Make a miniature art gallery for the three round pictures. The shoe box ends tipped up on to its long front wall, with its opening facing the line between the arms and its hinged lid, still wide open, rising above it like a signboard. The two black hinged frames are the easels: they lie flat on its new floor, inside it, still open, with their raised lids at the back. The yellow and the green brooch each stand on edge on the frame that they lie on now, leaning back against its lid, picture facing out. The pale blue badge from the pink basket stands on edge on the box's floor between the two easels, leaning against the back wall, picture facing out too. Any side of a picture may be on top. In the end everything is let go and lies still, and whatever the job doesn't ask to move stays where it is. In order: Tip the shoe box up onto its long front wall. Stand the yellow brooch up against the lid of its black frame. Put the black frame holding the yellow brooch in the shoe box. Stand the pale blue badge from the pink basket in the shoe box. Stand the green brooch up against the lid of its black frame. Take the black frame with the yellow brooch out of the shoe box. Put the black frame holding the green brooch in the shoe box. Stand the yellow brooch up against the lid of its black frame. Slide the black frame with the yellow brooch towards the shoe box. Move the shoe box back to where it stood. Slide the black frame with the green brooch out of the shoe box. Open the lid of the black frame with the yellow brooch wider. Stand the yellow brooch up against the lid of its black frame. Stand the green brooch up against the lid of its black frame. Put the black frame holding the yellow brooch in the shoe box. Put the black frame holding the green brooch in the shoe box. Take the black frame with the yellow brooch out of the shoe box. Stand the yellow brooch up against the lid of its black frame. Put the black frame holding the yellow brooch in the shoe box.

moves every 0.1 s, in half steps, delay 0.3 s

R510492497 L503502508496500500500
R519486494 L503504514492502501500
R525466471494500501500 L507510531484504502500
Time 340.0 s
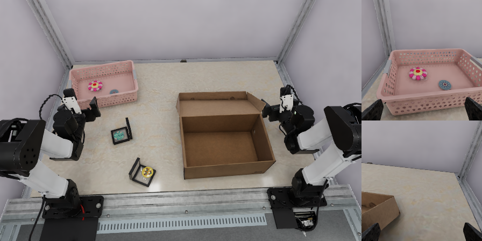C556 R600678400486515598598492515096 L403673394490512599599494511097

R529444453492500499500 L513506551478504500500
R515452454492498499500 L513492551484504502500
R500474442478498498500 L517498548480506502500
R489518431456498499500 L521510542474506503500
R488528423448500500500 L521510546472508503500
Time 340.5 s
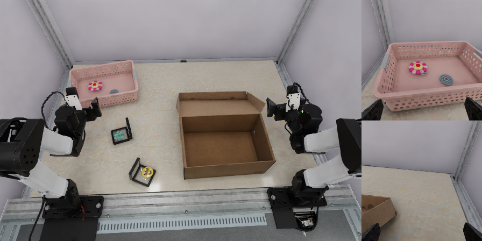C556 R604670397488513598599492513096 L403676397490521597599495511097

R487498417452502499491 L525514548468508503500
R481500416445504498491 L525528542462510504500
R484520425443504498493 L523538532462510502500
R485528415438508499500 L525546528456510503494
R490526409436512499500 L529546527452512503494
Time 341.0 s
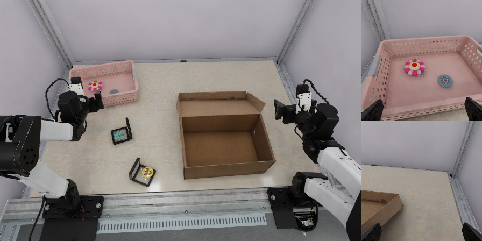C556 R603661385488523596599494514091 L404677405492534594599496510097

R492520426447510498500 L529532523464510502500
R500516422449514497495 L530530521462512502500
R507524415445520496495 L532536515456512501500
R504520405441524496494 L535532528452514501493
R506512403441526496500 L538528534448514502493
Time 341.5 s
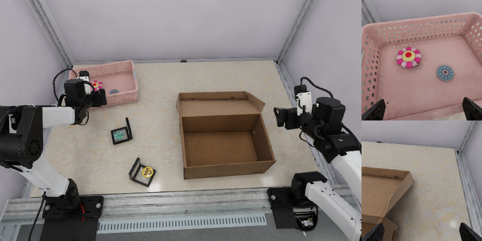C556 R598659373488547587599497516087 L407683411494554584600499508091

R498504408441524496495 L540528538448516502492
R489494415443518496500 L543524542448516502500
R478488422445514498495 L540522534448516500495
R476492428447514498500 L539524524446516500500
R479504434447516496495 L537526506442514500494
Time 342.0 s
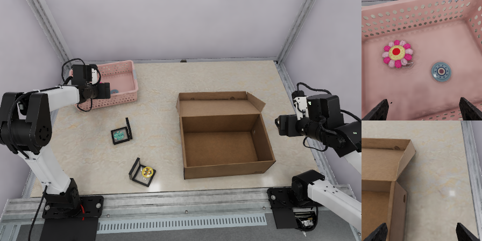C556 R594659358493574567600500510079 L411687420497574567600502503083

R482510442449514495500 L534526494444514500500
R491508457463512496500 L528522481454512499500
R489508471470510499500 L526518479462512500500
R486508479476506501500 L523510486470510499500
R481502488480502502500 L522500502480508498500
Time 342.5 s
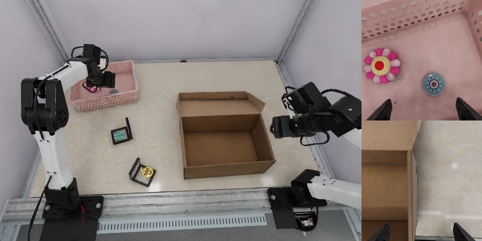C556 R587659348496591542600501506072 L415690430499589546600502497076

R481504492482500500500 L525498503484508498500
R487500491488500499500 L522500496486508498500
R491498491490500501491 L522498498490508497491
R493498493492500499491 L520496502492508497491
R493502495490500499495 L521494508494508499494
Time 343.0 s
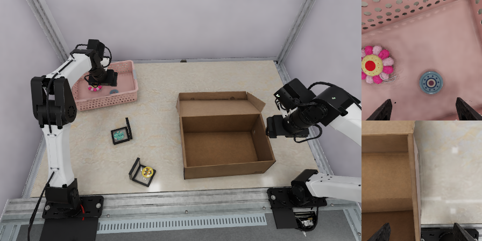C556 R584662347498596529600501503072 L416691431500594534600502495076

R494504497490502497500 L521492512496508498500
R496500496492500499500 L521496504496506498500
R498494496 L520498496496506498500
R500490496 L517496494496506498500
R500488496 L516496496496506498500
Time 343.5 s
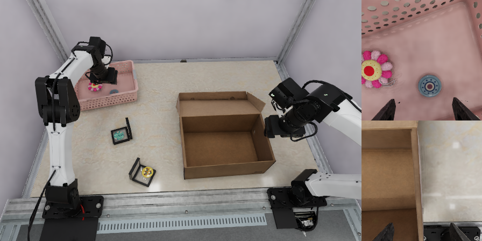C556 R583664347499597524600500503064 L417691433500595532600502494067

R502490496 L516496496498506498500
R502490496 L516494498498506498500
R502492496 L514496499
R504496496 L512496499
R504500496 L506498499
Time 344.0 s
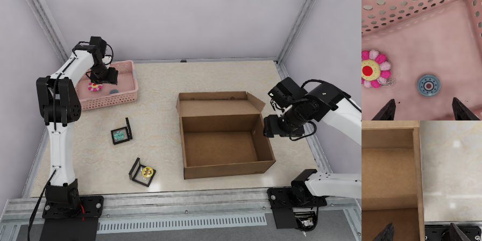C556 R582664347498597523600501503064 L418691432500595531600502493067

R502502496
hold
hold
hold
hold
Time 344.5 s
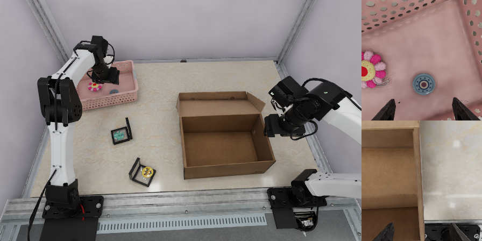C556 R582663347498597523600501503064 L420691432502595530600501491067

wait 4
R498512502496500498500
R498524504492498499500
R495552509482496498500
R493576513474494499500
R495572511476494499500
R493570513484494502500
R489562513492492505500
R493558511496494504488
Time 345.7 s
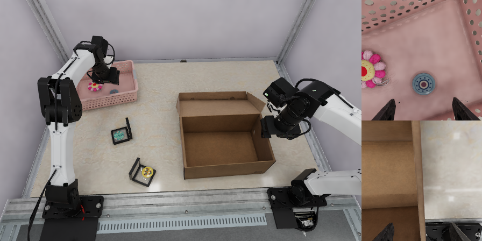C556 R582670347501599513600499503064 L420691432502596530600501491067

R495552511496496504488
R501538506498496502481
R504526502498498502488
R506518499498498500487
R506514497498498500494
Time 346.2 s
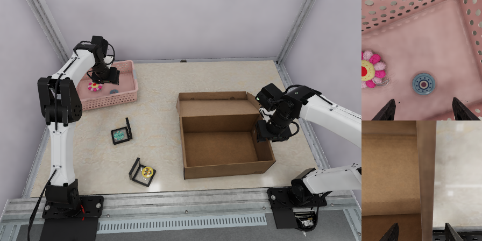C556 R580680349500600507600500505051 L420691432502596530600501491067

R506512497
R506512497
R508512497
R508512495
R506510497498498498483
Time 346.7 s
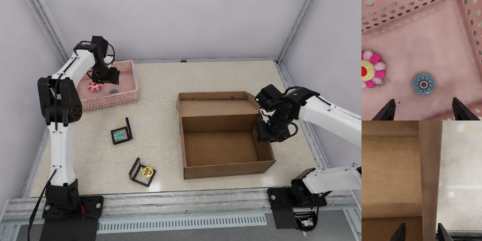C556 R580681349499600507600500505037 L420691432502596530600501491067

R504506498500498500483
R500502500500498500489
hold
hold
hold
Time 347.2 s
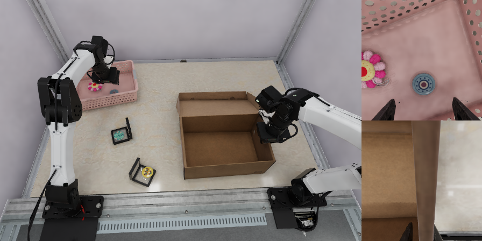C556 R581683349500600506600500506021 L420691432502595530600501491067

R500486500500500500486
R500472500500500500486
R500444500502500502485
R498416500506500501491
R496406500520502502491
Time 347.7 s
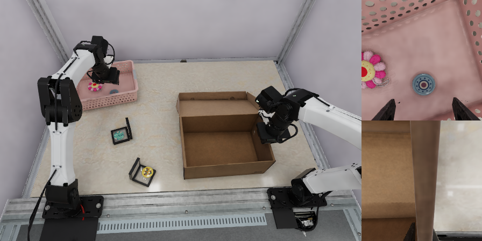C556 R581683349500600506600500506012 L420691432502595530600501491067

R494408497533504505491
R490420503545506505491
R482424516553508508491
R472432539559510510491
R464436558566514513491
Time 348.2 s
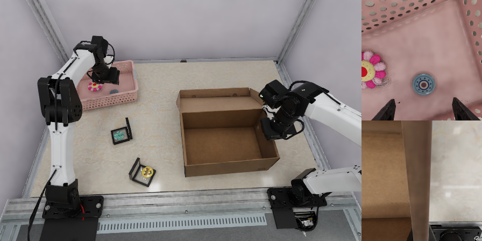C556 R582673347502599511600497507010 L420691432502595530600501491067

R452438578572512518491
R441440589575510522491
R434444602575510522491
R427444610577508524491
R438446593563510523491
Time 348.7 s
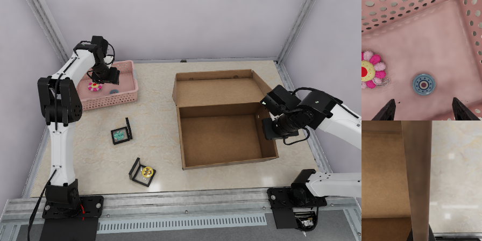C556 R579666350501593537600496508010 L420691432502595530600501491067

R434446598561510524491
R430442602561508524491
R434446598559506522491
R430444602561504524491
R427438606565504525491
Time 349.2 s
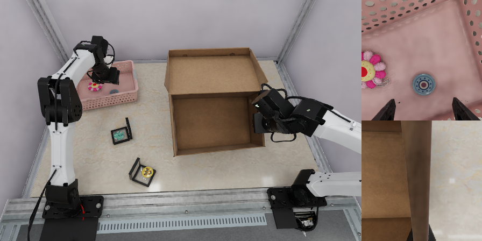C556 R571664362498580560600497507010 L420691432502595530600501491067

R429434606563506527491
R429438610563508527491
R431438612563508527491
R435440611563510527491
R436440613565510529491 L500508500498498500500
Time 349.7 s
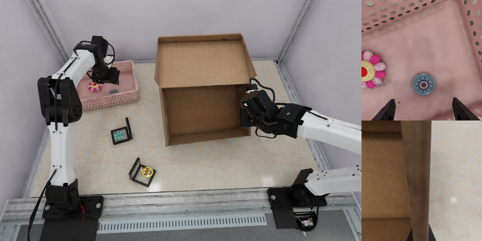C556 R563667375496566575599495509010 L420691432502595530600501491067

R440434615568510531491 L500516500494498499500
R445434610568512531491 L500522498492498499500
R449432610570512531491 L499536494486498499500
R451428606572512531491 L500546484482498500500
R458424593567510529491 L500544482480498500500
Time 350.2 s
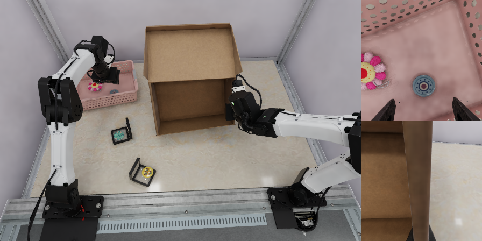C556 R552671390493549587599496511010 L420691433502595531600501491067

R461426591567510529491 L500542478480498500500
R461428589569510527491 L500538480482498500500
R466426578563510525491 L500530480484498500500
R473444565553510523491 L500526482488498499500
R483456550542508520491 L500522482490498499500
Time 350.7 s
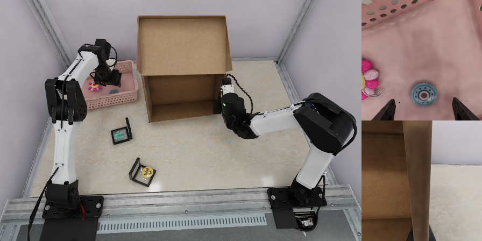C556 R543676406491526596600498509010 L420698434501597525600501491067

R485470546536508518491 L500520484492498499500
R488480541530508517491 L500522484492498499500
R493472529526506513491 L500522484492498499500
R496474521521506510491 L500528484492498499500
R498480516517506510491 L502532486492498499500
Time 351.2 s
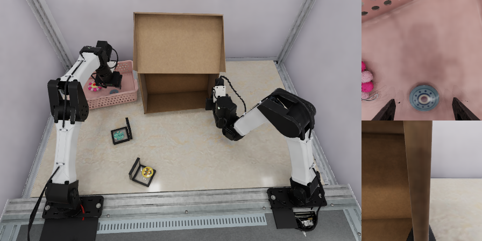C556 R538681416492508599600501508010 L420700434501598522600501490067

R498486518515506510491 L500536484492498499500
R500486516513506511491 L500536484490498499500
R501488512511504509491 L500536482490498499495
R503492510509504507491 L500532482490498499495
R503498510507504507491 L500530484492498499500
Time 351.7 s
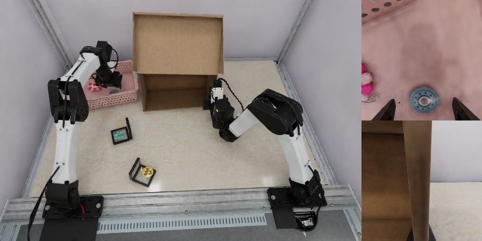C556 R537683419493501600600501507010 L420701434501597523600501490067

R503504512505504508491 L500530484492498499500
R503508512503504508491 L502532482492498499500
R503508512503504506491 L502530482492498499500
R503506510501504506491 L500528482490498499500
R503506510501504506491 L500522484492498499500
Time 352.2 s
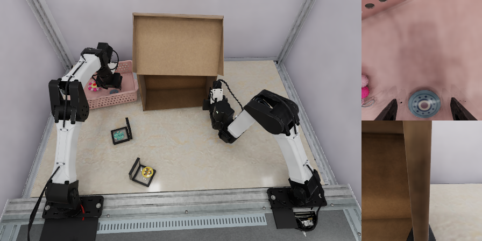C556 R537683419493498600600501507010 L420703434501598522600501490063

R503506510499504506491 L500520484492498499500
R503506510499504506491 L500518484492498499500
R503506510499504506491 L500518484494498499500
R505504508499504506491 L501516486494498501500
R504504504499504506491 L501512488
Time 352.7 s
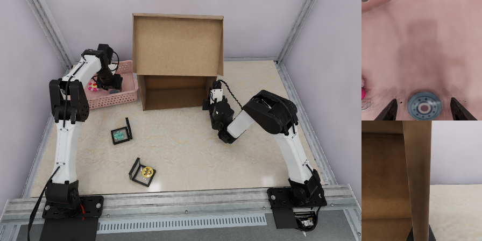C556 R536684419493497600600501507010 L420704434501598521600501491063

R506504501 L501506494
R504504502 L499506494
R504504502 L499504494
R502504500 L499504494
R502504500 L499504494
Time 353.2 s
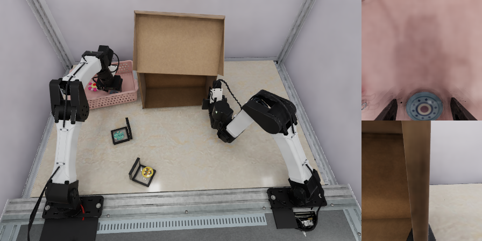C556 R537684420494497600600504506010 L420706433501598520600500492063

L499504494
L499504494
L499506494
R502504500 L499504494
L499504494
L499506494
L499506494
L499506494
R500504500500500498521 L499504494
R500504500500500498521 L499504494
R500502500500500498519 L499504494
R492482497504496502500 L499504494
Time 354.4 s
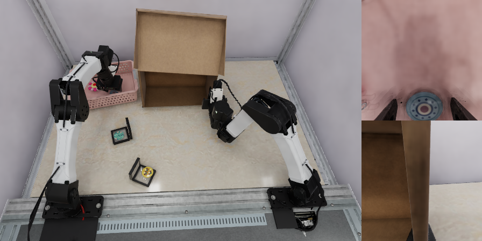C556 R537684420495497600600505505010 L420706433501598520600500492063

R487468495509496505500 L499504494
R487466495509496505500 L499504494
R490466497509496505500 L499504494
R492464497509496505506 L499504494
R493462495509496505506 L499504494
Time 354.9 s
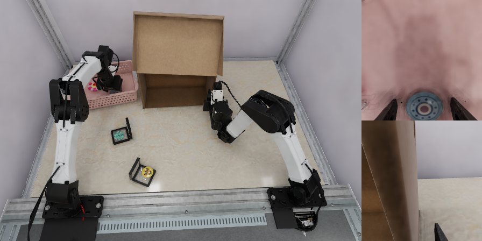C556 R539689421497501600600502503030 L420706433501598520600500492063

R494470483502498504500 L499506494
R495476470496498502500 L499504494
R492486443486496499500 L499504494
R485496419477492496500 L499504494
R486504425475494497500 L499504494
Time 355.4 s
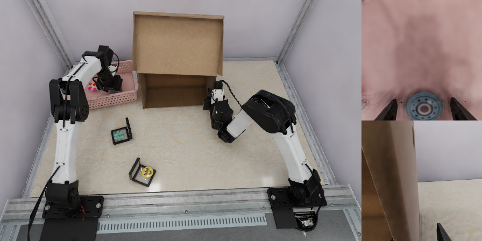C556 R539686421497499600600504503035 L420706433501598520600500492063

R472516427473490491500 L499504494
R465530431468486483500 L499504494
R472538445472488481500 L499504494
R469544437467484475509 L499504494
R467550433465480472509 L499504494
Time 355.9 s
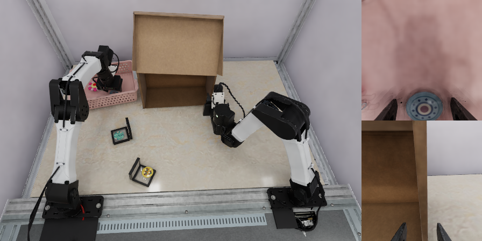C556 R535683409491509599600503509035 L420706433501598520600500492063

R459550418463474470510 L499504494
R450544407463470470505 L499504494
R462538424469476475500 L499504494
R464536423469476475505 L499504494
R462532424469476475500 L500504496
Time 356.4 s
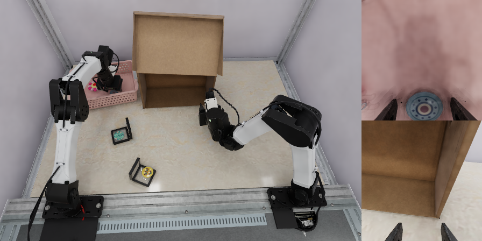C556 R528687398482526595598493520046 L420706433501598520600500492063

R463522432472478479500 L500504496
R450508427472476483500 L500504496
R448504425472474483500 L500504496
R457506432476478484500 L502504496
R454508424474476481508 L500504496
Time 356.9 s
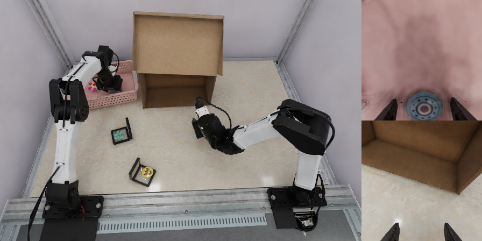C556 R520692384473544586592485537051 L420706433501598520600500492063

R453508420472476481507 L500504496
R458504430476478482505 L500504498
R456502424474476483500 L500504496
R459506420474476479500 L502504496
R462504430476478482500 L502504496
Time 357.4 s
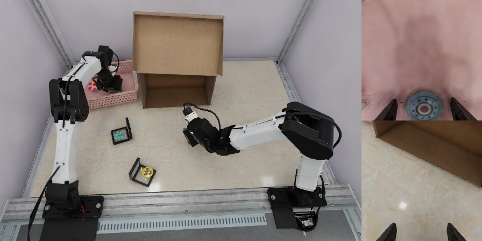C556 R511692373466558574584483552058 L420706433501598520600500492063

R458506422474476481508 L500504498
R461516418471474477508 L500504496
R468520427473478477505 L500504496
R465528419471476473500 L500504498
R469540415471474469500 L500504498
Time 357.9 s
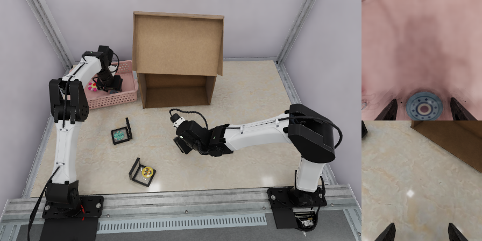C556 R501690361460568561574485565063 L420706433501598520600500492063

R476540422473478471500 L500504498
R473536416473476471508 L500504498
R473534412471474469508 L500504498
R476532424475476471505 L500504498
R470530423475476472500 L500502498
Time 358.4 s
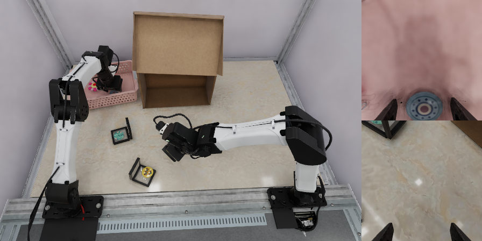C556 R491689349458578546563488577067 L420706433501598520600500492063

R468528425477476474500
R460524426479476476500
R467522431482476478500
R481526436484478478508
R492528445486480477508
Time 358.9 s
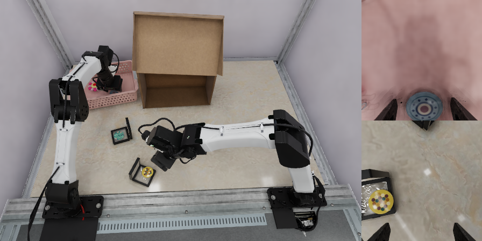C556 R481688338460586530552494585073 L420706433501598520600500492063

R495528450488482477506
R497528454488484479500
R502530460490486481500
R506530463492488483507
R503526468492488485507
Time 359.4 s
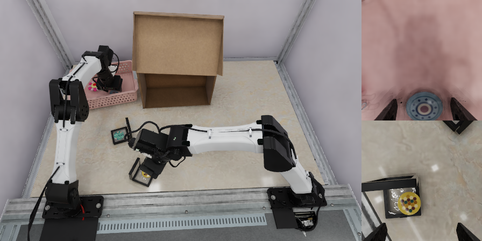C556 R474688331461590520544499590080 L420706433501598520600500492063

R499524470495488487505
R495522470495488487500
R501524472495490487500
R505526473497492486500
R512526477497492486500
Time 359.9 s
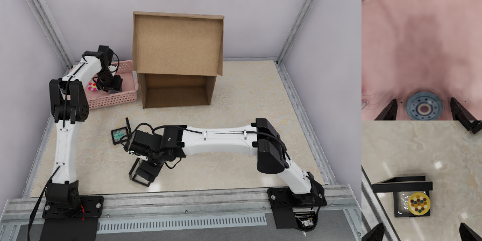C556 R471688328463591515540501592087 L420706433501598520600500492063

R512526479497494488500
R510524481497494490500
R508524483499494490500
R508522483499494490500
R507518489499496492500
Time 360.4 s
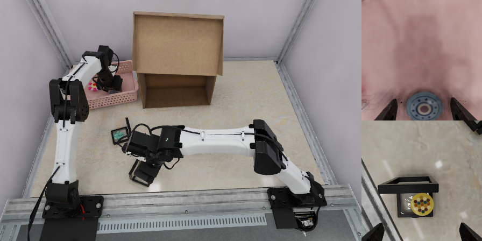C556 R471688327464592514538501592087 L420706433501598520600500492063

R506508495
hold
R498492504
R498492504
R498492504
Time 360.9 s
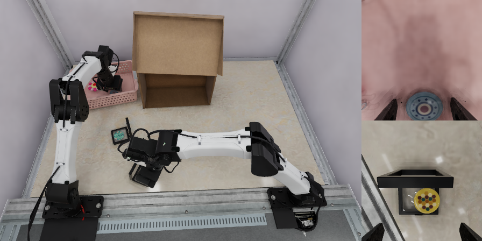C556 R472692324468594512536500593087 L420706433501598520600500492063

R498494504
R498494502
R498494502
R498494502
R498494502
R498494502
R494506503
R490516501
R482540502500502502500
R474564501500504502500
R474574501
R480578500498504500500
R486562499
R486544499
R492542501
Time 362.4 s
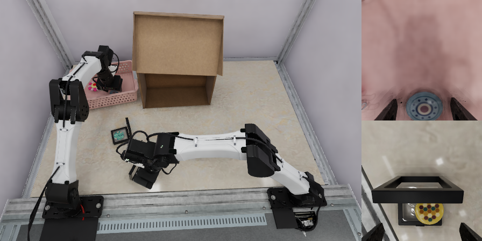C556 R469697324467594512536500593087 L420706433501598520600500492063

R498550500
R504550500499504494500
R506546499499504494500
R508542499497504494500
R508538497497504494500
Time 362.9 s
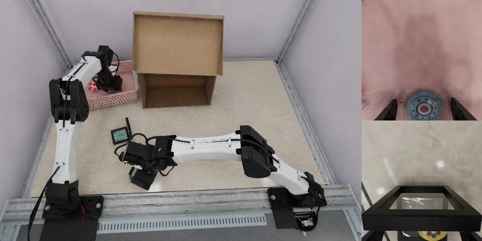C556 R466700325464592513536501593087 L420706433501598520600500492063

R510538499497504494500
R510538497499504494500
R510536499499504494500
R508526499499502494492
R502512500500502498492
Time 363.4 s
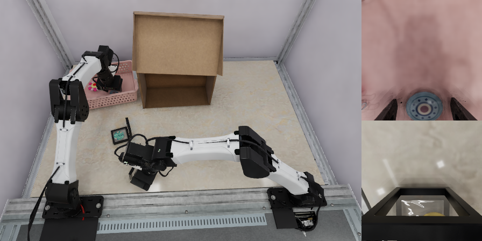C556 R466701325464592513536501593087 L420706433501598520600500492063

R500498500500500500494
R498494500
R500494500
R500494500
R500494500500500500491
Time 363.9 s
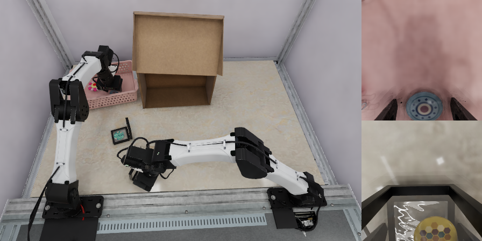C556 R467706324467594512538501593080 L420706433501598520600500492063

R500494500500500500491
R500494500500500500494
R500494500
R500494500
R500494500
R500482500500500500490
R502470502500500500490
R518460516500508502488
R534454533500516504489
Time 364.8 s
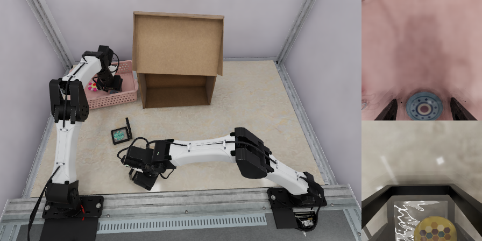C556 R467706324467594512538501593071 L420706433501598520600500492063

R554452553500528504489
R565446565503534506490
R556446574503536510490
R551448581505540513490
R549450579506544515490
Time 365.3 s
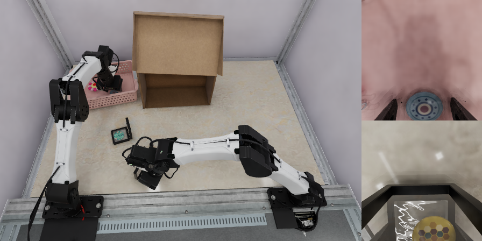C556 R474705325472595512542501591069 L420706433501598520600500492063

R532458559506534515490
R537460560505534513490
R541462564507534513490
R551466565505534512490
R560466574507536509490
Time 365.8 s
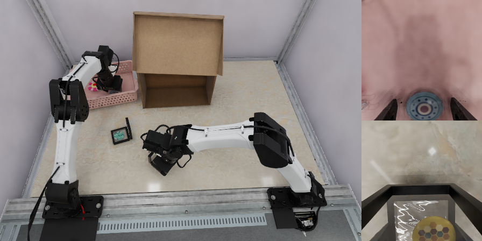C556 R486702337475595518561501579069 L420706433501598520600500492063

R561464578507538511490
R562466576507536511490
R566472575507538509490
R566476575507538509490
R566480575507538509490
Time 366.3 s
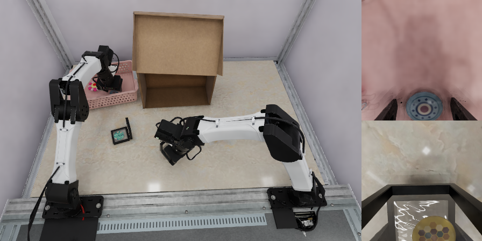C556 R497700347479595523575501566069 L420706433501598520600500492063

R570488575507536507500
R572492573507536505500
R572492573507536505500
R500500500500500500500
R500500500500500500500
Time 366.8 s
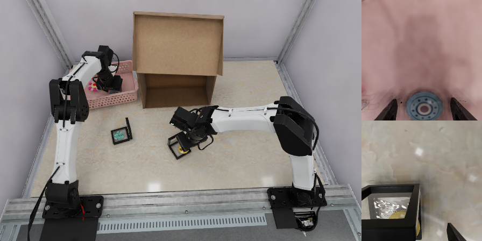C556 R510700359483595527587501549058 L420706433501598520600500492063

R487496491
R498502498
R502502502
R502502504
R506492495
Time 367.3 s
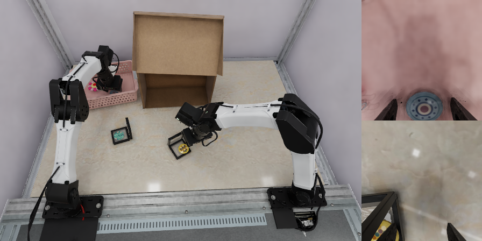C556 R514700363485595529591502542058 L420706433501598520600500492063

R509484487
R513466470
R515446454
R496444448502498502500
R480450448504496502500
R469470459504496500500
R465478470504496500500
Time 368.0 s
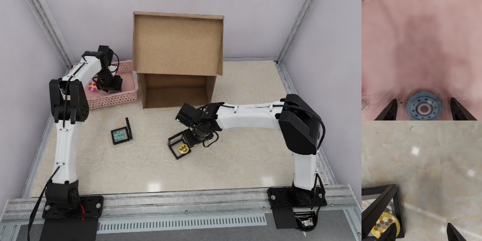C556 R515698360486595528590501543058 L420706433501598520600500492063

R466484482506498499500
R474498485506498495500
R482506486503498494500
R489506489503500494500
R489502493504500496530
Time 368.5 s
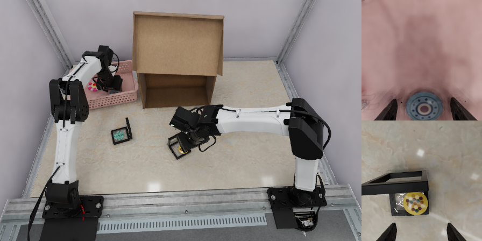C556 R508691352481594528588504547058 L420706433501598520600500492063

R487500495504500498530
R485500494504498498520
R485502492
R487502493
R491504495
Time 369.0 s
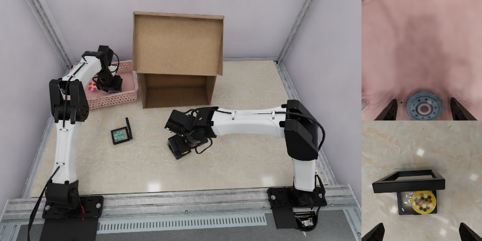C556 R505691350482594528588503548087 L420706433501598520600500492063

R498504498
R500504500
hold
hold
hold
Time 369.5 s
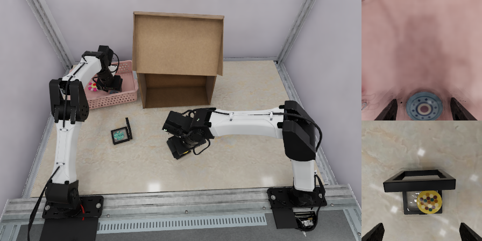C556 R503691349482594528587503549087 L420706433501598520600500492063

hold
hold
hold
hold
hold
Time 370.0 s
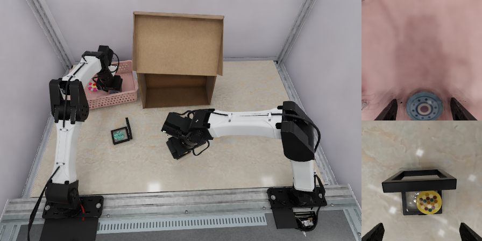C556 R503691349483594529587501549087 L420706433501598520600500492063

hold
R498512502
R496522504502498500500
R493548509
R490570515504494500500
R492572515504494500500
R496566515502494500500
R496544517502494502500
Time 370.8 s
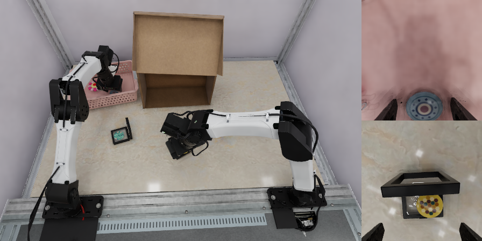C556 R502694350483594530587500549087 L420706433501598520600500492063

R496532517502496504500
R499528514
R505530512
R509528509
R511524509
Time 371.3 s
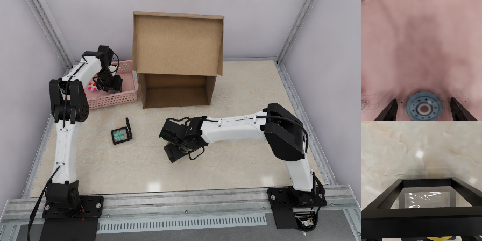C556 R500702350482594530586500551087 L420706433501598520600500492063

R511520507
R513520507
R513520507
R513520507
R513520507
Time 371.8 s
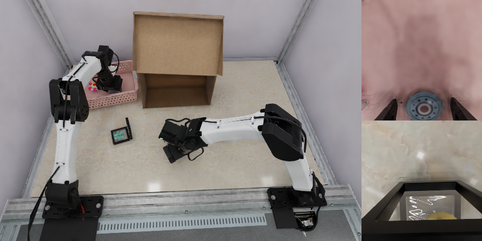C556 R499704351481593531586501551087 L420706433501598520600500492063

R515520504498498496492
R514518502498500496492
R514518501496500496494
R510518499494500497500
R510518497494500499500
R510516497494500499500
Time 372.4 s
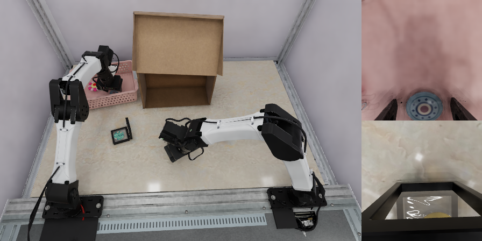C556 R500704352481592533586499551080 L420706433501598520600500492063

R510516497494500499491
R510516499494500497491
R510516497494500499494
R507516491492500499500
R507516491492500499500
R507516491492500499500
R507504493492500499490
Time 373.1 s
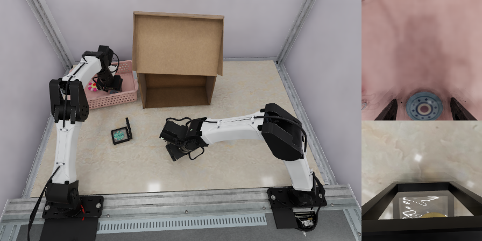C556 R500704353482592534586498551072 L420706433501598520600500492063

R507492493492500499490
R519486506492504499489
R535482522494510497495
R555482542494518497500
R573482561496524496500
R579484560498524496500
R581482558500524498500
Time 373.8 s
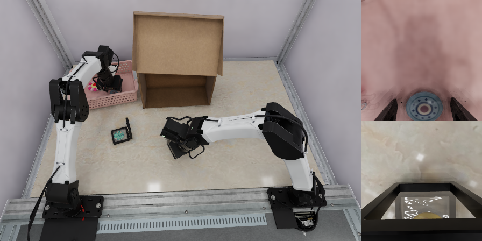C556 R501704354480593532587501550059 L420706433501598520600500492063

R579480558502526498500
R561480542502520498500
R565480543502522498500
R569482539504522498500
R575482540504522496500
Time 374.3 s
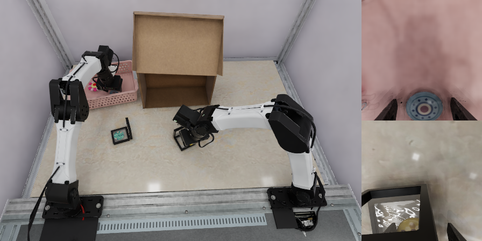C556 R513704366485593532593502537059 L420706433501598520600500492063

R573482541504522496500
R556480530503518494500
R548484521504514496500
R544488517504512496500
R544490515504512496500
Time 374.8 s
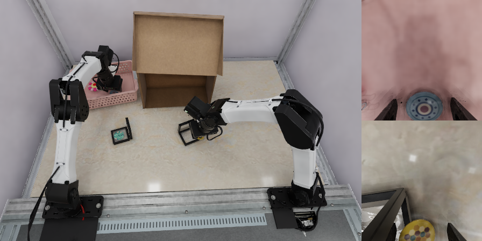C556 R523704374488594533596503527059 L420706433501598520600500492063

R542492516503512494500
R535492510503510494500
R531496507503508492500
R533502505503508492500
R535506504501508490500
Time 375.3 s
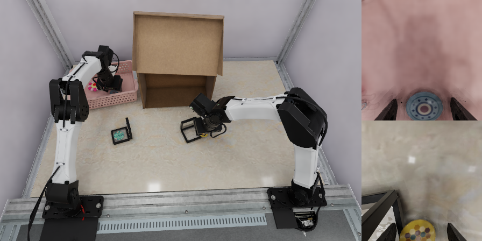C556 R527704377488593534597504522059 L420706433501598520600500492063

R537512504501508490500
R537512504501508488500
R534512502501508488500
R534512500499508488500
R536512498499508486500
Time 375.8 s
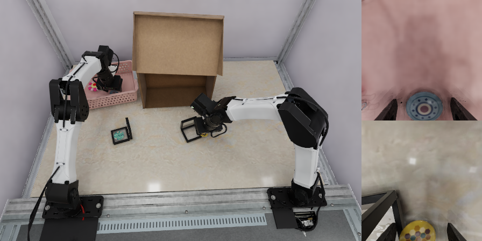C556 R527704378487593535597506522059 L420706433501598520600500492063

R536512498499508486500
R536510498499508486500
R536512498499508486500
R534510498499508486500
R534510498499506486500
R534510498499506486500
R532510497499504486500
R532510497499504486500
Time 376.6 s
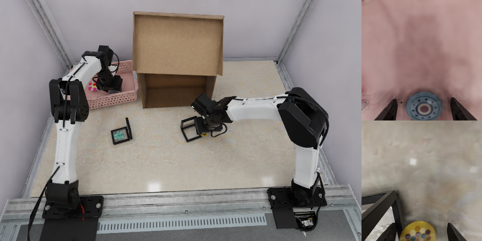C556 R527704378487592536598506520059 L420706433501598520600500492063

R532510497499504486500
R532510497499504486500
R532510495499504486500
R530510495499504486500
R530510495499504488500
R529510493499502488500
R527510493497502488500
R527510493497502488500
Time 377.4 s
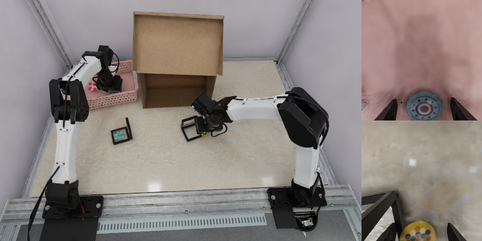C556 R528704378487592536598506519059 L420706433501598520600500492063

R527510493497502486500
R527510493497502486500
R527510493497502486500
R527510493497502486500
R527510493497502488500
R527510493497502488500
R527510491497502488500
R514506497499500492500
R500500500504500498500
R500496500
R502492500
R502480496
R503468492
R505454487502496498500
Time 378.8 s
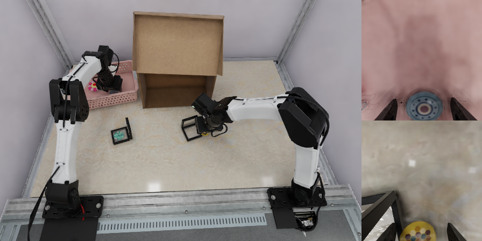C556 R528704379488592537598505519059 L420706433501598520600500492063

R504442481502490498500
R494442483502474502500
R481442488505462508500
R467444495507448511500
R456444501508442517500
R448444502508436519500
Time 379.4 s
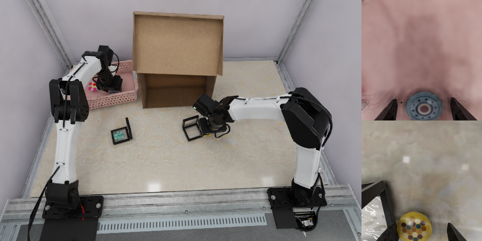C556 R533704376494594534598498521059 L420706433501598520600500492063

R442444502509432523500
R440442502509432523500
R442442502509430525500
R444442502509430525500
R446442502511430525500
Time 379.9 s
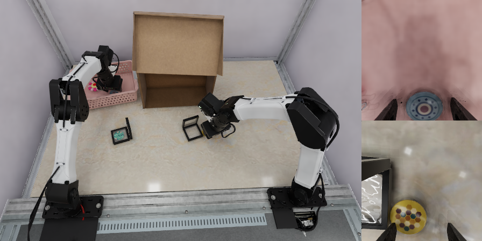C556 R535704374488595528588497548059 L420706433501598520600500492063

R446440502511430525500
R446440502511430525500
R446440502511430525500
R448440500509430525500
R449440497509430525500
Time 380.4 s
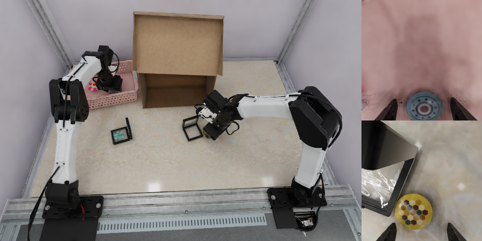C556 R535705373480596519567499574059 L420706433501598520600500492063

R449440497507430523500
R448440500507430523500
R446440502507430525500
R448448502507430523500
R453458497504432522500
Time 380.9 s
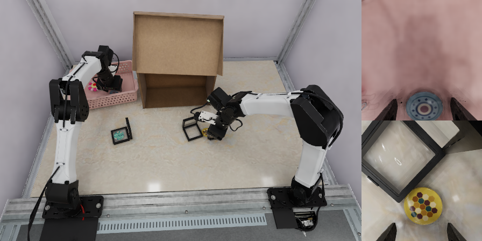C556 R535704371473596509539502592059 L420706433501598520600500492063

R455462495502432520500
R455460495502432520500
R454456501504438522500
R452456505504442522500
R452458507504454522500
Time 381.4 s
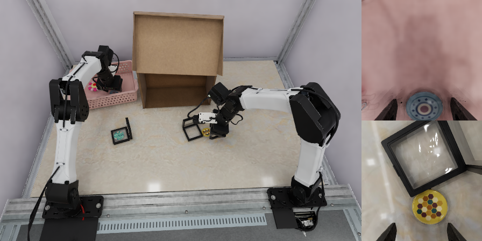C556 R534703371470595498506504600059 L420706433501598520600500492063

R451458509504464522500
R454460505502474522500
R454458505502482522500
R454458505503486524500
R454458507505490524500
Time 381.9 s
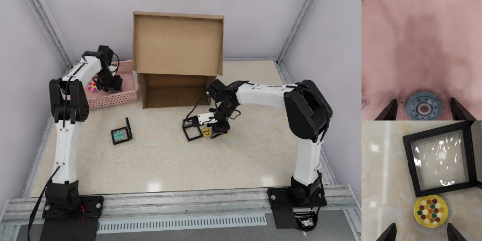C556 R534702371471595490482505598059 L420706433501598520600500492063

R454458507504490522500
R454460507504492522500
R457462509504492520500
R466470504502494516500
R480480502501496512500
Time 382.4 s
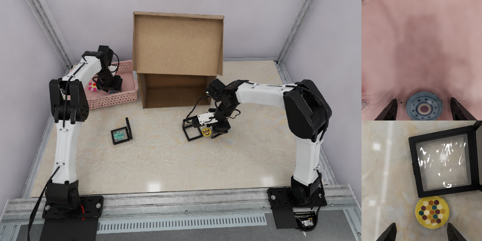C556 R533702371470595489478505597059 L420706433501598520600500492063

R490490499501498506500
R496494498
R498496500
R500496500
hold
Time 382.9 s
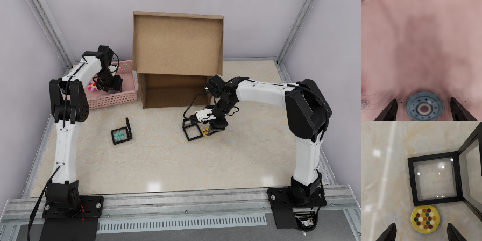C556 R529698372463592488475503597059 L420706433501598520600500492063

R500496500
hold
hold
hold
hold
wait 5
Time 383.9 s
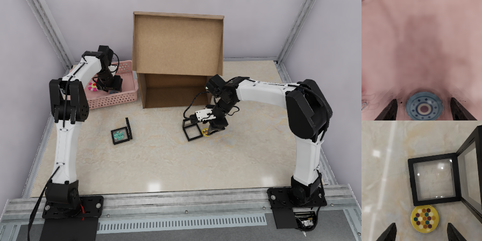C556 R529697372463592488475502597059 L420706433501598520600500492063

R504508502502502496500
R506512503503502492500
R511522505506502481500
R515532506507502473500
R515530506506502477500
R515536508505504475500
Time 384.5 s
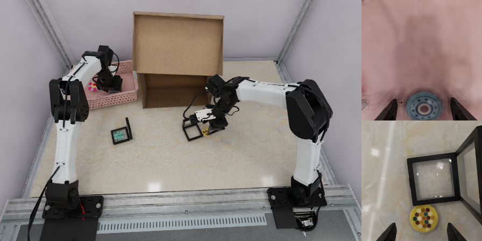C556 R529697373464593489475501597059 L420706433501598520600500492063

R519546508501506474500
R517546504500506478500
R512546501496504480500
R508542499496504484500
R506542499495504487500
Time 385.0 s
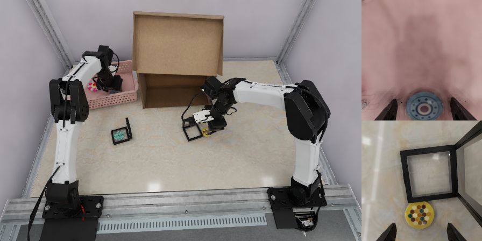C556 R530699374473596497475496597059 L420706433501598520600500492063

R502544498495504488500
R498542498495504490500
R498538500495504492500
R500534500495504494500
R500530502495504494500
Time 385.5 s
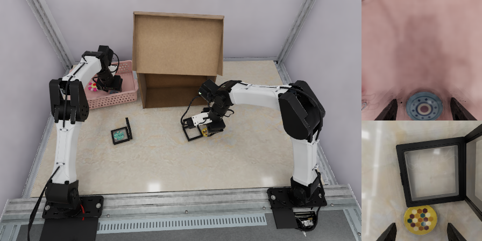C556 R530702374478598497475497597059 L420706433501598520600500492063

R502528502495504494500
R504528500495502494500
R504528500495502494500
R504528500495502494500
R504524500495502494500
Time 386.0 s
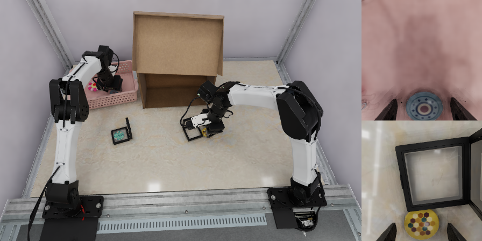C556 R530704373479598497475497597059 L420706433501598520600500492063

R502516502
R500506502
R502506502
R502506500
R502504500
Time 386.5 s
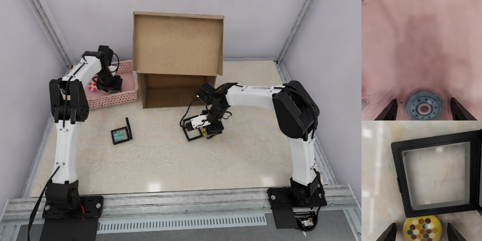C556 R530706373481598496476500597059 L420706433501598520600500492063

R502504500
R502504500
R502504500
R502504500
R502504500
R502504500
R502504500500500498487
R502504500500500498487
R500504502500500500491
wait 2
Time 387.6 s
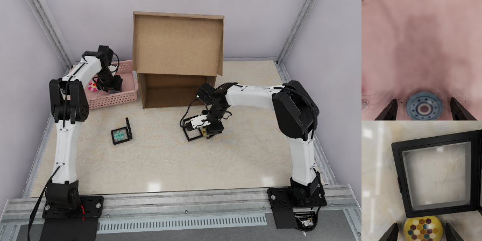C556 R530706373481598495476500597051 L420706433501598520600500492063

hold
R500504500500500500487
R500504500500500500487
R502504500500500500491
R502504500500500500492
R502504500500500500492
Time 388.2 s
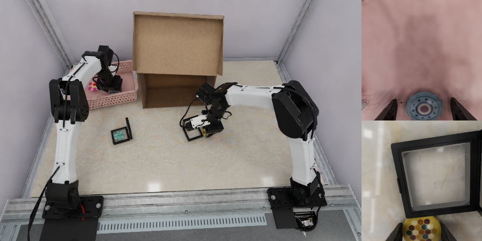C556 R530706373481598495476500597043 L420706433501598520600500492063

hold
R502500500
R502498500
hold
R502496500
R506486499500500504490
R508478499499500508490
R514458497500504518490
R515440494501508528490
R507434493506518536490
R494428499510526541490
R471422507517534546490
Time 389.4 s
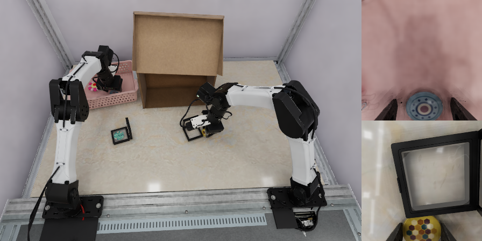C556 R530706373479598495477500597043 L420706433501598520600500492063

R456416517521538550490
R450414523524540552490
R450416525526542552490
R450416521526540552490
R452414519528542551490
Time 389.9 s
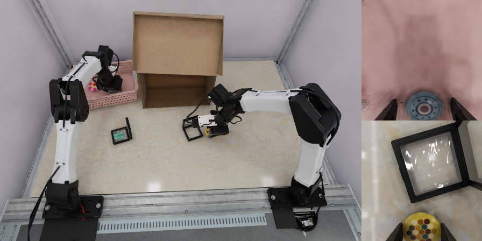C556 R533704372466594503492494599043 L420706433501598520600500492063

R456412519528542551490
R460412520530544551490
R464412520530544553490
R466412520530544553490
R468414518530544553490
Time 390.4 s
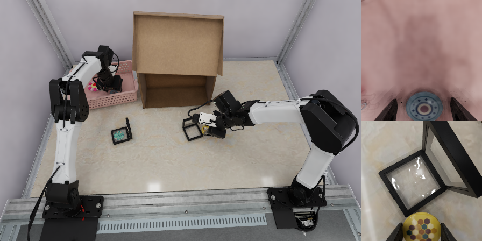C556 R528700373451583525521484596043 L420706433501598520600500492063

R466410520532544553490
R468412520532546555490
R472412519532546555490
R476414519532546557490
R478418518530546557490
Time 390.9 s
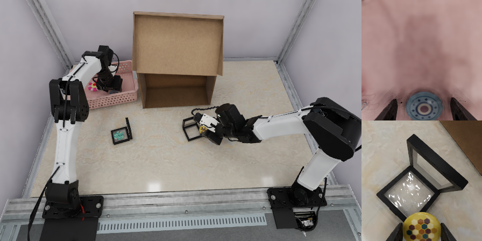C556 R525698372445570546546480586043 L420706433501598520600500492063

R480430516528548555490
R483442512526548552490
R489448509526548552490
R493448509526548552490
R495448509524548552490
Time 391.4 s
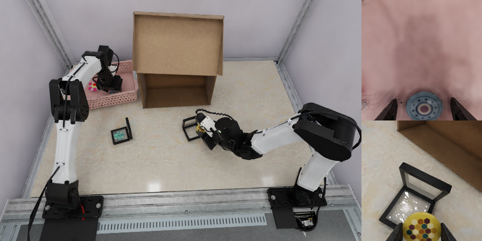C556 R522695371445550567569481570043 L420706433501598520600500492063

R495450507524548552490
R492454505521540544490
R488456505518530538490
R485452508516524535490
R481448506513518531490
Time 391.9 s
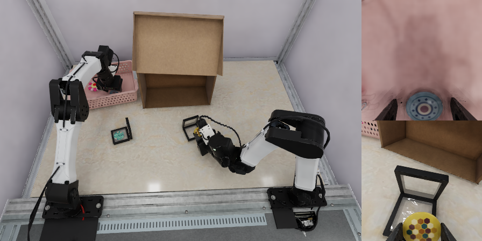C556 R520697369456534583586488550043 L420706433501598520600500492063

R480452504511514527490
R480458502509510523490
R480464500508508519490
R478468498508506517490
R480466498506504515490
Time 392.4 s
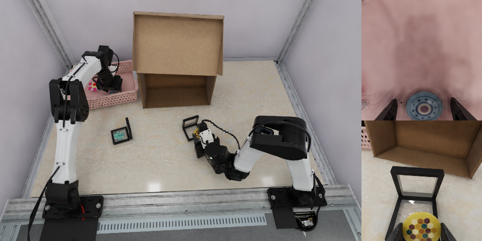C556 R519698369463525589592494540043 L420706433501598520600500492063

R482462502506504515490
R484458504506504515490
R485458506506504515490
R484460504506502515490
R484462504505502513490
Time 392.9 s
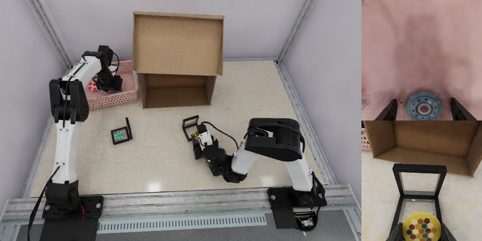C556 R519699368465524591593495537043 L420706433501598520600500492063

R486466501503500512490
R490472501503500510490
R494476501503500508490
R496478500503500506490
R498482500
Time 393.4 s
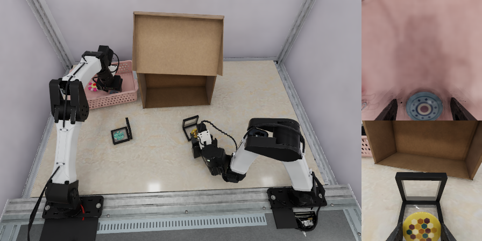C556 R517697369465521591593497536043 L420706433501598520600500492062

R498488500
R500496500
hold
R502506500
R502504500
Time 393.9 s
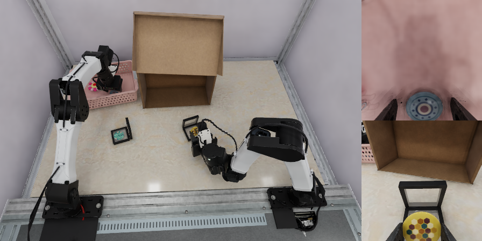C556 R517694369464518592593501536043 L420706433501598520600500492062

R502504500
R502504500
R502504500
R502504500
R502504500
R500504500
R497510510496500498490
R494516521496500496490
R489522533494500497490
R486524538492500497490
R490532539491500495490
R493542533489500491490
R496544521491498491490
R498544518491498493490
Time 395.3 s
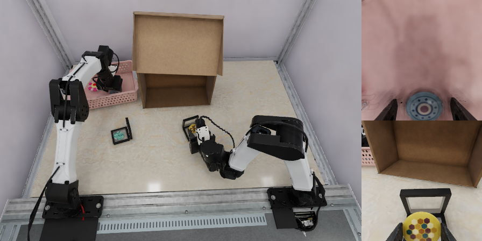C556 R514693372464518592593502536043 L420706433501598520600500492062

R498540518491498495490
R498538520493500495490
R496536523494500497490
R496538521494500497490
R500536516494500497490
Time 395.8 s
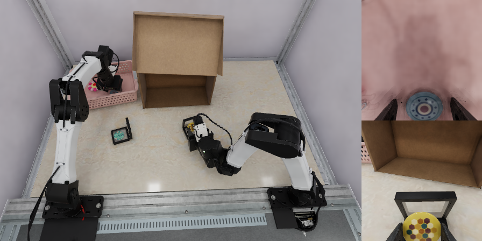C556 R513695375464521591593501537043 L420706433501598520600500492062

R501532514496500496490
R503528510
R503526510
R503524510
R503524510
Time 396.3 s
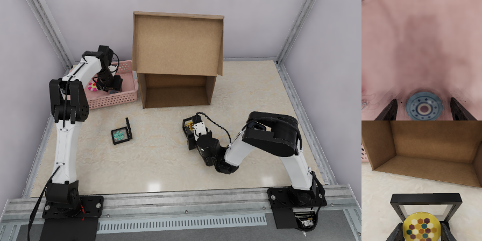C556 R513697377464522591593501537043 L420706433501598520600500492062

R503520508
R500512504
R500508500
R500508500
R502508498
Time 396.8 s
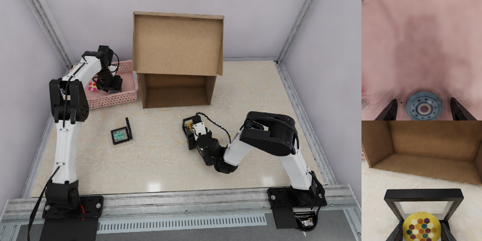C556 R513699378465523591593500536043 L420706433501598520600500492062

R502508500
R502508498
R504508498
R504508498
R504508498
R502508498
R502508498
R502508498498500496518
R502508498498500496518
R502506498498500496515
R500490502
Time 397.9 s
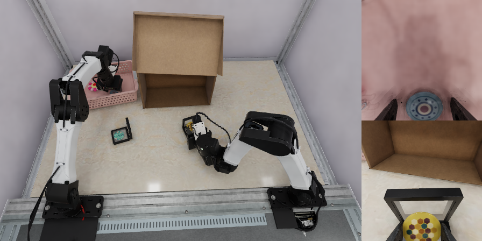C556 R513699378465523591593501536044 L420706433501598520600500492062

R498490502
R498490500
R500486500502500502507
R500482498502500502507
R505478487502500502505
R508474477
R516470462498500500500
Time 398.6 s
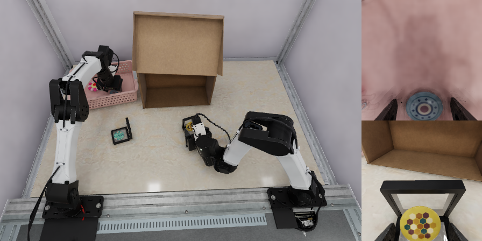C556 R513701378465525590593500536063 L420706433501598520600500492062

R519464452
R516464446488502499500
R515464450484504500500
R514468464482506500500
R519478468484506498500
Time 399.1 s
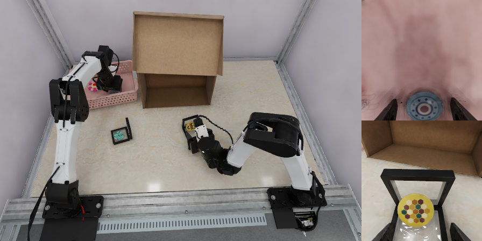C556 R516701374465530589593497537066 L420706433501598520600500492062

R519492472485504496500
R517496472485504494500
R511488473488502497500
R504482477492502501500
R496472478494500505522
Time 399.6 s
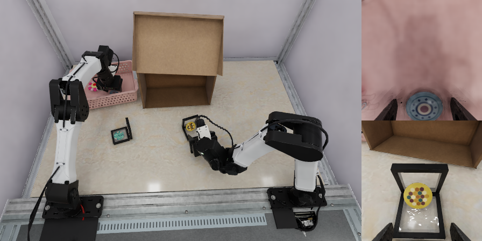C556 R518699368468541585593498536066 L420706433501598520600500492062

R490468479495500509522
R486464483497498510514
R483462490499498512500
R479464494501498514500
R479466496503500514500
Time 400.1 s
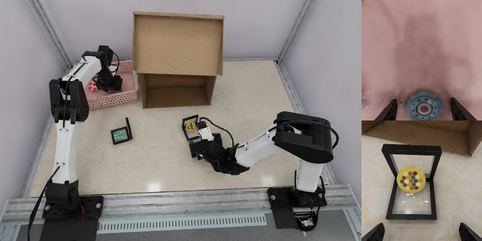C556 R522700364472549582593495535087 L420706433501598520600500492062

R478464498505500513500
R478464498505500513500
R480464500505500513500
R486472501505500512500
R492482503505502508500
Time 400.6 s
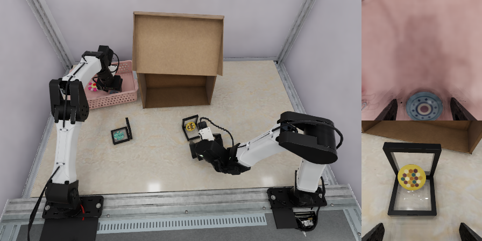C556 R522700363471550581593496536087 L420706433501598520600500492062

R496492502
hold
hold
hold
R502504502
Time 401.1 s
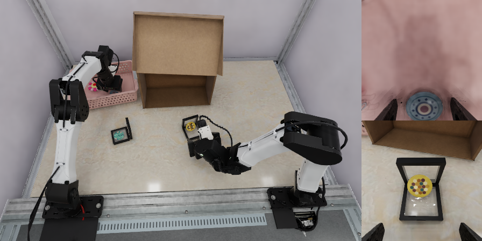C556 R519696363468547582593500536087 L420706433501598520600500492062

R502504502
R502506500
R502506500
R502506500
R502506500
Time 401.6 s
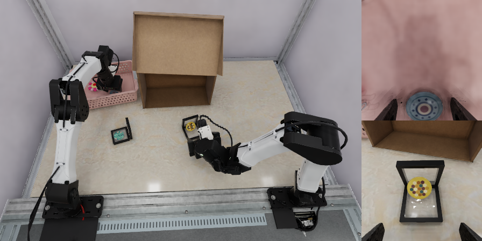C556 R519695363468546583594501535087 L420706433501598520600500492062

R502506500
R497512508498500498483
R494518515498500498483
R485528532498500498470
R482536540498500498481
R486530538498500498488
R486526536498498498481
R485520530498496498481
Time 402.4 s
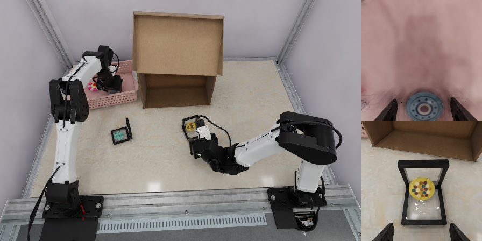C556 R517697365469546583594501535059 L420706433501598520600500492062

R483520530498496498488
R490518521
R494516517498494496484
R494512515498494496484
R492510519498494498483
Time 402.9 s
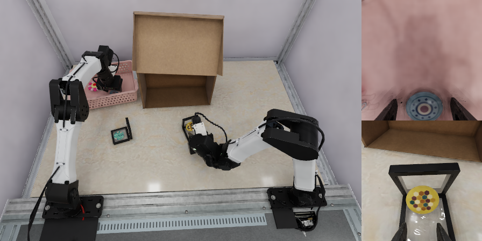C556 R515701371470546584594501533034 L420706433501598520600500492062

R494512521498496496493
R496512521498496496495
R496510519
R496510517
R498510516
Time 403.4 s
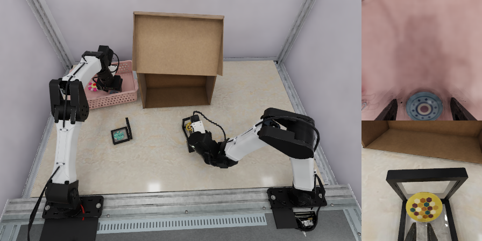C556 R513701373470546584594501533013 L420706433501598520600500492062

R499510512498496496500
R501512508498496496500
R501512506498496496500
R501512506498496496500
R501510506498496496500
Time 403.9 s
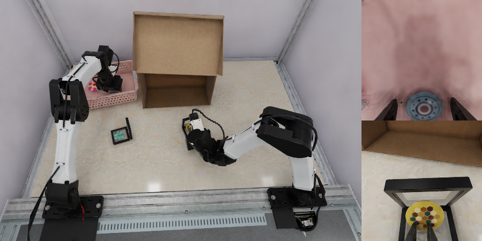C556 R513701375470546584594502533013 L420706433501598520600500492062

R501508506
R500504504
hold
hold
hold
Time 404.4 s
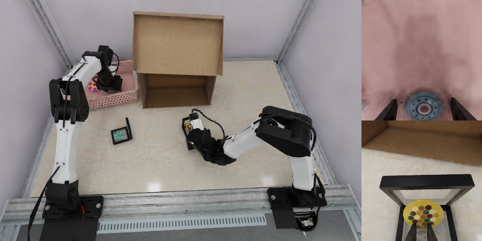C556 R513702376470547583594501534013 L420706433501598520600500492062

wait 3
R500498502
R498496504
R499496506
R500498504
hold
hold
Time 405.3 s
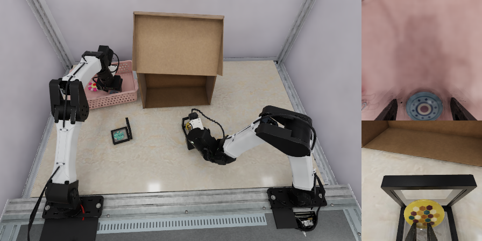C556 R512702376469547583594501535013 L420706433501598520600500492062

hold
R505502491
R506502485
R514504480
R522504476
R524504479
R518496480500500500517
R516496480500500500518
R514496480500500498532
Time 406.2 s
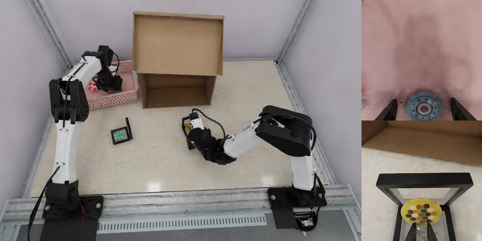C556 R513703376469547583594500535012 L420706433501598520600500492062

R512496483500500498521
R512496483500500498513
R512496483
R512496483
R510496485
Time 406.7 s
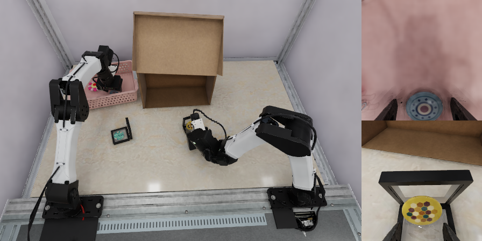C556 R514703376469546583594501535048 L420706433501598520600500492062

R505496491500502500521
R504498498500502500521
R502500504500502502530
R501502506500502502517
R501508506500502502511
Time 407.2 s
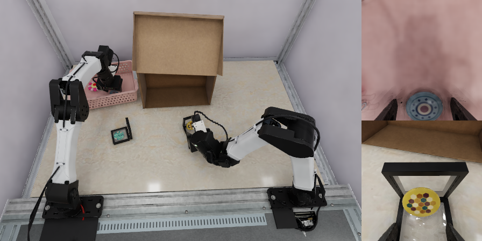C556 R515703374469547583594500535062 L420706433501598520600500492062

R499512508
R499516510
R499518510
R499518510
R499520510
R501520510
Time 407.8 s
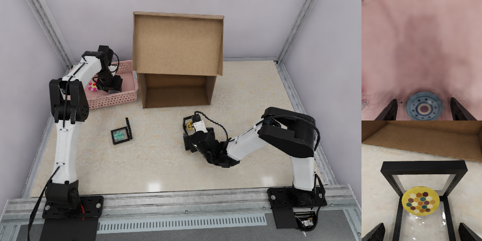C556 R515703374469547583594500535085 L420706433501598520600500492062

R501520510
R501518510
R501518510
R501516508
R496508504
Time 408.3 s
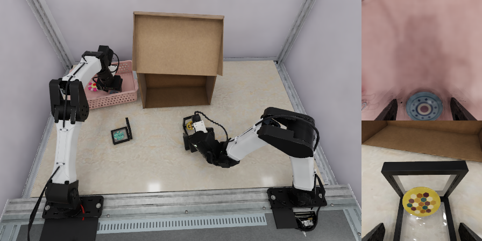C556 R515703374469547583594501535085 L420706433501598520600500492062

R496500504
R498502504
hold
hold
hold
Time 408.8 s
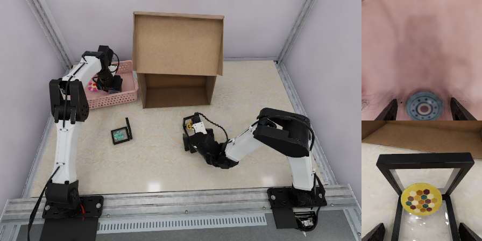C556 R515705374469546583594501535085 L420706433501598520600500492062

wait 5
R500502498500498498491
R500502498500498498491
R500502498500498498494
hold
hold
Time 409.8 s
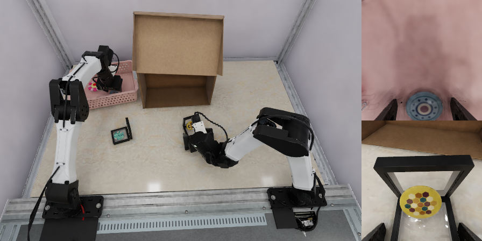C556 R515705375469546583594501534080 L420706433501598520600500492062

hold
R500502498500500500492
R500502498500500500493
R500500498500500500495
hold
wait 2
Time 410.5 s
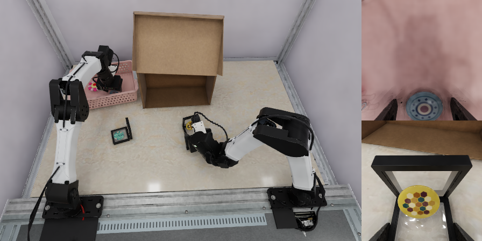C556 R515705375469546583594500535071 L420706433501598520600500492062

R500500500500500500492
R500500500500500500492
R502500500500500500493
R500500500500500500504
hold
R500500500500500500490
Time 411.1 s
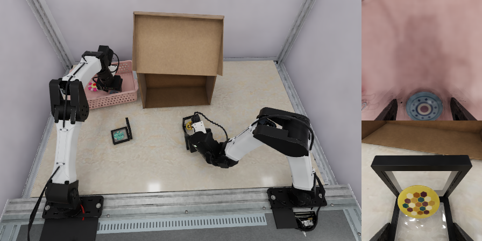C556 R515705375469546583594500535070 L420706433501598520600500492062

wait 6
R502490500 L500496498
R504480502 L500492498
R523476512500508500490 L500492496
R543472524500514500490 L499490494
R566472537500522500490 L499490494
R581474546500526502490 L499492494
R571476539502524504490 L499492494
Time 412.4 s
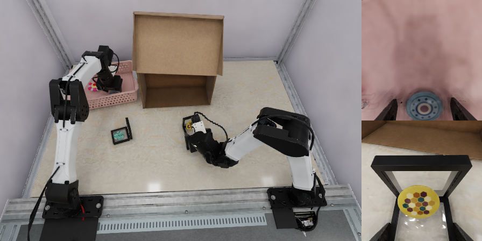C556 R515705375470547583594500535070 L420706432501598519600500492062

R560476532504522504490 L499492494
R551476525504520504490 L499494494
R551476525506520503490 L499494494
R549476523506518503490 L499494494
R543480522506516503490 L499498494
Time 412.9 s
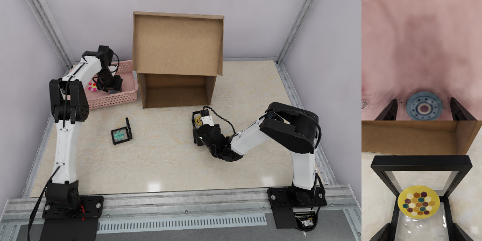C556 R526705381479549585597499525070 L420706432501598519600500492062

R536482518506514503490 L499498494
R532484515506514503490 L499500494
R529490511506512503490 L499500494
R525496509506512501490 L499502494
R525500507506510501490 L499502494
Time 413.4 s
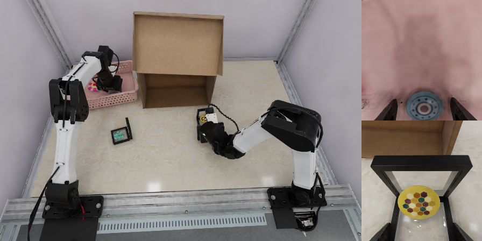C556 R530705384483549586598500519069 L420706432501598520600500492062

R523504508504510500490 L499502494
R523504508504510500490 L499502494
R523504506504510500490 L499502494
R523504506504508500490 L499502494
R523504504502508500490 L499502494
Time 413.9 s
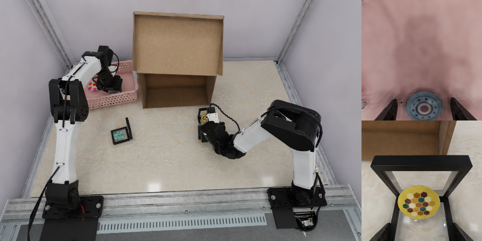C556 R531705385484548586598501518069 L420706432501598520600500492062

R523504504502508498490 L499502494
R520504502502508498490 L499502494
R520504502502508498490 L499502494
R516502500502506498490 L499502494
R510502501 L499502494
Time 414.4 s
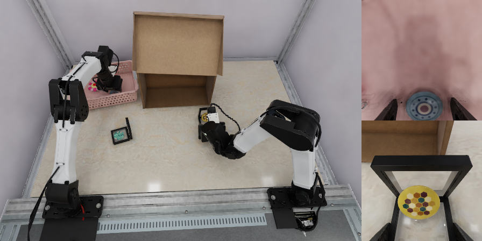C556 R532705386485547587599501516069 L420706432501598520600500492062

R506502499 L499502494
L499502494
L499502494
L499502494
L499502494
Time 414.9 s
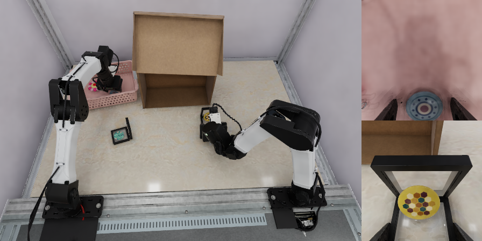C556 R534705386488546588599501513069 L420706432501598520600500492062

L499494494
L499486494
L499480494
L499474494
L497474494
L500474498
L499480506
L501486512506500499500
L499486514508500499500
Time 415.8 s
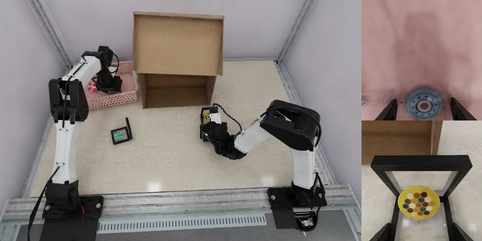C556 R534705386488546588599501513069 L420706430501599517600500492062

L499490514508500499500
L499494514508500499500
L499498514508500499500
L499502514508500499500
L499502514508500499500
L499502514508500499500
L499502514508500499500
L499502514506500499500
L499502514506500499500
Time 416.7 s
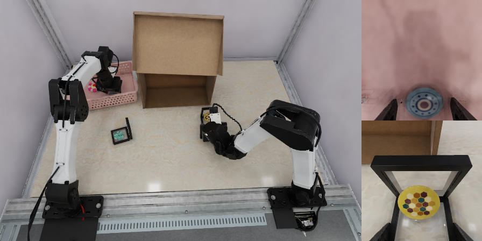C556 R534705386488546588599501513069 L420706430501599516600500492062

L499502514506500499500
L499502514506500499500
L499502514506500499500
L499502514506500499500
L499502514506500499500
L499502514506500499500
L499502514506500499500
L499502514506500499500
L499502512506500499500
L499502510506500499500
L499502510506500499484
L499502510506500499484
L499502510506500499489
L499502510506500499500
L499502512506500499500
L499502512506500499500
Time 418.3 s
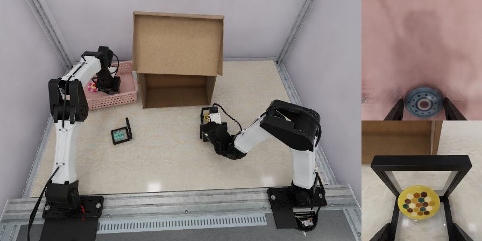C556 R534705386488546588599501513069 L420706430501599516600500492048

L499502510506500499487
L499502512506500499487
L499502510506500499491
L499502512506500499492
L499502510506500499492
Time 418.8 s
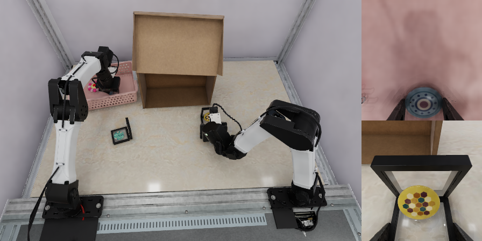C556 R534705386488546588599501513069 L420706430501599517600500492043

L499502512506500499493
L499502512506500499489
L499502512
L499502512
L499502510
L499502512
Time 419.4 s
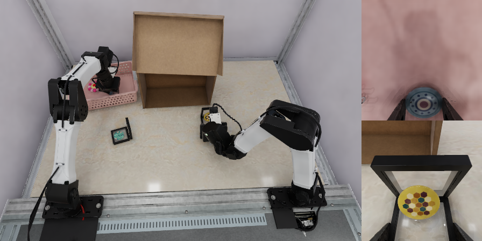C556 R534705386488546588599501513069 L420706430501599517600500492042

L499498512
L499496510
L499484510508500499490
L499472510510500499490
L499436510518500498490
L499402508526500497490
L500370502534500498490
L503338512546500497490
L506342536550500497490
L510350557552500494490
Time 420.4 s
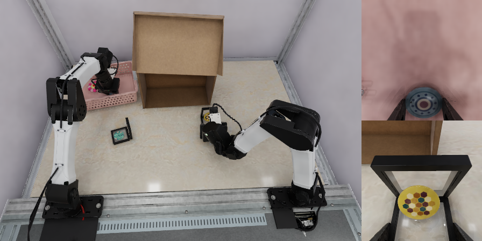C556 R534705386488546588599500513069 L419706426501599515600500492042

L517348546560498496490
L522348518562496495490
L522354518558496496490
L523348548560498496490
L518368575556498494490
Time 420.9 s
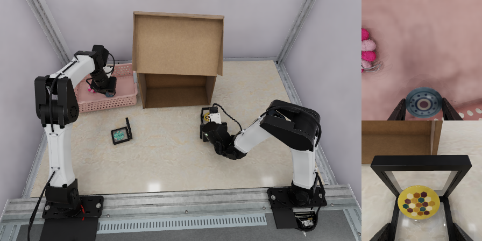C556 R534705386488546588599500513069 L419698419501598518600501492042

L516390539550496495490
L521390504548496495490
L526376477550496497490
L527360505556496494490
L523362530556496494490
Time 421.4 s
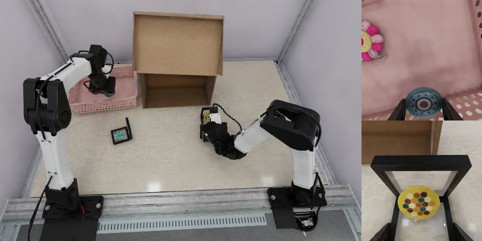C556 R534705386488546588599500513069 L421691415501596527600501493042

L523374524556494494490
L524386497552492494490
L532382479554492494490
L542360481564492493490
L543356487570490493490
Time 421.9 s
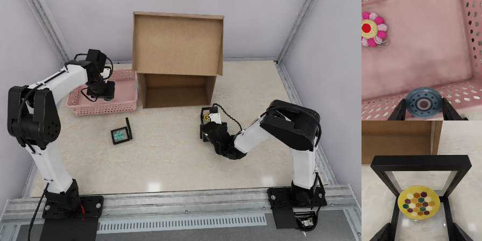C556 R534705386488546588599500513069 L423685404500594534600503493042

L543364487567490491490
L551376489567488491490
L559382492569486489490
L567388491571486486490
L579392506577484484490
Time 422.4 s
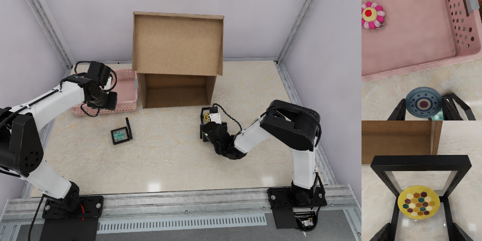C556 R534705386488546588599500513069 L429677389497589546600506494042

L587394523582480479490
L576396538578478478490
L580404552575480472490
L581410560573480470490
L585422559569484470490
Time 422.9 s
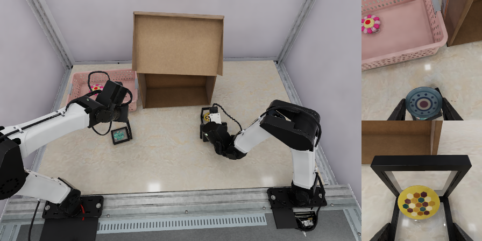C556 R534705386488546588599500513069 L443675380495577564599511494042

L591438559561488471490
L591442561557488472490
L591444563555490470490
L578436556549490471490
L581432560551492466490
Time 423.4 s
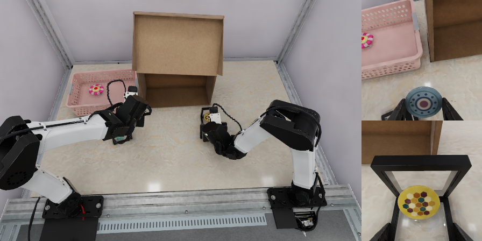C556 R534705386488546588599500513069 L456678383493562578599512499042

L586426567553490466490
L594428574553492466490
L605432577553492466490
L605426579553494466490
L605424581553494466490
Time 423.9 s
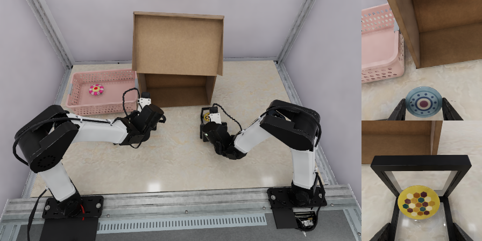C556 R534705386488546588599500513069 L466688387492554584599515501042

L584410568547494467490
L583412566547494467490
L584414568547494467490
L592422573547494467490
L583426562541496469490
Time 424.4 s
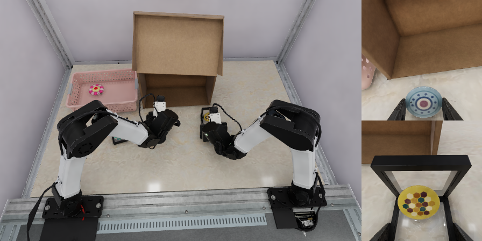C556 R534705386488546588599500513069 L477698395492545589599515502042

L572418555539496470490
L568412549537496470490
L563416546535496472490
L559422540531496475490
L552424533528498475490
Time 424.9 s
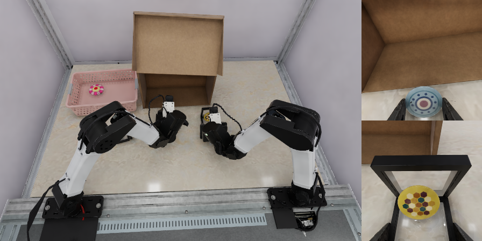C556 R534705386488546588599500513069 L487702403492536593599512504042

L547428529526500477490
L545432527524500477490
L547436525522502478490
L547440525520502478490
L545442521518502480490
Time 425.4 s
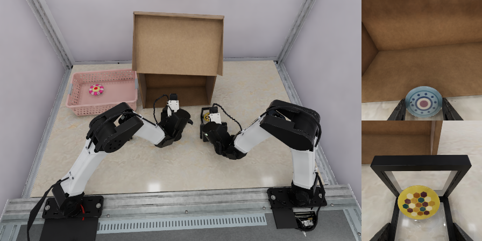C556 R534705386488546588599500513069 L491702407490530595599510507042

L540440518516502480490
L536442514516504482490
L534442513514504482490
L534442513514504482490
L534442513514504480490
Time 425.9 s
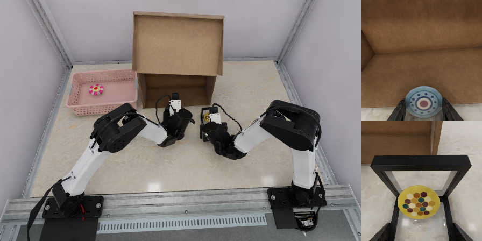C556 R534705386488546588599500513069 L493702409490527596599508508042

L531442511514504482490
L525444511514502482490
L517450510512500485490
L509460509509500489490
L503472506505500493490
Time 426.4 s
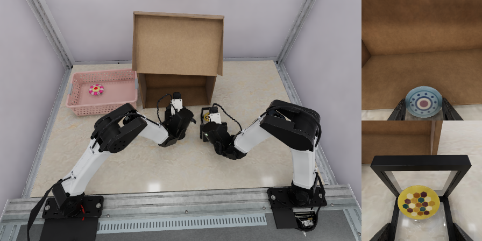C556 R534705386488546588599500513069 L496701409492526596600506507042

L498480504
L498482502
L498484502
L498486502
L498486502
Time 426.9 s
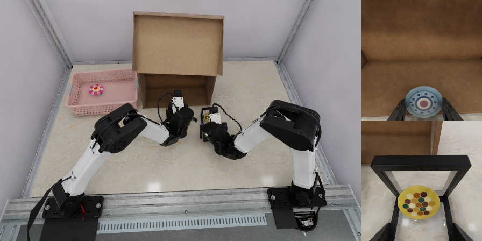C556 R534705386488546588599500513069 L498697410494522597600501506042

L498488502
L496492500
hold
L496506500
L496510500
L496510498
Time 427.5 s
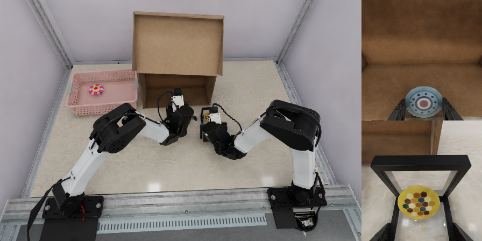C556 R534705386488546588599500513069 L498695410494521598600499506042

L498510498
L498510498
L498510498
L498510498
L498510498
L495512513
L495514525
L494516553
L492520579
L493526587496500502490
L493544585492502505490
L496552575491504507490
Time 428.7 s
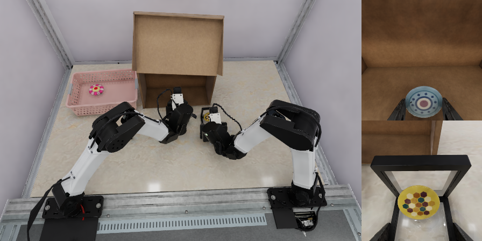C556 R534705386488546588599500513069 L498693414494521598600499506042

L503550568491504507490
L505544548493504507490
L504544540493504507490
L503542532493504507490
L503540530494504505490
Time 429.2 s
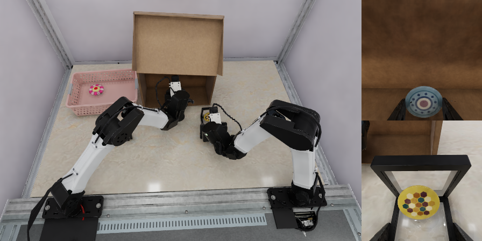C556 R534705386488546588599500513069 L495694430493522597600498507042

L499538528494502505490
L497538526
L499534526
L500534520
L500534520498500500490
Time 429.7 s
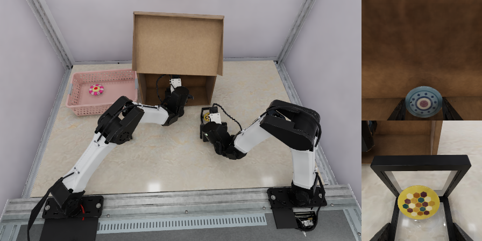C556 R534705386488546588599500513069 L496697435495524597600500506042

L498536520
L498536520
L498534514
L497532510
L499528506
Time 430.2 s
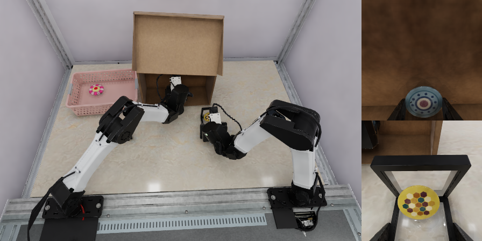C556 R534705386488546588599500513069 L496698439495524597600500505042

L499526506
L499528506
L499526506
L499526506
L496520504
L496506502
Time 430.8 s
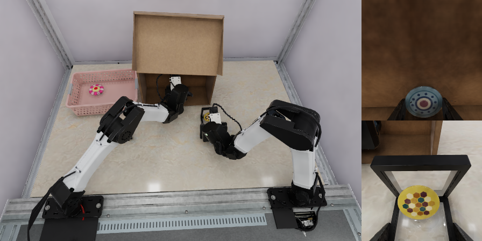C556 R534705386488546588599500513069 L496699440495524597600500505042

L496504500
L496504500
L496504500
L496504500
L496504500
L496504500
L496504500
L496504500
L498504500
L498504498
L500504498
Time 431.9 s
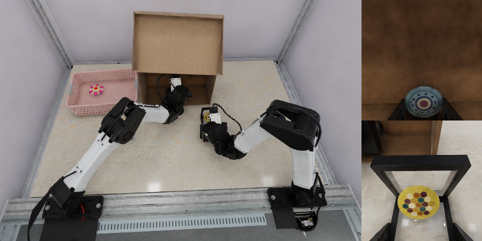C556 R534705386488546588599500513069 L496701440495524597600500505042

L500504498
L500504498500500502529
L500504498500500502529
L500504498500500502523
L504498496
L508498495
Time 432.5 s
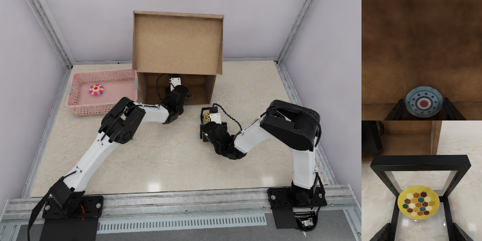C556 R534705386488546588599500513069 L495701441495524597600500505058

L506498495
L506498495
L502496496500500500507
L501492494500500500507
L502490484
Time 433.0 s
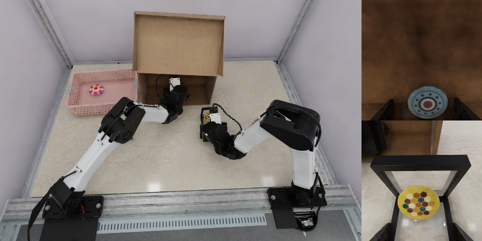C556 R534705386488546588599500513069 L494702441494525597600501506070

L503486472
L505478449
L507474429
L513466410
L520458401500500498500
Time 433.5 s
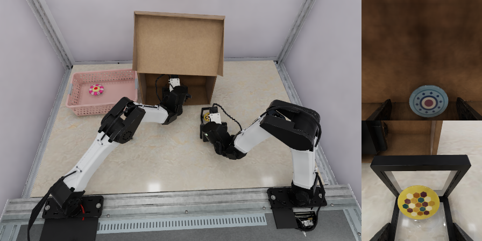C556 R534705386488546588599500513069 L494702440494523597600501506076

L521452411
L515444412
L505432417503500494500
L498426424503500492500
L488416429499508494500
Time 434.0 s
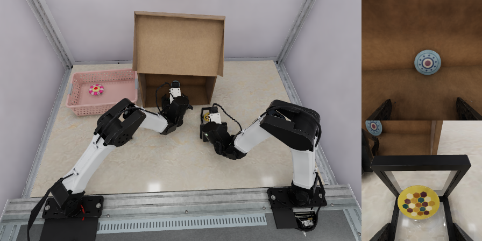C556 R534705386488546588599500513069 L494703425494527596600504505076

L480410430494516497500
L471414433490520499500
L469412439486526501500
L467420439482530504500
L468440447481530506500
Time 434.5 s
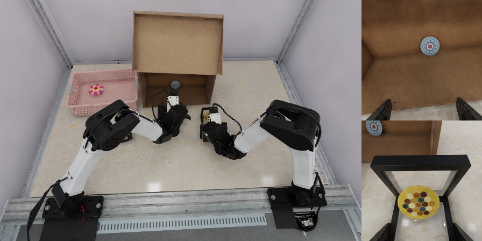C556 R534705386488546588599500513069 L490698408497532595599511500076

L460448446479530510500
L452454447477530510500
L450462447477530512500
L448458445475532513500
L448456443475534513500
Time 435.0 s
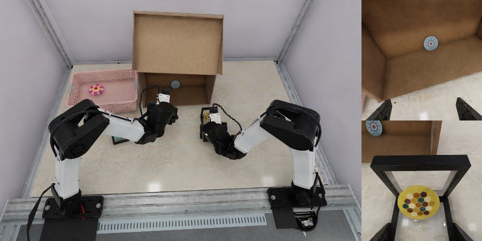C556 R534705386488546588599500513069 L483687397509542590598514483076

L454468447477530512500
L448472443475532513500
L445478439471536515500
L452488447475532513500
L450486445473534515496
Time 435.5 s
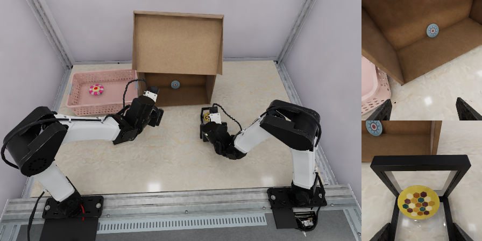C556 R534705386488546588599500513069 L472680390518553583593519468076

L451492441471538515500
L445504433466544520500
L441504434466546520500
R500490500 L450510431466550518500
R500482500 L462514430464554518500
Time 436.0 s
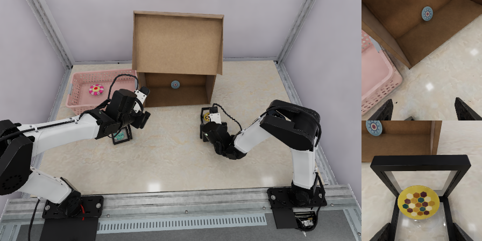C556 R534705386488546588599500513069 L460677382525567570583522449073

R491466509 L467510437465554516500
R484452516 L470502447469554513500
R469442527500504502490 L464504464473550513495
R458436539503506506490 L457516474471546513495
R451438547505508508490 L457530476469546513500
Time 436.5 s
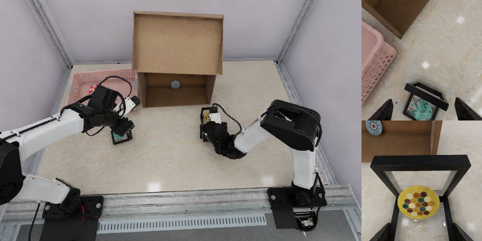C556 R534705386489547587599499513069 L448682373528584546565519427073

R453444551509510511490 L463530478471542511500
R466458544509510511490 L479518476477536507500
R474476539509512509490 L490506481482530504500
R478478537509512509490 L495500487486524501500
R472470539511512513490 L495500492488520499500
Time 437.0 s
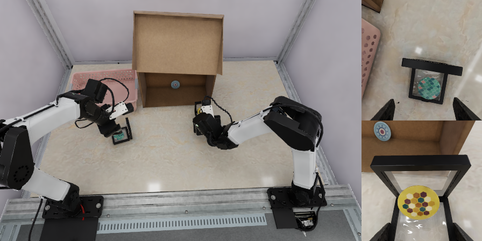C556 R527700391490551586599496514069 L437689370525594524546511412069

R474464539514512515490 L495500494488516497500
R480460536516512516490 L499496494490512497500
R482460534516510516490 L502490496491508495500
R482462534516510514490 L504488498493506495500
R480464536516510514490 L502490498493504495500
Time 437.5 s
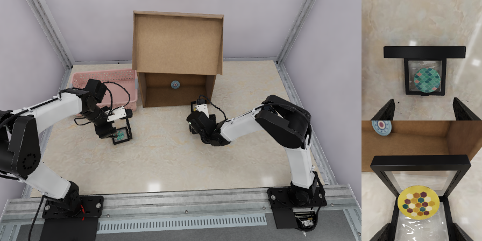C556 R523704393493553584599494512069 L433693369522597513534505406069

R480466536516510514490 L504490498493504495500
R485466530515510512490 L506488497493502495500
R491464525513510513490 L508484499495502492500
R494464523513508513490 L508482499497500492500
R494464521513508513490 L508482499497500492500
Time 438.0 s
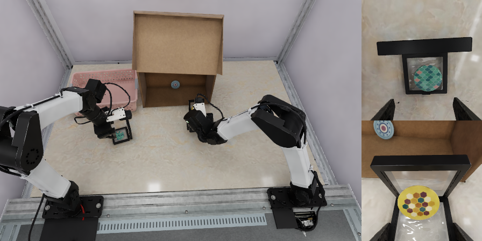C556 R521704396493552585599496511069 L432694369521597510530503405069

R494464521513508511490 L510482497497500492500
R494464521513508511490 L510484497497500492500
R494464521513508511490 L508490497
R494466519513508511490 L504494498
R494472515511506511490 L502496498
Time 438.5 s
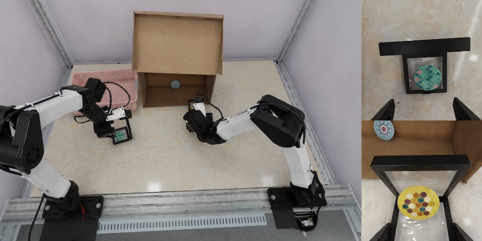C556 R521704396493552585599496511069 L433693369522597509529502404069

R495482509507504507490
R498490504
R498496500
hold
hold
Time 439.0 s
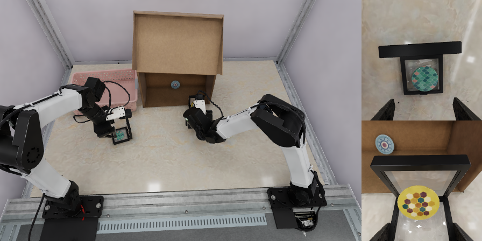C556 R520700399494547588600500507069 L433693368525597507529500404069

hold
R500500500
R500500502496498498490
R498500504492498499490
R499500506490498499490
R497502506486498498490
R496506502484496498490
R494508515484496498490
R493512527484494498490
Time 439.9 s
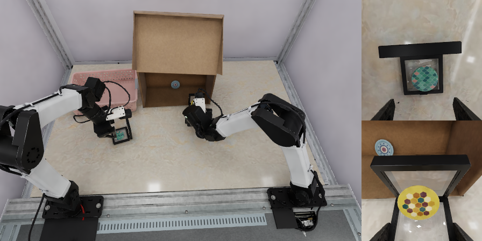C556 R520699400495547588600501505069 L433693368525597507529500404069

R491514545486496498490
R488524554487494495490
R487536552485492492490
R487540546485490490490
R485534548487488489490
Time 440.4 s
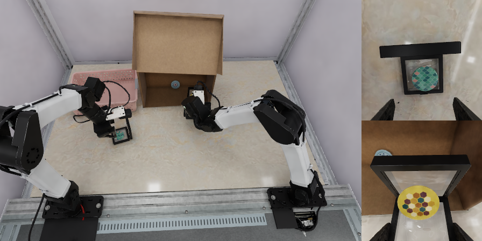C556 R518696408495550587600504504069 L433692369525597508529500404069

R484528554487490489490
R483526548489490491490 L502508500498498504500
R486528542491490491490 L504514500497498508500
R489530529493490493490 L508526501496496515500
R487528526497490492490 L512536501494496519500
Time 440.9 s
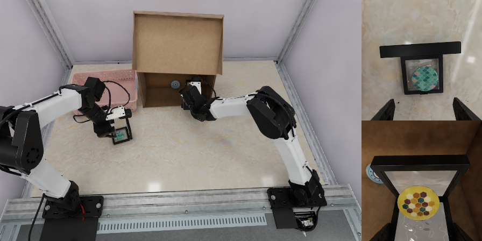C556 R516697420495552585600504503069 L433692369525597508529500404069

R488526521501492494490 L514546501492496519500
R488524517504492496490 L511550505492494519500
R491520511502492498490 L505538508496494515500
R491514509504494500490 L503534510497494512500
R491510511506494499490 L503530512499494508500
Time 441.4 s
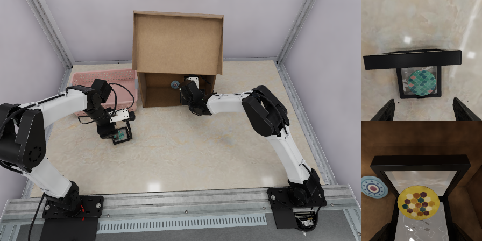C556 R515700428496552585600502504069 L435696368518598505530500404069

R491508509506494499490 L503528510499496506500
R492514505506494499490 L503532508499496506495
R496518502506494497490 L505532506498498504495
R498518500506496497490 L504532502
R502528496503496494490 L502536498
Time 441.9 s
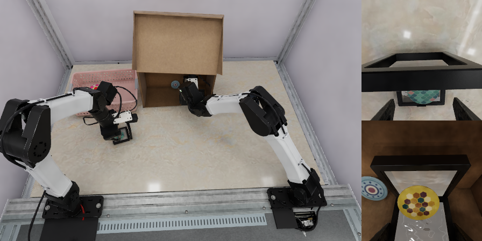C556 R514701429495550587600503505069 L435699368513599505532500405068

R507536491503496492490 L501540494494500505500
R509540489501496490490 L499538490494500505500
R507536487499496492490 L499538486492500505500
R505530489497496492490 L498534484492500505500
R503524490497496494490 L498532484492500505500
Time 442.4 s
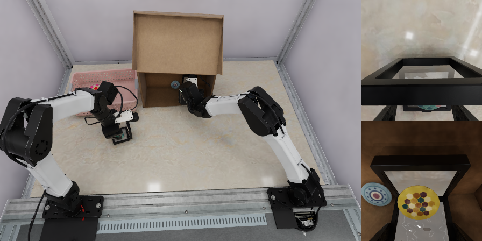C556 R513701430493546589600504506069 L436700371513599507532502405064

R505524489497496492490 L496532482492500505500
R505524489497496492490 L496532482490500505500
R503522490497496492490 L496528484492500505500
R501516494 L499516492
R500512496 L500506496
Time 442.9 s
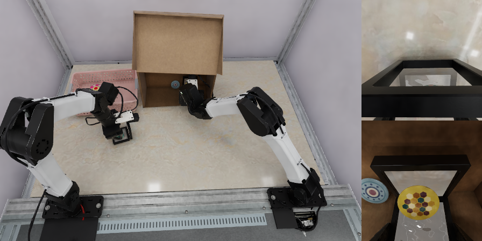C556 R513702430493545589600503506069 L436702370513599507532502405064

R502510498 L500506496
R502510498 L500506496
R502510498 L500506496
R502508496 L500506496
R500508496 L500506496
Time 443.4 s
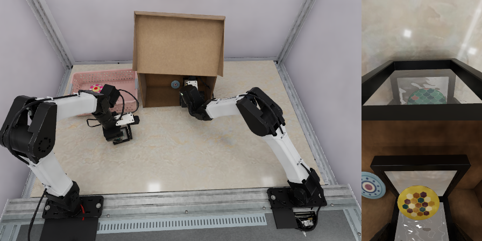C556 R514704430493545589600501507069 L436704369512599505532501405064

R502508498 L500506496
R502508498 L500506496
R502508498 L500506496
R500508496 L500506496
R502508498 L500506496
R502508498 L500506496
R502508498498500498514 L500506496498500500482
R502508498498500498506 L500506496498500500482
R502508498 L498506498500500502488
R502506498 L496506500
R502506498 L496506500
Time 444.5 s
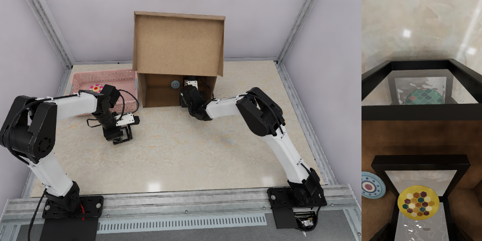C556 R514704430493545589600501507075 L436704369512599504532500405053

R502506498 L496506500
R502506498 L496506500
R502506498498500500508 L496506500500500500487
R500506498498500500508 L496506500500500500487
R500506498498500500506 L496506500500500500491
R500506498 L496506500500500502493
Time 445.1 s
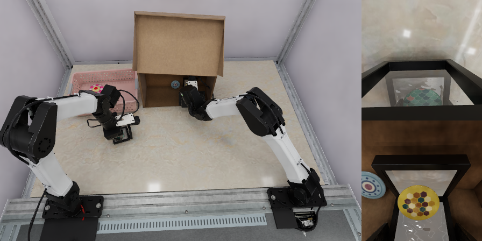C556 R514704430493545589600501507076 L436704369512599504532500405045

R500506498 L496506500500500502493
R500506498 L496506500500500502493
R500502496498500500505 L496506500500500502489
R500496496498500500505 L496506500
R500488498 L496500500
R500482500500500502500 L496496500
R500476500 L494484501
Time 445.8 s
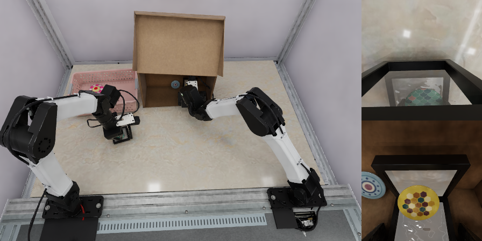C556 R514704430493545589600501507084 L436704369512599504532500405042

R500472500502500502500 L492472499
R500472496500500500500 L490450499502500498490
R501470492 L488428499503500494490
R501472494498502500493 L490424501508500481490
R501472494498502500493 L497422510515502468490
R500472496500502500470 L506428515519504456490
R496474496500500500474 L513442511521508448490
R494474499500500500460 L519450504520512444490
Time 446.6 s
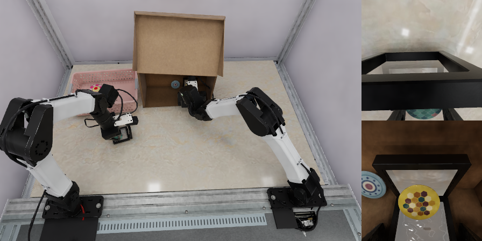C556 R514704429494545589600501507083 L435701367513599504533499406042

R494476499500500500463 L525448509526514439490
R494476501500500500460 L526442515530514439490
R494478503502498502460 L526440519533514436490
R493478507502498502460 L522440520535514436490
R493478513 L518444518537512436490
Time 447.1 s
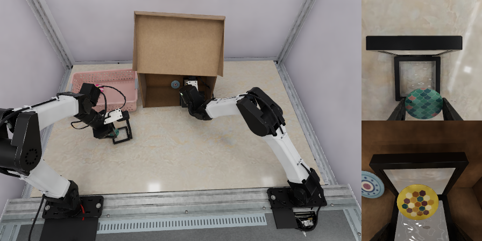C556 R514704429494546588600501506069 L433696367537592510534497406042

R494476517 L514446517538512438490
R492476519 L512446517540510437490
R490478519 L510448519542510437490
R490476521 L508454517542510437490
R492476519 L505464513540510437490
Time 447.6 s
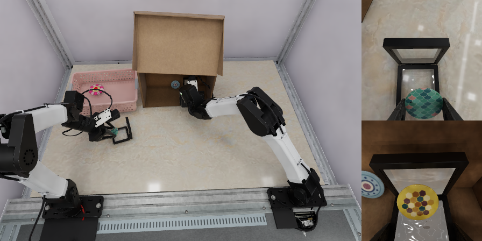C556 R514704429495547588600500506069 L433695367563575519533497406042

R494478517 L503468512538510438490
R494476517506500501490 L501472508532508446490
R494476517506500501490 L501470508529506455490
R496476515506500501490 L499470508524504463490
R497478510506500503490 L499470506521504468490
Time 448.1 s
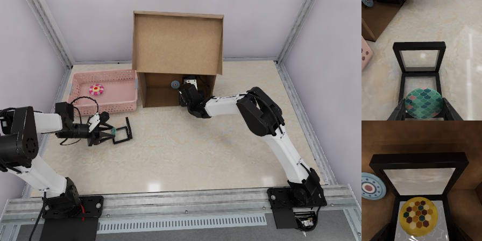C556 R513704430494548587600500506069 L433696368582550528533498406042

R499478508504500504490 L497470508519502474490
R497478510504500504490 L496474504516502476490
R497478510504500504490 L496476502512500479490
R497478512504502504490 L494480503510500479490
R497478510506502503490 L494478505510500481490
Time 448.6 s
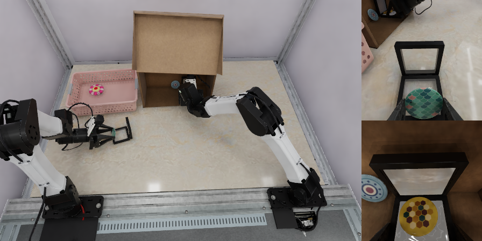C556 R513704431494548587600499508069 L432697367588536530533498405042

R495478509507502505490 L496472504510502483490
R495478507507502505490 L497468506513502487490
R495478507507502505490 L497468506513502487490
R495478507507502505490 L497468508511500487490
R495478507507502505490 L497468508511500487490
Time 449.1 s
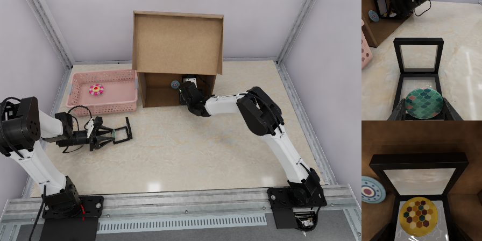C556 R513704432494549587600498508069 L432699367590532530533497406042

R495478507507502505490 L497470508509500489490
R495478507507502505490 L499476506507500491490
R495480507507502505490 L499482506506502495490
R495480507507502505490 L499486506
R497480506505502506490 L499490506
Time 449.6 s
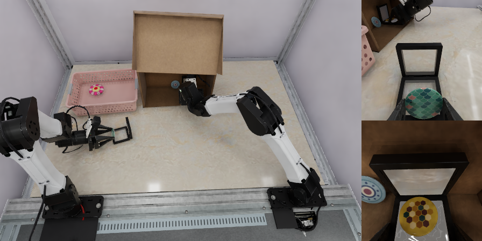C556 R513704432494549587600498508069 L432697367591528531533498406042

R496484504504502504490 L498494504
R498488502
R500490500
R500494500
R500496498
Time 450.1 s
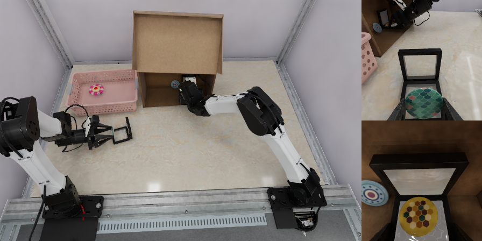C556 R513702433493547588600500508069 L432695368592525531532500405042

R500496498
hold
hold
hold
hold
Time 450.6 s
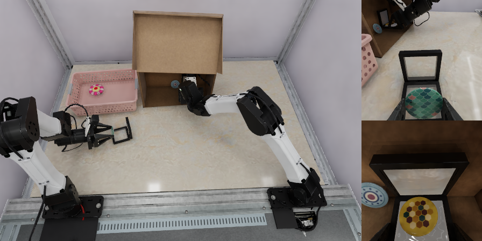C556 R513702433494546588600500507069 L432694368592525531532500405042

hold
R501494486
R501492474
R509490449
R512486426
R512478408 L506504503
R508472401505500508490 L511506507
R507478415505500508490 L513508507
R515482418505502510490 L525512507
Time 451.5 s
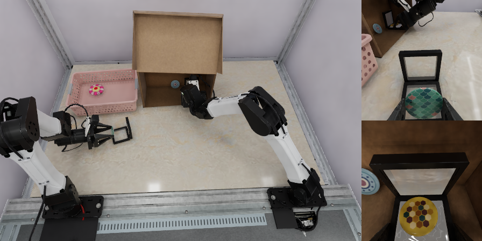C556 R516703427496548588600498506069 L432694368592525531532500405042

R519488417505504510490 L539518506
R522492423505504508490 L540520502
R519490417505502508490 L539520508
R519490415505500508490 L534520513
R523494415503500506490 L533524509
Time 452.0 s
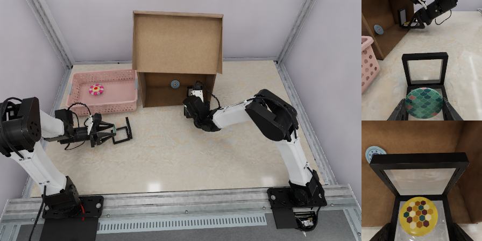C556 R519701411495547588600499506069 L434695370592525531532502405042

R523498415502498504490 L530526503494498499490
R522502421500496502490 L524526501494498499490
R524508427 L518524500494496499490
R523508435500496498490 L518524496494498501490
R515506454 L513522493492498501490
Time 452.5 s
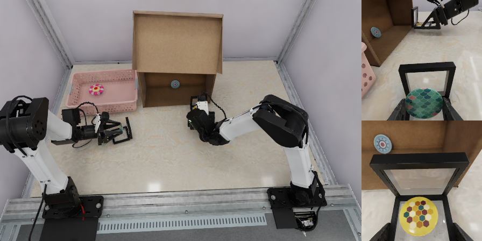C556 R523700396492546589600502508070 L440696373592525531531503405042

R514508460 L515522490492498501490
R513510466 L515524490492498499490
R516514466 L515526488492500499490
R513512470500498500490 L515528486492500499490
R511512475 L513526487492500501490
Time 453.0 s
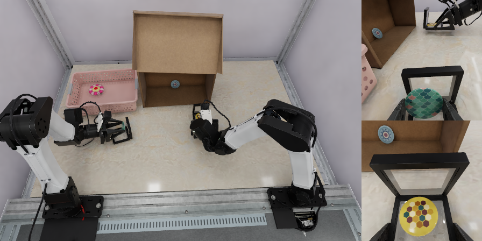C556 R525701387490546588599501510070 L442696375591525532532504405042

R512514479500498498490 L513524487492500501490
R510518477 L512526485492500501490
R510522477 L512526485492500501490
R510522479 L512526485492500501490
R512522481497500494490 L510524485490498501490
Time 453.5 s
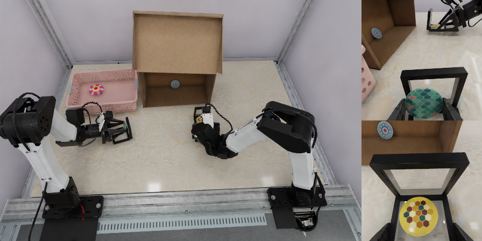C556 R526703384490546588599502511070 L443697375592524532532504405042

R512522483495500492490 L510524483490498501490
R514524482495500492490 L508524483490498501490
R512524483495498492490 L508524483492500501490
R514524482495498490490 L506520485492500501490
R512522485497498492490 L503512492
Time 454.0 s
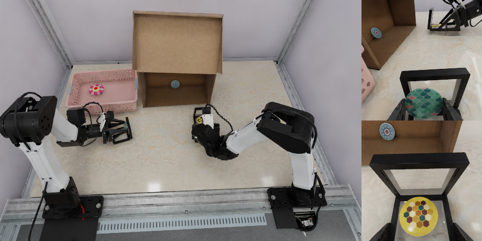C556 R526703384489545589599504511070 L443697376591525532532504405042

R509516489497500494490 L502504498
R507512493 L502504498
R504508498 L500504498
R504506500 L500504498
R504506500 L500504498
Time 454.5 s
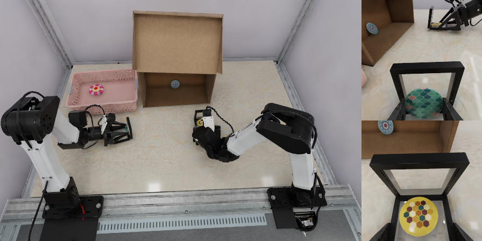C556 R527705382489546588599502512070 L444700374591526532532501405042

R502506500 L500504498
R502506500 L500504498
R502506500 L500504498
R502504500
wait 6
R500504500500500498514
R500504500500500498513
R500502500498498498513
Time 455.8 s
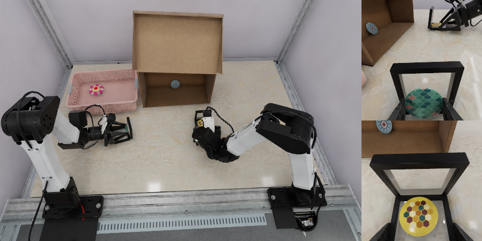C556 R527705382490546588599501511070 L444700374591526532532501405042

hold
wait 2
R500500498498498498506
R500498496498498498506
R498486498500498502505
R496476500501500506500
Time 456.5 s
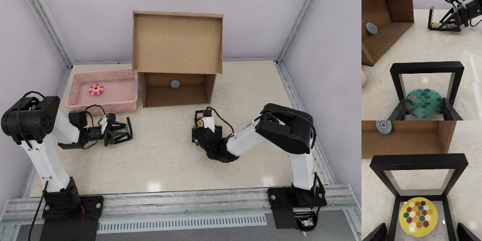C556 R528705382490546588599501511082 L444700374591526532532501405042

R492462503501500510500
R488446505501500514500
R487444505491500513500
R487442507485500512500
R487448507473500507500
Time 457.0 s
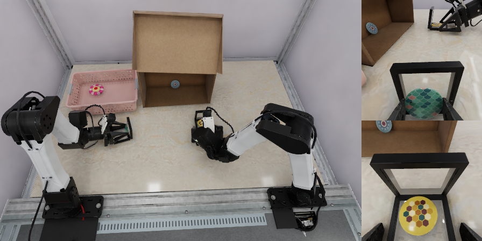C556 R528705381490547588599500511088 L444700374591526532532501405042

R488456505464500504500
R498468500456502499500
R507478493451500495500
R510480485447500494493
R514476480447500494493 L502502500
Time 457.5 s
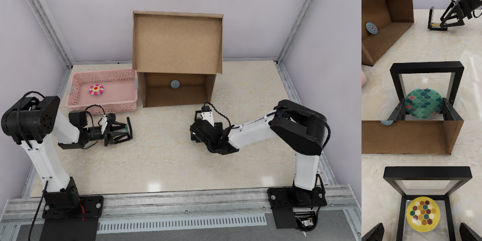C556 R526701381490560580599500513088 L444700374591526532532501405042

R510466481449500495492
R506460483449500495500
R505458487451502497494 L504502500
R503460490451502495495 L504502500
R502474496459502496493 L504502500
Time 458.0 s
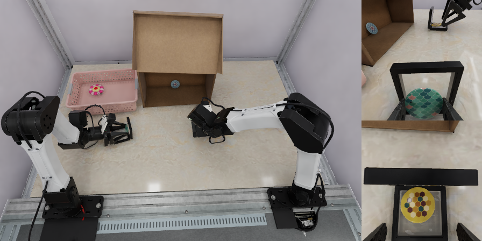C556 R528701378495582557599496513080 L445700374591526532532501405042

R502486498465502496495 L504502500
R502488500476502499500 L504502500
R497482506482502502500 L504502500
R493480511490502503500 L504502500
R490478517494502505493 L504502500
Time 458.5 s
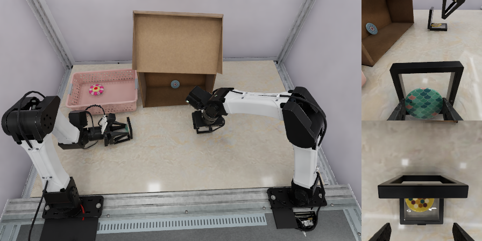C556 R528695378498594535599497513071 L445700374591525531532501405042

R488480519496502504493 L504502500
R488480523
R488480523501502506500
R490482519501502506500
R494484515
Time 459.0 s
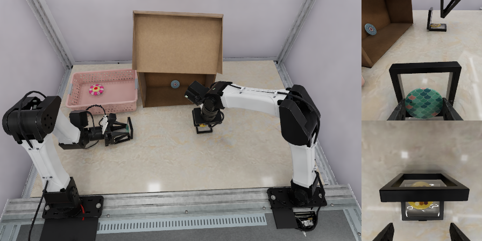C556 R527694379499596528599498512064 L445700374592525531532501405042

R492486515503500506500
R492486517505500506500
R492486517505500506500
R492486517505500506500
R493488513
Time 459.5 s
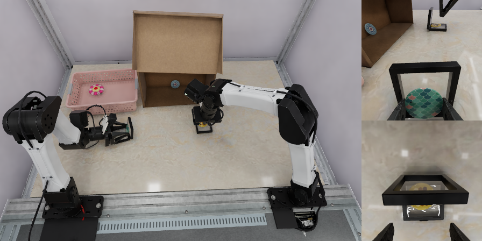C556 R527693379499597526599499511064 L446700374592525531532501405042

R495494507
R496498500
hold
hold
L498502500500500500519
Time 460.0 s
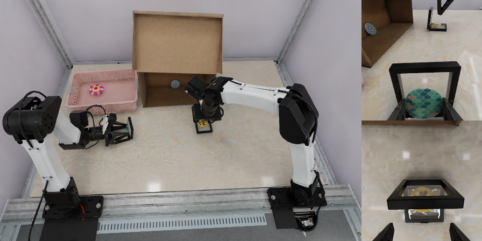C556 R526692381497596527599500511064 L446700374592525531532501405042

L498502500500500500519
L500500500500500498516
L498492504
L498492504
L498492504
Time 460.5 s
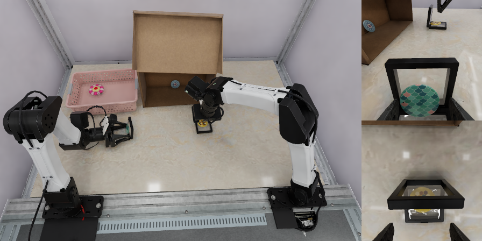C556 R526692381497596527599500511064 L446701373591526531532500405059

R500508504502500500500 L496490504504500498507
R501516508504500500500 L496488504502500498507
R503530514508500499500 L486484499
R506544515510498499500 L475480497
R512554515510498497500 L459472490502500502500
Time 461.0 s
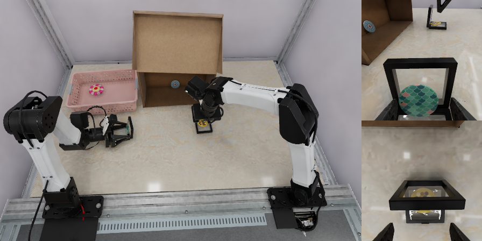C556 R526691382496596528599501511064 L446701373591526531532500405064

R510552517510500495500 L446466484500502504500
R508542517510500497500 L440464480499504512500
R510536515508502495500 L444464482502506516500
R515530508506502495500 L454464483506510517500
R515526508504502496500 L464464484510510517500
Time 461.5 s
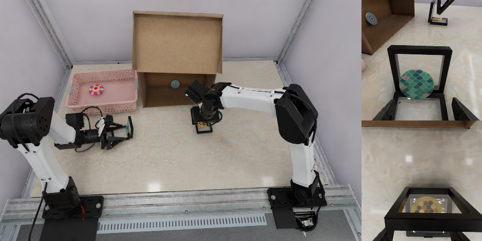C556 R525697383494595532599502513064 L440702371590531532535495406066

R517526504503502494500 L469462489512510515500
R519526504501502494500 L472458499515508512500
R518526502501502492500 L473458507517506512500
R518526500501502492500 L475458513519506510500
R520528500499502492500 L476456519523504510522
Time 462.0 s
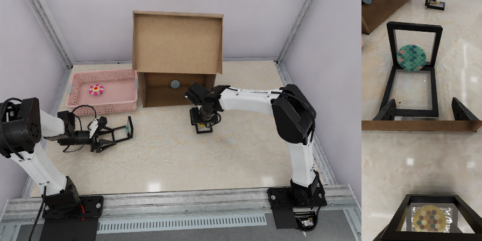C556 R524700385492594534599504513064 L432702365586544526534490406066

R520530500499502492500 L475452527525502507522
R520530498499502492500 L475450533529502507514
R520528498499502492500 L480450536528502503500
R520522498499502492500 L484452538530502501500
R518518498501502494500 L488452537528502499500
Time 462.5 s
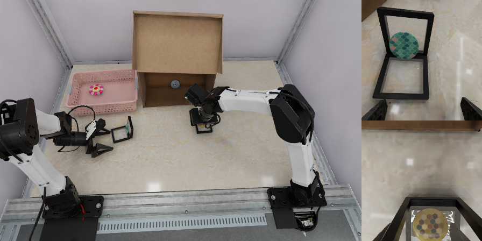C556 R524702385492594534599503513064 L429702362583551522533488406087

R518516498501502494500 L490452537530502499500
R518514500501502494500 L490452539530500499500
R512508501 L490452539530500497500
R510508499 L492456537528500497500
R510508497 L495466529522500496500
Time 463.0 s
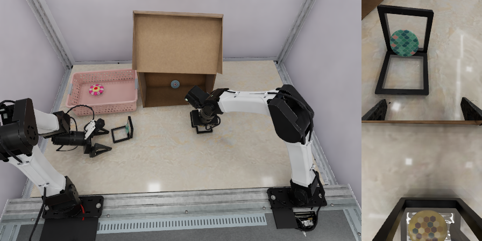C556 R525704385494594535599502513064 L428702362582553522532489406087

R510508495 L501480514512502495500
R508508495 L505490506505502493500
R507506493 L502494502
R507506493
R507506493
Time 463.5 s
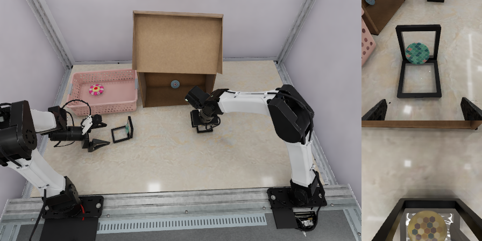C556 R525704386494593536599501512064 L426697366582550528532500405087

R507506493 L502506498
R507506493 L502506498
R507506493 L502506498
R507506493 L502506498
R505506493 L502506498
R505506493 L500506498
R506506495 L500504498
R506506495
R505506493
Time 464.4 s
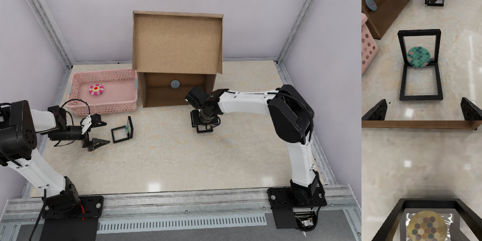C556 R525704386494593537599501512064 L427696367583548528532501405087

R506506495
R505506493496500498482 L504506502
R505506493496500498482 L511510505
R501506494494500501476 L523520512
R499506492494500501486 L534530516
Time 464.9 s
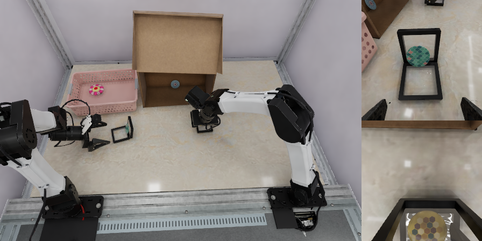C556 R526704386495593537599500512061 L427696367583548528532501405087

R499506492494500501491 L531528511
R499502492496500500488 L529532507
R499498492496500500488 L523530508
R499498492496500498488 L521530504
R501498488 L521530504
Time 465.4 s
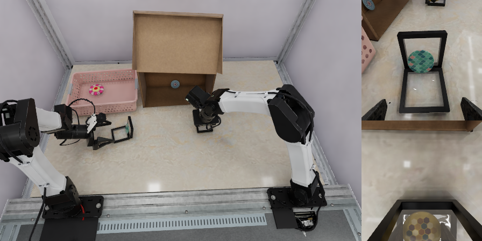C556 R526704386495593537599500512043 L430698370584547527531500405087

R502498484 L516528502
R502498484 L512524501
R504498477 L512524497
R507498471 L510524495499500506500
R509498469 L509526493499500506500
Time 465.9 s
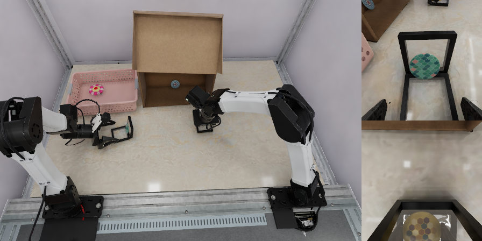C556 R526704386495593537599500512043 L434701372584546528531500405087

R513498466 L511528489499500506500
R511498467 L511528489497500506500
R507498469 L509526489497498506500
R503498472 L505522489497498506500
R501498474 L503520490499498506500
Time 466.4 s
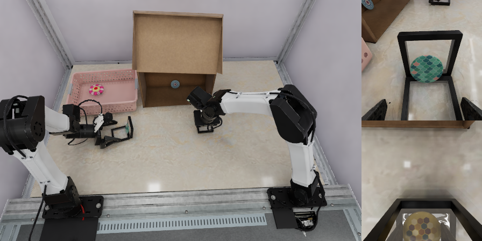C556 R527704385495593537599501512043 L435702373584546528531500405087

R501498474 L501518490499498506500
R501498474 L501518488499500506500
R501498474 L501518488497500506500
R501498476 L503516490496500504500
R500498480 L501510494
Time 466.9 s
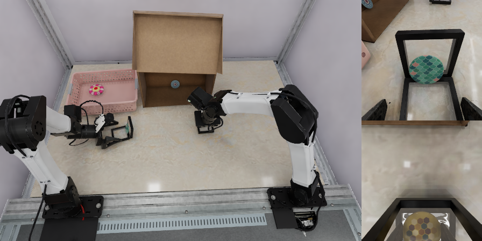C556 R528704385495593537599501511043 L436703373584546528531500405087

R499498486 L502506496
R499498492
hold
hold
hold
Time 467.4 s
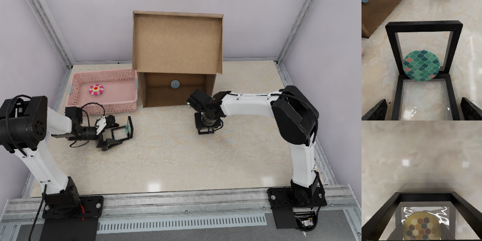C556 R528704382497593536599500510043 L436705372583548527531500405087

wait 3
R498498502
R498498502
R498498502
R498498504
R498498504
R498498504500498502514 L500500500500500500490
R498498504502498502514 L500500500500500500490
R498498504502500502512 L500500500500500500493
R497498508
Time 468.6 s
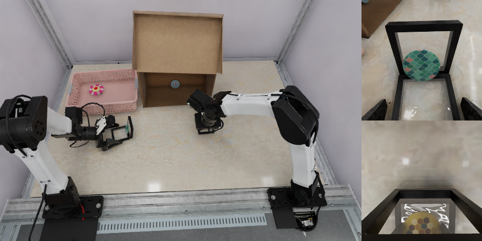C556 R528704381497594535599500511043 L436705372583548528531500405087

R495498511
R495498511
R497496508504500502507 L500500498500500500492
R497492508504500502507 L500500498500500500492
R497494508504500502505 L500500498500500500488
R497494508 L500500498500500500492
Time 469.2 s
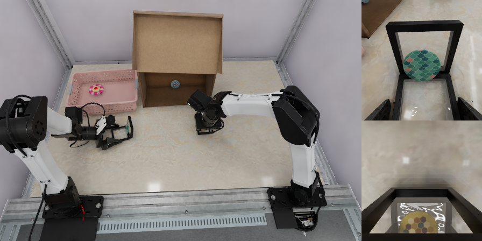C556 R528704381496594534599500511056 L436705372583548528531500405077

R497494508 L500500498500500500494
R497494508 L500500498500500500494
R497494508 L500500498500500500495
R497494506 L500500498500500500490
R497494506
R496494504
R498494504
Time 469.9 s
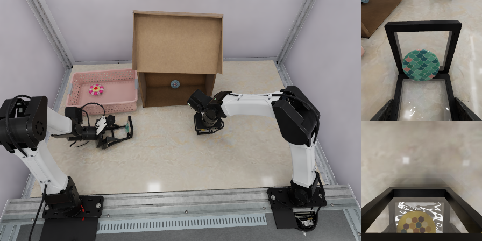C556 R528704381496594534599500512061 L436705372583548528531500405069

R496494504
R498496504
R498496504
R498496504 L500488500
R496496504 L500476500
R498496504 L508468497500492502490
R498496504 L518460496502484500490
R498496504 L534464498504472500490
R498496504 L541466512510464497490
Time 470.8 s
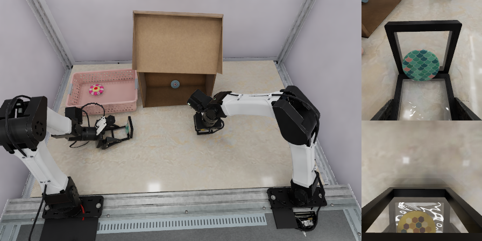C556 R528704381496594534599500512061 L436705371583549527532499405069

R498496504 L540464534514454497490
R500496502 L532460555518446496490
R500496502 L525456566518438496490
R500496502 L519454568517434494490
R500496502 L515456567517432494490
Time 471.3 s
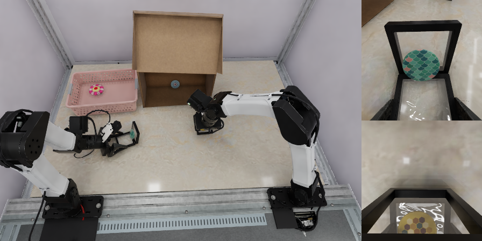C556 R528704381496594534599500512061 L444704363577552536544496410069

R500496502 L511456565517430492490
R500496502 L511458563515430492490
R500496502 L511462561515432492490
R500496502 L517466561513434493490
L520468560513436493490
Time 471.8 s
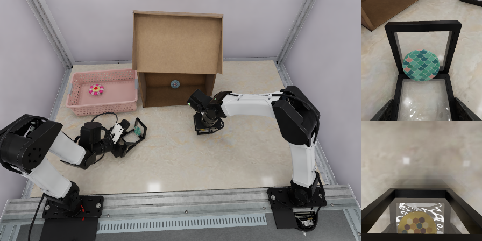C556 R528704381496594534599500512061 L450705366561555557569499427069

L527470564513440493490
L531474567511440493490
L534476571512442495490
L534478571510444495490
R500488500 L534478575510444497490
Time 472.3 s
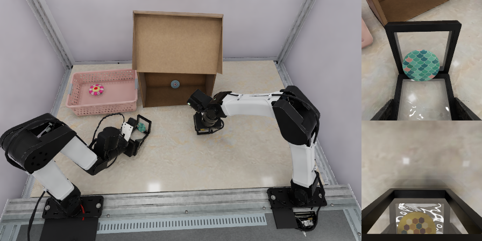C556 R528704381496594534599500512061 L456704369541555573586502450069

R500480496 L532480575508444497490
R501470494496500500500 L541476580510446495490
R501464492 L545474580510452495490
R499464490494500499500 L542472574511458493490
R499466488492500499500 L535472565511462493490
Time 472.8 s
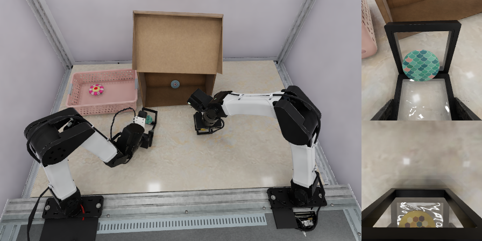C556 R528702381496594535599500512061 L464704379520554582597504474069

R501472486490500497500 L528470555511466493490
R500478484488500497500 L527468549511472493490
R500482484488500499500 L525468546511476493490
R498486484490500501500 L520468538511480493490
R498490484490500501500 L522468536513482491490
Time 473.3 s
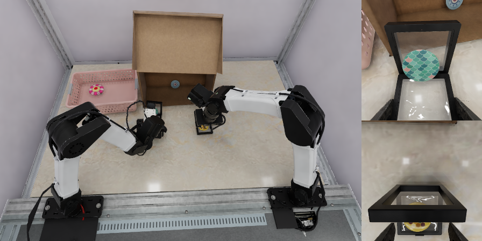C556 R528696381497594534599499512061 L471704389503553585600505494069

R497490486492500501500 L524466534513486491490
R495488488492500503500 L528464533515488490490
R493486489492500503500 L528464535515488490490
R493486489492500503500 L528462535515488490490
R493488491492500503500 L525462531515490490490
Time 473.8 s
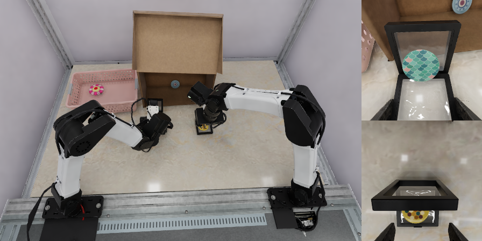C556 R529694380498595531599498512061 L473704392496553585600505501069

R495492490492502503500 L521464528513490491490
R495496490492502503500 L519464524513492491490
R495498492494502503500 L521462524513492491490
R493498493494502505500 L521462524515494490490
R493498493494502505500 L521462524515494490490
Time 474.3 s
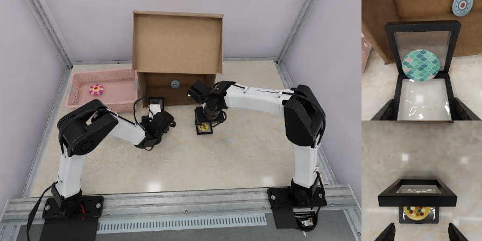C556 R529692379498595531599498512061 L474704394494553585600506503069

R493498495 L518466520513494491490
R496498496 L512474515511496491490
L507484509507496493490
L502494504
hold
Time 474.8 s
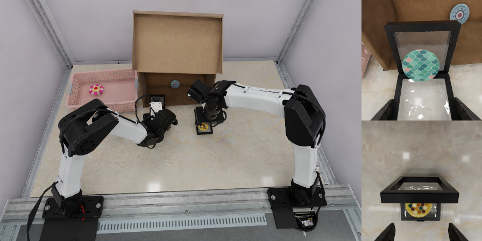C556 R528692379496596529599500512061 L476701396493550586600503506069

hold
hold
hold
R500508502498500498500 L503502512
R498516502494500499500 L505502524
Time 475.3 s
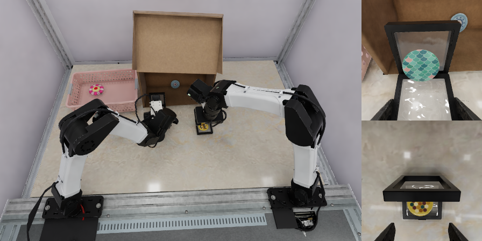C556 R528692378496596528599501511061 L476700397493548588600501507069

R496526504490500497500 L508502553
R494538505483500496500 L506502576
R498546504483500494500 L502504576
R504558502481500492500 L498508579494504505490
R508556497481498492500 L501514568493508507490
R504550498483498494500 L507516564491510507490
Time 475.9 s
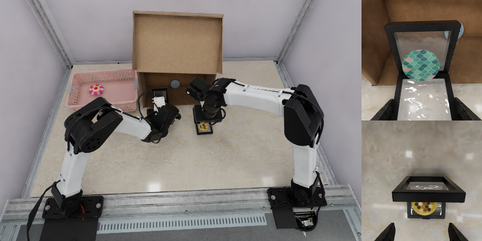C556 R526691379494596526599503511061 L479699404493546589600498509069

R504540500487498493500 L502516542491510507490
R504542500489498493500 L498518534491508507490
R504544498489496493500 L499520528491508507490
R504544498491496493500 L501520526491508507490
R506546499491496495500 L497522525493506507490
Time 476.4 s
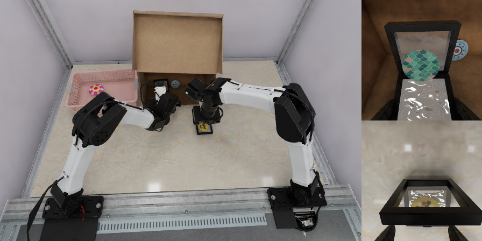C556 R526696380495598519599503510061 L480699417493545589600497509069

R506542499493496495500 L492520521493506507490
R506542501493496495500 L494520521494506505490
R508542499493496495500 L494516517494506505490
R506546497495496494500 L494516517494504503490
R506546497495496494500 L496516515494504503490
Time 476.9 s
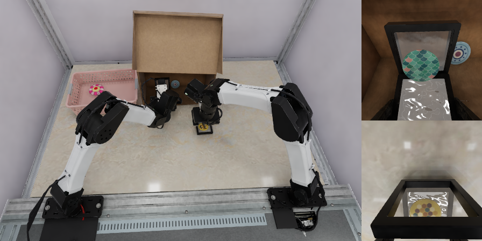C556 R526698379496598517600502509061 L481701421493545589600499508069

R508550497495496494500 L496518517496504502490
R512550495493496493500 L493518511494504503490
R513550493493496491500 L491516509494504503490
R511546493493496491500 L493508509496506502490
R511544493493496493500 L493504509496506500490
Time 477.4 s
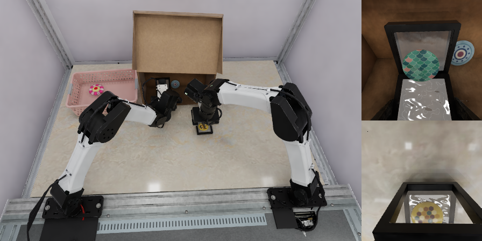C556 R525699380495598517599503510061 L481703423493546589600499508069

R511542493493496493500 L493504509496506500490
R512542495493496493500 L493504509
R511538493493498493500 L495504507
R510526495495498494500 L496504502
R506510497 L498504500
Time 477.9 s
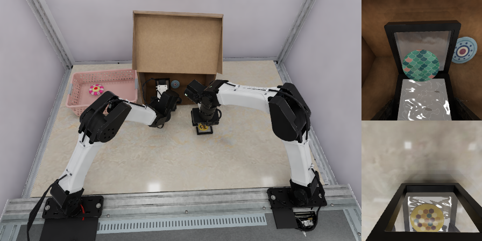C556 R525701380496599517599503510061 L481704423494547588600500507069

R504506498 L498504498
R504506500 L498504498
R504506500 L498504498
R504506498 L498504498
R504506498 L496504498
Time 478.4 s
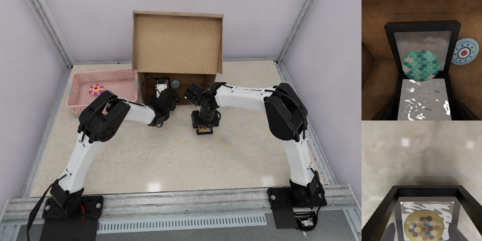C556 R526704379498599514599500511061 L481704424495547588600500506069

R504504498 L498502498
R504504498 L498504496
R504504500 L498502498
R504506500 L498502498
R504504498 L498504498
R504504500 L498502498498498502514
R504506500 L498502498498498502514
R504504500 L498502498498500502512
R504506500 L504502496
R504504500 L504502496
R504504498 L504502496
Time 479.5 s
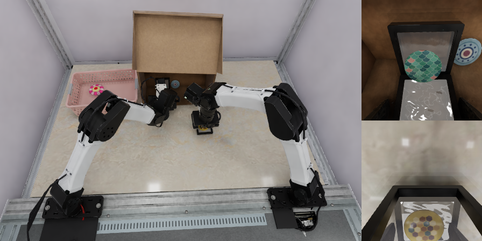C556 R526704379498599514599500511061 L480704424494548588600500506081

R504498498 L503500494500500500507
R504492498 L501496494500500500507
R504488500 L502486496502500500505
R504482502 L504478500504500498500
R502480504 L504462502506500495500
R501478506 L506448501507500493500
R501478510 L504442483508500495500
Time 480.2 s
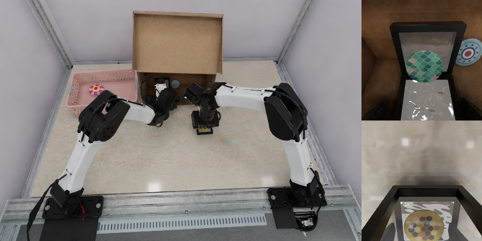C556 R526704379498599514599500511061 L480704424494548588600500507088

R501478512 L502438466508500495500
R501480512 L498438446508500495500
R497482510 L499440432508498495500
R493484509 L496446426508496495500
R493486507 L490450427508492495500
R493488509 L486450423510492495500
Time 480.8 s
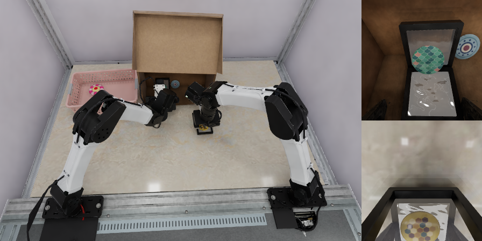C556 R528704380498599514599500511061 L479702419494550586600502505088

R493490507 L484448421509492493500
R493492507 L484448425511492493500
R493492507 L491450449513492493500
R493494507 L490456459513492493500
R493496507 L488464465511492493500
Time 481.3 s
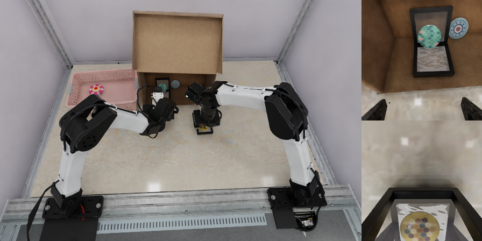C556 R528704380498599514599500511061 L477698403494552585600504504088

R493496507 L484468463510492495500
R495498507 L488464467511494493500
R495498507 L491464473511494493500
R494498505 L492468481511494493500
R494500505 L494470483512494495494
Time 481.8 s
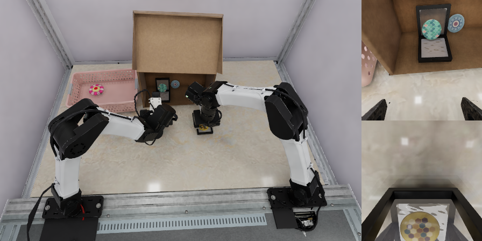C556 R528704380498599514599500511061 L476695395494552585600504504088

R494502505 L494472483512494495494
R494504505 L494472479512494495500
R496504504 L494470481511494493500
R496504504 L495470487511494493500
R496504504 L495470492511494493500
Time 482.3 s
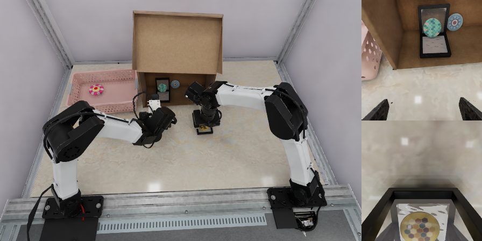C556 R528704380498599514599500511061 L475694391495552585600504504083

R496504504 L496474496512494495500
R496504504 L496476496510494495500
R496504504 L496476496510494495500
R496504504 L496476496510494495500
R498504502 L498478498510496495500
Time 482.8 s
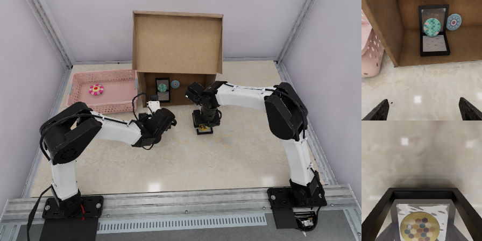C556 R527704380498599514599500511061 L475693389495552585600503504083

R498504502 L498482500508496495500
R498504502 L500490504506498495500
R498504502 L502494504
R498504502 L502498502
R500504502
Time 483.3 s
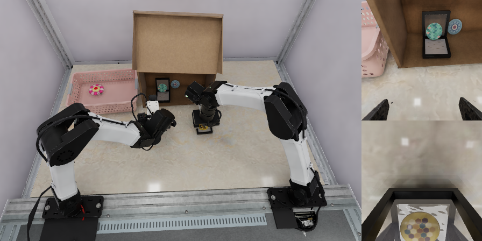C556 R527704380498599514599500511061 L474690389493549587600502506083

R500504502
R500504502
R500504500
R500504502
R500504502502500500484
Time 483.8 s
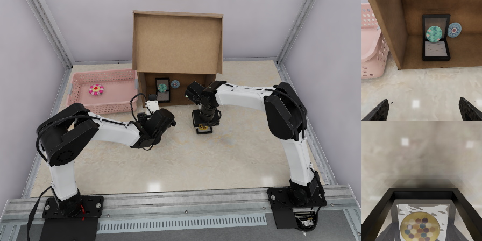C556 R527704381498599514599500511061 L474690389494548588600501507083

R500504502502500500484
R502504500500500500489
R502504498
R502504496
R502504498
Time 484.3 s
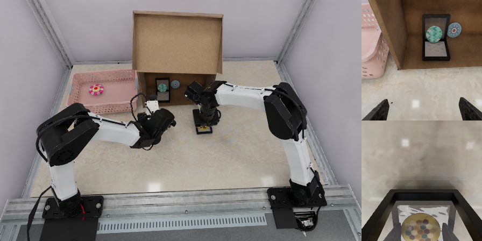C556 R527704381498599515599501511047 L474690389494548588600500507083

R502504496500500498487
R502504498500500498487
R504504496498500498491
R504504496498500498492
R504504496498500498492
R504504496
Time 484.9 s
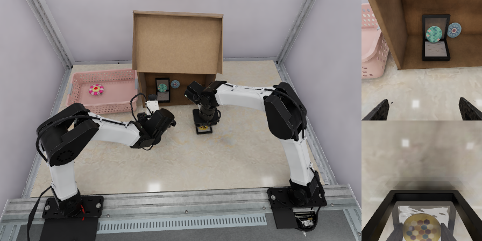C556 R527704381498599515599501511043 L474690389494548588600500507083

R504504496
R504504496
R504504496
R504504496498500498488
R504504496
R504500496
R504498496
R503486494
R503474490
R504452483502500500490
R502430480506500501490
R504424477518502502490
R505420475533502505490
R498414478547504509490
R483406494560504516490
R473402513569506521490
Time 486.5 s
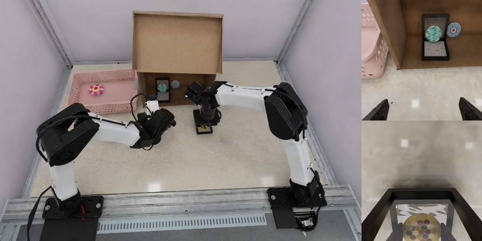C556 R527704381499599515599500511043 L474690389494548588600500507083

R470400521573508524490
R470400523573508526490
R470398523573508528490
R470398521573508528490
R470400519574508530490
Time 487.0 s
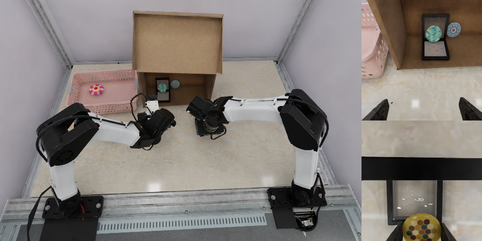C556 R530701373500592540599494512043 L474690389494548588600500507083

R470402521576506530490
R470404521576506532490
R469404527576506532490
R465400530576504534490
R465400532576504534490
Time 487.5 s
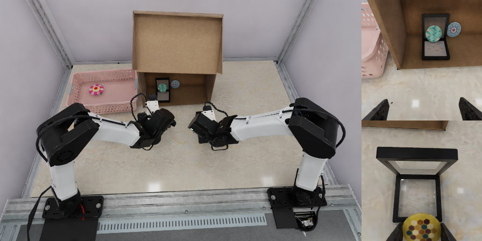C556 R530699372495574567599495512043 L474690389494548587600500507083

R469406531574504534490
R476430525563504525490
R484448518550504519490
R485452512540504516490
R485448508532504517490
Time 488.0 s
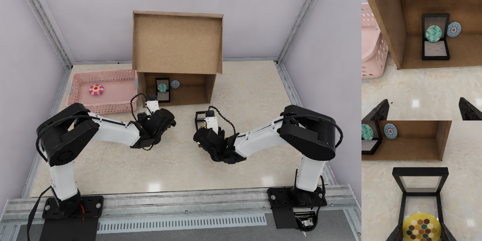C556 R529696375489545589599500512043 L474690389494548587600500507083

R483448506526502515490
R484454504519502512490
R486460501515502510490
R488468501513502509490
R490472499513502507490
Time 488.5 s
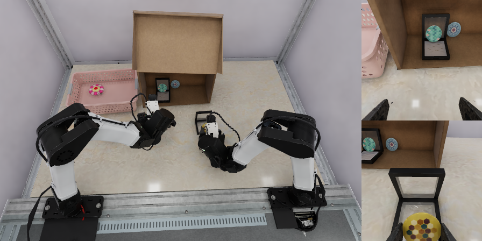C556 R530698376489530595599499512043 L474690389494548587600500507083

R490472499511500507490
R488466499511500507490
R488466499509500507490
R486466499507500507490
R486466499507500507490
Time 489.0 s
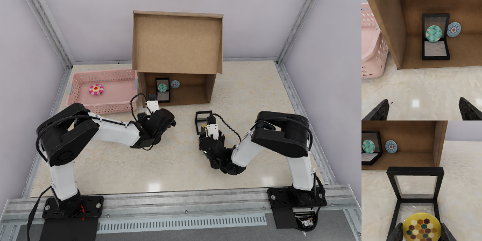C556 R530699377489527596599498512043 L474690389494548587600500507083

R486466499507500507490
R486466499505502508490
R488468499505502508490
R488470501505502508490
R490472505503502508490
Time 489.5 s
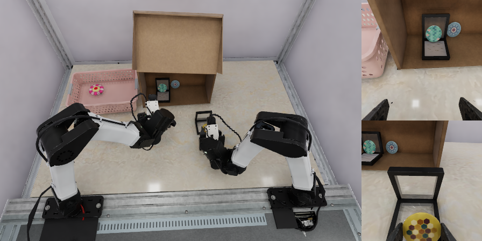C556 R530699376489526596599497512043 L474690389494548587600500507083

R492480505503500506490
R496492502
hold
R500506500
R500506500
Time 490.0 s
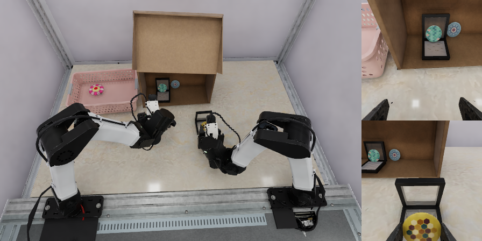C556 R529695376489523597599500511043 L474690389494548587600500507083

R500506500
R500504500
R500504500
R500504500
R500504500
R500504500
R500504500
R497508512
R496514523
R494518537498500500490
R493522543
R495520543
R494516535
R494514521
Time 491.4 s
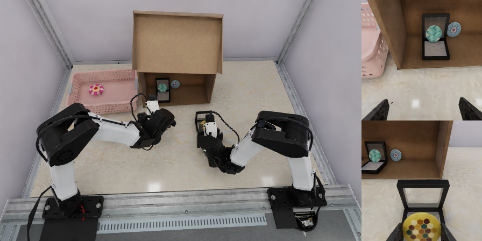C556 R528695379488523597599500512043 L474690389494548587600500507083

R496512519
R496512519
R496514521
R498514522
R498516522
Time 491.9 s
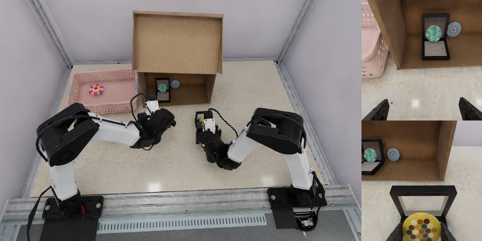C556 R527697383488523597599500512043 L474690389494548587600500507083

R500514518
R499510514
R499508510
R501508508
R501508508
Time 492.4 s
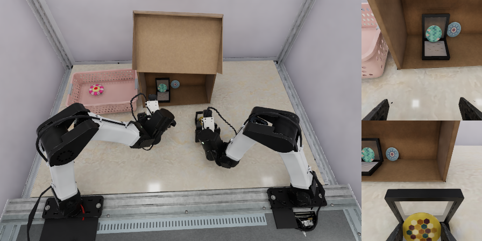C556 R526699386488523597599500512043 L474690389494548587600500507083

R501508508
R503508506
R502508504
R502508500
R502508498
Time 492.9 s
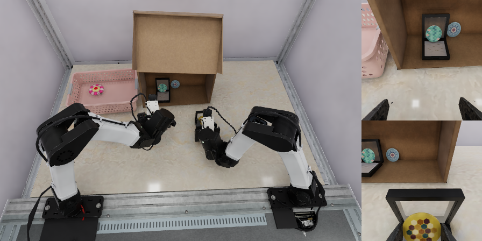C556 R526699387488523597599501512043 L474690389494548587600500507083

R502508498
R502508498
R502508498
R502508498
R502508498
R502506498
R502506498
R502506498498502498518
R502506500498502498518
R502506498498502498515
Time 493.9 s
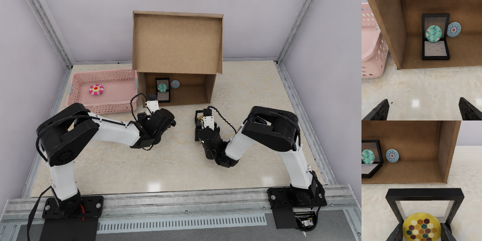C556 R526699387488523597599502512043 L474690389494548587600500507083

R498490500
R498492500
R498490500
R500486500500500504507
R500482498502500502507
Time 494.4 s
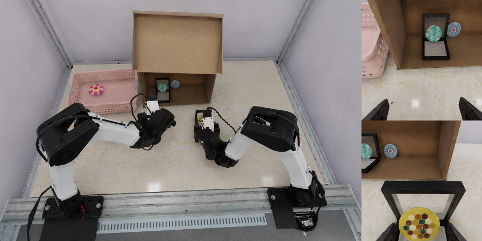C556 R527701387489525596599499512059 L474690389494548587600500507083

R501478488502500502505
R501474476
R506470461498500502500
R508464445496502502500
R508464439488502503500
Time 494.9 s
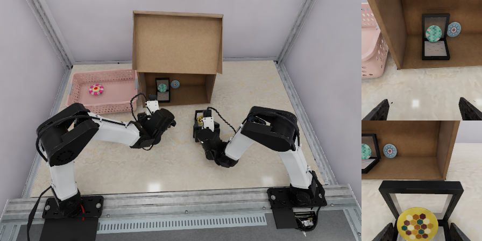C556 R527701387489525596599499511065 L474690389494548587600500507083

R510468445482506504500
R516478458480508502500
R520488464480508500500
R517492468484506500500
R507488471486504501500
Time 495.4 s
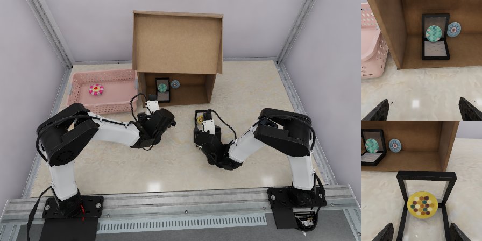C556 R527698378488532594599499513065 L474690389494548587600500507083

R499480472488502505500
R492476479491502507500
R488472479493500511522
R486468481493500513522
R486468483495500513515
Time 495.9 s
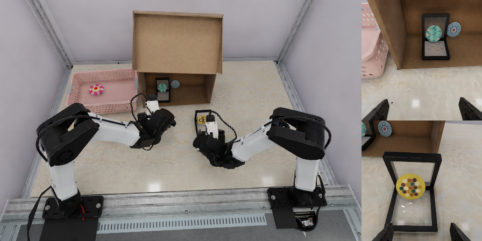C556 R531700373494544590599495509065 L474690389494548587600500507083

R483468490499500512500
R483470494501500512500
R483474496503498512500
R483474496503498512500
R483472496505498512500
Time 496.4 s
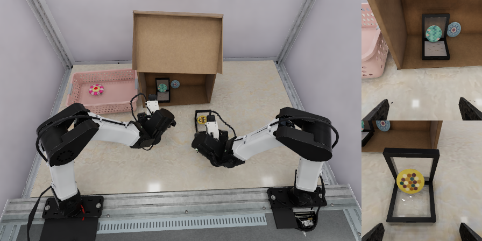C556 R531699371495548587600495508087 L474690389494548587600500507083

R484472498505498512500
R488478499505500510500
R492486503503500506500
R496494502
R498498502
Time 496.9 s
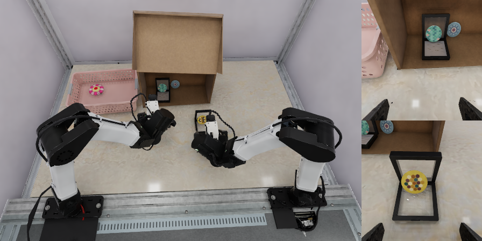C556 R530697370493548587600498509087 L474690389494548587600500507083

hold
R497504510
R498512516
R495524533
R496538541500502496500
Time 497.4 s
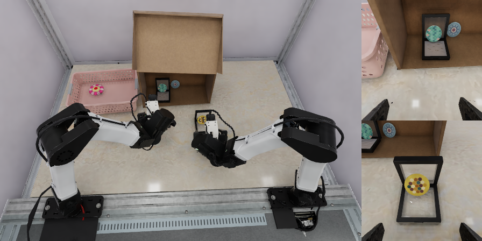C556 R529696370491547588600500510087 L474690389494548587600500507083

R497550545497502492500
R501546532497502490500
R501540526497498492500
R500534522497498492500
R503536524497498492500
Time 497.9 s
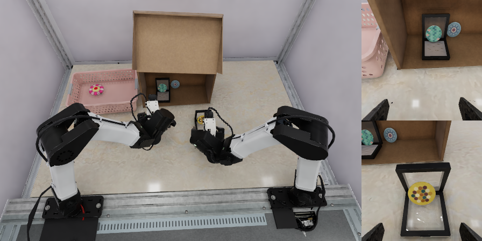C556 R527697375491545589600504508087 L474690389494548587600500507083

R506536519497500490500
R508538517497498490500
R508538517495498490500
R508536517495498492500
R510538517495500490500
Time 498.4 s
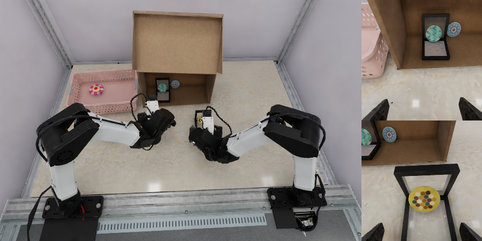C556 R525699378491544589600504508087 L474690389494548587600500507083

R510538515495500490500
R509538513495500490500
R511534511495498490500
R513532509495498490500
R513530507497498490500
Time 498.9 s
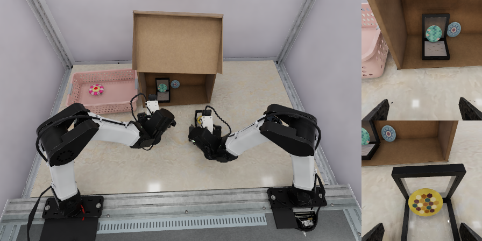C556 R525701380491545589600505508087 L474690389494548587600500507083

R513530505497500490500
R515532504495500490500
R514530502495500490500
R510520501495500492500
R510520499495500492500
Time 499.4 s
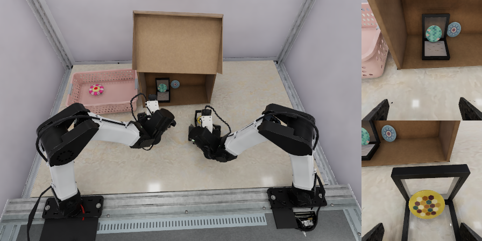C556 R525701381490544589600505508087 L474690389494548587600500507083

R510520497495500494500
R510518495495500494500
R510518495495500494500
R510518495495500494500
R510518495495500494500
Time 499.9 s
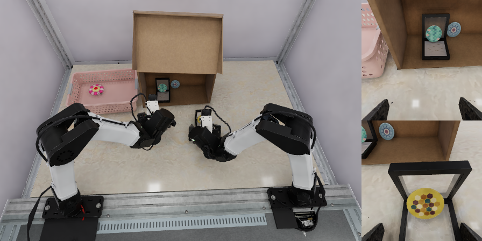C556 R525703382492544589600502508087 L474690389494548587600500507083

R508510495
R502496498
R500496496
R500496496
R500496496
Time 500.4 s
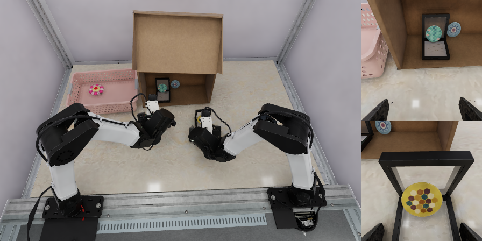C556 R526705382493546589600500508087 L474690389494548587600500507083

R500496498
R500498496
R500496498
R500496498
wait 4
R504498500500498500494
R506498501500498502494
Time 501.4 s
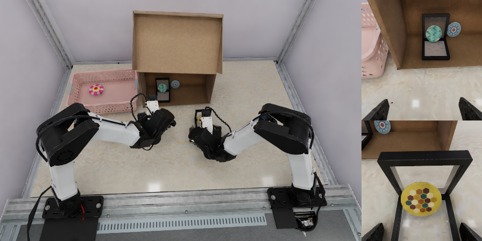C556 R526705382493546588600501508087 L474690389494548587600500507083

R504498502500498502491
R498498502502500502495
R496498504
R494498505
R494498505
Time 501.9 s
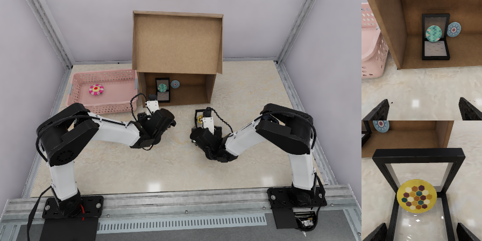C556 R528705381493547588600500508079 L474690389494548587600500507083

R494498503
R494498503500498502495
R494498503500498502495
R494498503
R494498503
R494498503
R494498503
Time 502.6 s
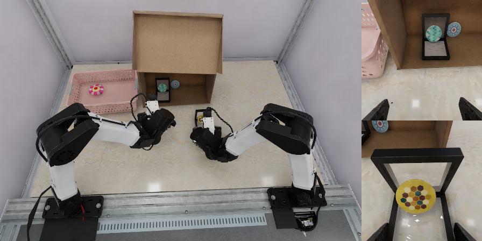C556 R528705381493547588600500508074 L474690389494548587600500507083

R496498502
R496498502
R498498502
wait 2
R500500502502502498492
R500500502502502498492
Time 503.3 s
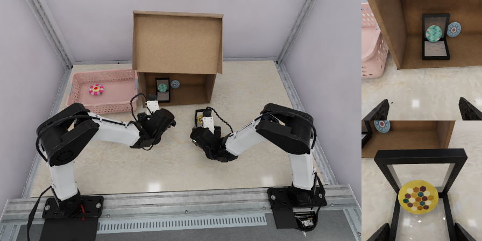C556 R527705381492547588600501509074 L474690389494548587600500507083

R500500502502502500495
hold
hold
hold
R500500500500500498490
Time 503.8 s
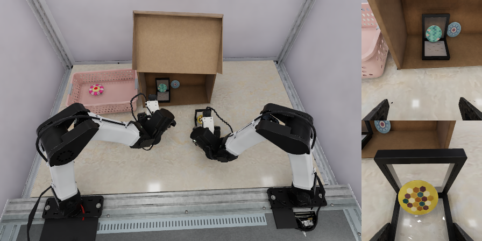C556 R527705381492547588600501509070 L474690389494548587600500507083

hold
hold
hold
hold
hold
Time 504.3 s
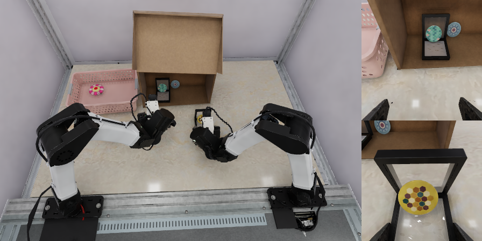C556 R527705382492546588600501509069 L474690389494548587600500507083

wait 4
R502498500498500500490
R502496500496500498490
R502492500492500499490
R502488500488500499490
R501480506486500499490
R497470512484500500490
R493468527484500500490
R488464541486500501490
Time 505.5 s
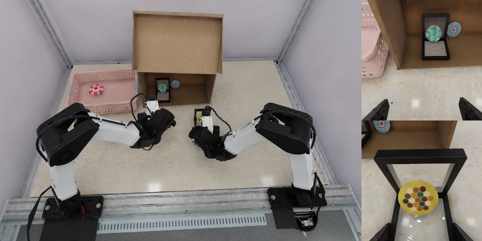C556 R527705382493548587600500508069 L474690389494548587600500507083

R480466558492500505490
R473470571
R468476576500498504490
R466490574
R469494572
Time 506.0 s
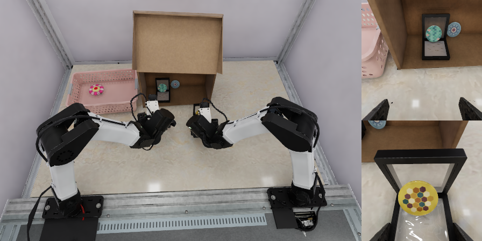C556 R525702388495557582600499507069 L474690389494548587600500507083

R469490572502496500490
R470484582504496500490
R471480590504496502490
R474480597506498503490
R476480599509500505490
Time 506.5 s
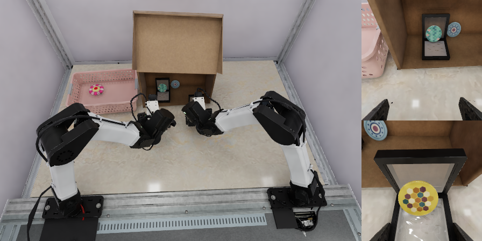C556 R520703401495559580600498508069 L474690389494548587600500507083

R479480589509500505490
R482480574509500505490
R484478562509500505490
R484478556513500505490
R486478554515500506490
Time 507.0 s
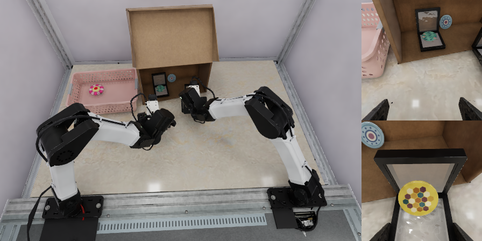C556 R516703418495559581600499507069 L474690389494548587600500507083

R488476541515500506490
R492480537517500508490
R492484535519500508490
R493482533517502508490
R495484529517502508490
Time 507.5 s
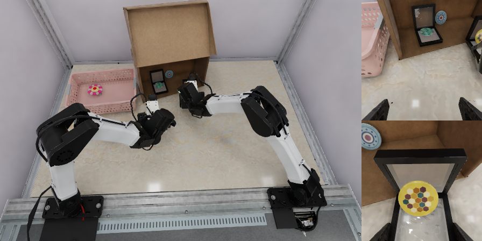C556 R514704424495557582600499508069 L474690389494548587600500507083

R497488526517502506490
R499488524517502506490
R500488522517502504490
R502492518517502504490
R505494513514502502490
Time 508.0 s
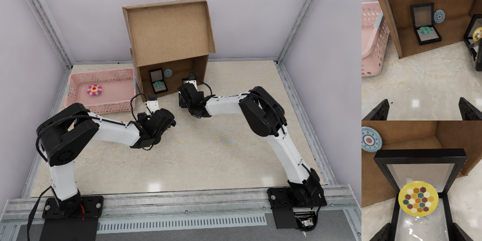C556 R513704427493554584600500508069 L474690389494548587600500507083

R507498511514504502490
R507500509512504503490
R509500507512504501490
R509498507510504501490
R509498505508504501490
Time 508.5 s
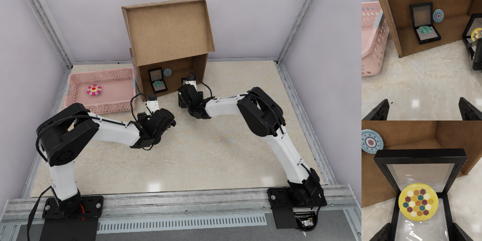C556 R512704428492550586600501509069 L474690389494548587600500507083

R509498505508504501490
R509498505508504501490
R509496505506504501490
R506496503
R504496504
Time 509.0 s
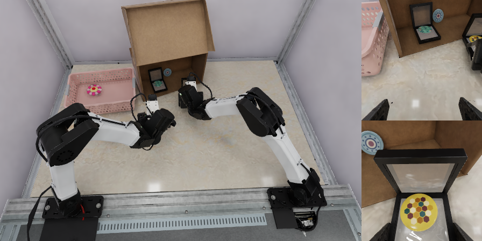C556 R512705428492548587600501509069 L474690389494548587600500507083

R502496504
R502496502
R500496502
hold
hold
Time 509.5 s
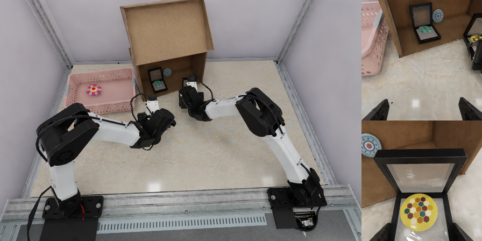C556 R513705428493546588600501507069 L474690389494548587600500507083

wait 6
R501488494
R500480484
R503470468
R503458449500498500490
R498456426500496500490
R486450409502492502490
R474450422502490504490
R467448421505490508490
R470446427507492511490
R479446416507494513490
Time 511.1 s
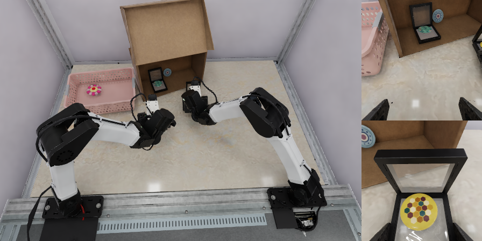C556 R517704420495549587600497507069 L474690389494548587600500507083

R474442408510494515490
R472446402510492517490
R472448402510492517490
R475450420510494517490
R476456422508494515490
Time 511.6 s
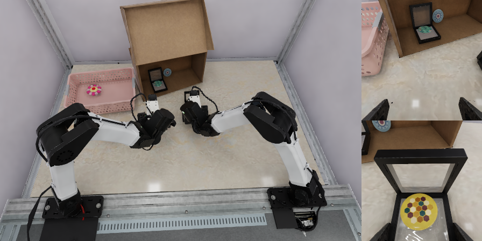C556 R516704405492550586599496512069 L474690389494548587600500507083

R475460420508494515490
R479468416505492512490
R478468426505492512490
R480468440505494513490
R483470452505498513490
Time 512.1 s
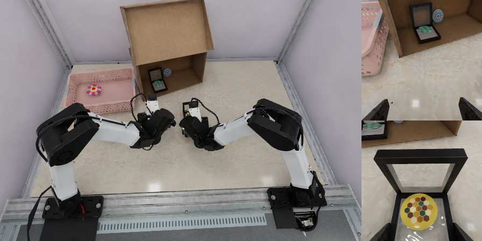C556 R515704389487549586598496517069 L474690389494548587600500507083

R486470461505498513490
R484476463505498512490
R484482467505496512490
R485484469503496510490
R485484473503496510490
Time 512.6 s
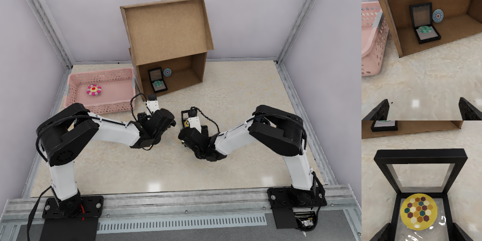C556 R513705380484548586598497520069 L474690389494548587600500507083

R485490475503496508490
R488496477503496506490
R488500477501496506490
R490504477
R490504479
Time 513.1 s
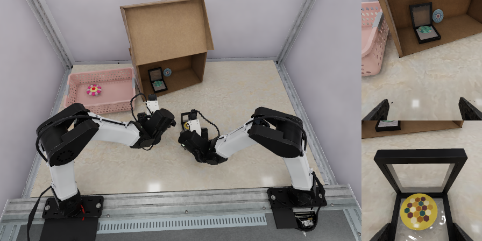C556 R513705377483547586598499520069 L474690389494548587600500507083

R490504481
R490504481
R492504483
R492504483
R492504483
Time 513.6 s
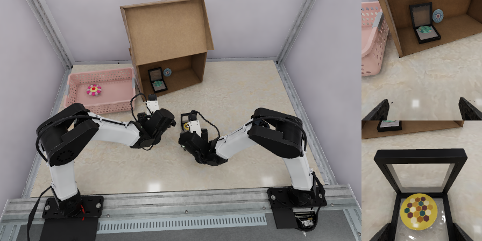C556 R512705376482547586598500520069 L474690389494548587600500507083

R492502485
R495502490
R500504496
hold
R502504500
R502504500
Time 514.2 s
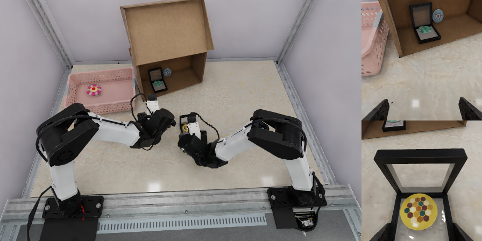C556 R511705374480546586598501522069 L474690389494548587600500507083

hold
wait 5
R502502500500500498514
R502502500500500498513
R502502500500500498511
hold
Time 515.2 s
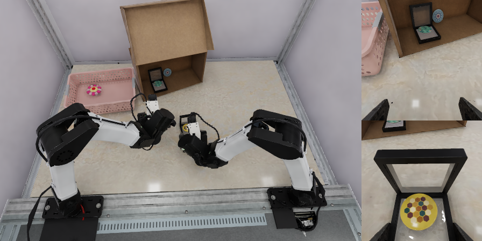C556 R511705374480546586598502522070 L474690389494548587600500507083

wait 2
R502500498500500496507
R502498496500500496507
R500486498500500500505
R496474500500500504500
R490458501503500510500
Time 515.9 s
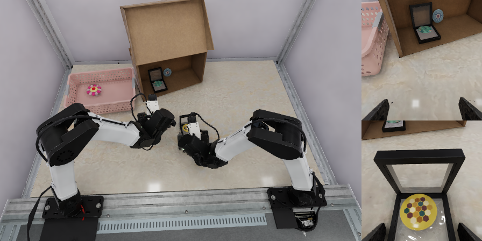C556 R511705374480546587598501522085 L474690389494548587600500507083

R486440503503498514500
R494424505506498515500
R501408506508498517500
R519398508507496513500
R535398508509494507500
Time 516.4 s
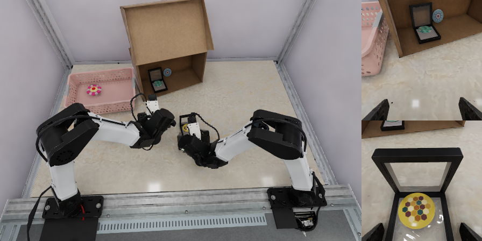C556 R512705374481546587598500521087 L474690389494548587600500507083

R547404509508492501500
R549410511508490501500
R541402522509484511500
R531392529512480523500
R525392548519480528500
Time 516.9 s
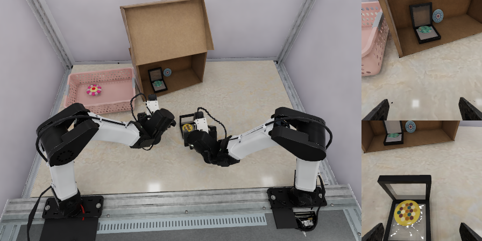C556 R518693373479544587597501523087 L474690389494548587600500507082

R519394564523482532500
R518404575527482531500
R506420556523484526500
R500428560525484524492
R493430569529486523492
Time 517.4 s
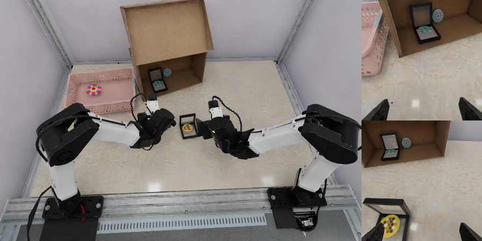C556 R529683380472539588596506528087 L474690389494548587600500507082

R499438587530488521494
R502452578526490517500
R493456581528488515494
R479444585532486517494
R474440599536486516500
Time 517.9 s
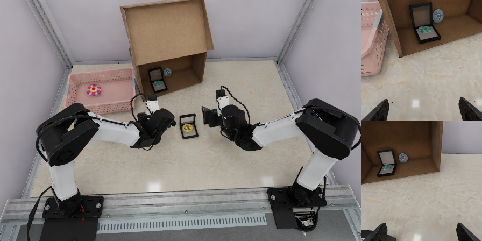C556 R534681392468531589595510531080 L474690389494548587600500507082

R479444607536488516500
R481444607538488514500
R481442605538488514500
R480438575534488513500
R482440574533490511493
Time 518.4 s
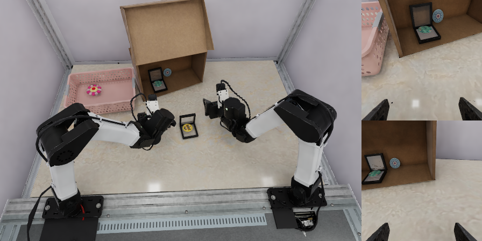C556 R536686408466525591594509533075 L474690389494548587600500507082

R484442578535490510493
R483448590537492510495
R492454579533494509500
R495450565531492507500
R490440555531492507500
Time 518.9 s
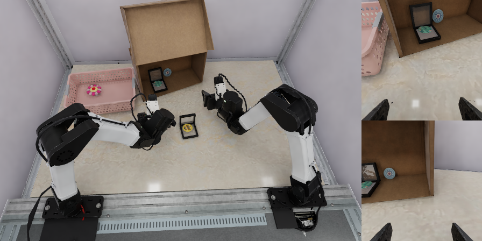C556 R534688422464516592593507536069 L474690389494548587600500507082

R488434554531492507500
R491438549531492507500
R492442541527492505500
R494444535525494505492
R495442533525494505492
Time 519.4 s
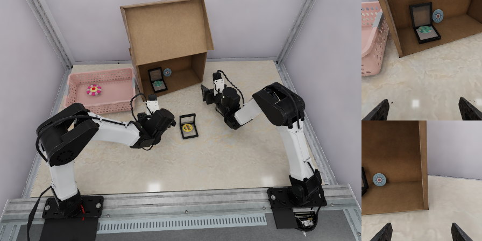C556 R534691433463511592593505537068 L474690389494548587600500507082

R495440531525496507494
R497442532525496507500
R499444530523496508500
R499440524523496506500
R498438518523496506500
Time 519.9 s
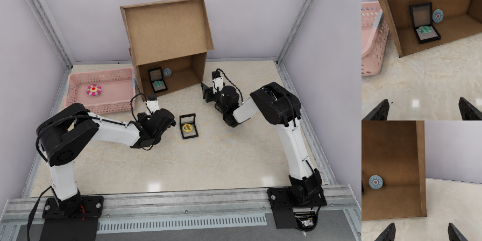C556 R534692437462508592593504538061 L474690389494548587600500507082

R496436517523496506500
R496436515521496506500
R496436515521496506500
R497442512519496506500
R499456508515496504500
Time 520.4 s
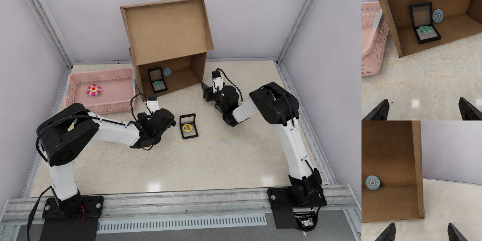C556 R534692439462507592593503538060 L474690389494548587600500507082

R500470504508498503500
R498482500
R498490500
R498492500
R498492500
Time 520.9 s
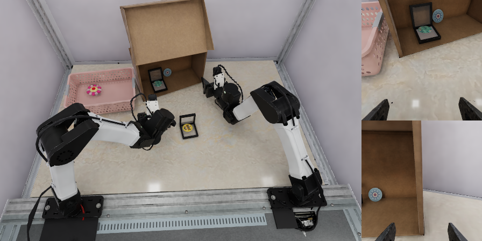C556 R534686441460498592592502540060 L474690389494548587600500507082

R498492500
R498492500
R498492500
R500492500
R500494500
R500494500
R500496500
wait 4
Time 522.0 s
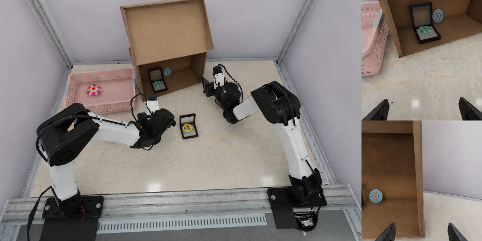C556 R534685441460498592592502540060 L474690389494548587600500507082

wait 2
R497500508
R492500519
R482500538500500500492
R473506553500500500492
R473526553496500498490
R479560548489500495494
R486590538481502490492
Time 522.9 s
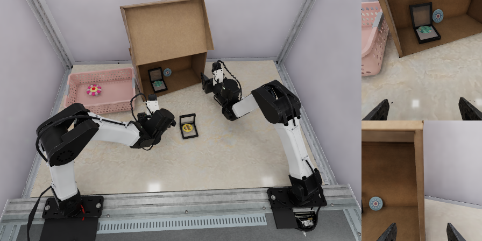C556 R532679444460494592592503540055 L474690389494548587600500507082

R490594535481502490495
R493582531483502492494
R495572527487500493500
R498568520487500493487
R501566514489500495489
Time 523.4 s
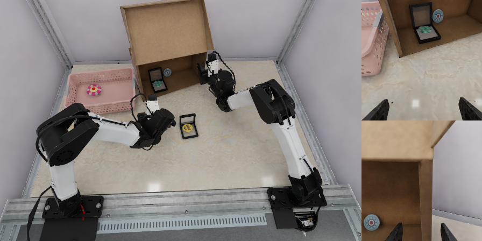C556 R527676453460492591592503540043 L474690389494548587600500507082

R505568510489502495485
R505566506489500495491
R504568504489500495494
R506566503489500495500
R506566503489500495500
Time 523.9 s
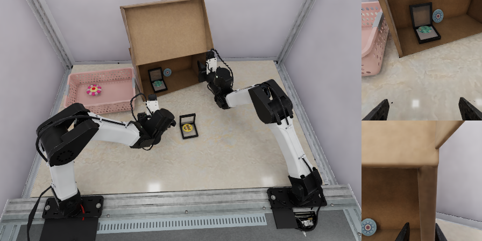C556 R526676456461492592592503540026 L474690389494548587600500507082

R506566503489500495500
R504560504491500495492
R502540502494500497492
R498512500498500500495
R498490500
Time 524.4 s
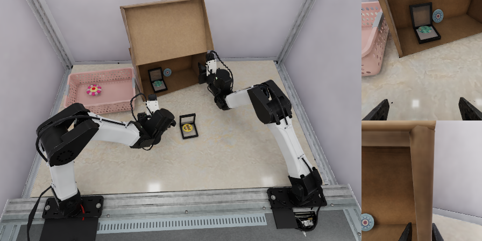C556 R526681456461495592592503539021 L474690389494548587600500507082

R496482500
R498484498
R498486498502500502494
R498488498502500502494
R498488498
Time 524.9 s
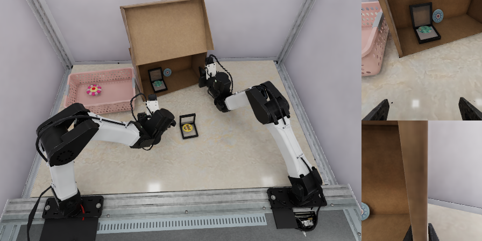C556 R527686456461499592592502539015 L474690389494548587600500507082

R498488498
R500488500
R500488500
R502488500502500502490
R500488500502500502490
R500488500502500502491
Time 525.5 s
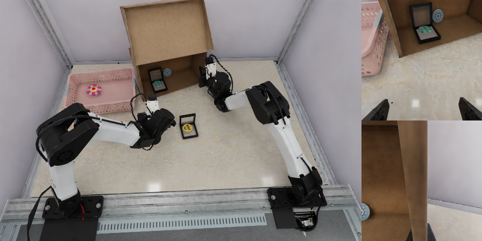C556 R527686456461499592592502539010 L474690389494548587600500507082

R500488500
R500490500
R500490500
R500490500
R503490492502502502491
R506490485502506502491
R511490473502510502491
R517490468500512502491
R516490462500516502491
R514490462500516502491
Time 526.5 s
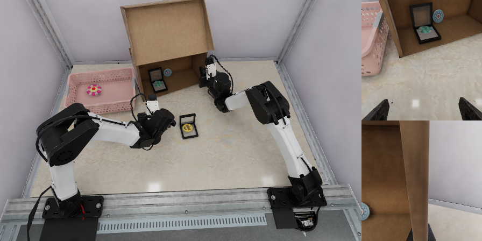C556 R527686456461499592592502539010 L474690389494548587600500507082

R514492460502516502491
R514490462502516504491
R516490462502518504491
R516490462502518504491
R516490462502518504491
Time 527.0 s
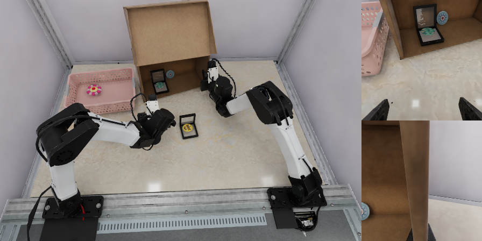C556 R530686450468499595595502532010 L474690389494548587600500507082

R518488464502518504491
R518488464504518504491
R518488464504520504491
R520488462504520504491
R520488462504520504491
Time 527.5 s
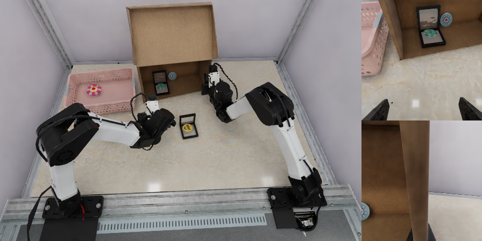C556 R532686444475499597597502525010 L474690389494548587600500507082

R520486462502520504491
R520486462502518504491
R518486462502518504491
R518488462504518504491
R514488464504516504491
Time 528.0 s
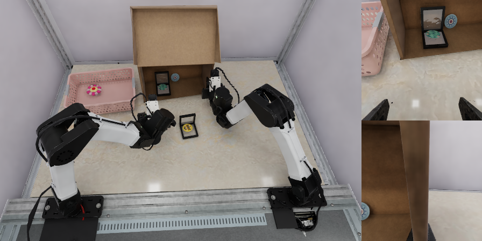C556 R535686438484499599599502516010 L474690389494548587600500507082

R512488464504514504491
R511488469502512502491
R507488475502510502491
R505490475502510502491
R503490475502508502491
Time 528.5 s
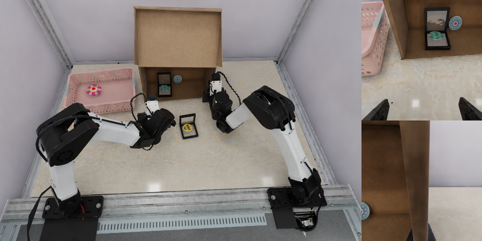C556 R537686432491499600600502509010 L474690389494548587600500507082

R505492471502508502491
R503492475502506502491
R502492480502506502491
R501492486
R501492488
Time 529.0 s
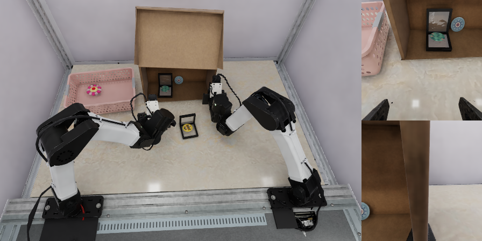C556 R538686429494499600600502506010 L474690389494548587600500507082

R501492490
R501492490
R501492492
R501492494
R500492498
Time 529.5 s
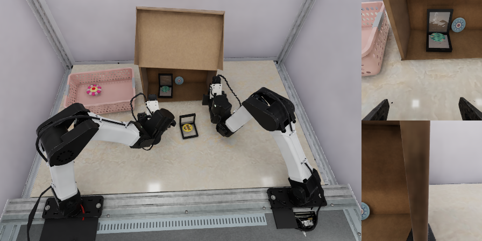C556 R538686428496499600600502504010 L474690389494548587600500507082

R500492500
R500492500
R498492500
R500492500
R498492500
R498492502
R498492502
R498494502
R498494500
R498494500 L503502512
R498494502 L507504523
R498494502 L515508551500504500500
R498494500 L526510576500508500500
R498494502 L534516591500510500500
R498494502 L538518592500514500500
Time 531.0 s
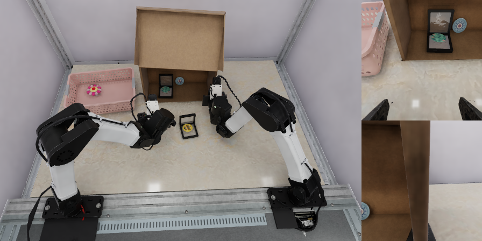C556 R538686427497499600600501503010 L474690389494548588600500507082

R498494502 L543516586500516500500
R498496500 L547514581500518500500
R498494500 L543516580500518500500
R498496502 L541518578500516500500
R498496502 L531524581500512500500
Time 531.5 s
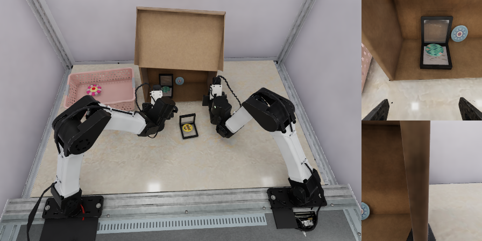C556 R538686427497499600600501503010 L478692405496548587600501504082

R498496500 L527526580502508498500
R500496500 L518524560502506498500
R500496502 L515526551502506498500
L515526543502506498500
L516518539502506498500
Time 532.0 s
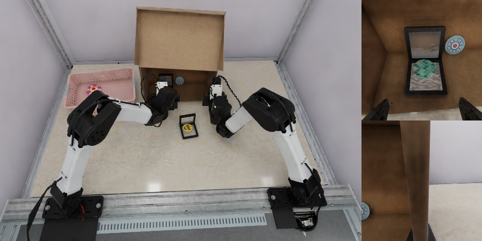C556 R538686427497499600600502503010 L483695419500548588600501499082

L512520537
L509518531
L511514527
L509516525
L509518523
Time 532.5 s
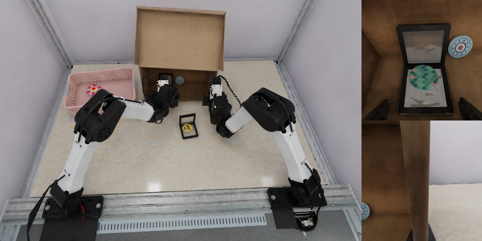C556 R538686427497499600600502503010 L483699425501549587600501499082

L509516525
L509518525
L509518525
L509516523
L508510519
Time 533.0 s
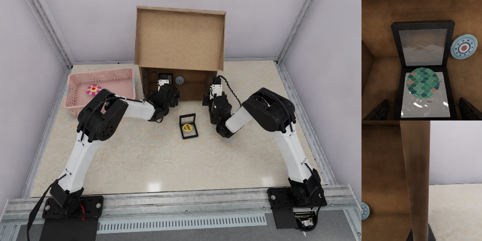C556 R538685427497499600600502503010 L483702428501549587600502498082

L508508515
L507506513
L507506513
L507506511
L505506510
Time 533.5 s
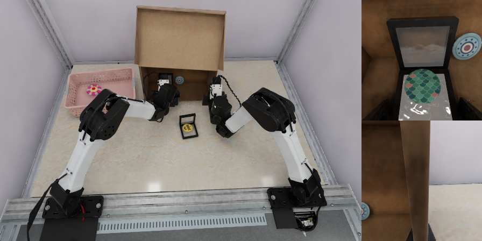C556 R538685427497498600600502503010 L483703429501549587600501498082

L503506506
L502506502
L502506500
L500506498
L500504498
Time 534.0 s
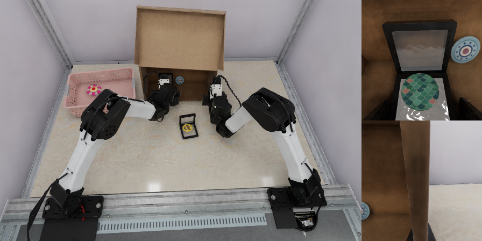C556 R538685427497499600600502503010 L484704431503548588600500497082

L500504498
L500504498
L500504498
L500504498
L500504498
L500504498
L496504498500498502494
L494504497500498500494
L494504497500498500490
L494502497500498500493
L494504497500498502495
L494504497
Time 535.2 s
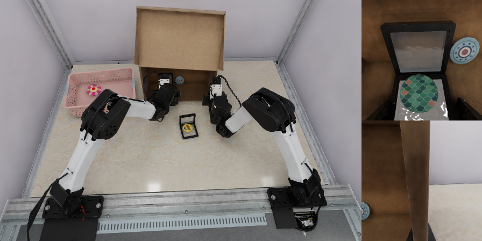C556 R538685427497499600600502503010 L484704431503547588600500497076

L494504497
L494504497
L494504497498498500493
L494504497498498500493
L496504496500498500494
L496502496500498500494
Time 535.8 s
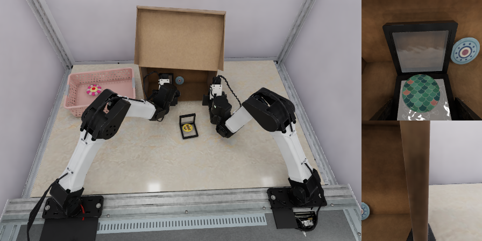C556 R538685427497499600600502503010 L484704431503547588600500497070

L496502496498498502494
L496502498498500502489
L496502498
L496502498
L496502498
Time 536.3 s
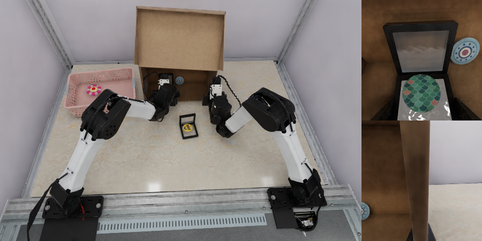C556 R538686427497499600600502503010 L484704431503547588600499497069

L496502498
L496502498
L496502498
L498492496
L497482492
L494472485
L494460479498502500490
L494454460500510500490
L496448446502518498490
L501448436506524495490
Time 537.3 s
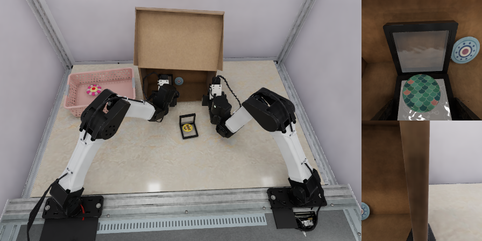C556 R537686427495499600600501505010 L483704430502548588600501497069

L510444439509528491490
L516444442513528489490
L520442442515528486490
R502504500 L518442438515526486490
R500504500 L515444434514526484490
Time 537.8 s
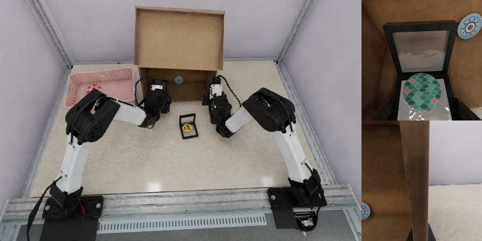C556 R537685427496498600600502505010 L476702418505552585600504492069

R500506500 L511446430514522484490
R498506500 L507448431516518484490
R498508500 L517442454518512482490
R496514498495496492491 L518434460522508480490
R496518498495496490491 L513438456522504480490
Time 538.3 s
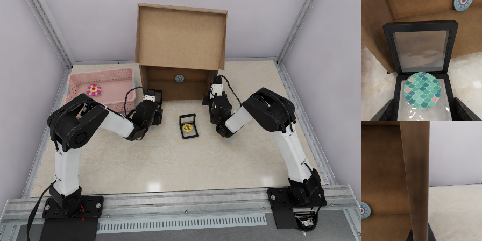C556 R538684427497497600600505503010 L469704402511554583598506483069

R496518498495496490491 L510440465520502480490
R496518498495498490491 L506446461518500480490
R498516498495498490491 L506452459518500480490
R496516498495498492491 L501458454516500480490
R498514498495498494491 L511458467516500482490
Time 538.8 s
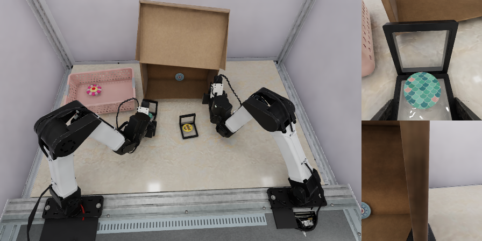C556 R538683427498496600600506502010 L464704389513555583598507480069

R500512498 L516460480516500480490
R502508498 L519462486516500480490
R502506498 L517470486514500480490
R502504498 L519476488512502483490
R502504498 L519480492512502483490
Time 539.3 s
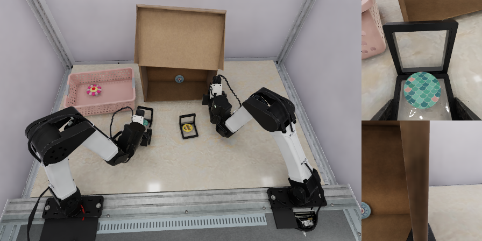C556 R538685427497498600600503503010 L460704380513553584598506481069

R502504498 L522480498510502485490
R502504498 L524484499508502485490
R502504498 L525488503507502487490
R502502500 L522494502507504489490
R502502500 L522500500505504489490
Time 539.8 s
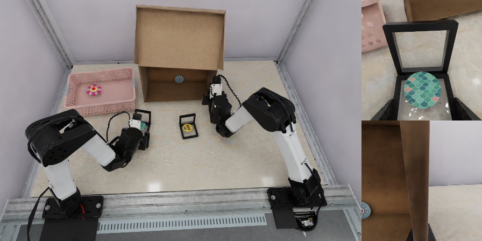C556 R538685427496498600600502504010 L458705376514551585598505481069

L520502496505504491490
L520502498503504492490
L520502496503504494490
L520500496501504494490
L520500498501504494490
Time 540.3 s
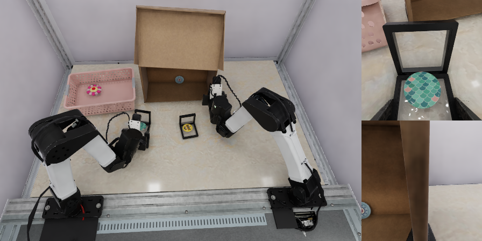C556 R538685427496498600600502504010 L458705376514549586598503482069

L520500498501506494490
L520500498501506494490
L520500498500506496490
L518500496500506496490
L514500499
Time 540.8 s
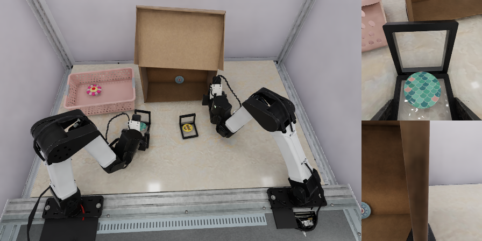C556 R538685427496498600600502504010 L458705376514548586598502482069

L510500501
L506500501
L506500501
L504500502
hold
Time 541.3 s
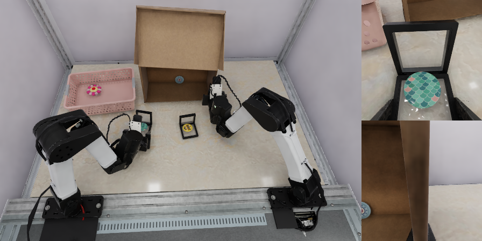C556 R538685427496498600600502504010 L460705376516548586598501481069

hold
hold
hold
R500500500500500500514 L500498502500500500514
L500498502500498500514
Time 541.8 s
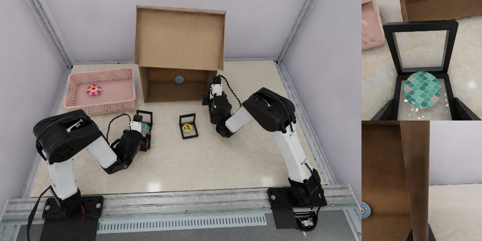C556 R538685427496498600600502504010 L460705376517548586598501480069

L500498502500498500512
R500514500495500490490 L496500502
R500520500493500487489 L496500502
R500522500493500487492 L496500500
R500522500493500487500 L496500500
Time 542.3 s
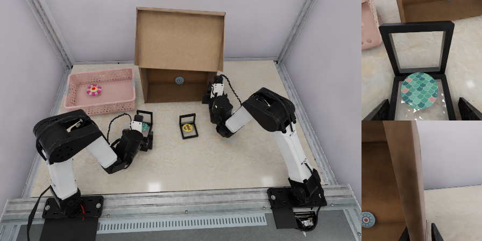C556 R538682427497494600600508504021 L461705376519548586598500479081

R500520500493500487500 L496500500
R500516500495500490500 L496500500
R500510500497500494508 L496496498500498500507
R500506500498500498508 L496494498500498500507
R500504500500500500522 L496494498500498500505
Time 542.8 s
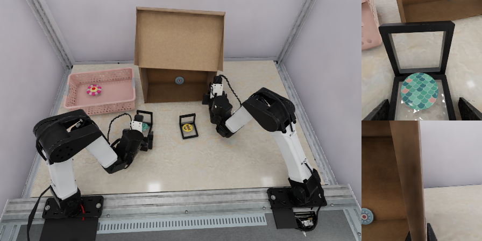C556 R538684427496497600600505504012 L461705376518548586598500479081

R500502500500500500517 L494494499
R500500500500500500511 L494494499
L494494499
L494494499
L494496499
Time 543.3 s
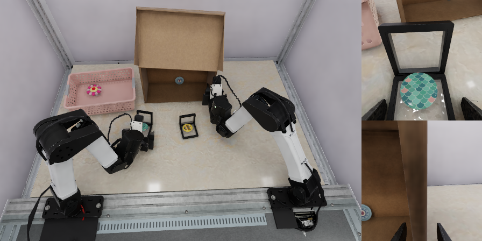C556 R538685427496498600600503504035 L461705376518548586598500479088

R501500488 L498486500504500498500
R501502476 L500478504506500495500
R503502453 L505468506509500493500
R499492436 L507456509511500489500
R496480424503500506500 L509448513513500487500
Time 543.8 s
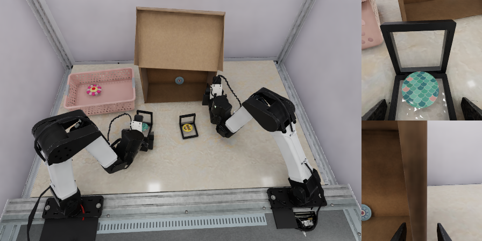C556 R538686426496499600600502504035 L461705375517549585598501480088

R498472424501500508500 L509444513513500487500
R508480421488500505506 L509448513507500489500
R515490416476502505506 L509456511501502492500
R515500432476502505500 L509464511499502492500
R513512430468502501500 L513472513493502495500
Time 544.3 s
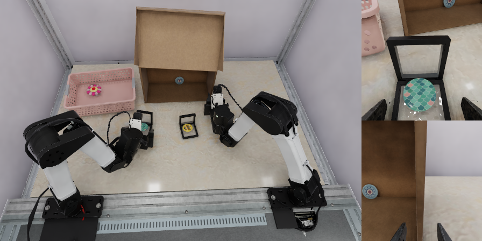C556 R539688414495503600600498506036 L461701376518547587598498480088

R516530424461500496500 L513480513486502498500
R520542427461500492500 L511482511486504498500
R520540419459500492505 L509484507482504498500
R523544417455502491505 L506492501476504501500
R524550425459502488500 L508494503478504502500
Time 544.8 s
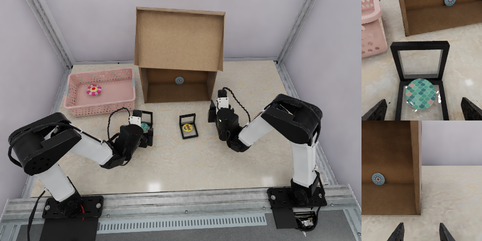C556 R541685401493518598600500508041 L461698376517552584598499481088

R526552419452502485500 L508492501474504503500
R527560417448502481500 L506494497470504503500
R517560410442500480505 L504492496464504504495
R503544411440498484505 L501490494462504504495
R482526423443498490505 L503488494462506504494
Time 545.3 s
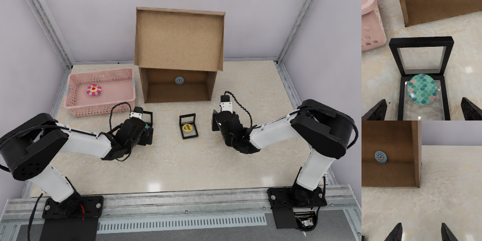C556 R544687388492539592600498509045 L460699375514565575598501481088

R474520430443498492500 L501488490462506504500
R467520437441496490500 L503486492462506504495
R461520440440496488500 L506484495462504504500
R451524451438494486505 L506486497460504504495
R445536456438494481505 L504494496458504506500
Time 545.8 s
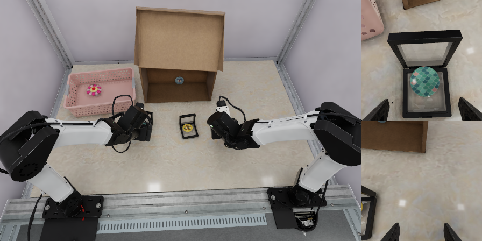C556 R540690376492565575599497514051 L459697374510581558598502480081

R441540470442494480505 L504500498462502506495
R440534482448496483500 L504500502470502503500
R443526490456498487500 L509496509476502501500
R461522492465500490500 L511496513484502498500
R471524491469502489500 L511498513486504498500
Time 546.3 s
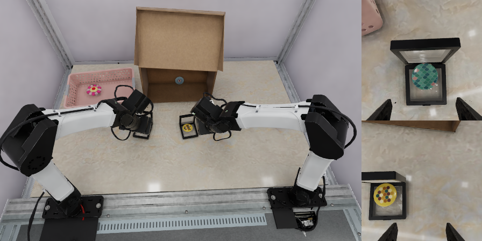C556 R526689373490585552598500520056 L459693374506591540598503480074

R481526492472502487500 L511500511488504497500
R482526498474504487500 L511500511490504497500
R486526499477504488500 L514500515492504497500
R498528496481504488500 L513500513494504497500
R502526496485504490507 L514500515496504496491
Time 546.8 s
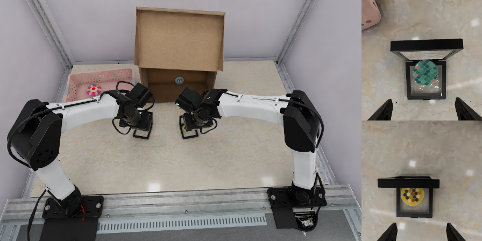C556 R514688373489592538597502523057 L459692374503595531598503481074

R502524500487504491507 L512500517497504494491
R496522502489504493500 L514500519497504494494
R495522507491504493500 L514500519497504494500
R495522507491504493500 L516500520497504494500
R498524504491504493500 L514500519499504494500
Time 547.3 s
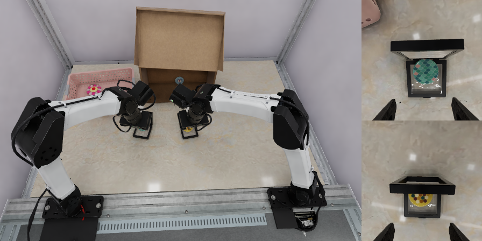C556 R511689374490595531597502524063 L459691374502596527598503481065

R502524502491504493500 L514500517499504494500
R508524501493504491500 L514502517501504494500
R510524501493504493500 L514502517501504494500
R508524501495504492500 L514500517502504496500
R508524501495504492500 L512498515504504496500
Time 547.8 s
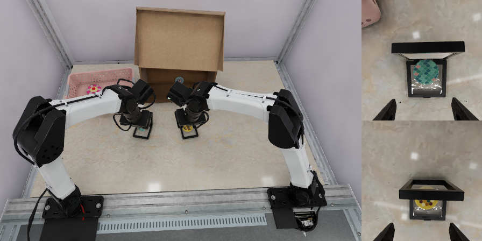C556 R509688375490595529597503524063 L459691375502597525598503482065

R508522501495504492500 L511496511504504496500
R506514501497504494500 L507498507
R504504502 L502498504
R502496500
R500494502
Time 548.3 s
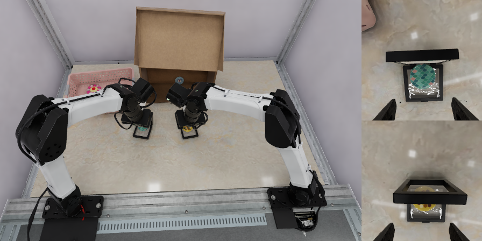C556 R509691375493596527597501523063 L461692376504597525598501480065

R500496502
R500496502
R498496502
R498496502
R498496502
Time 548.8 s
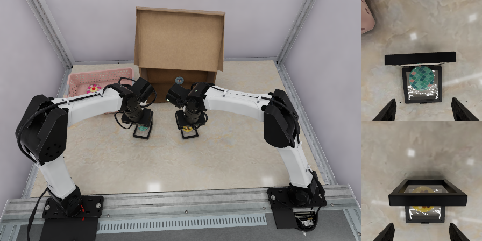C556 R510692375494596527598500522063 L461691377505596526598501479065

R498496502
R498496500
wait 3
R500504502496500500500 L498508500496498500500
R500512504494500501500 L498516504492498503500
R501528506486500498500 L499530510486498503500
R501550508477500494500 L499542514480498504500
R502552504477500494500 L501536508482498504500
R506556497477498494500 L498536502482500504500
R509550491477496494500 L500530498484502504500
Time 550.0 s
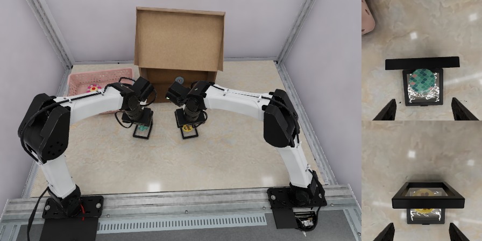C556 R509691376493596527598501521063 L461693379504597524598501480065

R501534490482496498500 L502522500488502503500
R500532496486496498500 L500526498488502503500
R502534496488494497500 L498526496490502503500
R501530494490494497500 L500518496492502503500
R502532496492494499500 L500520496494502503500
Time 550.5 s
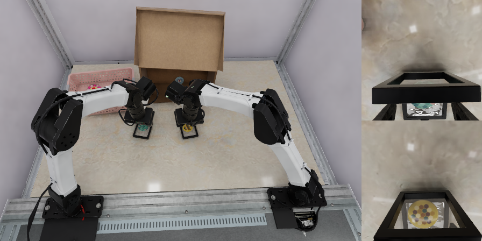C556 R509698379495598519598501518063 L461699381503598517598500482065

R500532498492494499500 L500518496
R500532498492494499500 L500520498
R500538498492496499500 L502524496496502500495
R500540498492496499500 L500530496496502500495
R498532498494496501500 L499528494
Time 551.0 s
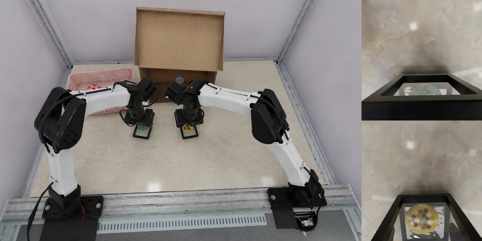C556 R509700379496598518598501519063 L461701381502599515598501482065

R498528498494496501500 L497526492494502503500
R498524496494496501500 L495524488492502503500
R499524494494496499500 L495524487492502503500
R499524494494496499500 L495522487492502503500
R499524494494496499500 L495520488494502503500
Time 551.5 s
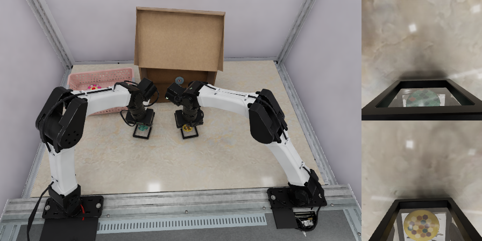C556 R509702380497598517598500518063 L461702382503599516598500482061

R500520496494496501500 L495518488494500503500
R500512496496496500500 L495514490
R500504498 L495508492
R500504500 L497506494
R502504500 L497506494
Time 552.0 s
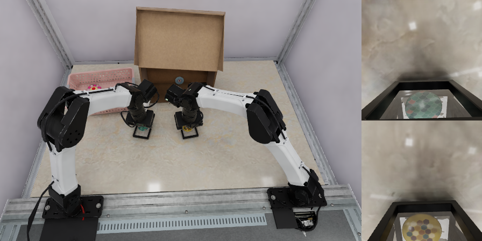C556 R509704379497599515598500520063 L461704381502599514598500481061

R502504500 L497504494
R502504500 L497504494
R502504500 L497504494
R502504500 L497504494
R502504500 L498504496
R502504500 L497504494
R502504500 L497504494
R502504500 L497504494
R502504500500500500484 L497504494498500502488
R502504500500500500484 L497504494498500502488
R502506500498500500488 L497504494498500502491
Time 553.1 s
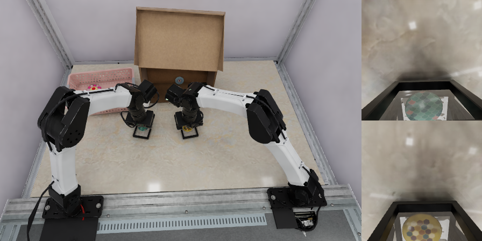C556 R509704379497599515598500521063 L461704381502599514598500481061

R502506496 L497504494
R502504496 L497504494
R502504496 L495504494
R502504496500500498490 L495504494498500502489
R502504496500500498490 L495504494498500502489
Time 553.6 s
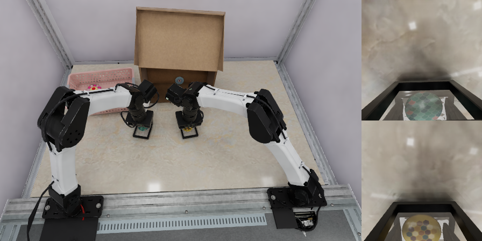C556 R509704380496599515598501521048 L461704381502599514598500481049

R502506496500500498493 L497504494496500502493
R499504494500500498495 L497504494
R499504494500500498495 L497504494
R501504494498500498495 L498504496
R501504494498500498488 L498504496498500502488
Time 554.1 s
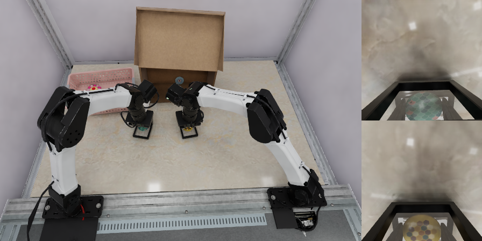C556 R509704380496599515598501521043 L461704381502599514598500481042

R501504494 L498504496
R502504496 L498504496
R502504496 L498504496
R502504498 L498504498
R502504496 L498504498
R502504498 L496504498
R502500498 L498500498
R502498498 L498496498
R501490494 L497490492
R503484488 L497482486
R504464481 L494464479
R507446475 L491448473
R509434469506502501490 L491436471504500500490
R508424463514502502490 L495426476514500497490
R502418466529502509490 L507420493533500488490
R488412479546502515490 L517416512549500485490
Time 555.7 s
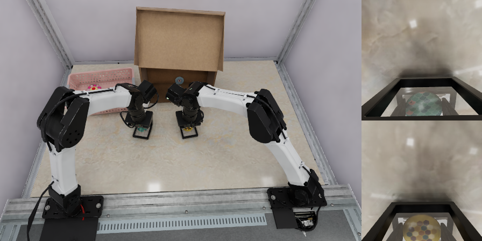C556 R510704380496599514598501520043 L460704379500599511598502481042

R478406498559504524490 L525416529562498481490
R465402516567506529490 L533414549572498476490
R464400524572508533490 L536414558578496474490
R465400526574510532490 L537410562580496473490
R468402521574510532490 L539404564583494471490
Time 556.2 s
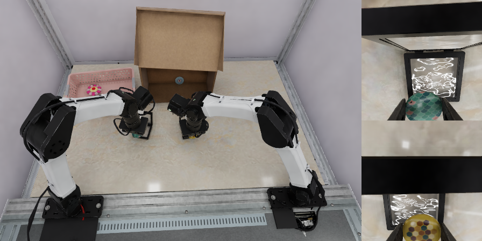C556 R514702370499597524598496522043 L456700371499598518598505480042

R468400520574508532490 L541400562585494469490
R470402519574508534490 L538400556585494467490
R472402519572508537490 L538398552585494467490
R472402523572508537490 L538396550587494465490
R470402523572508539490 L537392548587494463490
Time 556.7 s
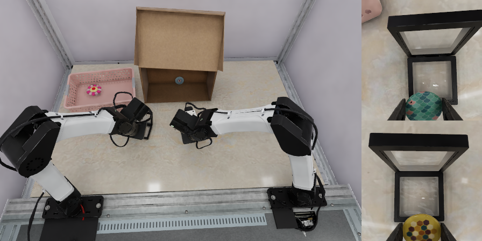C556 R513699368492585553598496522042 L456699371504589546598506480042

R469402527574506538490 L537390544588494460490
R469402527574506538490 L539384544590494460490
R471402529572506539490 L538382538590494458490
R473402529572508539490 L536382534588494456490
R480426522562506532490 L527406527575496464490
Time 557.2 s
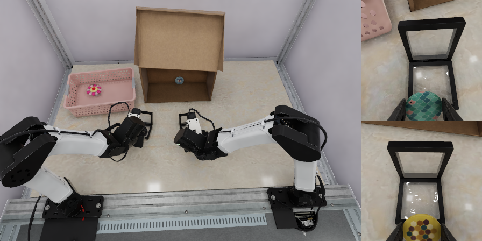C556 R513699367485563576598498522042 L456699371510570571598505481042

R490450515551506523490 L520422520561496469490
R495460509538506516490 L520426518551496472490
R493454507532506517490 L522422518545496473490
R490452505526506515490 L522426518539498474490
R492456503520506514490 L520430516532498477490
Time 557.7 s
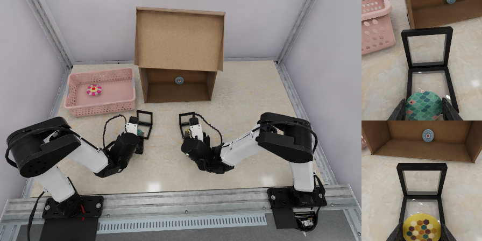C556 R513697370478536591597500523042 L457700370515546587598505480042

R494462501515506510490 L520436514528498479490
R496466500513506509490 L520440514524498481490
R498470498513506509490 L519446512522498484490
R498476498511504507490 L515452510521498486490
R498474498511504507490 L515450510520498484490
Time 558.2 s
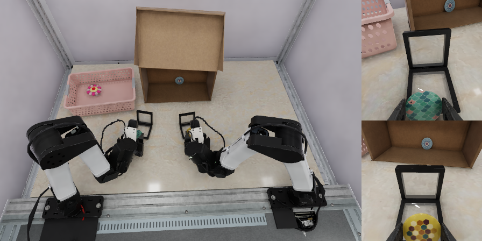C556 R513698371478528593597499523042 L457700369516539591598505480042

R496468498511504507490 L517446512520498484490
R494466499509504507490 L517446512520498484490
R494466499509504507490 L517446512518498484490
R494466499507504507490 L517446512518498484490
R494466499507504509490 L517446512518498484490
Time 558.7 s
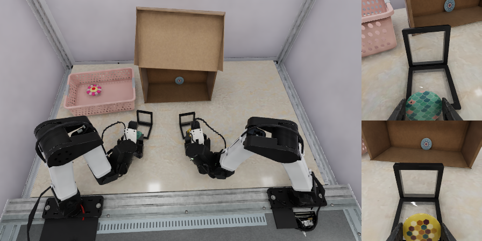C556 R513699371478526594597498523042 L456701369516538591598506480042

R494468499507504507490 L517446512518498484490
R494470499507504507490 L517448512516498484490
R494474501505502508490 L515454512514498484490
R494478503503502508490 L511462511511500487490
R494482503501500506490 L511470509509500489490
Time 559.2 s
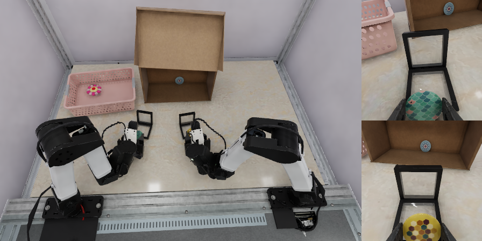C556 R513698371479524595598498522042 L457700369516535592598505481042

R494484503 L509482507505500493490
R494486503 L506494503
R494492503 L504500504
R496500500 L504500502
R498506500 L504502502
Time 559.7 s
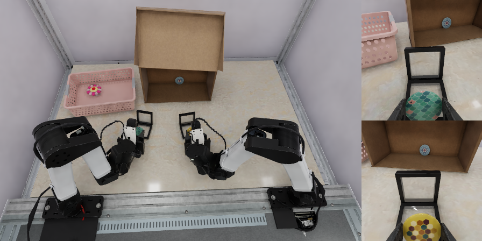C556 R513695370480522595598500521042 L458695370517529594598501482042

R500506500
R500506500 L502504500
R500506500 L500506498
R500504500 L500506498
L500506498
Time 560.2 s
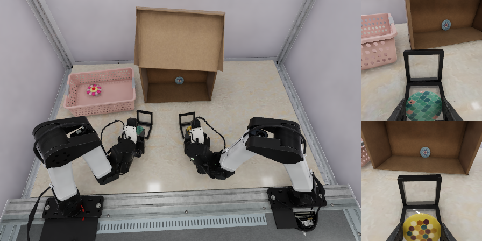C556 R513694371479522595598501521042 L459694371517528594598500482042

L500506498
L498506498
R497504510 L501508510
R494508521 L504510522
R490512539 L508514541502500502490
R489518547 L509520549
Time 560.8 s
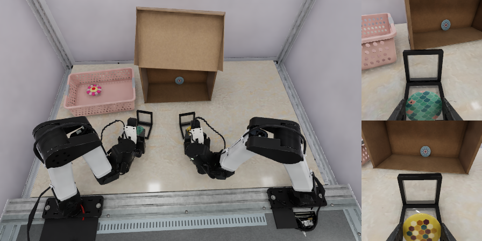C556 R513695371479522595598500521042 L459694371518528594598500482042

R495526549 L505520546502502502490
R498534538499500492490 L508510539
R497534528501498492490 L512502535506504495490
R495528525501498494490 L509502531506504497490
R496526521501498494490 L507502525504504498490
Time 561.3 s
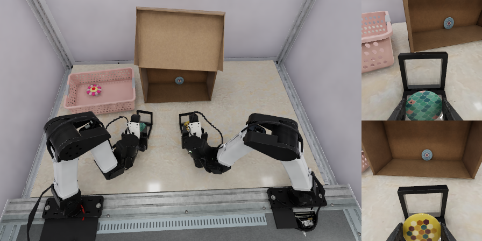C556 R510694377479522595598504521042 L460697377516528595598502483042

R500526520 L504504522
R500524520 L504504522
R502526516 L502504518
R502528516 L500508516
R502528516 L500510516
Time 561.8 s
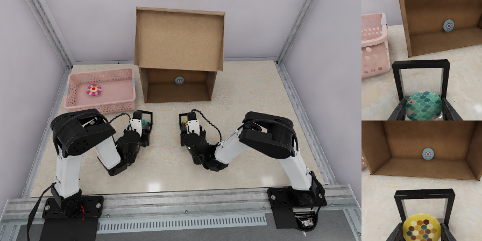C556 R509695380478522595598503522042 L462697382517527595598501482042

R503526514 L499508514
R505524512 L499506512
R507522507 L499502506
R505522506 L497502506
R505522506 L497502506
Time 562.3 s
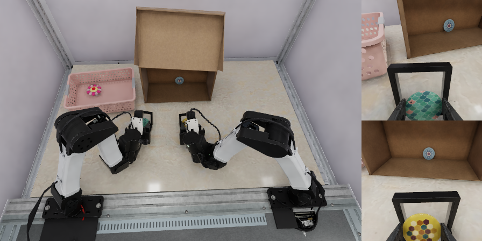C556 R508697382478522595598503522042 L463699384517527595598501482042

R507520505 L497502506
R505510506 L498502504
R502506502
R502506502
R502506500
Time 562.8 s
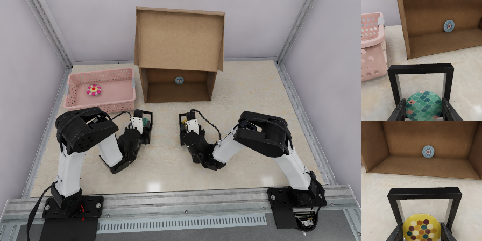C556 R509699383478522595598502522042 L462699384518526595598501482042

R502506500
R502506498
R502506498
R502504500
R502504500
R502504500
R502504498
R502504498498500498518 L498502500500500500519
R502504500498500498518 L498502500500500500519
R502504500498500498515 L498502500500500500516
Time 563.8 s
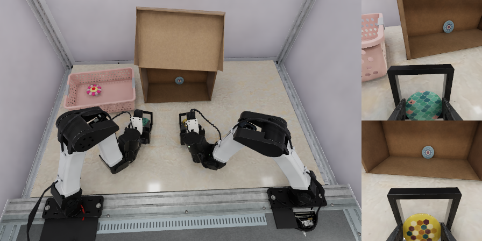C556 R509699383478522595598501522042 L462699385518526595598500481042

hold
R498494500 L500496500
R498492500 L500496500
R498488498503500506507 L500492500502498500507
R498484496503500506507 L500490498502498500507
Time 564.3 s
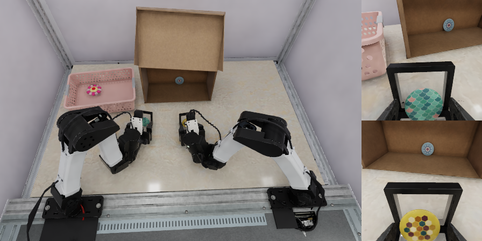C556 R509700383479524595598499522059 L462699385518526595598501481059

R498484496503500506505 L499486488502500500505
R498484496 L496482478
R500484498 L490476465
R500486498 L489468449
R500486498 L488464443502498498500
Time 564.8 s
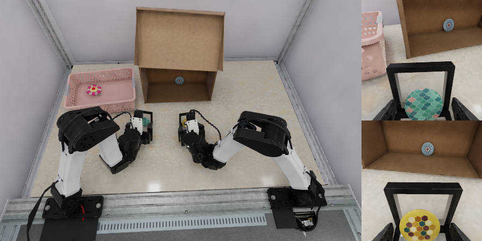C556 R509700383479524595598499522065 L462699385518526595598501481066

R500488498 L482466446
R503486490 L460480464496490500500
R506482483 L442492480490484503500
R509478469498502500500 L419504495483480506500
R506470459496502502500 L404514502477478509500
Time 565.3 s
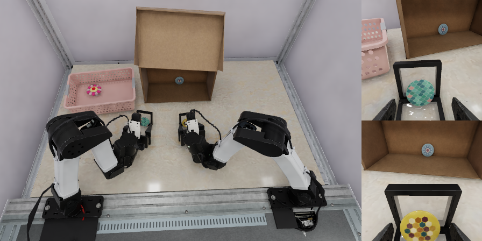C556 R509700383479523595598500522065 L462694377520525595598501479066

R503472451492502499500 L390516508475476509500
R505484453488502497500 L394518505475480507500
R511496457485502492500 L405518500476482505500
R518508460481504488500 L409516500478484502509
R520514460478504486500 L411512499480484502509
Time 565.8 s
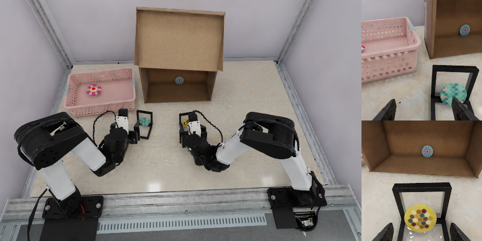C556 R510696378478524594597503522065 L447690380508530595600501492066

R518514462478504486500 L415510499480484502506
R515510466483502488500 L429510495482486502500
R511506469485502490506 L445514494484490502506
R505502471485500492506 L457514495484494502506
R501498474485500494500 L463510496486494501500
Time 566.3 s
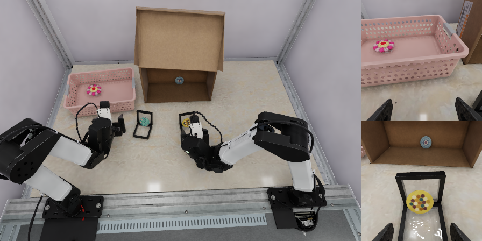C556 R512696372480534592598503520065 L429688384494536593600500506074

R495494476487500495500 L470502499490496499500
R494492479490498497500 L480496502494498499500
R492494481492498497517 L484494504496498498511
R492494481494498497517 L488492505498498500511
R490490483494498499511 L488488505500498500507
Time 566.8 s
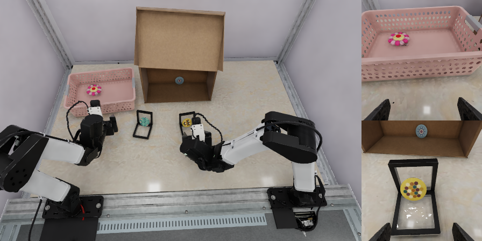C556 R515697369483542589598501518071 L420689384488542590599501513079

R488486483494498499500 L487484507502496500500
R488484485 L487482507
R487484487 L492484505
R487486489 L498486504
R487488489 L500488502
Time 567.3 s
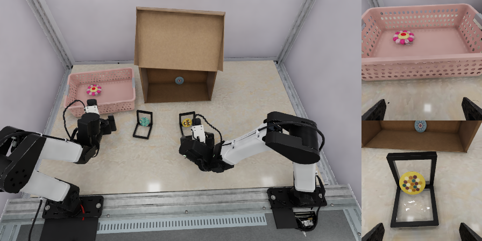C556 R515698367484546588598500518087 L417690384486544589599501515090

R487488491 L502488502
R487488491 L502488502
R487488493 L500488502
R493492495 L500494502
R498496498
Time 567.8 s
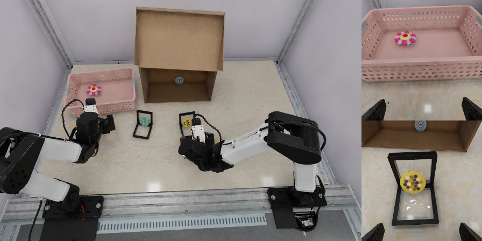C556 R515697366484547587598500518087 L416689384486544589599501515090

hold
hold
hold
hold
L499508508
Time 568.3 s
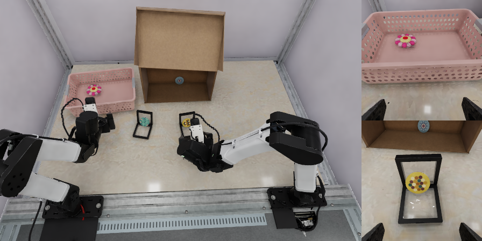C556 R514696365483547587598500519087 L416687385486543589599501515090

L498516516
L496534537
L496544553
L497532563
L499510564510502497500
R499506506 L502488558514502497500
R495510513 L503484550512502497500
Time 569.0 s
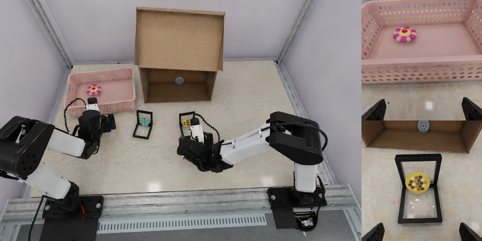C556 R514696365483547587598500519087 L415695389484547587599503516090

R493522527 L502494538508500497500
R490532539500498500500 L499500532
R491546545 L499502528502496500500
R497556549499498494500 L499502528502494500500
R496552541499498494500 L501504526500492500500
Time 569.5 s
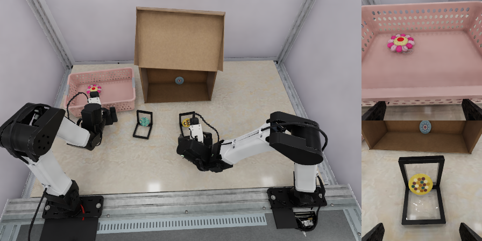C556 R513695366482546587598502519087 L415695398485544588599501516090

R494542535501496494500 L500510522498490500500
R495532527 L500512518498488500500
R498530522 L500514516498488500500
R504530520499498494500 L501514514498488498500
R506530517499500494500 L503512508498492498500
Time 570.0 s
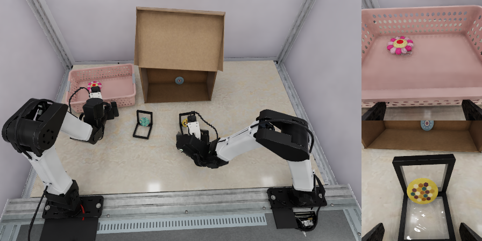C556 R511700372481546587598503520087 L415694405484543589598501517090

R508530517499500494500 L505512506498492498500
R508530515499500492500 L505510508498492498500
R510532515499500492500 L507510511498492498500
R510532515499502492500 L507510511498494498500
R510532515499502492500 L506512503
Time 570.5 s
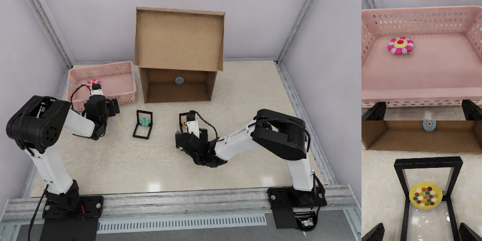C556 R509701374479545587598504521087 L415694408480543588598501521090

R511530513499502492500 L504514498
R511528511499502492500 L504514496
R513526511499502492500 L504514496
R513526511499502492500 L504514496
R511524511499500492500 L503514494
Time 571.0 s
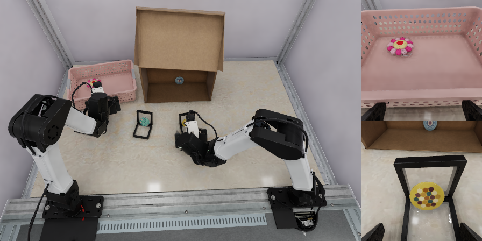C556 R509702374479546587598504521087 L416694411479542588597501522090

R511522507499500492500 L504512496
R512522501497500492500 L502508496
R510522497495500494500 L500504498
R510520495495500494500
R510520495495500494500
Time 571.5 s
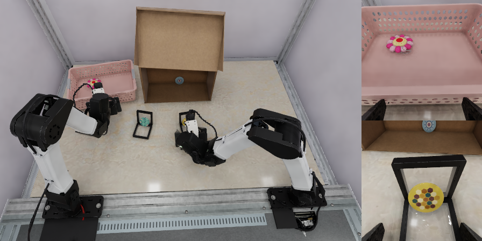C556 R509702376480544588598503521087 L416695410479543588597500523090

R510520495495500494500
R510520495495500494500
R510518495495500494500
R508516495496500496500
R508516495496498496500
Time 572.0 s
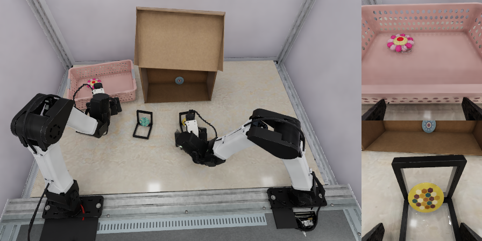C556 R509703376480544588598503520087 L416695410478543587597500524090

R508516495496498496500
R508516495496500496500
R508514495496500496500
R508514495
R508514495
R508514495496498496500
R508514495
R508514495
R506504495 L503500488
R502494496 L506500477
R500488496496498496505 L511498453
R498482496496500496505 L515496430
R500478496496500498506 L515482418
R502476496 L516466420510494497500
R504474498 L514464426512494497500
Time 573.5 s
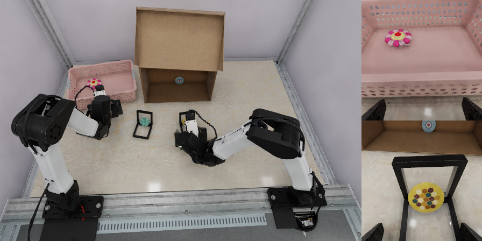C556 R509703376481544588598502521090 L418698406479546586597502522090

R506472497 L512474428508494497500
R506468499 L519484436506498497500
R500458502507500507500 L528488439504502498500
R500458502507500505500 L544496439500510498500
R498460502509500505500 L552502436496514498500
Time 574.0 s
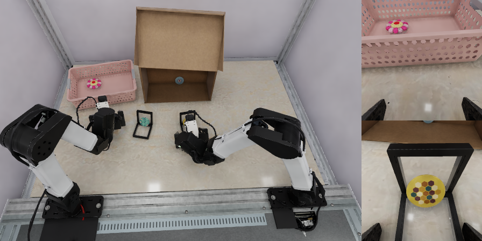C556 R510705376482549585598499521094 L424696392481545587598502520090

R498460504509500505500 L539502448496510498500
R498464504509500505500 L539504448496512500500
R498468504507500505500 L540506445496512500500
R500470502507500505500 L537508448496512500500
R500474502506500503500 L545506447496514500500
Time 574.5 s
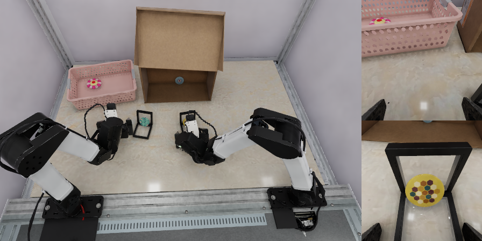C556 R510705376482549585598500521094 L435695383492545589600501509090

R500478502506500503500 L543502449496514500500
R500480502506500503500 L543502451496516500500
R500482502506500503500 L532502458498512500500
R498486504506500503500 L520502466498508500500
R498488502506500503500 L513504468498504502500
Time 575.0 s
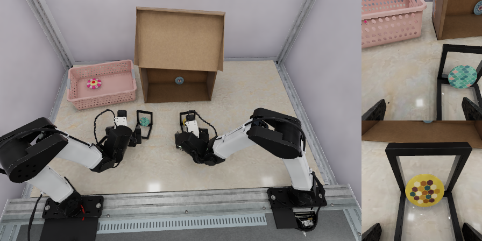C556 R510705376482549585598500521094 L448695374504547588600501495090

R498490502506500503500 L511504471498504502500
R498490502506500503500 L508502477498502502500
R498492502504500504500 L500500484
R498492502 L499500486500500500500
R498494502 L501496488
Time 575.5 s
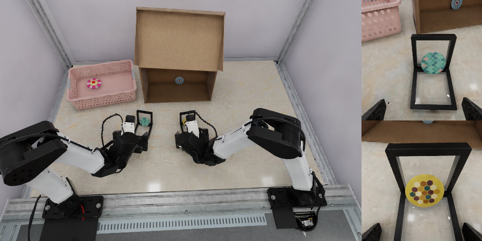C556 R510705376482548586598500521094 L456696368513548587599501485090

R500496502 L503496488500502500500
R500498502 L505496487
L501496492
L497494494
L494492499
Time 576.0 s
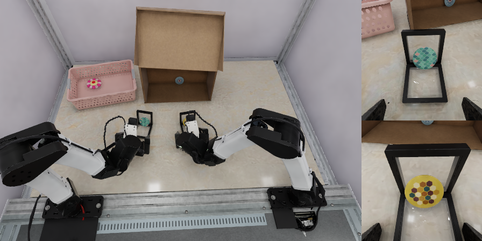C556 R510705376482548586598500521094 L458696366515549586598501482090

L492492501
L492490501
L494490503
L494490501
L496492502
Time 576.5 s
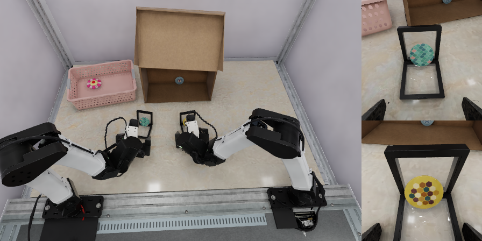C556 R510705376482547586598500520094 L459697365516549585598502481090

L498496500
hold
hold
hold
hold
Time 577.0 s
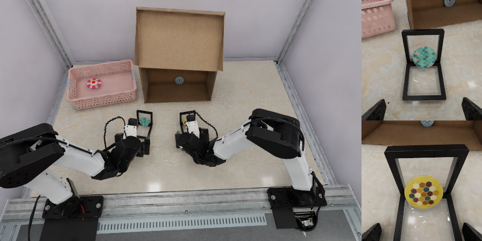C556 R510705376481546587598501521094 L458696365514548586599501483090

R502498502
R504498504
R507498505500500500494
R509496507500500500494
R507496507500500500489
R502496504500500502493
R500494502
R498494498
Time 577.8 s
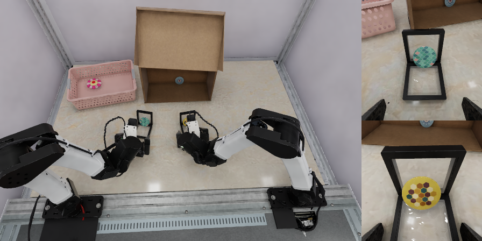C556 R511705377482546587598500521087 L458696365514548586599501483090

R498496498
R498496498
R498496498498500502495
R498496498498500502495
R496496498
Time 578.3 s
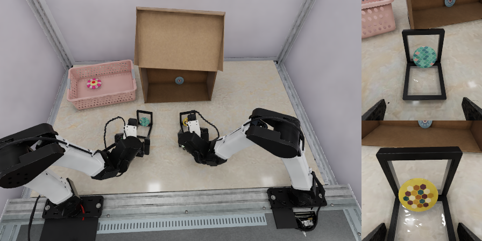C556 R512705377482545587598500520082 L458696365514548586599501483090

R494494497
R494494497
R494494497
R494494497498498502495
R494494497498498502495
R492494497
R491494495
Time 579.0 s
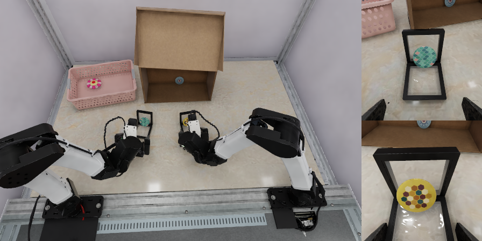C556 R512705378483545587598500520077 L458696365514548586599501483090

R491494495
R491494495
R492494497
R492494497
R492494497
R492496497
R494496497
R494496501500500504492
R494496501500500504492
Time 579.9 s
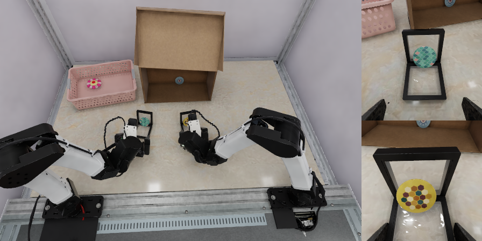C556 R512705378483546587598500520074 L458696365514548586599501483090

R494494501500500504495
R494496501
R494496501
R494496501
R494494501500500504490
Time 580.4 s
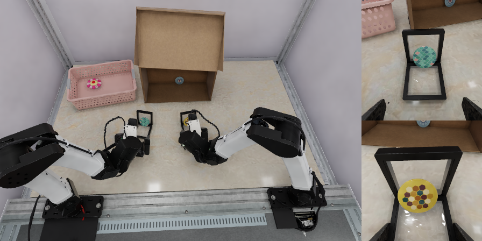C556 R513705378483546587598500520070 L458696365514548586599501483090

R496496500
R496496500
R496496500
R496496500
R496498500 L501502506
R496498500 L503506514
R496488500 L505512524500502500500
R496478500 L506516534
R498464502 L509512543
R501450506 L515506549506502495500
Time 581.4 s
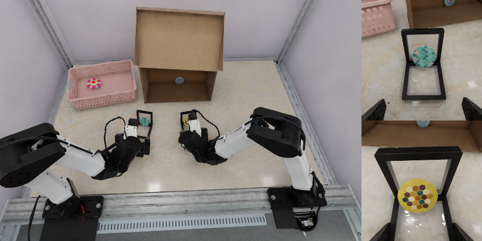C556 R513705378483546587598500519070 L458697365514549586598501483090

R511448531504506500490 L521498546507504493500
R520446556508512499490 L521496544507504491500
R524448578514518501490 L518494538507502493500
R532448593516520500490 L518492534507502493500
R535450601518522500490 L515496529505502493500
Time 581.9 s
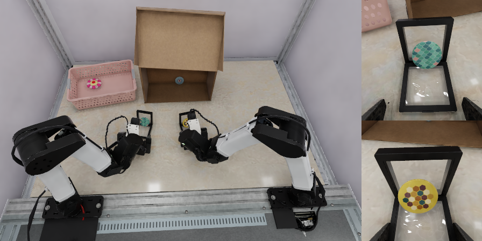C556 R512704376479552583597502523070 L458703370514551585598503482090

R532454597518520498490 L511498525504500496500
R525458582520518496490 L509496523
R524466570517516494490 L508494521
R522474560517514492490 L506494519
R524472558517514492490 L504496518
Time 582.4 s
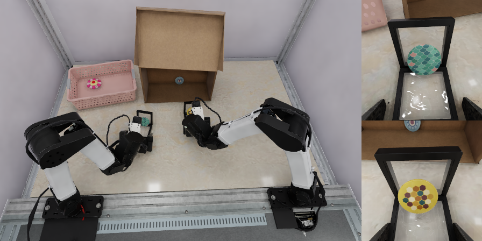C556 R516701390485553583599505515070 L460704373515550585598502481090

R524470558517514494490 L504496518
R522468554519514494490 L504494518
R519466550519514494490 L504494516
R517466546519514494490 L504496516
R517466544519514494490 L504498516
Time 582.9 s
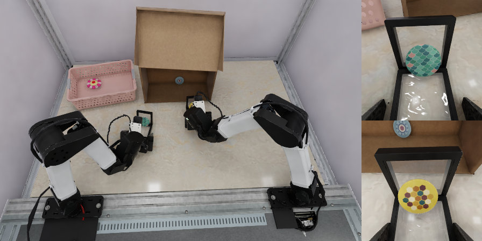C556 R518702396487553584599504512070 L460705373516550585598501481090

R519466546519514494490 L501498514
R521468542517514494490 L501498514
R518468536517512494490 L501498512
R516468533517512494490 L501498512
R513466529519512494490 L499498512
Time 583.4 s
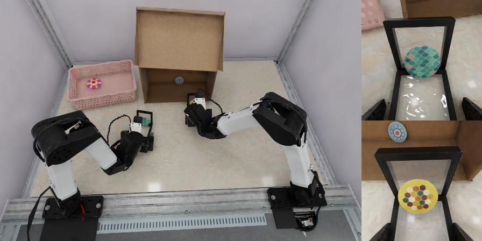C556 R519702400489553584599504510070 L460705374516549586598501481090

R513466529519512494490 L499498510
R513466529519512494490 L501498508
R515468527517512494490 L502498504
R517470524518512496490
R516478516514510497490
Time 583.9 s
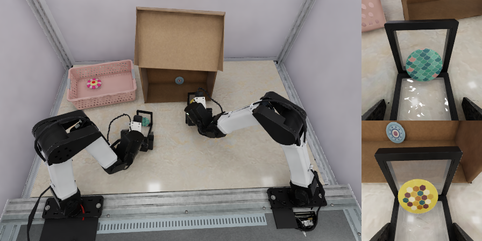C556 R519702401490553584599504510070 L460705375516548586598501482090

R513484511510508497490
R511492505506506497490
R506498501
R504502498
R502504498
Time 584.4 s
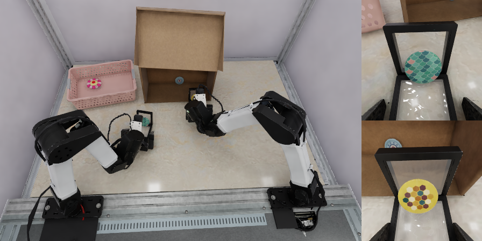C556 R521698405494547588600501506070 L461705376516548586598500482090

R500506496
R500506496
R500506496
R500506496
R500506496
R500506496
R500506496
R500504498 L498502498500500500494
R500504498 L498502498500500500494
R500504498 L496502498500500500490
R500504498 L496502498500500500493
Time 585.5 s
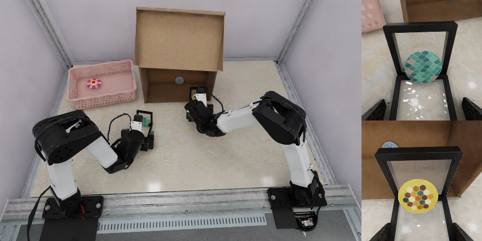C556 R522697405496545589600501504070 L461705376516548586598500482089

R500504498 L496502498500500500492
R500504498 L496502498500500500495
R500504498 L496502498
R500504498
R502504498
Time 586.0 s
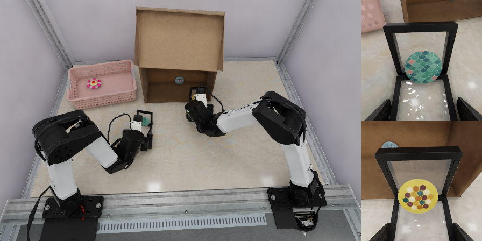C556 R521697405496546589600501505070 L460705376516548586598500482076

hold
L498502496500502500495
L498504496500500500495
L498504496
hold
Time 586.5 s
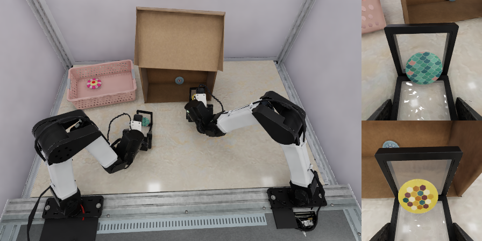C556 R521697405495546589600501505070 L460705376516548586598500482075

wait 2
R497498508498500500490
R494498519496500500490
R491498531492500501490 L498500500500500500491
R485492544492502503490 L498500500500500500491
R482486554492502505490 L498500500500500500489
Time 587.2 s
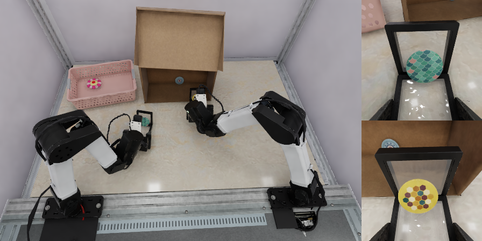C556 R522698405496547588600500505070 L460705376516548586598500481071

R480486554492502503490 L500500500500500500490
R481492550492500501490 L500492500500500500490
R483496548492500501490 L500482500
R485496548 L502470502
R485494548 L502458502
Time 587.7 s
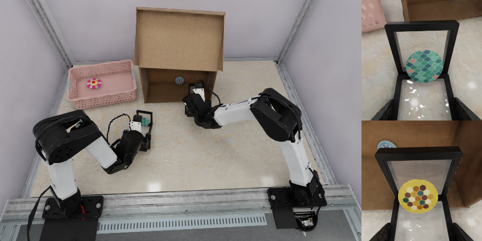C556 R520699412497551586600501504070 L460705375516548586598500481069

R483492550502498500490 L513454513500496500490
R483490550 L527456523502494498490
R483488552506498499490 L538470538500488500490
R483486552508498499490 L545474545502484498490
R483482552510498501490 L545484545500482500490
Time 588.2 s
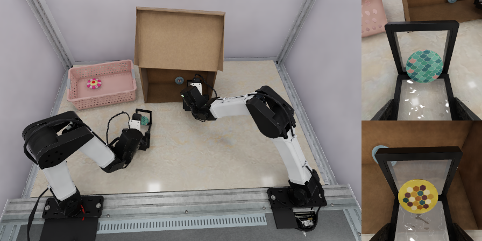C556 R518701420497554584600501503070 L460702375515549586598501482069

R483480550512498503490 L540498538498482502490
R485480546514498502490 L532500539498482504490
R485480546517498504490 L531496541500482502490
R486482542515498504490 L534490551500482500490
R490488537514498502490 L536486554502482500490
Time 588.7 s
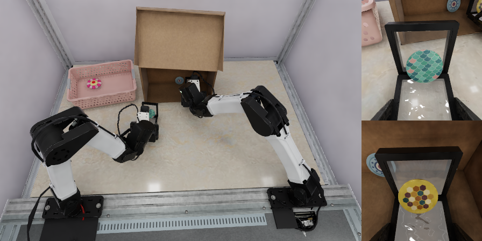C556 R517703427498553585600500502070 L467700383510549587599501489069

R493488529510498503490 L527484545502484500490
R495492525508498501490 L519486542502486500490
R494494521506498501490 L508488537502486500490
R496496519506500501490 L508486541502488500490
R496498517 L508484539504488500490
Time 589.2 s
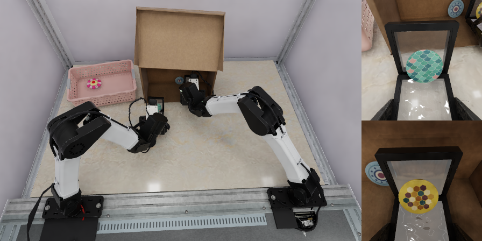C556 R516704431497549587600501503070 L474700391503549587600501496069

R496498517 L504482534504490500490
R496500515 L503482532504490498490
R498502514 L505482530504490498490
R497504512 L505480532504490498490
R497506512 L505480532504490498490
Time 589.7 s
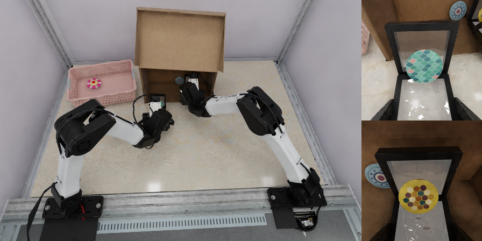C556 R515704432497547588600502502070 L476701396500550587600502499069

R499506512 L503482528504490498490
R499506510 L500482522504492498490
R499506510 L498482516504492500490
R499506510 L499482514504494500490
R499506510 L499482514504494500490
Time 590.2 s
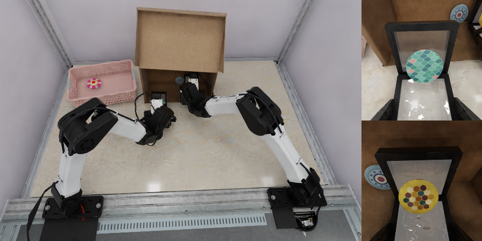C556 R515704432497546589600502502070 L477701399499549587600501501069

R499506510 L499482514504494500490
R501506506 L499484512504494498490
R500506504 L499488508
R502506500 L498496502
R502506498
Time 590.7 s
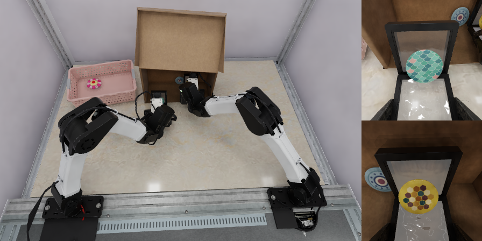C556 R515704433497546589600502502070 L477700400498549587600501502069

R502506498
R502504498
R502504498
R502504498
R502504498
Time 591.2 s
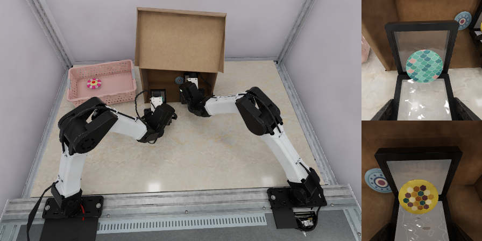C556 R515704434497546589600502503070 L477699401496548588600501504069

R502504498
R502504498
R502506498
R502506498
R502508498
R502508498
R502508498
R502508498
R502508498500500498514
R502508498
R502508498
R504508498498500498488
R506508497498500498488
R504508498498500498492
R497506494
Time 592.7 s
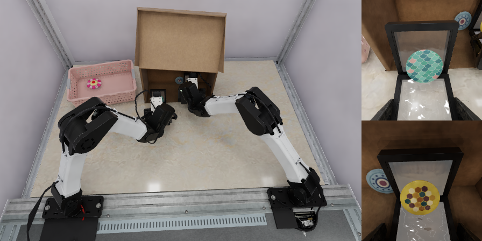C556 R514704434496545589600502503080 L477699401496548588600501504069

R497506494
R497506494
R497506494498498498511
R497506494498498498511
R499508494498498498508
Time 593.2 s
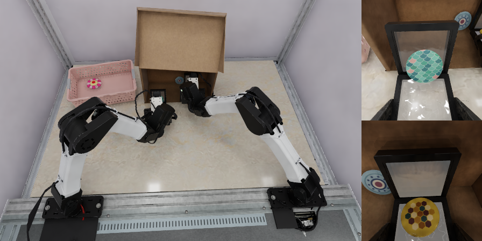C556 R515704435497545589600501502071 L477699401496548588600501504069

R504508496
R506506495
R506506497
R506500495498502496507
R506496495498502496507
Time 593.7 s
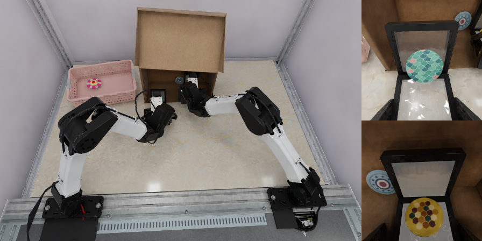C556 R514704434495545589600503504081 L477699401496548588600501504069

R506486495498502498505
R506476497500502500500
R506462499502502502500 L501498512
R504446500504502504500 L502498522
R510442479 L506498534
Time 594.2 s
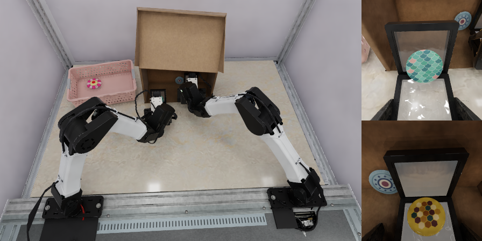C556 R514704434495544589600503504087 L477699401496548588600501504069

R512438461502504502500 L502506540
R516434444 L503516544497504506490
R516428438504506504500 L503522544495504507490
R509424431507506505500 L504522542495506509490
R505420429509506505500 L504522540493506509490
R504414425511504505500 L504522536493506509490
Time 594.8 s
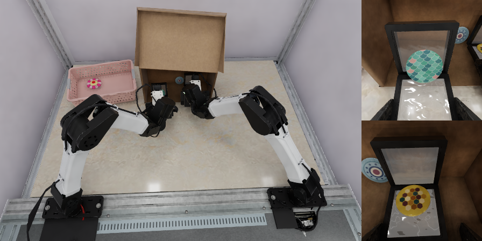C556 R519704428496548587600500504087 L479696408497546589600497505069

R506408423513502507500 L503524532493504509490
R504398421517502510500 L501526528493504509490
R495396452519502512500 L500528516491504509490
R492394459522504516500 L498528518491504509490
R490390467524506520500 L500528522491504509490
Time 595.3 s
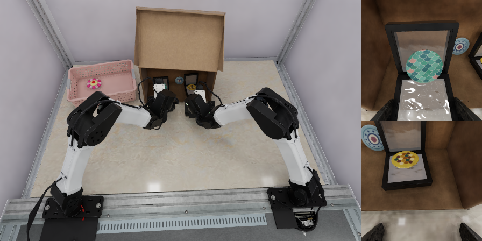C556 R523705413499554584600496504087 L480695417498545589600496505069

R493392475524506520500 L500526522493504509490
R486388481524506522494 L498530520493504509490
R483390492524506522494 L496532517491504509490
R483396496524506522500 L498532520493504507490
R482398498524504520500 L498532522493502507490
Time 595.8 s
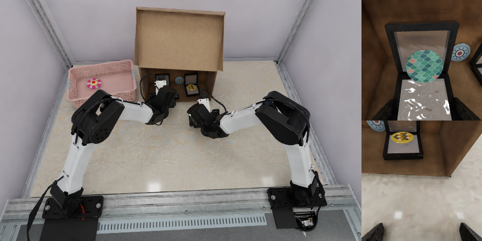C556 R527703399499556583599492507087 L482696423498545589600497504069

R477400507524504522500 L498530514493502507490
R475400513524506522500 L495534511493502507490
R474400517524506522500 L495534509493502507490
R474400517524506522500 L495530507495502507490
R474400517524506522500 L495532507495502507490
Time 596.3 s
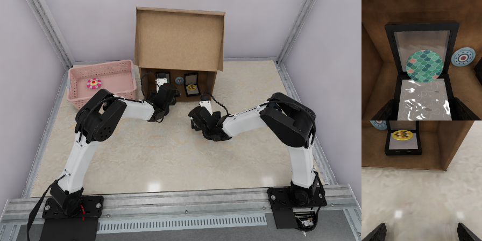C556 R528702395498556583599492507082 L482698427498545589600497504069

R472400517524506522500 L492534505495502507490
R474406517524504522500 L496528504494502505490
R476424519520504518500 L496530504494502505490
R484450516514502515500 L496528502496502504490
R489478511507502507500 L496524502496502504490
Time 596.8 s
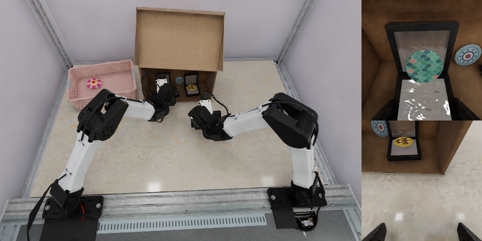C556 R528698395498553585600494506082 L482701428497546589600498504069

R496498502 L496524500496502504490
R498506500 L496518500
R498508498 L496514500
R500508498 L496512500
R500508498 L498512500
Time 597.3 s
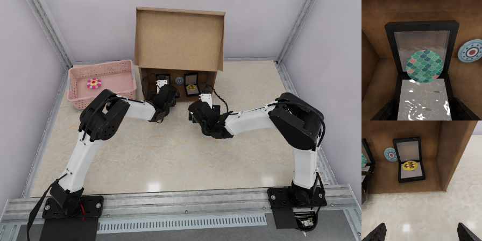C556 R525689398496546589600502504082 L481703429497547588600499504069

R500508498 L498512500
R500508498 L498512500
R500508498 L500508500
R500508498
R500508498
R500508498
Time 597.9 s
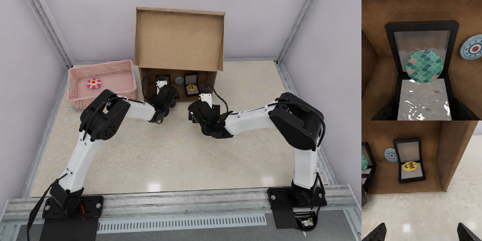C556 R525689398496546589600502504082 L481704429497547588600500504069

R500508498
R500508498 L500502500498500500514
R500508498
R500508498
R500506498 L498502498498500500489
R500506500 L498504498498500500488
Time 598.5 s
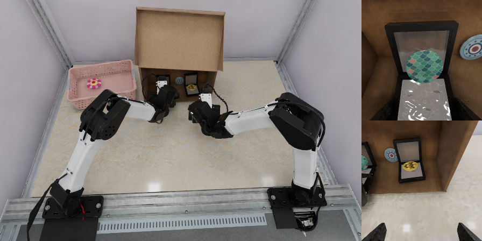C556 R525689398496546589600502504082 L481704429497547588600500504075

R500506500 L498504498498500500491
R500506500 L498504496
R500504500 L498504496
L498504496
L498504496498500502507
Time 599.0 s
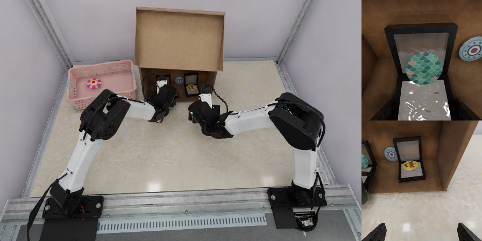C556 R525689398496546589600501504082 L481704429497547588600500503070

L498504496498500502507
L498504496498500502505
L498502498
hold
hold
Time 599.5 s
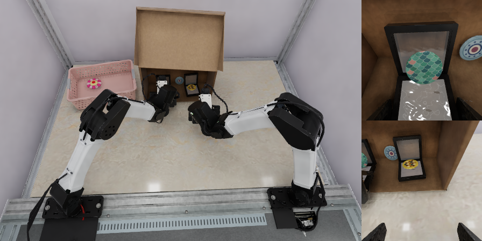C556 R525690398496546588600501504082 L481704429497548588600500503076

L500500498500500500516
L500500498500500500516
L500500498500500500511
hold
hold
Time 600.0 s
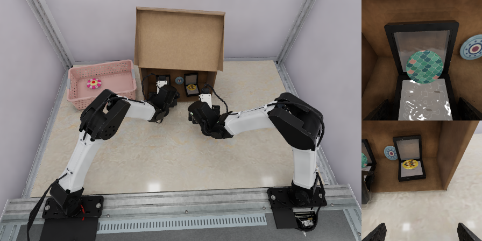C556 R525690398496546588600501504082 L481704429497548588600500503086

hold
L500498500
L500494500
L502488500502500498500
L502482502
L502474502504500498500
L502466504506500495500
L504460504508500495500
L505454506508500495500
L505450506507500493500
L505448506509500493500
L505448506509500493500
L505450506507500493500
L505450506507500493500
L505452506507500493500
L504456504508500495500
L502470502506500497500
L500492500
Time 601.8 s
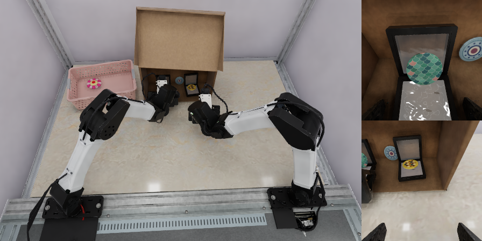C556 R525690398496546588600501504082 L481703429497547588600500503092

L498508500
L498512500
L500510500
L500510500
L500510500
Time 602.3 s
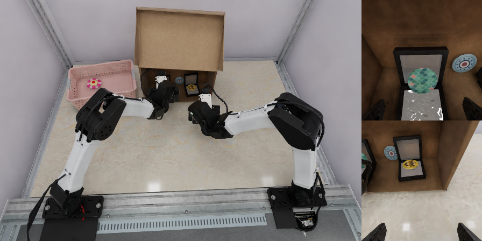C556 R525690398496546588600501504082 L482697430498544590600497503092

L498510500
L498510500
L498512500
L498512498
L498512498
L499510490498500502493
L498508482498500502493
L498504466496500502489
L501492456498500500494
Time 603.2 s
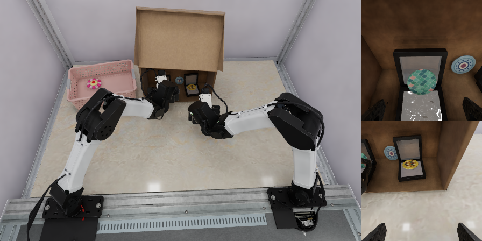C556 R525690398496546588600501504082 L482696430499544590600496503091

L508474443500500500495
L515450434
L511446430502502498500
L505442435
L498438440503504494500
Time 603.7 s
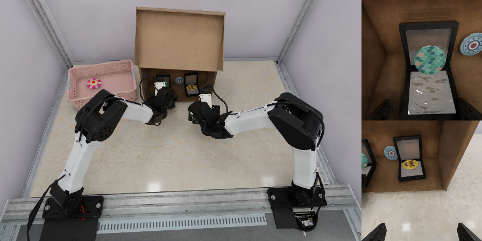C556 R525690398496546588600501504082 L480702423496547588600501503080

L493438438503508494500
R493504511 L493436432503516494500
R486506522 L497432430503524492500
R479512532 L492432428503528490500
R480520540498498498500 L486434427501528490500
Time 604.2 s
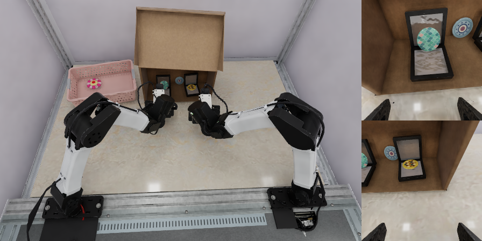C556 R525690398496546589600501504082 L478699410498549587600504500079

R480522542 L482438427501528492500
R490518535 L492448447501522494500
R489518545 L493454449499524494500
R485520552 L492460447497524494500
R484522562 L488468445498522496500
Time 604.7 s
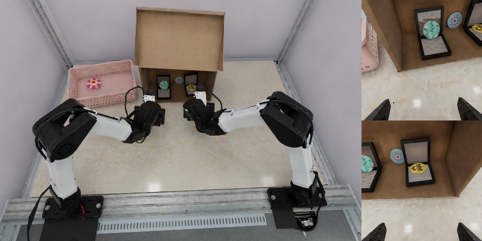C556 R519691403495546589600503505082 L470692395508551586599503488079

R493524563497496494500 L489466455499518494500
R500522542497496494500 L499474474500514496500
R502518538497496494500 L502486484498510498500
R500514534498496496500 L505490489498508498500
R498510538 L503490490498506498500
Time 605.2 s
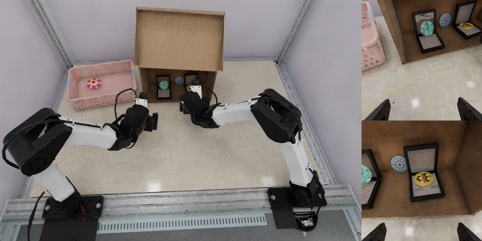C556 R516693413495545589600503504082 L467686387517551584598502479079

R504512536 L503490490498506498500
R507514527 L503488492498506496500
R506516521 L503488494
R504516520 L503490494
R504514522 L503490494
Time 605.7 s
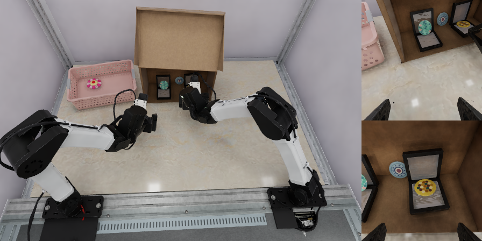C556 R515693419494545589600502505082 L467686386519551584597502477079

R507512525 L501490494
R509512523 L502494496
R508512517
R507512509 L498504500
R507512507 L498504500
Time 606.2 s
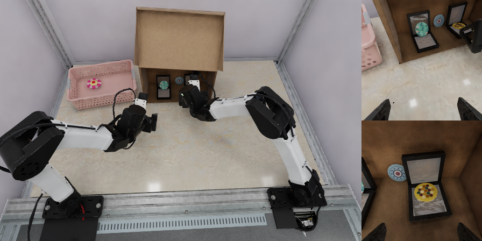C556 R515694422494545589600502505082 L467684385522551583597500474079

R507512505
R507510505
R504508504
R502504502
hold
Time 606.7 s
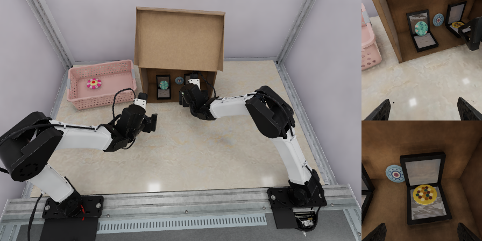C556 R515695423494546589600501506082 L467684384522551583597500474079

hold
hold
R501500510500502502505
R502502520500502502505
R504506534
R506508542
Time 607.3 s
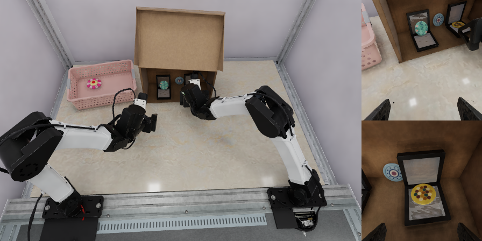C556 R516696423494547588600501506083 L467684384522552583597500474079

R506512542
R504512538
R501510524
R498510514
R497512508
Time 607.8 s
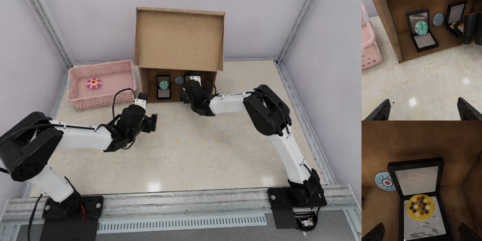C556 R517697430495546588600502505086 L467684384522552583597500474079

R495512509
R497514510
R497510508
R499508506
R497506506
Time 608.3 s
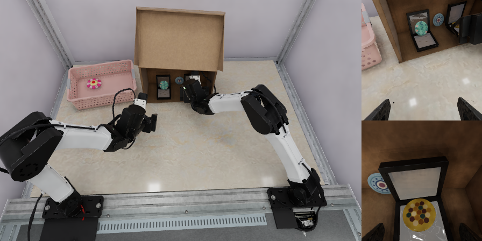C556 R517700433495547588600501505086 L467684384522552583597500474079

R496504504
R497504506
R497500506504502504500
R496498504
R498498504
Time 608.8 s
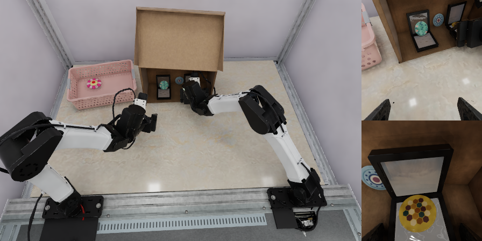C556 R517704433495548587600500505086 L467684384522551583597500474079

hold
hold
R498498502504502502492
R498498502504502502492
R500498502502502502494
hold
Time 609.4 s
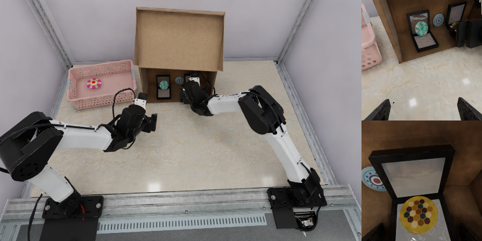C556 R517704434495548588600501505086 L467684385522551583597500474079

hold
hold
R500498498500500500494
R500498500500500500494
hold
hold
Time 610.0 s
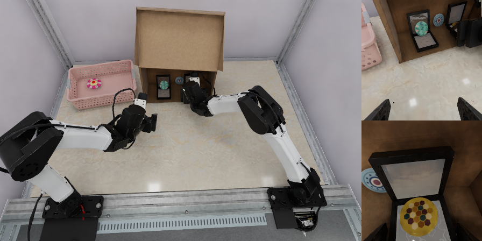C556 R517704434495547588600501505078 L467684385522551583597500474079

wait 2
R500500500500500500494
R500500500500500500494
R500500500500500500495
R500500498500500500505
hold
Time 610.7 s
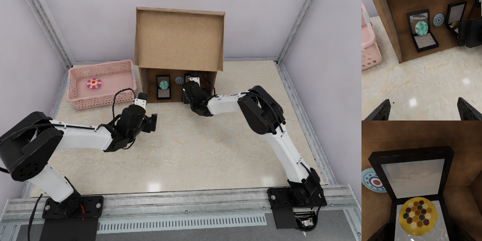C556 R517704434495546588600501505073 L467684385522551583597500474079

R500500500500500500490
hold
hold
hold
hold
hold
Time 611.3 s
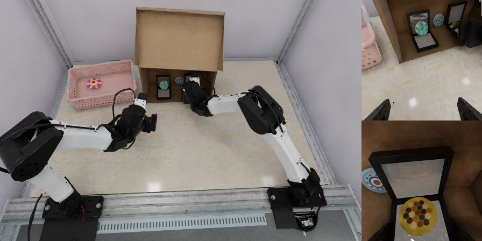C556 R517704434495547588600501505072 L467684385522551583597500474079

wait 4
R500492500
R500486500
R498476496
R493466495
R493460493
R493452493
R495454494
R495454494
R495454494
R495454494
R495456494
R494456497
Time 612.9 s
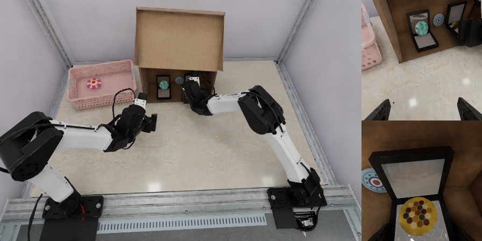C556 R517703434496548588600500505072 L467684385522551583597500474079

R490460499507500505490
R490472499505500506490
R492488501
R496502500
R498504502
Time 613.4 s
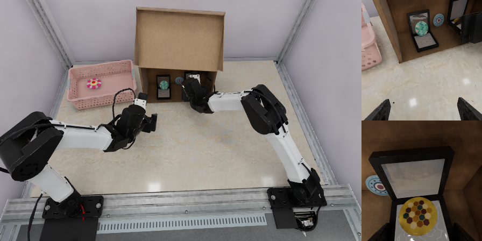C556 R517699433497548588600499504072 L467684385522551583597500474079

R498504502
R498504502
R498504502
R498504502
R500504502
R500506502
R500508502
R500506502
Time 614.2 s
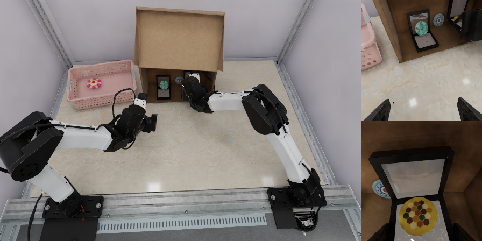C556 R516697433496547588600501504072 L467684385522551583597500474079

R500508500
R502508500
R502510500
R502510500
R502510500
R501510488
R499510474
R499512450
R498514428
R495502416
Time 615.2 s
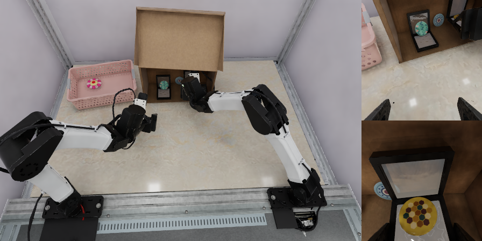C556 R516696434496546589600502504072 L467684385522551583597500474079

R492474420
R494462424505502506490
R501466430507504505490
R505470431507506505490
R507474429507508505490
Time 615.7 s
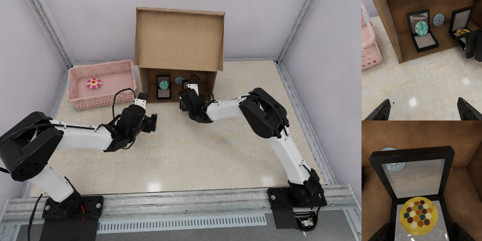C556 R514702421495549587600499506072 L467684385522551583597500474079

R506476421505508506490
R505478413505506506490
R506480407504504504490
R508482405
R511482432502506502490
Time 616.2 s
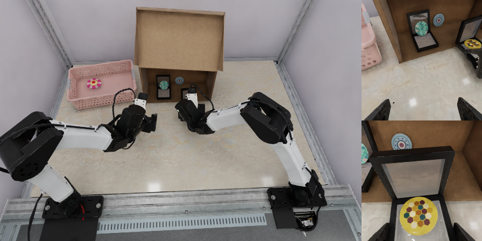C556 R513702407495548588600501505072 L467684385522551583597500474079

R509484435502504502490
R513486436502502498490
R517492430
R514492442
R515492452
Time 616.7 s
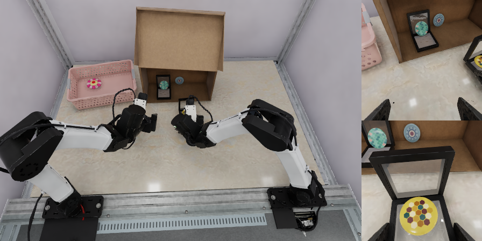C556 R510702392493547588600503506072 L467684385522551583597500474079

R522494461502504496490
R527494471502504496490
R523498473
R518500478
R516500480
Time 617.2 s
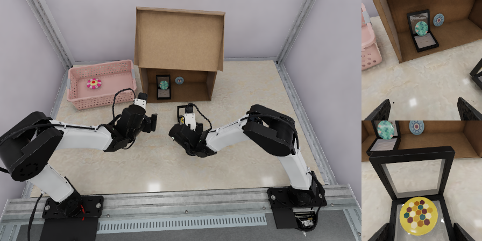C556 R509703383491547588600504508072 L467684385522551583597500474079

R516504480501502494490
R520510482501502492490
R522516484499502492490
R525522485499502490490
R523518488499502490490
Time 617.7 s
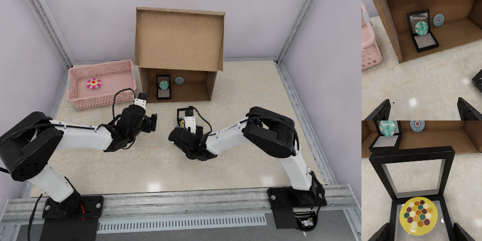C556 R508703380491546588600505508072 L467684385522551583597500474079

R523518490501502490490
R523518490501502490490
R523518490501502490490
R523518490499502488490
R523518490499500488490
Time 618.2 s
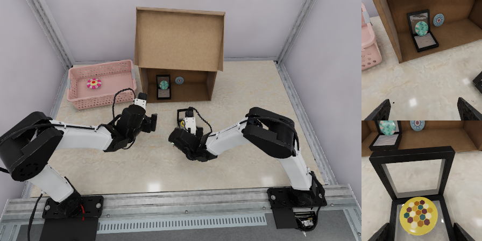C556 R508704380490546588600505508072 L467684385522551583597500474079

R521516490499500490490
R517512492499500492490
R510508495499500494490
R506506497
R504506498
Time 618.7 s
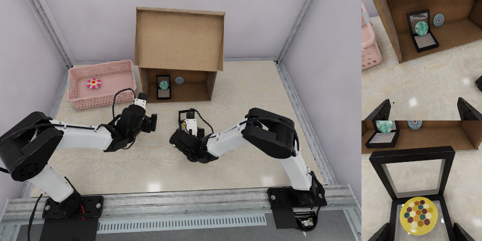C556 R510705379492546589600503507072 L467684385522551583597500474079

R502506498
R502506498
R502506498
R502506498
R502506498
R502506498
R500504500
R500504500
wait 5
R500502500498500500514
hold
R500500500498500500520
R500498500498500502510
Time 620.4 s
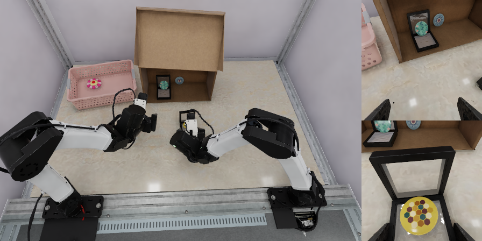C556 R511705379493546589600501507073 L467684385522551583597500474079

R498488502500500504507
R496480502501502506500
R494466503501502510500
R492454505503502514500
R488446503498500514500
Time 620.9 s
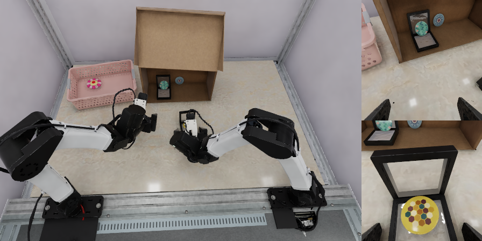C556 R511705378493546588600501508093 L467684385522551583597500474079

R486440503493500513500
R488436501481498510500
R488432501473498509500
R488434497464498506500
R494440497460498502500
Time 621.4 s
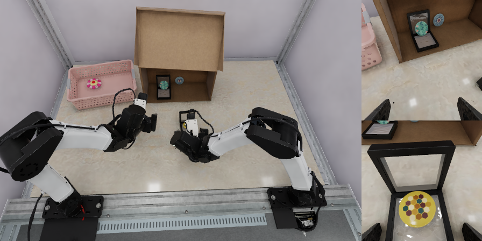C556 R512705376492552585600499510093 L467684385522551583597500474079

R499452492455496497495
R505462487451494495495
R505462489451494495492
R503458494451494495500
R500454500453494497492
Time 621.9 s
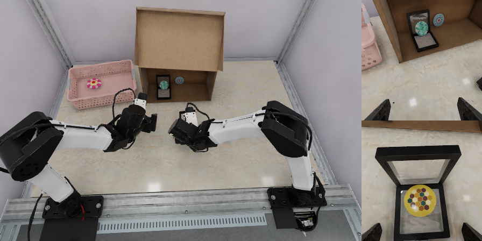C556 R512701374493573568599497513091 L467684385522551583597500474079

R499458506453494495495
R496470515461494496491
R496484519469494495494
R496490519477494496500
R492486519486494499500
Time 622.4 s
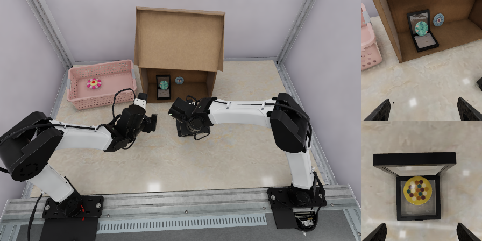C556 R512694373495591542599498515080 L467684385522551583597500474079

R486482522494494503500
R485482526501496506489
R481482530503496506489
R478482537505498508492
R476480541505498508500
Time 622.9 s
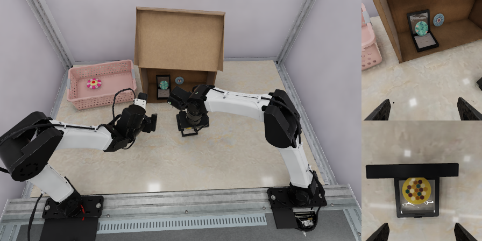C556 R513694374498596527599498516074 L467684385522551583597500474079

R480482534507498507500
R485484530507496507500
R486486524509496505500
R485486526509496507500
R485486526511498507500
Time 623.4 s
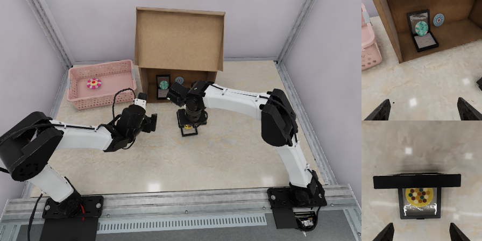C556 R512693376497597524599499515064 L467684385522551583597500474079

R485486526511498507500
R485486526511498507500
R486486524509498505500
R490488519508500503500
R495494513
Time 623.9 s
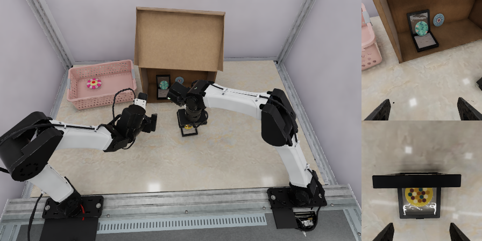C556 R512693376497597524599499516064 L467684385522551583597500474079

R500504504
R502506500
R502506498
R502504496
R502502496
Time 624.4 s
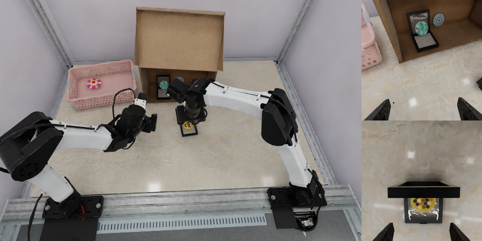C556 R510691379494596528599501517064 L467684385522551583597500474079

R502500496
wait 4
R502508500494500501500
R502516500490500499500
R500530502484500498500
R498542504477500496500
R499544506476500499500
R500540502478500498500
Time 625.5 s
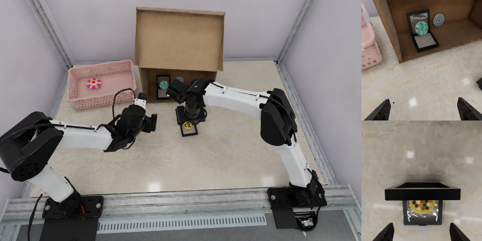C556 R510692379495596527599500517064 L467684385522551583597500474079

R502524496482498500500
R495514494488496501500
R493510495490496503500
R494508497492496503500
R494512499494498503500
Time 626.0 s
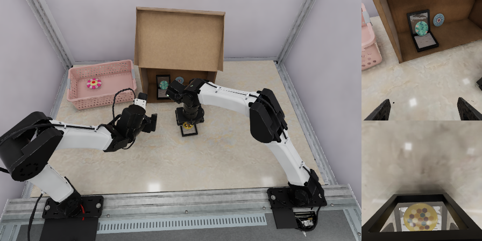C556 R510700382498598518599499514064 L467684385522551583597500474079

R496516500
R494512503
R496514502
R498520500
R498518500
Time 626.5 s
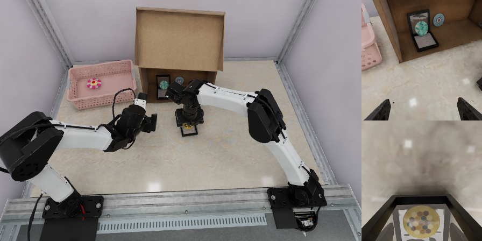C556 R510702381498599516599499515064 L467684385522551583597500474079

R498516498494498501500
R500514496494498501500
R501512494494498501500
R500506496
R500506496
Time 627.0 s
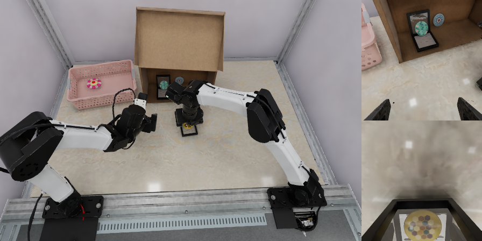C556 R510703382498599516599500515064 L467684385522551583597500474079

R500506496
R500504496
R500504496
R502504496
R502504498
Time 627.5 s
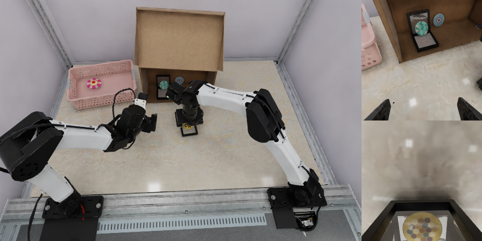C556 R510704382497599515599500515064 L467684385522551583597500474079

R502504498
R502504498
R502504498
R502504498
R502504498
R502504498
R502504498
R502504498498500498484
R502504498498500498484
R500504498498500500489
R498504496
R498504496
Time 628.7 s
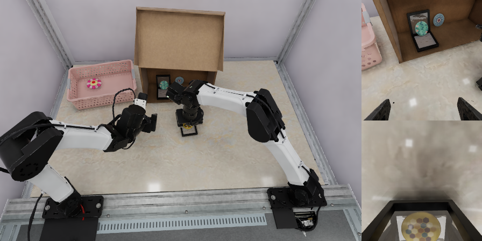C556 R510704382497599515599500516054 L467684385522551583597500474079

R500504496
R500504498500500500489
R500504498500500500489
R500504498500500500493
R500504498500500500495
R500504498500500500495
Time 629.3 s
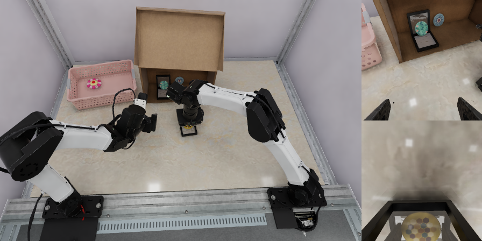C556 R510704382497599515599501515044 L467684385522551583597500474079

R500504500500500500495
R500504500500500500488
hold
hold
hold
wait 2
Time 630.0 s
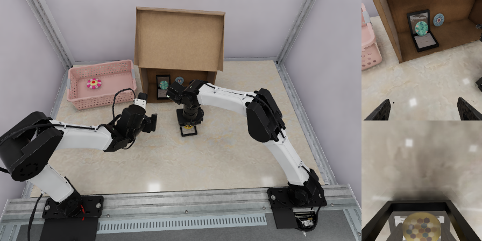C556 R510704382497599515599501515043 L467684385522551583597500474079

hold
R502500500
R502498500
R501490494
R503484488
R504466479
R507448475
R505436471506500501490
R506424465512500501490
R501418468529502505490
R488412479543504511490
R481408496558506518490
R471402515567508525490
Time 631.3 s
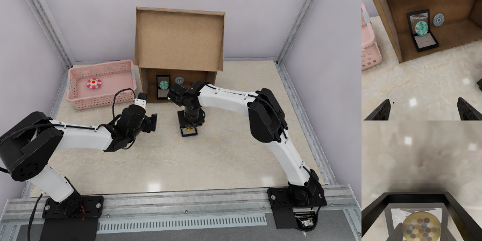C556 R512704378498599513599499516043 L467684385522551583597500474079

R469400527573510528490
R467400532575512528490
R469402527575512528490
R468402523575512528490
R472404521574510530490
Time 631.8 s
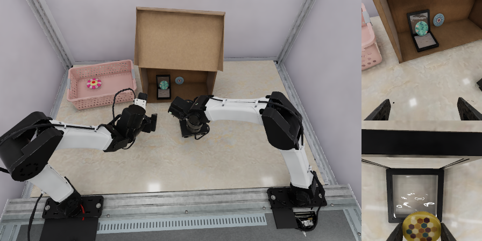C556 R514701371497594534598497518043 L467684385522551583597500474079

R472402523574510532490
R473404527574510534490
R471402529574510534490
R469404531576510534490
R469402531576508534490
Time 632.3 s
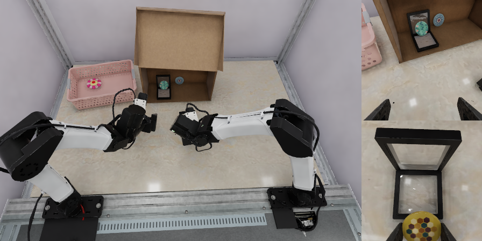C556 R513699369491578561598497518043 L467684385522551583597500474079

R469402533574508534490
R473406533574510534490
R479424528563510527490
R488448519550510521490
R493460513540510514490
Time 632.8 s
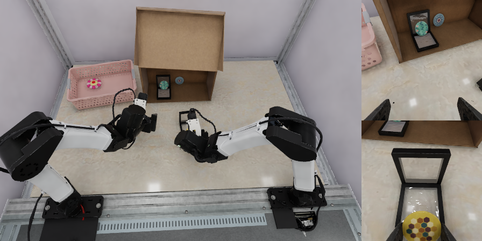C556 R512698371484553583598500519043 L467684385522551583597500474079

R495458509532508513490
R491452507526508515490
R492454505522508514490
R492462503517508510490
R496470500515508508490
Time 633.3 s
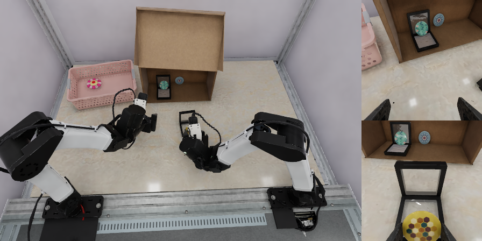C556 R512698373482534592598499520043 L467684385522551583597500474079

R500478500515508504490
R500478500513508505490
R498472500513508507490
R494466501511508509490
R494464501511506509490
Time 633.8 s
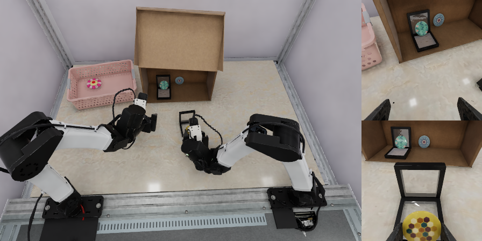C556 R512699373482530594598499519043 L467684385522551583597500474079

R494464501509506507490
R494466501509506507490
R494466501509508507490
R492466501509506507490
R492470501507506507490
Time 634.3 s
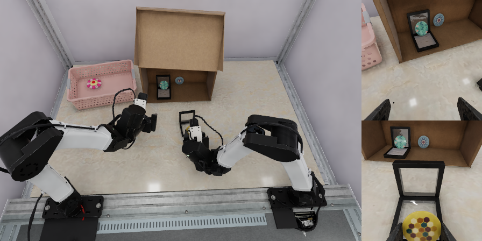C556 R513700373482529594598498519043 L467684385522551583597500474079

R490472503505504508490
R490478505503502508490
R494484503501500506490
R496490502
R498492502
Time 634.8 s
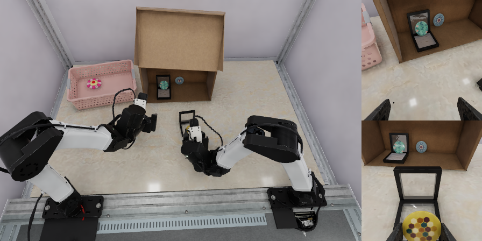C556 R513697373485525595599499516043 L467684385522551583597500474079

R498492500
R498492500
R498496500
hold
R500506500
R500506500
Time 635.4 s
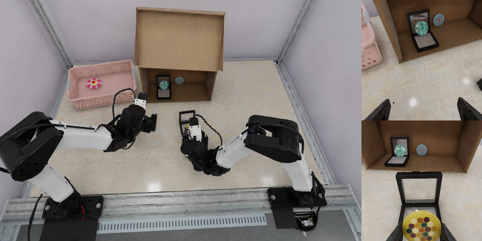C556 R512695373484524596599501516043 L467684385522551583597500474079

R500506500
R500506500
R500506500
R502504500
R502504500
R502504502
R501508510
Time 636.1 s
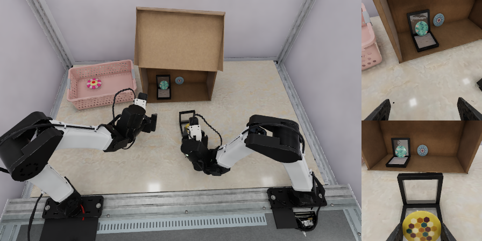C556 R512695373484525596599501517043 L467684385522551583597500474079

R498510520
R494514535
R491518543502500500490
R492522541
R494528535503498494490
R493528527501496494490
R490520523504496496490
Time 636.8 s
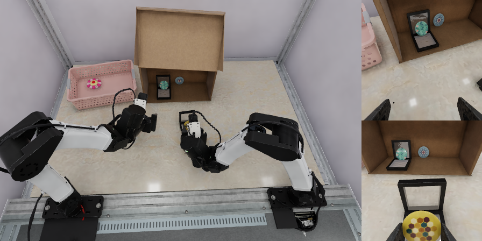C556 R510694377483524596599504516043 L467684385522551583597500474079

R492518523
R494520521
R494522521
R496524521
R496524519
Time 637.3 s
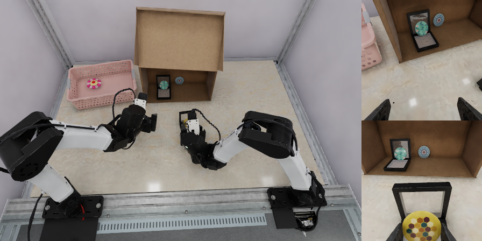C556 R510697381482524596598503518043 L467684385522551583597500474079

R498524518
R498520514
R499518510
R501516508
R501516506
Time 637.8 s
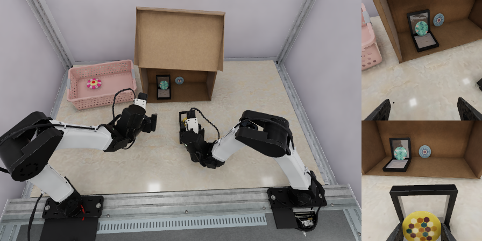C556 R509698384482524595598503518043 L467684385522551583597500474079

R501516506
R501518506
R501516506
R500510504
R502506502
R502506500
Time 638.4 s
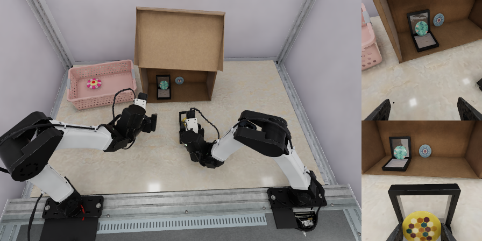C556 R509699384482523596598502518043 L467684385522551583597500474079

R502506500
R502506500
R502506500
R502506500
R502506500
R502506500
R502506500
R504506500
R502504498498500498514
R502502500
R502502500498500498506
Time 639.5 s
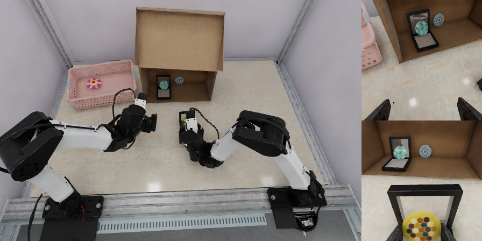C556 R508700385482523596598502518043 L467684385522551583597500474079

R500494500500502502495
R500492498500502502514
R500490498500502502517
R502486496500502502512
R501482492
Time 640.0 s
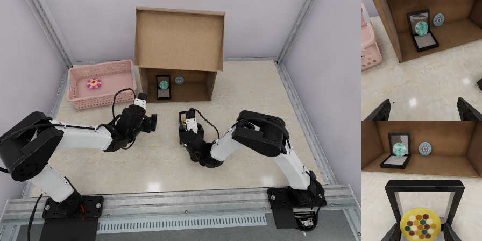C556 R509701385482524595598500518053 L467684385522551583597500474079

R502476486
R504470481
R509464469
R511458455
R510456443494502505500
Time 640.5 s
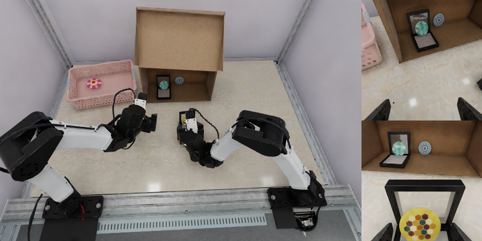C556 R509701385483525595598499518067 L467684385522551583597500474079

R507458437488502505500
R512464442482504504506
R519474448480506502506
R522488457482506500500
R516492462484506500507
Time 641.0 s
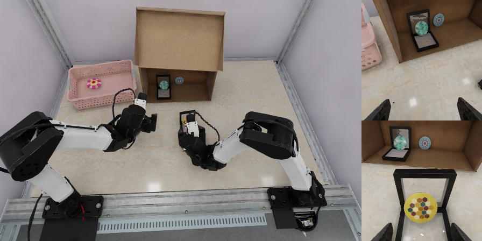C556 R510699378483531594598498519068 L467684385522551583597500474079

R508488465486504501507
R501478468487502505500
R491466471489500509500
R485456473491498513513
R479454474494498515513
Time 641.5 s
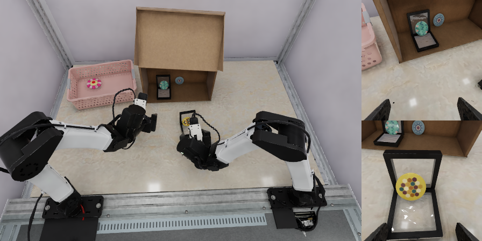C556 R515701372488542590599494515078 L467684385522551583597500474079

R480458478497498512509
R480460482499498512500
R483464488501498512500
R483464490503498512500
R481460492503498514500
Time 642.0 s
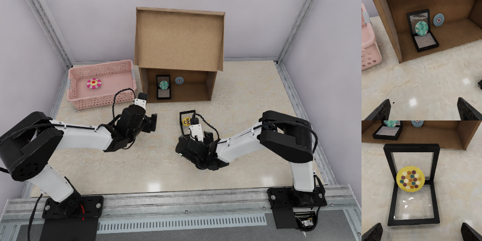C556 R515700369489548587599495515091 L467684385522551583597500474079

R479460492503498514500
R481462492503498514500
R485474496503498510500
R494490499
hold
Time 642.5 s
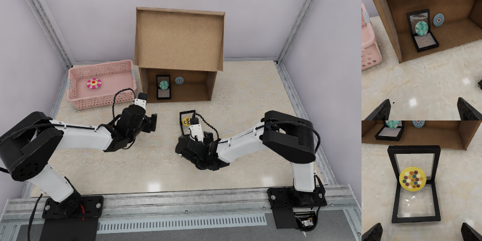C556 R514698368487548587599498516091 L467684385522551583597500474079

R500504502
R500504502
R500504502
R502506502
R502506502
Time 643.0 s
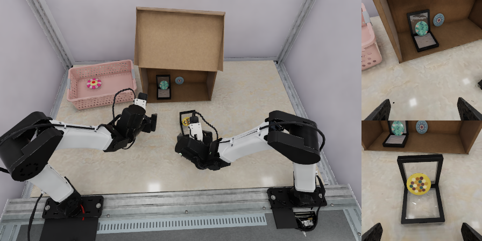C556 R513695367485547587599501516091 L467684385522551583597500474079

R504506500
R504508500
R504508500
R504508500
R503510510
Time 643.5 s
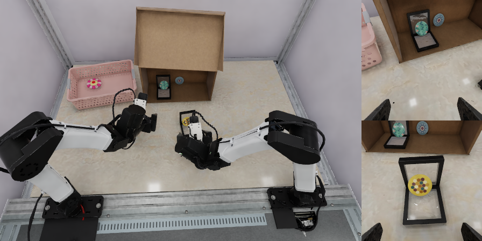C556 R512695367485546587599502516091 L467684385522551583597500474079

R502514520
R500520534500496496500
R497526545500494496500
R497530551500494496500
R495530547500494498500
R493522529498494498500
R492520519498494498500
R492518517
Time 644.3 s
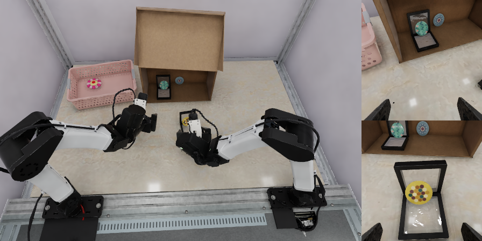C556 R512697373484546587598502517091 L467684385522551583597500474079

R494522517
R496526519
R496520515
R495518513
R495516511
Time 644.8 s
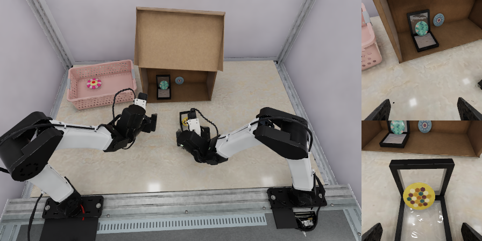C556 R511701376483546587598501519091 L467684385522551583597500474079

R497518510
R499520510
R499516510
R501512510
R501510510
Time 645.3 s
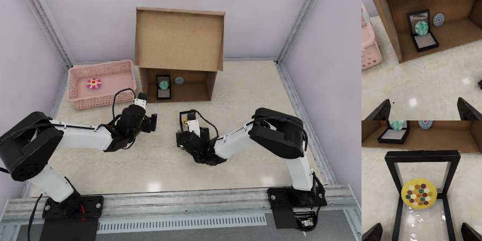C556 R511703376482546587598501520091 L467684385522551583597500474079

R501508508
R501508508
R501508508
R501508508
R500504504
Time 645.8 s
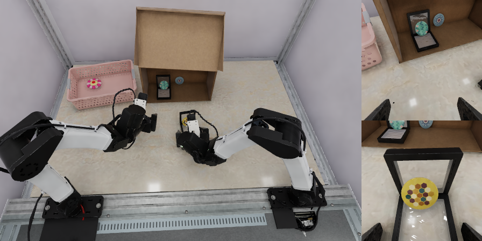C556 R511704376482546587598501520091 L467684385522551583597500474079

hold
hold
hold
R498500500500500500486
R498500500500500500486
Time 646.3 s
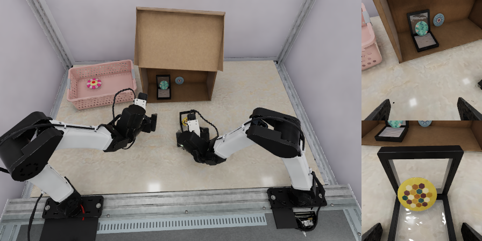C556 R511705377482547587598501520091 L467684385522551583597500474079

R498500500500500500490
hold
hold
hold
R502500500500500500495
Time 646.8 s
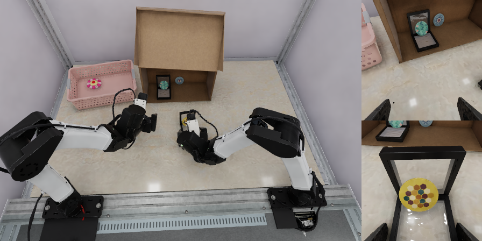C556 R511705377482547587598501520078 L467684385522551583597500474079

R502500500500500500495
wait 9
R502500500500500500493
R502502500500500500493
R500500500500500500495
hold
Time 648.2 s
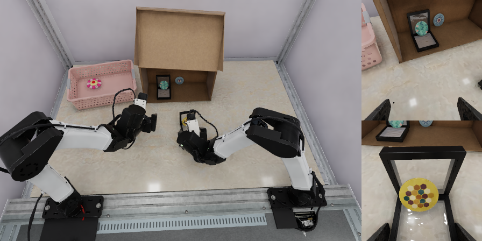C556 R511705377482547587598501520073 L467684385522551583597500474079

R502500500
hold
R500500500500500500490
R500502498
R502502500500500500504
R502502500
R502502500
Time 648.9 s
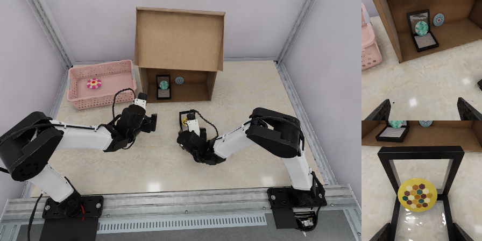C556 R511705378482547587598501520070 L467684385522551583597500474079

R502502500500500500490
R500502500
R502502500
R500502500
R500502498
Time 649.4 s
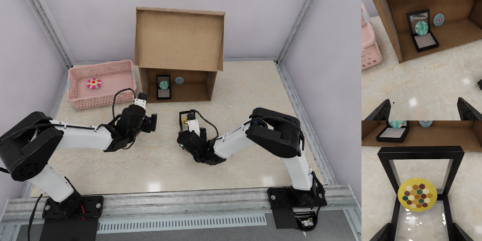C556 R511705378482546587598501520070 L467684385522551583597500474079

R500494500
R502486500
R502474500496500498490
R500462500492500497490
R505454513488502497490
R505448528488504499490
R507450548492508503490
R506452558497510506490
R504456560499510506490
R502458558499508506490
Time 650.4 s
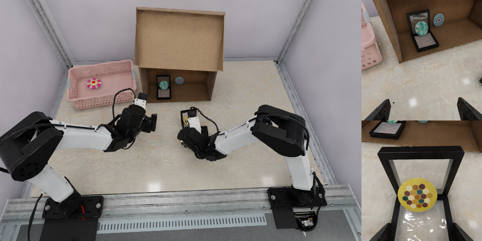C556 R513704379485552584598497519070 L467684385522551583597500474079

R503460562501508506490
R503466562501508506490
R499472548500506504490
R498478542
R496486537500502500490
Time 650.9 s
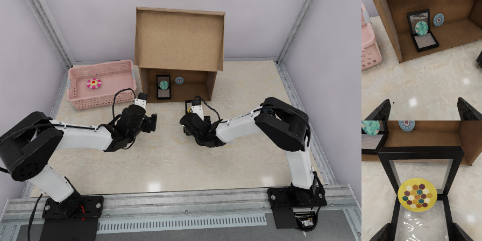C556 R517701391491554583599499512070 L467684385522551583597500474079

R498488534500504500490
R498486534
R495484527
R492484523
R490484523502502502490
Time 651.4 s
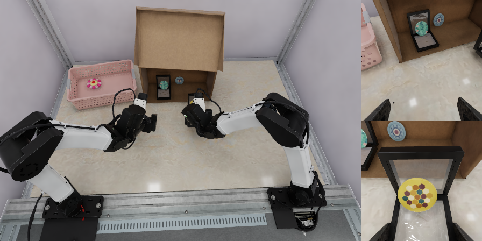C556 R520700398493555583600500508070 L467684385522551583597500474079

R491484525
R493482527
R495482525502502502490
R492482519
R489482513
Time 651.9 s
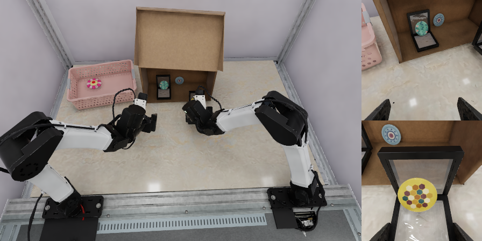C556 R521699401495555583600500506070 L467684385522551583597500474079

R487484509
R487484507
R487484507
R487484507
R489484507
R492490503
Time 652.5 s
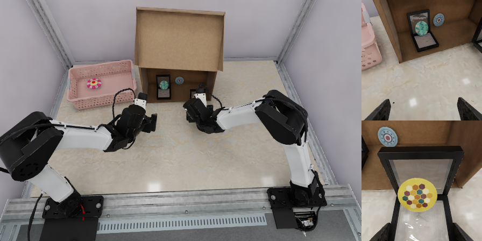C556 R521699403496555583600500505070 L467684385522551583597500474079

R496498500
hold
hold
hold
hold
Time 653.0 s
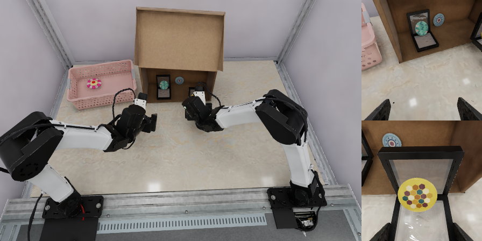C556 R520697404495554584600501505069 L467684385522551583597500474079

hold
R499498512
R497498525
R492498541
R494500553
R494504559
R494506557
R492508553
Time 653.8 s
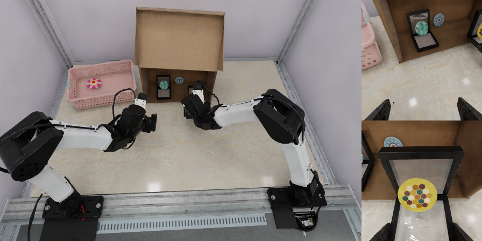C556 R518697408495553584600501505069 L467684385522551583597500474079

R489510549500496498490
R489510551
R490510553
R489506551502498500490
R491502547506498501490
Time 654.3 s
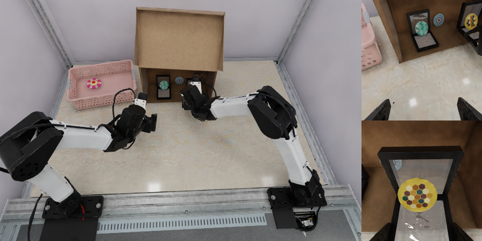C556 R517698419496553585600501504069 L467684385522551583597500474079

R492502539508498501490
R492502537512496503490
R491496529511498505490
R493496527511498507490
R495496525509500507490
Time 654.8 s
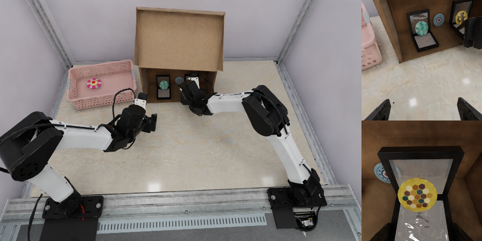C556 R515700428497551586600500504069 L467684385522551583597500474079

R494494523509500507490
R496500519509500505490
R498504514507500505490
R497502512507500505490
R499502512507500505490
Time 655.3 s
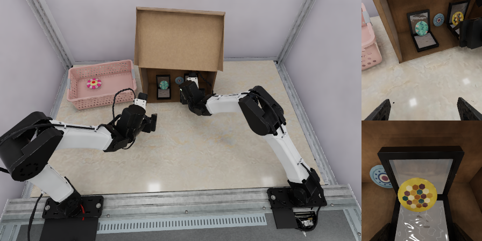C556 R515702431496549587600499505069 L467684385522551583597500474079

R501504512504500504490
R501504510
R501504508
R503504506
R503504506
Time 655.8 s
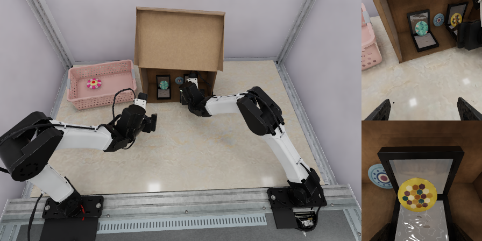C556 R515703432496547588600500505069 L467684385522551583597500474079

R503504506
R503504506
R503504506
R502504504
R502504502
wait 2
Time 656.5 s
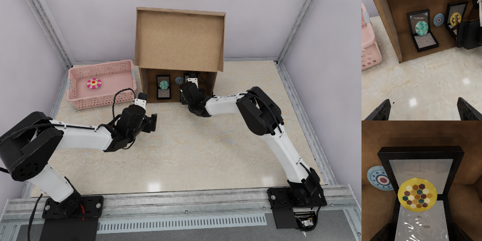C556 R515704433496546589600501505069 L467684385522551583597500474079

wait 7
R500502498500500500509
hold
hold
hold
hold
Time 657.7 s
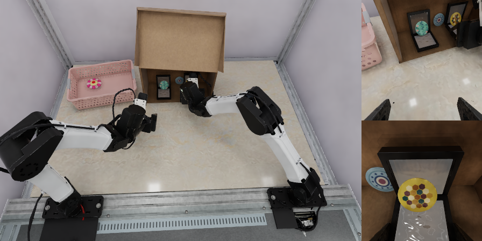C556 R515704434495546589600501505070 L467684385522551583597500474079

R500502498500500500514
hold
hold
R502504498500500500491
R502504498498500500491
R502504498498500500493
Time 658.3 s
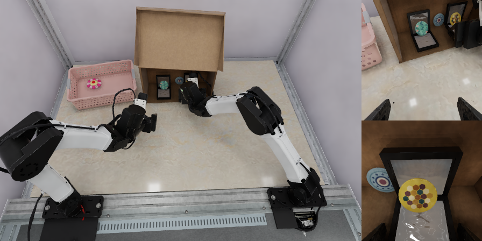C556 R515704434495546589600501505083 L467684385522551583597500474079

hold
R500504498
R500504498
R500502498498500500518
R502502498498500500518
R502502498500500498512
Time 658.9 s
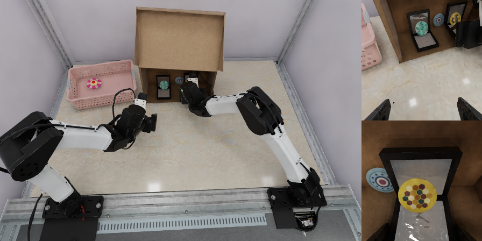C556 R515704434495546589600501505074 L467684385522551583597500474079

hold
hold
hold
hold
hold
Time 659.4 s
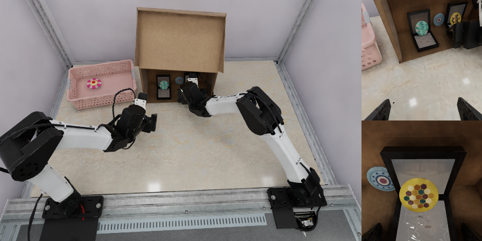C556 R514704434495546589600501505091 L467684385522551583597500474079

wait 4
R502498500
R502494500
R500488500500500502500
R500482502
R498474502502500504500
R496466502
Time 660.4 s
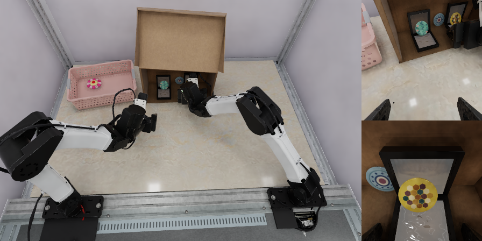C556 R515704434495546589600501505091 L467684385522551583597500474079

R496460502505500506500
R494454505505500506500
R494452505505500508500
R494448505507500507500
R494448505507500507500
R494450505507500507500
R493448507507500507500
R493448507507500507500
R493450507507500507500
R491452509507500509500
R491462509507500507500
R493478507505500506500
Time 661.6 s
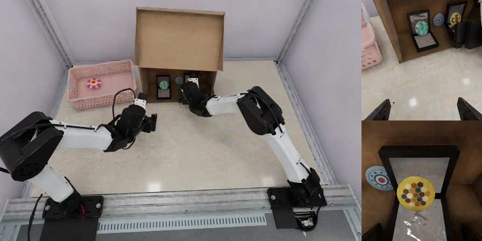C556 R515704433495547588600500505091 L467684385522551583597500474079

R494492505
R494496505
R496496504
R494496505
R494496505
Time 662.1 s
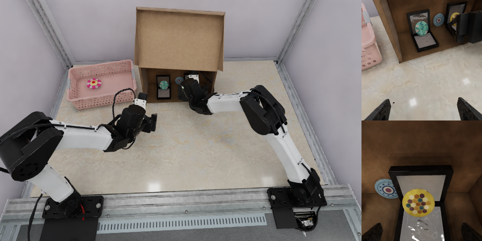C556 R515698434494544589600502505091 L467684385522551583597500474079

R494496505
R496500502
R500504500
R500508500
R500508500
R500508498
R499506490498500498494
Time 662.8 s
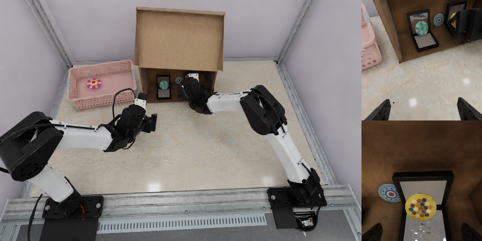C556 R514696434494543590600504505091 L467684385522551583597500474079

R500504482498500498494
R501500470498500498490
R504498457498500498493
R504494439498500496495
R496478426
R492468424502500498500
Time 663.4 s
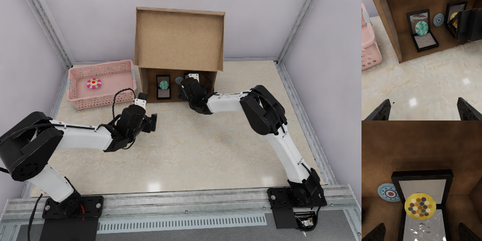C556 R515698434494544590600504504082 L467684385522551583597500474079

R496468426
R503472431
R509482433
R511482430500500498500
R510476425500496498500
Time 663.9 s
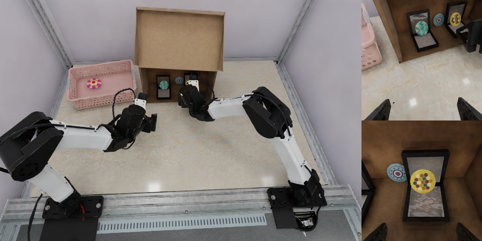C556 R514696422494545589600503506080 L467684385522551583597500474079

R513472412500492498500
R514466408500490498500
R515468412500490498500
R511478436500492498500
R512486446500494498500
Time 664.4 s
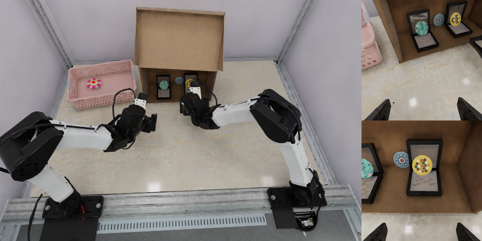C556 R515693409492546588600502508080 L467684385522551583597500474079

R515494452500494496500
R517498448499494494500
R513494450500494496500
R510490459500494496500
R511494469
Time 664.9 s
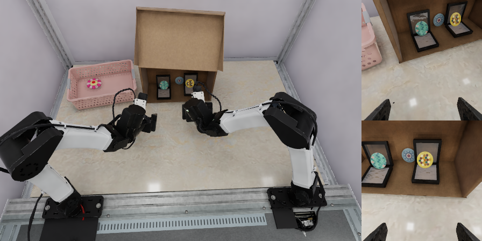C556 R517689400487546588599503513080 L467684385522551583597500474079

R511498471
R511504469
R512506464499496494500
R514504464497496494500
R515504470499498494500
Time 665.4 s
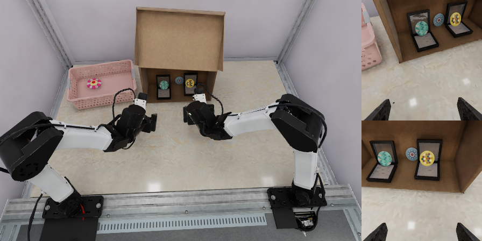C556 R517686395484546588599503516080 L467684385522551583597500474079

R512500479
R510506481499498494500
R512510483497498494500
R512508485499500494500
R510508485
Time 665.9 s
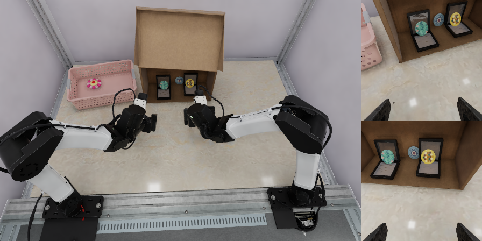C556 R517685392483546587598503518080 L467684385522551583597500474079

R509506487
R505504491
R504502496
hold
hold
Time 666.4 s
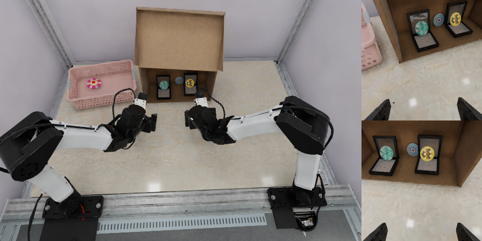C556 R518686390483546587598502518080 L467684385522551583597500474079

hold
hold
hold
hold
hold
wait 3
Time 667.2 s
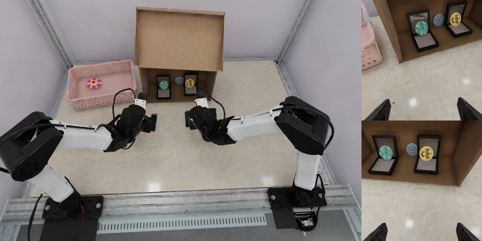C556 R519686389484546587598501518080 L467684385522551583597500474079

hold
hold
hold
hold
hold
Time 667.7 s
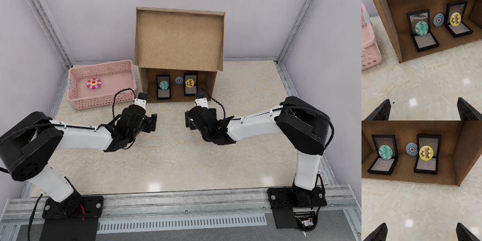C556 R519687389484546587598501518080 L467684385522551583597500474079

done
